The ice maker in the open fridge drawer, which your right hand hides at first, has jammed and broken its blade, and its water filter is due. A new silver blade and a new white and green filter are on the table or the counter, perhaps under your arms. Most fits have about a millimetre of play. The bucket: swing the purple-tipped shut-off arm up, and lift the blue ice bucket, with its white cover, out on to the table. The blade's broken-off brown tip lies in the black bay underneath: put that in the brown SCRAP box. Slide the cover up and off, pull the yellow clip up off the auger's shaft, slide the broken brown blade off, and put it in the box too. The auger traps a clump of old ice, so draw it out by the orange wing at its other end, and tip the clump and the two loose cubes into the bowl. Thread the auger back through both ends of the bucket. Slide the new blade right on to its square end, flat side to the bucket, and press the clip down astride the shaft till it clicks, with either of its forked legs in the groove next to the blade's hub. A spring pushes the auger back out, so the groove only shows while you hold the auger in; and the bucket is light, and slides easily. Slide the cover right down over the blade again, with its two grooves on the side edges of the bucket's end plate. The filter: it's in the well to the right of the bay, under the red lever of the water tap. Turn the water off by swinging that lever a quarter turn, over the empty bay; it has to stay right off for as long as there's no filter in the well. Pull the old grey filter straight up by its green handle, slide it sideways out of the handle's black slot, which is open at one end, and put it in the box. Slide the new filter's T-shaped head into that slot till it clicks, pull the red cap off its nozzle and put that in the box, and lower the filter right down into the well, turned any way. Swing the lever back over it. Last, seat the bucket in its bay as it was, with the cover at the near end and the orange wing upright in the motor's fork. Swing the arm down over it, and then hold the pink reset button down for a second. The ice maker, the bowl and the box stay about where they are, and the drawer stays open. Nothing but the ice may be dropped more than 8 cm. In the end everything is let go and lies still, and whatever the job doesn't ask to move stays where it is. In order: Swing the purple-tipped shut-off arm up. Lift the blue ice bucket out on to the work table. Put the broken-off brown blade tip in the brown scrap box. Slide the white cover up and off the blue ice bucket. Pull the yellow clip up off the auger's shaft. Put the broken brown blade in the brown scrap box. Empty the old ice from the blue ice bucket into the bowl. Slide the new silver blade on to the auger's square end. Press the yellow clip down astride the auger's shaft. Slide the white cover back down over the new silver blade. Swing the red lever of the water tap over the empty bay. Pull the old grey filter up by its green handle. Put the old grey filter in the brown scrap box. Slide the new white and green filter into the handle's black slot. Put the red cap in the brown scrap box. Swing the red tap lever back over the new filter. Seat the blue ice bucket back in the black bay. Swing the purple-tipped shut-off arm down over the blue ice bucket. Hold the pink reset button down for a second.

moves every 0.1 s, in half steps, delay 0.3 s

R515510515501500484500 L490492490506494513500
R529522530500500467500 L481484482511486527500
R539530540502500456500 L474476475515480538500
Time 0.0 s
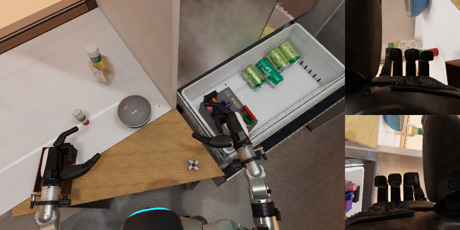C569 R526687320412465532535498594099e567692232 L432686296572484568570508429097e430695202

R543532541503502454500 L472470474516480542500
R541534540503502452463 L472468474516480544460
R540536538501500451463 L470468474514480543460
R538532538503498452486 L469470472512478541477
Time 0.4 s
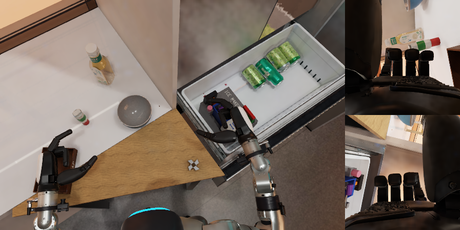C569 R531690326407484532534490594099e569689237 L428684292567491574573524436097e432694198

R538532536503500452500 L469470472512478541500
R536530535503500452500 L467472471511476541500
R534530533503500452500 L466472473510476543500
R534528533503500452500 L466472473510476543500
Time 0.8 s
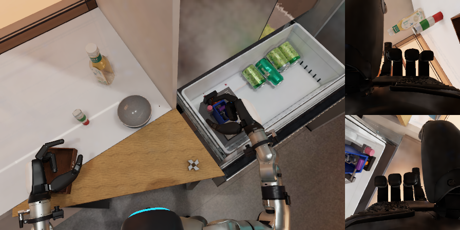C569 R537695332405509530528479594062e571685243 L423680288558501581572545448052e435693194

R534526533505500450500 L466474473508476542500
R534524533505500450500 L467476471508474542500
R534520535505502450500 L465478471507474540500
R534520533505504450500 L466478473507474540500
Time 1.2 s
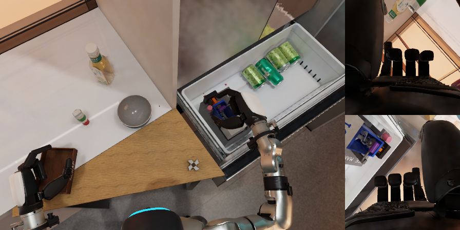C569 R541700337411534529520471594062e571681249 L417675283546508589565565460052e437693192

R534518533505504450500 L466480475504474542500
R536514533507506451500 L468482478502474541500
R537516531505508450500 L468482478502476541500
R537514530507510451500 L467482479502476541500
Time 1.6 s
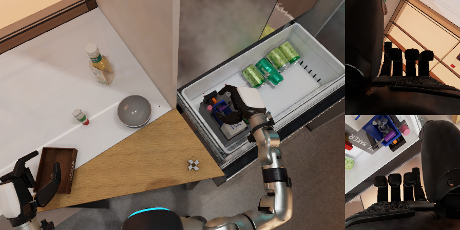C569 R544703342423557529509464593062e570678253 L411671279529513595553580473052e440694190

R533506531510510449500 L467484479503476539500
R531506528510510449500 L465486481503474539500
R529502528512510449500 L465486481503474539500
R526508521511512451500 L465486481500474541500
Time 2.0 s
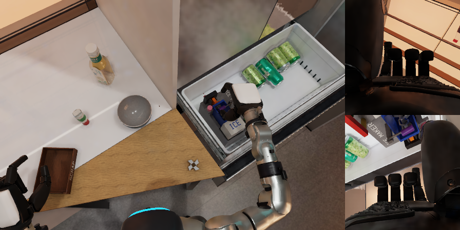C569 R547708347445577533499460592062e569677257 L406668275511516598533593481052e441695190

R523508519513514454500 L467488483500476541500
R520500514510510467500 L476494487499484526500
R516498513508508477500 L485500493500492512500
R516500511507506483500 L491502496
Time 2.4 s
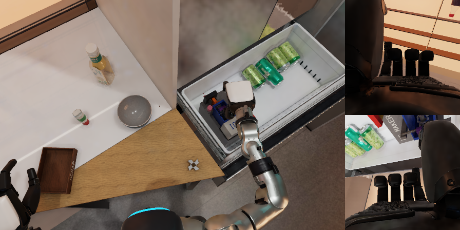C569 R549711349465586537492458590062e567677259 L401665273495515599514598485052e442696191

R514500511509506485500 L493504497
R514498511509506487500 L494502499
R512498510509504487500 L496502499
R514498511509504487500 L496502499
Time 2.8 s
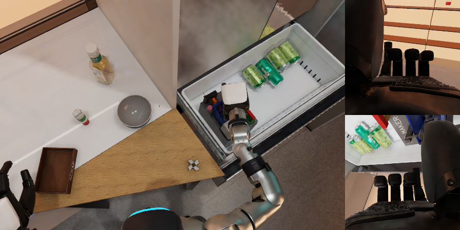C569 R550714349475588539490457590062e566679261 L400665272492515599509599486052e442696191

R514496511509504487500
R514492511508504491500
R514488511507504493500
R514484511507504495500
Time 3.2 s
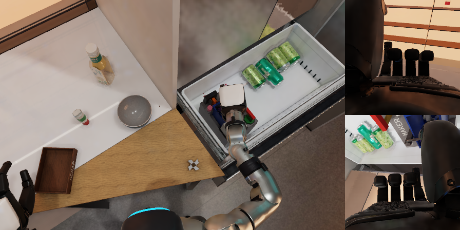C569 R549716350478589540488457589062e565680261 L400664272491515599509599486052e442696191

R512484510505504495500
R513484509505504495500
R513484509505504495500
R511486508505502497500
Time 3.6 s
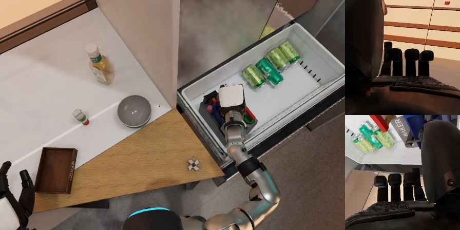C569 R550717350479589541488456589062e565681261 L399664272491515599509599486052e442696191

R505490505
R504492503
R502492502
R500494502
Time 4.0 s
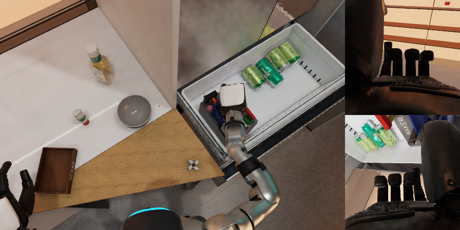C569 R551716350481589542489455589062e565681261 L399665272491515599509599486052e442696191

R500496502
hold
hold
hold
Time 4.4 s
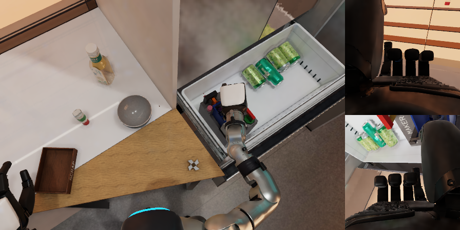C569 R551715351481588543489455588062e565681261 L399665272491515599509599486052e442696191

hold
R500510500
R498524502
R498534500
R500544498
R501540496
R501532496
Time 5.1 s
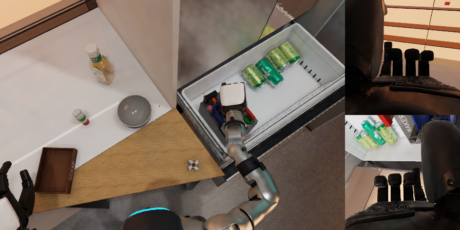C569 R551717351481588544489453588062e564682261 L399665272491515599509599486052e442696191

R499526494
R497526495
R494524501
R493520507
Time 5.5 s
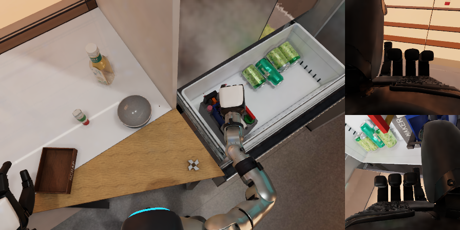C569 R551720352481587545489453588062e563684262 L399665272491515599509599486052e442696191

R488516510
R488512512
R485500503
R484480497
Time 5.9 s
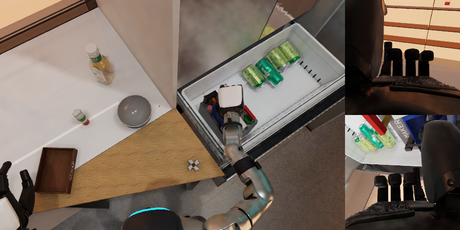C569 R550722353481588545489453588062e562684263 L399665272491515599509599486052e442696191

R483464495
R484456497
R495454503
R502454509
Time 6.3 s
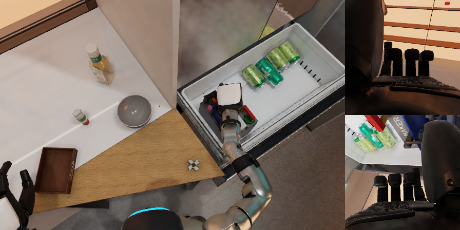C569 R549719353482589543489455589062e561683264 L399665272491515599509599486052e442696191

R510460514
R513466517
R519476518
R519484516
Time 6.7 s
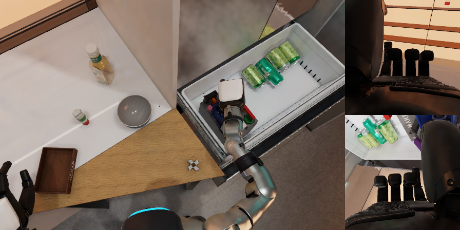C569 R550712354483589543488455588062e563680265 L399665272491515599509599486051e442696191

R517492516
R518492514
R512496510
R503496505
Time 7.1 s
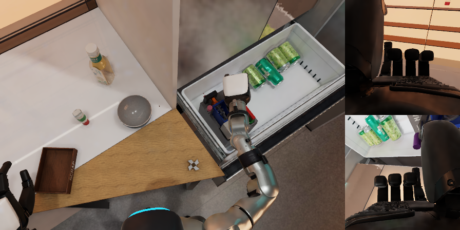C569 R554709357482589543488455588062e563677266 L399665272491515599509599486051e442696191

hold
R496494497
R496492491
R492490488
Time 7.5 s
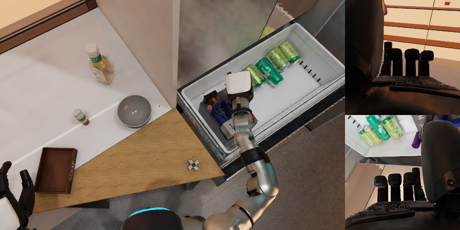C569 R555708358482589543488455588062e563677266 L399665272491515599509599486051e442696191

R493498484
R491500482
R493502482
R496500489
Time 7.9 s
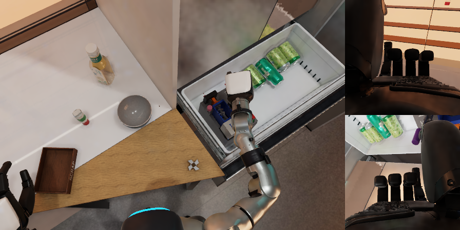C569 R554706357482588544487453588062e564676265 L399665272491515599509599486051e442696191

R499504494
R503506496
R503508496
R503508496
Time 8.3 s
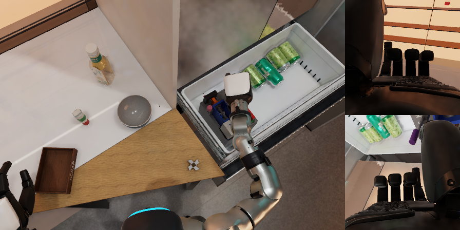C569 R553705355482588544487453588062e565676264 L399665272491515599509599486051e442696191

R503506496
R502504498
hold
hold
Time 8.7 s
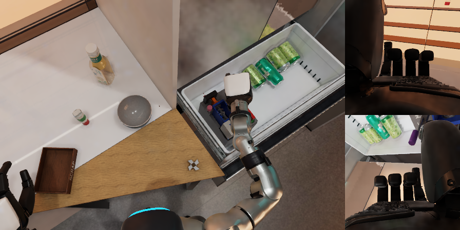C569 R553706355481588543488454588062e565676264 L399665272491515599509599486051e442696191

hold
hold
R507500495499516506516
R514498492498530512516
R516494491497542514510
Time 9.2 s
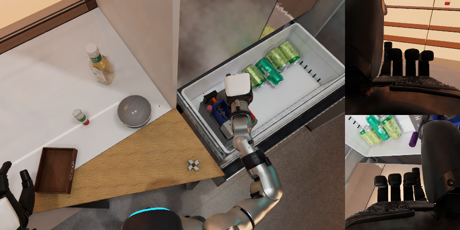C569 R553706355481588543489454588062e564676264 L399665272491515599509599486051e442696191

R516494491498542512505
R517498487498542512500
R521500484496542511500
R521500484495542513500
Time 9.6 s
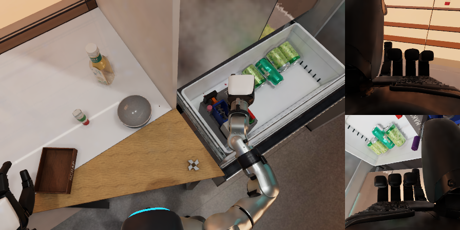C569 R556705354483588545512457589071e562677267 L399665272491515599509599486051e442696191

R521502484493542513500
R520508479493540515500
R521510477491540515500
R517512477491540515500
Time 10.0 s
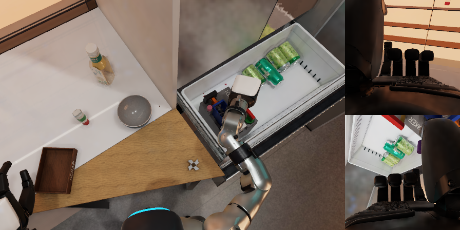C569 R560705351485588546539463584071e558677271 L399665272491515599509599486051e442696191

R510514478489538516500
R505520473488536518500
R501522472486536518500
R489524473486532522500
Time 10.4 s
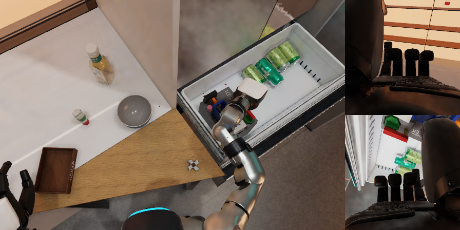C569 R562707347484588544563474574071e553676275 L399665272491515599509599486051e442696191

R478526477485528524500
R475528483487522526500
R470530488487514526500
R475522491490510520500
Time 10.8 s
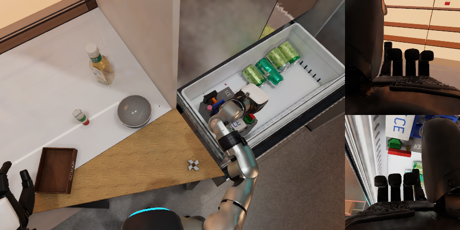C569 R560711342478588541580491560071e549674278 L399665272491515599509599486051e442696191

R482520497493504515500
R488520498494500509500
R494520501497498506500
R496520501498496502500
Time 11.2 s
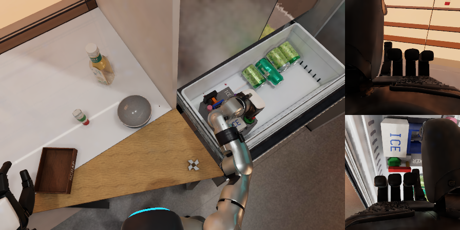C569 R556715340468586539585508552071e546673280 L399665272491515599509599486051e442696191

R496520501498496502500
R494520501496496501500
R496518499
R496512499
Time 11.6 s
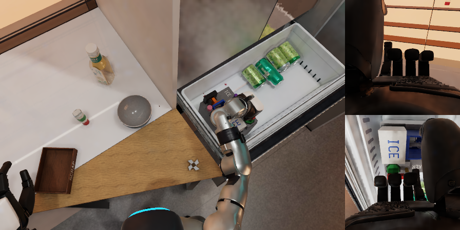C569 R555718340462584539585515551071e545674280 L399665272491515599509599486051e442696191

R498504502499496494500
R500504502499496494500
R500502502499494494500
R498502500499494494500
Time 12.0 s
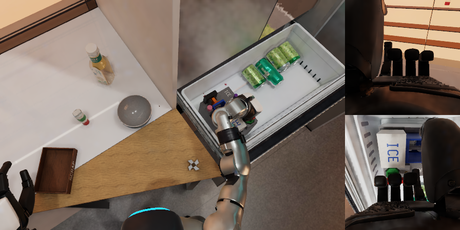C569 R555720340460583538585518550071e545674280 L399665272491515599509599486051e442696191

R498502500499496494500
hold
hold
hold
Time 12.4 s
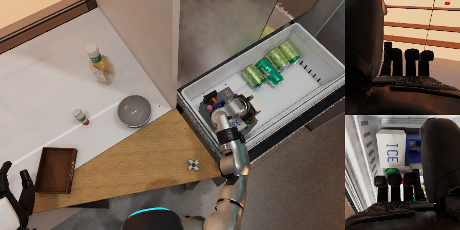C569 R554720340461584537584516552071e544675280 L399665272491515599509599486051e442696191

hold
hold
R504520503
R504540503
R500550500
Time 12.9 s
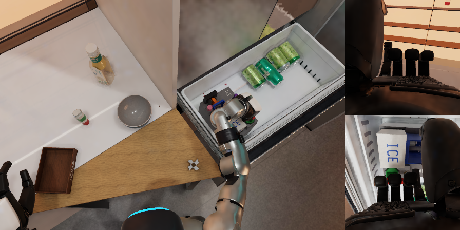C569 R555720340461584537584516552071e544675280 L399665272491515599509599486051e442696191

R496546499
R498528500
R496514499
R498506500500498502461
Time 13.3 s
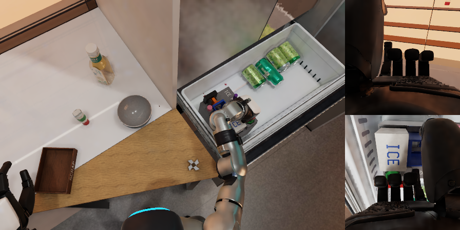C569 R555727340463585538585514552071e543678279 L399665272491515599509599486051e442696191

R496506499500498502461
R496506499500498502482
R498506498500500502486
R498506498500500502486
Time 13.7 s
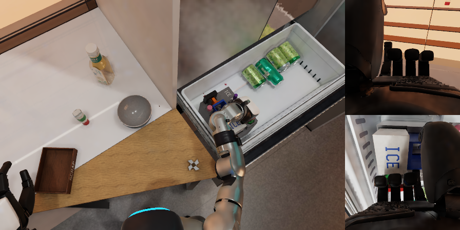C569 R555728341462584538584514552054e543679279 L399665272491515599509599486051e442696191

R498506498500498502486
R498486498
R496464497
R498446498
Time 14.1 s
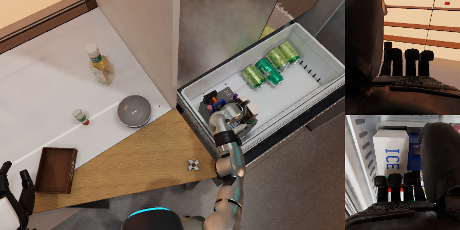C569 R555728341462584538584514552054e543678279 L399665272491515599509599486051e442696191

R495434503
R497430507
R495430507
R497454506
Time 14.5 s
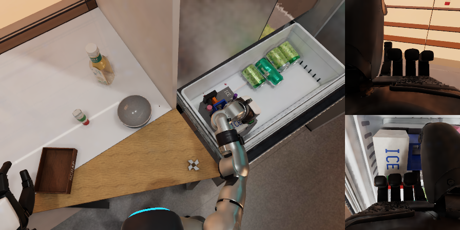C569 R555722339461585536584516552054e545676279 L399665272491515599509599486051e442696191

R499474504
R502488502
R501488504
R501488504
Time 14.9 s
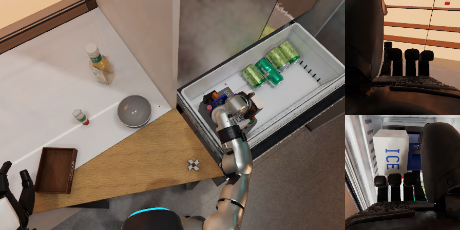C569 R555715340461585536584516552054e545671280 L399665272491515599509599486051e442696191

R501488504
R501490504
R501492504
R499494504
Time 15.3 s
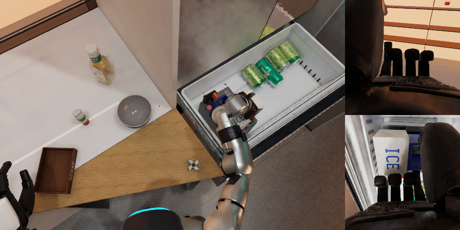C569 R555715340461585536584516552054e546671280 L399665272491515599509599486051e442696191

R502494502
hold
hold
hold
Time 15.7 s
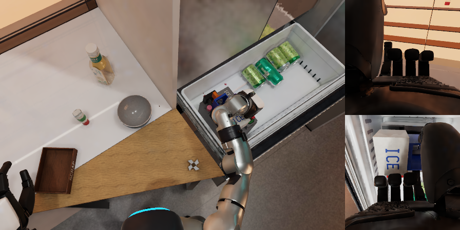C569 R555714340461584537584515553054e546671280 L399665272491515599509599486051e442696191

hold
R500476500504492501490
R500452498506482501490
R497452493510466502490
R492470488511456504490
R487474483513452507490
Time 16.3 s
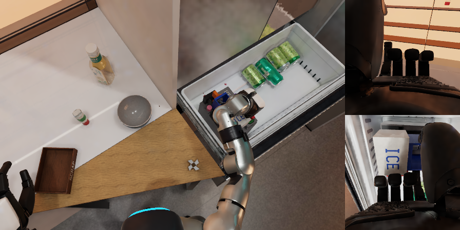C569 R556709341459583539582514555054e549670278 L399665272491515599509599486051e442696191

R478466486515450509490
R474460479517448509490
R479458473517450509490
R470452464517450509490
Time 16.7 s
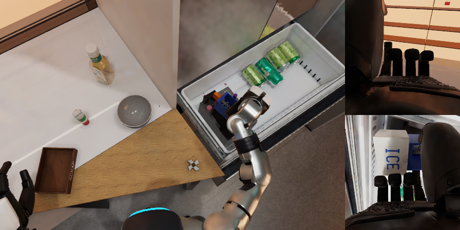C569 R557705338451581531566511574054e559671272 L399665272491515599509599486051e442696191

R463450458517450509490
R455446451517450507490
R447446445515452507490
R456450463513466507490
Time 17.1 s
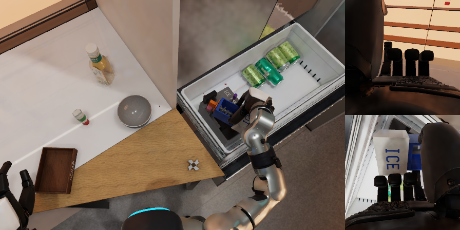C569 R554701331442579520542508590054e567671263 L399665272491515599509599486051e442696191

R452456462511470506490
R447462455507470505490
R443466446506468503490
R436468449504470503490
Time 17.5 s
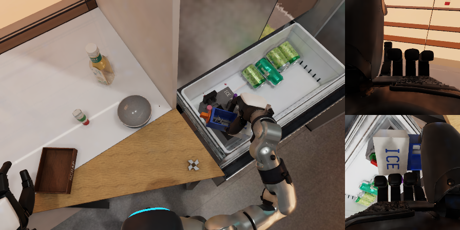C569 R547695323437577511521503598054e571671256 L399665272491515599509599486051e442696191

R432472452504474503490
R427478453500474502490
R448488466499482504490
R446496473496484501490e498474508
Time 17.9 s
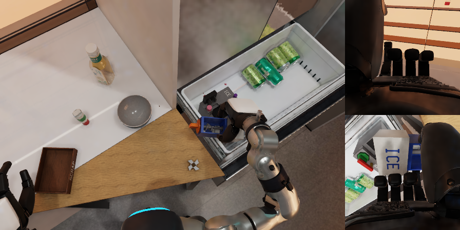C569 R536690315437578500501501600054e571670255 L399665272491515599509599486051e442696191

R437502476492486500490e492466519
R422506473490482500490
R443514479489488502490
R447528488484490497490
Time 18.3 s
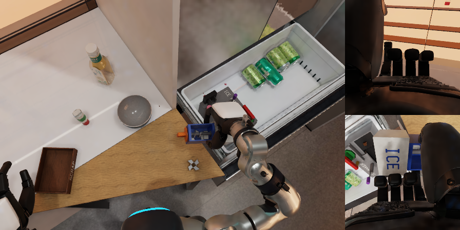C569 R525687310440580494489499599054e570666258 L399665272491515599509599486051e442696191

R439532500485490493490
R430534505485488491490
R454536505485494491490
R477540506487498493490
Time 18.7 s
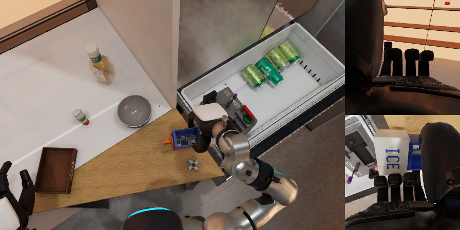C569 R512688307443581484477503597054e566662265 L399665272491515599509599486051e442696191

R488540508491500494490
R488534510494500497490e490504510
R488526510e493502507
R489522504494500501490
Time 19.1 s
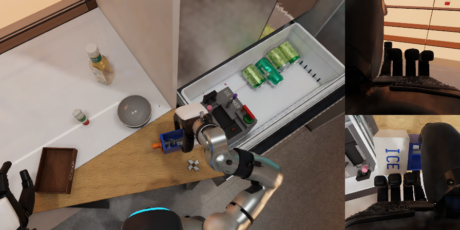C569 R506695307450584476473511596054e560662272 L399665272491515599509599486051e442696191

R489514502493500503490
R491512502
R493510503
R492512500
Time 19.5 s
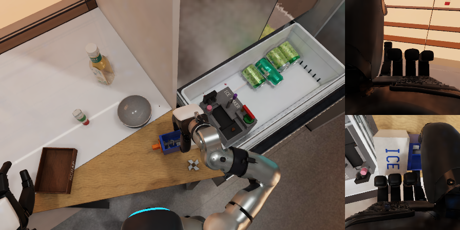C569 R505699308453585475473513595054e559662273 L399665272491515599509599486051e442696191

R492514500
R492510500
R491504502
R493502503
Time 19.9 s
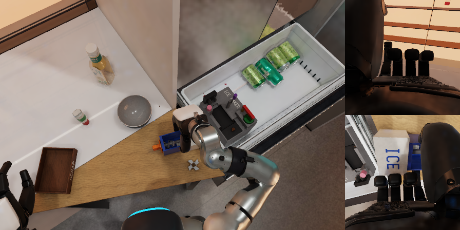C569 R505702308453585475473514595054e559663273 L399665272491515599509599486051e442696191

R494502501499502504529
R494502501499500504529
R494502501497500504518
R496502497497500504506
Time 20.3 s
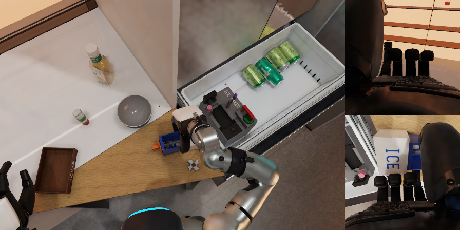C569 R505702309453585475473513595057e559664273 L399665272491515599509599486051e442696191

hold
R499502496
hold
hold
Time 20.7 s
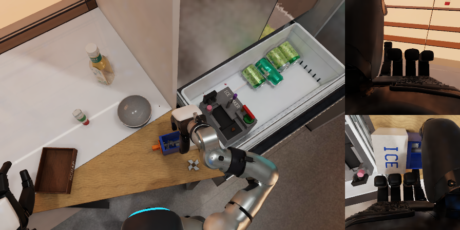C569 R504702309452584476473512595071e559664273 L399665272491515599509599486051e442696191

hold
hold
hold
R506456503502502500500
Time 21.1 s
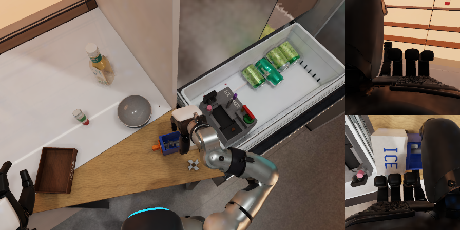C569 R504702309451584475473513595071e559663273 L399665272491515599509599486051e442696191

R511410506504504501500
R535418519506506501460
R557454529508510500460
R571480534509510498470
R568490538513506496491
R568502538513504496495
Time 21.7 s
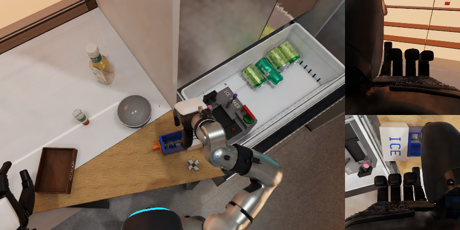C569 R509691312450584480477509597034e560659271 L399665272491515599509599486051e442696191

R570510538513504494500
R544502527511502498500
R544508525509502496500
R552520524509502494500
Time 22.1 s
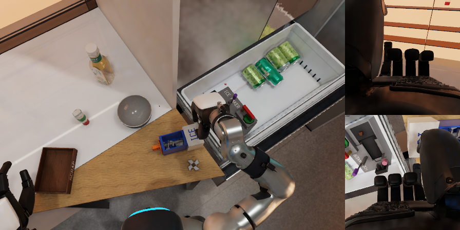C569 R522692318452587488481504598025e566659265 L399665272491515599509599486051e442696191

R570530528510504490500
R545516521509502494500
R541518520509502494500
R549528520508502491500
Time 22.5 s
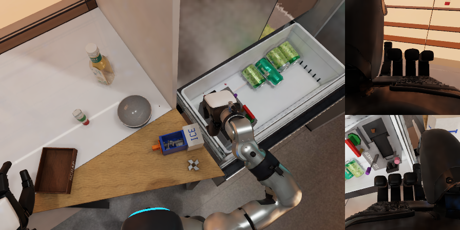C569 R532697322456589492484500599025e569659260 L399665272491515599509599486051e442696191

R565542521507504487500
R546524517508502491500
R548528517506500489500
R554538514505500485500
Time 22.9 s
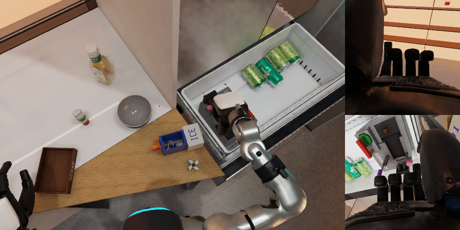C569 R540703324459591495484498599025e571659257 L399665272491515599509599486051e442696191

R564552516505502483500
R545538511505500487500
R543540510503500486500
R546548513503498484500
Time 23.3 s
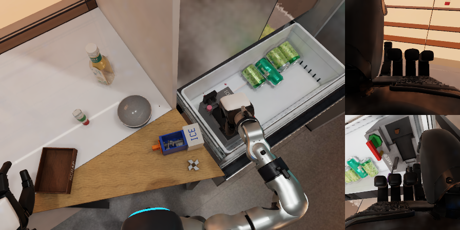C569 R548710327466594498485496599024e572660255 L399665272491515599509599486051e442696191

R553560512501500482500
R541544508501500484500
R531540506501500486500
R524538503498498487500
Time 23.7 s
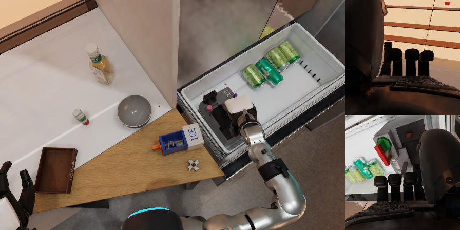C569 R555719329474597500483496599024e572664256 L399665272491515599509599486051e442696191

R518540501498498489500
R518532501500498490500
R514524503500500492500
R514518503499500494500
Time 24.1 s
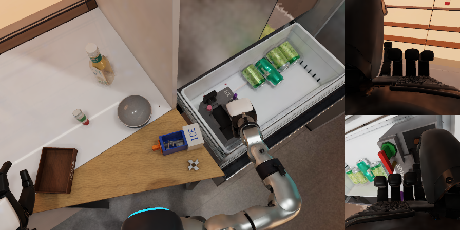C569 R558726329479598499482497598024e571667257 L399665272491515599509599486051e442696191

R512516500
R512514500501500494500
R510514502501498494500
R510516502499500494500
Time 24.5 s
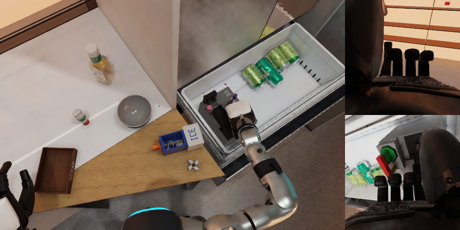C569 R559730329482598498482498598024e570669257 L399665272491515599509599486051e442696191

R510510500
R508504500
R506498499
R506498499
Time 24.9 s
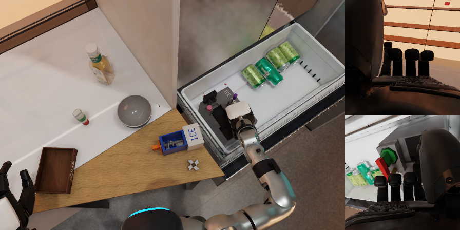C569 R560732330484599498481498598024e570670258 L399665272491515599509599486051e442696191

R506498499
R506498499
R504498499
hold
hold
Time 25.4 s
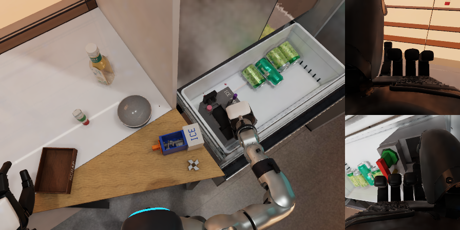C569 R560732330484599498482499598024e570671258 L399665272491515599509599486051e442696191

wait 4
R502522500
R502544500500498500500
R500552502
R504548499
R501538496
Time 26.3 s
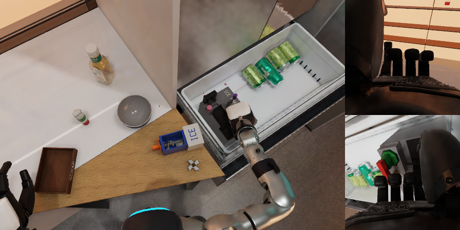C569 R560735330485599499481498598024e569672258 L399665272491515599509599486051e442696191

R499532496
R497520495
R497514495
R495510495
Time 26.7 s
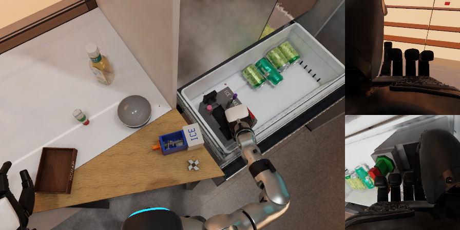C569 R561741330485599499482498598024e568675259 L399665272491515599509599486051e442696191

R497510495
R495510495500498502478
R495510495500498502478
R496506497500500500494
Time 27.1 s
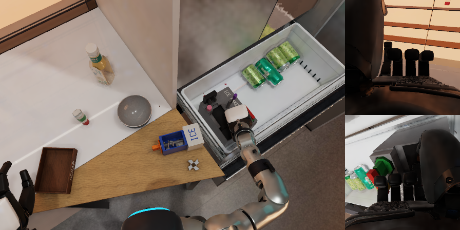C569 R561741330485599499481498598024e568676259 L399665272491515599509599486051e442696191

R497506495498500500494
R497506495498500500494
R497506495
R497504495
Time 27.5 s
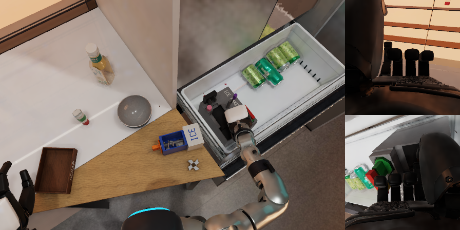C569 R561742330485599500481497598011e568676259 L399665272491515599509599486051e442696191

R497484495
R497464495
R494448497
R500432510
R502448513506502503494
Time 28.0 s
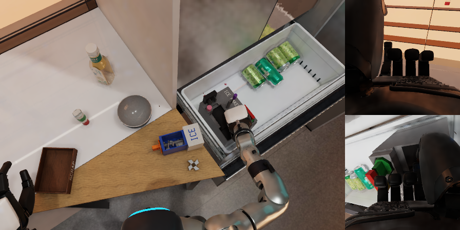C569 R561741329487599497480500598011e569675259 L399665272491515599509599486051e442696191

R500466512
R498480512
R502480513
R504480513506502501494
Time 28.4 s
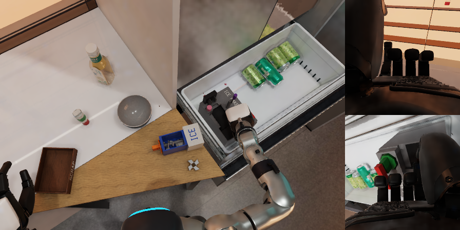C569 R561735328486599496480501598011e570671258 L399665272491515599509599486051e442696191

R504482513
R504486511
R502490509
R501494506
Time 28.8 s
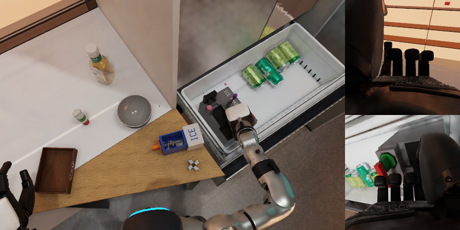C569 R560734329485599497480500598011e570671258 L399665272491515599509599486051e442696191

R501496504
hold
hold
hold
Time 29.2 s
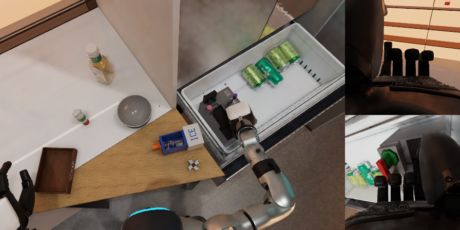C569 R561733330485599498481499598011e570670257 L399665272491515599509599486050e442696191

R478464496501500515494
R457428490502502531494
R439404486502502543494
R426404484499500549494
R419410478496496550494
R418408480498496551494
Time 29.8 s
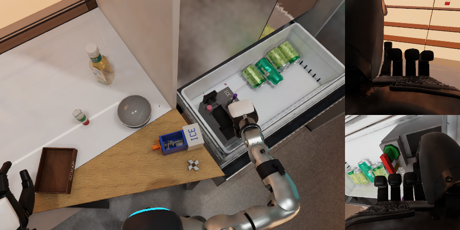C569 R557722329473596501484494598011e571665255 L399665272491515599509599486050e442696191

R410410479498494551494
R406414478496494550494
R399418476496492550494
R397424476495492548494
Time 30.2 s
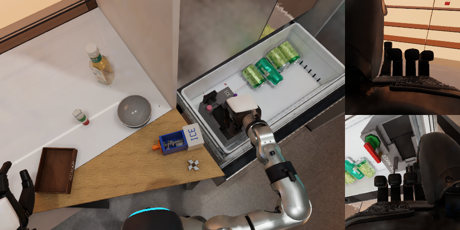C569 R545706327447585501485490598010e572658252 L399665272491515599509599486050e442696191

R405440476494492542494
R413454477494492533494
R419466478492492529494
R446480484494496519494
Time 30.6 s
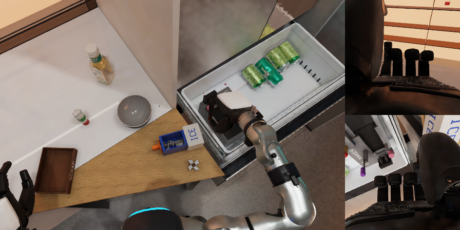C569 R528692323426568497484487598010e572655251 L399665272491515599509599486050e442696191

R448488484493496517494
R438486482495494517494
R422482481494492521494
R448498482493494513494
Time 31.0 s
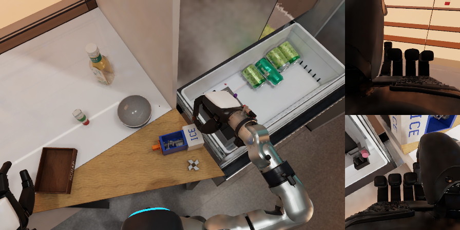C569 R517688321418558493483487598010e572657253 L399665272491515599509599486050e442696191

R448500484493496513494
R438498482493494513494
R419494476493492515494
R444502483494494509494
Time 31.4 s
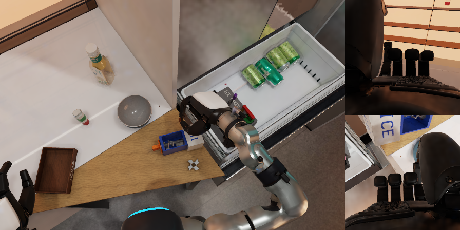C569 R506684319414549490480486597010e571660257 L399665272491515599509599486050e442696191

R447512482493496507494
R437508480495494507494
R419504474494490509494
R445508481495492505494
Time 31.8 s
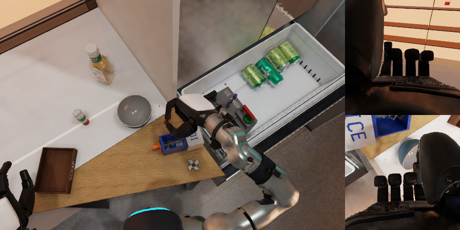C569 R495682316411542485478486597010e568664263 L399665272491515599509599486050e442696191

R446510484495496503494
R436510482497494504494
R421508477495492505494
R447512482496494501494
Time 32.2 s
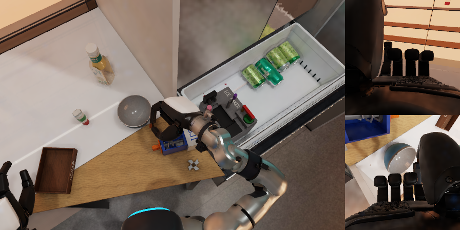C569 R484682313409538481474487596010e562667269 L399665272491515599509599486050e442696191

R446512484498496502494
R436512482500494502494
R417512474500490502494
R447510490
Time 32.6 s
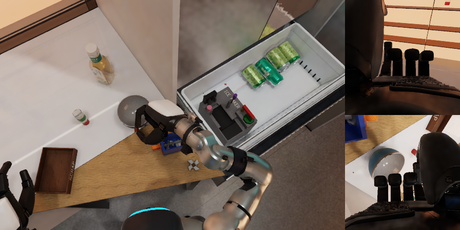C569 R470682309409534476470488595010e554669276 L399665272491515599509599486050e442696191

R445510489502498500494
R438508486502496500494
R419506476502492500494
R446508486
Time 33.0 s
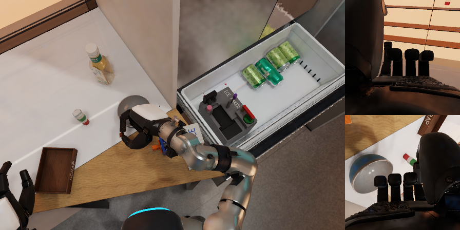C569 R461683306410533473468488594010e545671280 L399665272491515599509599486050e442696191

R444510485504496499494
R436510484504496499494
R417512474504492501494
R442510483504494499494
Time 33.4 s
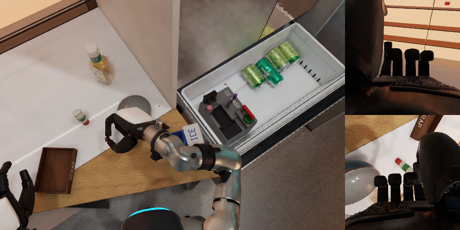C569 R450684303410533470465488593010e535672283 L399665272491515599509599486050e442696191

R445512489506496499494
R433508479508494500494
R415510467508490500494
R439508478508494500494
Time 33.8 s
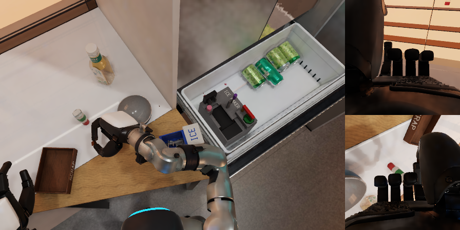C569 R439686300411533468462489592010e525672283 L399665272491515599509599486050e442696191

R441514480509494498494
R435516479509494498494
R417518468511490498494
R443516481509496498494
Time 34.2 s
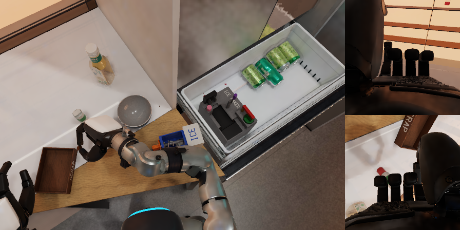C569 R428688296412534466460487591010e516672281 L399665272491515599509599486050e442696191

R444522475511494496494
R441530478513494494494
R427538468515490495494
R449526478513492496494
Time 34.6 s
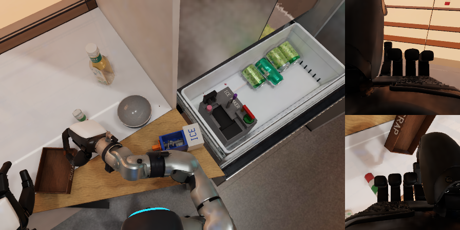C569 R417691293414536465458487590010e506671277 L399665272491515599509599486050e442696191

R466534485513494496494
R476540487513494496494
R475544483513494496494
R477538479513492496494
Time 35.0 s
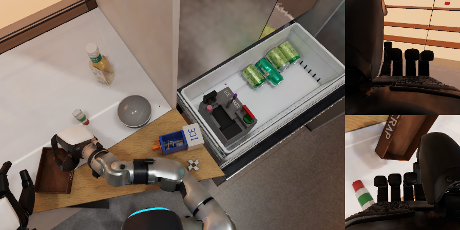C569 R408696291415539465456484588010e499671272 L399665272491515599509599486050e442696191

R485528483511494496494
R490524486511494496494
R493524482509492498494
R492524480509492498494
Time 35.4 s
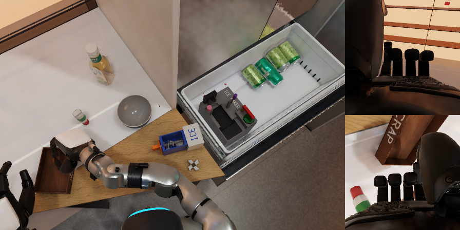C569 R405702290416541465455482588010e496673269 L399665272491515599509599486050e442696191

R492522480508492500494
R492520480508492500494
R494520478506492499494
R492516478509492498494
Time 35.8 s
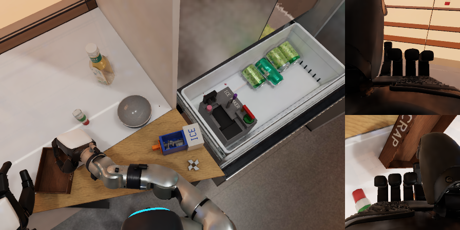C569 R405706290416541466456482588010e496674268 L399665272491515599509599486050e442696191

R492510476509490498494
R492506478509490498494
R492504476506490499526
R492504476507492497526
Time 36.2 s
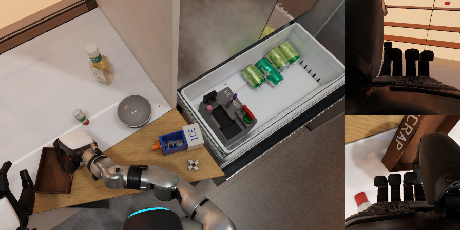C569 R405708290415541466456482588010e496675267 L399665272491515599509599486050e442696191

R492504476507492497518
R495502483504494499506
R496502489
R498500491
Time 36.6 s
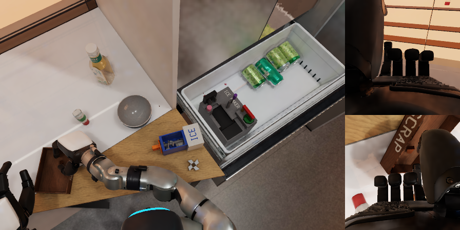C569 R404708289416542465454480587026e495675267 L399665272491515599509599486050e442696191

hold
hold
hold
hold
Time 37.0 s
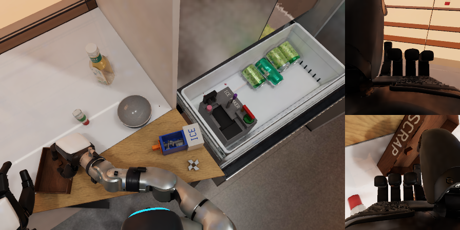C569 R404708287417542464452479585027e495675266 L399665272491515599509599486050e442696191

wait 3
R504456503498500500540
R509414504494500501540
R538400513478504506540
R562414514461506511530
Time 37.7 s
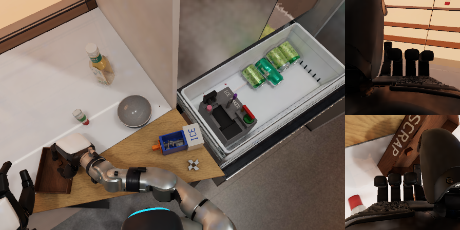C569 R404707288417543465453479586045e497674268 L399665272491515599509599486050e442696191

R576436519461506513519
R571452510467504512508
R568458507473502513505
R545466500482500511505
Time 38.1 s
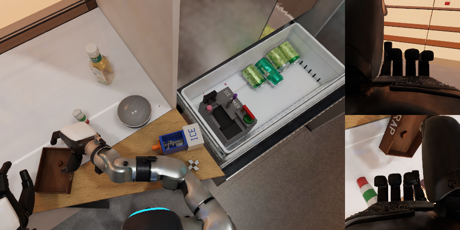C569 R414693294414535464458490590086e504672275 L399665272491515599509599486050e442696191

R544464496484498511500
R556466507483502513500
R571464512481502515500
R549468501486500511500
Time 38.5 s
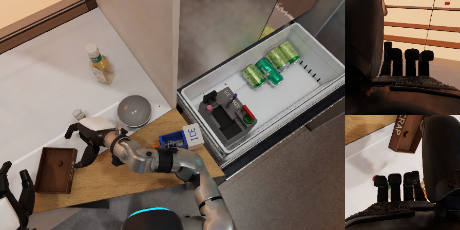C569 R424689295411526462460498592087e515674280 L399665272491515599509599486050e442696191

R550464504488502512500
R558466505487502514500
R575464514487506516500
R550470505490504512500
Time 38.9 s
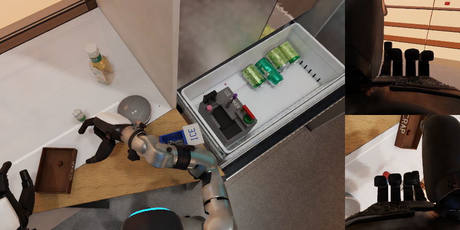C569 R437686299409518464464505593087e526677281 L399665272491515599509599486050e442696191

R549466501493502513500
R560466503495504513500
R576466506495506515500
R553468502496504511500
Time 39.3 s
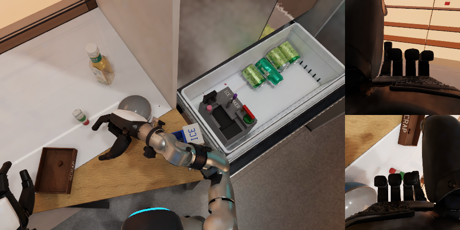C569 R446684301407512466467508594087e534680280 L399665272491515599509599486050e442696191

R553468502498502510500
R563470502501504506500
R580474507503508507500
R551470500505502507500
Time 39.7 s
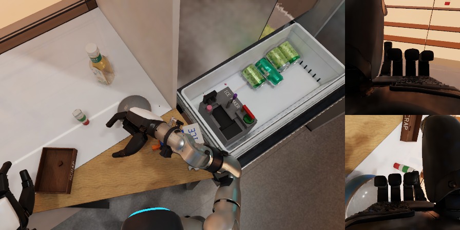C569 R457682303405507470470509595087e543682277 L399665272491515599509599486050e442696191

R553474500506502503500
R561476501508502500500
R580480505509504498500
R553476502508500502500
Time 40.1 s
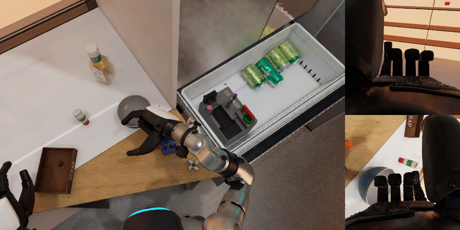C569 R469680304404507474474507596087e552681273 L399665272491515599509599486050e442696191

R552478504509500498500e545476468
R562484506510500492500e548470462
R578490507510500488500
R552482506509498496500
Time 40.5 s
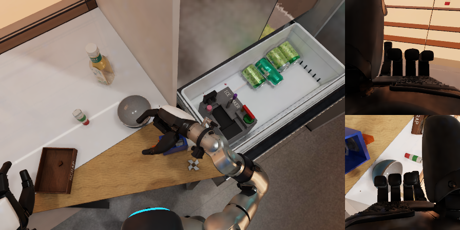C569 R482680305404514477478504597087e561678267 L399665272491515599509599486050e442696191

R553484510512498492500
R564490516512498488500
R582500520512500482500
R558492517510500490500
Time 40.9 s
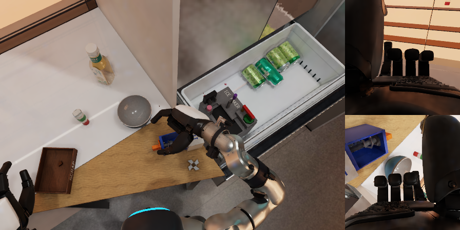C569 R491680305405521476476502597087e567674261 L399665272491515599509599486050e442696191

R557496519512498488500
R561504520511496484500
R573512524510498480500
R557504521509498485500
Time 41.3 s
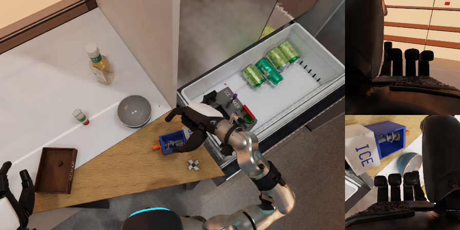C569 R502683308408531476475501597087e570672257 L399665272491515599509599486050e442696191

R538510513506498489500
R526514511506498491500
R521518508505498493500
R519516508503500494500
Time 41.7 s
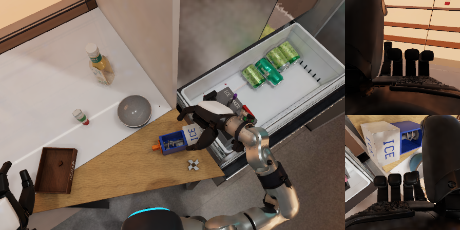C569 R512687311413542476474500596087e572671255 L399665272491515599509599486050e442696191

R515510507503500496500
R513506507
R511504506502500498500
R511504506
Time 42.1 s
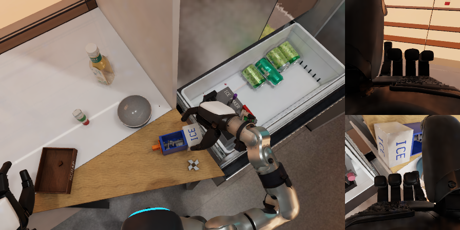C569 R514692311416548475472500596087e572671254 L399665272491515599509599486050e442696191

R511504508502500498500
R509500508
R505494505
R503488505
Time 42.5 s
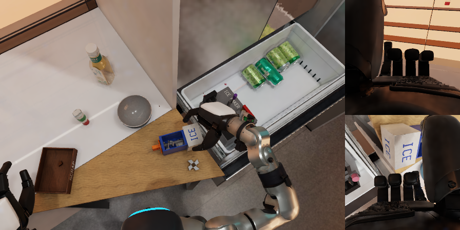C569 R516695312417550475471501596087e572672254 L399665272491515599509599486050e442696191

R501486504
R503486505
R503486505
R501488504
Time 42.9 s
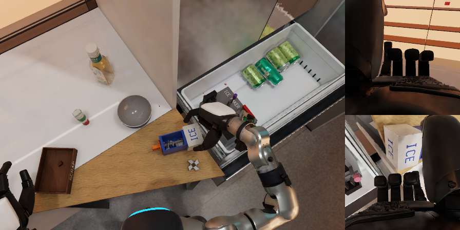C569 R516696312418551475471501596087e572672254 L399665272491515599509599486050e442696191

R500492502
R500494500
R500496498
hold
hold
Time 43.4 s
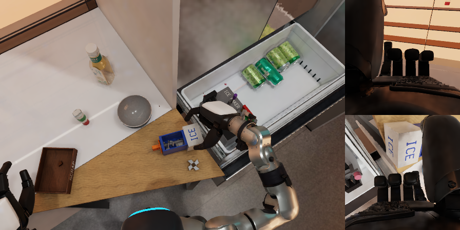C569 R517694313417550476472500596087e572672254 L399665272491515599509599486050e442696191

hold
hold
R498522500
R498542500
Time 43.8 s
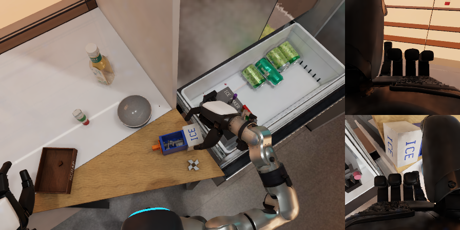C569 R517694313417550476472500596087e572672253 L399665272491515599509599486050e442696191

R498552502
R500550502
R500532502
R502518502
R502508502500502498463
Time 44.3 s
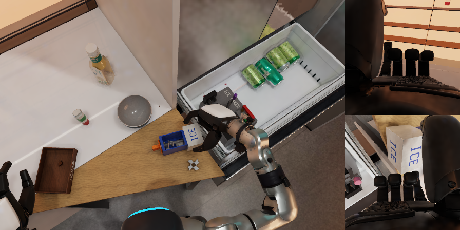C569 R516701312416549475472500596087e572674253 L399665272491515599509599486050e442696191

R500506502500502500463
R500506502500502500482
R500506502500500500487
R502506502498500500487
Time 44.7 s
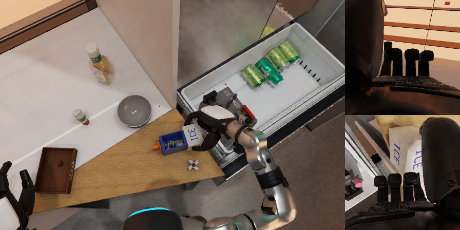C569 R516702312417549476472499596072e572675252 L399665272491515599509599486050e442696191

R502506500498500500487
R502482500
R502456498
R502434498
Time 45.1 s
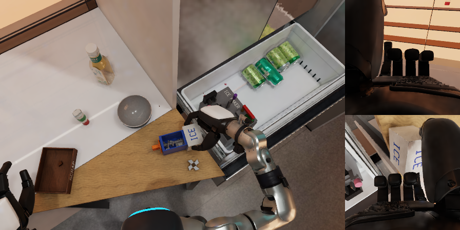C569 R516702312416549475471499596072e572675253 L399665272491515599509599486050e442696191

R498420500
R498420500
R500422498
R500448498
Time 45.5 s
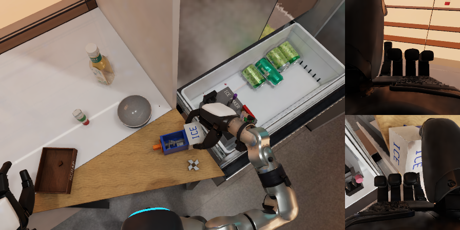C569 R517694312417550475472500596072e572672254 L399665272491515599509599486050e442696191

R500474498
R500492500
R500492500
R502492500
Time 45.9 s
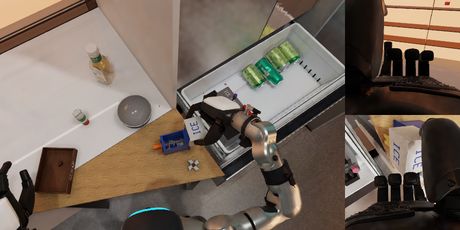C569 R517686312417550475471500596072e572667256 L399665272491515599509599486050e442696191

R500492500
R500494502
hold
hold
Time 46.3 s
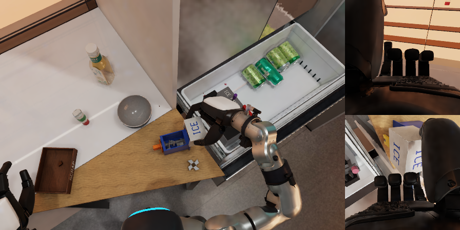C569 R517685312417550475471500596072e572667256 L399665272491515599509599486050e442696191

hold
hold
R529494506499514496490
R557486513499528494490
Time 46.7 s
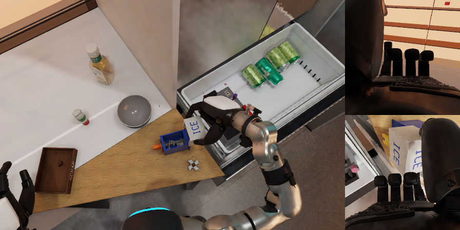C569 R516684312417549475471500596072e572666255 L399665272491515599509599486050e442696191

R555482513501528494490
R554480516505530497490
R563488520505536497490
R574504526505544495490
R575514533507546493490
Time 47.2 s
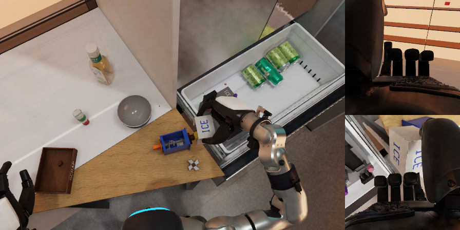C569 R526684314416552487487503599072e573665251 L399665272491515599509599486050e442696191

R567532533507546495490
R565544535507546497490
R548534526507534497490
R546540525505532495490
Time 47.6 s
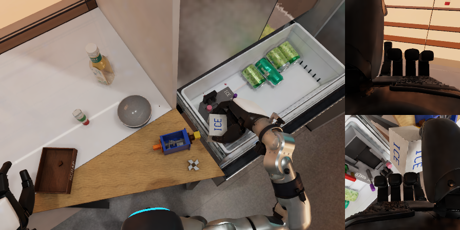C569 R538688317416554508512504599072e575667247 L399665272491515599509599486050e442696191

R546548527505534495490
R540550524503530496490
R543556522503532496490
R546562525503536494490
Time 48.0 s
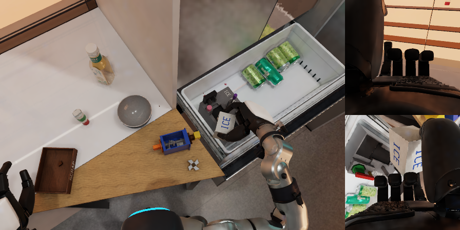C569 R545695321419553526532502595072e575672244 L399665272491515599509599486050e442696191

R539550522503530494490
R539548522501532494490
R542552524503538494490
R544558525503546494490
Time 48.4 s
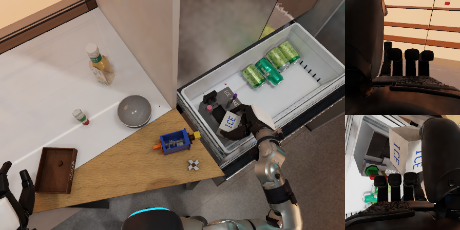C569 R551705324425552541550503587072e573677244 L399665272491515599509599486050e442696191

R543558520501546494490
R537548517502546492490
R534544515502546492490
R523542506500534492490
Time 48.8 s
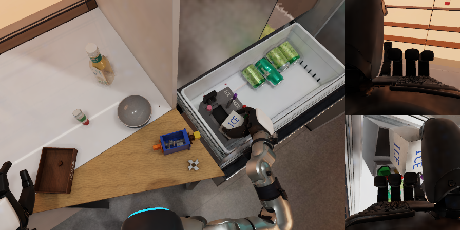C569 R557714328437551558569503572072e570684247 L399665272491515599509599486050e442696191

R520536502502520490490
R515530499502512490490
R509520504504506491490
R505512505503504493490
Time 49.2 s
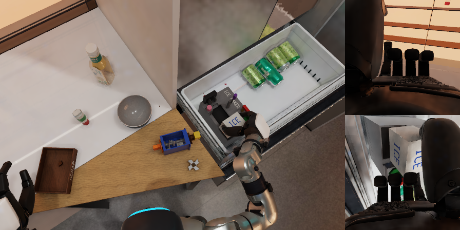C569 R560722329450552569583504556072e565691250 L399665272491515599509599486050e442696191

R503510505503502493490
R501510504503500493490
R501510504503498493490
R501512504503496493490
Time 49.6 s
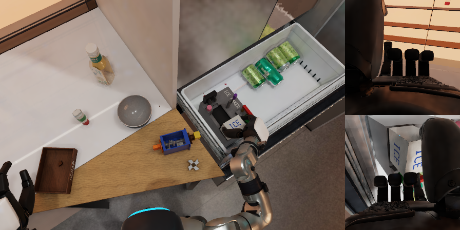C569 R561726329454553571585504552072e563693250 L399665272491515599509599486050e442696191

R500508502503496493490
R500504500501498494490
R498504498
R498504498499498496527
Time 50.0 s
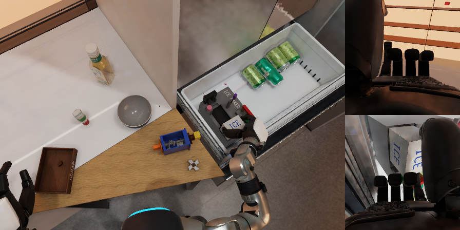C569 R561728330454552572585502553072e562694249 L399665272491515599509599486050e442696191

R498504498501498496527
R498504498501498496515
R500498500501498494506
R498496502
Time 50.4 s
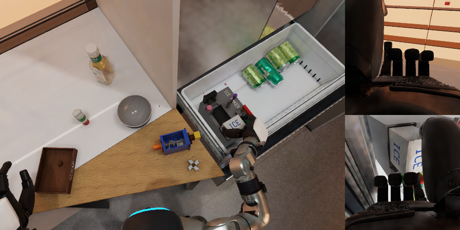C569 R561729330454553571585503553085e562694249 L399665272491515599509599486050e442696191

hold
R502496502
R502496502
hold
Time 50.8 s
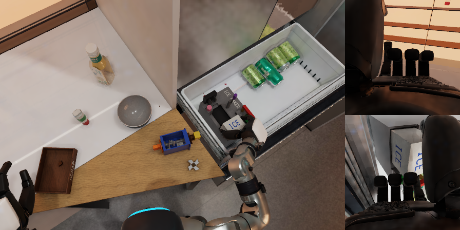C569 R561729330455554571584501554087e562695249 L399665272491515599509599486050e442696191

hold
hold
hold
R500464498500496500500
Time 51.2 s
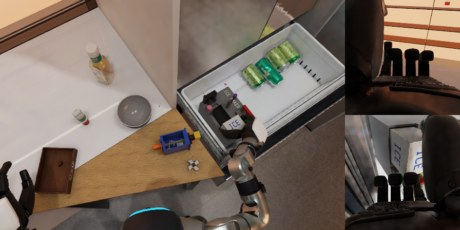C569 R561728330455554571584500554087e563693249 L399665272491515599509599486050e442696191

R498430498500494502500
R493422497501480506500
R481444492500466512500
R474460489498458510500
R462454495500454510500
R460452494501454506460
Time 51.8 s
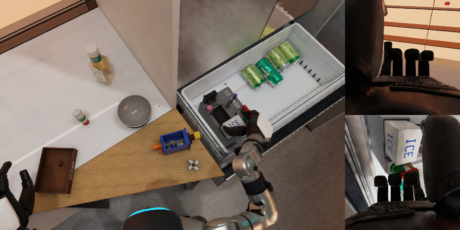C569 R562718329448554566579500562087e567687250 L399665272491515599509599486050e442696191

R459456492501456504460
R455456491502456500464
R455456491500458498485
R453456489499458496494
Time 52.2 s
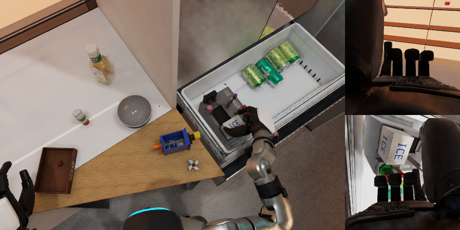C569 R556711328431554549559502581050e572680247 L399665272491515599509599486050e442696191

R450460486499458496500
R444462483500458492500
R443462481500460492500
R438464474500460490500
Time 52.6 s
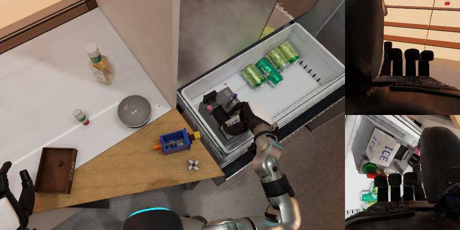C569 R547704327424557530536500593034e573674247 L399665272491515599509599486050e442696191

R434462471500460490500
R432466462500460488500
R435472459500462490500
R455482469499474494500
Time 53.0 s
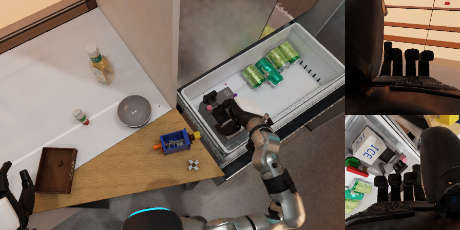C569 R537697323424564511512497599034e574668250 L399665272491515599509599486050e442696191

R462486474501478496500
R464488475500478498500
R464488473500478498500
R473490481500484500500
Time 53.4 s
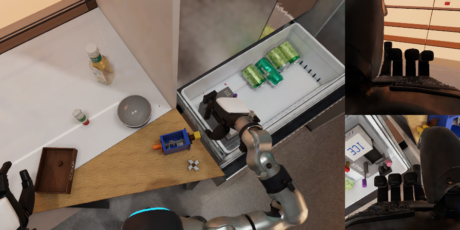C569 R528694318428570498493496600034e573665252 L399665272491515599509599486050e442696191

R482500486500488500500
R487506491500490502500
R491508494502490502500
R492508498502492502500
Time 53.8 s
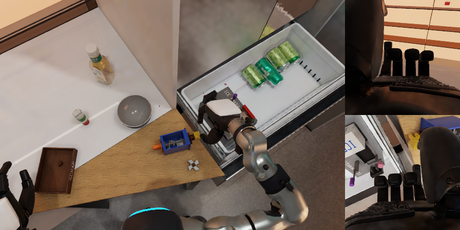C569 R523694314432572489480496598034e573664252 L399665272491515599509599486050e442696191

R494508501504494503500
R494508501502494502500
R494506501502494502500
R495500503
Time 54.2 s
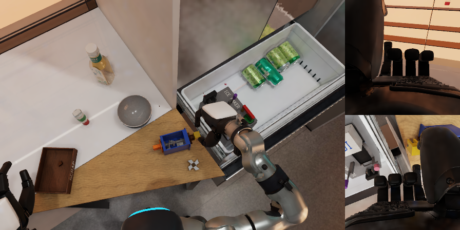C569 R521696313433573486475496597034e573665252 L399665272491515599509599486050e442696191

R497496504
R497492506503502507500
R498490508503502507500
R498488508503502507500
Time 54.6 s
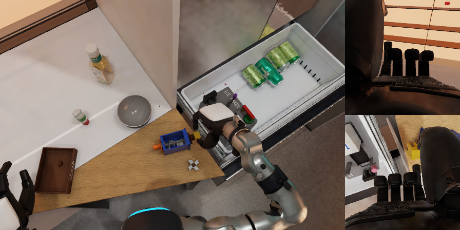C569 R521698312435574483471497596034e573665252 L399665272491515599509599486050e442696191

R498488508503502505500
R499490506
R498494502
R498496502
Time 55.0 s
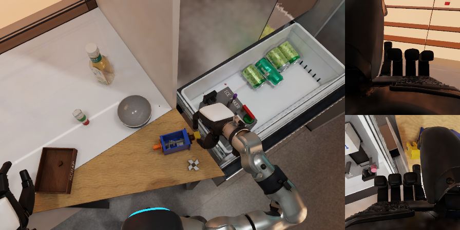C569 R521698312434574484472495596034e573666252 L399665272491515599509599486050e442696191

hold
hold
hold
hold
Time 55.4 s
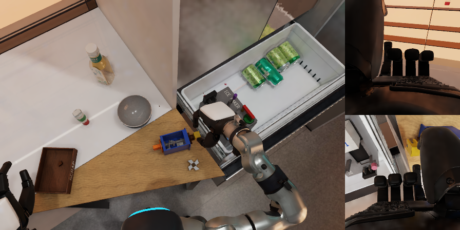C569 R520697313434573485472494596034e573666252 L399665272491515599509599486050e442696191

R500520498495496503500
R498538498495494505500
R500544500497494504500
R502542500
R504524503
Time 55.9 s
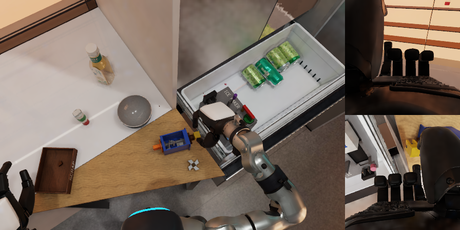C569 R520700312431571483471496596034e573667252 L399665272491515599509599486050e442696191

R502512500
R502504500501498496474
R500502500500498498474
R500502498500498498491
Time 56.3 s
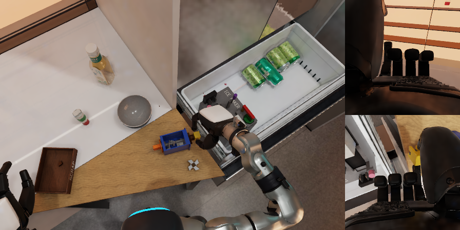C569 R520704313431570482471496596034e573670252 L399665272491515599509599486050e442696191

R500502498500498498491
R500500498500498498491
R500480498
R500460498
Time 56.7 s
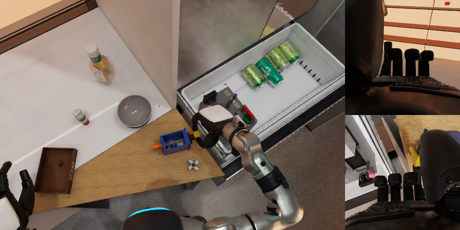C569 R520705313432571482470496595021e573669252 L399665272491515599509599486050e442696191

R500444498
R500438502
R500460500
R500482500
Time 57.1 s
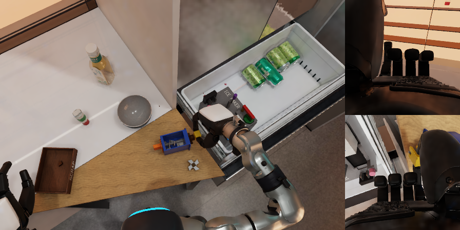C569 R520700312433572481469496595021e573668252 L399665272491515599509599486050e442696191

R500494500
R502496500
R502496500
hold
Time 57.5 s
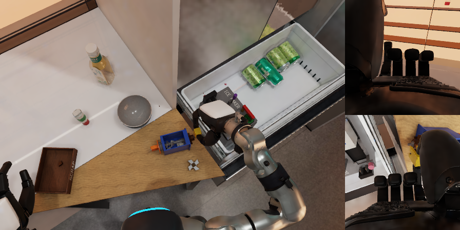C569 R520695312433572481468496595021e573666253 L399665272491515599509599486050e442696191

hold
hold
hold
hold
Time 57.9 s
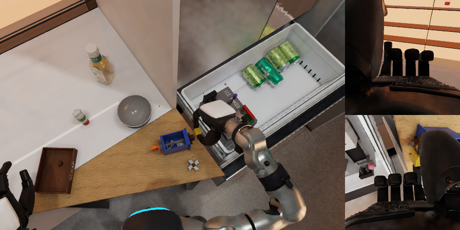C569 R520695312433571481469496595021e573665253 L399665272491515599509599486050e442696191

hold
R526504513502510500490
R552508526502520500490
R570510538506526501490
R574508541508526500490
R576512537509528498490
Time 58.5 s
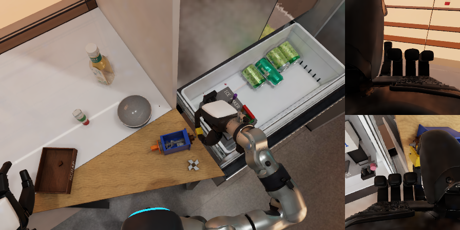C569 R524697313431571483474498597021e573666252 L399665272491515599509599486050e442696191

R575516535506528499490
R550510524506518499490
R550514526504516499490
R556522525502518498490
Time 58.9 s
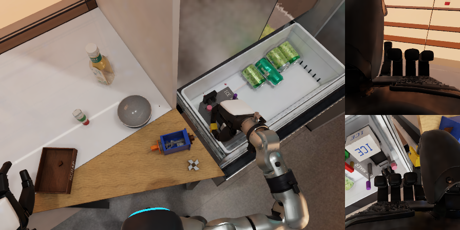C569 R538700319430571497491496600021e574667248 L399665272491515599509599486050e442696191

R572530530500524500490
R549524520500516500490
R547528521498516498490
R548532526496518497490
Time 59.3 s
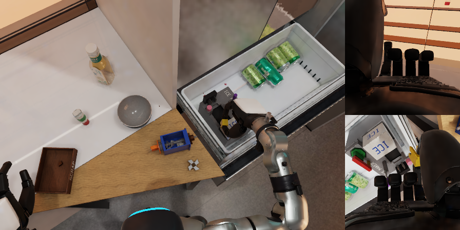C569 R548702324430571507504495600021e574668248 L399665272491515599509599486050e442696191

R554538527494522497490
R540534516494516497490
R523538506496512497490
R511538504498508498490
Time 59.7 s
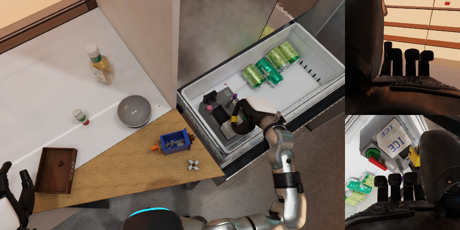C569 R557706328431571514516496599021e574670249 L399665272491515599509599486050e442696191

R505536505
R504532503498504498490
R504526503
R502518500
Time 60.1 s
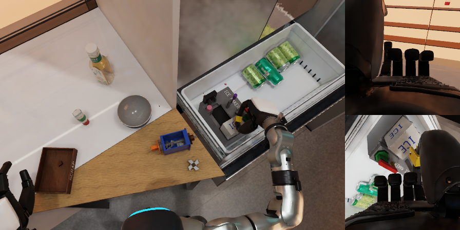C569 R560712329432571517522498598021e573672250 L399665272491515599509599486050e442696191

R500516500
R498518500
R496522499
R496522499
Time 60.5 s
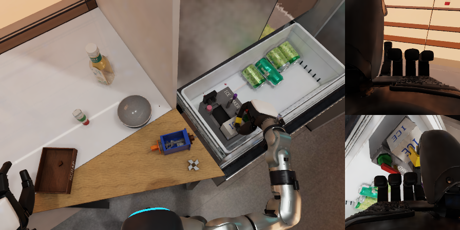C569 R561715329432571518524498597021e573674250 L399665272491515599509599486050e442696191

R498516500
R496508499
R496504499498498498528
R494502501500498498528
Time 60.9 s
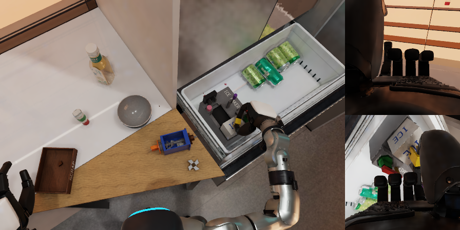C569 R561718329432571518524498597021e572675250 L399665272491515599509599486050e442696191

R494504499500496498518
R494504497498496498506
R496504499
hold
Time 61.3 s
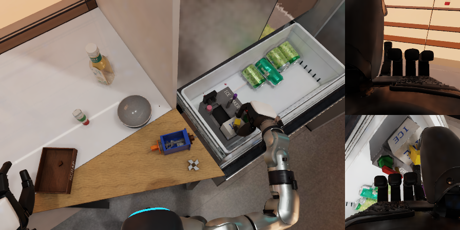C569 R561718329432571518524498597037e572675250 L399665272491515599509599486050e442696191

hold
hold
hold
hold
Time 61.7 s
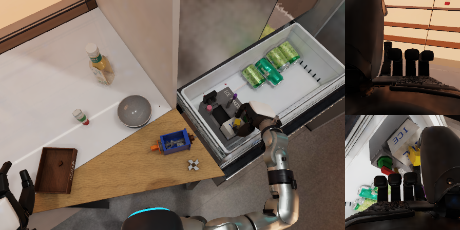C569 R560719329433572517523498597038e572674251 L399665272491515599509599486050e442696191

hold
R496464497502498502500
R493428497501494504500
R464426487499486514488
R438444482498478522488
R442468483499480518495
R441474480499480516500
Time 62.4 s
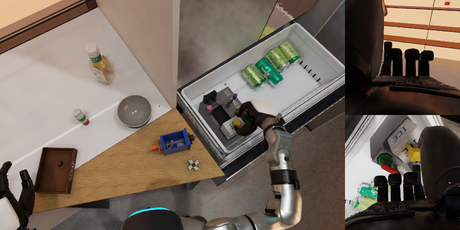C569 R559711329431571514520499598038e573672251 L399665272491515599509599486050e442696191

R434474475501478518500
R432474475501478518500
R428474472501476518500
R426470470498476520500
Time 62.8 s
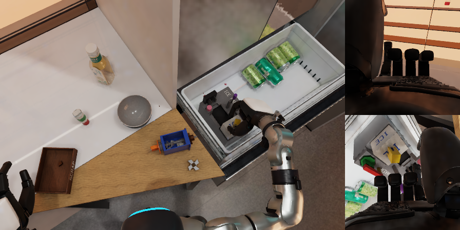C569 R549707325423564504507502600032e573671251 L399665272491515599509599486050e442696191

R428470470499478518500
R433472469499478518500
R437474470501478518500
R442474473501480516500
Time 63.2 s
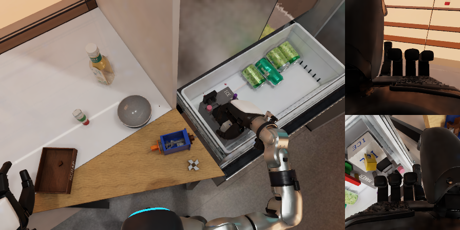C569 R537704320418557493494503600032e573672250 L399665272491515599509599486050e442696191

R454476477501484515500
R463490483500486512500
R470502486500490510500
R474508489500490508500
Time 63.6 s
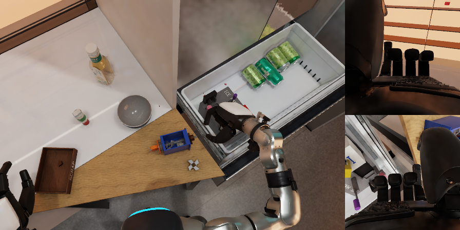C569 R528701316415551483482503598032e573673251 L399665272491515599509599486050e442696191

R478508490499492506500
R481508492501494506500
R485508493501494506500
R485508495501494506500
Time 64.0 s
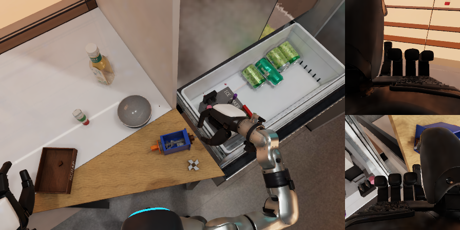C569 R524702314414547478477502597032e572675251 L399665272491515599509599486050e442696191

R485508495499494504500
R491504496
R494500497
R494498499
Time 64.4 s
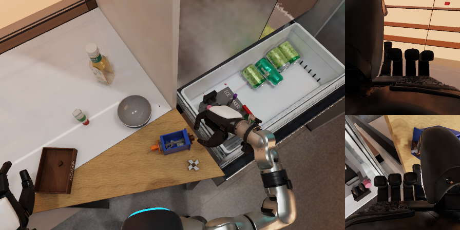C569 R522703313414545476473501596032e572676251 L399665272491515599509599486050e442696191

R494498499
R496498499
R496496499
R496498499
R496498499
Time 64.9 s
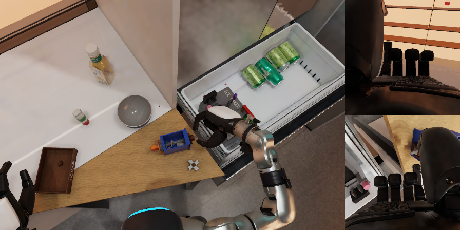C569 R521704313414545475473502596032e572677251 L399665272491515599509599486050e442696191

hold
hold
hold
hold
hold
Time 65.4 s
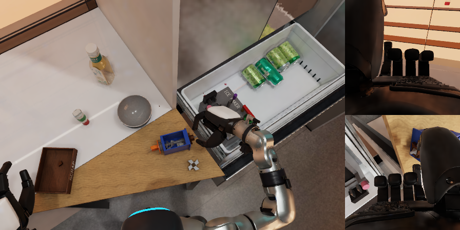C569 R521703313414545475473501596032e571677251 L399665272491515599509599486050e442696191

R494516497
R487532495
R485542495
R488542498
R494526499
R498514498
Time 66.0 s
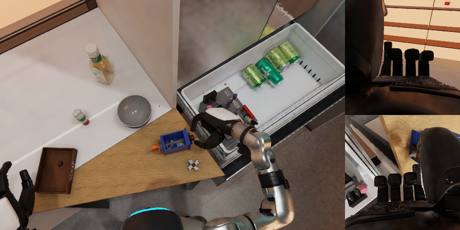C569 R518707312413543475473501596032e571678251 L399665272491515599509599486050e442696191

R501508496500498498477
R501506496500498498477
R502504498500500498492
R502504498500500498492
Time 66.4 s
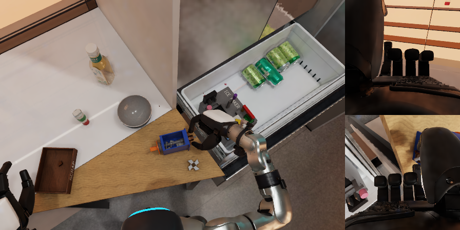C569 R518710312413543475473501596019e571680251 L399665272491515599509599486050e442696191

R502502498500500498492
R518502503
R533502508
R540502512
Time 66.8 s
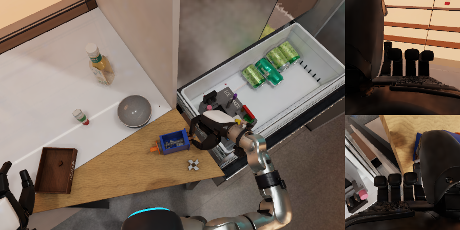C569 R518710312413543475473501596019e571680250 L399665272491515599509599486050e442696191

R531502510
R527500509
R525500509
R527500509
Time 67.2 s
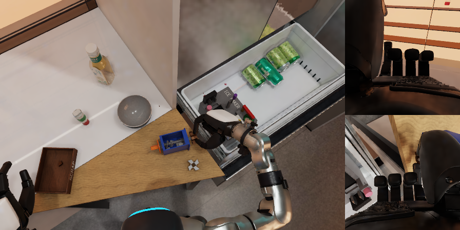C569 R522710313414544475472501596019e571680251 L399665272491515599509599486050e442696191

R523500506
R521496508
R521494508
R517492507
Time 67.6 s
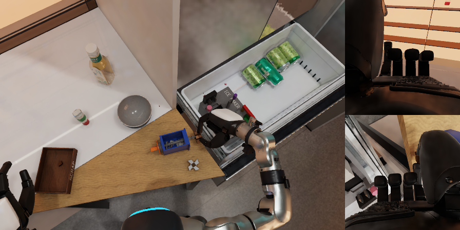C569 R525711314414544475473502596019e570680251 L399665272491515599509599486050e442696191

R511494506
R507492505
R503492505
R502494502
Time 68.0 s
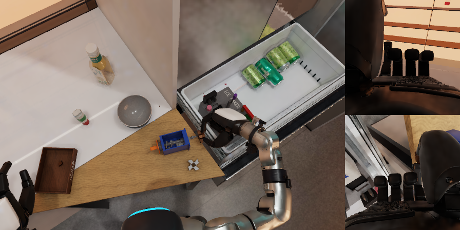C569 R528711314414544475473502596019e570680252 L399665272491515599509599486050e442696191

R501494504
R501492504
R502494502
R500496502
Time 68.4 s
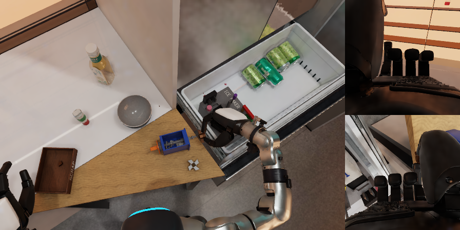C569 R528711314414544475473502596019e570680252 L399665272491515599509599486050e442696191

R500496502
hold
hold
hold
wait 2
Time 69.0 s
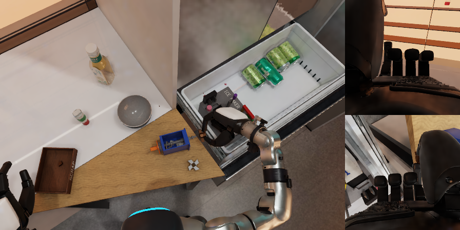C569 R529711315414544475473502596019e570679252 L399665272491515599509599486050e442696191

R487454493499504516490
R472408486496508532490
R459372482494510542490
R450362482494508544490
R441372480490506541490
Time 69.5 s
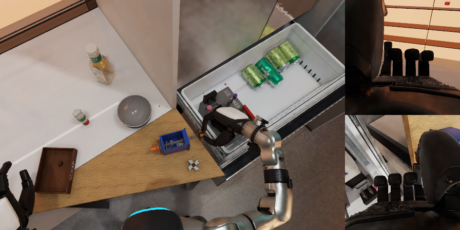C569 R527705314410538477476501597019e571678251 L399665272491515599509599486050e442696191

R432380481486502540490
R428412480486498530490
R428440482486496522490
R430462484487496516490
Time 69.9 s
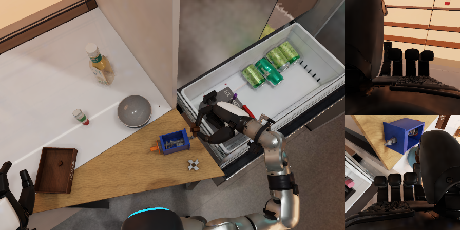C569 R517682311403513479479500598019e573674250 L399665272491515599509599486050e442696191

R455484491488498508490
R451502491489496502490
R440508493494496501490
R423512489494492501490
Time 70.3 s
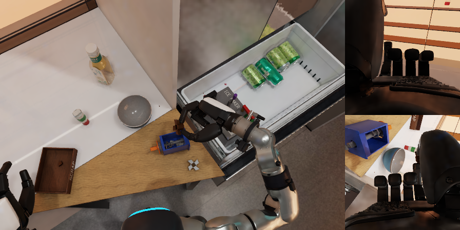C569 R505671308403501475475502597019e571673254 L399665272491515599509599486050e442696191

R445516491492494500490
R444522493494496497490
R438530494497496495490
R423534489497492495490
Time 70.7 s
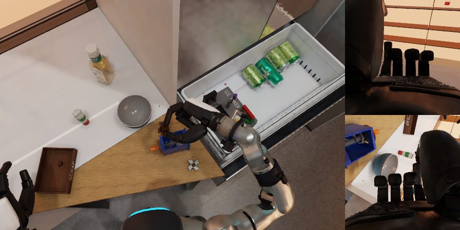C569 R494671306405499470470504595019e569673259 L399665272491515599509599486050e442696191

R446532494497496493490
R447534498502498492490
R441536499504498491490
R426536494506494491490
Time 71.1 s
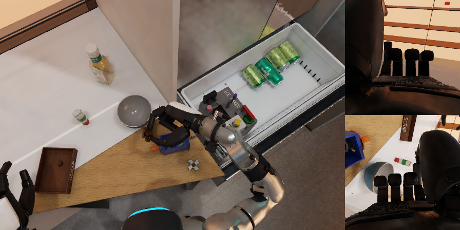C569 R482674303406499465465506593019e564674265 L399665272491515599509599486050e442696191

R447534498504498491490
R449536498506500491490
R440534497508498491490
R426536492510496492490
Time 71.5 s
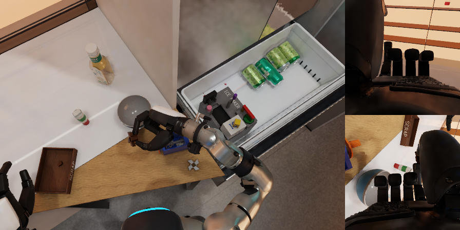C569 R471678301408503461461507592019e558676271 L399665272491515599509599486050e442696191

R445528498507498493490
R447532498508500491490
R438530496510500490490
R423532489512496490490
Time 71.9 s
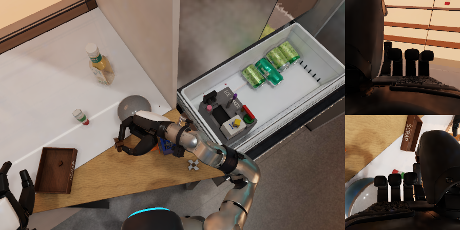C569 R460683298410507457458506590019e550678276 L399665272491515599509599486050e442696191

R444528495512498492490
R447528502512500492490
R436524496514500492490
R421522489516498493490
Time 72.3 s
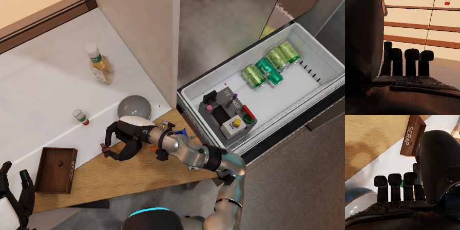C569 R449688295412513455455505589019e540678280 L399665272491515599509599486050e442696191

R442520493514498492490
R442518493514500492490
R435518490516500493490
R420520481516496493490
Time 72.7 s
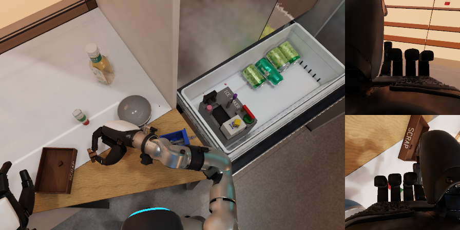C569 R438692292414518453453504588019e530678281 L399665272491515599509599486050e442696191

R441514491516498493490
R441514491516498493490
R432510485518498493490
R419512476520496494490
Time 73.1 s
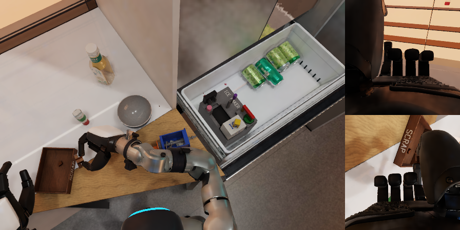C569 R427695288416524452451502587019e519677280 L399665272491515599509599486050e442696191

R441510487517498495490
R453518491517498495490
R457520490517498495490
R454522485517496495490
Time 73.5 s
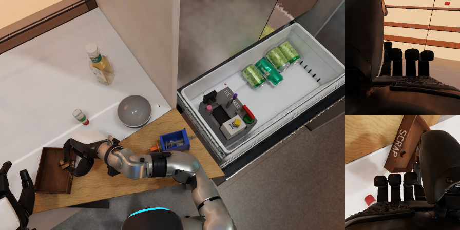C569 R416697284418530452449500586019e508674277 L399665272491515599509599486050e442696191

R461518489515496497490
R474512495513498496490
R486514497513498498490
R492518498513498498490
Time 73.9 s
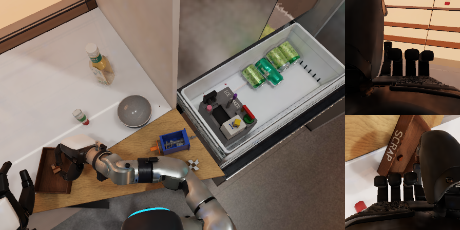C569 R410701282419534452449498586019e502673274 L399665272491515599509599486050e442696191

R493518495512496500490
R495518495510496500490
R495518495510496500490
R493518495510496500490
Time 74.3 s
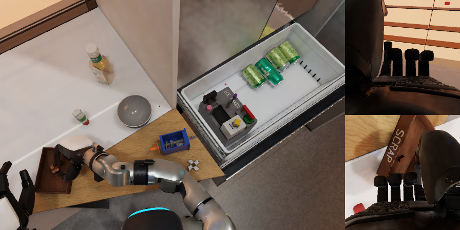C569 R409703282419535453449498586019e500673272 L399665272491515599509599486050e442696191

R493516495512496500490
R493508493510496500490
R493504493510496500490
R493502493510496500527
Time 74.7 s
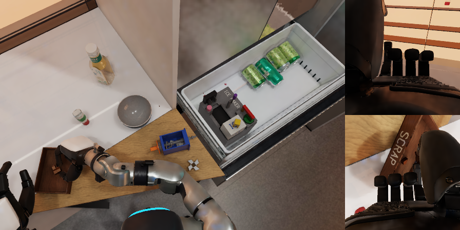C569 R409706283419535453450498586019e500675271 L399665272491515599509599486050e442696191

R494500491510496500527
R494500491510496500517
R496500491510496500505
R497500493508496500500
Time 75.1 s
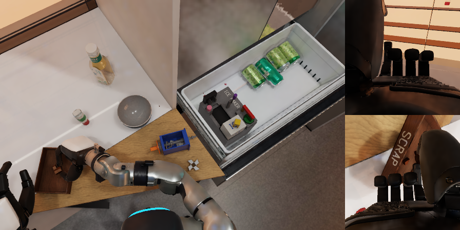C569 R409707283419535454450498586033e500675271 L399665272491515599509599486050e442696191

R499500496
hold
hold
hold
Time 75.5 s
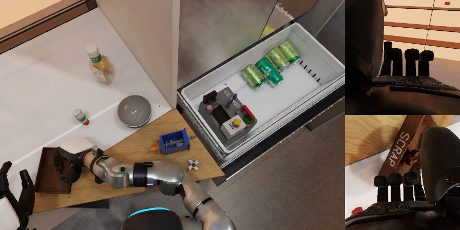C569 R408707282420537454448494585034e499675271 L399665272491515599509599486050e442696191

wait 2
Le504520519
Le508540542
Le511550561
L498506500e508544567
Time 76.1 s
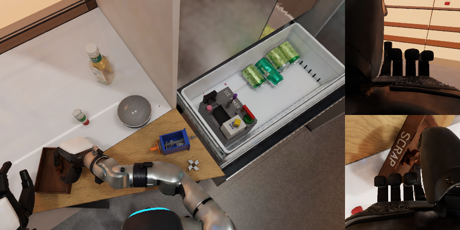C569 R408707282420537454448494585034e499675271 L399665272491515599510599486050e442698193

L500508500e506542574
L500506500
L502504502
L501504504
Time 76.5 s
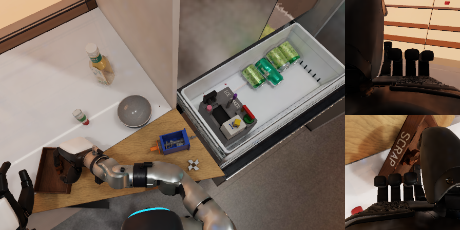C569 R408707282420537454448494585034e499675271 L399664272491515599509599486050e443703200

L503500505
hold
hold
hold
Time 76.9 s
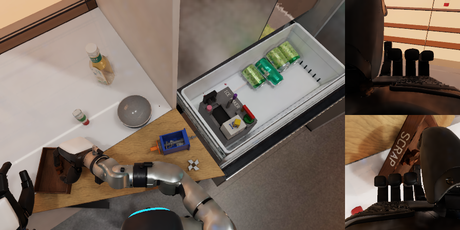C569 R408707282420537454448494585034e499675271 L399665272491515598510598485050e443706205

hold
hold
hold
hold
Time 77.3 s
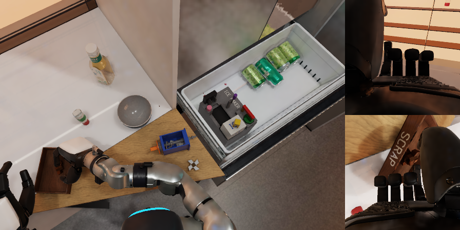C569 R408707282420537454448494585035e499675271 L399665272492515598510598486050e443706206

R502470500498500500540 L503520505489502502500
R506440503494500501540 L509544508481506504500
R507418503491500502523 L512558512475508505500
R504444499489500502507 L512542510481508504500
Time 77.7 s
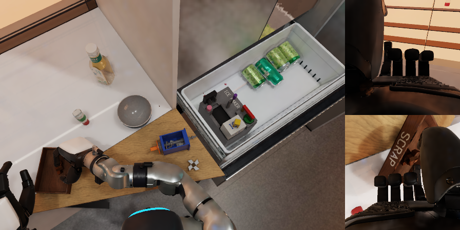C569 R408706282420538454448494585052e499674271 L400666272492516598510598485050e443706206

R522454502482498507505 L517538518482510501478
R542454514474500509500 L522544525478512496478
R549442509471496513500 L525550529475514493492
R559452513473498515500 L530546532475514491500
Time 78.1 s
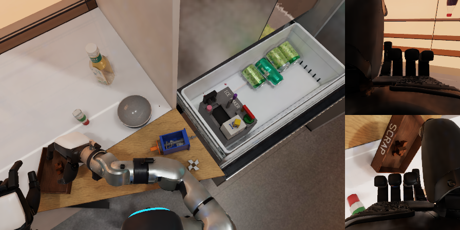C569 R411694284419534452448498585071e503670275 L402675274496530595507595470032e443705204

R564462514472500517500 L534542535478516488500
R572466516474500519500 L538536538480516486500
R546466505483498515500 L531520528486514489500
R548466505484500517500 L535516529488514490500
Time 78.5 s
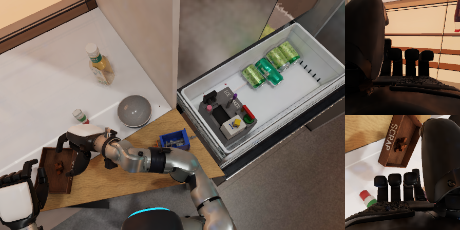C569 R421690289417522449449506586071e511672279 L406683279504543590509590457027e442704203

R556468507484500519500 L540516534488514488500
R576470519482504521500 L547520542485516485500
R550468505488500518500 L537512531490514488500
R551466502490500519500 L539510530490514488500
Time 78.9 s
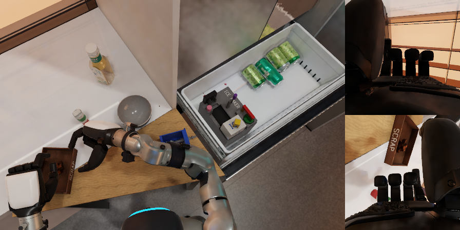C569 R432688292415510449450511586071e522676281 L411688284515551585512584447027e440704204

R558466503490502520500 L547514533489516486500
R577468515490506522500 L553516541485518483500
R552464506494502521500 L543510529490514488500
R551462502496502520500 L546508527490514488500
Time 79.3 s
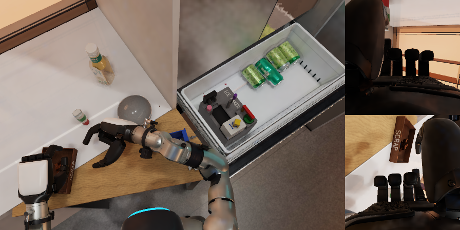C569 R443686294412500452452513587071e533681280 L417692290525557578514578439027e438704207

R560466505496504520500 L553508531489514486500
R576468506496506522500 L564508537487518481500
R554470504499504518500 L548504526490512486500
R553468502501504516500 L551504522490512486500
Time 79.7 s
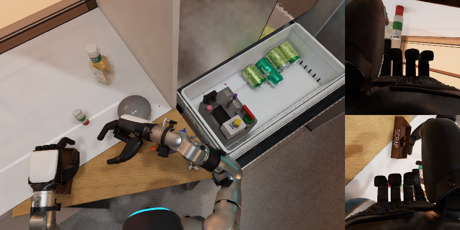C569 R454684297411491456455513588071e544685275 L425695296536561571515571432027e436704211

R562468508503506515500 L561502524489514486500
R579472511503510515500 L570502530487518481500
R556472507504506513500 L553502520490514486500
R554470506508506514500 L556502515490512486500
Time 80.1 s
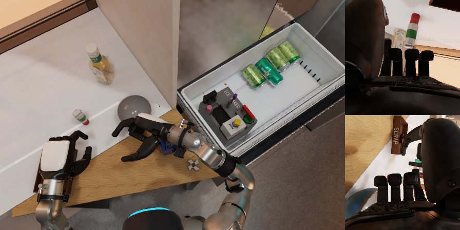C569 R465683299410485460458511590071e553687269 L434697300547562563516564425027e436704216

R563476510508508510500 L567500513489512484500
R582484516509510508500 L581498515488516479500
R557478509509506508500 L557498513492512488500
R557480513511506506500 L558500505490510486500
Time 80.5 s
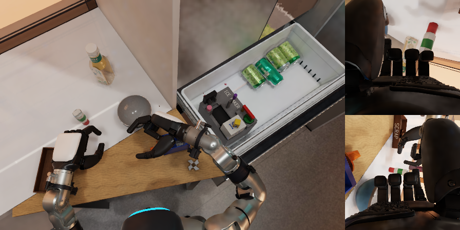C569 R477682301408482465464507593071e560687262 L444698303558561554516557419027e436705221

R566490519512508502500 L569496499490510486500
R581498524513510498500 L584494498487510481500
R561492520512508500500 L561494500492508488500
R557500519513508496500 L561496491492504486500
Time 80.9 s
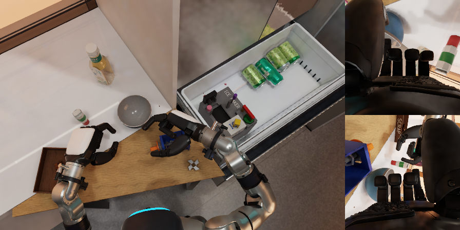C569 R488681302407483468467503594071e565687256 L455699304568558545516549414027e438706225

R561512522514506490500 L566498484491504484500
R568520525517508487500 L577496480489504482500
R555512521514506492500 L558498485492502488500
R538518513511504494500 L545506488494498491500
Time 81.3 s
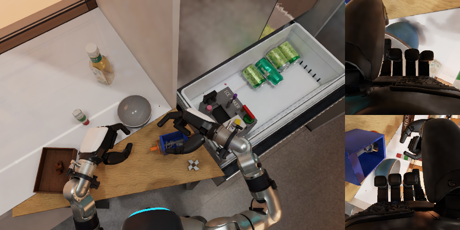C569 R498684306405489471471498596071e568686251 L467699303576553538517541410027e442708227

R526522511507502493500 L534512490497496493500
R521524508507502495500 L530512493497496495500
R515522505503502496500 L525506497501496496500
R512516502502502498500 L521502498503496496500
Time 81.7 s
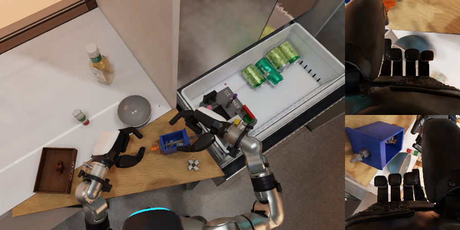C569 R505689309404498473473493596071e568686250 L476701300580549535521533408027e447710227

R509512504 L519502497503496496500
R507508503502500500500 L516498499
R507508503502500500500 L516498499502498498500e527506497
R508506502504500501500 L517498497502498498500e529506497
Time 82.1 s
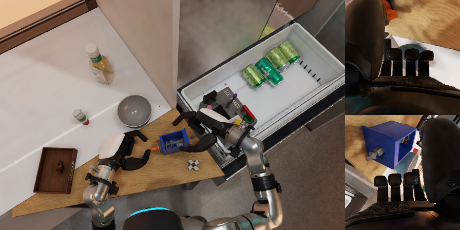C569 R507694309404503473473493596071e568687249 L479704299580548537524530408027e452711224

R508504502 L517500497502498498500
R506498501 L513498496
R504496501 L513492498
R504492501 L508490502
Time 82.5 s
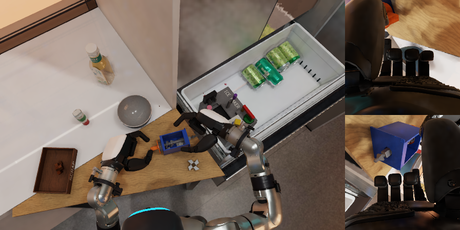C569 R508696310404505473472492596071e568687249 L479705299579547538527529408027e454712223

R504490501 L508488502
R502490500 L508488502
R502488500 L508488502
R502490500 L508490502
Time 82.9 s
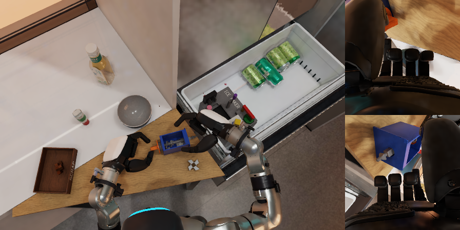C569 R508697310404505473472492596071e567688249 L480706298580547538527528408027e455712222

R502490500 L504492501
R502494500 L502496500
hold
hold
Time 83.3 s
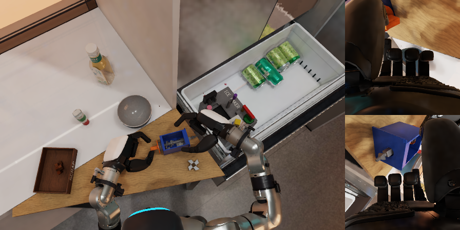C569 R508696310404503473473491596071e567688249 L481705299580547538526530408027e455712222

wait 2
R500520500 L508516502498498498500
R500540500 L516532503496498497500
R500554500 L518542503
R500556500 L518542503
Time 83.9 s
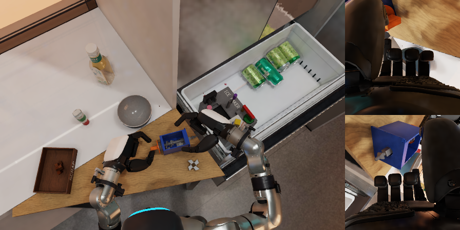C569 R508696310404502473473491596071e567688249 L481704299580546539527531409027e456712222

R500538500 L512528502
R498522498 L506516499
R496510497501498496460 L502508498498500500474
R494506497501498496460 L503506496498500498474
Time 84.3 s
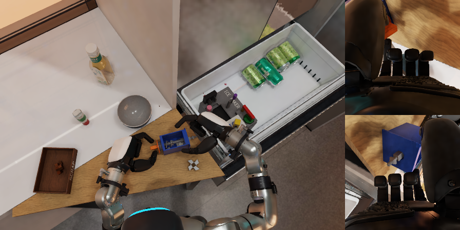C569 R509703310404502474474491596071e566691248 L484710300580546539528529409027e458712219

R494506497498498498483 L502506498496500497493
R496506497498498498486 L503506496496502499493
R496506497498500498486 L503506496496502499493
R496506497498500498486 L503506496
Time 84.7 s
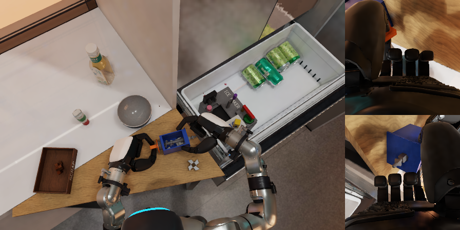C569 R509703310404503474473490596054e565691248 L484710300579546540529530409012e458712219

R496506497 L489506494
R498506498 L480506490
R498504498 L476504487
R500504498 L481502490
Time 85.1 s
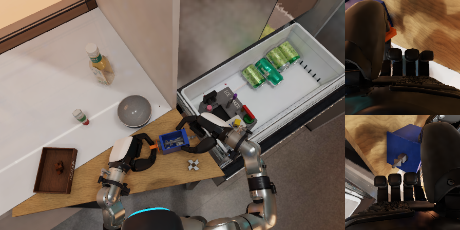C569 R508703310404503474474490596054e565691248 L484711300580546539529529409011e457712218

R500504498 L485500493
R500504498 L487498493
R500504498 L483498493
L483498493
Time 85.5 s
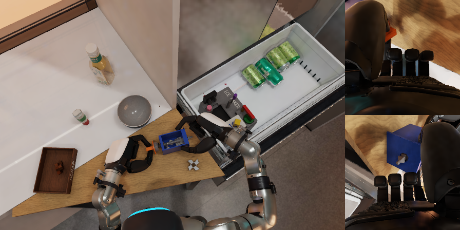C569 R508703310404503474474490596054e565691248 L480711298580546539528528408011e456712217

L483498493e501500494
L487500493e505500495
L491500494
L494498497
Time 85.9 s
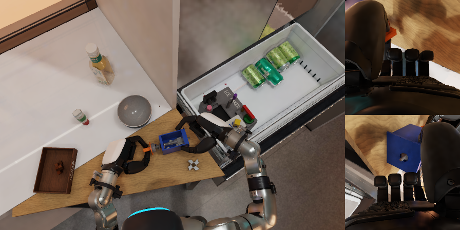C569 R508703310404503474474490596054e565691248 L478711297580546538528528408011e455712217

hold
hold
hold
L491496496486500499494
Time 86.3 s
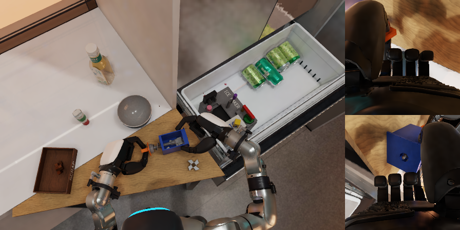C569 R508703310404503474474490596054e565691248 L477711297580546538528528408011e455712217

L481492494470500496494
L459494490468500498494
L444496485472498497494
L428498482486496497494
L422496481495496495494
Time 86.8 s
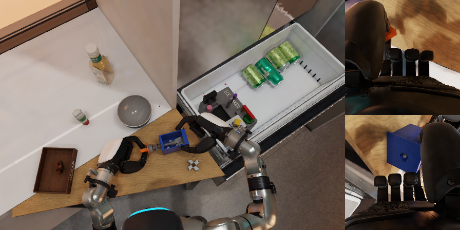C569 R508703310404503474474490596054e565691248 L475710296581550530526516405011e451711221

L420494483
L429492486
L441492491
L460492496
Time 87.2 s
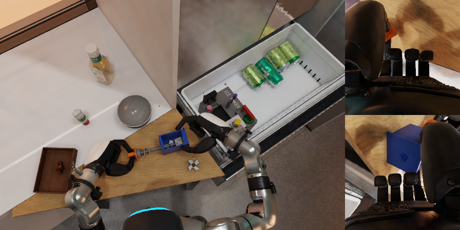C569 R508703310404503474474490596054e565691248 L462711292582551527526508404011e445710222

L466494496
L468494496
L464496495
L470494498
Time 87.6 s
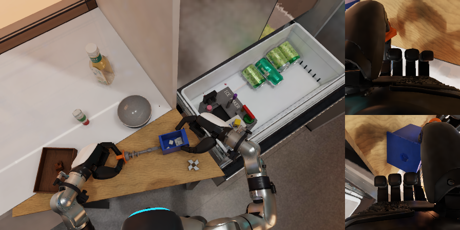C569 R508703310404503474474490596054e565691248 L456710290582550527526509404011e442708221

L472494499
L474494499
L474494499
L474494499
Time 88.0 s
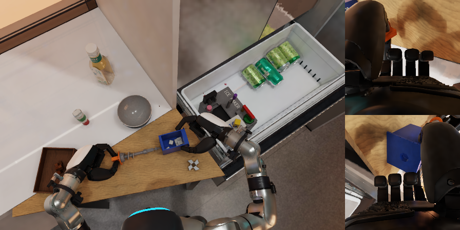C569 R508703310404503474474490596054e565691248 L452710289582551527526509404011e440708220

L480494500
L484494501
L489494502e491494494
L489494502
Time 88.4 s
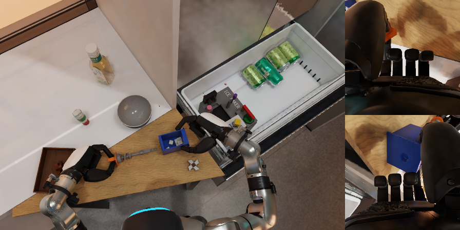C569 R508703310404503474474490596054e565691248 L449711288582550527526509404011e439707220

L491492504
L493492507
L491492504
L493494503
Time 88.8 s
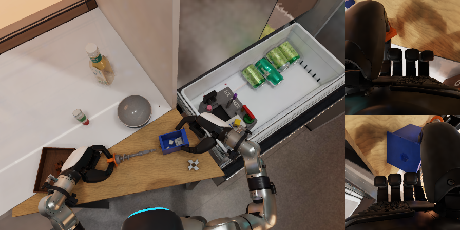C569 R508703310404503474474490596054e565691248 L449711288582550527526508404011e438706219

L495496503
hold
hold
hold
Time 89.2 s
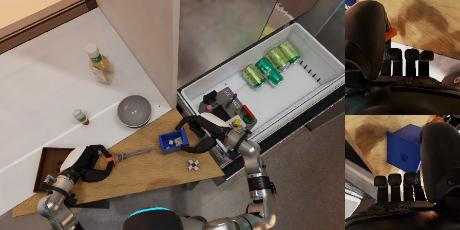C569 R508703310404503474474490596054e565691248 L448710288582550529528510404011e438706219

hold
R498454498
R496406497
R473380481510494502490
R446366471524490513490
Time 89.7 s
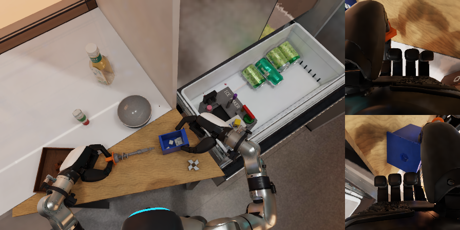C569 R508703310404505474473492596054e566690248 L448710288582550529528510404011e438706219

R420380458538484513490
R413396453544486513490
R414406461550492514490
R420416472555498513490
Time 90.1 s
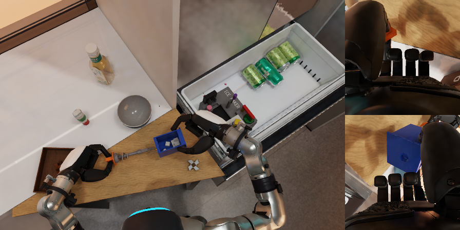C569 R501688304406509467466488593054e569685249 L448710288582550529528510404011e438706219

R432430495555506511490
R442442505553512510490
R455454520551518510490
R466458530551522510490
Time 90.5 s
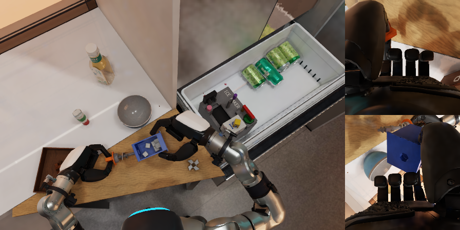C569 R487676298407515466462462584054e568685252 L448710288582550529528510404011e438706219

R474464540549526507490
R479466545549528507490
R484472550548530505490
R488474553548530503490
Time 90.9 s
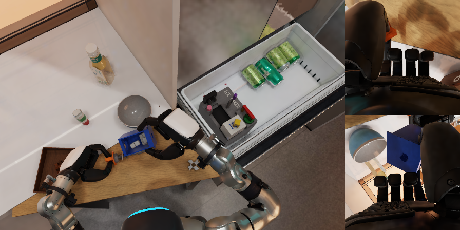C569 R479672302404523482472439574054e565686256 L448710289582550529528510404011e438706219

R492476553549530501490
R492476553549530499490
R495478556549532497490
R497478558550532495490
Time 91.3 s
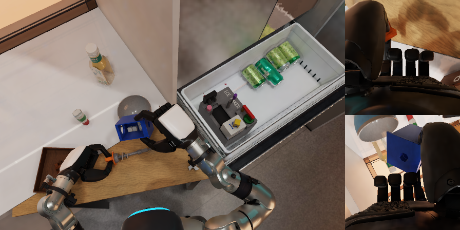C569 R477673309404527501480426564054e562687259 L448710289582550529528510404011e438706219

R497480558550530493490
R497480557551530491490
R496480554553528490490
R496478552553526488490
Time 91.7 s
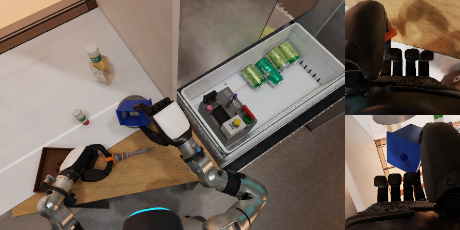C569 R476675318408531523484415550054e558689263 L448710289582550529528510404011e438706219

R495476546554522486490
R494476542554518484490
R494474531554510484490
R492472523554504482490
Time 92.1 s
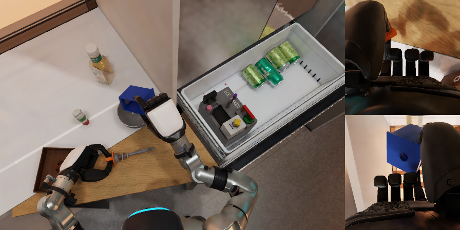C569 R475678327416534543480408533054e552691267 L448710289582550529528510404011e438706219

R490472508552496484490
R486470497552492484490
R486470489548486485490
R489468486547486487490
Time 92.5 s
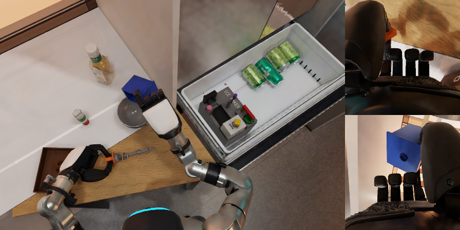C569 R475681333423533555468406512054e550691269 L448710289582550529528510404011e438706219

R489470484545484486490
R489472484545484488490
R490474486545484488490
R490474486545484488490
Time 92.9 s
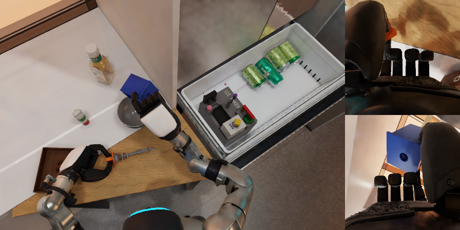C569 R473682331423531556456411488054e550689270 L448710289582550529528510404011e438706219

R492474486545484490490
R492476486543484490490
R492476488542484492490
R492478488540486491490
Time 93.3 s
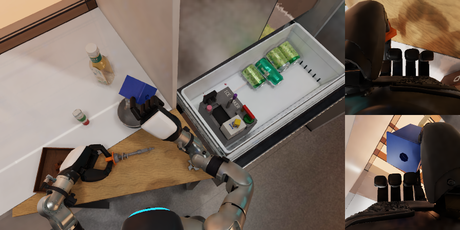C569 R473683330422527556450419469054e549689271 L448710289582550529528510404011e438706219

R494480489540486491490
R496480489540486491490
R498482491540486493490
R499484494538486493490
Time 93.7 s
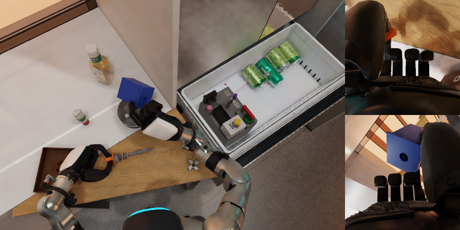C569 R472684328420523555447431451054e546688272 L448710289582550529528510404011e438706219

R499482496527490497490
R502478498516496501490
R498476498509498506490
R495472495509498506490
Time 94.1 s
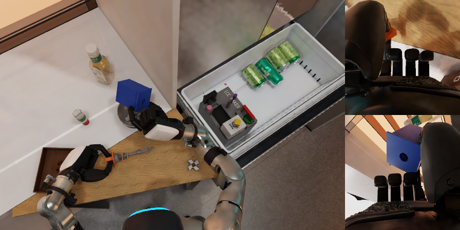C569 R472686327417519553447446435054e543688274 L448710289582550529528510404011e438706219

R498474498507498505490
R498474498507498505490
R498478500505498505490
R500484502
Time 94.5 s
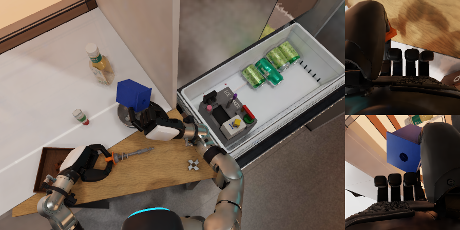C569 R472685327417518553447447434054e542688274 L448710289582550529528510404011e438706219

R502490502
R502494502
hold
hold
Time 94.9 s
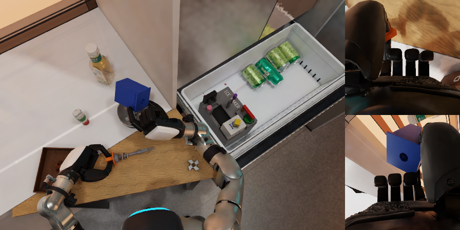C569 R472683326416515552448448432054e542687275 L448710289582550529528510404011e438706219

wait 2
R500494502487504506490
R500488502473508511490
R500488502465510514490
R496490499462508515490
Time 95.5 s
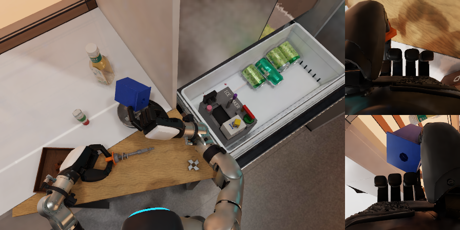C569 R472682327416515553448446434054e543687274 L448710289582550529528510404011e438706219

R498492502462508515490
R498490502464510518490
R500488502466510518490
R501486504466510518490
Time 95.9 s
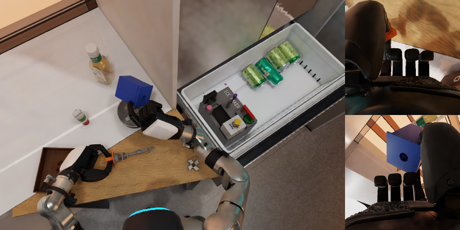C569 R472680328419520555450428451054e547687273 L448710289582550529528510404011e438706219

R505482505468510518490
R505482505468512518490
R506482503468512518490
R506482503468512520490
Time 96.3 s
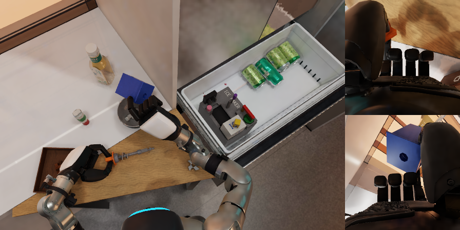C569 R472678330420524556455415473054e549688271 L448710289582550529528510404011e438706219

R502480498471508523490
R503482496471508523490
R505480487472504521490
R504474478472500521490
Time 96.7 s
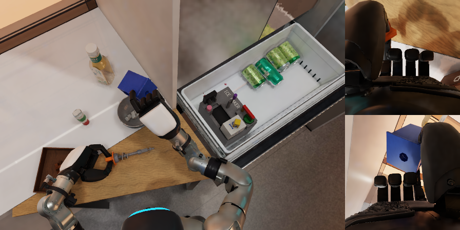C569 R473677332422527556465406497054e549689270 L448710289582550529528510404011e438706219

R504472468473492521490
R505472462473488521490
R506474456474484519490
R504470450476480520490
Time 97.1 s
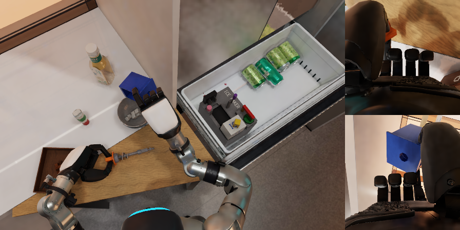C569 R474675331419529551477404518054e550690269 L448710289582550529528510404011e438706219

R502470447478478518490
R499470443478474518490
R499470443477474516490
R501470441477472514490
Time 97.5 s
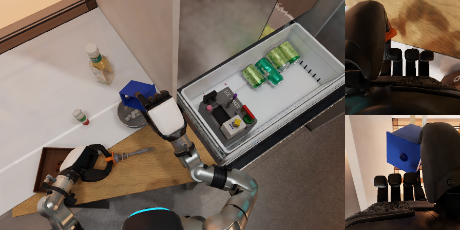C569 R476673325412529539486408536054e554689266 L448710289582550529528510404011e438706219

R503472443477472512490
R503476443477472512490e524500472
R503474443478470510490e519502473
R504478446478472510490
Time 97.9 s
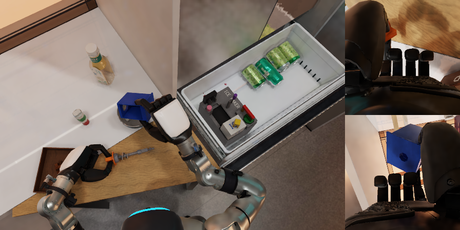C569 R477671317406527520487416552054e559688263 L448710289582550529528510404011e438706219

R506478448478472508490
R507486451475472505490
R513492454473472503490
R516494458473474505490
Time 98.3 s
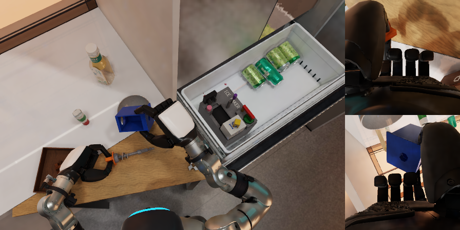C569 R478670309403523500483426565054e563687259 L448710289582550529528510404011e438706219

R523500466471478503490
R524504468469480502490
R533512478467482500490
R538516483465484499490
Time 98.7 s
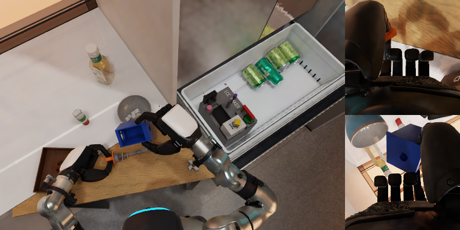C569 R480670302404519481473439575054e565686256 L448710289582550529528510404011e438706219

R549526497464490499490
R556530505464494499490
R562538518467500500490
R564542527472504499490
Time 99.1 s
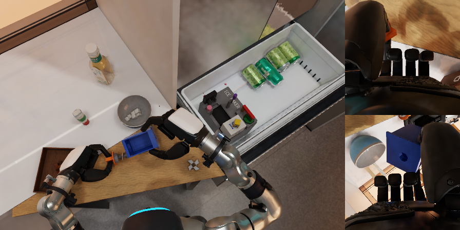C569 R486673299406514468465458584054e567685253 L448710289582550529528510404011e438706219

R546530523484506499490
R546534523486508499490
R550540526486508499490
R561550534482512501490
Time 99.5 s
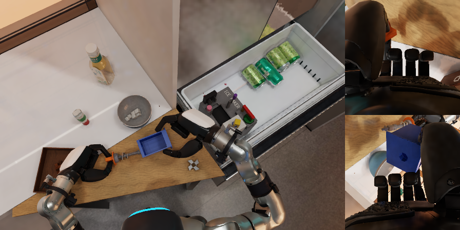C569 R496680302406509467466475591054e569685250 L448710289582550529528510404011e438706219

R546538525488508500490
R539544520490508498490
R533548517492506498490
R532552514492506498490
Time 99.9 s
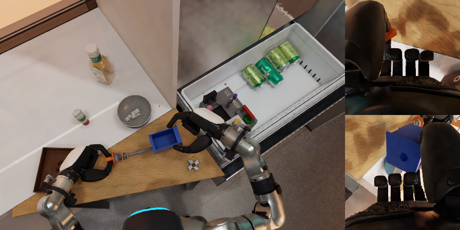C569 R504687307404505472472485595054e569686249 L448710289582550529528510404011e438706219

R521550506494504497490
R512544500
R505540495
R505534495
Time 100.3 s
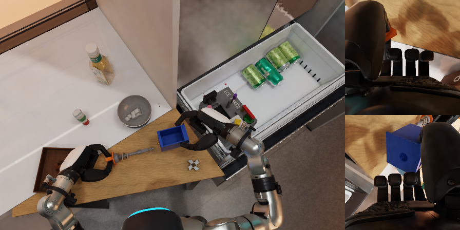C569 R509694310403503476476490597054e568688248 L448710289582550529528510404011e438706219

R503530494
R503522494
R502520492
R502520492
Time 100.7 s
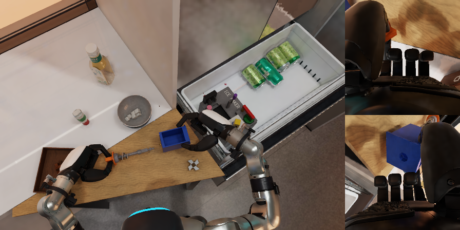C569 R509699311403504476476490597054e567689248 L448710289582550529528510404011e438706219

R500522492
R501522494
R501514494
R501508494
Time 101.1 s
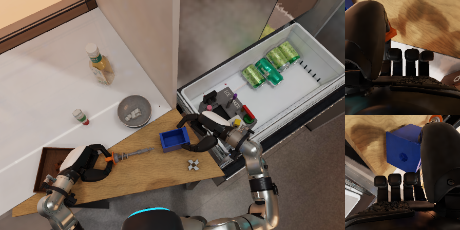C569 R509701311403504476476490597054e566690248 L448710289582550529528510404011e438706219

R500504492
R500504492
R499504494
R499502496
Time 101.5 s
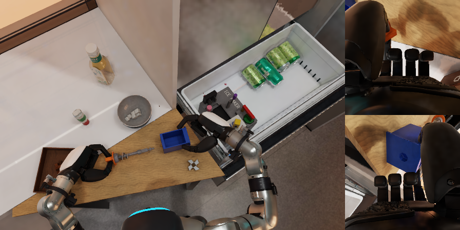C569 R509703311403504476476491597054e566691248 L448710289582550529528510404011e438706219

hold
hold
hold
hold
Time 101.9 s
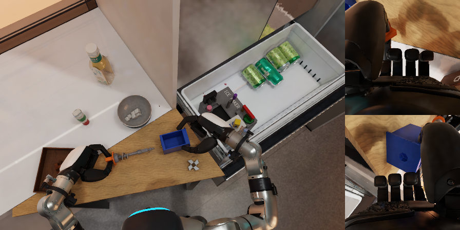C569 R509703310403505476475490596054e566691247 L448710289582550529528510404011e438706219

L521502508
L539502518500496500494
L561502524
L571500524
L575500523
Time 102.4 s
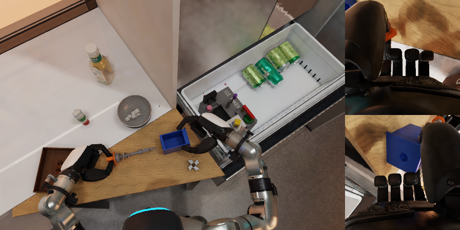C569 R509703310403505476475489596054e566691247 L451710290582549529528509405011e440707220

L575500521
L574500520
L570500519
L558500517
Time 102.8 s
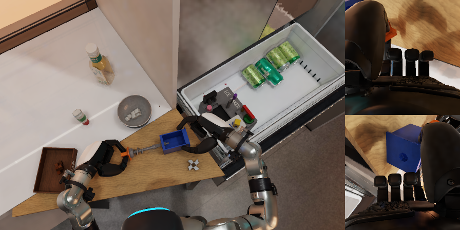C569 R509703310403505476475489596054e566691247 L463710294582549530529509405011e444709222

L546500513
L540500512
L540498512
L537496511
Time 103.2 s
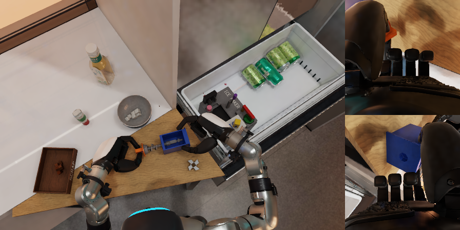C569 R509703310403505476475489596054e566691247 L474710297582550529529509405011e448710226

L533498510
L521498506e525504507
L521498506e526504505
L519498506502500500494
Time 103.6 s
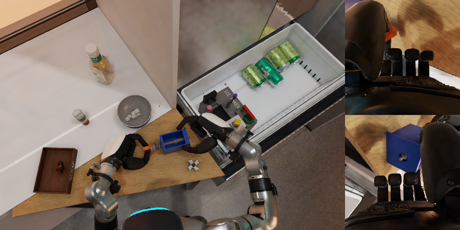C569 R509703310403505476475489596054e566691247 L480710298582550529529509405011e451711228

L521498506
L515498505
L515498505
L517500505
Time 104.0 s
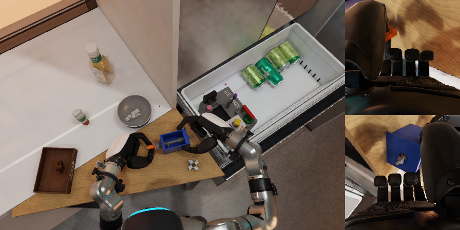C569 R509703310403505476475490596054e566691247 L482710299582550530529509405011e454711229

L519498506
L517498505
L511498504
L508498502
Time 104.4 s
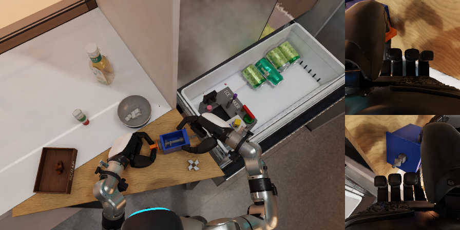C569 R509703310403505476475490596054e566691247 L484710300582550529529509405011e455711230

L506498503
L504498503
L504498503
L506498503
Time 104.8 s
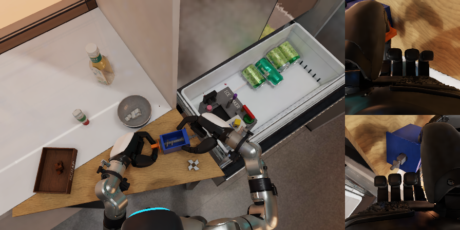C569 R509703310403505476476490596054e566691247 L485710300581550530529509405011e456711231

L504498503
hold
hold
hold
hold
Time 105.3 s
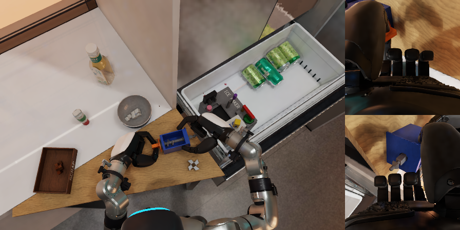C569 R509703310403505476476490596054e566691247 L486710300581550530529509405011e456711231

R500500500500498500529 L493500497
R500500500500498500529 L485500495
R502470500500500502518 L487498495500500498536
R505440507499506504506 L493498495500500498536
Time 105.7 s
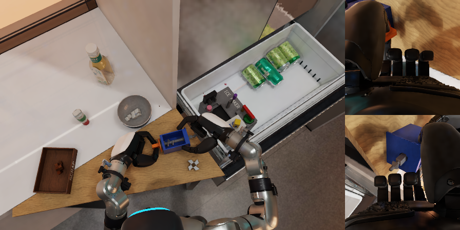C569 R509703310403505476475490596057e566690247 L486710300581550530529510405011e456711231

R505422507501508506500 L499500496500500498524
R530436512501514515460 L490478490500504502522
R559454520500522520460 L478456488501506504519
R567466523502522523478 L474452485502506502511
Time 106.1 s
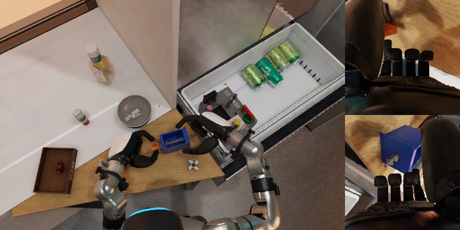C569 R509696309403505475474490596071e568689247 L484710300581550531530510405036e455711231

R571470524504522521500 L478466488505510507505
R577478523504522521500 L490478490508516512500
R583482522502524521500 L498480489509522516500
R587482523502524523500 L506482489511526516500
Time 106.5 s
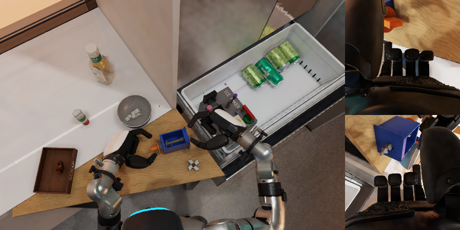C569 R519691311401495485485488598034e569688244 L480702299580552530527513405052e451709235

R587484523502526523500 L508484489511526516500
R581486522500524520500 L510488490510524514500
R579486521500524520500 L512488490511524514500
R585486522500526522500 L514488489511524514500
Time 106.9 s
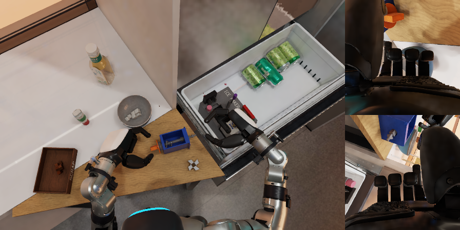C569 R533689314401483497500487599034e568689242 L480699298578558523512522403052e447708238

R577486521502524521500 L514490489511522514500
R550490514502516513500 L519488487513524517500
R523494506501508506500 L525488486515530519500e477484514
R507496503 L532490484516534521500e477482516
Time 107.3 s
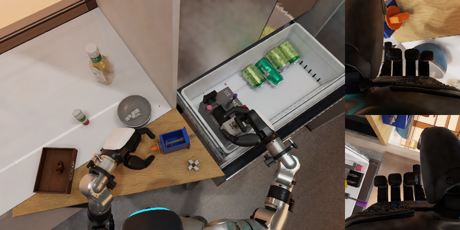C569 R546688318404473511514487598034e568690243 L483697296576563517496530405052e444706240

R506496503 L536494480516534521500
R506498503 L539494479517534519500
R506498503 L538494481517534519500
R504496503 L536496480517536519500
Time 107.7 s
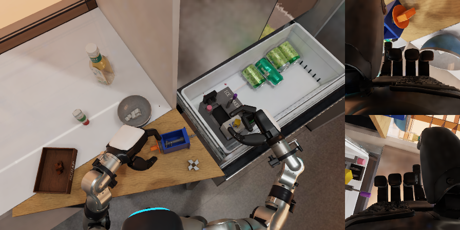C569 R548687318405471513517487598034e568690243 L488695294570571511475538411052e442703243

R502496502 L538498483516534521500
L536502482516534521500
L536504482516534521500
L536504482514534521500
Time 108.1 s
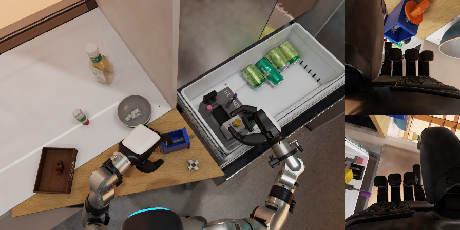C569 R549687318405470514518487598034e568690243 L495694291562579505452543424052e441701247

L536504484514534521500
L535506486512534521500
L535506486513534519500
L533506488513534519500
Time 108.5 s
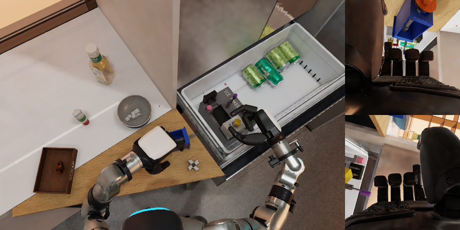C569 R549687318406470514518487598034e568690243 L502694288551586503431542441052e442697252

L532506490513532519500
L530506493512532521500
L529506495510532522500
L525508499510532522500
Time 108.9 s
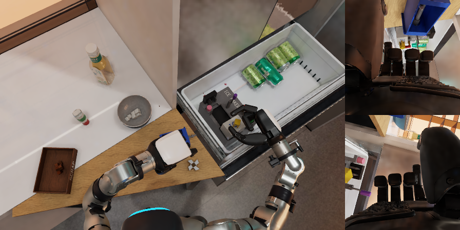C569 R549687319406470514518487598034e568690243 L509695286537593502414536465052e445692258

L522510500510532522500
L520512504508530522500
L517512505508530522500
L513516507508530524500
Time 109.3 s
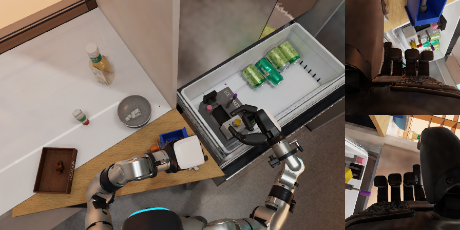C569 R549687319406470514518487598034e568690243 L513697285525597504404525484052e448686264

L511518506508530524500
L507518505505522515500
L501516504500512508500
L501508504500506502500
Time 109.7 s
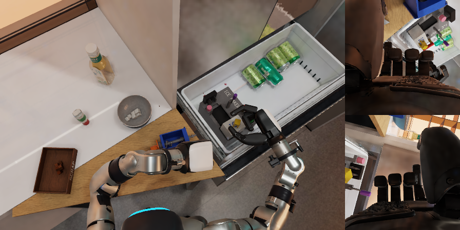C569 R549687319406470514518487598034e568690243 L517701286509599508400508505052e452681267

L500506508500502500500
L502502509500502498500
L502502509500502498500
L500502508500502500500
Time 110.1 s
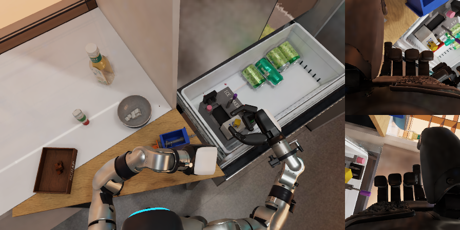C569 R549687319406470514518487598034e568690243 L517705286503600508401502514052e454679269

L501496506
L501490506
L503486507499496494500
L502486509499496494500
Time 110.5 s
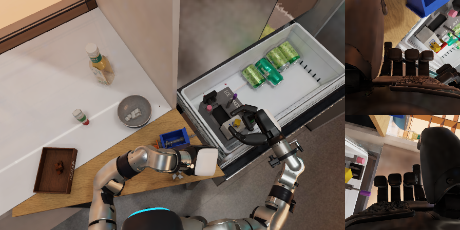C569 R549687319406470514518487598034e568690243 L517708286500600510401498517052e455679269

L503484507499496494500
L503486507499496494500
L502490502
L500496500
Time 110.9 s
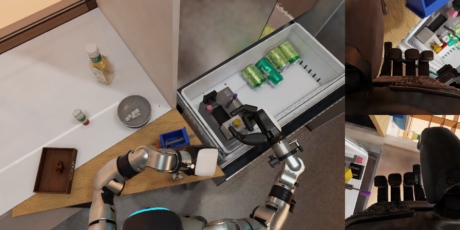C569 R549687319406470514518487598034e568690243 L517707286501600510401499516052e455679269

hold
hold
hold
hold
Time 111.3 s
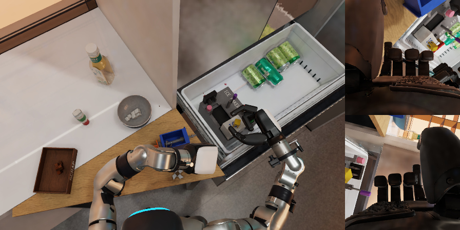C569 R549687319406470514518487598034e568690243 L517706287503599510401501515052e455679268

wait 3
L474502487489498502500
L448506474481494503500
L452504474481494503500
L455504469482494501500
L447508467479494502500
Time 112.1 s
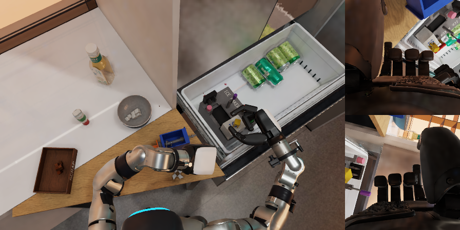C569 R549687319406470514518487598034e568690243 L513707285501600504401501513052e452680268

L458522474484496501500
L479530484492500500500
L497536493
L500536502
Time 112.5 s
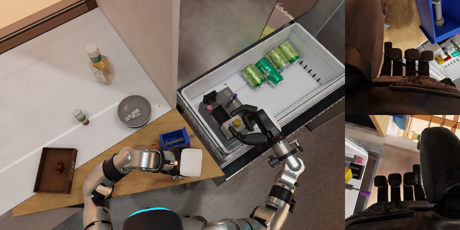C569 R549687319406470514518487598034e568690243 L504709280500600493400501507053e446683265

L499526504
L499514504
L497506504502498502460
L500506502500500502460
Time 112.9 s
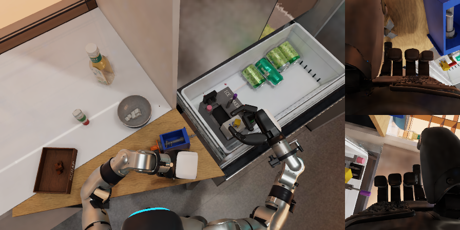C569 R549687319406470514518487598033e568690243 L503714279501600491400502508053e444686263

L500504502500500502478
L498504502502500502485
L498504502502500502485
L498504500502500502485
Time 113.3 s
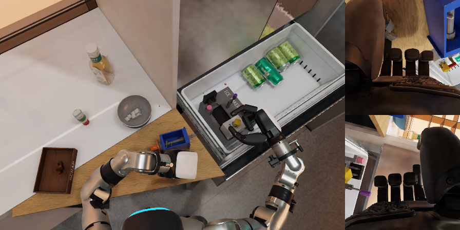C569 R549687319406470514518487598033e568690243 L503714279501600491400502508030e444686262

L498484500
L498464500
L500446498
L505436493
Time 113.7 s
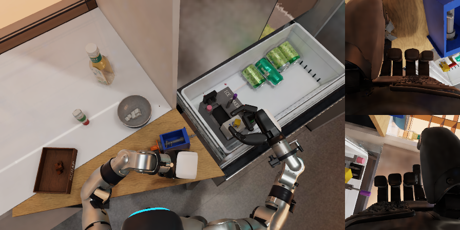C569 R549687319406470514518487598033e568690243 L503714280500600492400501508030e445685263

L503456494
L503476494
L503490496
L502492498
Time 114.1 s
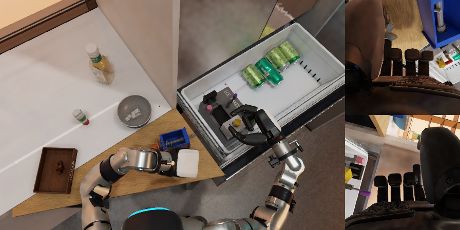C569 R549687319406470514518487598033e568690243 L503706280499600493400499508030e445681265

L502492498
L502492498
L502494500
L500496500
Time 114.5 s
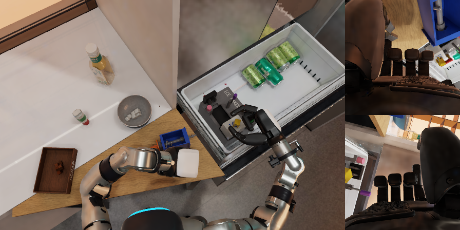C569 R549687319406470514518487598033e568690243 L503706279499600492400500508029e445681265

hold
hold
hold
hold
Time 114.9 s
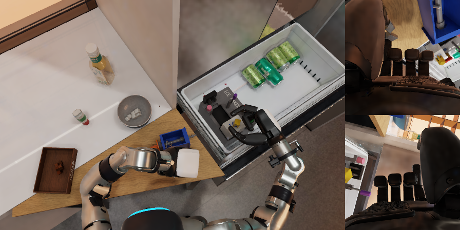C569 R549687319406470514518487598033e568690243 L503705279500600492400501508029e445680265

L500484512496490487490
L501468525492480476490
L502456533488474467490
L503452535486472465490
L501454535487472463490
L499452535487470463490
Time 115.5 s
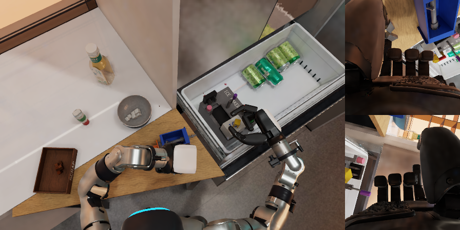C569 R549687319406470514518487598033e568690243 L503701282511599490401511500029e443681264

L496454534489470463490
L496454534488470465490
L496456534490470466490
L498454534491472464490
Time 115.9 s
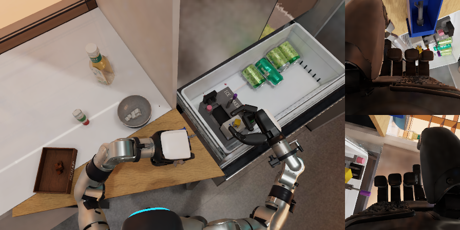C569 R549687319406470514518487598033e568690243 L503693288533593487407531481029e440683262

L495458536491472464490
L494460540490470466490
R472502488500496500500 L495466536493472470490
R445506477500492500500 L498472532497476475490
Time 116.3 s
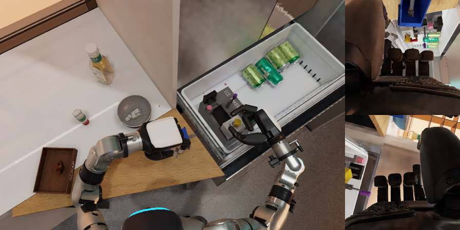C569 R549687319406470514518487598033e568690242 L502686295557582489422549461029e438686259

R422506471502486500500 L499476528496478477490
R416506470504486501500 L499478528496480477490
R419510468506490501500 L499478528498480477490
R419514466506492501500 L501478529498480479490
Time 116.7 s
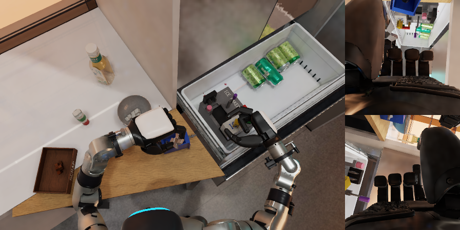C569 R542687316405470510515487598033e567691239 L502681299569572494435557450029e438689257

R418506470510494500500 L500486520498486487490
R426502474510496500500 L500496510501492494490
R435500477510496500500 L499502504
R450502482508498502500 L502504502
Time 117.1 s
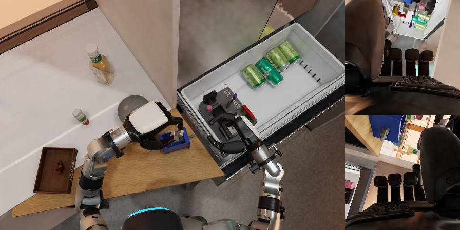C569 R528688310405469504510483598033e565695234 L502677303578563500449564442029e439691256

R460498488 L502504500
R467494492 L502504500
R473490495 L502504498
R476494497 L502504500
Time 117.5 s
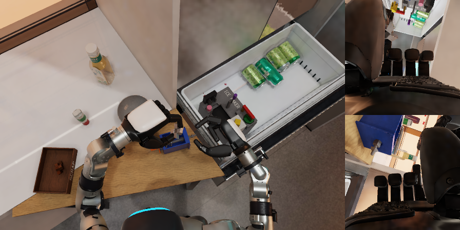C569 R519687308405468501509478597033e563697231 L502677304579562501450564442029e439691255

R480496496
R482498497
R482498497
R482498497
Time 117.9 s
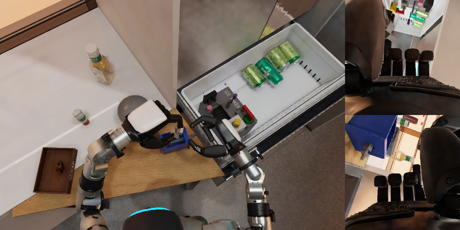C569 R515685307405468501509477597033e563697231 L502677304578562502450564442029e439692255

R488502498
R492506498
R496508499
R496508499
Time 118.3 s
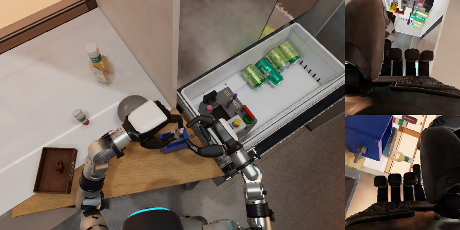C569 R513683307405468501509477597033e563697231 L502678304578562502450564442029e439692255

R496506499
R496506497
R498504498
hold
hold
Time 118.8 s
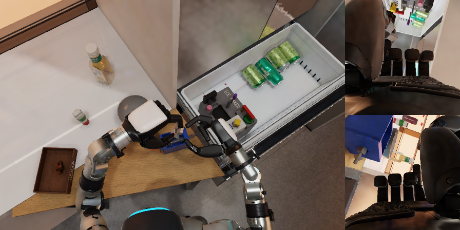C569 R513684307405468501508478597033e563697231 L502678304578562502450564442029e439692255

hold
R486490499503500496500
R471480501505498493500
R464476499505498493500
R466476498
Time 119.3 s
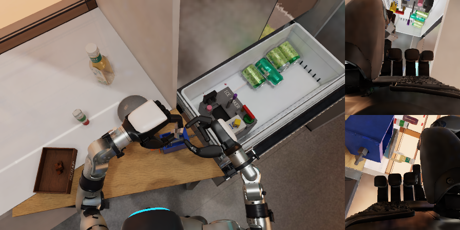C569 R512684307405469501509477597033e563697231 L502678304578562502450564442029e439692255

R480486498
R490494500
R496498499500498500475
R496496497502498498475
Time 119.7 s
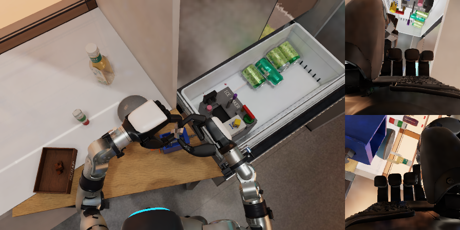C569 R507680307404471500508475597033e563696232 L502678304578562502450564442029e439692255

R496496497502498498491
R496496497502498498491
R496498497502498500491
R496498497
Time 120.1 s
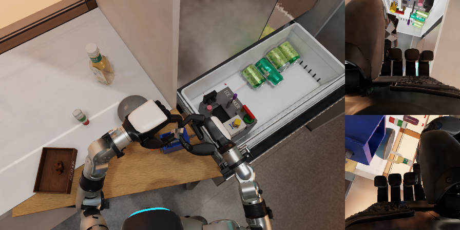C569 R507680307404471501508475597019e563696232 L502678304578562502450564442029e439692255

R496498497
R498498498
R498498498
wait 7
L500500498500500500529
L500500498500500500529
L500500498500500502519
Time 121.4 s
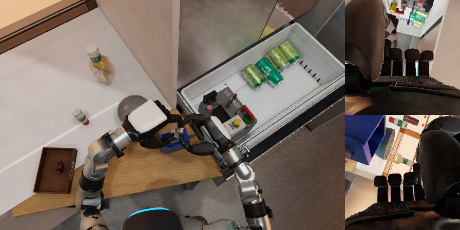C569 R507680307404471501508475597019e563696232 L502678304578562502450564442029e439692255

R507504507 L500500500500500502505
R507504507
R505504507
R505502505
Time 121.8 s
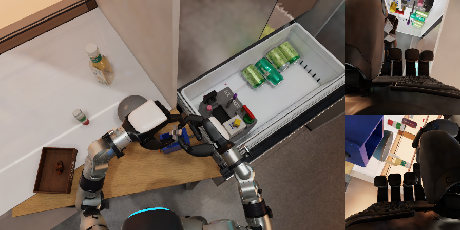C569 R506679306404471498505474596019e563696233 L502677304578562502450564442047e439692255

R504502503 L490488500
L478478500
L468470498
L466466498
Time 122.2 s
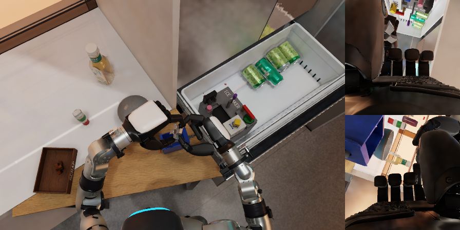C569 R506680307404471499507475596019e563696232 L501678304577563502449564442047e438691255

L478476498
L490486498
L498494500
L498494500
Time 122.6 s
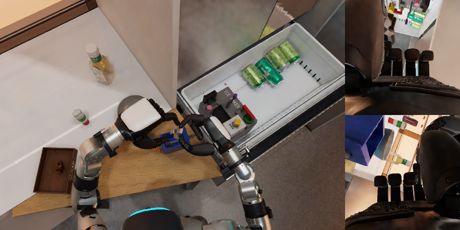C569 R506680307404471500507475597019e563696232 L496673303577564502449563442047e437689256

L498494500
L498494500
hold
hold
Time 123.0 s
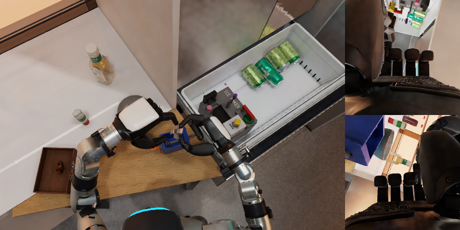C569 R506680307404471500507475597019e563696232 L496673303577563502449564442047e436689256

hold
hold
hold
R525516509501496486490 L476512497498494491481
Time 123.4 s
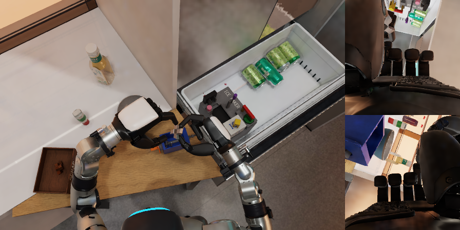C569 R506680307404471500507475597019e564696233 L496673303578563502450564442047e436689255

R550530516503492472490 L452522493495488483481
R550526518505494474490 L459518492497490485492
R548520517506496479490 L472526486498488487500
R544522515505494476490 L479548484496484487500
R549526520506494471490 L475570481494480487500
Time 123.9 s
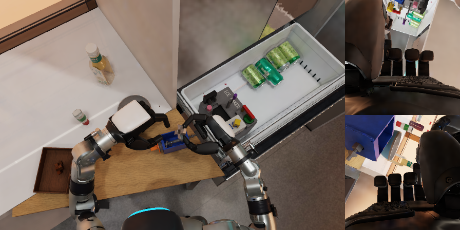C569 R512683308402482496501474597019e566693235 L490677303582558504457564436032e435693249

R557532523502494466490 L473566481494472487500
R562538528503494462490 L472562476490468488500
R563546530500492457490 L476550475488464488500
R561554530496492458490 L479540480488462490500
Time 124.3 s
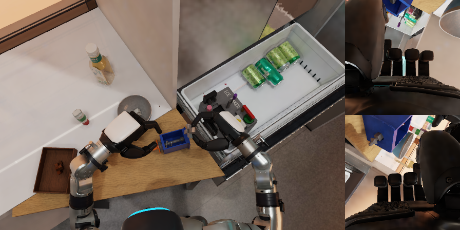C569 R520688311401501490490473596019e568689241 L485689299586550512474563427032e436702235

R558568525492492458490 L487530483488462490500
R553572522489494463490 L490524488487464491500
R538558513489496471490 L495516493491474494500
R529552510488496475490 L501514494491478496500
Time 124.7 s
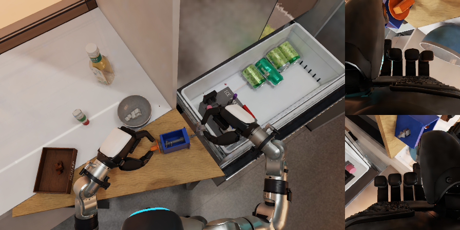C569 R528695316404522484479476595019e569686248 L481696296586545526494557418032e440707223

R523546506488496477490 L505516495491480496500
R521540508490496478490 L505516493489480496500
R519536506489498482490 L505514493491484496500
R513522505494498487490 L507508493494492499500
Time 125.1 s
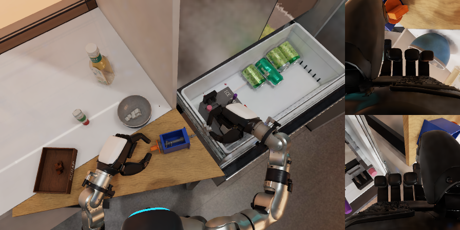C569 R533704318409535479473486595019e568683254 L480698295583543537510552415032e445709216

R502512500496500491490 L511512496496494499500
R494506499495500493490 L513516496496492499500
R488502500495500493490 L515518499496492499500e535506486
R487502502497500493490 L515518499496492499500e535506488
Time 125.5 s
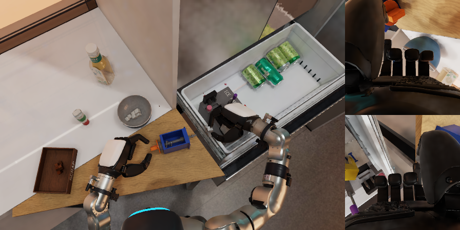C569 R534709318412541476470493595019e567682257 L479700296580543541518548414032e449710214

R489502502497500493490 L515518499496492499500
R491502502497500493490 L515522497494494501500
R495500503 L513514496
R499496504 L511508494
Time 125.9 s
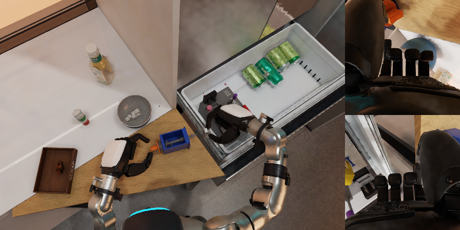C569 R532710317414543473469496595019e567682257 L480703297578543546524546415032e453711213

R503494505 L512506492
R505496505 L512504492
R505496505 L512504492
R505496505 L512504492
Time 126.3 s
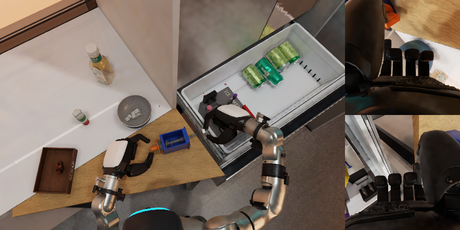C569 R530711317415545472468498595019e567682256 L480704297577544547526545415032e454711213

R503496505 L509500494
R503496505 L507498495
R501498504 L503498496
hold
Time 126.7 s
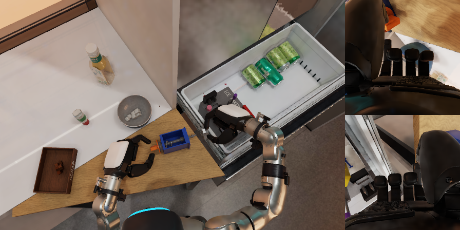C569 R531710317415545473469498595019e567682256 L481705296577544546526544414032e455711212

hold
hold
hold
hold
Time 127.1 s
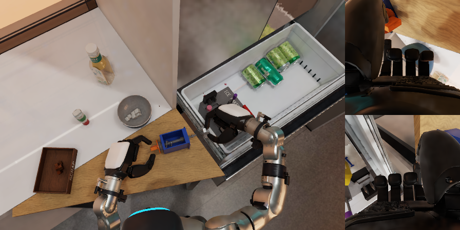C569 R531710317415545473469498595019e567682257 L482705296577544546525545414032e455711211

L506514509504500499500
L511530516510498500500
L515542519506500501500
L517540518
L510522512
L505510505
L504502503500500500470
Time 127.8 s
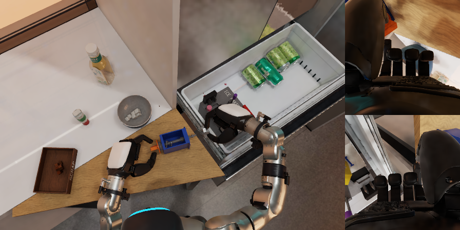C569 R531710317415545473469498595019e567682257 L483710299577542548526548416032e455711210

L504502503500500500470
L502502500500500500493
L502502500500500500493
L502502500500500500493
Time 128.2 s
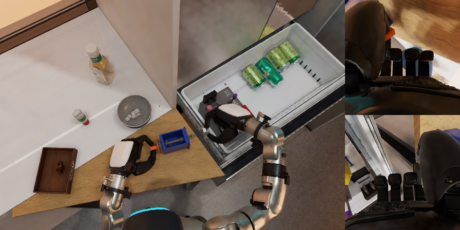C569 R531710317415545473469498595019e567682257 L483711300576543549526548416011e456711211

L502502500493500497493
L500502500485502495493
L500502500477500494494
L500502498475500493494
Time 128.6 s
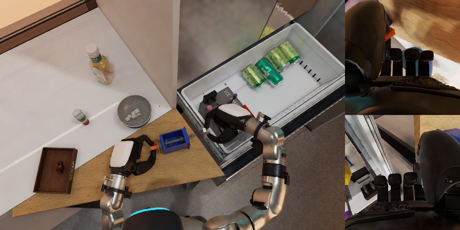C569 R531710317415545473469498595019e567682257 L484711300576542549527548416011e456711212

L498502498475500493494
L499500496477500494494
L499502496475500493494
L501502496475500493494
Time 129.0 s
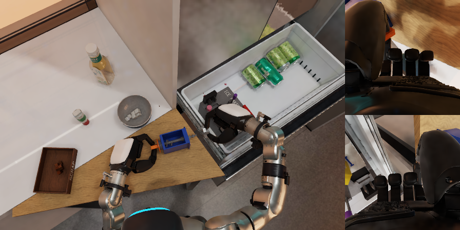C569 R531710317415545473469498595019e567682257 L484711300579545542528535411011e457712216

L498502498475500493494
L498502498477500494494
L498502498475500493494e509498540
L498502498475500493494e509496540
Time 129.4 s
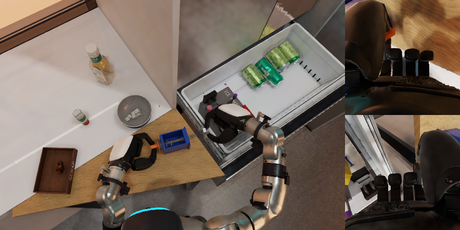C569 R531710317415545473469498595019e567682257 L484711300580548535529521407011e457712223

L498506498483500495494
L496506499490498498494
L498504500496498499536
L498502500498498500536
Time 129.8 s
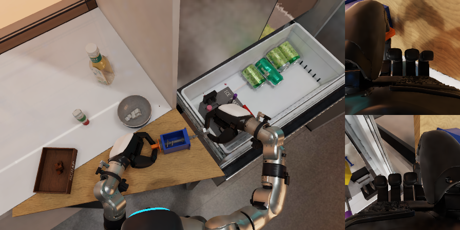C569 R531710317415545473469498595019e567682257 L484710299583549528528508404011e457712229

L498502500500500500523
L500500500500500500506
hold
hold
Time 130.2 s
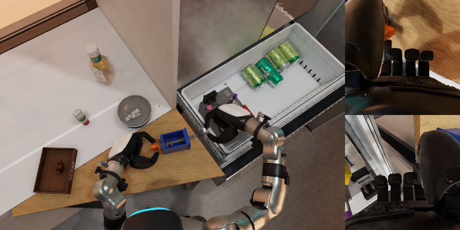C569 R531710317415545473469498595019e567682257 L484711299583549529529507405036e457712230

hold
L494486499
L487470495
L483460495
L478458496
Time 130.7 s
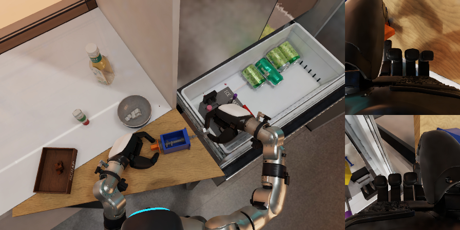C569 R531710317415545473469498595019e567682257 L484710299583548528529506404037e457711231

L484474497
L488488498
L494500499
L494500501
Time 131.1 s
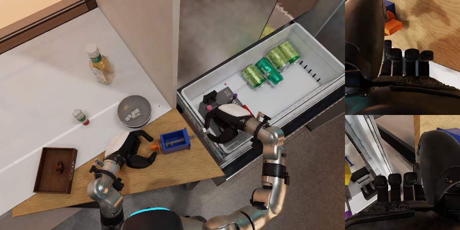C569 R531710317415545473469498595019e567682257 L482703299583548528528507404037e455710235

L496500501
L496500501
hold
hold
hold
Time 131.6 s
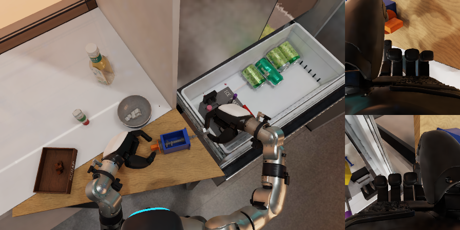C569 R531710317415545473469498595019e567682257 L481703298583548528529507404037e454710236

L498484500503502505531
L500466500504506509531
L500466500512512521518
L502480498517518528505
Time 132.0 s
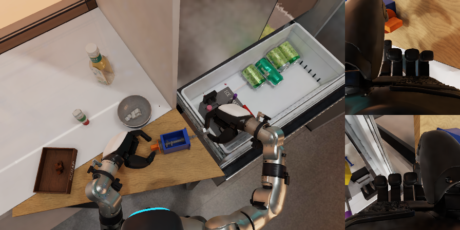C569 R531710317415545473469498595019e567682257 L481703298583549528528507404051e453710237

L502492498521522530500e464490499
L508488500521524527500e464488499
L510488500522524525500
L510486500522524523500
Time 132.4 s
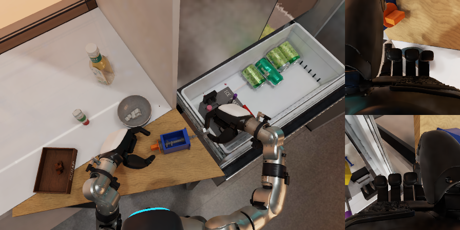C569 R531710317415545473469498595019e567682257 L480699299577558527519520404064e449707240

L508488502522524525500
L506488501520524522500
L506490503520524522500
L504490503520524522500
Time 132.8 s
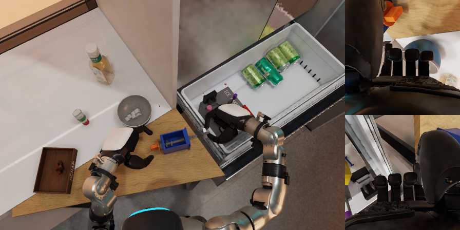C569 R531710317415545473469498595019e567682257 L481697298569568524499535406064e444706239

L506488503523526521500
L507488503521526520500
L507488503521528518500
L508486502519528518500
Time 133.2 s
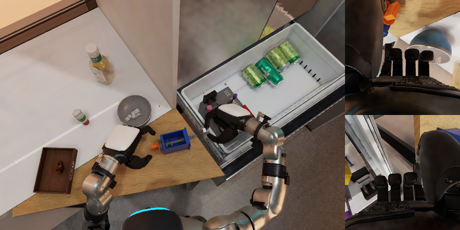C569 R531710317415545473469498595019e567682257 L481696298563574523482543411064e440704239

L510486502519528518500
L512484502517526518500
L512486502517526518500
L512486500515528517500
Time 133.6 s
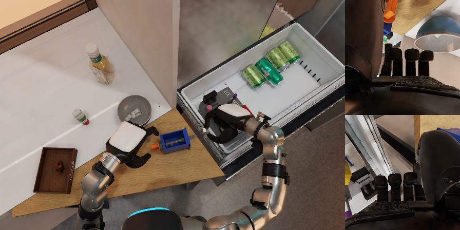C569 R531710317415545473469498595019e567682257 L483695298557580521461549422064e437701241

L512486500515528519500
L514484501513528519500
L512486502512526521500
L510488502512526521500
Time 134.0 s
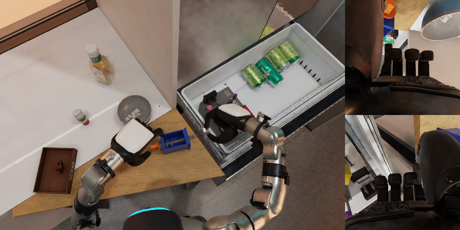C569 R531710317415545473469498595019e567682257 L485693298549585521442549435064e434697244

L506492503512524523500
L503494505510524524500
L498498508510522524500
L497502507512520525500
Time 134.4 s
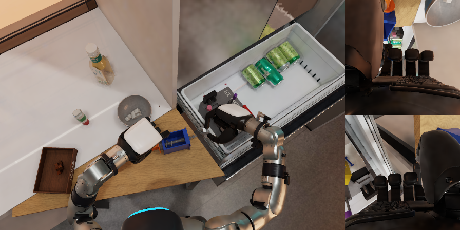C569 R531710317415545473469498595019e567682257 L487692299539590521425544450064e433692249

L494506509512520525500
L494506509514520525500
L494510509511512518500
L494510509508506510500
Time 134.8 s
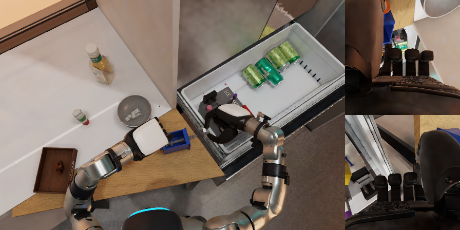C569 R531710317415545473469498595019e567682257 L487693299526594523412533465064e432688253

L496506509507502503500
L497504507506504501500
L496506509504502501500
L498504508504502501500
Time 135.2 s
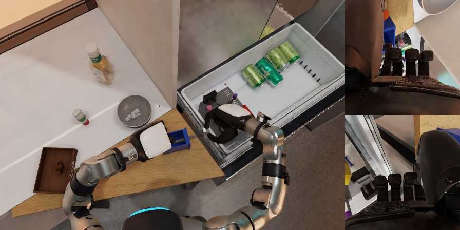C569 R531710317415545473469498595019e567682257 L487696299517595526407524473064e432686254

L496500509
L497494507
L498490508
L498490508501498494500
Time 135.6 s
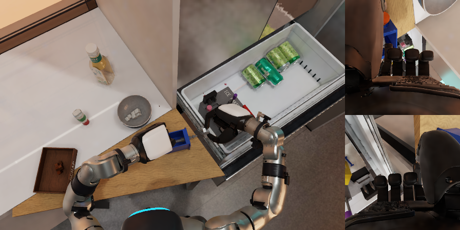C569 R531710317415545473469498595019e567682257 L487699300514595528405521476064e433687254

L497488507501498494500
L497488506499498494500
L497490506
L499492504
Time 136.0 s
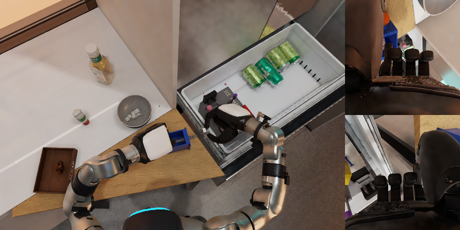C569 R531710317415545473469498595019e567682257 L487699300515595529405522477064e433687254

L502494500
L502496500
L502496500
hold
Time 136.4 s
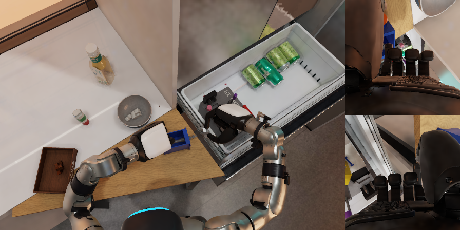C569 R531710317415545473469498595019e567682257 L486698301516595528406523475064e433687254

hold
hold
hold
L500514500
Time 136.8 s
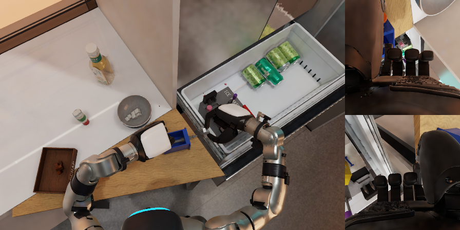C569 R531710317415545473469498595019e567682257 L486698301516595528406523475064e432687254

L498526500
L496534501
L495524503
L498520502
L498518502
L498522502
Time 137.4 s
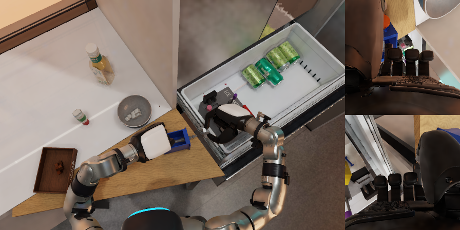C569 R531710317415545473469498595019e567682257 L486702301517595528406524476064e432689252

L500520502
L498516502
L498510502
L498506500
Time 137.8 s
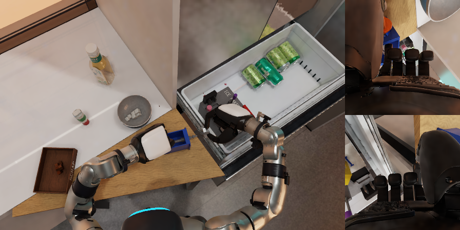C569 R531710317415545473469498595019e567682257 L486704301517594528406524476064e433690251

L498506500499498504460
L500506500499498506460
L502504500498498508479
L504504501498498510488
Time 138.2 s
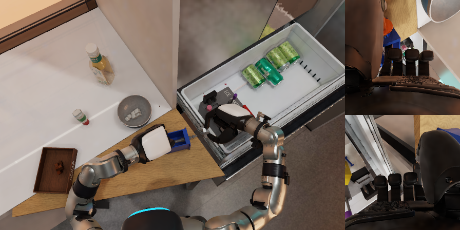C569 R531710317415545473469498595019e567682257 L486705301517594528406524476047e433691251

L506502501496500509488
L506504501496500509488
L504504499
L500504498
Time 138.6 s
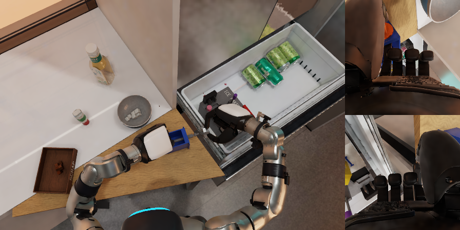C569 R531710317415545473469498595019e567682257 L487705301512595528405520475037e434690252

L498504498
L498504498
L499504496
L499504496
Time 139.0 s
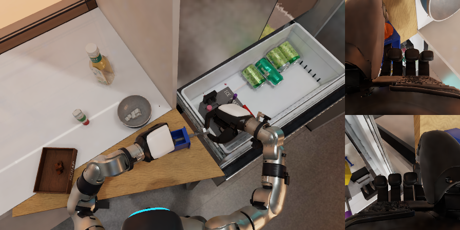C569 R531710317415545473469498595019e567682257 L487705302511596527405518475037e435689254

L500504498
hold
hold
hold
hold
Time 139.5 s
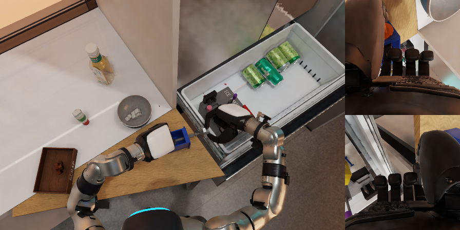C569 R531710317415545473469498595019e567682257 L487705302510596527405517474037e435689254

hold
R496498499498500500490
R492498500496500499490
R488498500494500499490
R486500497494498499490
R485502495
R485502495
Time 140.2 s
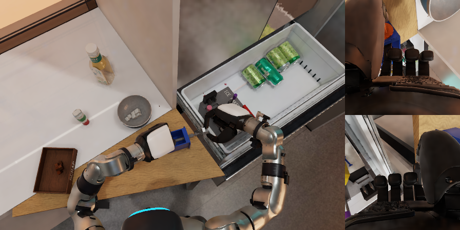C569 R530710318415545473469499595019e567682257 L487705302510596527405517474037e435689254

R487502495
R487502495
R487502493
R489502496
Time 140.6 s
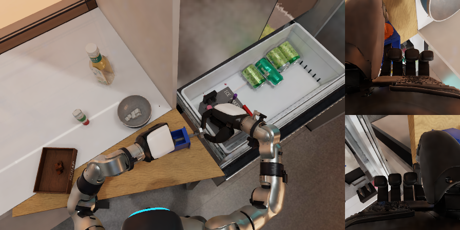C569 R527710317415545471468501595019e567682257 L487705302510596527405517474037e435689254

R489502496
R487502495
R489502496
R487502495
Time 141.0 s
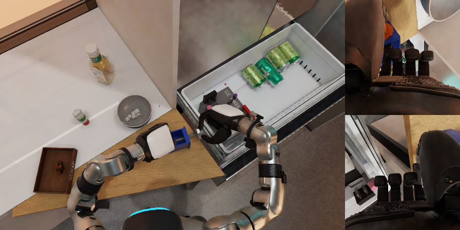C569 R525710316415545471468501595019e567682256 L487705302510596527405517474037e435689254

R500500500
R500500500500500500490
hold
hold
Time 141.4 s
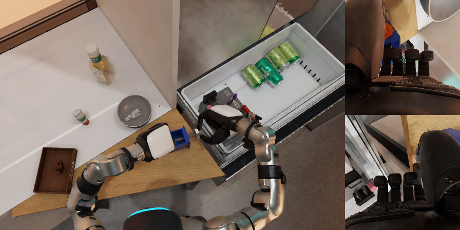C569 R524710316415545472469501595019e568682255 L487705302510596527405517474037e435689254

hold
hold
R502502500504500503490
R502502502509500506490
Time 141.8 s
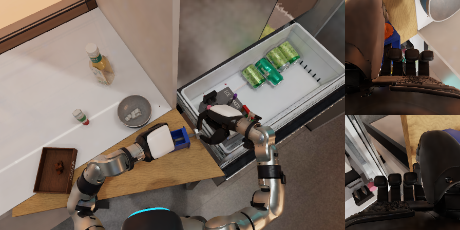C569 R524710316415545472469501595019e567683255 L487705302510596527405517474037e435689254

R504502503513498509490
R504504503513498509490
R504504503509500506490
R504502503
R498502500
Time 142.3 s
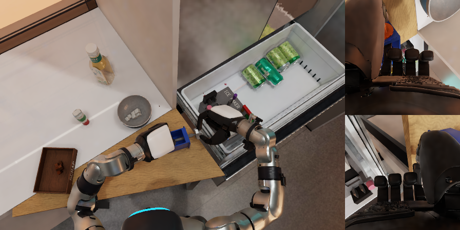C569 R524710316414543473468494594019e567684254 L487705302510596527405517474037e435689254

R492502498
R490502498
R488502498
R487502495
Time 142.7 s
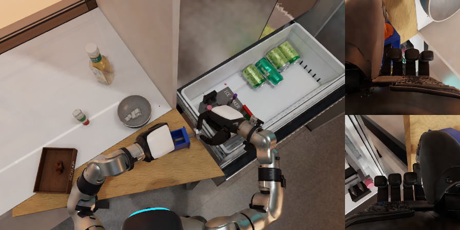C569 R524710316413542475468492595019e567685254 L487705302509596527405517474037e435689254

R486502497
R486502497
R485504495
R486502497
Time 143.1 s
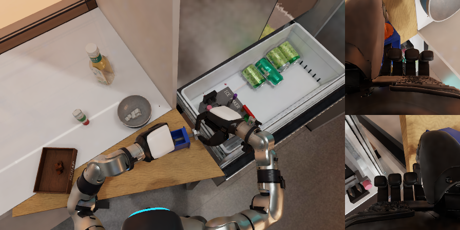C569 R522710315413542475469492595019e568685253 L487705302510596527405517474037e435689254

R500500500
R500500500
hold
hold
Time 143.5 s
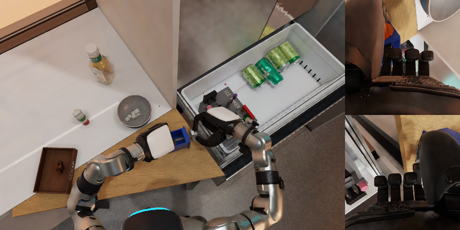C569 R521710315413542475468492595019e568685252 L487705302510596527405517474037e435689254

hold
hold
R502500500493500497490
R504500503483500491490
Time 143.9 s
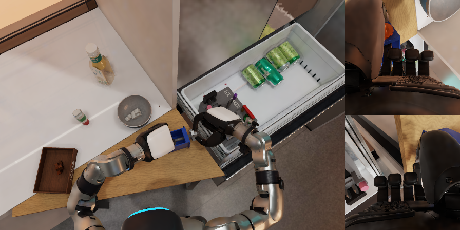C569 R521710315413542475469492595019e568685252 L487705302510596527405517474037e435689254

R502502502476500489490
R504504501474502489490
R504504501483502495490
R504502501491502496490
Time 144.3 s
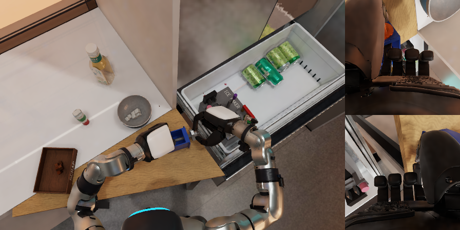C569 R521710315415544471467500594019e567684254 L487705302510596527405517474037e435689254

R498502500
R492502498
R488502498
R500500500
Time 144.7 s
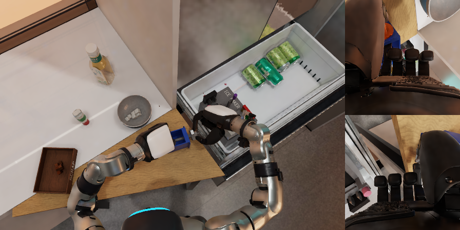C569 R521710315416544468468507594019e567682257 L487705302510596527405517474037e435689254

hold
hold
hold
hold
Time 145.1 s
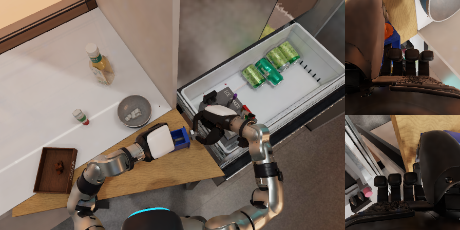C569 R521710315417545468468508595019e567682257 L487705302509596527405517474037e435689254

R500500500507500503490
R500502500515500507490
R500500502523500508490
R502502502525500509490
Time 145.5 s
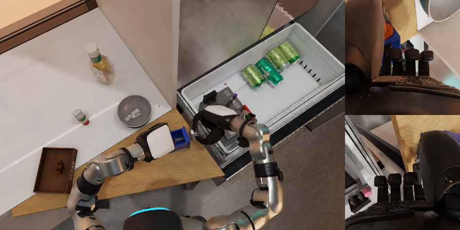C569 R521710315416544468468507595019e567682256 L487705302509596527405517474037e435689254

R502500502525500507490
R502500502525500507490
R502500502518500503490
R502500502510500502490
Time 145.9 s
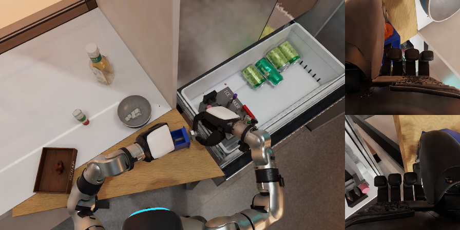C569 R521710315413543474469493595019e568684253 L487705302509596527405517474037e435689254

R498502500
R492502498
R486502497
R484502497
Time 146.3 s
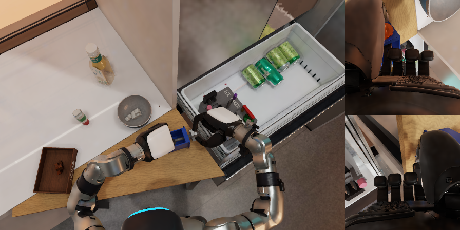C569 R521710315413543477468486594019e568686250 L487705302509596527405517474037e435689254

R483502495
R483502495
R488502498
R494502499
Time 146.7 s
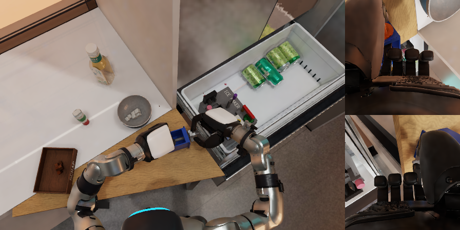C569 R519710314413543477468485594019e568686250 L487705302509596527405517474037e435689254

R496502499
R496502499
R500500500
hold
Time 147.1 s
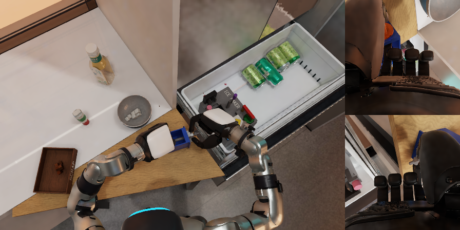C569 R517710314413543477469486594019e568687249 L487705302509596527405517474037e435689254

hold
hold
R500502500502500498526
R502502500505502497526
R502502500505502497515
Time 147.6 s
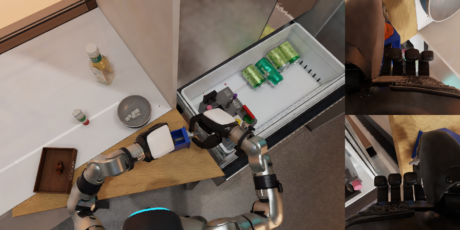C569 R517710314413543477469486594019e568687249 L487705302509596527405517474037e435689254

R500502500503500496505
R513498507
R521500508
R525502507
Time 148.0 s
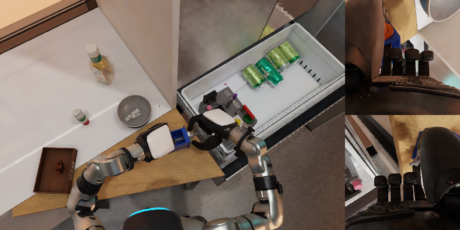C569 R517710314413544479469484594034e568687249 L487705302509596527405517474037e435689254

R516498503
R512496502
R512494502
R516496503
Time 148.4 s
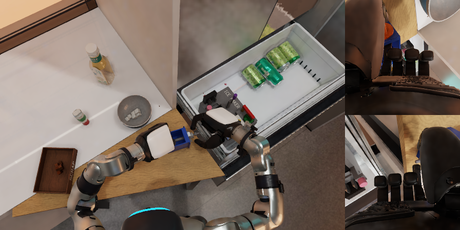C569 R521710315413545479469484594034e568686250 L487705302509596527405517474037e435689254

R517496505
R515496505
R510496502
R504496499
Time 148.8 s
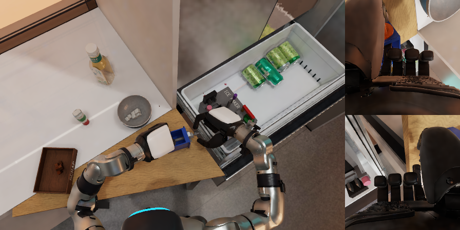C569 R523710316413545479469484594034e568686250 L487705302509596527405517474037e435689254

R500494498
R500494498
R500494498
R500494498
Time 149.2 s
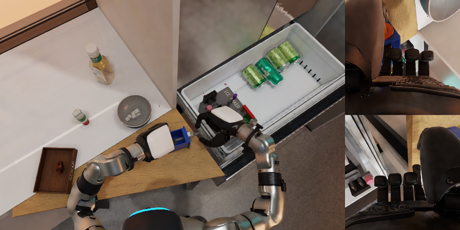C569 R524710316413545479469484594034e568686251 L487705302509596527405517474037e435689254

hold
hold
hold
hold
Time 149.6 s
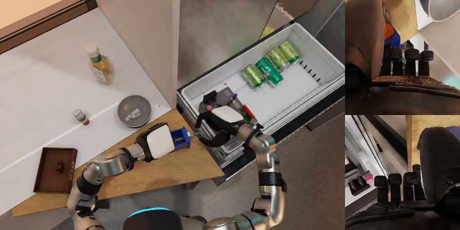C569 R524710316413545479469484594034e568685251 L487705302509596527405517474037e435689254

hold
R524490511499508496500
R551478522498516491500
R547480521495516493500
R550490526494524491500
R555496531493530484500
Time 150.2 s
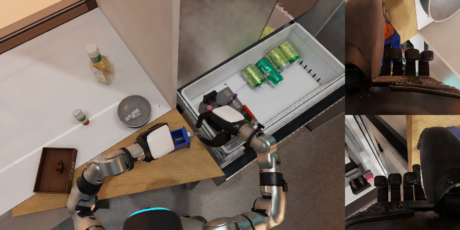C569 R528708317414548481471485595034e569684251 L487705302509596527405517474037e435689254

R569498536492538478500
R572500536492540476500
R581498534492542476500
R584496530492542476500
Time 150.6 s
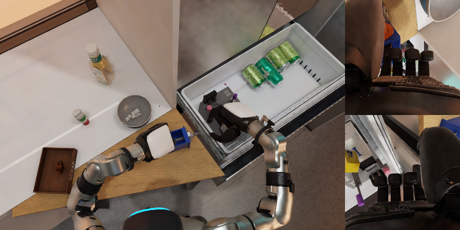C569 R537706321416554492485491598034e571679250 L487705302509596527405517474037e435689254

R561498522495530483500
R555498519497528485500
R556500517496526487500
R558498517497526485500
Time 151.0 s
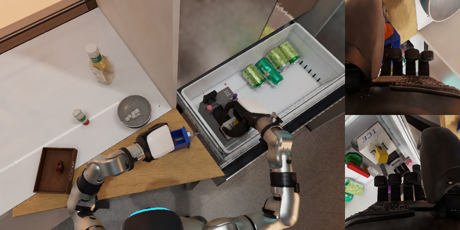C569 R548706326423563505504497600034e572675250 L487705302509596527405517474037e435689254

R548500513496522487500
R539510510496518489500
R531518508498516491500
R527520507498512491500
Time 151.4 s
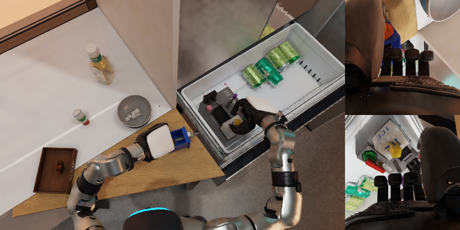C569 R555705328427567513516499599034e573673250 L487705302509596527405517474037e435689254

R525518509500512492500
R523520506498512491500
R523520506498512491500
R523520506498510491500
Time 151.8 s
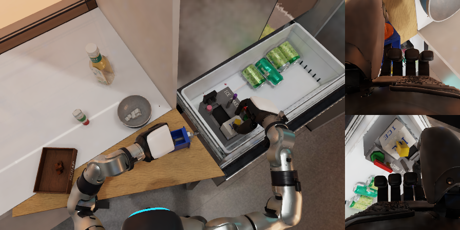C569 R557708328430569515521500598034e573673251 L487705302509596527405517474037e435689254

R519514506499508494500
R517508505501506494500
R517504505501506494500
R515504505501504494500
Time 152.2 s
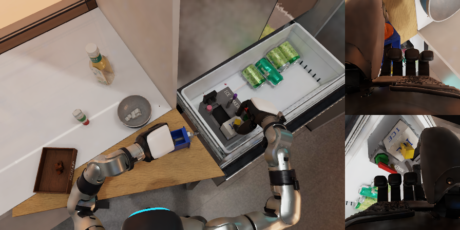C569 R559710328431571517525502597034e573673251 L487705302509596527405517474037e435689254

R515504505501504494500
R513504505501504494500
R511502504
R507500503
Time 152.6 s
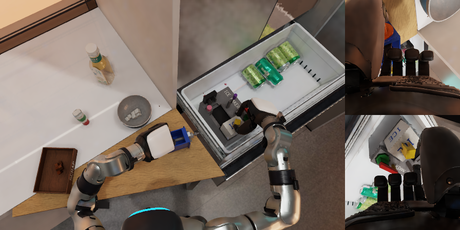C569 R559711328432571517526501597034e573673251 L487705302509596527405517474037e435689254

hold
hold
hold
hold
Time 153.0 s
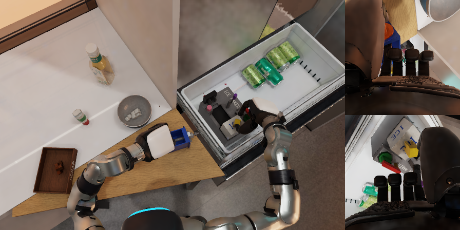C569 R561711329434573518527500596034e572673251 L487705302509596527405517474037e435689254

hold
R500520500
R500542502502498500500
R500550500
R502546498
R500528498
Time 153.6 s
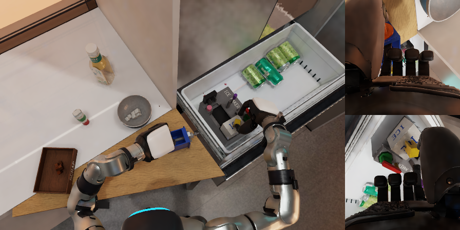C569 R561715329433572519527500596034e572675251 L487705302509596527405517474037e435689254

R500514498
R500504498498498500470
R498502498498498500470
R498502498498498500488
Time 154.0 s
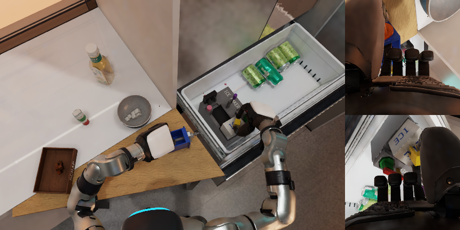C569 R561719329434572519527499596034e572677251 L487705302509596527405517474037e435689254

R496502497500498500491
R496500497500498500491
R498500498500498500491
R500480498
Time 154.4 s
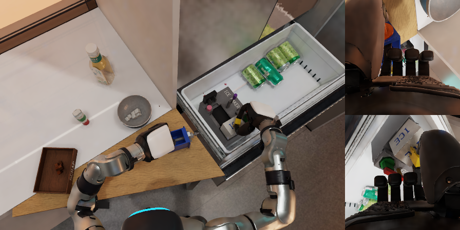C569 R561719329434572519527499596021e572677251 L487705302509596527405517474037e435689254

R500460498
R500444500
R497436504
R497454504
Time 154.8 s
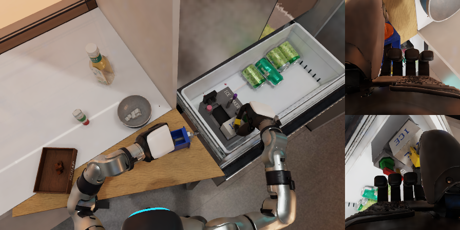C569 R561717329435574517526500597021e572676251 L487705302509596527405517474037e435689254

R497474504
R497490504
R499492504
R501492504
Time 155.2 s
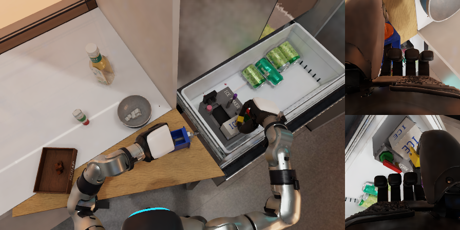C569 R561710329434573517525500597021e573673251 L487705302509596527405517474037e435689254

R501492504
R502494502
R500496502
hold
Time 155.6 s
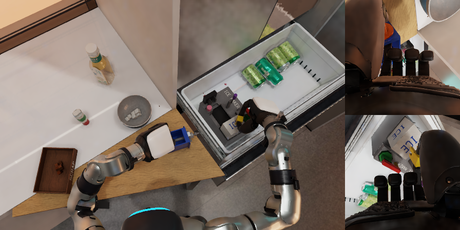C569 R561710329434573518526500597021e573673251 L487705302509596527405517474037e435689254

hold
hold
hold
R463478493500484502490
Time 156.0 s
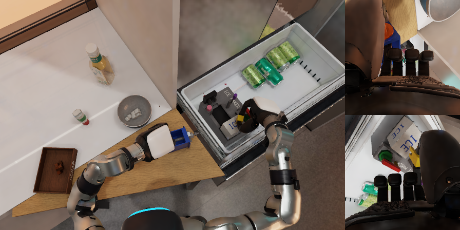C569 R561709329434573518526500597021e573672251 L487705302509596527405517474037e435689254

R425456486497470504490
R408450478497462504490
R413464473497464504490
R424476471498468502490
R426474470500470502490
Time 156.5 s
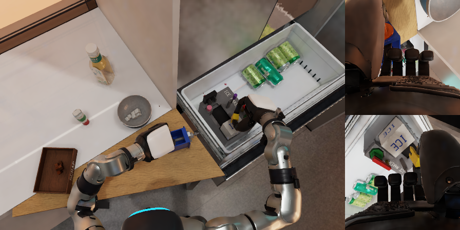C569 R551702328431571510513499599021e572671253 L487705302509596527405517474037e435689254

R427472468500470500490
R427472466500472500490
R452482476498482500490
R456490473498482500490
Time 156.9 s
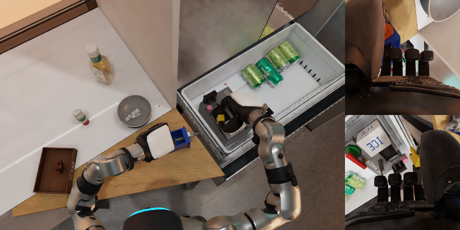C569 R538697324429571497494498600021e572669254 L487705302509596527405517474037e435689254

R457490471498480500490
R453488471500478500490
R460490476500482500490
R473498483500488500490
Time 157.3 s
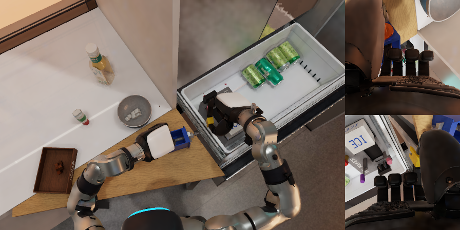C569 R529693319430571489482497598021e571668256 L487705302509596527405517474037e435689254

R482510488500492502490
R487520491498494502490
R489520494500494502490
R490518498502494500490
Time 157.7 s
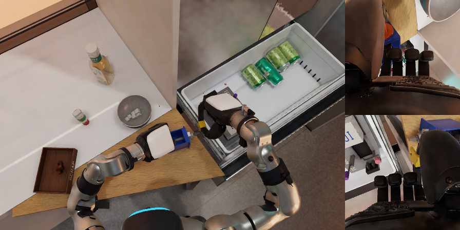C569 R523691316432572484473496596021e571668256 L487705302509596527405517474037e435689254

R491520496
R492518498500496500490
R492522498500496500490
R494518499
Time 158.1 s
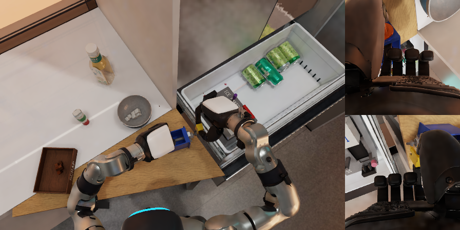C569 R521694315432571481470496595021e571669256 L487705302509596527405517474037e435689254

R498512500
R500508502
R500506502
R500506502
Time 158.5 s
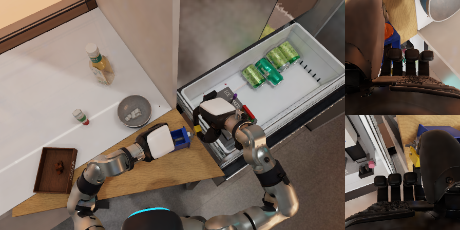C569 R520696314433571480468496595021e571670256 L487705302509596527405517474037e435689254

R500506502
R502504502
hold
hold
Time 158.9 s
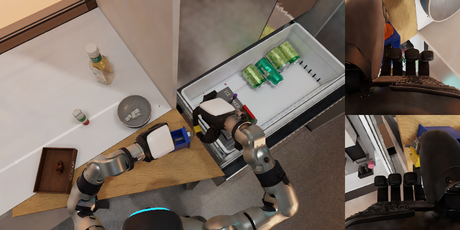C569 R520696315433571480468496595021e571670256 L487705302509596527405517474037e435689254

hold
hold
R500512500
R500524498500498500490
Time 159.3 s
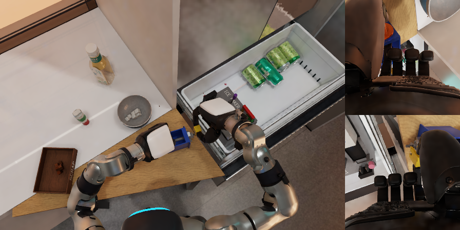C569 R520697315433571480468496595021e571671256 L487705302509596527405517474037e435689254

R496524497
R492516498
R492512498
R496516499
R498518500
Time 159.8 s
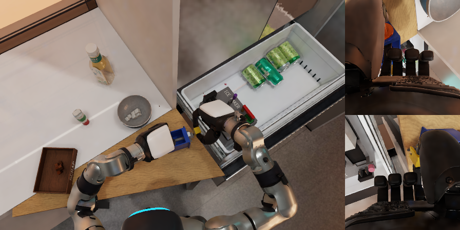C569 R520700315433571480467496594021e571672255 L487705302509596527405517474037e435689254

R498520498
R498514498
R496512497
R496514497
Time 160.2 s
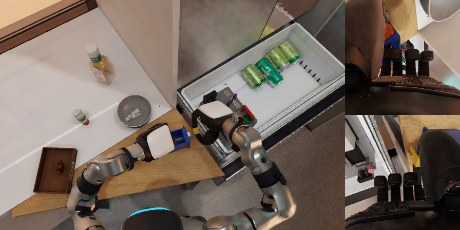C569 R520703315433571480468496595021e571673255 L487705302509596527405517474037e435689254

R496510497
R498508498
R498506498
R498506498
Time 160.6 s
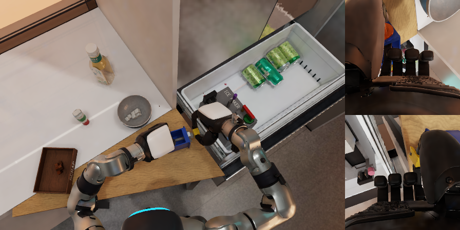C569 R520705315433571480468496595021e571674254 L487705302509596527405517474037e435689254

R498506498
R498502498
R498498498
hold
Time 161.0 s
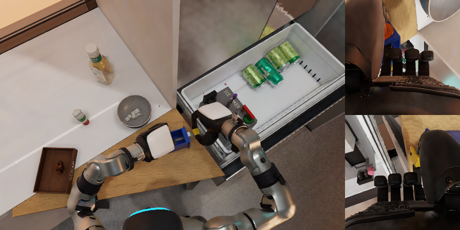C569 R520705315433571480468496595021e571674254 L487705302509596527405517474037e435689254

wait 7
L500502498500500498530
L498502498500500498530
L498500498500500498517
L500498500500500498507
R498500498500498502526 L502498498500500498505
R498500498500498502526 L502498498500500498505
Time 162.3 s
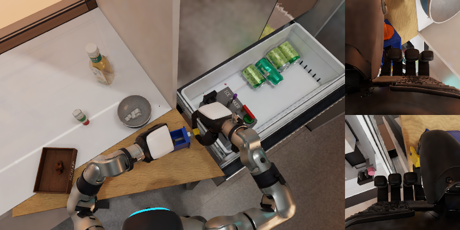C569 R520705315433571480468496595021e571674254 L487705301509596527405516474054e434689254

R500500500500500500515 L502498498500500498505
R504500503500502500505
R504500503
hold
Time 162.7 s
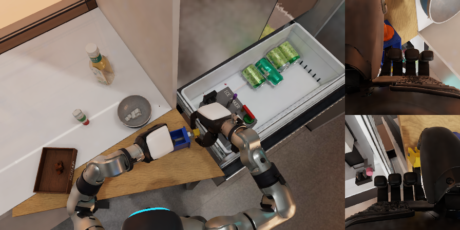C569 R519705314433571479466496594035e571674254 L486705301509596527405516474055e434689254

hold
R502468500 L500466498
R500436500 L498434498
R500444500 L500440500
R500476498 L502464502499498494500
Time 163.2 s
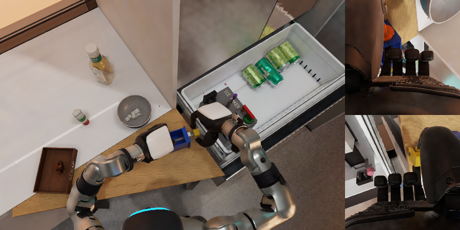C569 R520704315433571480467496594035e571673255 L486705301508596527405515474056e434688254

L499486506499496494500
L498484508
L498484508503498496500
L498484508
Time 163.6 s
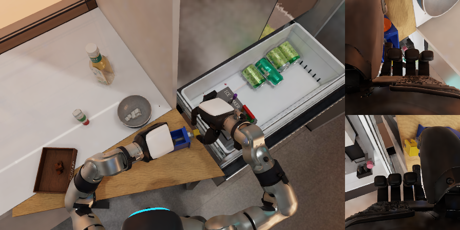C569 R520697315433571480467496594035e571671256 L486699300509596525404515475056e434685257

L499488506
L502492502
L502494502
hold
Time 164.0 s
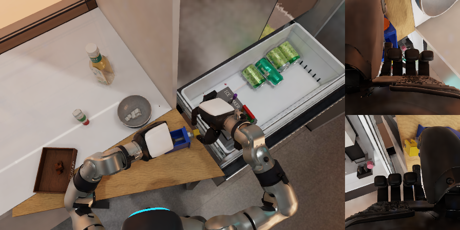C569 R520697315433571480467496594035e571671256 L486698301509596526405516475056e434684257

hold
hold
hold
R504478499510498502540 L486476499492496490500
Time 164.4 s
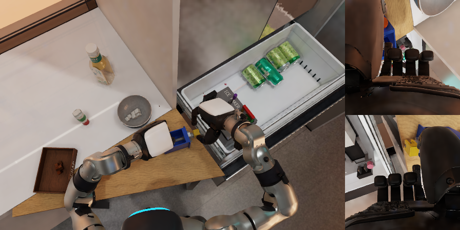C569 R520697315433571480467496594036e571671256 L486697301510596526405517475056e434684257

R509458496520494502540 L472454499483494482500
R520454494532490504538 L446450496477488473500
R524460492540488506522 L434460493473484468500
R517470497531492506512 L448476494480488476500
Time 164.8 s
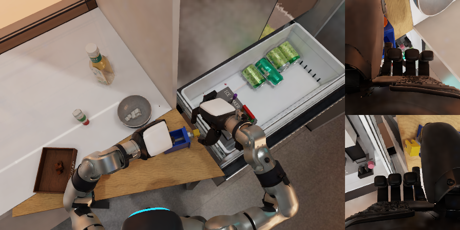C569 R521695314433572482467493594069e572671254 L484694301513596523406520472056e432682256

R533486498534498502505 L451480493482486476500
R553502498538502503500 L441482491481482472500
R569522499538510501500 L432480491479476470500
R570528505535514499500 L439480490483474470500
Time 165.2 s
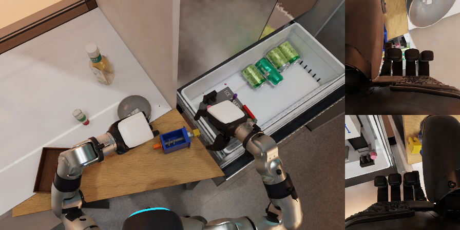C569 R526691312430571491464477590086e573676245 L475688300526596513412530462056e427679252

R553524508525512499500 L457482492488480477500
R549534511518518499500 L459484490486478477500
R550544516516526503500 L455482489485474475500
R535536511509520504500 L465488491487478481500
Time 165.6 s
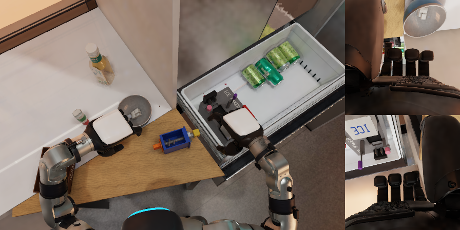C569 R538696312429570510472460587087e571685235 L464685299540591509425538446056e423679247

R530532516506522503500 L467486494489476482500
R526532521503526505500 L467486492488472479500
R530540524498534508500 L459484490486464477500
R524538525496534509500 L463480491486464475500
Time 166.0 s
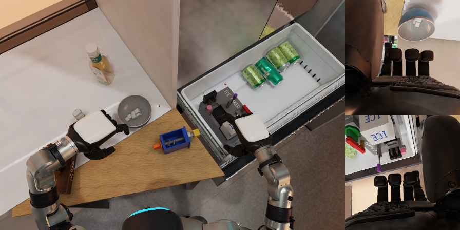C569 R546702315431568524485453587087e568690230 L458683298549586509438542433056e420680241

R517530526496534511500 L465480493488462477500
R515526525493534513500 L464482495488460479500
R512522523491532513500 L464484495485458483500
R510522522491532513500 L464484497485458483500
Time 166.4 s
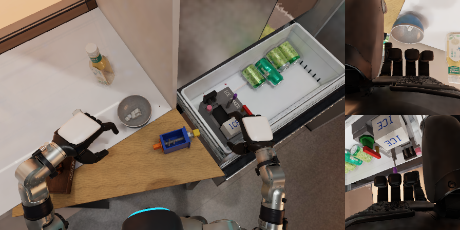C569 R553708320434564539509454589087e565695230 L451681296559580513461542418056e418680235

R506520520490530512500 L476490497490472490500
R507520518489532514500 L488496500495486495500
R503516515489532514500 L494502499
R501516515489532516500 L494506499
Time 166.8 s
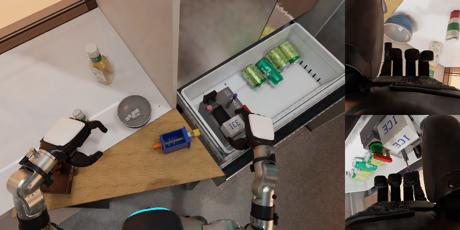C569 R557710324438560550531460586087e561698233 L446678295563575521485538409056e417680230

R502512513487530516500 L494506499
R500512512489528516500 L496506499
R498514508489528516500 L496504499
R498514508489530516500 L496504499
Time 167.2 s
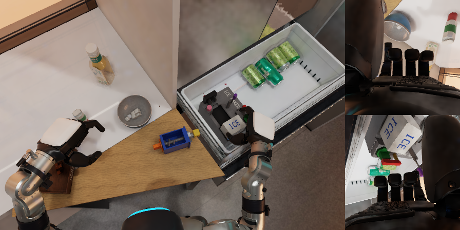C569 R560712327443557559553470580087e558701238 L446677296563574521487538408056e417680229

R497512506489530516500 L498504500
R497514506486528518500
R495516503486530520500
R495516503488532520500
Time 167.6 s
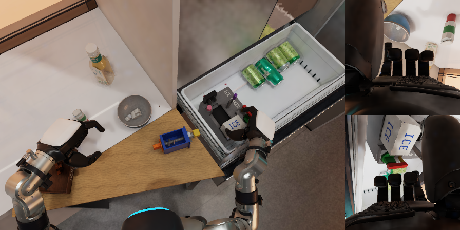C569 R561714329448553567572484568087e555702246 L445678295563575521487537408056e417680229

R496518501491524513500
R494520499495512505500
R490520500496504499500
R487516504498502498500
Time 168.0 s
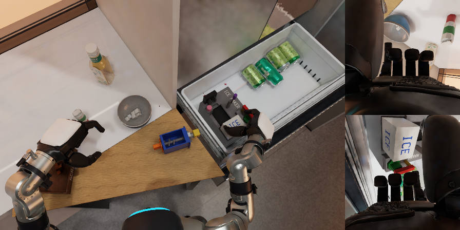C569 R562716330454552572584498555087e553701251 L445678295563575521487537408056e417680229

R489514504498502498500
R487506504
R489500504501496494500
R487496504503496494500
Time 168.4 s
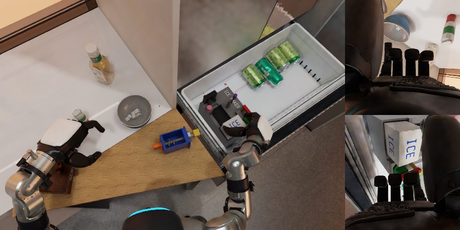C569 R562720329456552573586502551087e551702252 L445678295563575521487537408056e417680229

R487496506503496494500
R487494504501494494500
R487494504501494494500
R487494504501494494500
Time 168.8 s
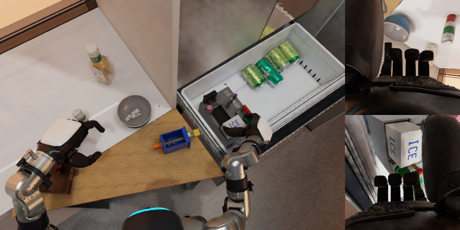C569 R562721329456552573587503550087e551702252 L445678295563575521487537408056e417680229

R493496503
R496498501
hold
hold
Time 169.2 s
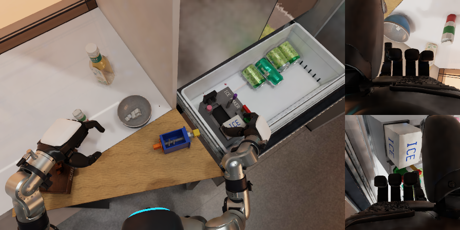C569 R561721329456553572586501552087e551702252 L445678295563575521487537408056e417680229

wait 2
R502520500
R502540502
R500550500
R502548500
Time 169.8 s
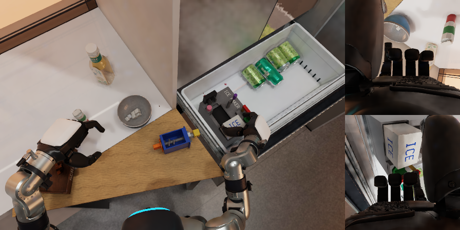C569 R561721330456553573585499552087e550703252 L445678295563575521487537408056e417680229

R502528500
R498516500
R498506498500500500463
R498506498500500500463
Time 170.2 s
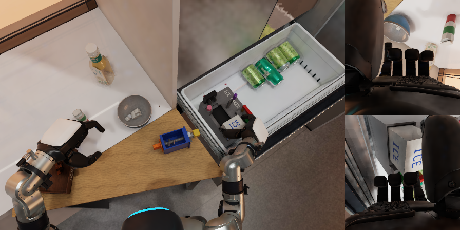C569 R561728330456553573585499552087e547705250 L445678295563575521487537408056e417680229

R496506497500500502483
R496506497498498502487
R496504497498500502487
R496504497498500502487
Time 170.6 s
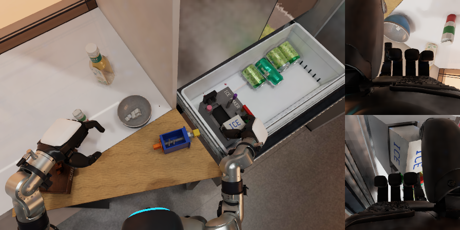C569 R561728330457553573586498552072e547705249 L445678295563575521487537408057e417680229

R498484498
R498464498
R502446498
R507432503505502497490
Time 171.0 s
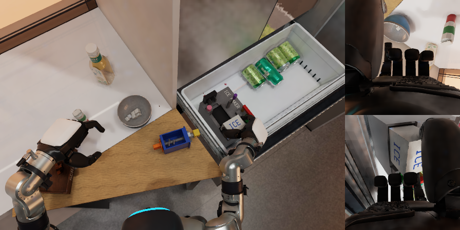C569 R561728330456553572585500552072e548704250 L445678295563575521487537408057e417680229

R506452503
R504474503
R506488503
R507488505
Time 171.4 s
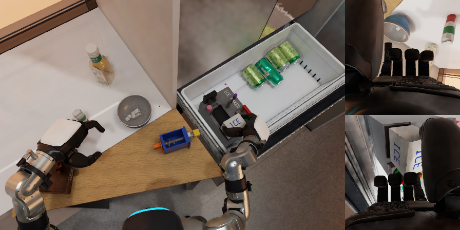C569 R560720329455554571585501553072e551702252 L445678295563575521487537408057e417680229

R509486506
R509486506
R507490503
R506494501
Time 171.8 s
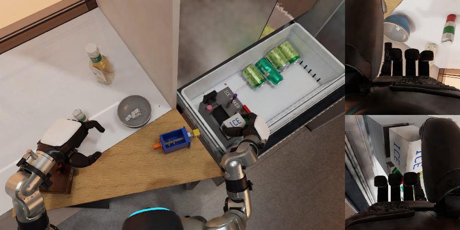C569 R560720329455553571585501553072e552701252 L445678295563575521487537408057e417680229

R504496501
R504496501
hold
hold
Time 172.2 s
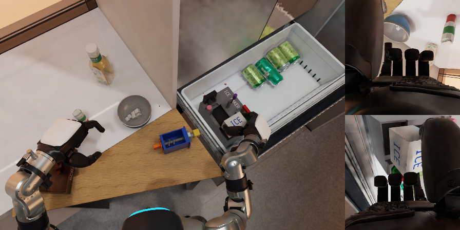C569 R561719330456553572585500552072e552701253 L445678295563575521487537408057e417680229

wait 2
R498492491503484496490
R494484480505468495490
R486476475507456495490
R480470476507454495490
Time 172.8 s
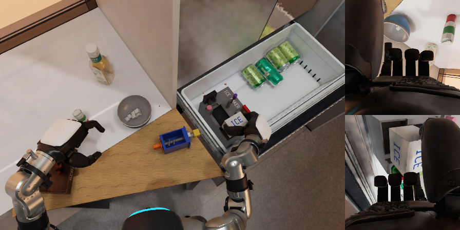C569 R562719329456553572585499553072e553701251 L445678295563575521487537408057e417680229

R480464478509452496490
R478462477509452498490
R476460475508452502490
R476454477508452502490
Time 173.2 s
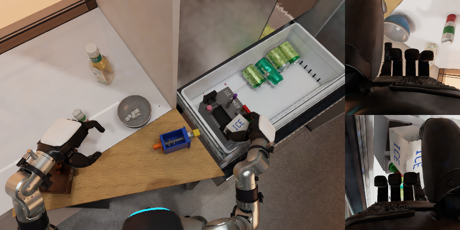C569 R561715325442554561569493572072e558700244 L445678295563575521487537408057e417680229

R472450476507454503490
R468446476507454505490
R462442474505454505490
R460436474503454507490
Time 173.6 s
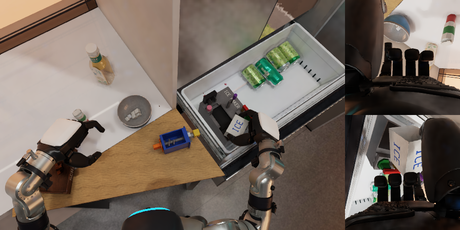C569 R557707322428553545546488588072e562697241 L445678295563575521487537408057e417680229

R450430476502454509490
R441426478500454508490
R426424480498454508490
R414428479496452509490
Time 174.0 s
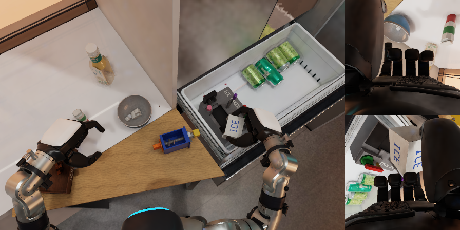C569 R550696319418552525521486597072e566691244 L445678295563575521487537408057e417680229

R410446479490458508490
R416460482488466508490
R420468483486470508490
R446482486490480508490e503470517
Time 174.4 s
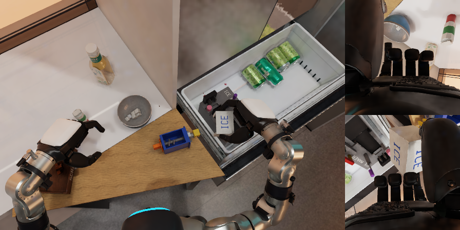C569 R537683317415552503494484599072e569683252 L445678295563575521487537408057e417680229

R451494489487482506490e501470515
R449500490485482503490
R444498493485480503490
R456500494487486504490
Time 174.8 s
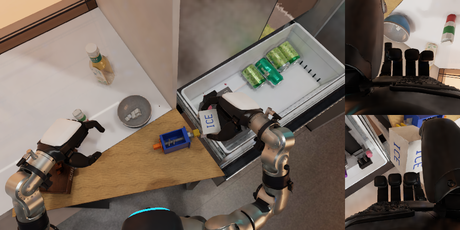C569 R526680315416553489481489598072e568677259 L445678295563575521487537408057e417680229

R471502494489490504490
R483508495489494506490
R489512496491496506490
R491512496495496507490
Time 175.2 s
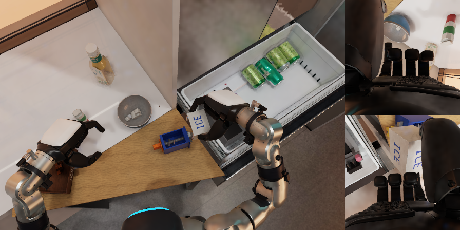C569 R518680315419554479472495596072e567674262 L445678295563575521487537408057e417680229

R493510497497496507490
R494508499497498506490e503502494
R494506499497498506490e503500496
R492506498497498507490
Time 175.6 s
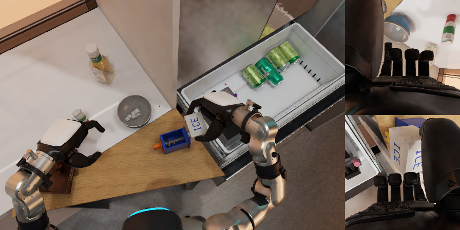C569 R517684314419553475470499595072e567675262 L445678295563575521487537408057e417680229

R492498498496498509490
R492494498498498510490
R494490497498498508490
R494490497498498508490
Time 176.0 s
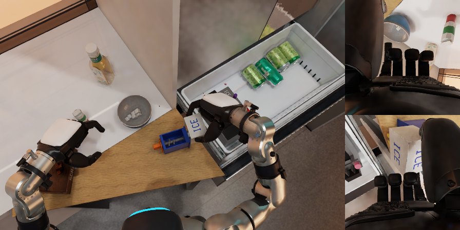C569 R517686315420554475470500595072e567675262 L445678295563575521487537408057e417680229

R494490497498498508490
R496490497498498508490
R496490497498500508490
R498492500
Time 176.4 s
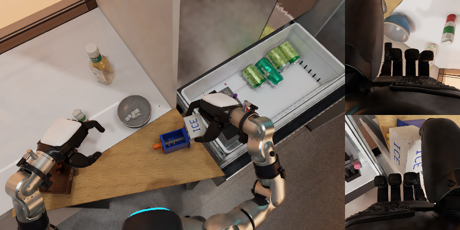C569 R517686315420554474469500595072e567675262 L445678295563575521487537408057e417680229

R498496500
hold
hold
hold
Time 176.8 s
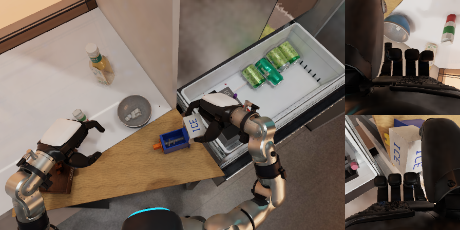C569 R516685314418551474469499595072e567675262 L445678295563575521487537408057e417680229

hold
R500506500
R502512500
R502512500
R502512500
R500512502
R500516502
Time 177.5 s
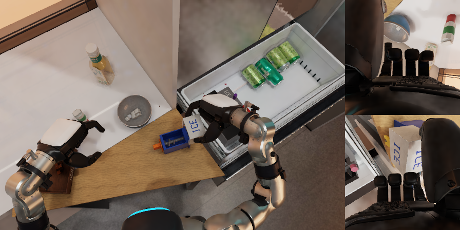C569 R516687314418550473469500595072e567676261 L445678295563575521487537408057e417680229

R502516502
R500518500
R500518502
R500518502
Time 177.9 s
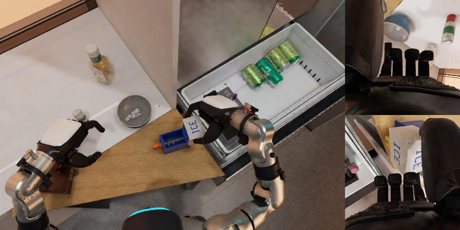C569 R516689314417550474469500595072e567678260 L445678295563575521487537408057e417680229

R502518502
R502520502
R502518502
R502518502
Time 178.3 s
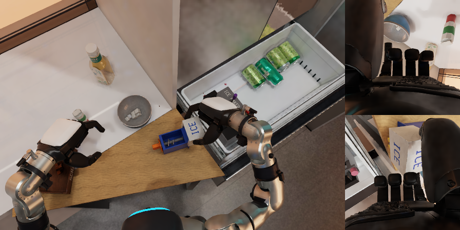C569 R516692314417549473469500595072e567679259 L445678295563575521487537408057e417680229

R502520502
R502520502
R502520502
R502520502
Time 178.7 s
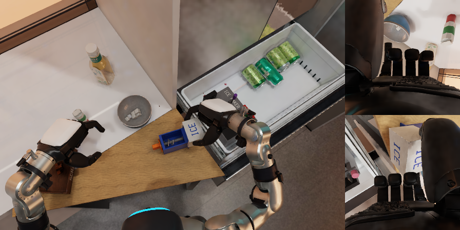C569 R516695314417549474469500595072e567681258 L445678295563575521487537408057e417680229

R502522502
R502522502
R502516500
R502514500
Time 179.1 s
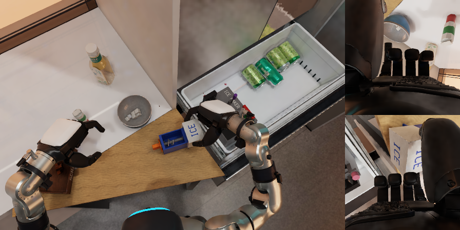C569 R516698314417550474469499595072e567682257 L445678295563575521487537408057e417680229

R502518500
R500520502
R502522502
R502516500
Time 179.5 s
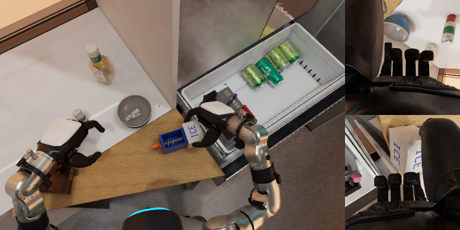C569 R516700314417550474469499595072e566683257 L445678295563575521487537408057e417680229

R502510500
R502506500
R502506500
R502504500
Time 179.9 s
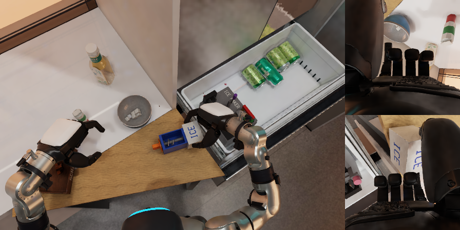C569 R516702314417550474469499595072e566684256 L445678295563575521487537408057e417680229

R500504500
hold
hold
R500500500
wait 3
R500500500500500500527
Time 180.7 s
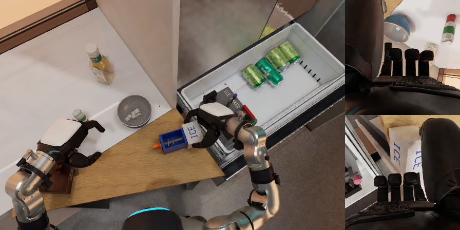C569 R516702314418550474469499595072e566684256 L445678295563575521487537408057e417680229

R500500500500500500527
R500500500500500500516
R500498500500500502506
R500498500500500502505
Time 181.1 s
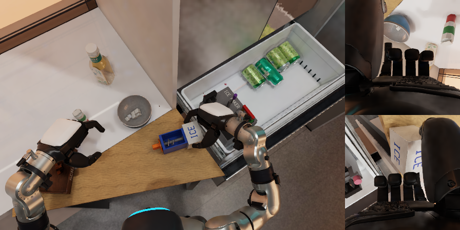C569 R516702314418551474469499595085e566684256 L445678295563575521487537408057e417680229

hold
hold
R506458501500504500500
R512420502500510500500
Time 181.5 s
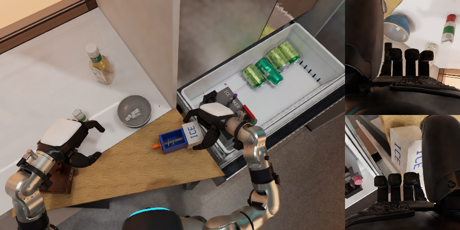C569 R516702314418551474469499595087e566684257 L445678295563575521487537408057e417680229

R535426509498520502460
R556458517496528501460
R561482520496528501479
R566496525496528499500
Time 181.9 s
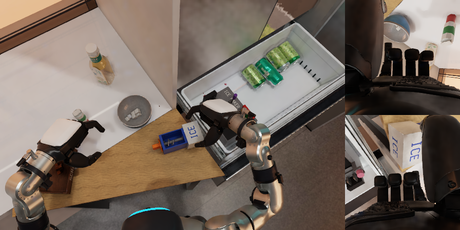C569 R519693316417552479475499597072e568680257 L445678295563575521487537408057e417680229

R572512526496528499500
R582520530496530497500
R557512523501522496500
R555514523501522494500
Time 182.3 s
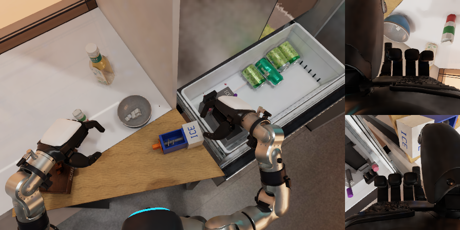C569 R530692319414551491491502600050e569678255 L445678295563575521487537408057e417680229

R563522524501524494500
R576530529499530494500
R579530532499532494500
R578532529497532493500
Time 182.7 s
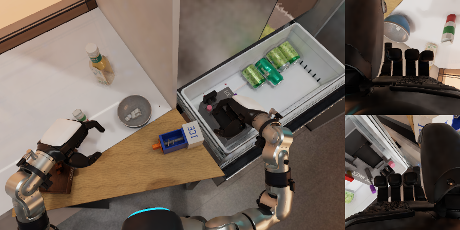C569 R540696323415552502504503600050e570678253 L445678295563575521487537408057e417680229

R572532526497530493500
R573534524498530491500
R575538525496534489500
R565534521496530491500
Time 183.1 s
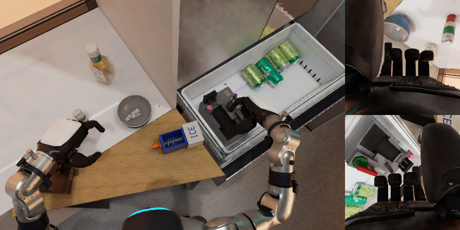C569 R553701328418555517523504597050e571678252 L445678295563575521487537408057e417680229

R568534519494532491500
R572532520496534489500
R558528515496528491500
R550530514496530489500
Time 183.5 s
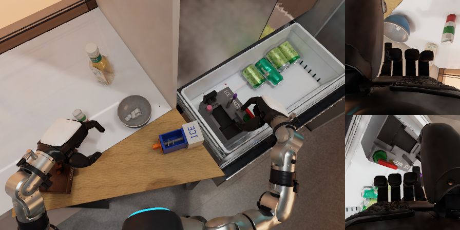C569 R564706331425559530540504592050e570679253 L445678295563575521487537408057e417680229

R544528513496530489500
R543530510496528489500
R529528506498520489500
R520530502498514491500
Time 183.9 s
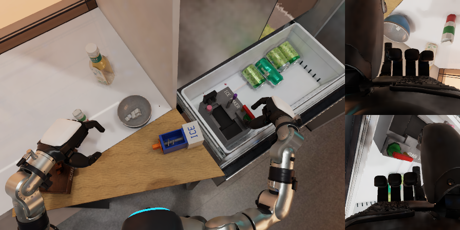C569 R573711334434563542556503583050e569679254 L445678295563575521487537408058e417680229

R514526501498512491500
R512522500498508491500
R510520500497508493500
R508518502499506494500
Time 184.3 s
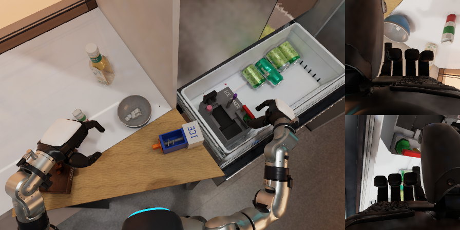C569 R577715335440565548564502577050e568681255 L445678295563575521487537408058e417680229

R508518502499506494500
R508516502500506492500
R508510500500504492500
R506506499499502494500
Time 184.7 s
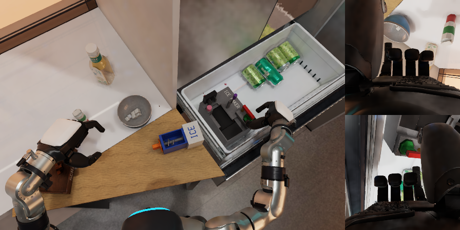C569 R577718335443565550567502574050e568683255 L445678295563575521487537408058e417680229

R504502499
R504502499e504492499
R504504499e504492499
R498506498
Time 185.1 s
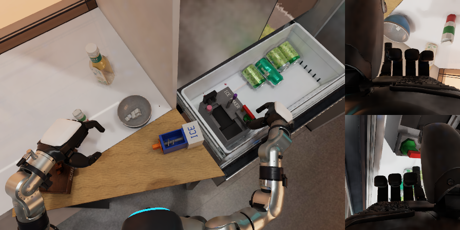C569 R578719335445566551568501573050e567684255 L445678295563575521487537408058e417680229

hold
R504498499
R504498499
hold
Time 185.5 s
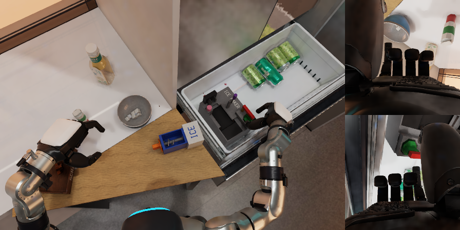C569 R578720335445567550568501573050e568683255 L445678295563575521487537408058e417680229

hold
hold
hold
hold
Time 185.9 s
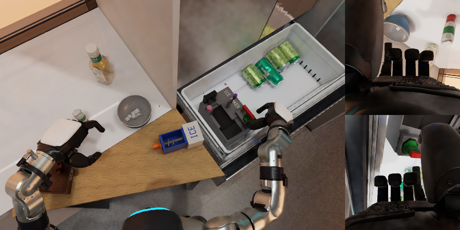C569 R578720335446568550569500573050e568683255 L445678295563575521487537408058e417680229

hold
R498518500
R498536502
R489538496500498500500
R480532488
R469516482
R461504480
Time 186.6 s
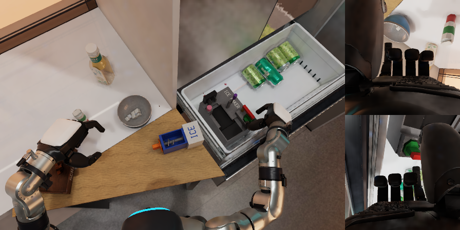C569 R578724335446567551569500573050e567684254 L445678295563575521487537408058e417680229

R457498482
R454498485
R454498495
R451500499
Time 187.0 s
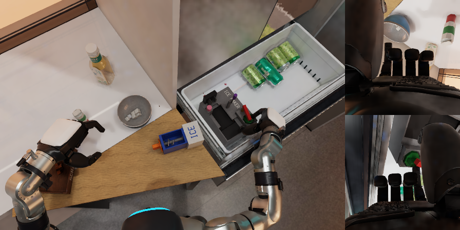C569 R573726331446568550568500573050e567687251 L445678295563575521487537408058e417680229

R454502507
R457502512
R464504516
R468504516
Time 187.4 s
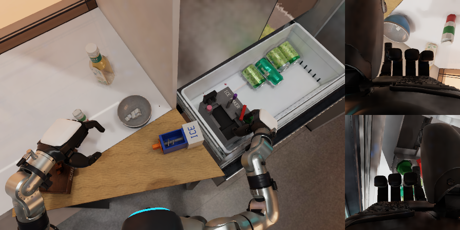C569 R565725331446567551568500573050e566689252 L445678295563575521487537408058e417680229

R479506512
R491506504
R500504492
R507500485
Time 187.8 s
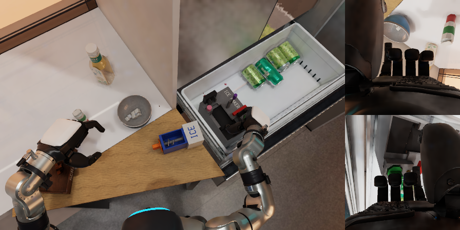C569 R560725333446568550568500573050e564689254 L445678295563575521487537408058e417680229

R509496487
R505470497
R500450498
R500460500
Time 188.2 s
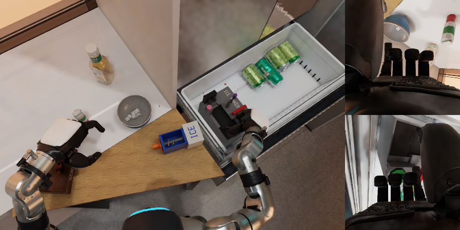C569 R561727331446568550568501573050e564689254 L445678295563575521487537408058e417680229

R498478502
R498494502
R500496502
R500496502
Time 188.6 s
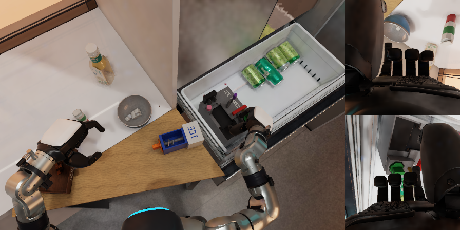C569 R561721331446568550568500573050e566687253 L445678295563575521487537408058e417680229

R500496502
hold
hold
hold
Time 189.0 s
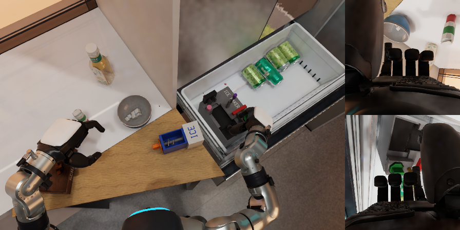C569 R561721331446568550568500573050e566687254 L445678295563575521487537408058e417680229

hold
R528496512500508498480
R557492521499516496480
R565494523497518495492
R561502524494520499500
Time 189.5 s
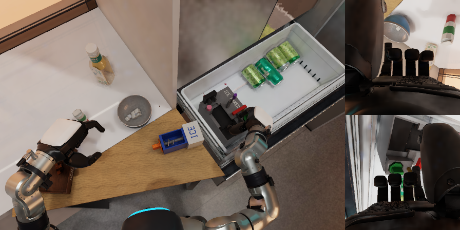C569 R562720331446568551569500573038e566686255 L445678295563575521487537408058e417680229

R550514524492520500500
R545518521490518500500
R538520515490514500500
R525526507490512500500
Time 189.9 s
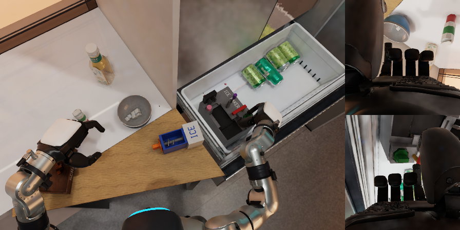C569 R571718337453568556577501564029e565684259 L445678295563575521487537408058e417680229

R516528503492510500500
R508530500494508501500
R508524500496506499500
R508522502496504499500
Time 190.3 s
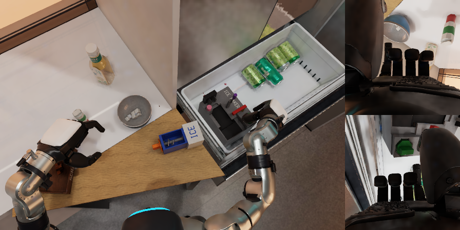C569 R576721339456570557582505557029e562683263 L445678295563575521487537408058e417680229

R506518503496504499500
R506516503
R502514500
R502508500
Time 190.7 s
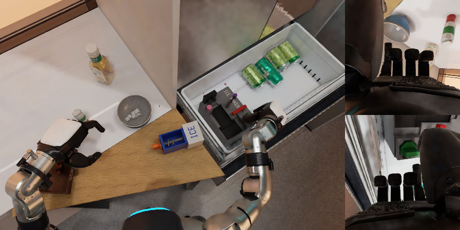C569 R577724339457570558584507554029e561683265 L445678295563575521487537408058e417680229

R498504502
hold
hold
hold
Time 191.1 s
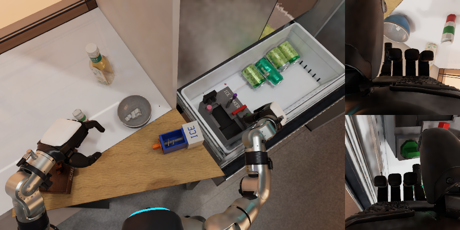C569 R578726339458570558585507553029e560683265 L445678295563575521487537408058e417680229

hold
hold
hold
hold
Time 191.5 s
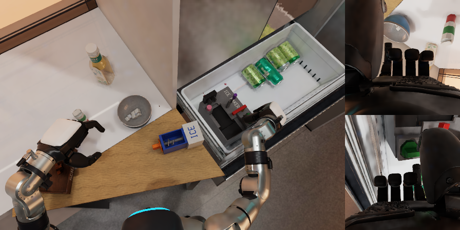C569 R578726339458571557584507554029e560683265 L445678295563575521487537408058e417680229

R500518500500502500500
R500534500
R500542500
R506536499
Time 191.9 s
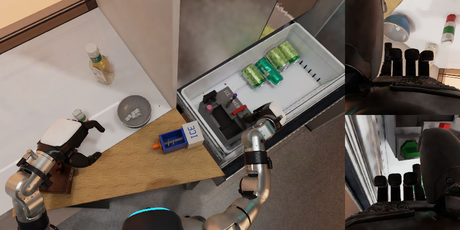C569 R577726340459571557584506554029e560684266 L445678295563575521487537408058e417680229

R503524496
R501514496
R499506496498502502472
R499506496497502504472
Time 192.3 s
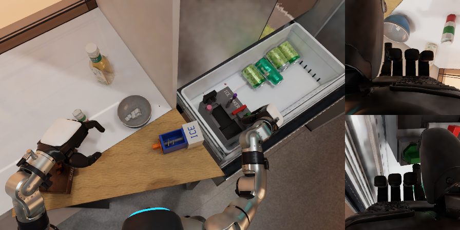C569 R578732340459571557584505553029e558686266 L445678295563575521487537408058e417680229

R499506496497502504493
R499506496498500502493
R499506496498500502493
R499470496
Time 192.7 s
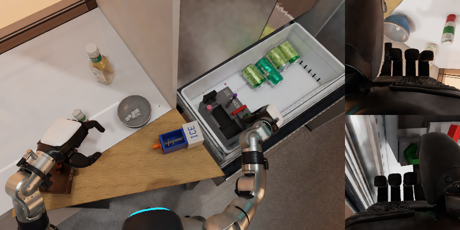C569 R578732340460571557585505553011e558686266 L445678295563575521487537408058e417680229

R499432496
R496404499
R499392504
R501390504
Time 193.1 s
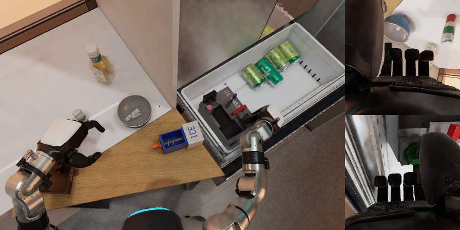C569 R578729339458572556585508553011e559683266 L445678295563575521487537408058e417680229

R502392502
R500432500
R504468499
R508490500
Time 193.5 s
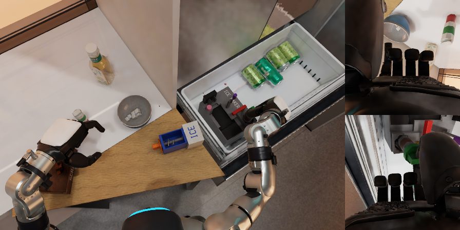C569 R576710340457571556584508553011e562676268 L445678295563575521487537408058e417680229

R510488502
R511486504
R507488503
R506492503
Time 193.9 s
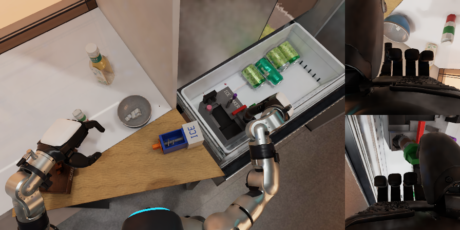C569 R576708339458572555584509553011e562673268 L445678295563575521487537408058e417680229

R504496503
hold
hold
hold
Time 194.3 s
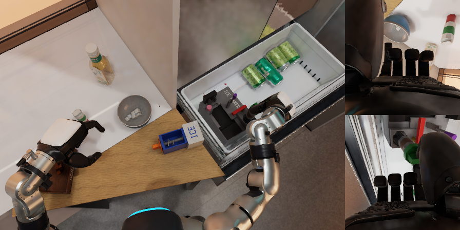C569 R577706340459572556585507553011e562672268 L445678295563575521487537408058e417680229

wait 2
R487488491500484498493 L514504503494506487500
R475478483501468496493 L527506505487512473500
R459468480503454496493 L540510506480518464486
R445466481502448500493 L546512503479522461486
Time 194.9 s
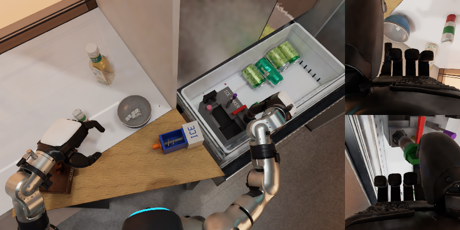C569 R578706340459572556584506554011e563672267 L445678296564574521487537408058e417680230

R445462481504448501493 L548512503479522459493
R447460480504448499493 L550510504479522459500
R447458478506450499493 L552510504481520460500
R445458477506450501493 L552508504481520460500
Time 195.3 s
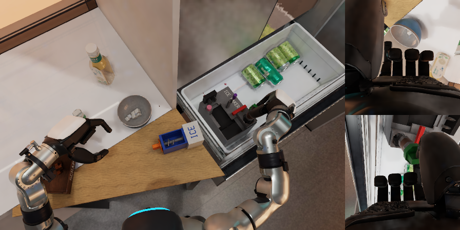C569 R572701336448574544567502574011e568670262 L452680297580560506485529406048e419683235

R445452477510450502493 L553508502481520460500
R445452477510450502493 L553504502481520462500
R447452478512454500493 L565508492485516471500
R451456480512458502493 L576510486491512482500
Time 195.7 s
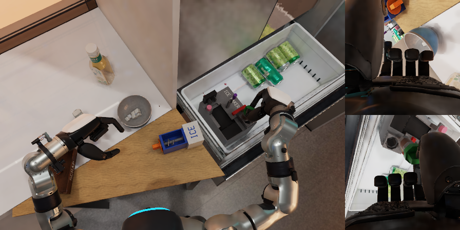C569 R564694332439574528540498592011e571668257 L461683299593536490482521404048e424688240

R459464480509466504493 L577506482498508489500
R455458479511464504493 L554498486501508494500
R452454476511460504493 L526494491502506498500
R444450473513454505493 L511494496
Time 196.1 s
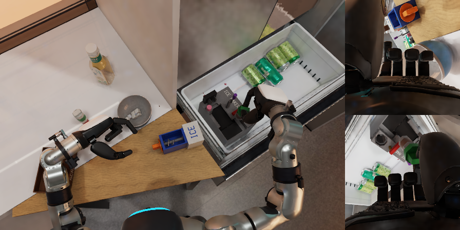C569 R557688330435574519519492598011e572667255 L470686298595525484479517404048e426691241

R442448473513452507493 L511494496
R438446472515452507493 L509494496
R437448470515452507493 L509492496
R435454467515452509494 L509492498
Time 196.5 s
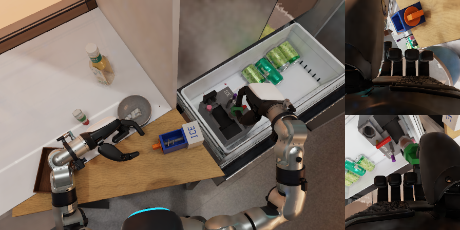C569 R549681327433573508495485599011e572667255 L473686297595524483479516404048e427693241

R433458467514452511494 L507494497
R430466464512452512494 L504496499
R426468461510450512494
R423474457510450512494
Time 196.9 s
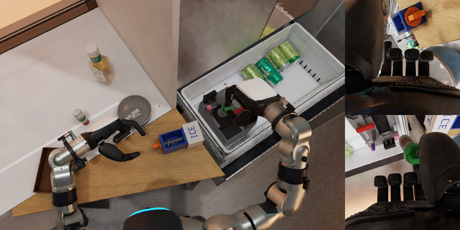C569 R539672323431572497470475592011e571666258 L473685297595525482477517404048e427693241

R421480454510450512494
R420490450510450512494
R416492447510448512494
R417496443510448512494
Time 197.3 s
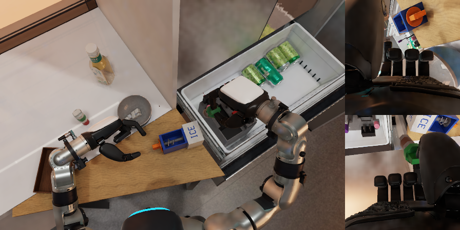C569 R527668317431571484448467579011e568667262 L474685297595525482477518404048e428693241

R420500442510448512494
R444500455504462511494
R444502453504464511494e493512507
R438504449506462511494e490514508
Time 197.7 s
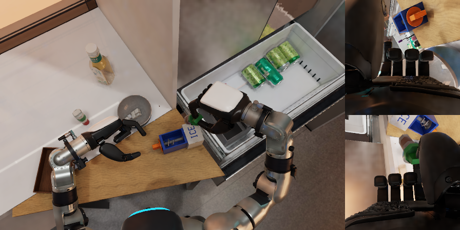C569 R514668310436571471430460559011e566670265 L474685297595525482477518404048e428693241

R444502453506464511494
R446502453506466511494
R447502455506466511494
R446502453506466511494
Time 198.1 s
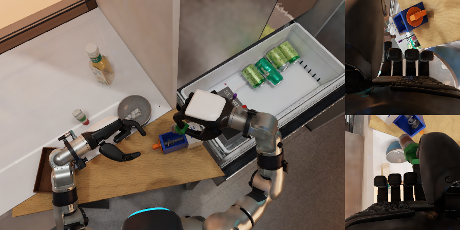C569 R505670304441572463421457543011e564672267 L474685297595525482477518404048e428693241

R466498467502476509494
R473498472501482506494
R472498474500482508494
R471498472500482508494
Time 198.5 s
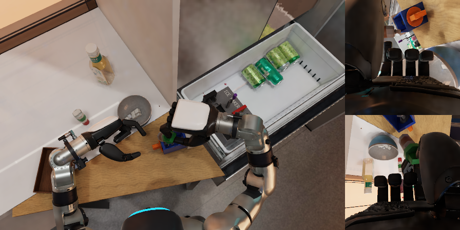C569 R498672298446573458416454528011e561675269 L474685297595525482477518404048e428693241

R476496475500484508494
R480496478500486508494
R480494478498486508494
R480494478498486508494
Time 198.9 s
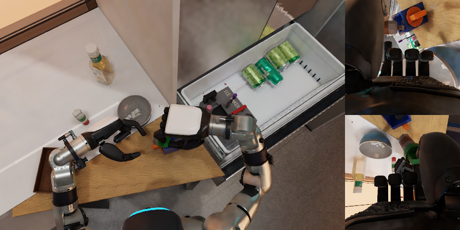C569 R494674295449574456414453521011e559676270 L474685297595524482477518404048e428693241

R480494478498486508494
R483494481498486508494
R487490483497490507494
R490490488497492507494
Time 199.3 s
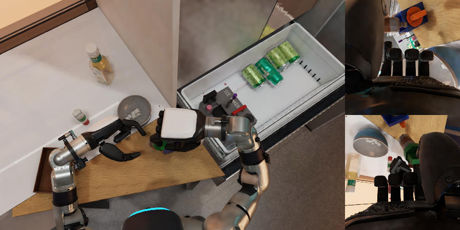C569 R492675293451575455413453516010e558677271 L474685297595524482477518404048e428693241

R494490489495496507494
R494488489494494509494
R494488489494496509494
R496488489494496509494
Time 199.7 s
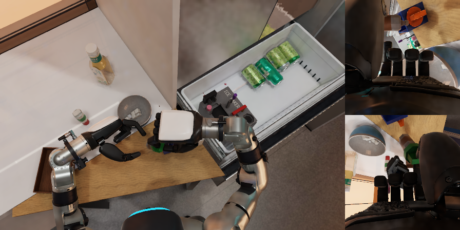C569 R491675293453575455413453513010e557677272 L474685297595524482477518404048e428693241

R496488489497496507494
R497490493497496506494
R499494496
hold
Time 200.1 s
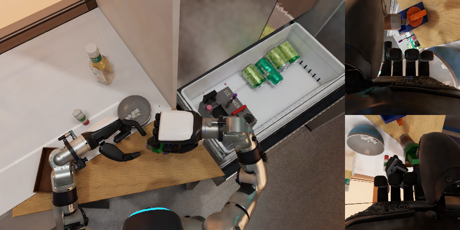C569 R490674292451574453414451513010e557677272 L474685297595524482477518404048e428693241

hold
hold
hold
hold
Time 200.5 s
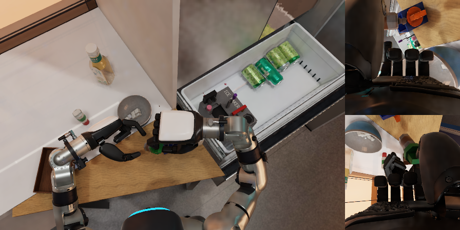C569 R490673291451572452414450512010e557677272 L474685297595524482477518404048e428693241

hold
L515504495497502495500
L531508490496506489500
L539510487496508489500
L539510487496508491500
L535508488497504495500
L531510488
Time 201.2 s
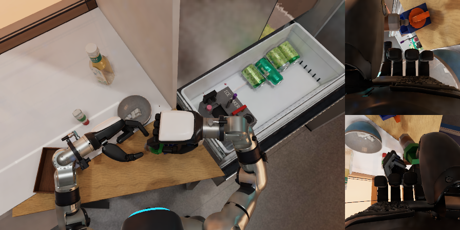C569 R490673291451573452414450512010e557677272 L478686296596519479476517404048e429694241

L520508490
L509506494
L503506496500500502467
L502508498500500502467
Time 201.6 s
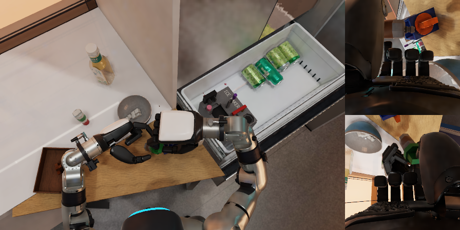C569 R490673291451573452414450512010e557677272 L483686295596516478475517405048e431696241

L502508498500500502488
L500508498500500502488
L500506498500500502488
L498506487
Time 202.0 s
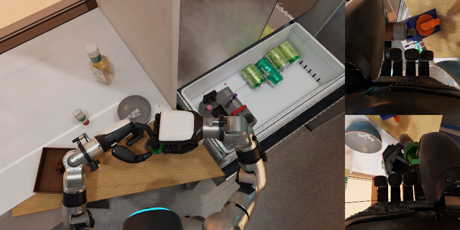C569 R491674291451573452414450512010e557677272 L483686294596516478475517405030e431697240

L494508478
L490508466
R498496502 L489508459
R498496502 L491506462
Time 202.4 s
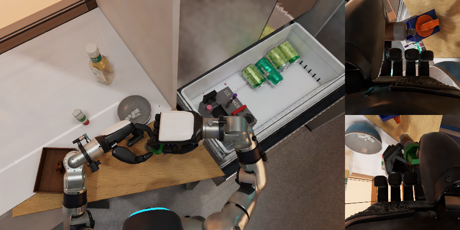C569 R491674291452573452414451512010e557677272 L483687293596517479476518405030e431697239

R500496502 L492504468
R500496502 L493504472
L495504475
L496504479
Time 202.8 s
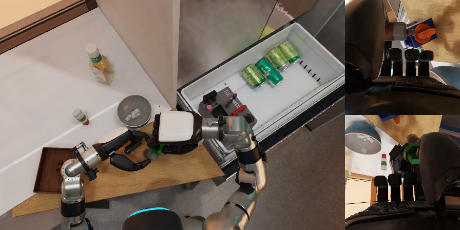C569 R490674291452573451414451512010e557677272 L481688288596517479476518405030e430699234

R504510499 L496496481
R504510499 L496496481
R502508498 L497494483
R502508500 L498494489
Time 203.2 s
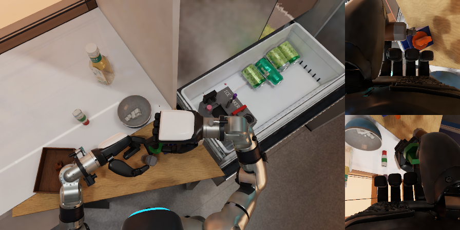C569 R490672291449572452415448512010e557677272 L480690284596518478475516404030e430699230

R500506500 L499494494
L499494496
L499494496
L499496496
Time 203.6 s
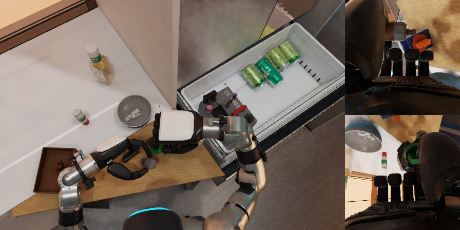C569 R490673291451572452414450512010e557677272 L480689283596518478475517404030e430700229

L500496498
hold
hold
hold
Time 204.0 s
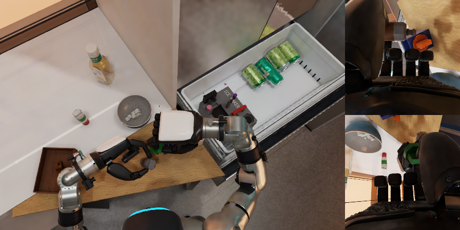C569 R490673291451572452414450512010e557677272 L480689282596517478475517405030e430700228

hold
L484506477497492507490
L467510451493484513490
L472506456496488511490
L460496476497484514490
L439500490494478519490
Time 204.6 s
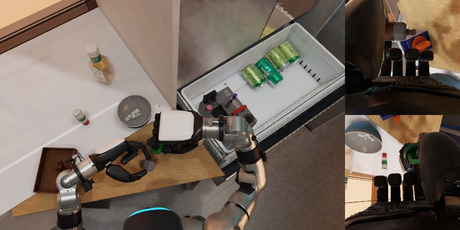C569 R490673291451573452414450512010e557677272 L477691278596520481479512403030e429699225

L440506493490478519490
L437502498493476517490
L429504501491476517490
L424508502491476517490
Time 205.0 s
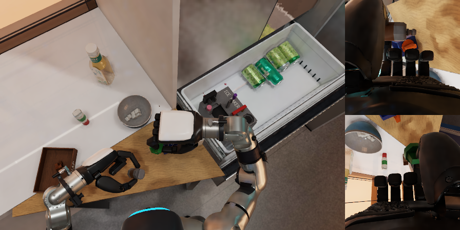C569 R490673291451573452414450512010e557677272 L469691275595529491488508401029e426696216

L417508507490474519490
L411512507490472520490
L409512507490472520490
L407512505490470519490
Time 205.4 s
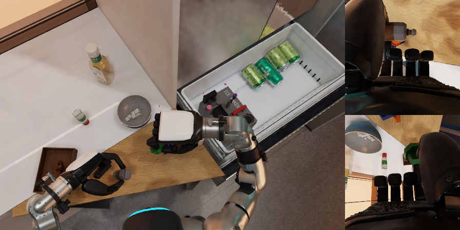C569 R490673291451573452414450512010e557677272 L458691274593538500499503400029e424692213

L406512504490470520490e488466479
L408510503490470520490e488464479
L406508502492472523490
L404504502494470521490
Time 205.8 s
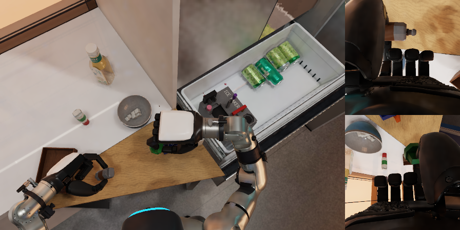C569 R490673291451573452414450512010e557677272 L445693274587548510513497401029e422688210

L402508500494470523490
L403508496492470523490
L401510495492470523490
L403508494492472523490
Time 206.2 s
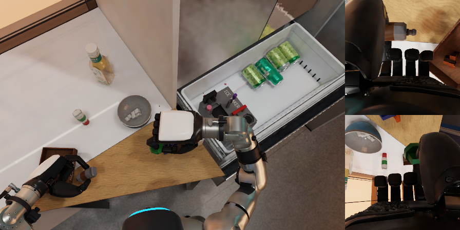C569 R490673291451573452414450512010e557677272 L431694274579558519527495404029e420683208

L404514492494470523490
L404518492493470525490e499480485
L410518493495470524490e498482487
L427524496496474522490
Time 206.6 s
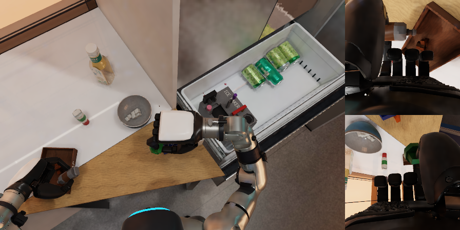C569 R490673291451573452414450512010e557677272 L418695273569567527541495409029e419680207

L445528498499476518490
L458534496497480518490
L468528496497484514490
L474524495498490512490
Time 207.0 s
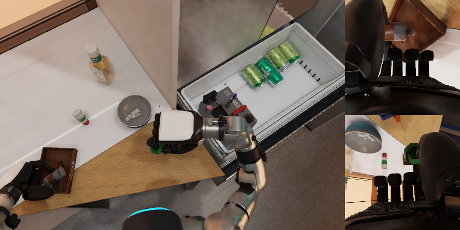C569 R490673291451573452414450512010e557677272 L407699273557575534554498416029e420679205

L480522496498492508490
L483522495497494506490
L485520495497496506490
L485520495497496506490
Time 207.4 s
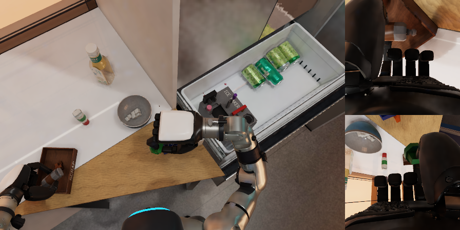C569 R490673291451573452414450512010e557677272 L405704273552577537558500418029e421681204

L483522495497494506490
L483518495497494506490
L483512493497496506490
L483506493499496506490
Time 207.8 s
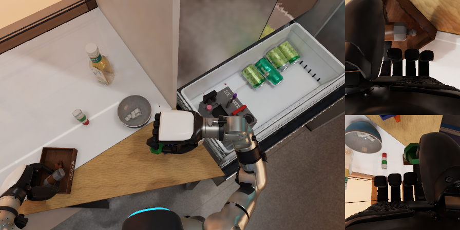C569 R490673291451573452414450512010e557677272 L405707273552577537558500418029e421682203

L483504493497496506528
L483504493497494506528
L483502495497494506517
L487502495499496504505
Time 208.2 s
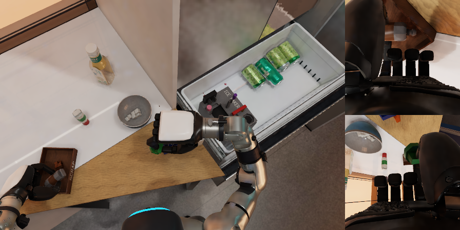C569 R490673291451573452414450512010e557677272 L405708273552577537558500418032e422682203

L493500497
L494500497
hold
hold
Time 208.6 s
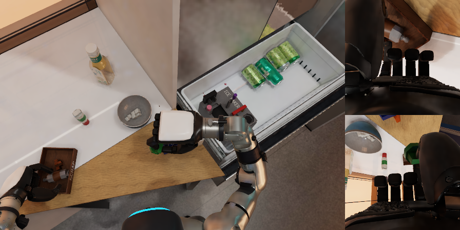C569 R490673291451573452414450512010e557677272 L403708272550578537559500419046e422682203

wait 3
L501456504503500496511
L503414507503502494511
L505412536513500486508
L511438559523500476505
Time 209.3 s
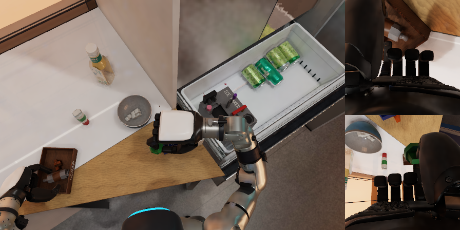C569 R490673291451573452414450512010e557677272 L402707272549579537559501419050e421681204

L509468557521498476500
L511484561519498475500
L511490569519498475500
L512492567519498477500
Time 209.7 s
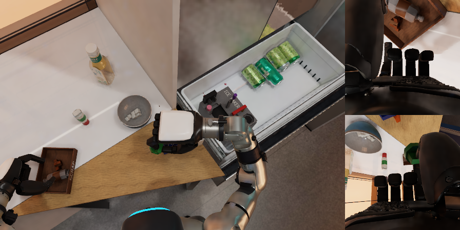C569 R490673291451573452414450512010e557677272 L402694280555570545560504420054e418678209

L512500567517498475500
L510500575521498474500
L510500563517498477500
L511510559517498475500
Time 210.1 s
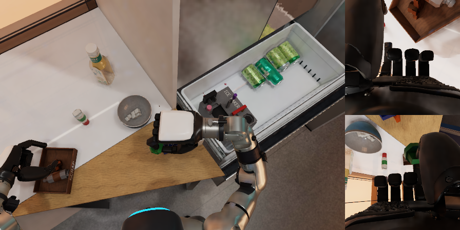C569 R490673291451573452414450512010e557677272 L403692294563554556563507423054e417679216

L510510563520498471500
L511504551517500477500
L512510543515500476500
L514510541519500475500
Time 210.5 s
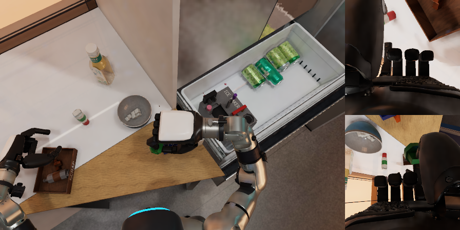C569 R490673291451573452414450512010e557677272 L404694303568539563566505425054e418682223

L515506540519500477500
L519500530513502486500
L523494527510504492500
L530492526510504492500
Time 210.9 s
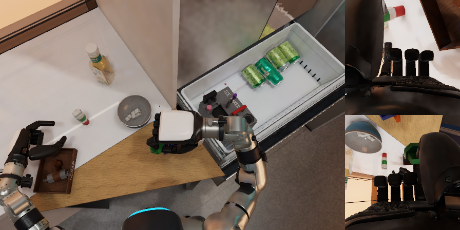C569 R490673291451573452414450512010e557677272 L405698310570523567569502427054e420686229

L528490524507504493500
L526488521507504495500
L526488521507504497500
L526488521509506496500
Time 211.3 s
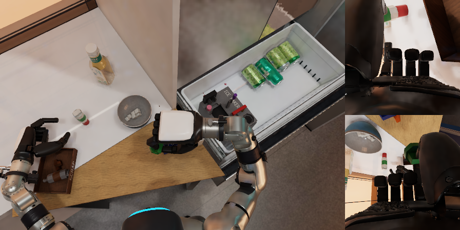C569 R490673291451573452414450512010e557677272 L406699313570518569570500428054e421689231

L528486522509506496500
L523486517507506497500
L518484512504504499500
L517482509504506501500
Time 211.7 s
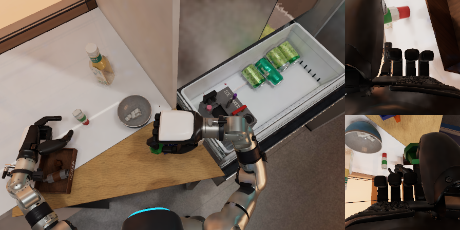C569 R490673291451573452414450512010e557677272 L408700316571515569570500429054e422690232

L517480509506506501500
L517484507504506501500
L517482507506506501500
L515486507504506501500
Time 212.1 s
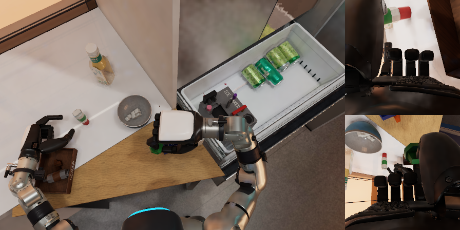C569 R490673291451573452414450512010e557677272 L409700316570514570570499429054e423690232

L507488503
L504494503
hold
hold
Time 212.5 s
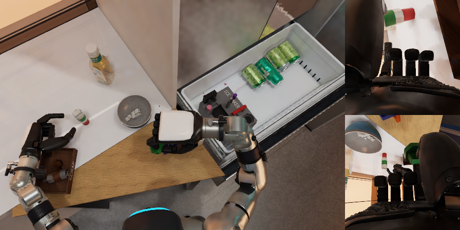C569 R490674291451573452414450512010e557677272 L411698317572513568568501427054e423690233

hold
hold
hold
L514506513
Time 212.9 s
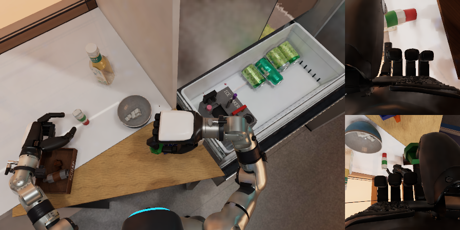C569 R490674291451573452414450512010e557677272 L411698317572513568568501427054e423690234

L527510528
L536514533
L534518533498498502500
L529518528
L526514525
L517510516
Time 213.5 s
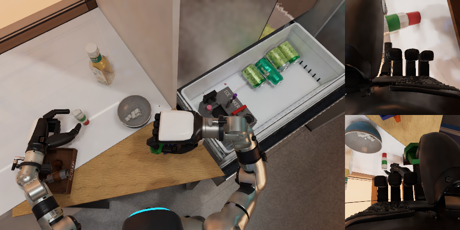C569 R490674291451573452414450512010e557677272 L416700322572512568568501427054e425692235

L509508508
L504504503500500502460
L504504503500500502460
L504504503500500502478
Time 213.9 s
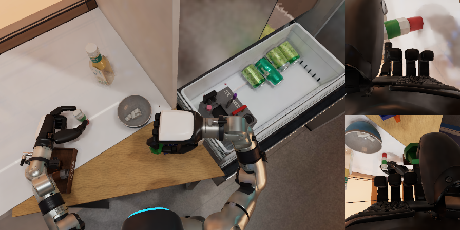C569 R490674291451573452414450512010e557677272 L418701325572513568569501427054e426693237

L502504502500500502488
L502504500500500502488
L502502500500500500488
L502482500
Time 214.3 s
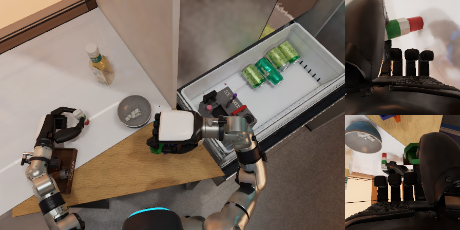C569 R490674291451573452414450512010e557677272 L419701325572513568569501427029e426693237

L500462500
L500448498
L500434500
L502450498
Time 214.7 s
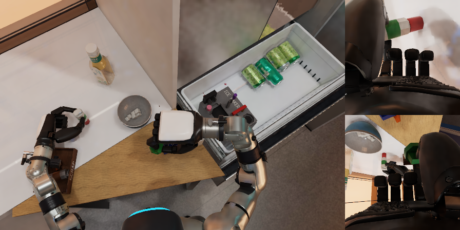C569 R490674291451573452414450512010e557677272 L419700325572514568569500427029e425692237

L502470498
L500484500
L498488500
L498488500
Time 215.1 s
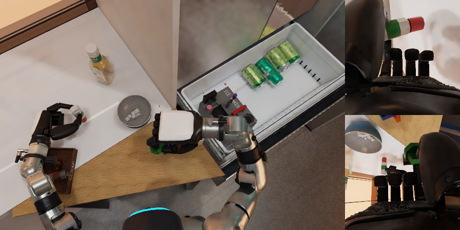C569 R490674291451573452414450512010e557677272 L419693325572514568569500427029e424690237

L496490499
L498492500
L498494500
L498496500
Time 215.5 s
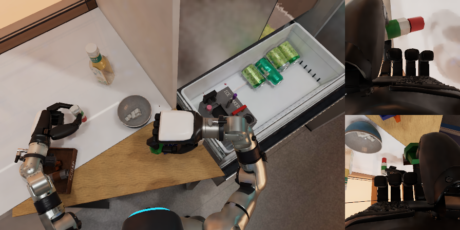C569 R490674291451573452414450512010e557677272 L419693325572514568569501427029e424690237

hold
hold
hold
R519494508500504512494 L526484505502508509490
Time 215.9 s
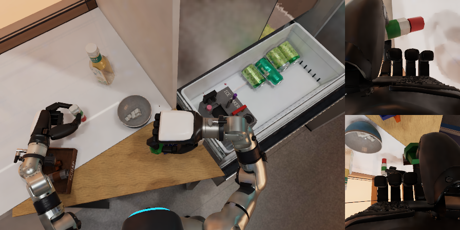C569 R490674291451573452414450512010e557678271 L419692325572513568569501427029e424690237

R538488515497510524494 L551470508506518520490
R542484516499510528494 L559468509508520522490
R543474518500512533494 L566472509507522526490
R547472519499512535494 L568470509509522528490
R540476516498510530494 L558478507508520524490
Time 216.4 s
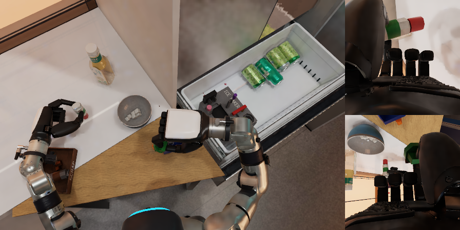C569 R495674294442566453420443518010e559680269 L425687326576515563563508422029e424689238

R540474514500510533494 L558478505509520526490
R544474515498514534494 L564476506513520529490
R537478511499512528494 L552480504510516524490
R536476513498512530494 L557480503511518527490
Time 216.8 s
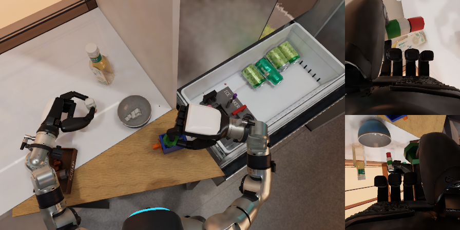C569 R502671297428554456433431525010e561684264 L435682327581522554551520416029e424687241

R540476514498514534494 L563478502513520529490
R533480510497512526494 L549482501512516525490
R535480511499514526494 L553482498512516525490
R537478511498514530494 L562478498515516527490
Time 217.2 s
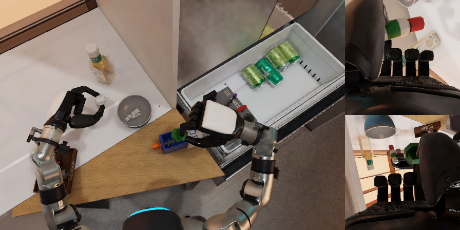C569 R510668300416538462449421534010e561687261 L445676328583530546536534413029e424686244

R533482510497512526494 L553482498512514523490
R531480510497514526494 L556480494514514523490
R533480510497516528494 L560476493515514525490
R529484508497514524494 L554478494516512523490
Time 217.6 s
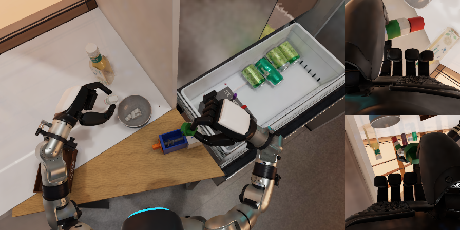C569 R516666303407523470466415540010e561690258 L455672327583539540521545413029e425684246

R527484509498514520494 L556476492516510523490
R526486511498516522494 L561474491518510524490
R524490511498514522494 L559474491516508523490
R523490508498514520494 L559474489516508521490
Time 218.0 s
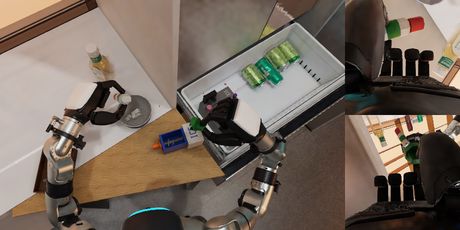C569 R522663305403507479484412544010e561693254 L464668325581546537507555416029e425681249

R523490508498516520494 L559470489518506522490
R522492510496516522494 L561470487518506522490
R520490510498516520494 L561468487518504522490
R520490510499516518494 L561470487518504522490
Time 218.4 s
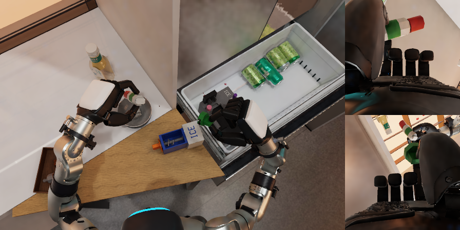C569 R529661308401489491506412547010e559697251 L478661321576554536490565424029e427678253

R519492510499518518494 L564466486521504520490
R509496506500510510494 L537480497514500513490
R507496505500510508494 L539478497514498513490
R509496508500512510494 L545472497517498516490
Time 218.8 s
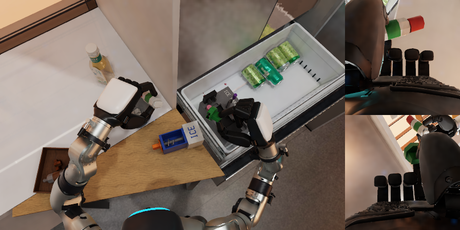C569 R534659310403476501522415547010e557700248 L489656318571559537477570432029e430674257

R513496509499516514494 L563464492521500518490
R505496505500512510494 L541474498516496511490
R507496507500512510494 L542476502516494511490
R508496510502514511494 L550474504520494512490
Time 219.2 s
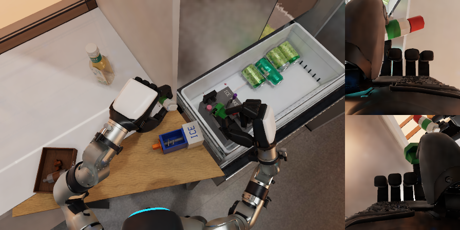C569 R538658312407466510535418545010e554702246 L499651314566563540467573440029e434668262

R512496510501518515494 L563466502524496515490
R501498506501512506494 L563480510526494515490
R490496500 L553488520524492513490
R484500499501498494494 L544496527522490510490
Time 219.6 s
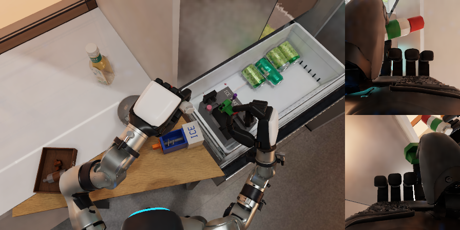C569 R543658314413455520549422540010e550705245 L510648311561565545458575450029e440662266

R482500499501496494494 L532490526521492508490
R482502499499496494494 L523492527516492503490
R480500496499496494494 L513494529513492498490
R482500497501496494494 L509494526511492496490
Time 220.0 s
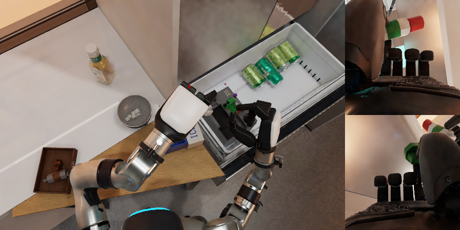C569 R544657315414454523552423538010e549706244 L521649312554565553449575459029e448658269

R488500500 L505490525511492496490
R496502499 L506492523507494495490
L503492525507494495490
L506492523509494496490
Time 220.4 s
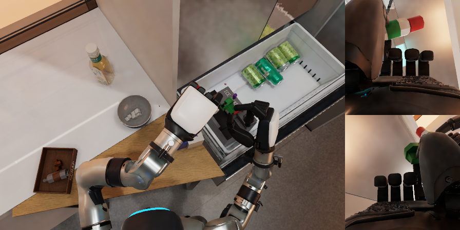C569 R542657314413455521550422538010e549706244 L523650313553565555448576461029e451658270

L504492521509494496490
L501488518507494495490
L495486517505494493490
L493484515505494493490
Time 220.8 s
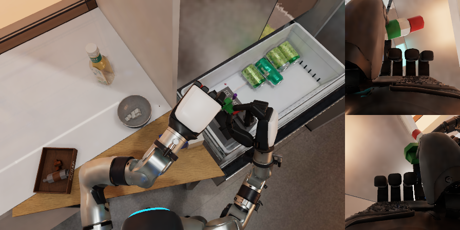C569 R541657314413456521549422539010e549705244 L525652315552565556447576462029e452659271

L495484513505494493490
L495482513507494495490
L493482513507494495490
L494486511505496497490
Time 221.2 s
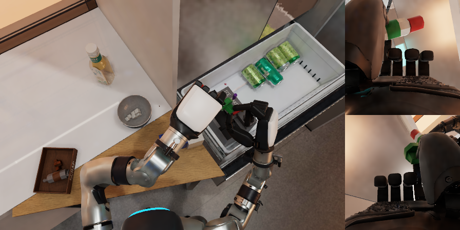C569 R541657314413456521549422539010e549705244 L525652315552565556448576461029e452659271

L497490507
L497494504
hold
hold
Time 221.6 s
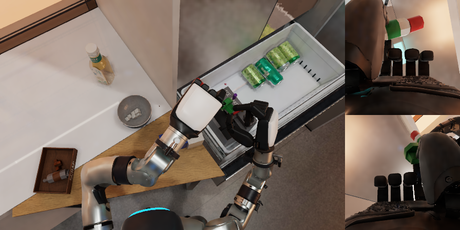C569 R542657314413456521549422538010e549705244 L525650317552562559450578462029e453659271

hold
hold
L502506498503494494490
L502510498506488491490
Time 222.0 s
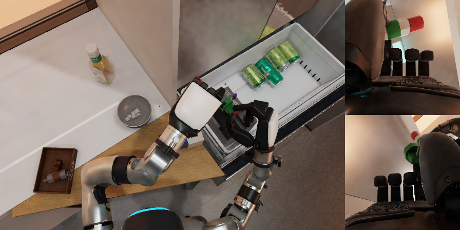C569 R542657314413456521549422538010e549705244 L525650317552562559450578462029e453660271

L500508498505490493490
L500506498
L504506503
L507512505
L507512505
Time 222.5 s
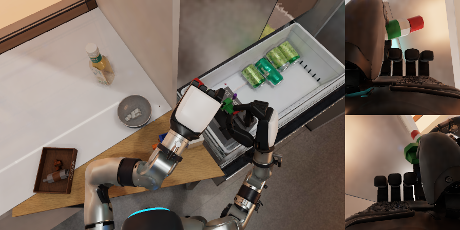C569 R542657314413456521549422538010e549705244 L525651317552558563456581462029e455661271

L507510507
L509510508
L509510506
L509512508
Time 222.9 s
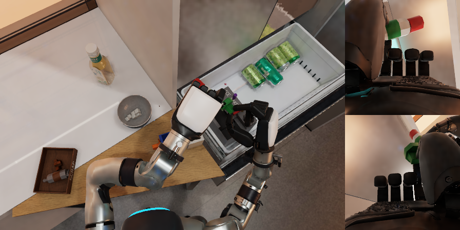C569 R542657314413456521549422538010e549705244 L526652317552558563456581461029e456662271

L511510508
L509510506
L509512506
R494498497 L509514508
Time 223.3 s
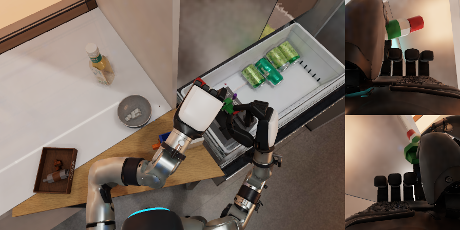C569 R542657314413456522549422539010e549705244 L528653319552558563456581462029e457663271

R494496497 L511514508
R493496497 L511516508
R489496494 L500500500500500500490
R487496493503498496494 L500500500
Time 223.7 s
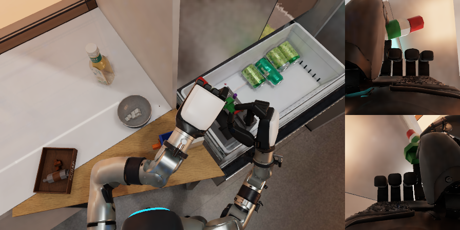C569 R543658315414455523551424539010e549705244 L529654320553557563456582462029e458664272

R494498497 L498494500
L500494502
R501506504 L500496500
R501506504 L500496500
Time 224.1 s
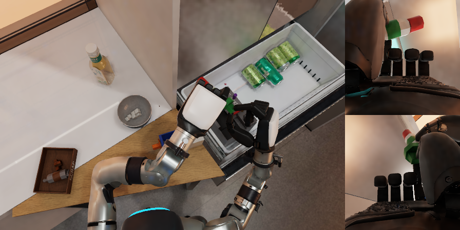C569 R542656314413456521549421538010e549705244 L529655320552558563456581462029e459664272

R501506504 L504500503
R501506504 L507504507
R500504502 L507502505
L509504506
L509506508
R496500499 L509504506
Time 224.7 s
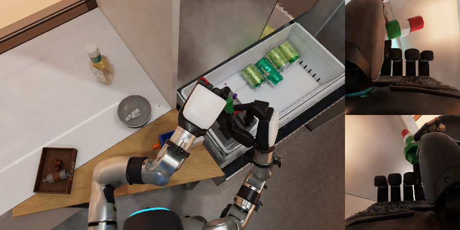C569 R542657314413455522550423539010e549706244 L530656321552558562456581461029e459665272

R496498497 L509504508
R496498497 L509504508
L509504508
L505500505
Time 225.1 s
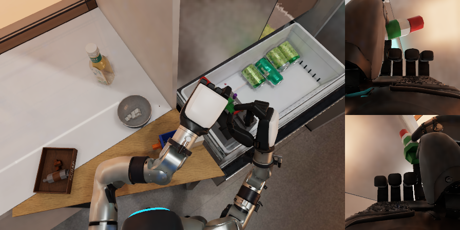C569 R542657315414455523550423539010e549706244 L531657322552558562456581461029e460665272

L502496502
L502498500
hold
hold
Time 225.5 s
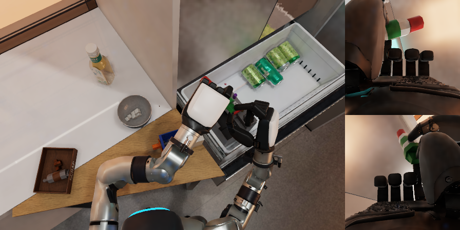C569 R542657315414455523550423539010e549706244 L532658322552558562456581461029e461666272

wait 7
L502496500502500500527
L500496500502500500527
R509500487 L500498500502500500517
R527496479 L503500496502502500505
R537494468
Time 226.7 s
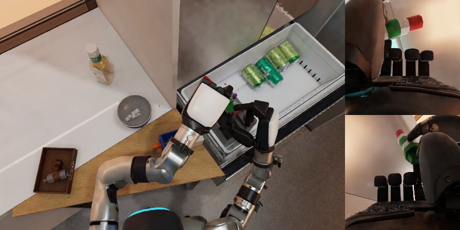C569 R541658314412457521548422540010e549706243 L532658323552557563457582461044e461666272

R539492465
R537492468
R534492472
R531492477
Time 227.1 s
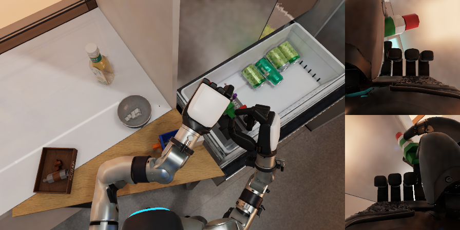C569 R544658310412457521548422540010e550705241 L533658322553557563456582463046e461666272

R525492485
R525492488
R525492488
R527494487
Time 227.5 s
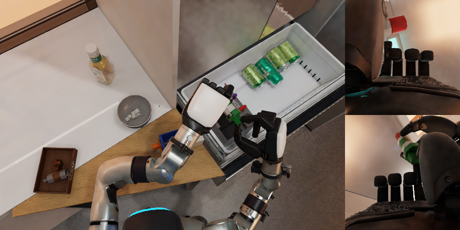C569 R547658306412457521548422540010e552705238 L532657323553557563456582463046e461666272

R529494487
R529494487
R528494493
R525494497501504504494
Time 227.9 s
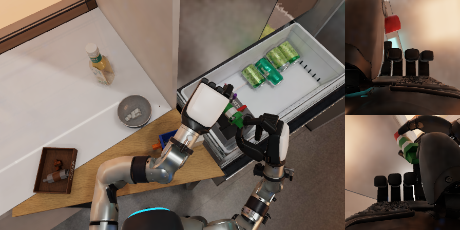C569 R548658304412458520547421540010e553704236 L532657323552557564457582463046e461666272

R520494500501504504494
R520492500501504506494
R520492502501504506494
R520492502501504506494
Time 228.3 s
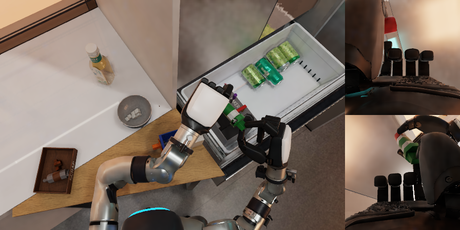C569 R549658302411458520546421540010e553704236 L532657323552557564457582463046e461666272

R518494501499504506494
R512496500
R506498501
hold
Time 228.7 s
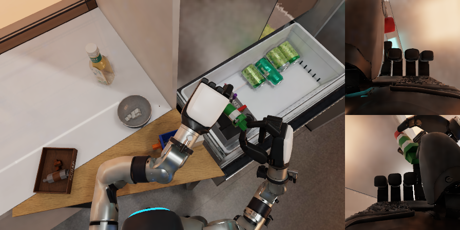C569 R551658302412457520548421539010e554704236 L532657323552557564457582463046e461666272

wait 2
L502510502
L504518503
L504516503
L502508502
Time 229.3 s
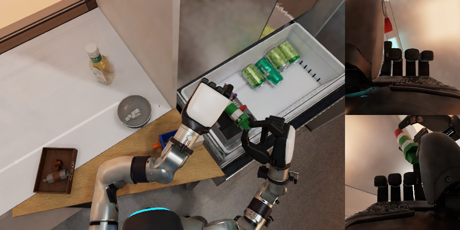C569 R551657303413456521549422539010e554704236 L532658323553557563457582462046e461666272

L500500502502498500461
L500500502502498500461
L500500502500498500484
L500500502500500500489
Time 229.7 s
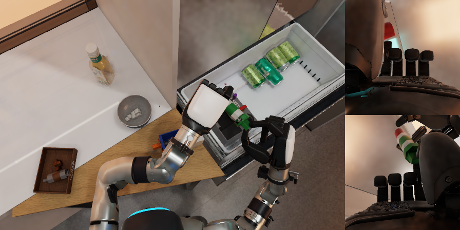C569 R551657303413456521549422539010e554704236 L533660323553557563457582462028e461668271

L500498500500500500489
L500498500500500500489
R506500491
R514498480
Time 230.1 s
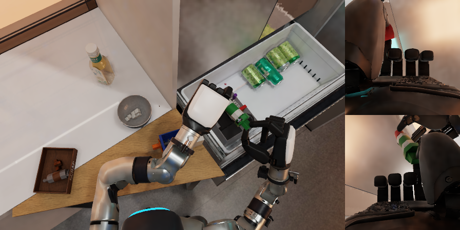C569 R552657303413455521549422539010e554704235 L533660323552557563457582462025e461668271

R512498482
R516494479 L498498502
R514496480 L495498503
R514498480
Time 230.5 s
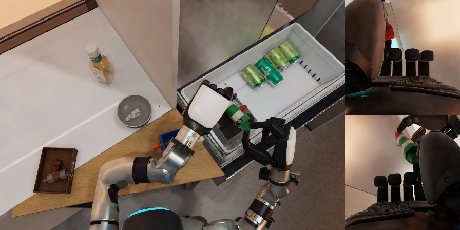C569 R553657301413456521549422540010e555703234 L533660323553557563457582462025e461668271

R514498482
R513498484
R515500485
R515500485
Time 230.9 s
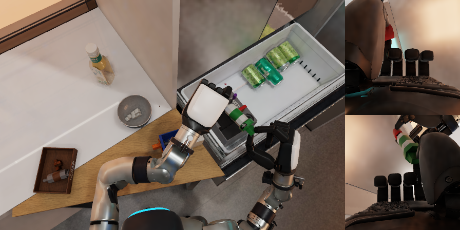C569 R555657298413456521549422539010e555703232 L532660323552557564457582462025e461668271

R512500488
R507500493
R505502497
R504502499
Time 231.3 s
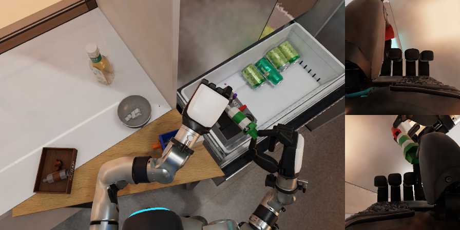C569 R556657296413456521549422539010e556702231 L532660323552557563457582462025e461668271

R504502499
R504502499
hold
hold
hold
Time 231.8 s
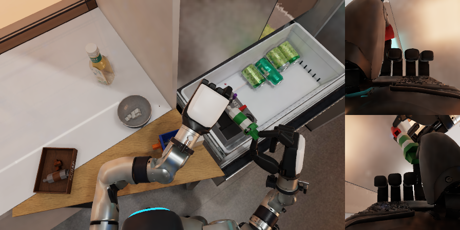C569 R557657296413455521549422539010e556702231 L533660323552557563457582462025e461668271

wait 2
R510502490496498501494 L472508497493496495490
R520504479489498504494 L442516493488492490490
R528502473485496505494 L427520486483490484490
R520498479491496506494 L447510488490494488490
R513502496489496506494 L445506489490492486490
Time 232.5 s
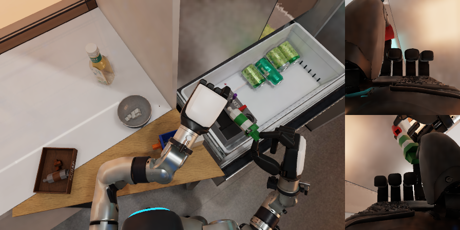C569 R558658294413456522549423541010e557701229 L528662323552559562460581457025e459669271

R510514510480496506494 L437512490487490485490
R511524518473496505494 L420518491483488482490
R508518514481496504494 L447510490490492488490
R506526523479498502494 L445510489490492488490
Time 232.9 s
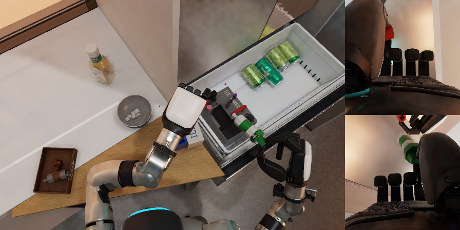C569 R562660293414456525551430551010e559699224 L515666322553561559470579446025e450673269

R508534532476500499494 L439516488487490485490
R510546543470500496494 L423520489483488482490
R508538532478500498494 L447512490488492488490
R510538534478502496494 L449514488488492488490
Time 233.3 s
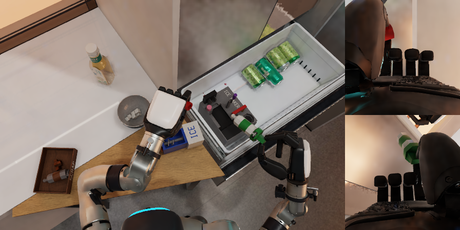C569 R562663296414458528550436559010e560697224 L505668321553561558478576439025e444676266

R509542538475502493494 L441520489485490485490
R511550549472502488494 L425526488481486482490
R512536535479502492494 L451518491486492487490
R512536535479502492494 L451514489488492488490
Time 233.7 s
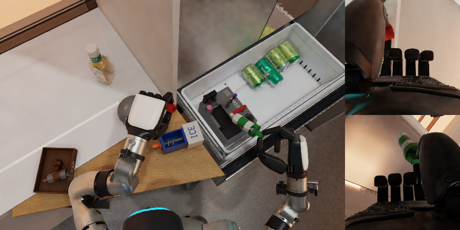C569 R563670302412465533548444567010e563696225 L494671319554562557490572431025e438679262

R511538537478502490494 L441522489486490487490
R512544545474502487494 L425528488483486484490
R510532531481502490494 L453516489490492488490
R513528529480502490494 L456512487490490488490
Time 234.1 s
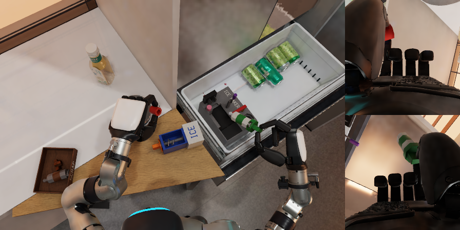C569 R565676308411475537545450574010e565693228 L483675318556562555501566425025e432683256

R512528531478502488494 L446520486486488487490
R515528540477502483494 L428530484481484484490e486526459
R515530538475504483494 L426528484483484484490e488528457
R518528536475506483494 L425520486485482485490
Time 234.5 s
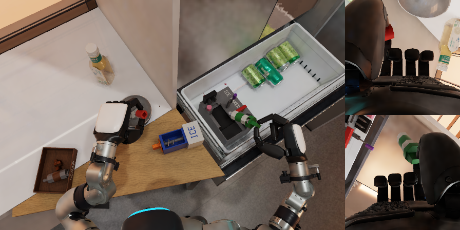C569 R566682314409487540542457580010e568690232 L473678316556562555513559420025e428686249

R518524536475506483494 L424526483483482484490
R518518536477506483494 L422526481483482484490
R518516534477506483494 L423528479484480487490
R518514532477508483494 L423524479484480487490
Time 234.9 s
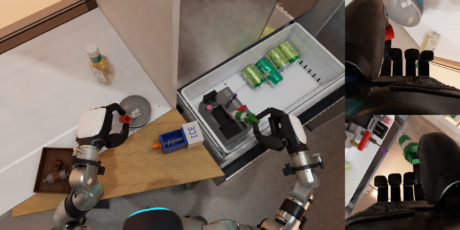C569 R567687320409503541538466586010e571686236 L459682314556562555528548417025e426690242

R516508521484506489494 L450520484487488491490
R516504521486508489494 L448518482489488492490
R516502523484508487494 L443522479487486491490
R517500528481510482494 L428528472483482491490
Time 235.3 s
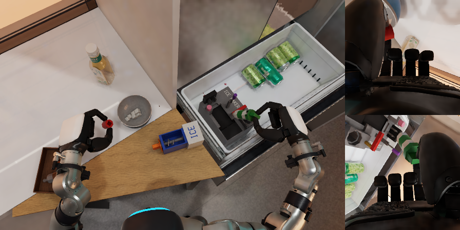C569 R569691325411518541536475590010e573681240 L446686311555561556542538418025e424691235

R514500521486508487494 L447518480489486494490
R514500521486510487494 L447518478489488494490
R514498523486510487494 L442520475489486494490
R517496526483512484494 L426522470487482493490
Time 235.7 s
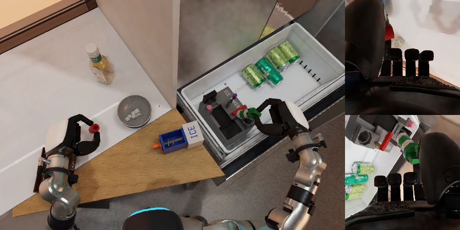C569 R571692328414529541537482591010e574676243 L435688308553562558552531420025e423691231

R515494519488510488494 L450516476489488496490
R517496518486512487494 L450516474488488498490
R517500518485516485494 L443518471488486498490
R518496524483518482494 L430522464488482498490
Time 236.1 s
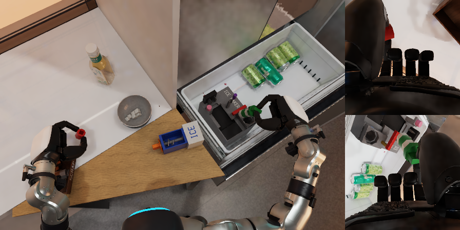C569 R572694331418541541540489591010e574672246 L424690304549563560562524425025e422691226

R517496518488514488494 L450518474490488498490
R521494518490516488494 L450518472490488500490
R524502515487520485494 L443522469489486504490
R525500519483524482494 L432528462487482504490
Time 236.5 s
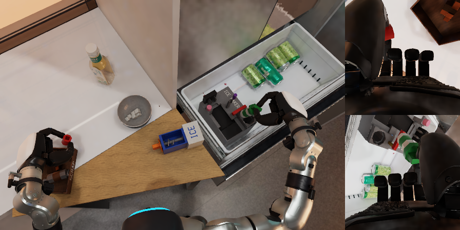C569 R572694334423549541544494589010e574668249 L414693299544564562569519431025e421690223

R524498513489518486494 L450520474491486504490
R528504512487526485494 L454534477490484508490
R530506514485532483494 L455552477488482512490
R526502513489530486494 L465550481488484510490
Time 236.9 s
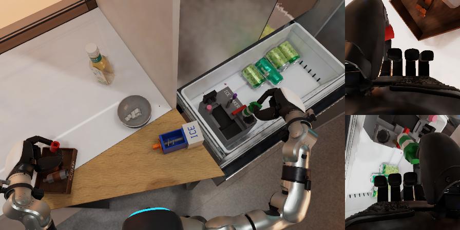C569 R573695337430557542551498586010e572666254 L404696295539567563576515437025e421690220

R529514510489536486494 L481550490492492509490
R527516509489538486494 L495554495495498505490
R520506510494532489494 L499546494495500505490
R527514507496536487494 L501524496495502505490
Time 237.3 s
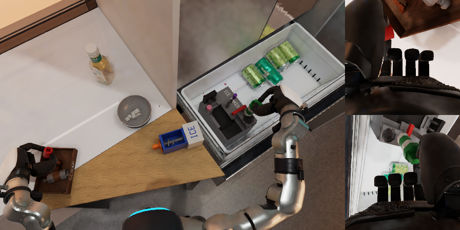C569 R574697338440566546563502578010e570665258 L398703293530571564581516444025e423692218

R527516509501540486494 L501510496495502505490
R518508512502534488494 L503508496495504505490
R525504507504524489494 L503508496495502503528
R527498507506514491494 L503508496495502503528
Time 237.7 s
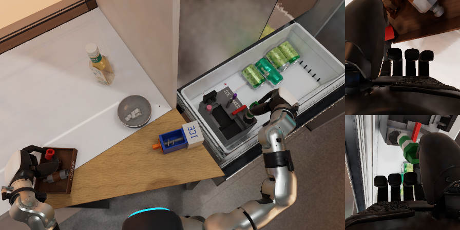C569 R574702339451571552575504566010e568666262 L398707292530571564581516444025e424694217

R519500510507508493494 L503504496497502504518
R516494511507508493494 L505506497496502501505
R516494511507508493494 L505506497
R516494511507508493494 L503506496
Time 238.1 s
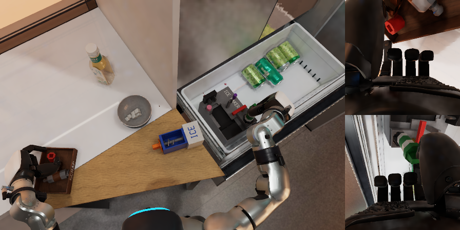C569 R575706339458573554581503559010e566668265 L398708292528572564581518444042e424694217

R516494511507506493494 L503506496
R516486511507506493494 L503506496
R519480510507506493494 L502504498
R519480510507504493494 L502504498
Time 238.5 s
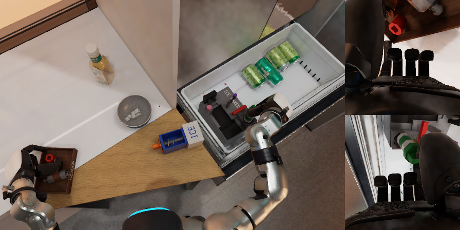C569 R575709339459573555582503558010e566670265 L398708292528573563580518443042e424694217

R516478511507504493494 L502504498
R516478511507504493494 L502504498
R516478511507504493494 L502504498
R513484507505504495494 L502504498
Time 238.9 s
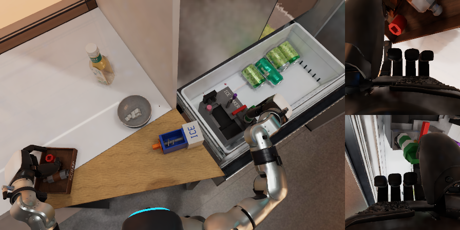C569 R576710338459573555582503557010e566670265 L398708292528573563580518443042e424694217

R507488505505502497494 L502504498
R503492505 L502504498
R502496502
hold
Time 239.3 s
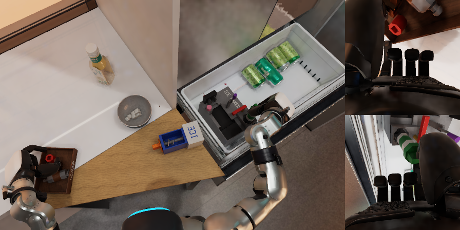C569 R578707340462572558583499556010e565670265 L398708292528573563580518443042e424694217

hold
hold
R498514502 L502474498500504498500
R499528504500500502494 L502444498500506498500
R501528504 L502434500502506498500
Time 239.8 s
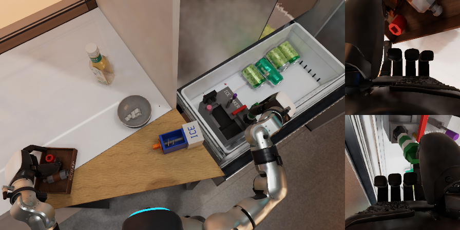C569 R578706340462572558583498556010e565671265 L398708292528573563580518443042e423693217

R502534502 L504430511514516501500
R502544500 L516444513519528497500
R498558500 L535450517521538496500
R498560500 L550452518522542494500
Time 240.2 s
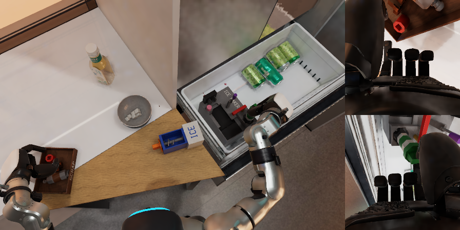C569 R578711340462572558583499556010e565674265 L399701291533574559578514439042e421690218

R500558500 L564454518524544492500
R496560499 L572456516526542493500
R500548500 L579452515526542491500
R496542499 L581448512526540491500
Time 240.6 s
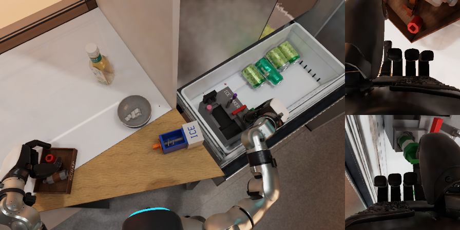C569 R578722340462572558583499556010e563679264 L407697292550568554562515423042e421690218

R498524500 L557454511522528494500
R498522500 L555454509520526494500
R496524499 L566446509520530492500
R496524497 L560450507520528492500
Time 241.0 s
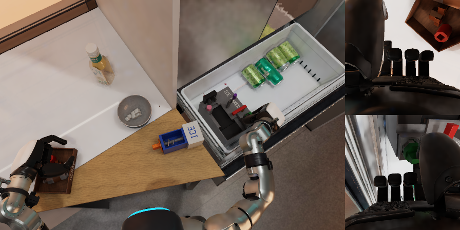C569 R578729340462572558583498556010e562683264 L419694292565560547546519413042e422692220

R498514498 L564450508518528491500
R496508499 L569448509518528489500
R496508497 L568448509518528489500
R496506497498500502531 L568450509516526489500
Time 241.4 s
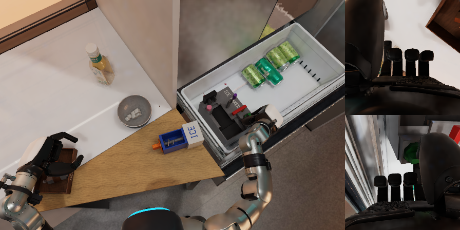C569 R578732340462572559583498556010e561684263 L428689293574554540534522409042e423692222

R496506497498500502531 L565452510514524489500
R495506495498500502520 L563454512514522489500
R493502497498500502506 L553460510512518490500
R494500499 L537466509512514492500
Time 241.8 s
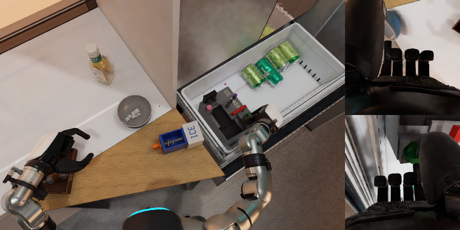C569 R578732340462572559583498555028e561684264 L438683294582548532521526406042e423692226

L521470506509508494500
L511474506509504496500
R498490500 L505476505509502496500
R498482500 L503476505511500498500
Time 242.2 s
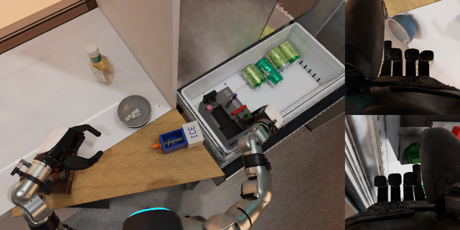C569 R578732340462572558583499555031e561684264 L445681295586544526515527405042e423692229

R498476500 L503476505511500498500
R500476500 L503476505511500498500
R500478500 L503480505509500498500
R502480500 L502488502
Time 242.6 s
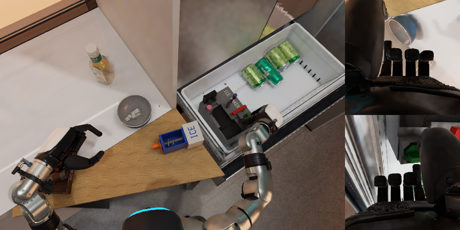C569 R577730340462572558583500555031e562683264 L445680295586544526515527405042e423692229

R502480500 L502492502
R500484500
R502488500
R502494500
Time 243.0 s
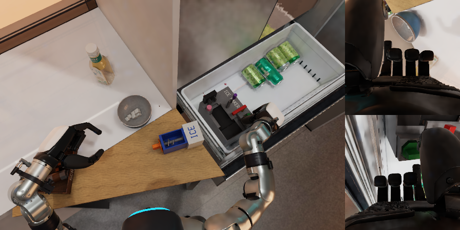C569 R577727340462572558583500556031e562682264 L445678295587542527515530406042e423692229

R502494500
R504494501
R504496501
R502496500
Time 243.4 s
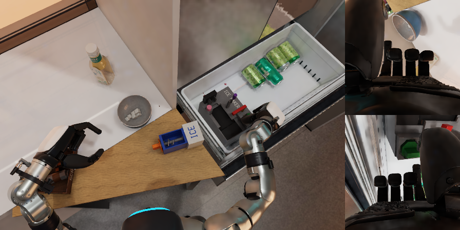C569 R577726340462572558583500556031e563681264 L445678295587542527515531406042e423692229

hold
hold
R479466494498488502523
R458430488496476501523
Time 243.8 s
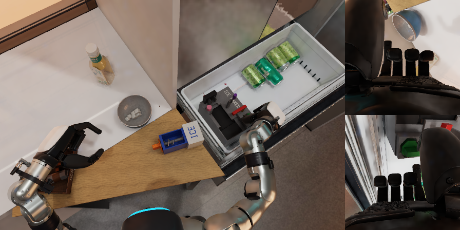C569 R577726340462572558583499556031e563680264 L445678295587542527515531406042e423692229

R434436491500474502513
R419468497501478504505
R423492499501484506500
R443492501501490504500
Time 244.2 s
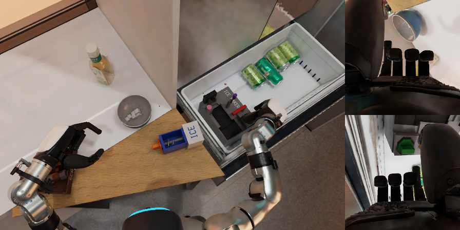C569 R573716339457572553577499564049e565677263 L445678295587542527515530406042e423692229

R456504504503492505500
R466514506503494505500
R476514508506494503500
R482508509506496501500
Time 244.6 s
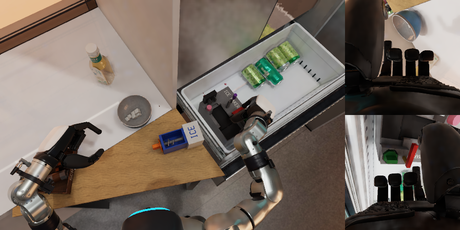C569 R561715339450571550572502570050e565677264 L445678295587542527515530406042e423692229

R486506510506496501500
R486506510506498501500
R488508508506498501500
R490508508506498501500
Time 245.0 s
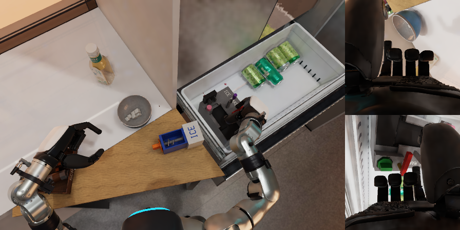C569 R557718339447569549569502572050e564679264 L445678295587542527515530406042e423692229

R493504507
R497500506
R501498504
R501498504
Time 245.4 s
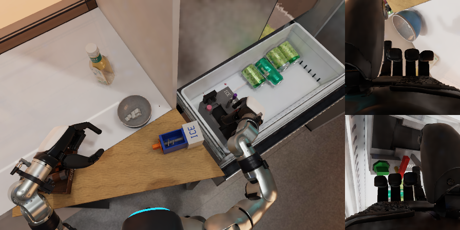C569 R555720340446568549568502573050e563681264 L445678295587542527515530406042e423692229

R499498504
R499498504
R502498502
hold
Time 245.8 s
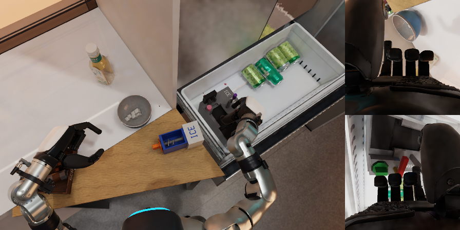C569 R555720340446568549568501573050e563681264 L445678295587542527515530406042e423692229

hold
hold
hold
hold
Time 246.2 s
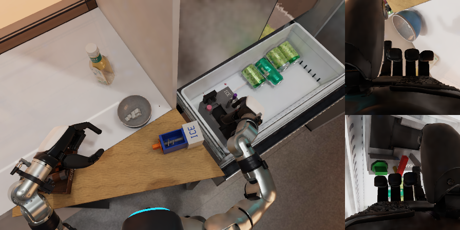C569 R555720341446567550568501573050e563682263 L445678295587542527515530406042e423692229

R500518500
R500536500
R505538493
R513526484
R519508473
R519502465
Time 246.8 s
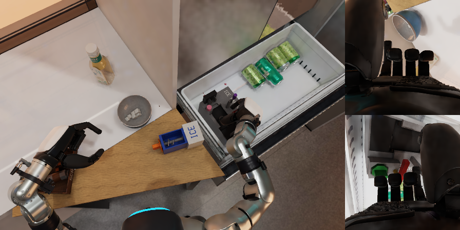C569 R555725340445568550568501573050e563684262 L445678295587542527515530406042e423692229

R525496464
R529494467
R534494474
R536494480
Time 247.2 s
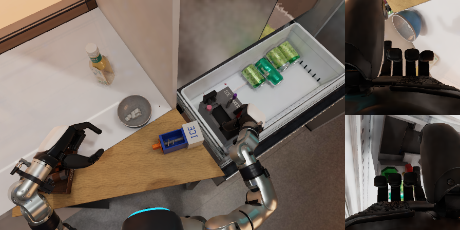C569 R559727335446568550568500573050e565685257 L445678295587542527515530406043e423692229

R537496489
R540498493
R541498500
R538500501
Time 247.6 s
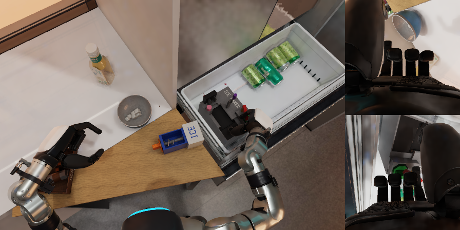C569 R565726331446567550568499574050e568684252 L445678295587542527515530406043e423692229

R526502501
R516502499
R504502491
R491502482
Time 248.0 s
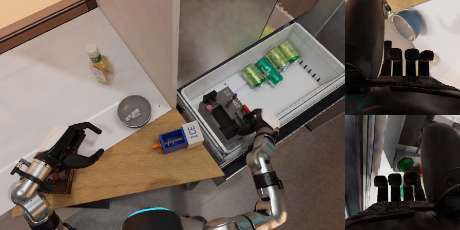C569 R569726332445567550567500574050e569683250 L445678295587542527515530406043e423692229

R491502484
R490476490
R495456495
R495464493
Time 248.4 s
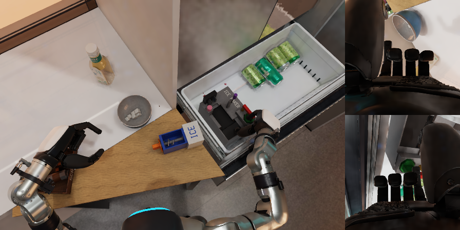C569 R569726330446568550568500573050e570683250 L445678295587542527515530406043e423692229

R497482495
R498496498
hold
hold
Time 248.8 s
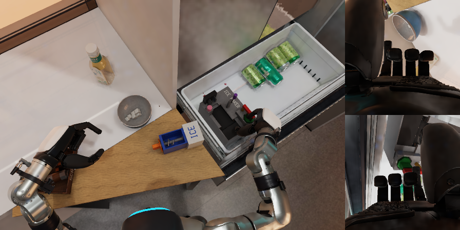C569 R568721330446567551568499573050e571681250 L445678295587542527515530406043e423692229

hold
hold
hold
hold
hold
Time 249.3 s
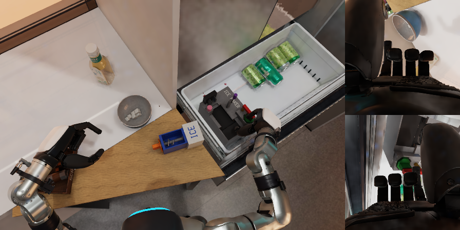C569 R568721329446567550568500573050e571681250 L445678295587542527515530406043e423692229

hold
R475464503498482502525
R449430509495466505525
R429414509495454505515
R420426501493454507505
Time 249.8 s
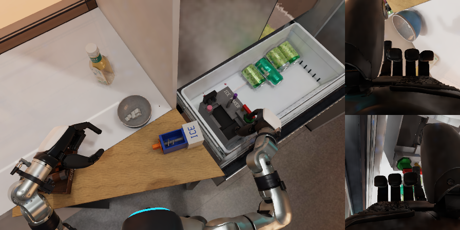C569 R567719329444567549567501574060e571678251 L445678295587542527515530406043e423692229

R414442490491452504500
R411448485493452503500
R415462478494456501500
R419470474494460499500
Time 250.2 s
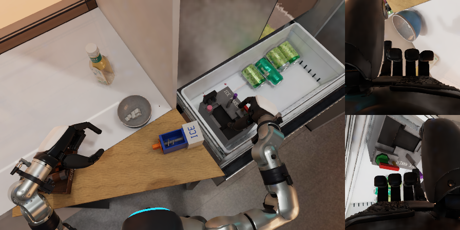C569 R554703332431566531544504590071e571671255 L445678295587542527515530406043e423692229

R431478477494466497500
R432480473496468497500
R430484470497468495500
R427482468497468495500
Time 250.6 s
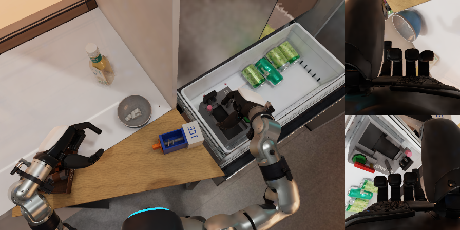C569 R540695329426566513521505598071e570666258 L445678295587542527515530406043e423692229

R425484465497468495500
R426490461499470494500
R426492459499470494500
R427494457500470492500
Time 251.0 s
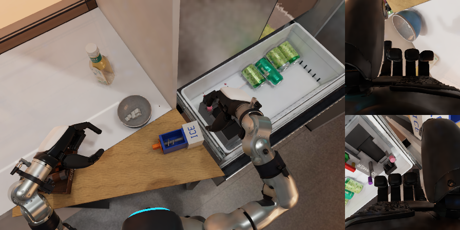C569 R526689324427569497500505600071e568664262 L445678295587542527515530406043e423692229

R433496459500472490500
R442500462500476490500
R459504472499482494500
R471518480501486496500
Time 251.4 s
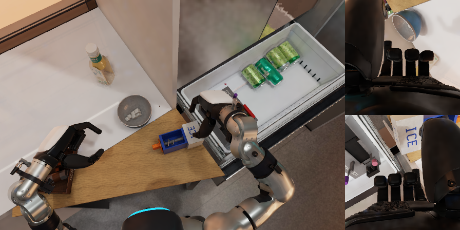C569 R514687317432572486484504599071e566663265 L445678295587542527515530406043e423692229

R478526486501488496500
R481526490503490496500
R483520495502492498500
R487518495502492498500
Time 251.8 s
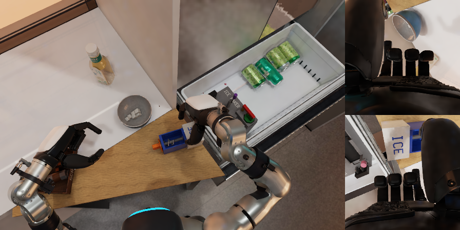C569 R509689312436574480475505597071e565663267 L445678295587542527515530406043e423692229

R486516497502494498500
R488516498504494499500
R486516497502494498500
R488516498502494500500
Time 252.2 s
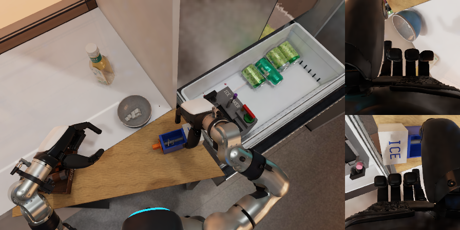C569 R507692311438576478471504596071e564665267 L445678295587542527515530406043e423692229

R490508500
R494504501
R493498503
R493498503
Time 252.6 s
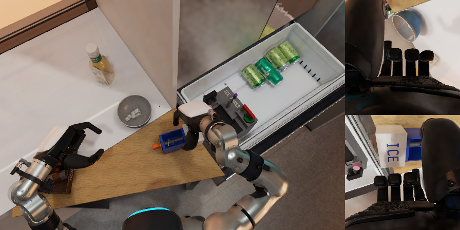C569 R506695310440576476468504595071e564666267 L445678295587542527515530406043e423692229

R493498503
R493498503
R497498504
R499498504
hold
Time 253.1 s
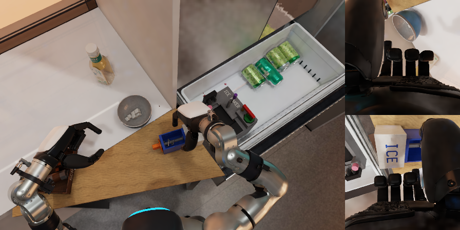C569 R505695310440576476467504594071e564666267 L445678295587542527515530406043e423692229

hold
hold
R500522500
R498542500
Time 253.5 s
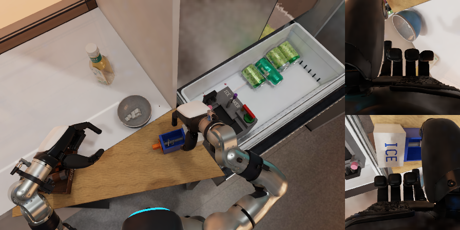C569 R505694310440576477467503594071e564667267 L445678295587542527515530406043e423692229

R498548500
R496542499500500500500
R498526498
R498512498
R498504498500498500461
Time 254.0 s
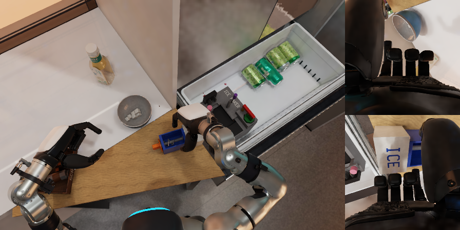C569 R505701311439576477468503595071e565669266 L445678295587542527515530406043e423692229

R499504496500498500461
R499502496500498500482
R501502496498500500487
R501502496498500500487
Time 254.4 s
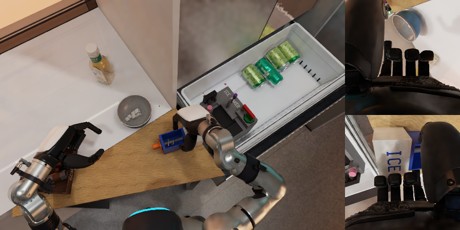C569 R505703311439575477468503595053e565671266 L445678295587542527515530406043e423692229

R501504496498500500487
R500482498
R501462496
R500446498
R501436506
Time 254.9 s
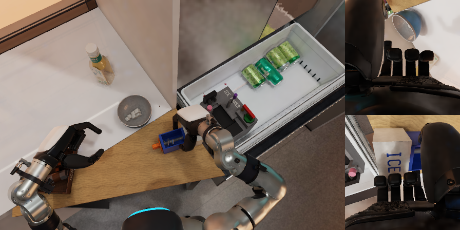C569 R505702310439576477468503595053e565670266 L445678295587542527515530406043e423692229

R500452508
R501472506
R501488506
R498486508
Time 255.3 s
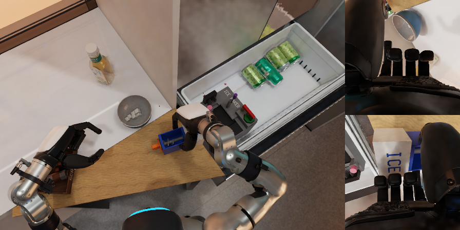C569 R505695309440576475467505594053e564667267 L445678295587542527515531406043e423692229

R498488508
R499492504
hold
hold
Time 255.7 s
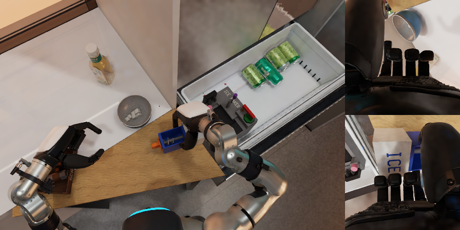C569 R505693310439576476468504595053e564666268 L445678295587542527515531406043e423692229

hold
hold
Re490526508
Re477552516
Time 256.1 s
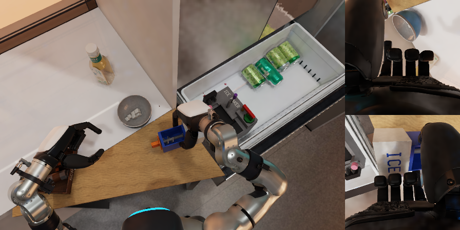C569 R505693310439575476468504595053e563667268 L445678295587542527515531406043e423692229

R503496507e463568521
R508494510507502497490e466556516
R507498505
R504506499
R500510492
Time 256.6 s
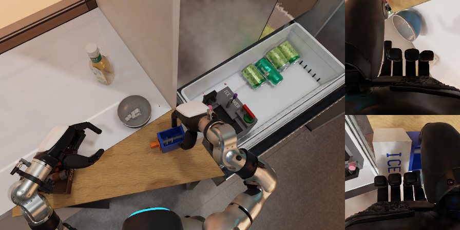C569 R505692311439576477467502594053e560674270 L445678295587542527515531406043e423692229

R497508493
R499504496
hold
hold
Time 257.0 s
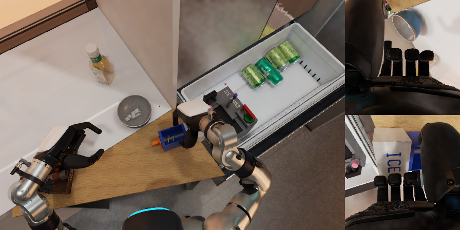C569 R505693310439576477468503595053e559676271 L445678295587542527515531406043e423692229

hold
hold
hold
R527494507506506501490
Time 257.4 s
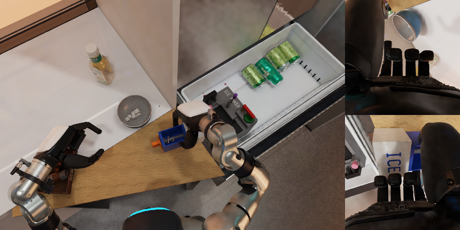C569 R505693310439576477468503595053e559677270 L445678295587542527515531406043e423692229

R556490517512510502490
R573484522518512501490
R548478515516506503490e538490460
R551476520518508503490e536486460
R559480522516510503490
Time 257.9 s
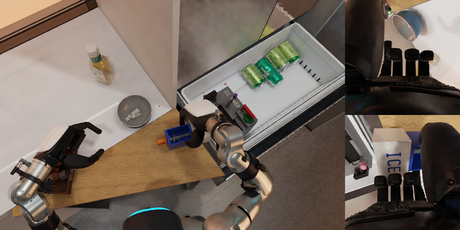C569 R513693312438577483473500596053e562678266 L445678295587542527515531406043e423692229

R568484525518512503490
R550478524518510503490
R552482528518512501490
R559490532516516501490
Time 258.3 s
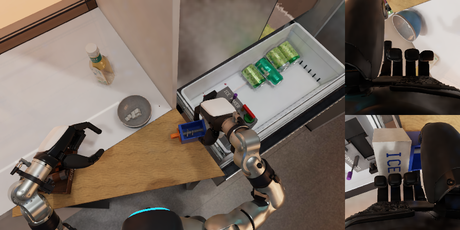C569 R525692316437577494480492598053e567678259 L445678295587542527515531406043e423692229

R572498536515522499490
R554494529512516500490
R547500533510520500490
R549510540510526500490
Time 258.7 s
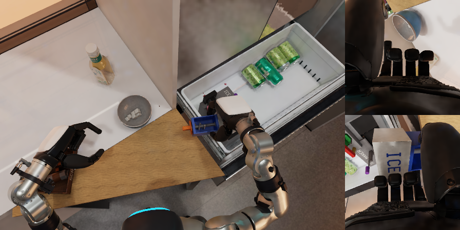C569 R535692320437577506490485598053e569679255 L445678295587542527515531406043e423692229

R551516540508528500490
R547526542504534499490
R542532545500540500490
R536534548498546502490
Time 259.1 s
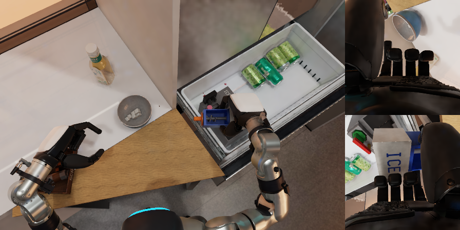C569 R544693326438577518505480598053e569681254 L445678295587542527515531406043e423692229

R530530546498546502490
R523528539494546501490
R520526532491546502490
R518524524489548502490
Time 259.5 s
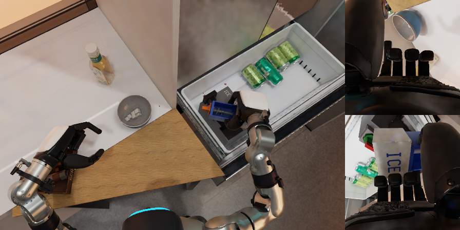C569 R550699334443576531529483594053e567682257 L445678295587542527515531406043e423692229

R515524519489548504490
R513520515489548504490
R514518511489546504490
R517520507491546504490
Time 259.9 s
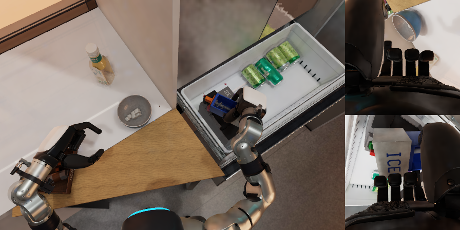C569 R552704339450576541554490584053e561681265 L445678295587542527515531406043e423692229

R517522505491548504490
R515526505493542503490
R516528503496536501490
R512524500498524500490
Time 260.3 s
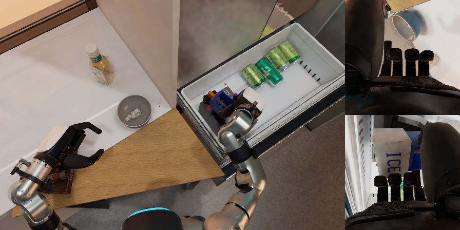C569 R553707340457576548575500566053e555679272 L445678295587542527515531406043e423692229

R510518502501512496490
R510518500500504492490
R508520500500500492490
R504510503501498494490e489522496
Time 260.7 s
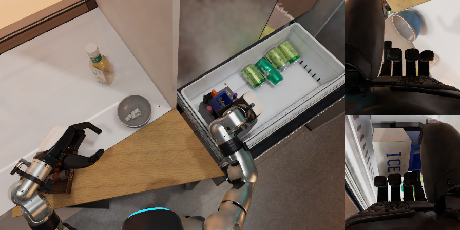C569 R554712340463576554585504552054e550680275 L445678295587542527515531406043e423692229

R504512503501498494490e487522495
R506508503503498494490
R501504504501498494490
R499496504503496494490
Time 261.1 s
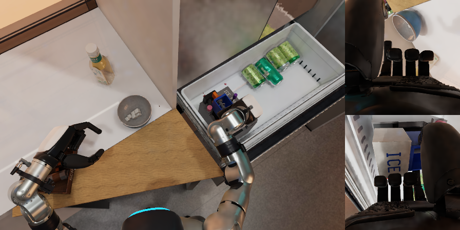C569 R554716340464577553586504551054e549682275 L445678295587542527515531406043e423692229

R499492506503496493490
R499490506503496493490
R499490506503496494490
R499490506503496494490
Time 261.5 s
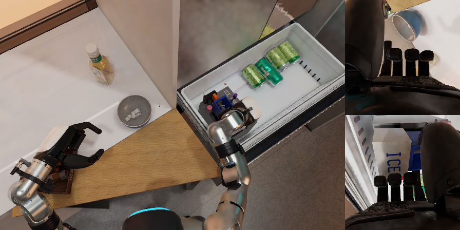C569 R555718339464577553586505551054e548685274 L445678295587542527515531406043e423692229

R499490506503496494490
R501492504
R502494502
R502494502
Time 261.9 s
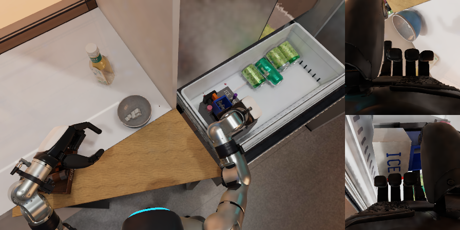C569 R554718340465577553585503552054e548685274 L445678295587542527515531406043e423692229

R502496502
hold
hold
hold
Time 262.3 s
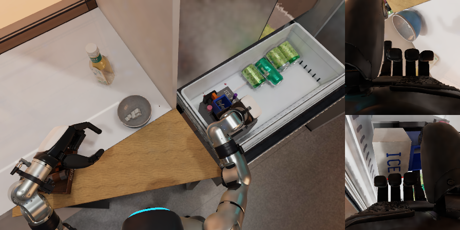C569 R554717340465577554585502553054e548685274 L445678295587542527515531406043e423692229

hold
R502510498498500498490
R504518501
R502524500
R498528498
R494528497
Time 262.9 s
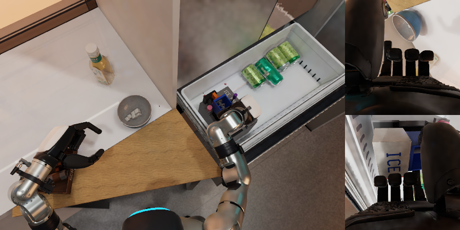C569 R555717340467577554585500553054e547685274 L445678295587542527515531406044e423692229

R494526497
R493526497e483522495
R493526497e481522492
R497524495
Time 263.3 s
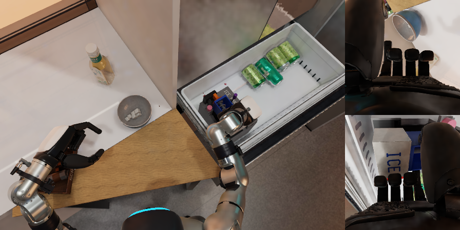C569 R556720341467577554585499553054e546687273 L445678295587542527515531406044e423692229

R503514494
R500506498
R498506498
R498506498
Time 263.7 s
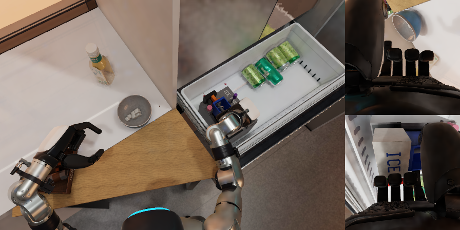C569 R555723340466577553585501553054e544689273 L445678295587542527515531406044e423692229

R498506498
hold
hold
hold
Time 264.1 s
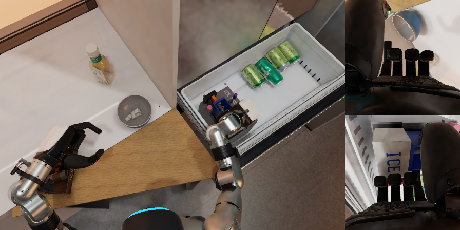C569 R555724340466578553585501553054e544690272 L445678295587542527515531406044e423692229

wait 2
R498502500498500498490
R498504500
R500506500
R500504502
R500504502
R498506502
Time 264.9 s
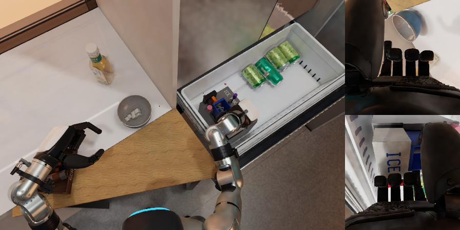C569 R555725340467578553585501553054e544690272 L445678295587542527515531406044e423692229

R498506500
R500508500
R500510498
R500508500
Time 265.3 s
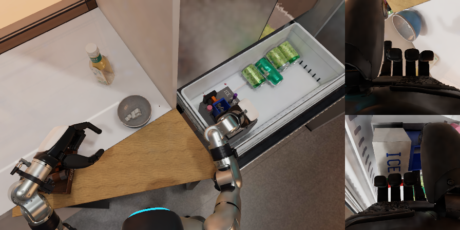C569 R555725340467578553585500553054e543690272 L445678295587542527515531406044e423692229

R498508500
R498510498
R500512498
R500516498e489510496
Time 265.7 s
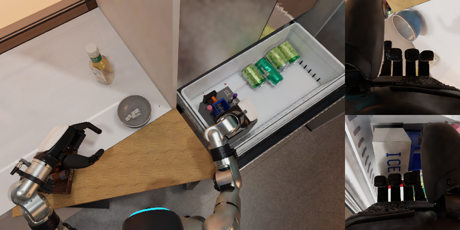C569 R555726340467578553585500553054e543691272 L445678295587542527515531406044e423692229

R501518496e489510496
R500500500500500500490
R500500500
hold
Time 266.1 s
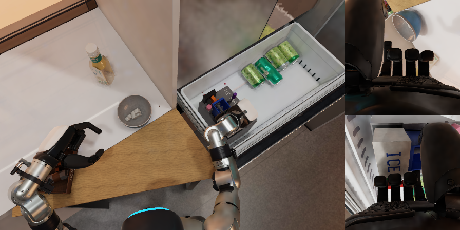C569 R554726341466577554585500553054e542691272 L445678295587542527515531406044e423692229

R500498502
R499496504
R499494504
R499496504
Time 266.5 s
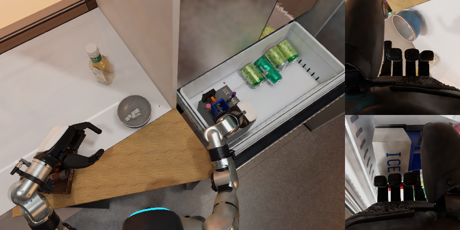C569 R554727341467578553585500553054e541692272 L445678295587542527515531406044e423692229

R499496504
R500496502
hold
R497498504
R497496506
R497498506498498500490
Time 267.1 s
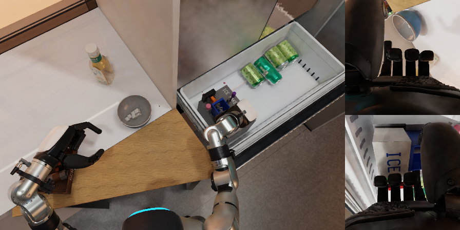C569 R554726341467577554585500553054e541691272 L445678295587542527515531406044e423692229

hold
hold
hold
R500504500
R500506500
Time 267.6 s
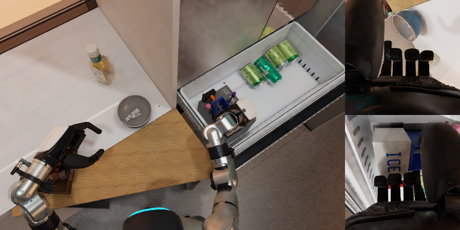C569 R554726342467578553585500553054e540691273 L445678295587542527515531406044e423692229

R500506500
R500508498
R500508498
R500500500
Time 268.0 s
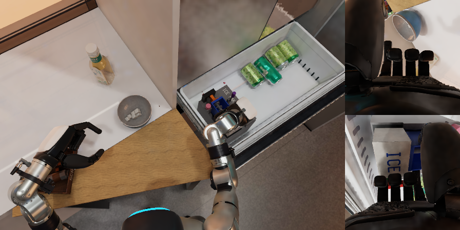C569 R554726342466578553584500554054e540691273 L445678295587542527515531406044e423692229

hold
hold
hold
hold
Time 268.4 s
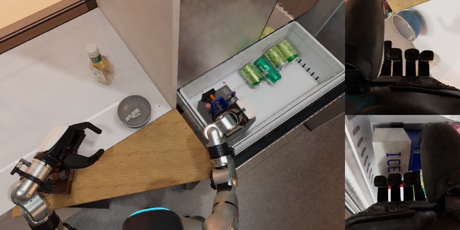C569 R553726342466578553584500554054e540691273 L445678295587542527515531406044e423692229

hold
R501500496
R501500496
R501498496498502500490
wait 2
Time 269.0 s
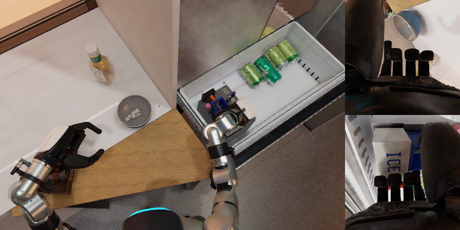C569 R553726342466578553585501553054e540690273 L445678295587542527515531406044e423692229

hold
hold
hold
hold
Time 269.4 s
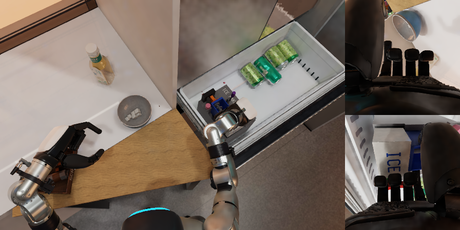C569 R554726341467579552585501553054e540690273 L445678295587542527515531406044e423692229

R500500500
R500502502
R500504502
R498506502
R498506502
R498506502
R498508502
R498508502
R498506500
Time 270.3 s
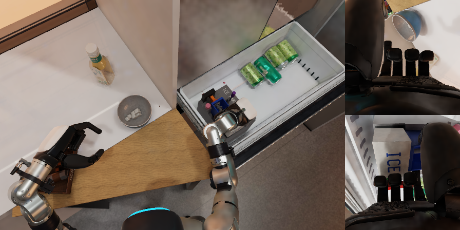C569 R554727342467579552585501552054e540690273 L445678295587542527515531406044e423692229

R498504500
R498504500
R498504500
R498504500
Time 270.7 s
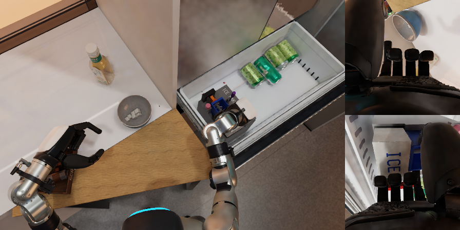C569 R554727342467579552585501552054e540690273 L445678295587542527515531406044e423692229

R498504500
hold
hold
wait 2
R498502500
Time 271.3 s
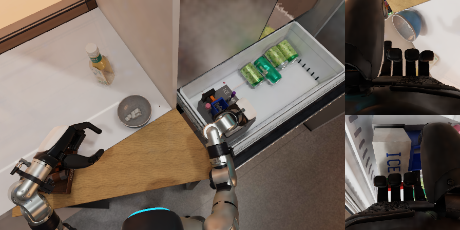C569 R554727342467579552585501552054e540691273 L445678295587542527515531406044e423692229

R498504500
R498504500
R498506498
R498506498
R498506498
R498506498
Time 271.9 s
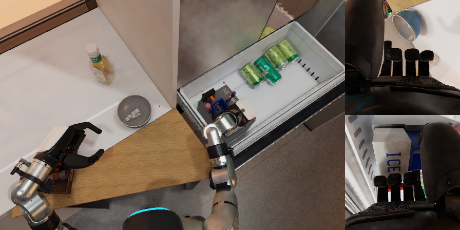C569 R554728342467578553585500553054e539691273 L445678295587542527515531406044e423692229

R500504498
R500504498
R501504496
R500504498
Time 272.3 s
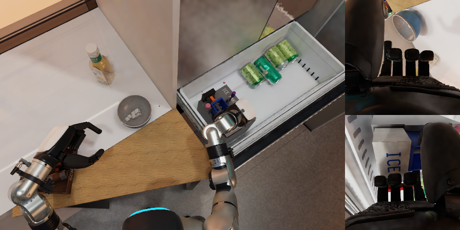C569 R553728342467578553585500553054e539691273 L445678295587542527515531406044e423692229

R500504498
R500504498
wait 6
R500502498500500500530
R500502498500500500530
R501462496498498498516
R500420498499494496505
R525410495499486482488
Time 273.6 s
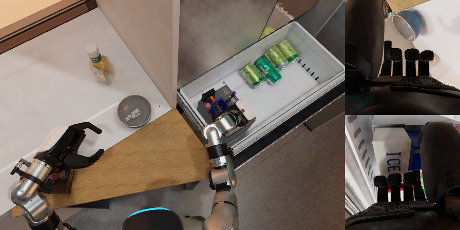C569 R554729342468579553585500552070e540690273 L445678295587542527515531406044e423692229

R543430490499478471488
R548442495498470467495
R550442505500468469500
R530444522503464474500
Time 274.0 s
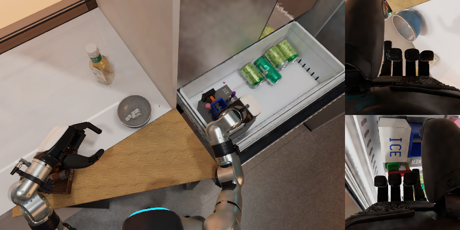C569 R558717341471582550582494558066e546686274 L445678295587542527515531406044e423692229

R520446532504462478500
R510446545508464479500
R504448552510464480500
R497456557512464480500
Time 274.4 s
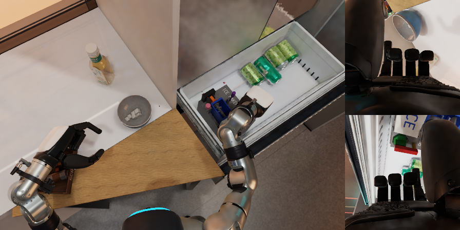C569 R565707344477587544565480573066e553683272 L445678295587542527515531406044e423692229

R498462555512464482500
R496468554516464483500
R495472550515464485500
R496478532512476492500
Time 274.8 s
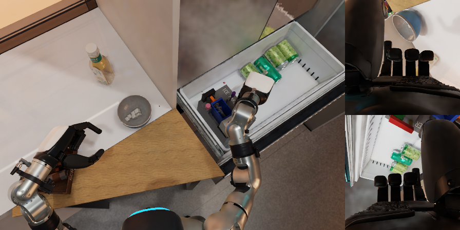C569 R565700353479587544543468584066e554680272 L445678295587542527515531406044e423692229

R497486526511476494500
R497484528518472493500
R500484522515478497500
R497490518515476497500
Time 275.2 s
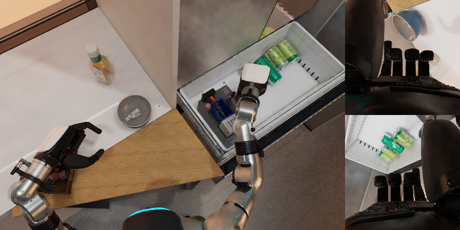C569 R563699360479586546524460588066e555679272 L445678295587542527515531406044e423692229

R499492516519472497500
R502494513519474497500
R498496510514482501500
R498496508511488504500
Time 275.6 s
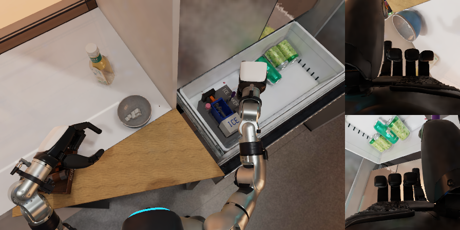C569 R563699363476584549507452587066e557679271 L445678295587542527515531406044e423692229

R503498505509490504500
R504502503509490504500
R506494503509494504500
R506488503507498505500
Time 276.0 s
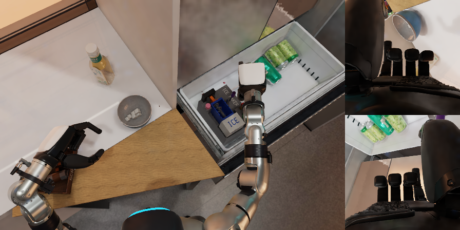C569 R562702365473582550496447585065e558680269 L445678295587542527515531406044e423692229

R506484503505500507500
R506484501503502507500
R506482501503502507500
R504478503505502505500
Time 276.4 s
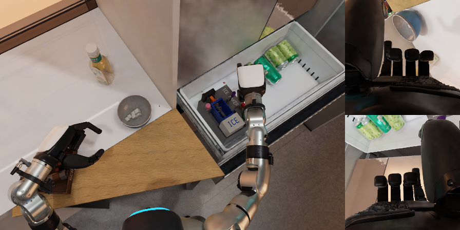C569 R561704365471581551493445583065e559680269 L445678295587542527515531406044e423692229

R504482503503502505500
R502486502
R502494500
hold
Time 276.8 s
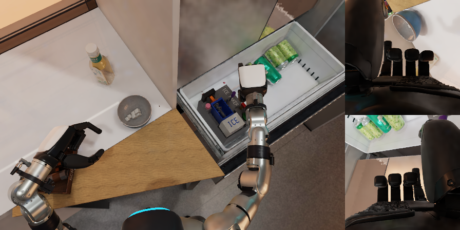C569 R562702365470580552494444583065e559680269 L445678295587542527515531406044e423692229

hold
hold
hold
R500516500
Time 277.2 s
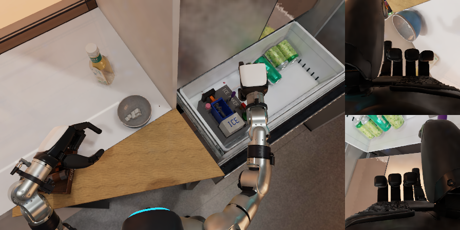C569 R562701365470580552495444583065e559680269 L445678295587542527515531406044e423692229

R500530500
R500540500
R498546500
R489534494
R482520486
R467504481
R455492479
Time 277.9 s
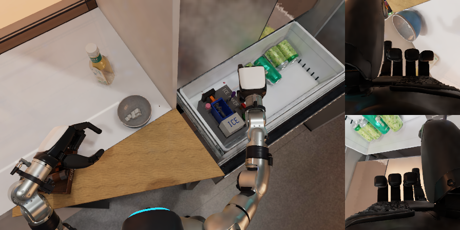C569 R562707365469579552496444583065e558682268 L445678295587542527515531406044e423692229

R454496477
R449494478
R451504478
R453512479
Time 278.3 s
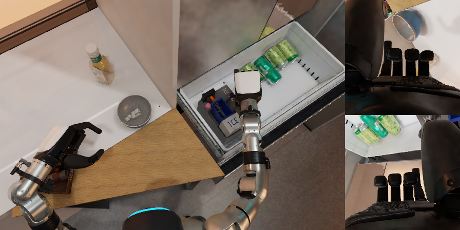C569 R557708361470580551496445584065e559686265 L445678295587542527515531406044e423692229

R457518482
R463526483
R474520489
R483516493
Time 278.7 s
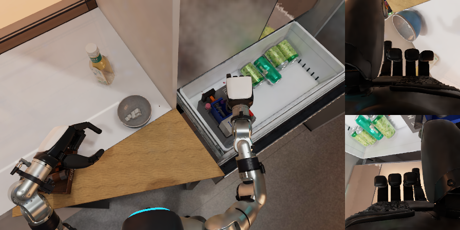C569 R551710357469580552497445583065e559690261 L445678295587542527515531406044e423692229

R491514496
R493518497
R491520496
R493516497
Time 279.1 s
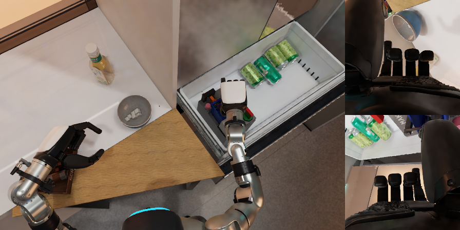C569 R547713355469580552496444583065e558692260 L445678295587542527515531406044e423692229

R496512497
R496486497
R496464497
R496468497
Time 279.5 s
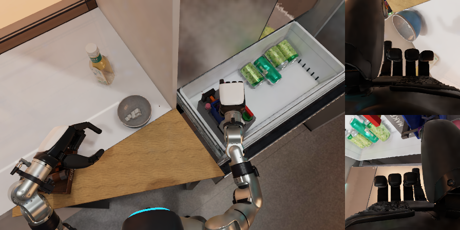C569 R547714355469579552496444583065e558693260 L445678295587542527515531406044e423692229

R498480500
R502494502
R502496502
hold
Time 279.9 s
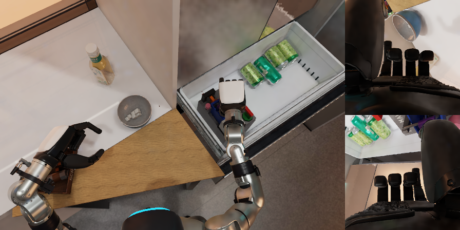C569 R546710354469580551495445583065e558692260 L445678295587542527515531406044e423692229

hold
hold
hold
hold
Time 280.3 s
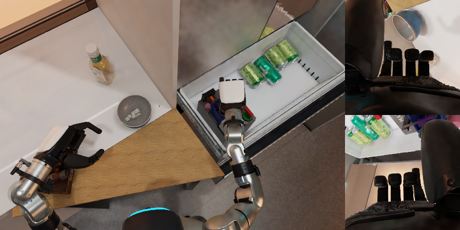C569 R546710354469580552495444583065e558692260 L445678295587542527515531406044e423692229

R490494500495504513465
R480488498488508528465
R468490496482510539488
R460498494482510543500
R457510492480510543500
R457516490482508541500
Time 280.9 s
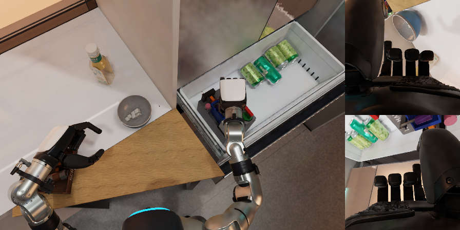C569 R544708355462578550505448585027e556692262 L445678295587542527515531406044e423692229

R469514492486506528500
R479520494490504519500
R484522497493502513500
R486526497494500511500
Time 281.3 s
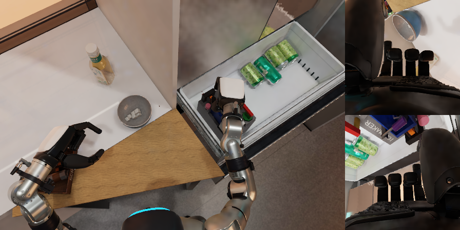C569 R538709354448573545521460589027e553692265 L445678295587542527515531406044e423692229

R488524498496500509500
R489524496497500507500
R487524495497498507500
R487522495495498507500
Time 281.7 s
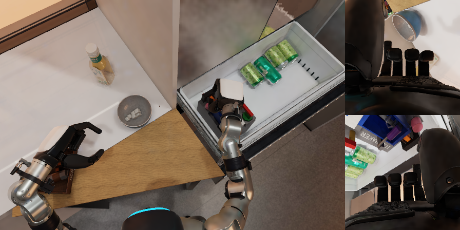C569 R538712354445571545526464590027e552693265 L445678295587542527515531406044e423692229

R488518498497498506500
R488514498
R488508498
R489506496
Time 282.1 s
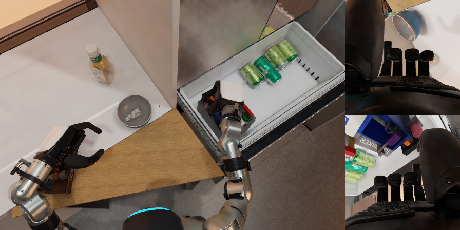C569 R538715353443570544528466590027e551694264 L445678295587542527515531406044e423692229

R489506496
R489506496
R490504498
R492502498
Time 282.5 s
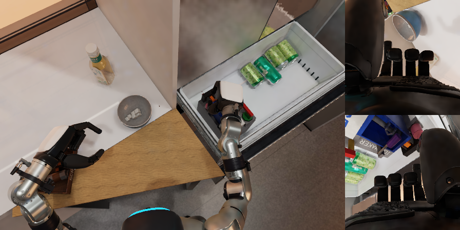C569 R537716353443569544528466590027e551694264 L445678295587542527515531406044e423692229

R494502499
hold
hold
hold
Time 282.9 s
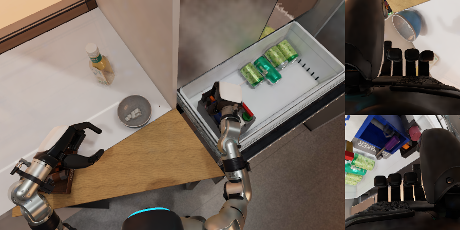C569 R536716353442569543527466590027e551695264 L445678295587542527515531406045e423692229

hold
R500512500
R500520502
R500522500
R502520500
R502520498498500502500
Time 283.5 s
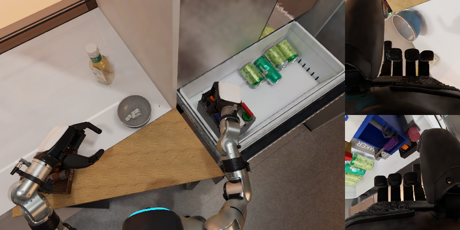C569 R536717353442569543527466590027e550695264 L445678295587542527515531406045e423692229

R502520500
R504516499
R504514499
R504516499
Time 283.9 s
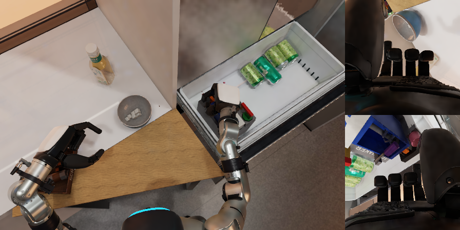C569 R536721353441569543526467591027e550696263 L445678295587542527515531406045e423692229

R504514501
R504512499
R504508499
R504506499
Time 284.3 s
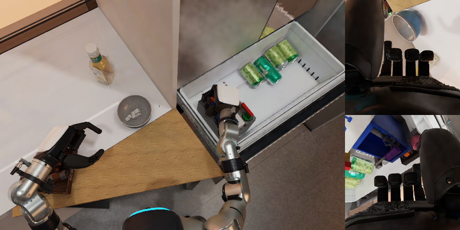C569 R536722353441569543526466590027e550696263 L445678295587542527515531406045e423692229

R504506499
R504506499
R504506499
R504504499
R502504498
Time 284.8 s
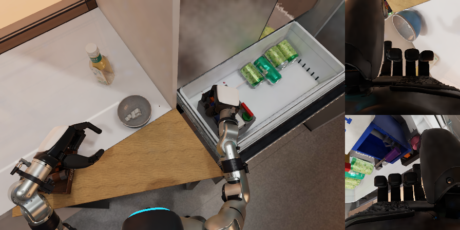C569 R536723353441569543526466590027e550696263 L445678295587542527515531406045e423692229

R502504498
R502504498
R502504498
R502504498
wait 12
R502472498
R500442500
R510422488502502513500
R523414478510504524500
R533416466514506533500
R539422459516506534500
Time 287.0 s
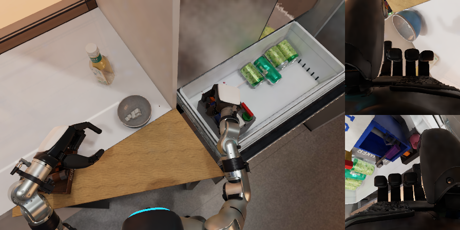C569 R537718352440569541528470591027e551695262 L445678295587542527515531406045e423692229

R539434455514506531500
R543430455517508528500
R544430451517508526500
R544430449517510526500
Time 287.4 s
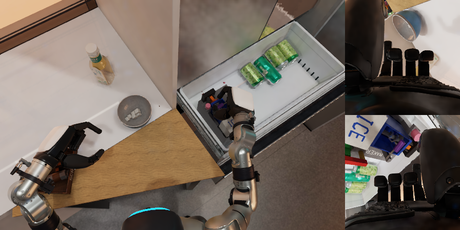C569 R544710344431555547539473588027e556697256 L445678295587542527515531406045e423692229

R527446466515506519500
R535438458516508523500
R547434438515512529500
R554426419518518536500
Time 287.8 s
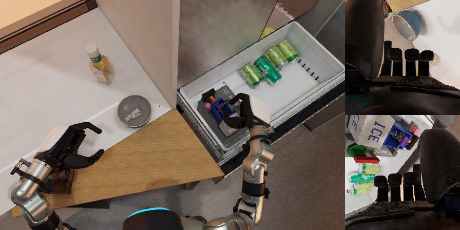C569 R552701336427541555549474583027e558699247 L445678295587542527515531406045e423692229

R557412417524522535500
R544428431519518526500
R531446447513512515500
R515466462508506510500
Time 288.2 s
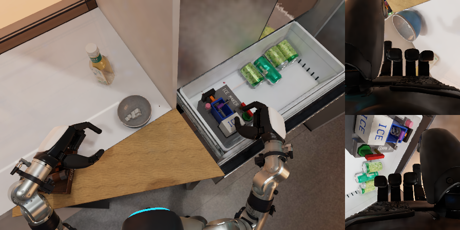C569 R561692324428521566563480575027e558701241 L445678295587542527515531406045e423692229

R510476469505504507500
R506482477505504505500
R506486481
R503490484502502500500
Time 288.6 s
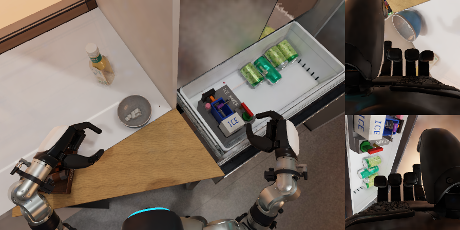C569 R566685316431510572570482569027e557702237 L445678295587542527515531406045e423692229

R503490484502500500500
R501488484502502500500
R501490484502502502500
R498494489
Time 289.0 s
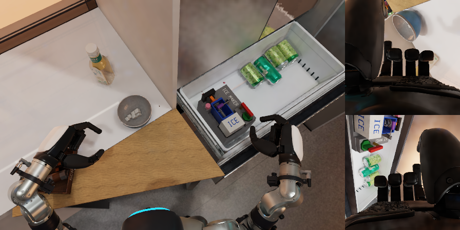C569 R568683314433507574572482567027e556702236 L445678295587542527515531406045e423692229

R497498493
R494500497
R494502497
R494502497
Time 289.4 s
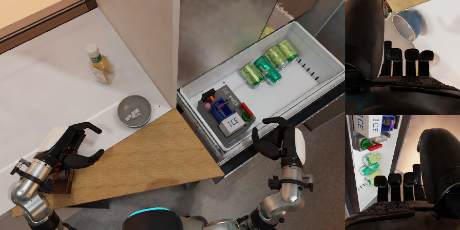C569 R569681312435504576574483565027e556702235 L445678295587542527515531406045e423692229

R494502497
R494500499
R496498499
hold
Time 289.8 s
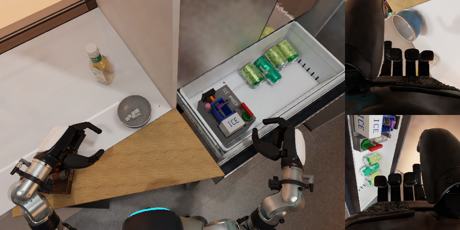C569 R569682312434505575574483566027e556702235 L445678295587542527515531406045e423692229

hold
hold
hold
hold
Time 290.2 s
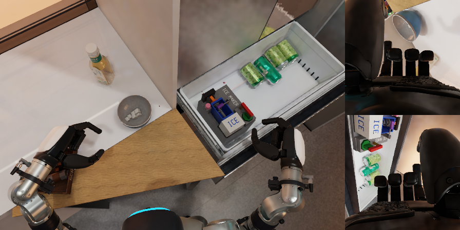C569 R568682312434505575573483566027e556702235 L445678295587542527515531406045e423692229

hold
hold
hold
hold
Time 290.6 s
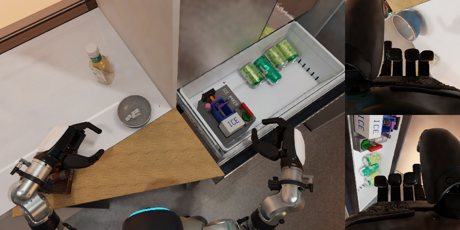C569 R568682312434505575573483566027e557702235 L445678295587542527515531406045e423692229

hold
hold
hold
hold
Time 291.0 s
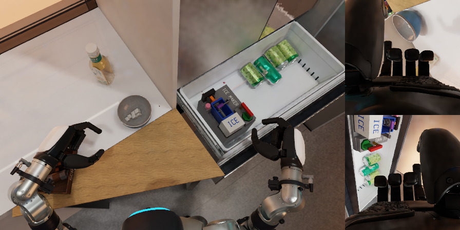C569 R568682312434505575573483566027e557702235 L445678295587542527515531406045e423692229

done
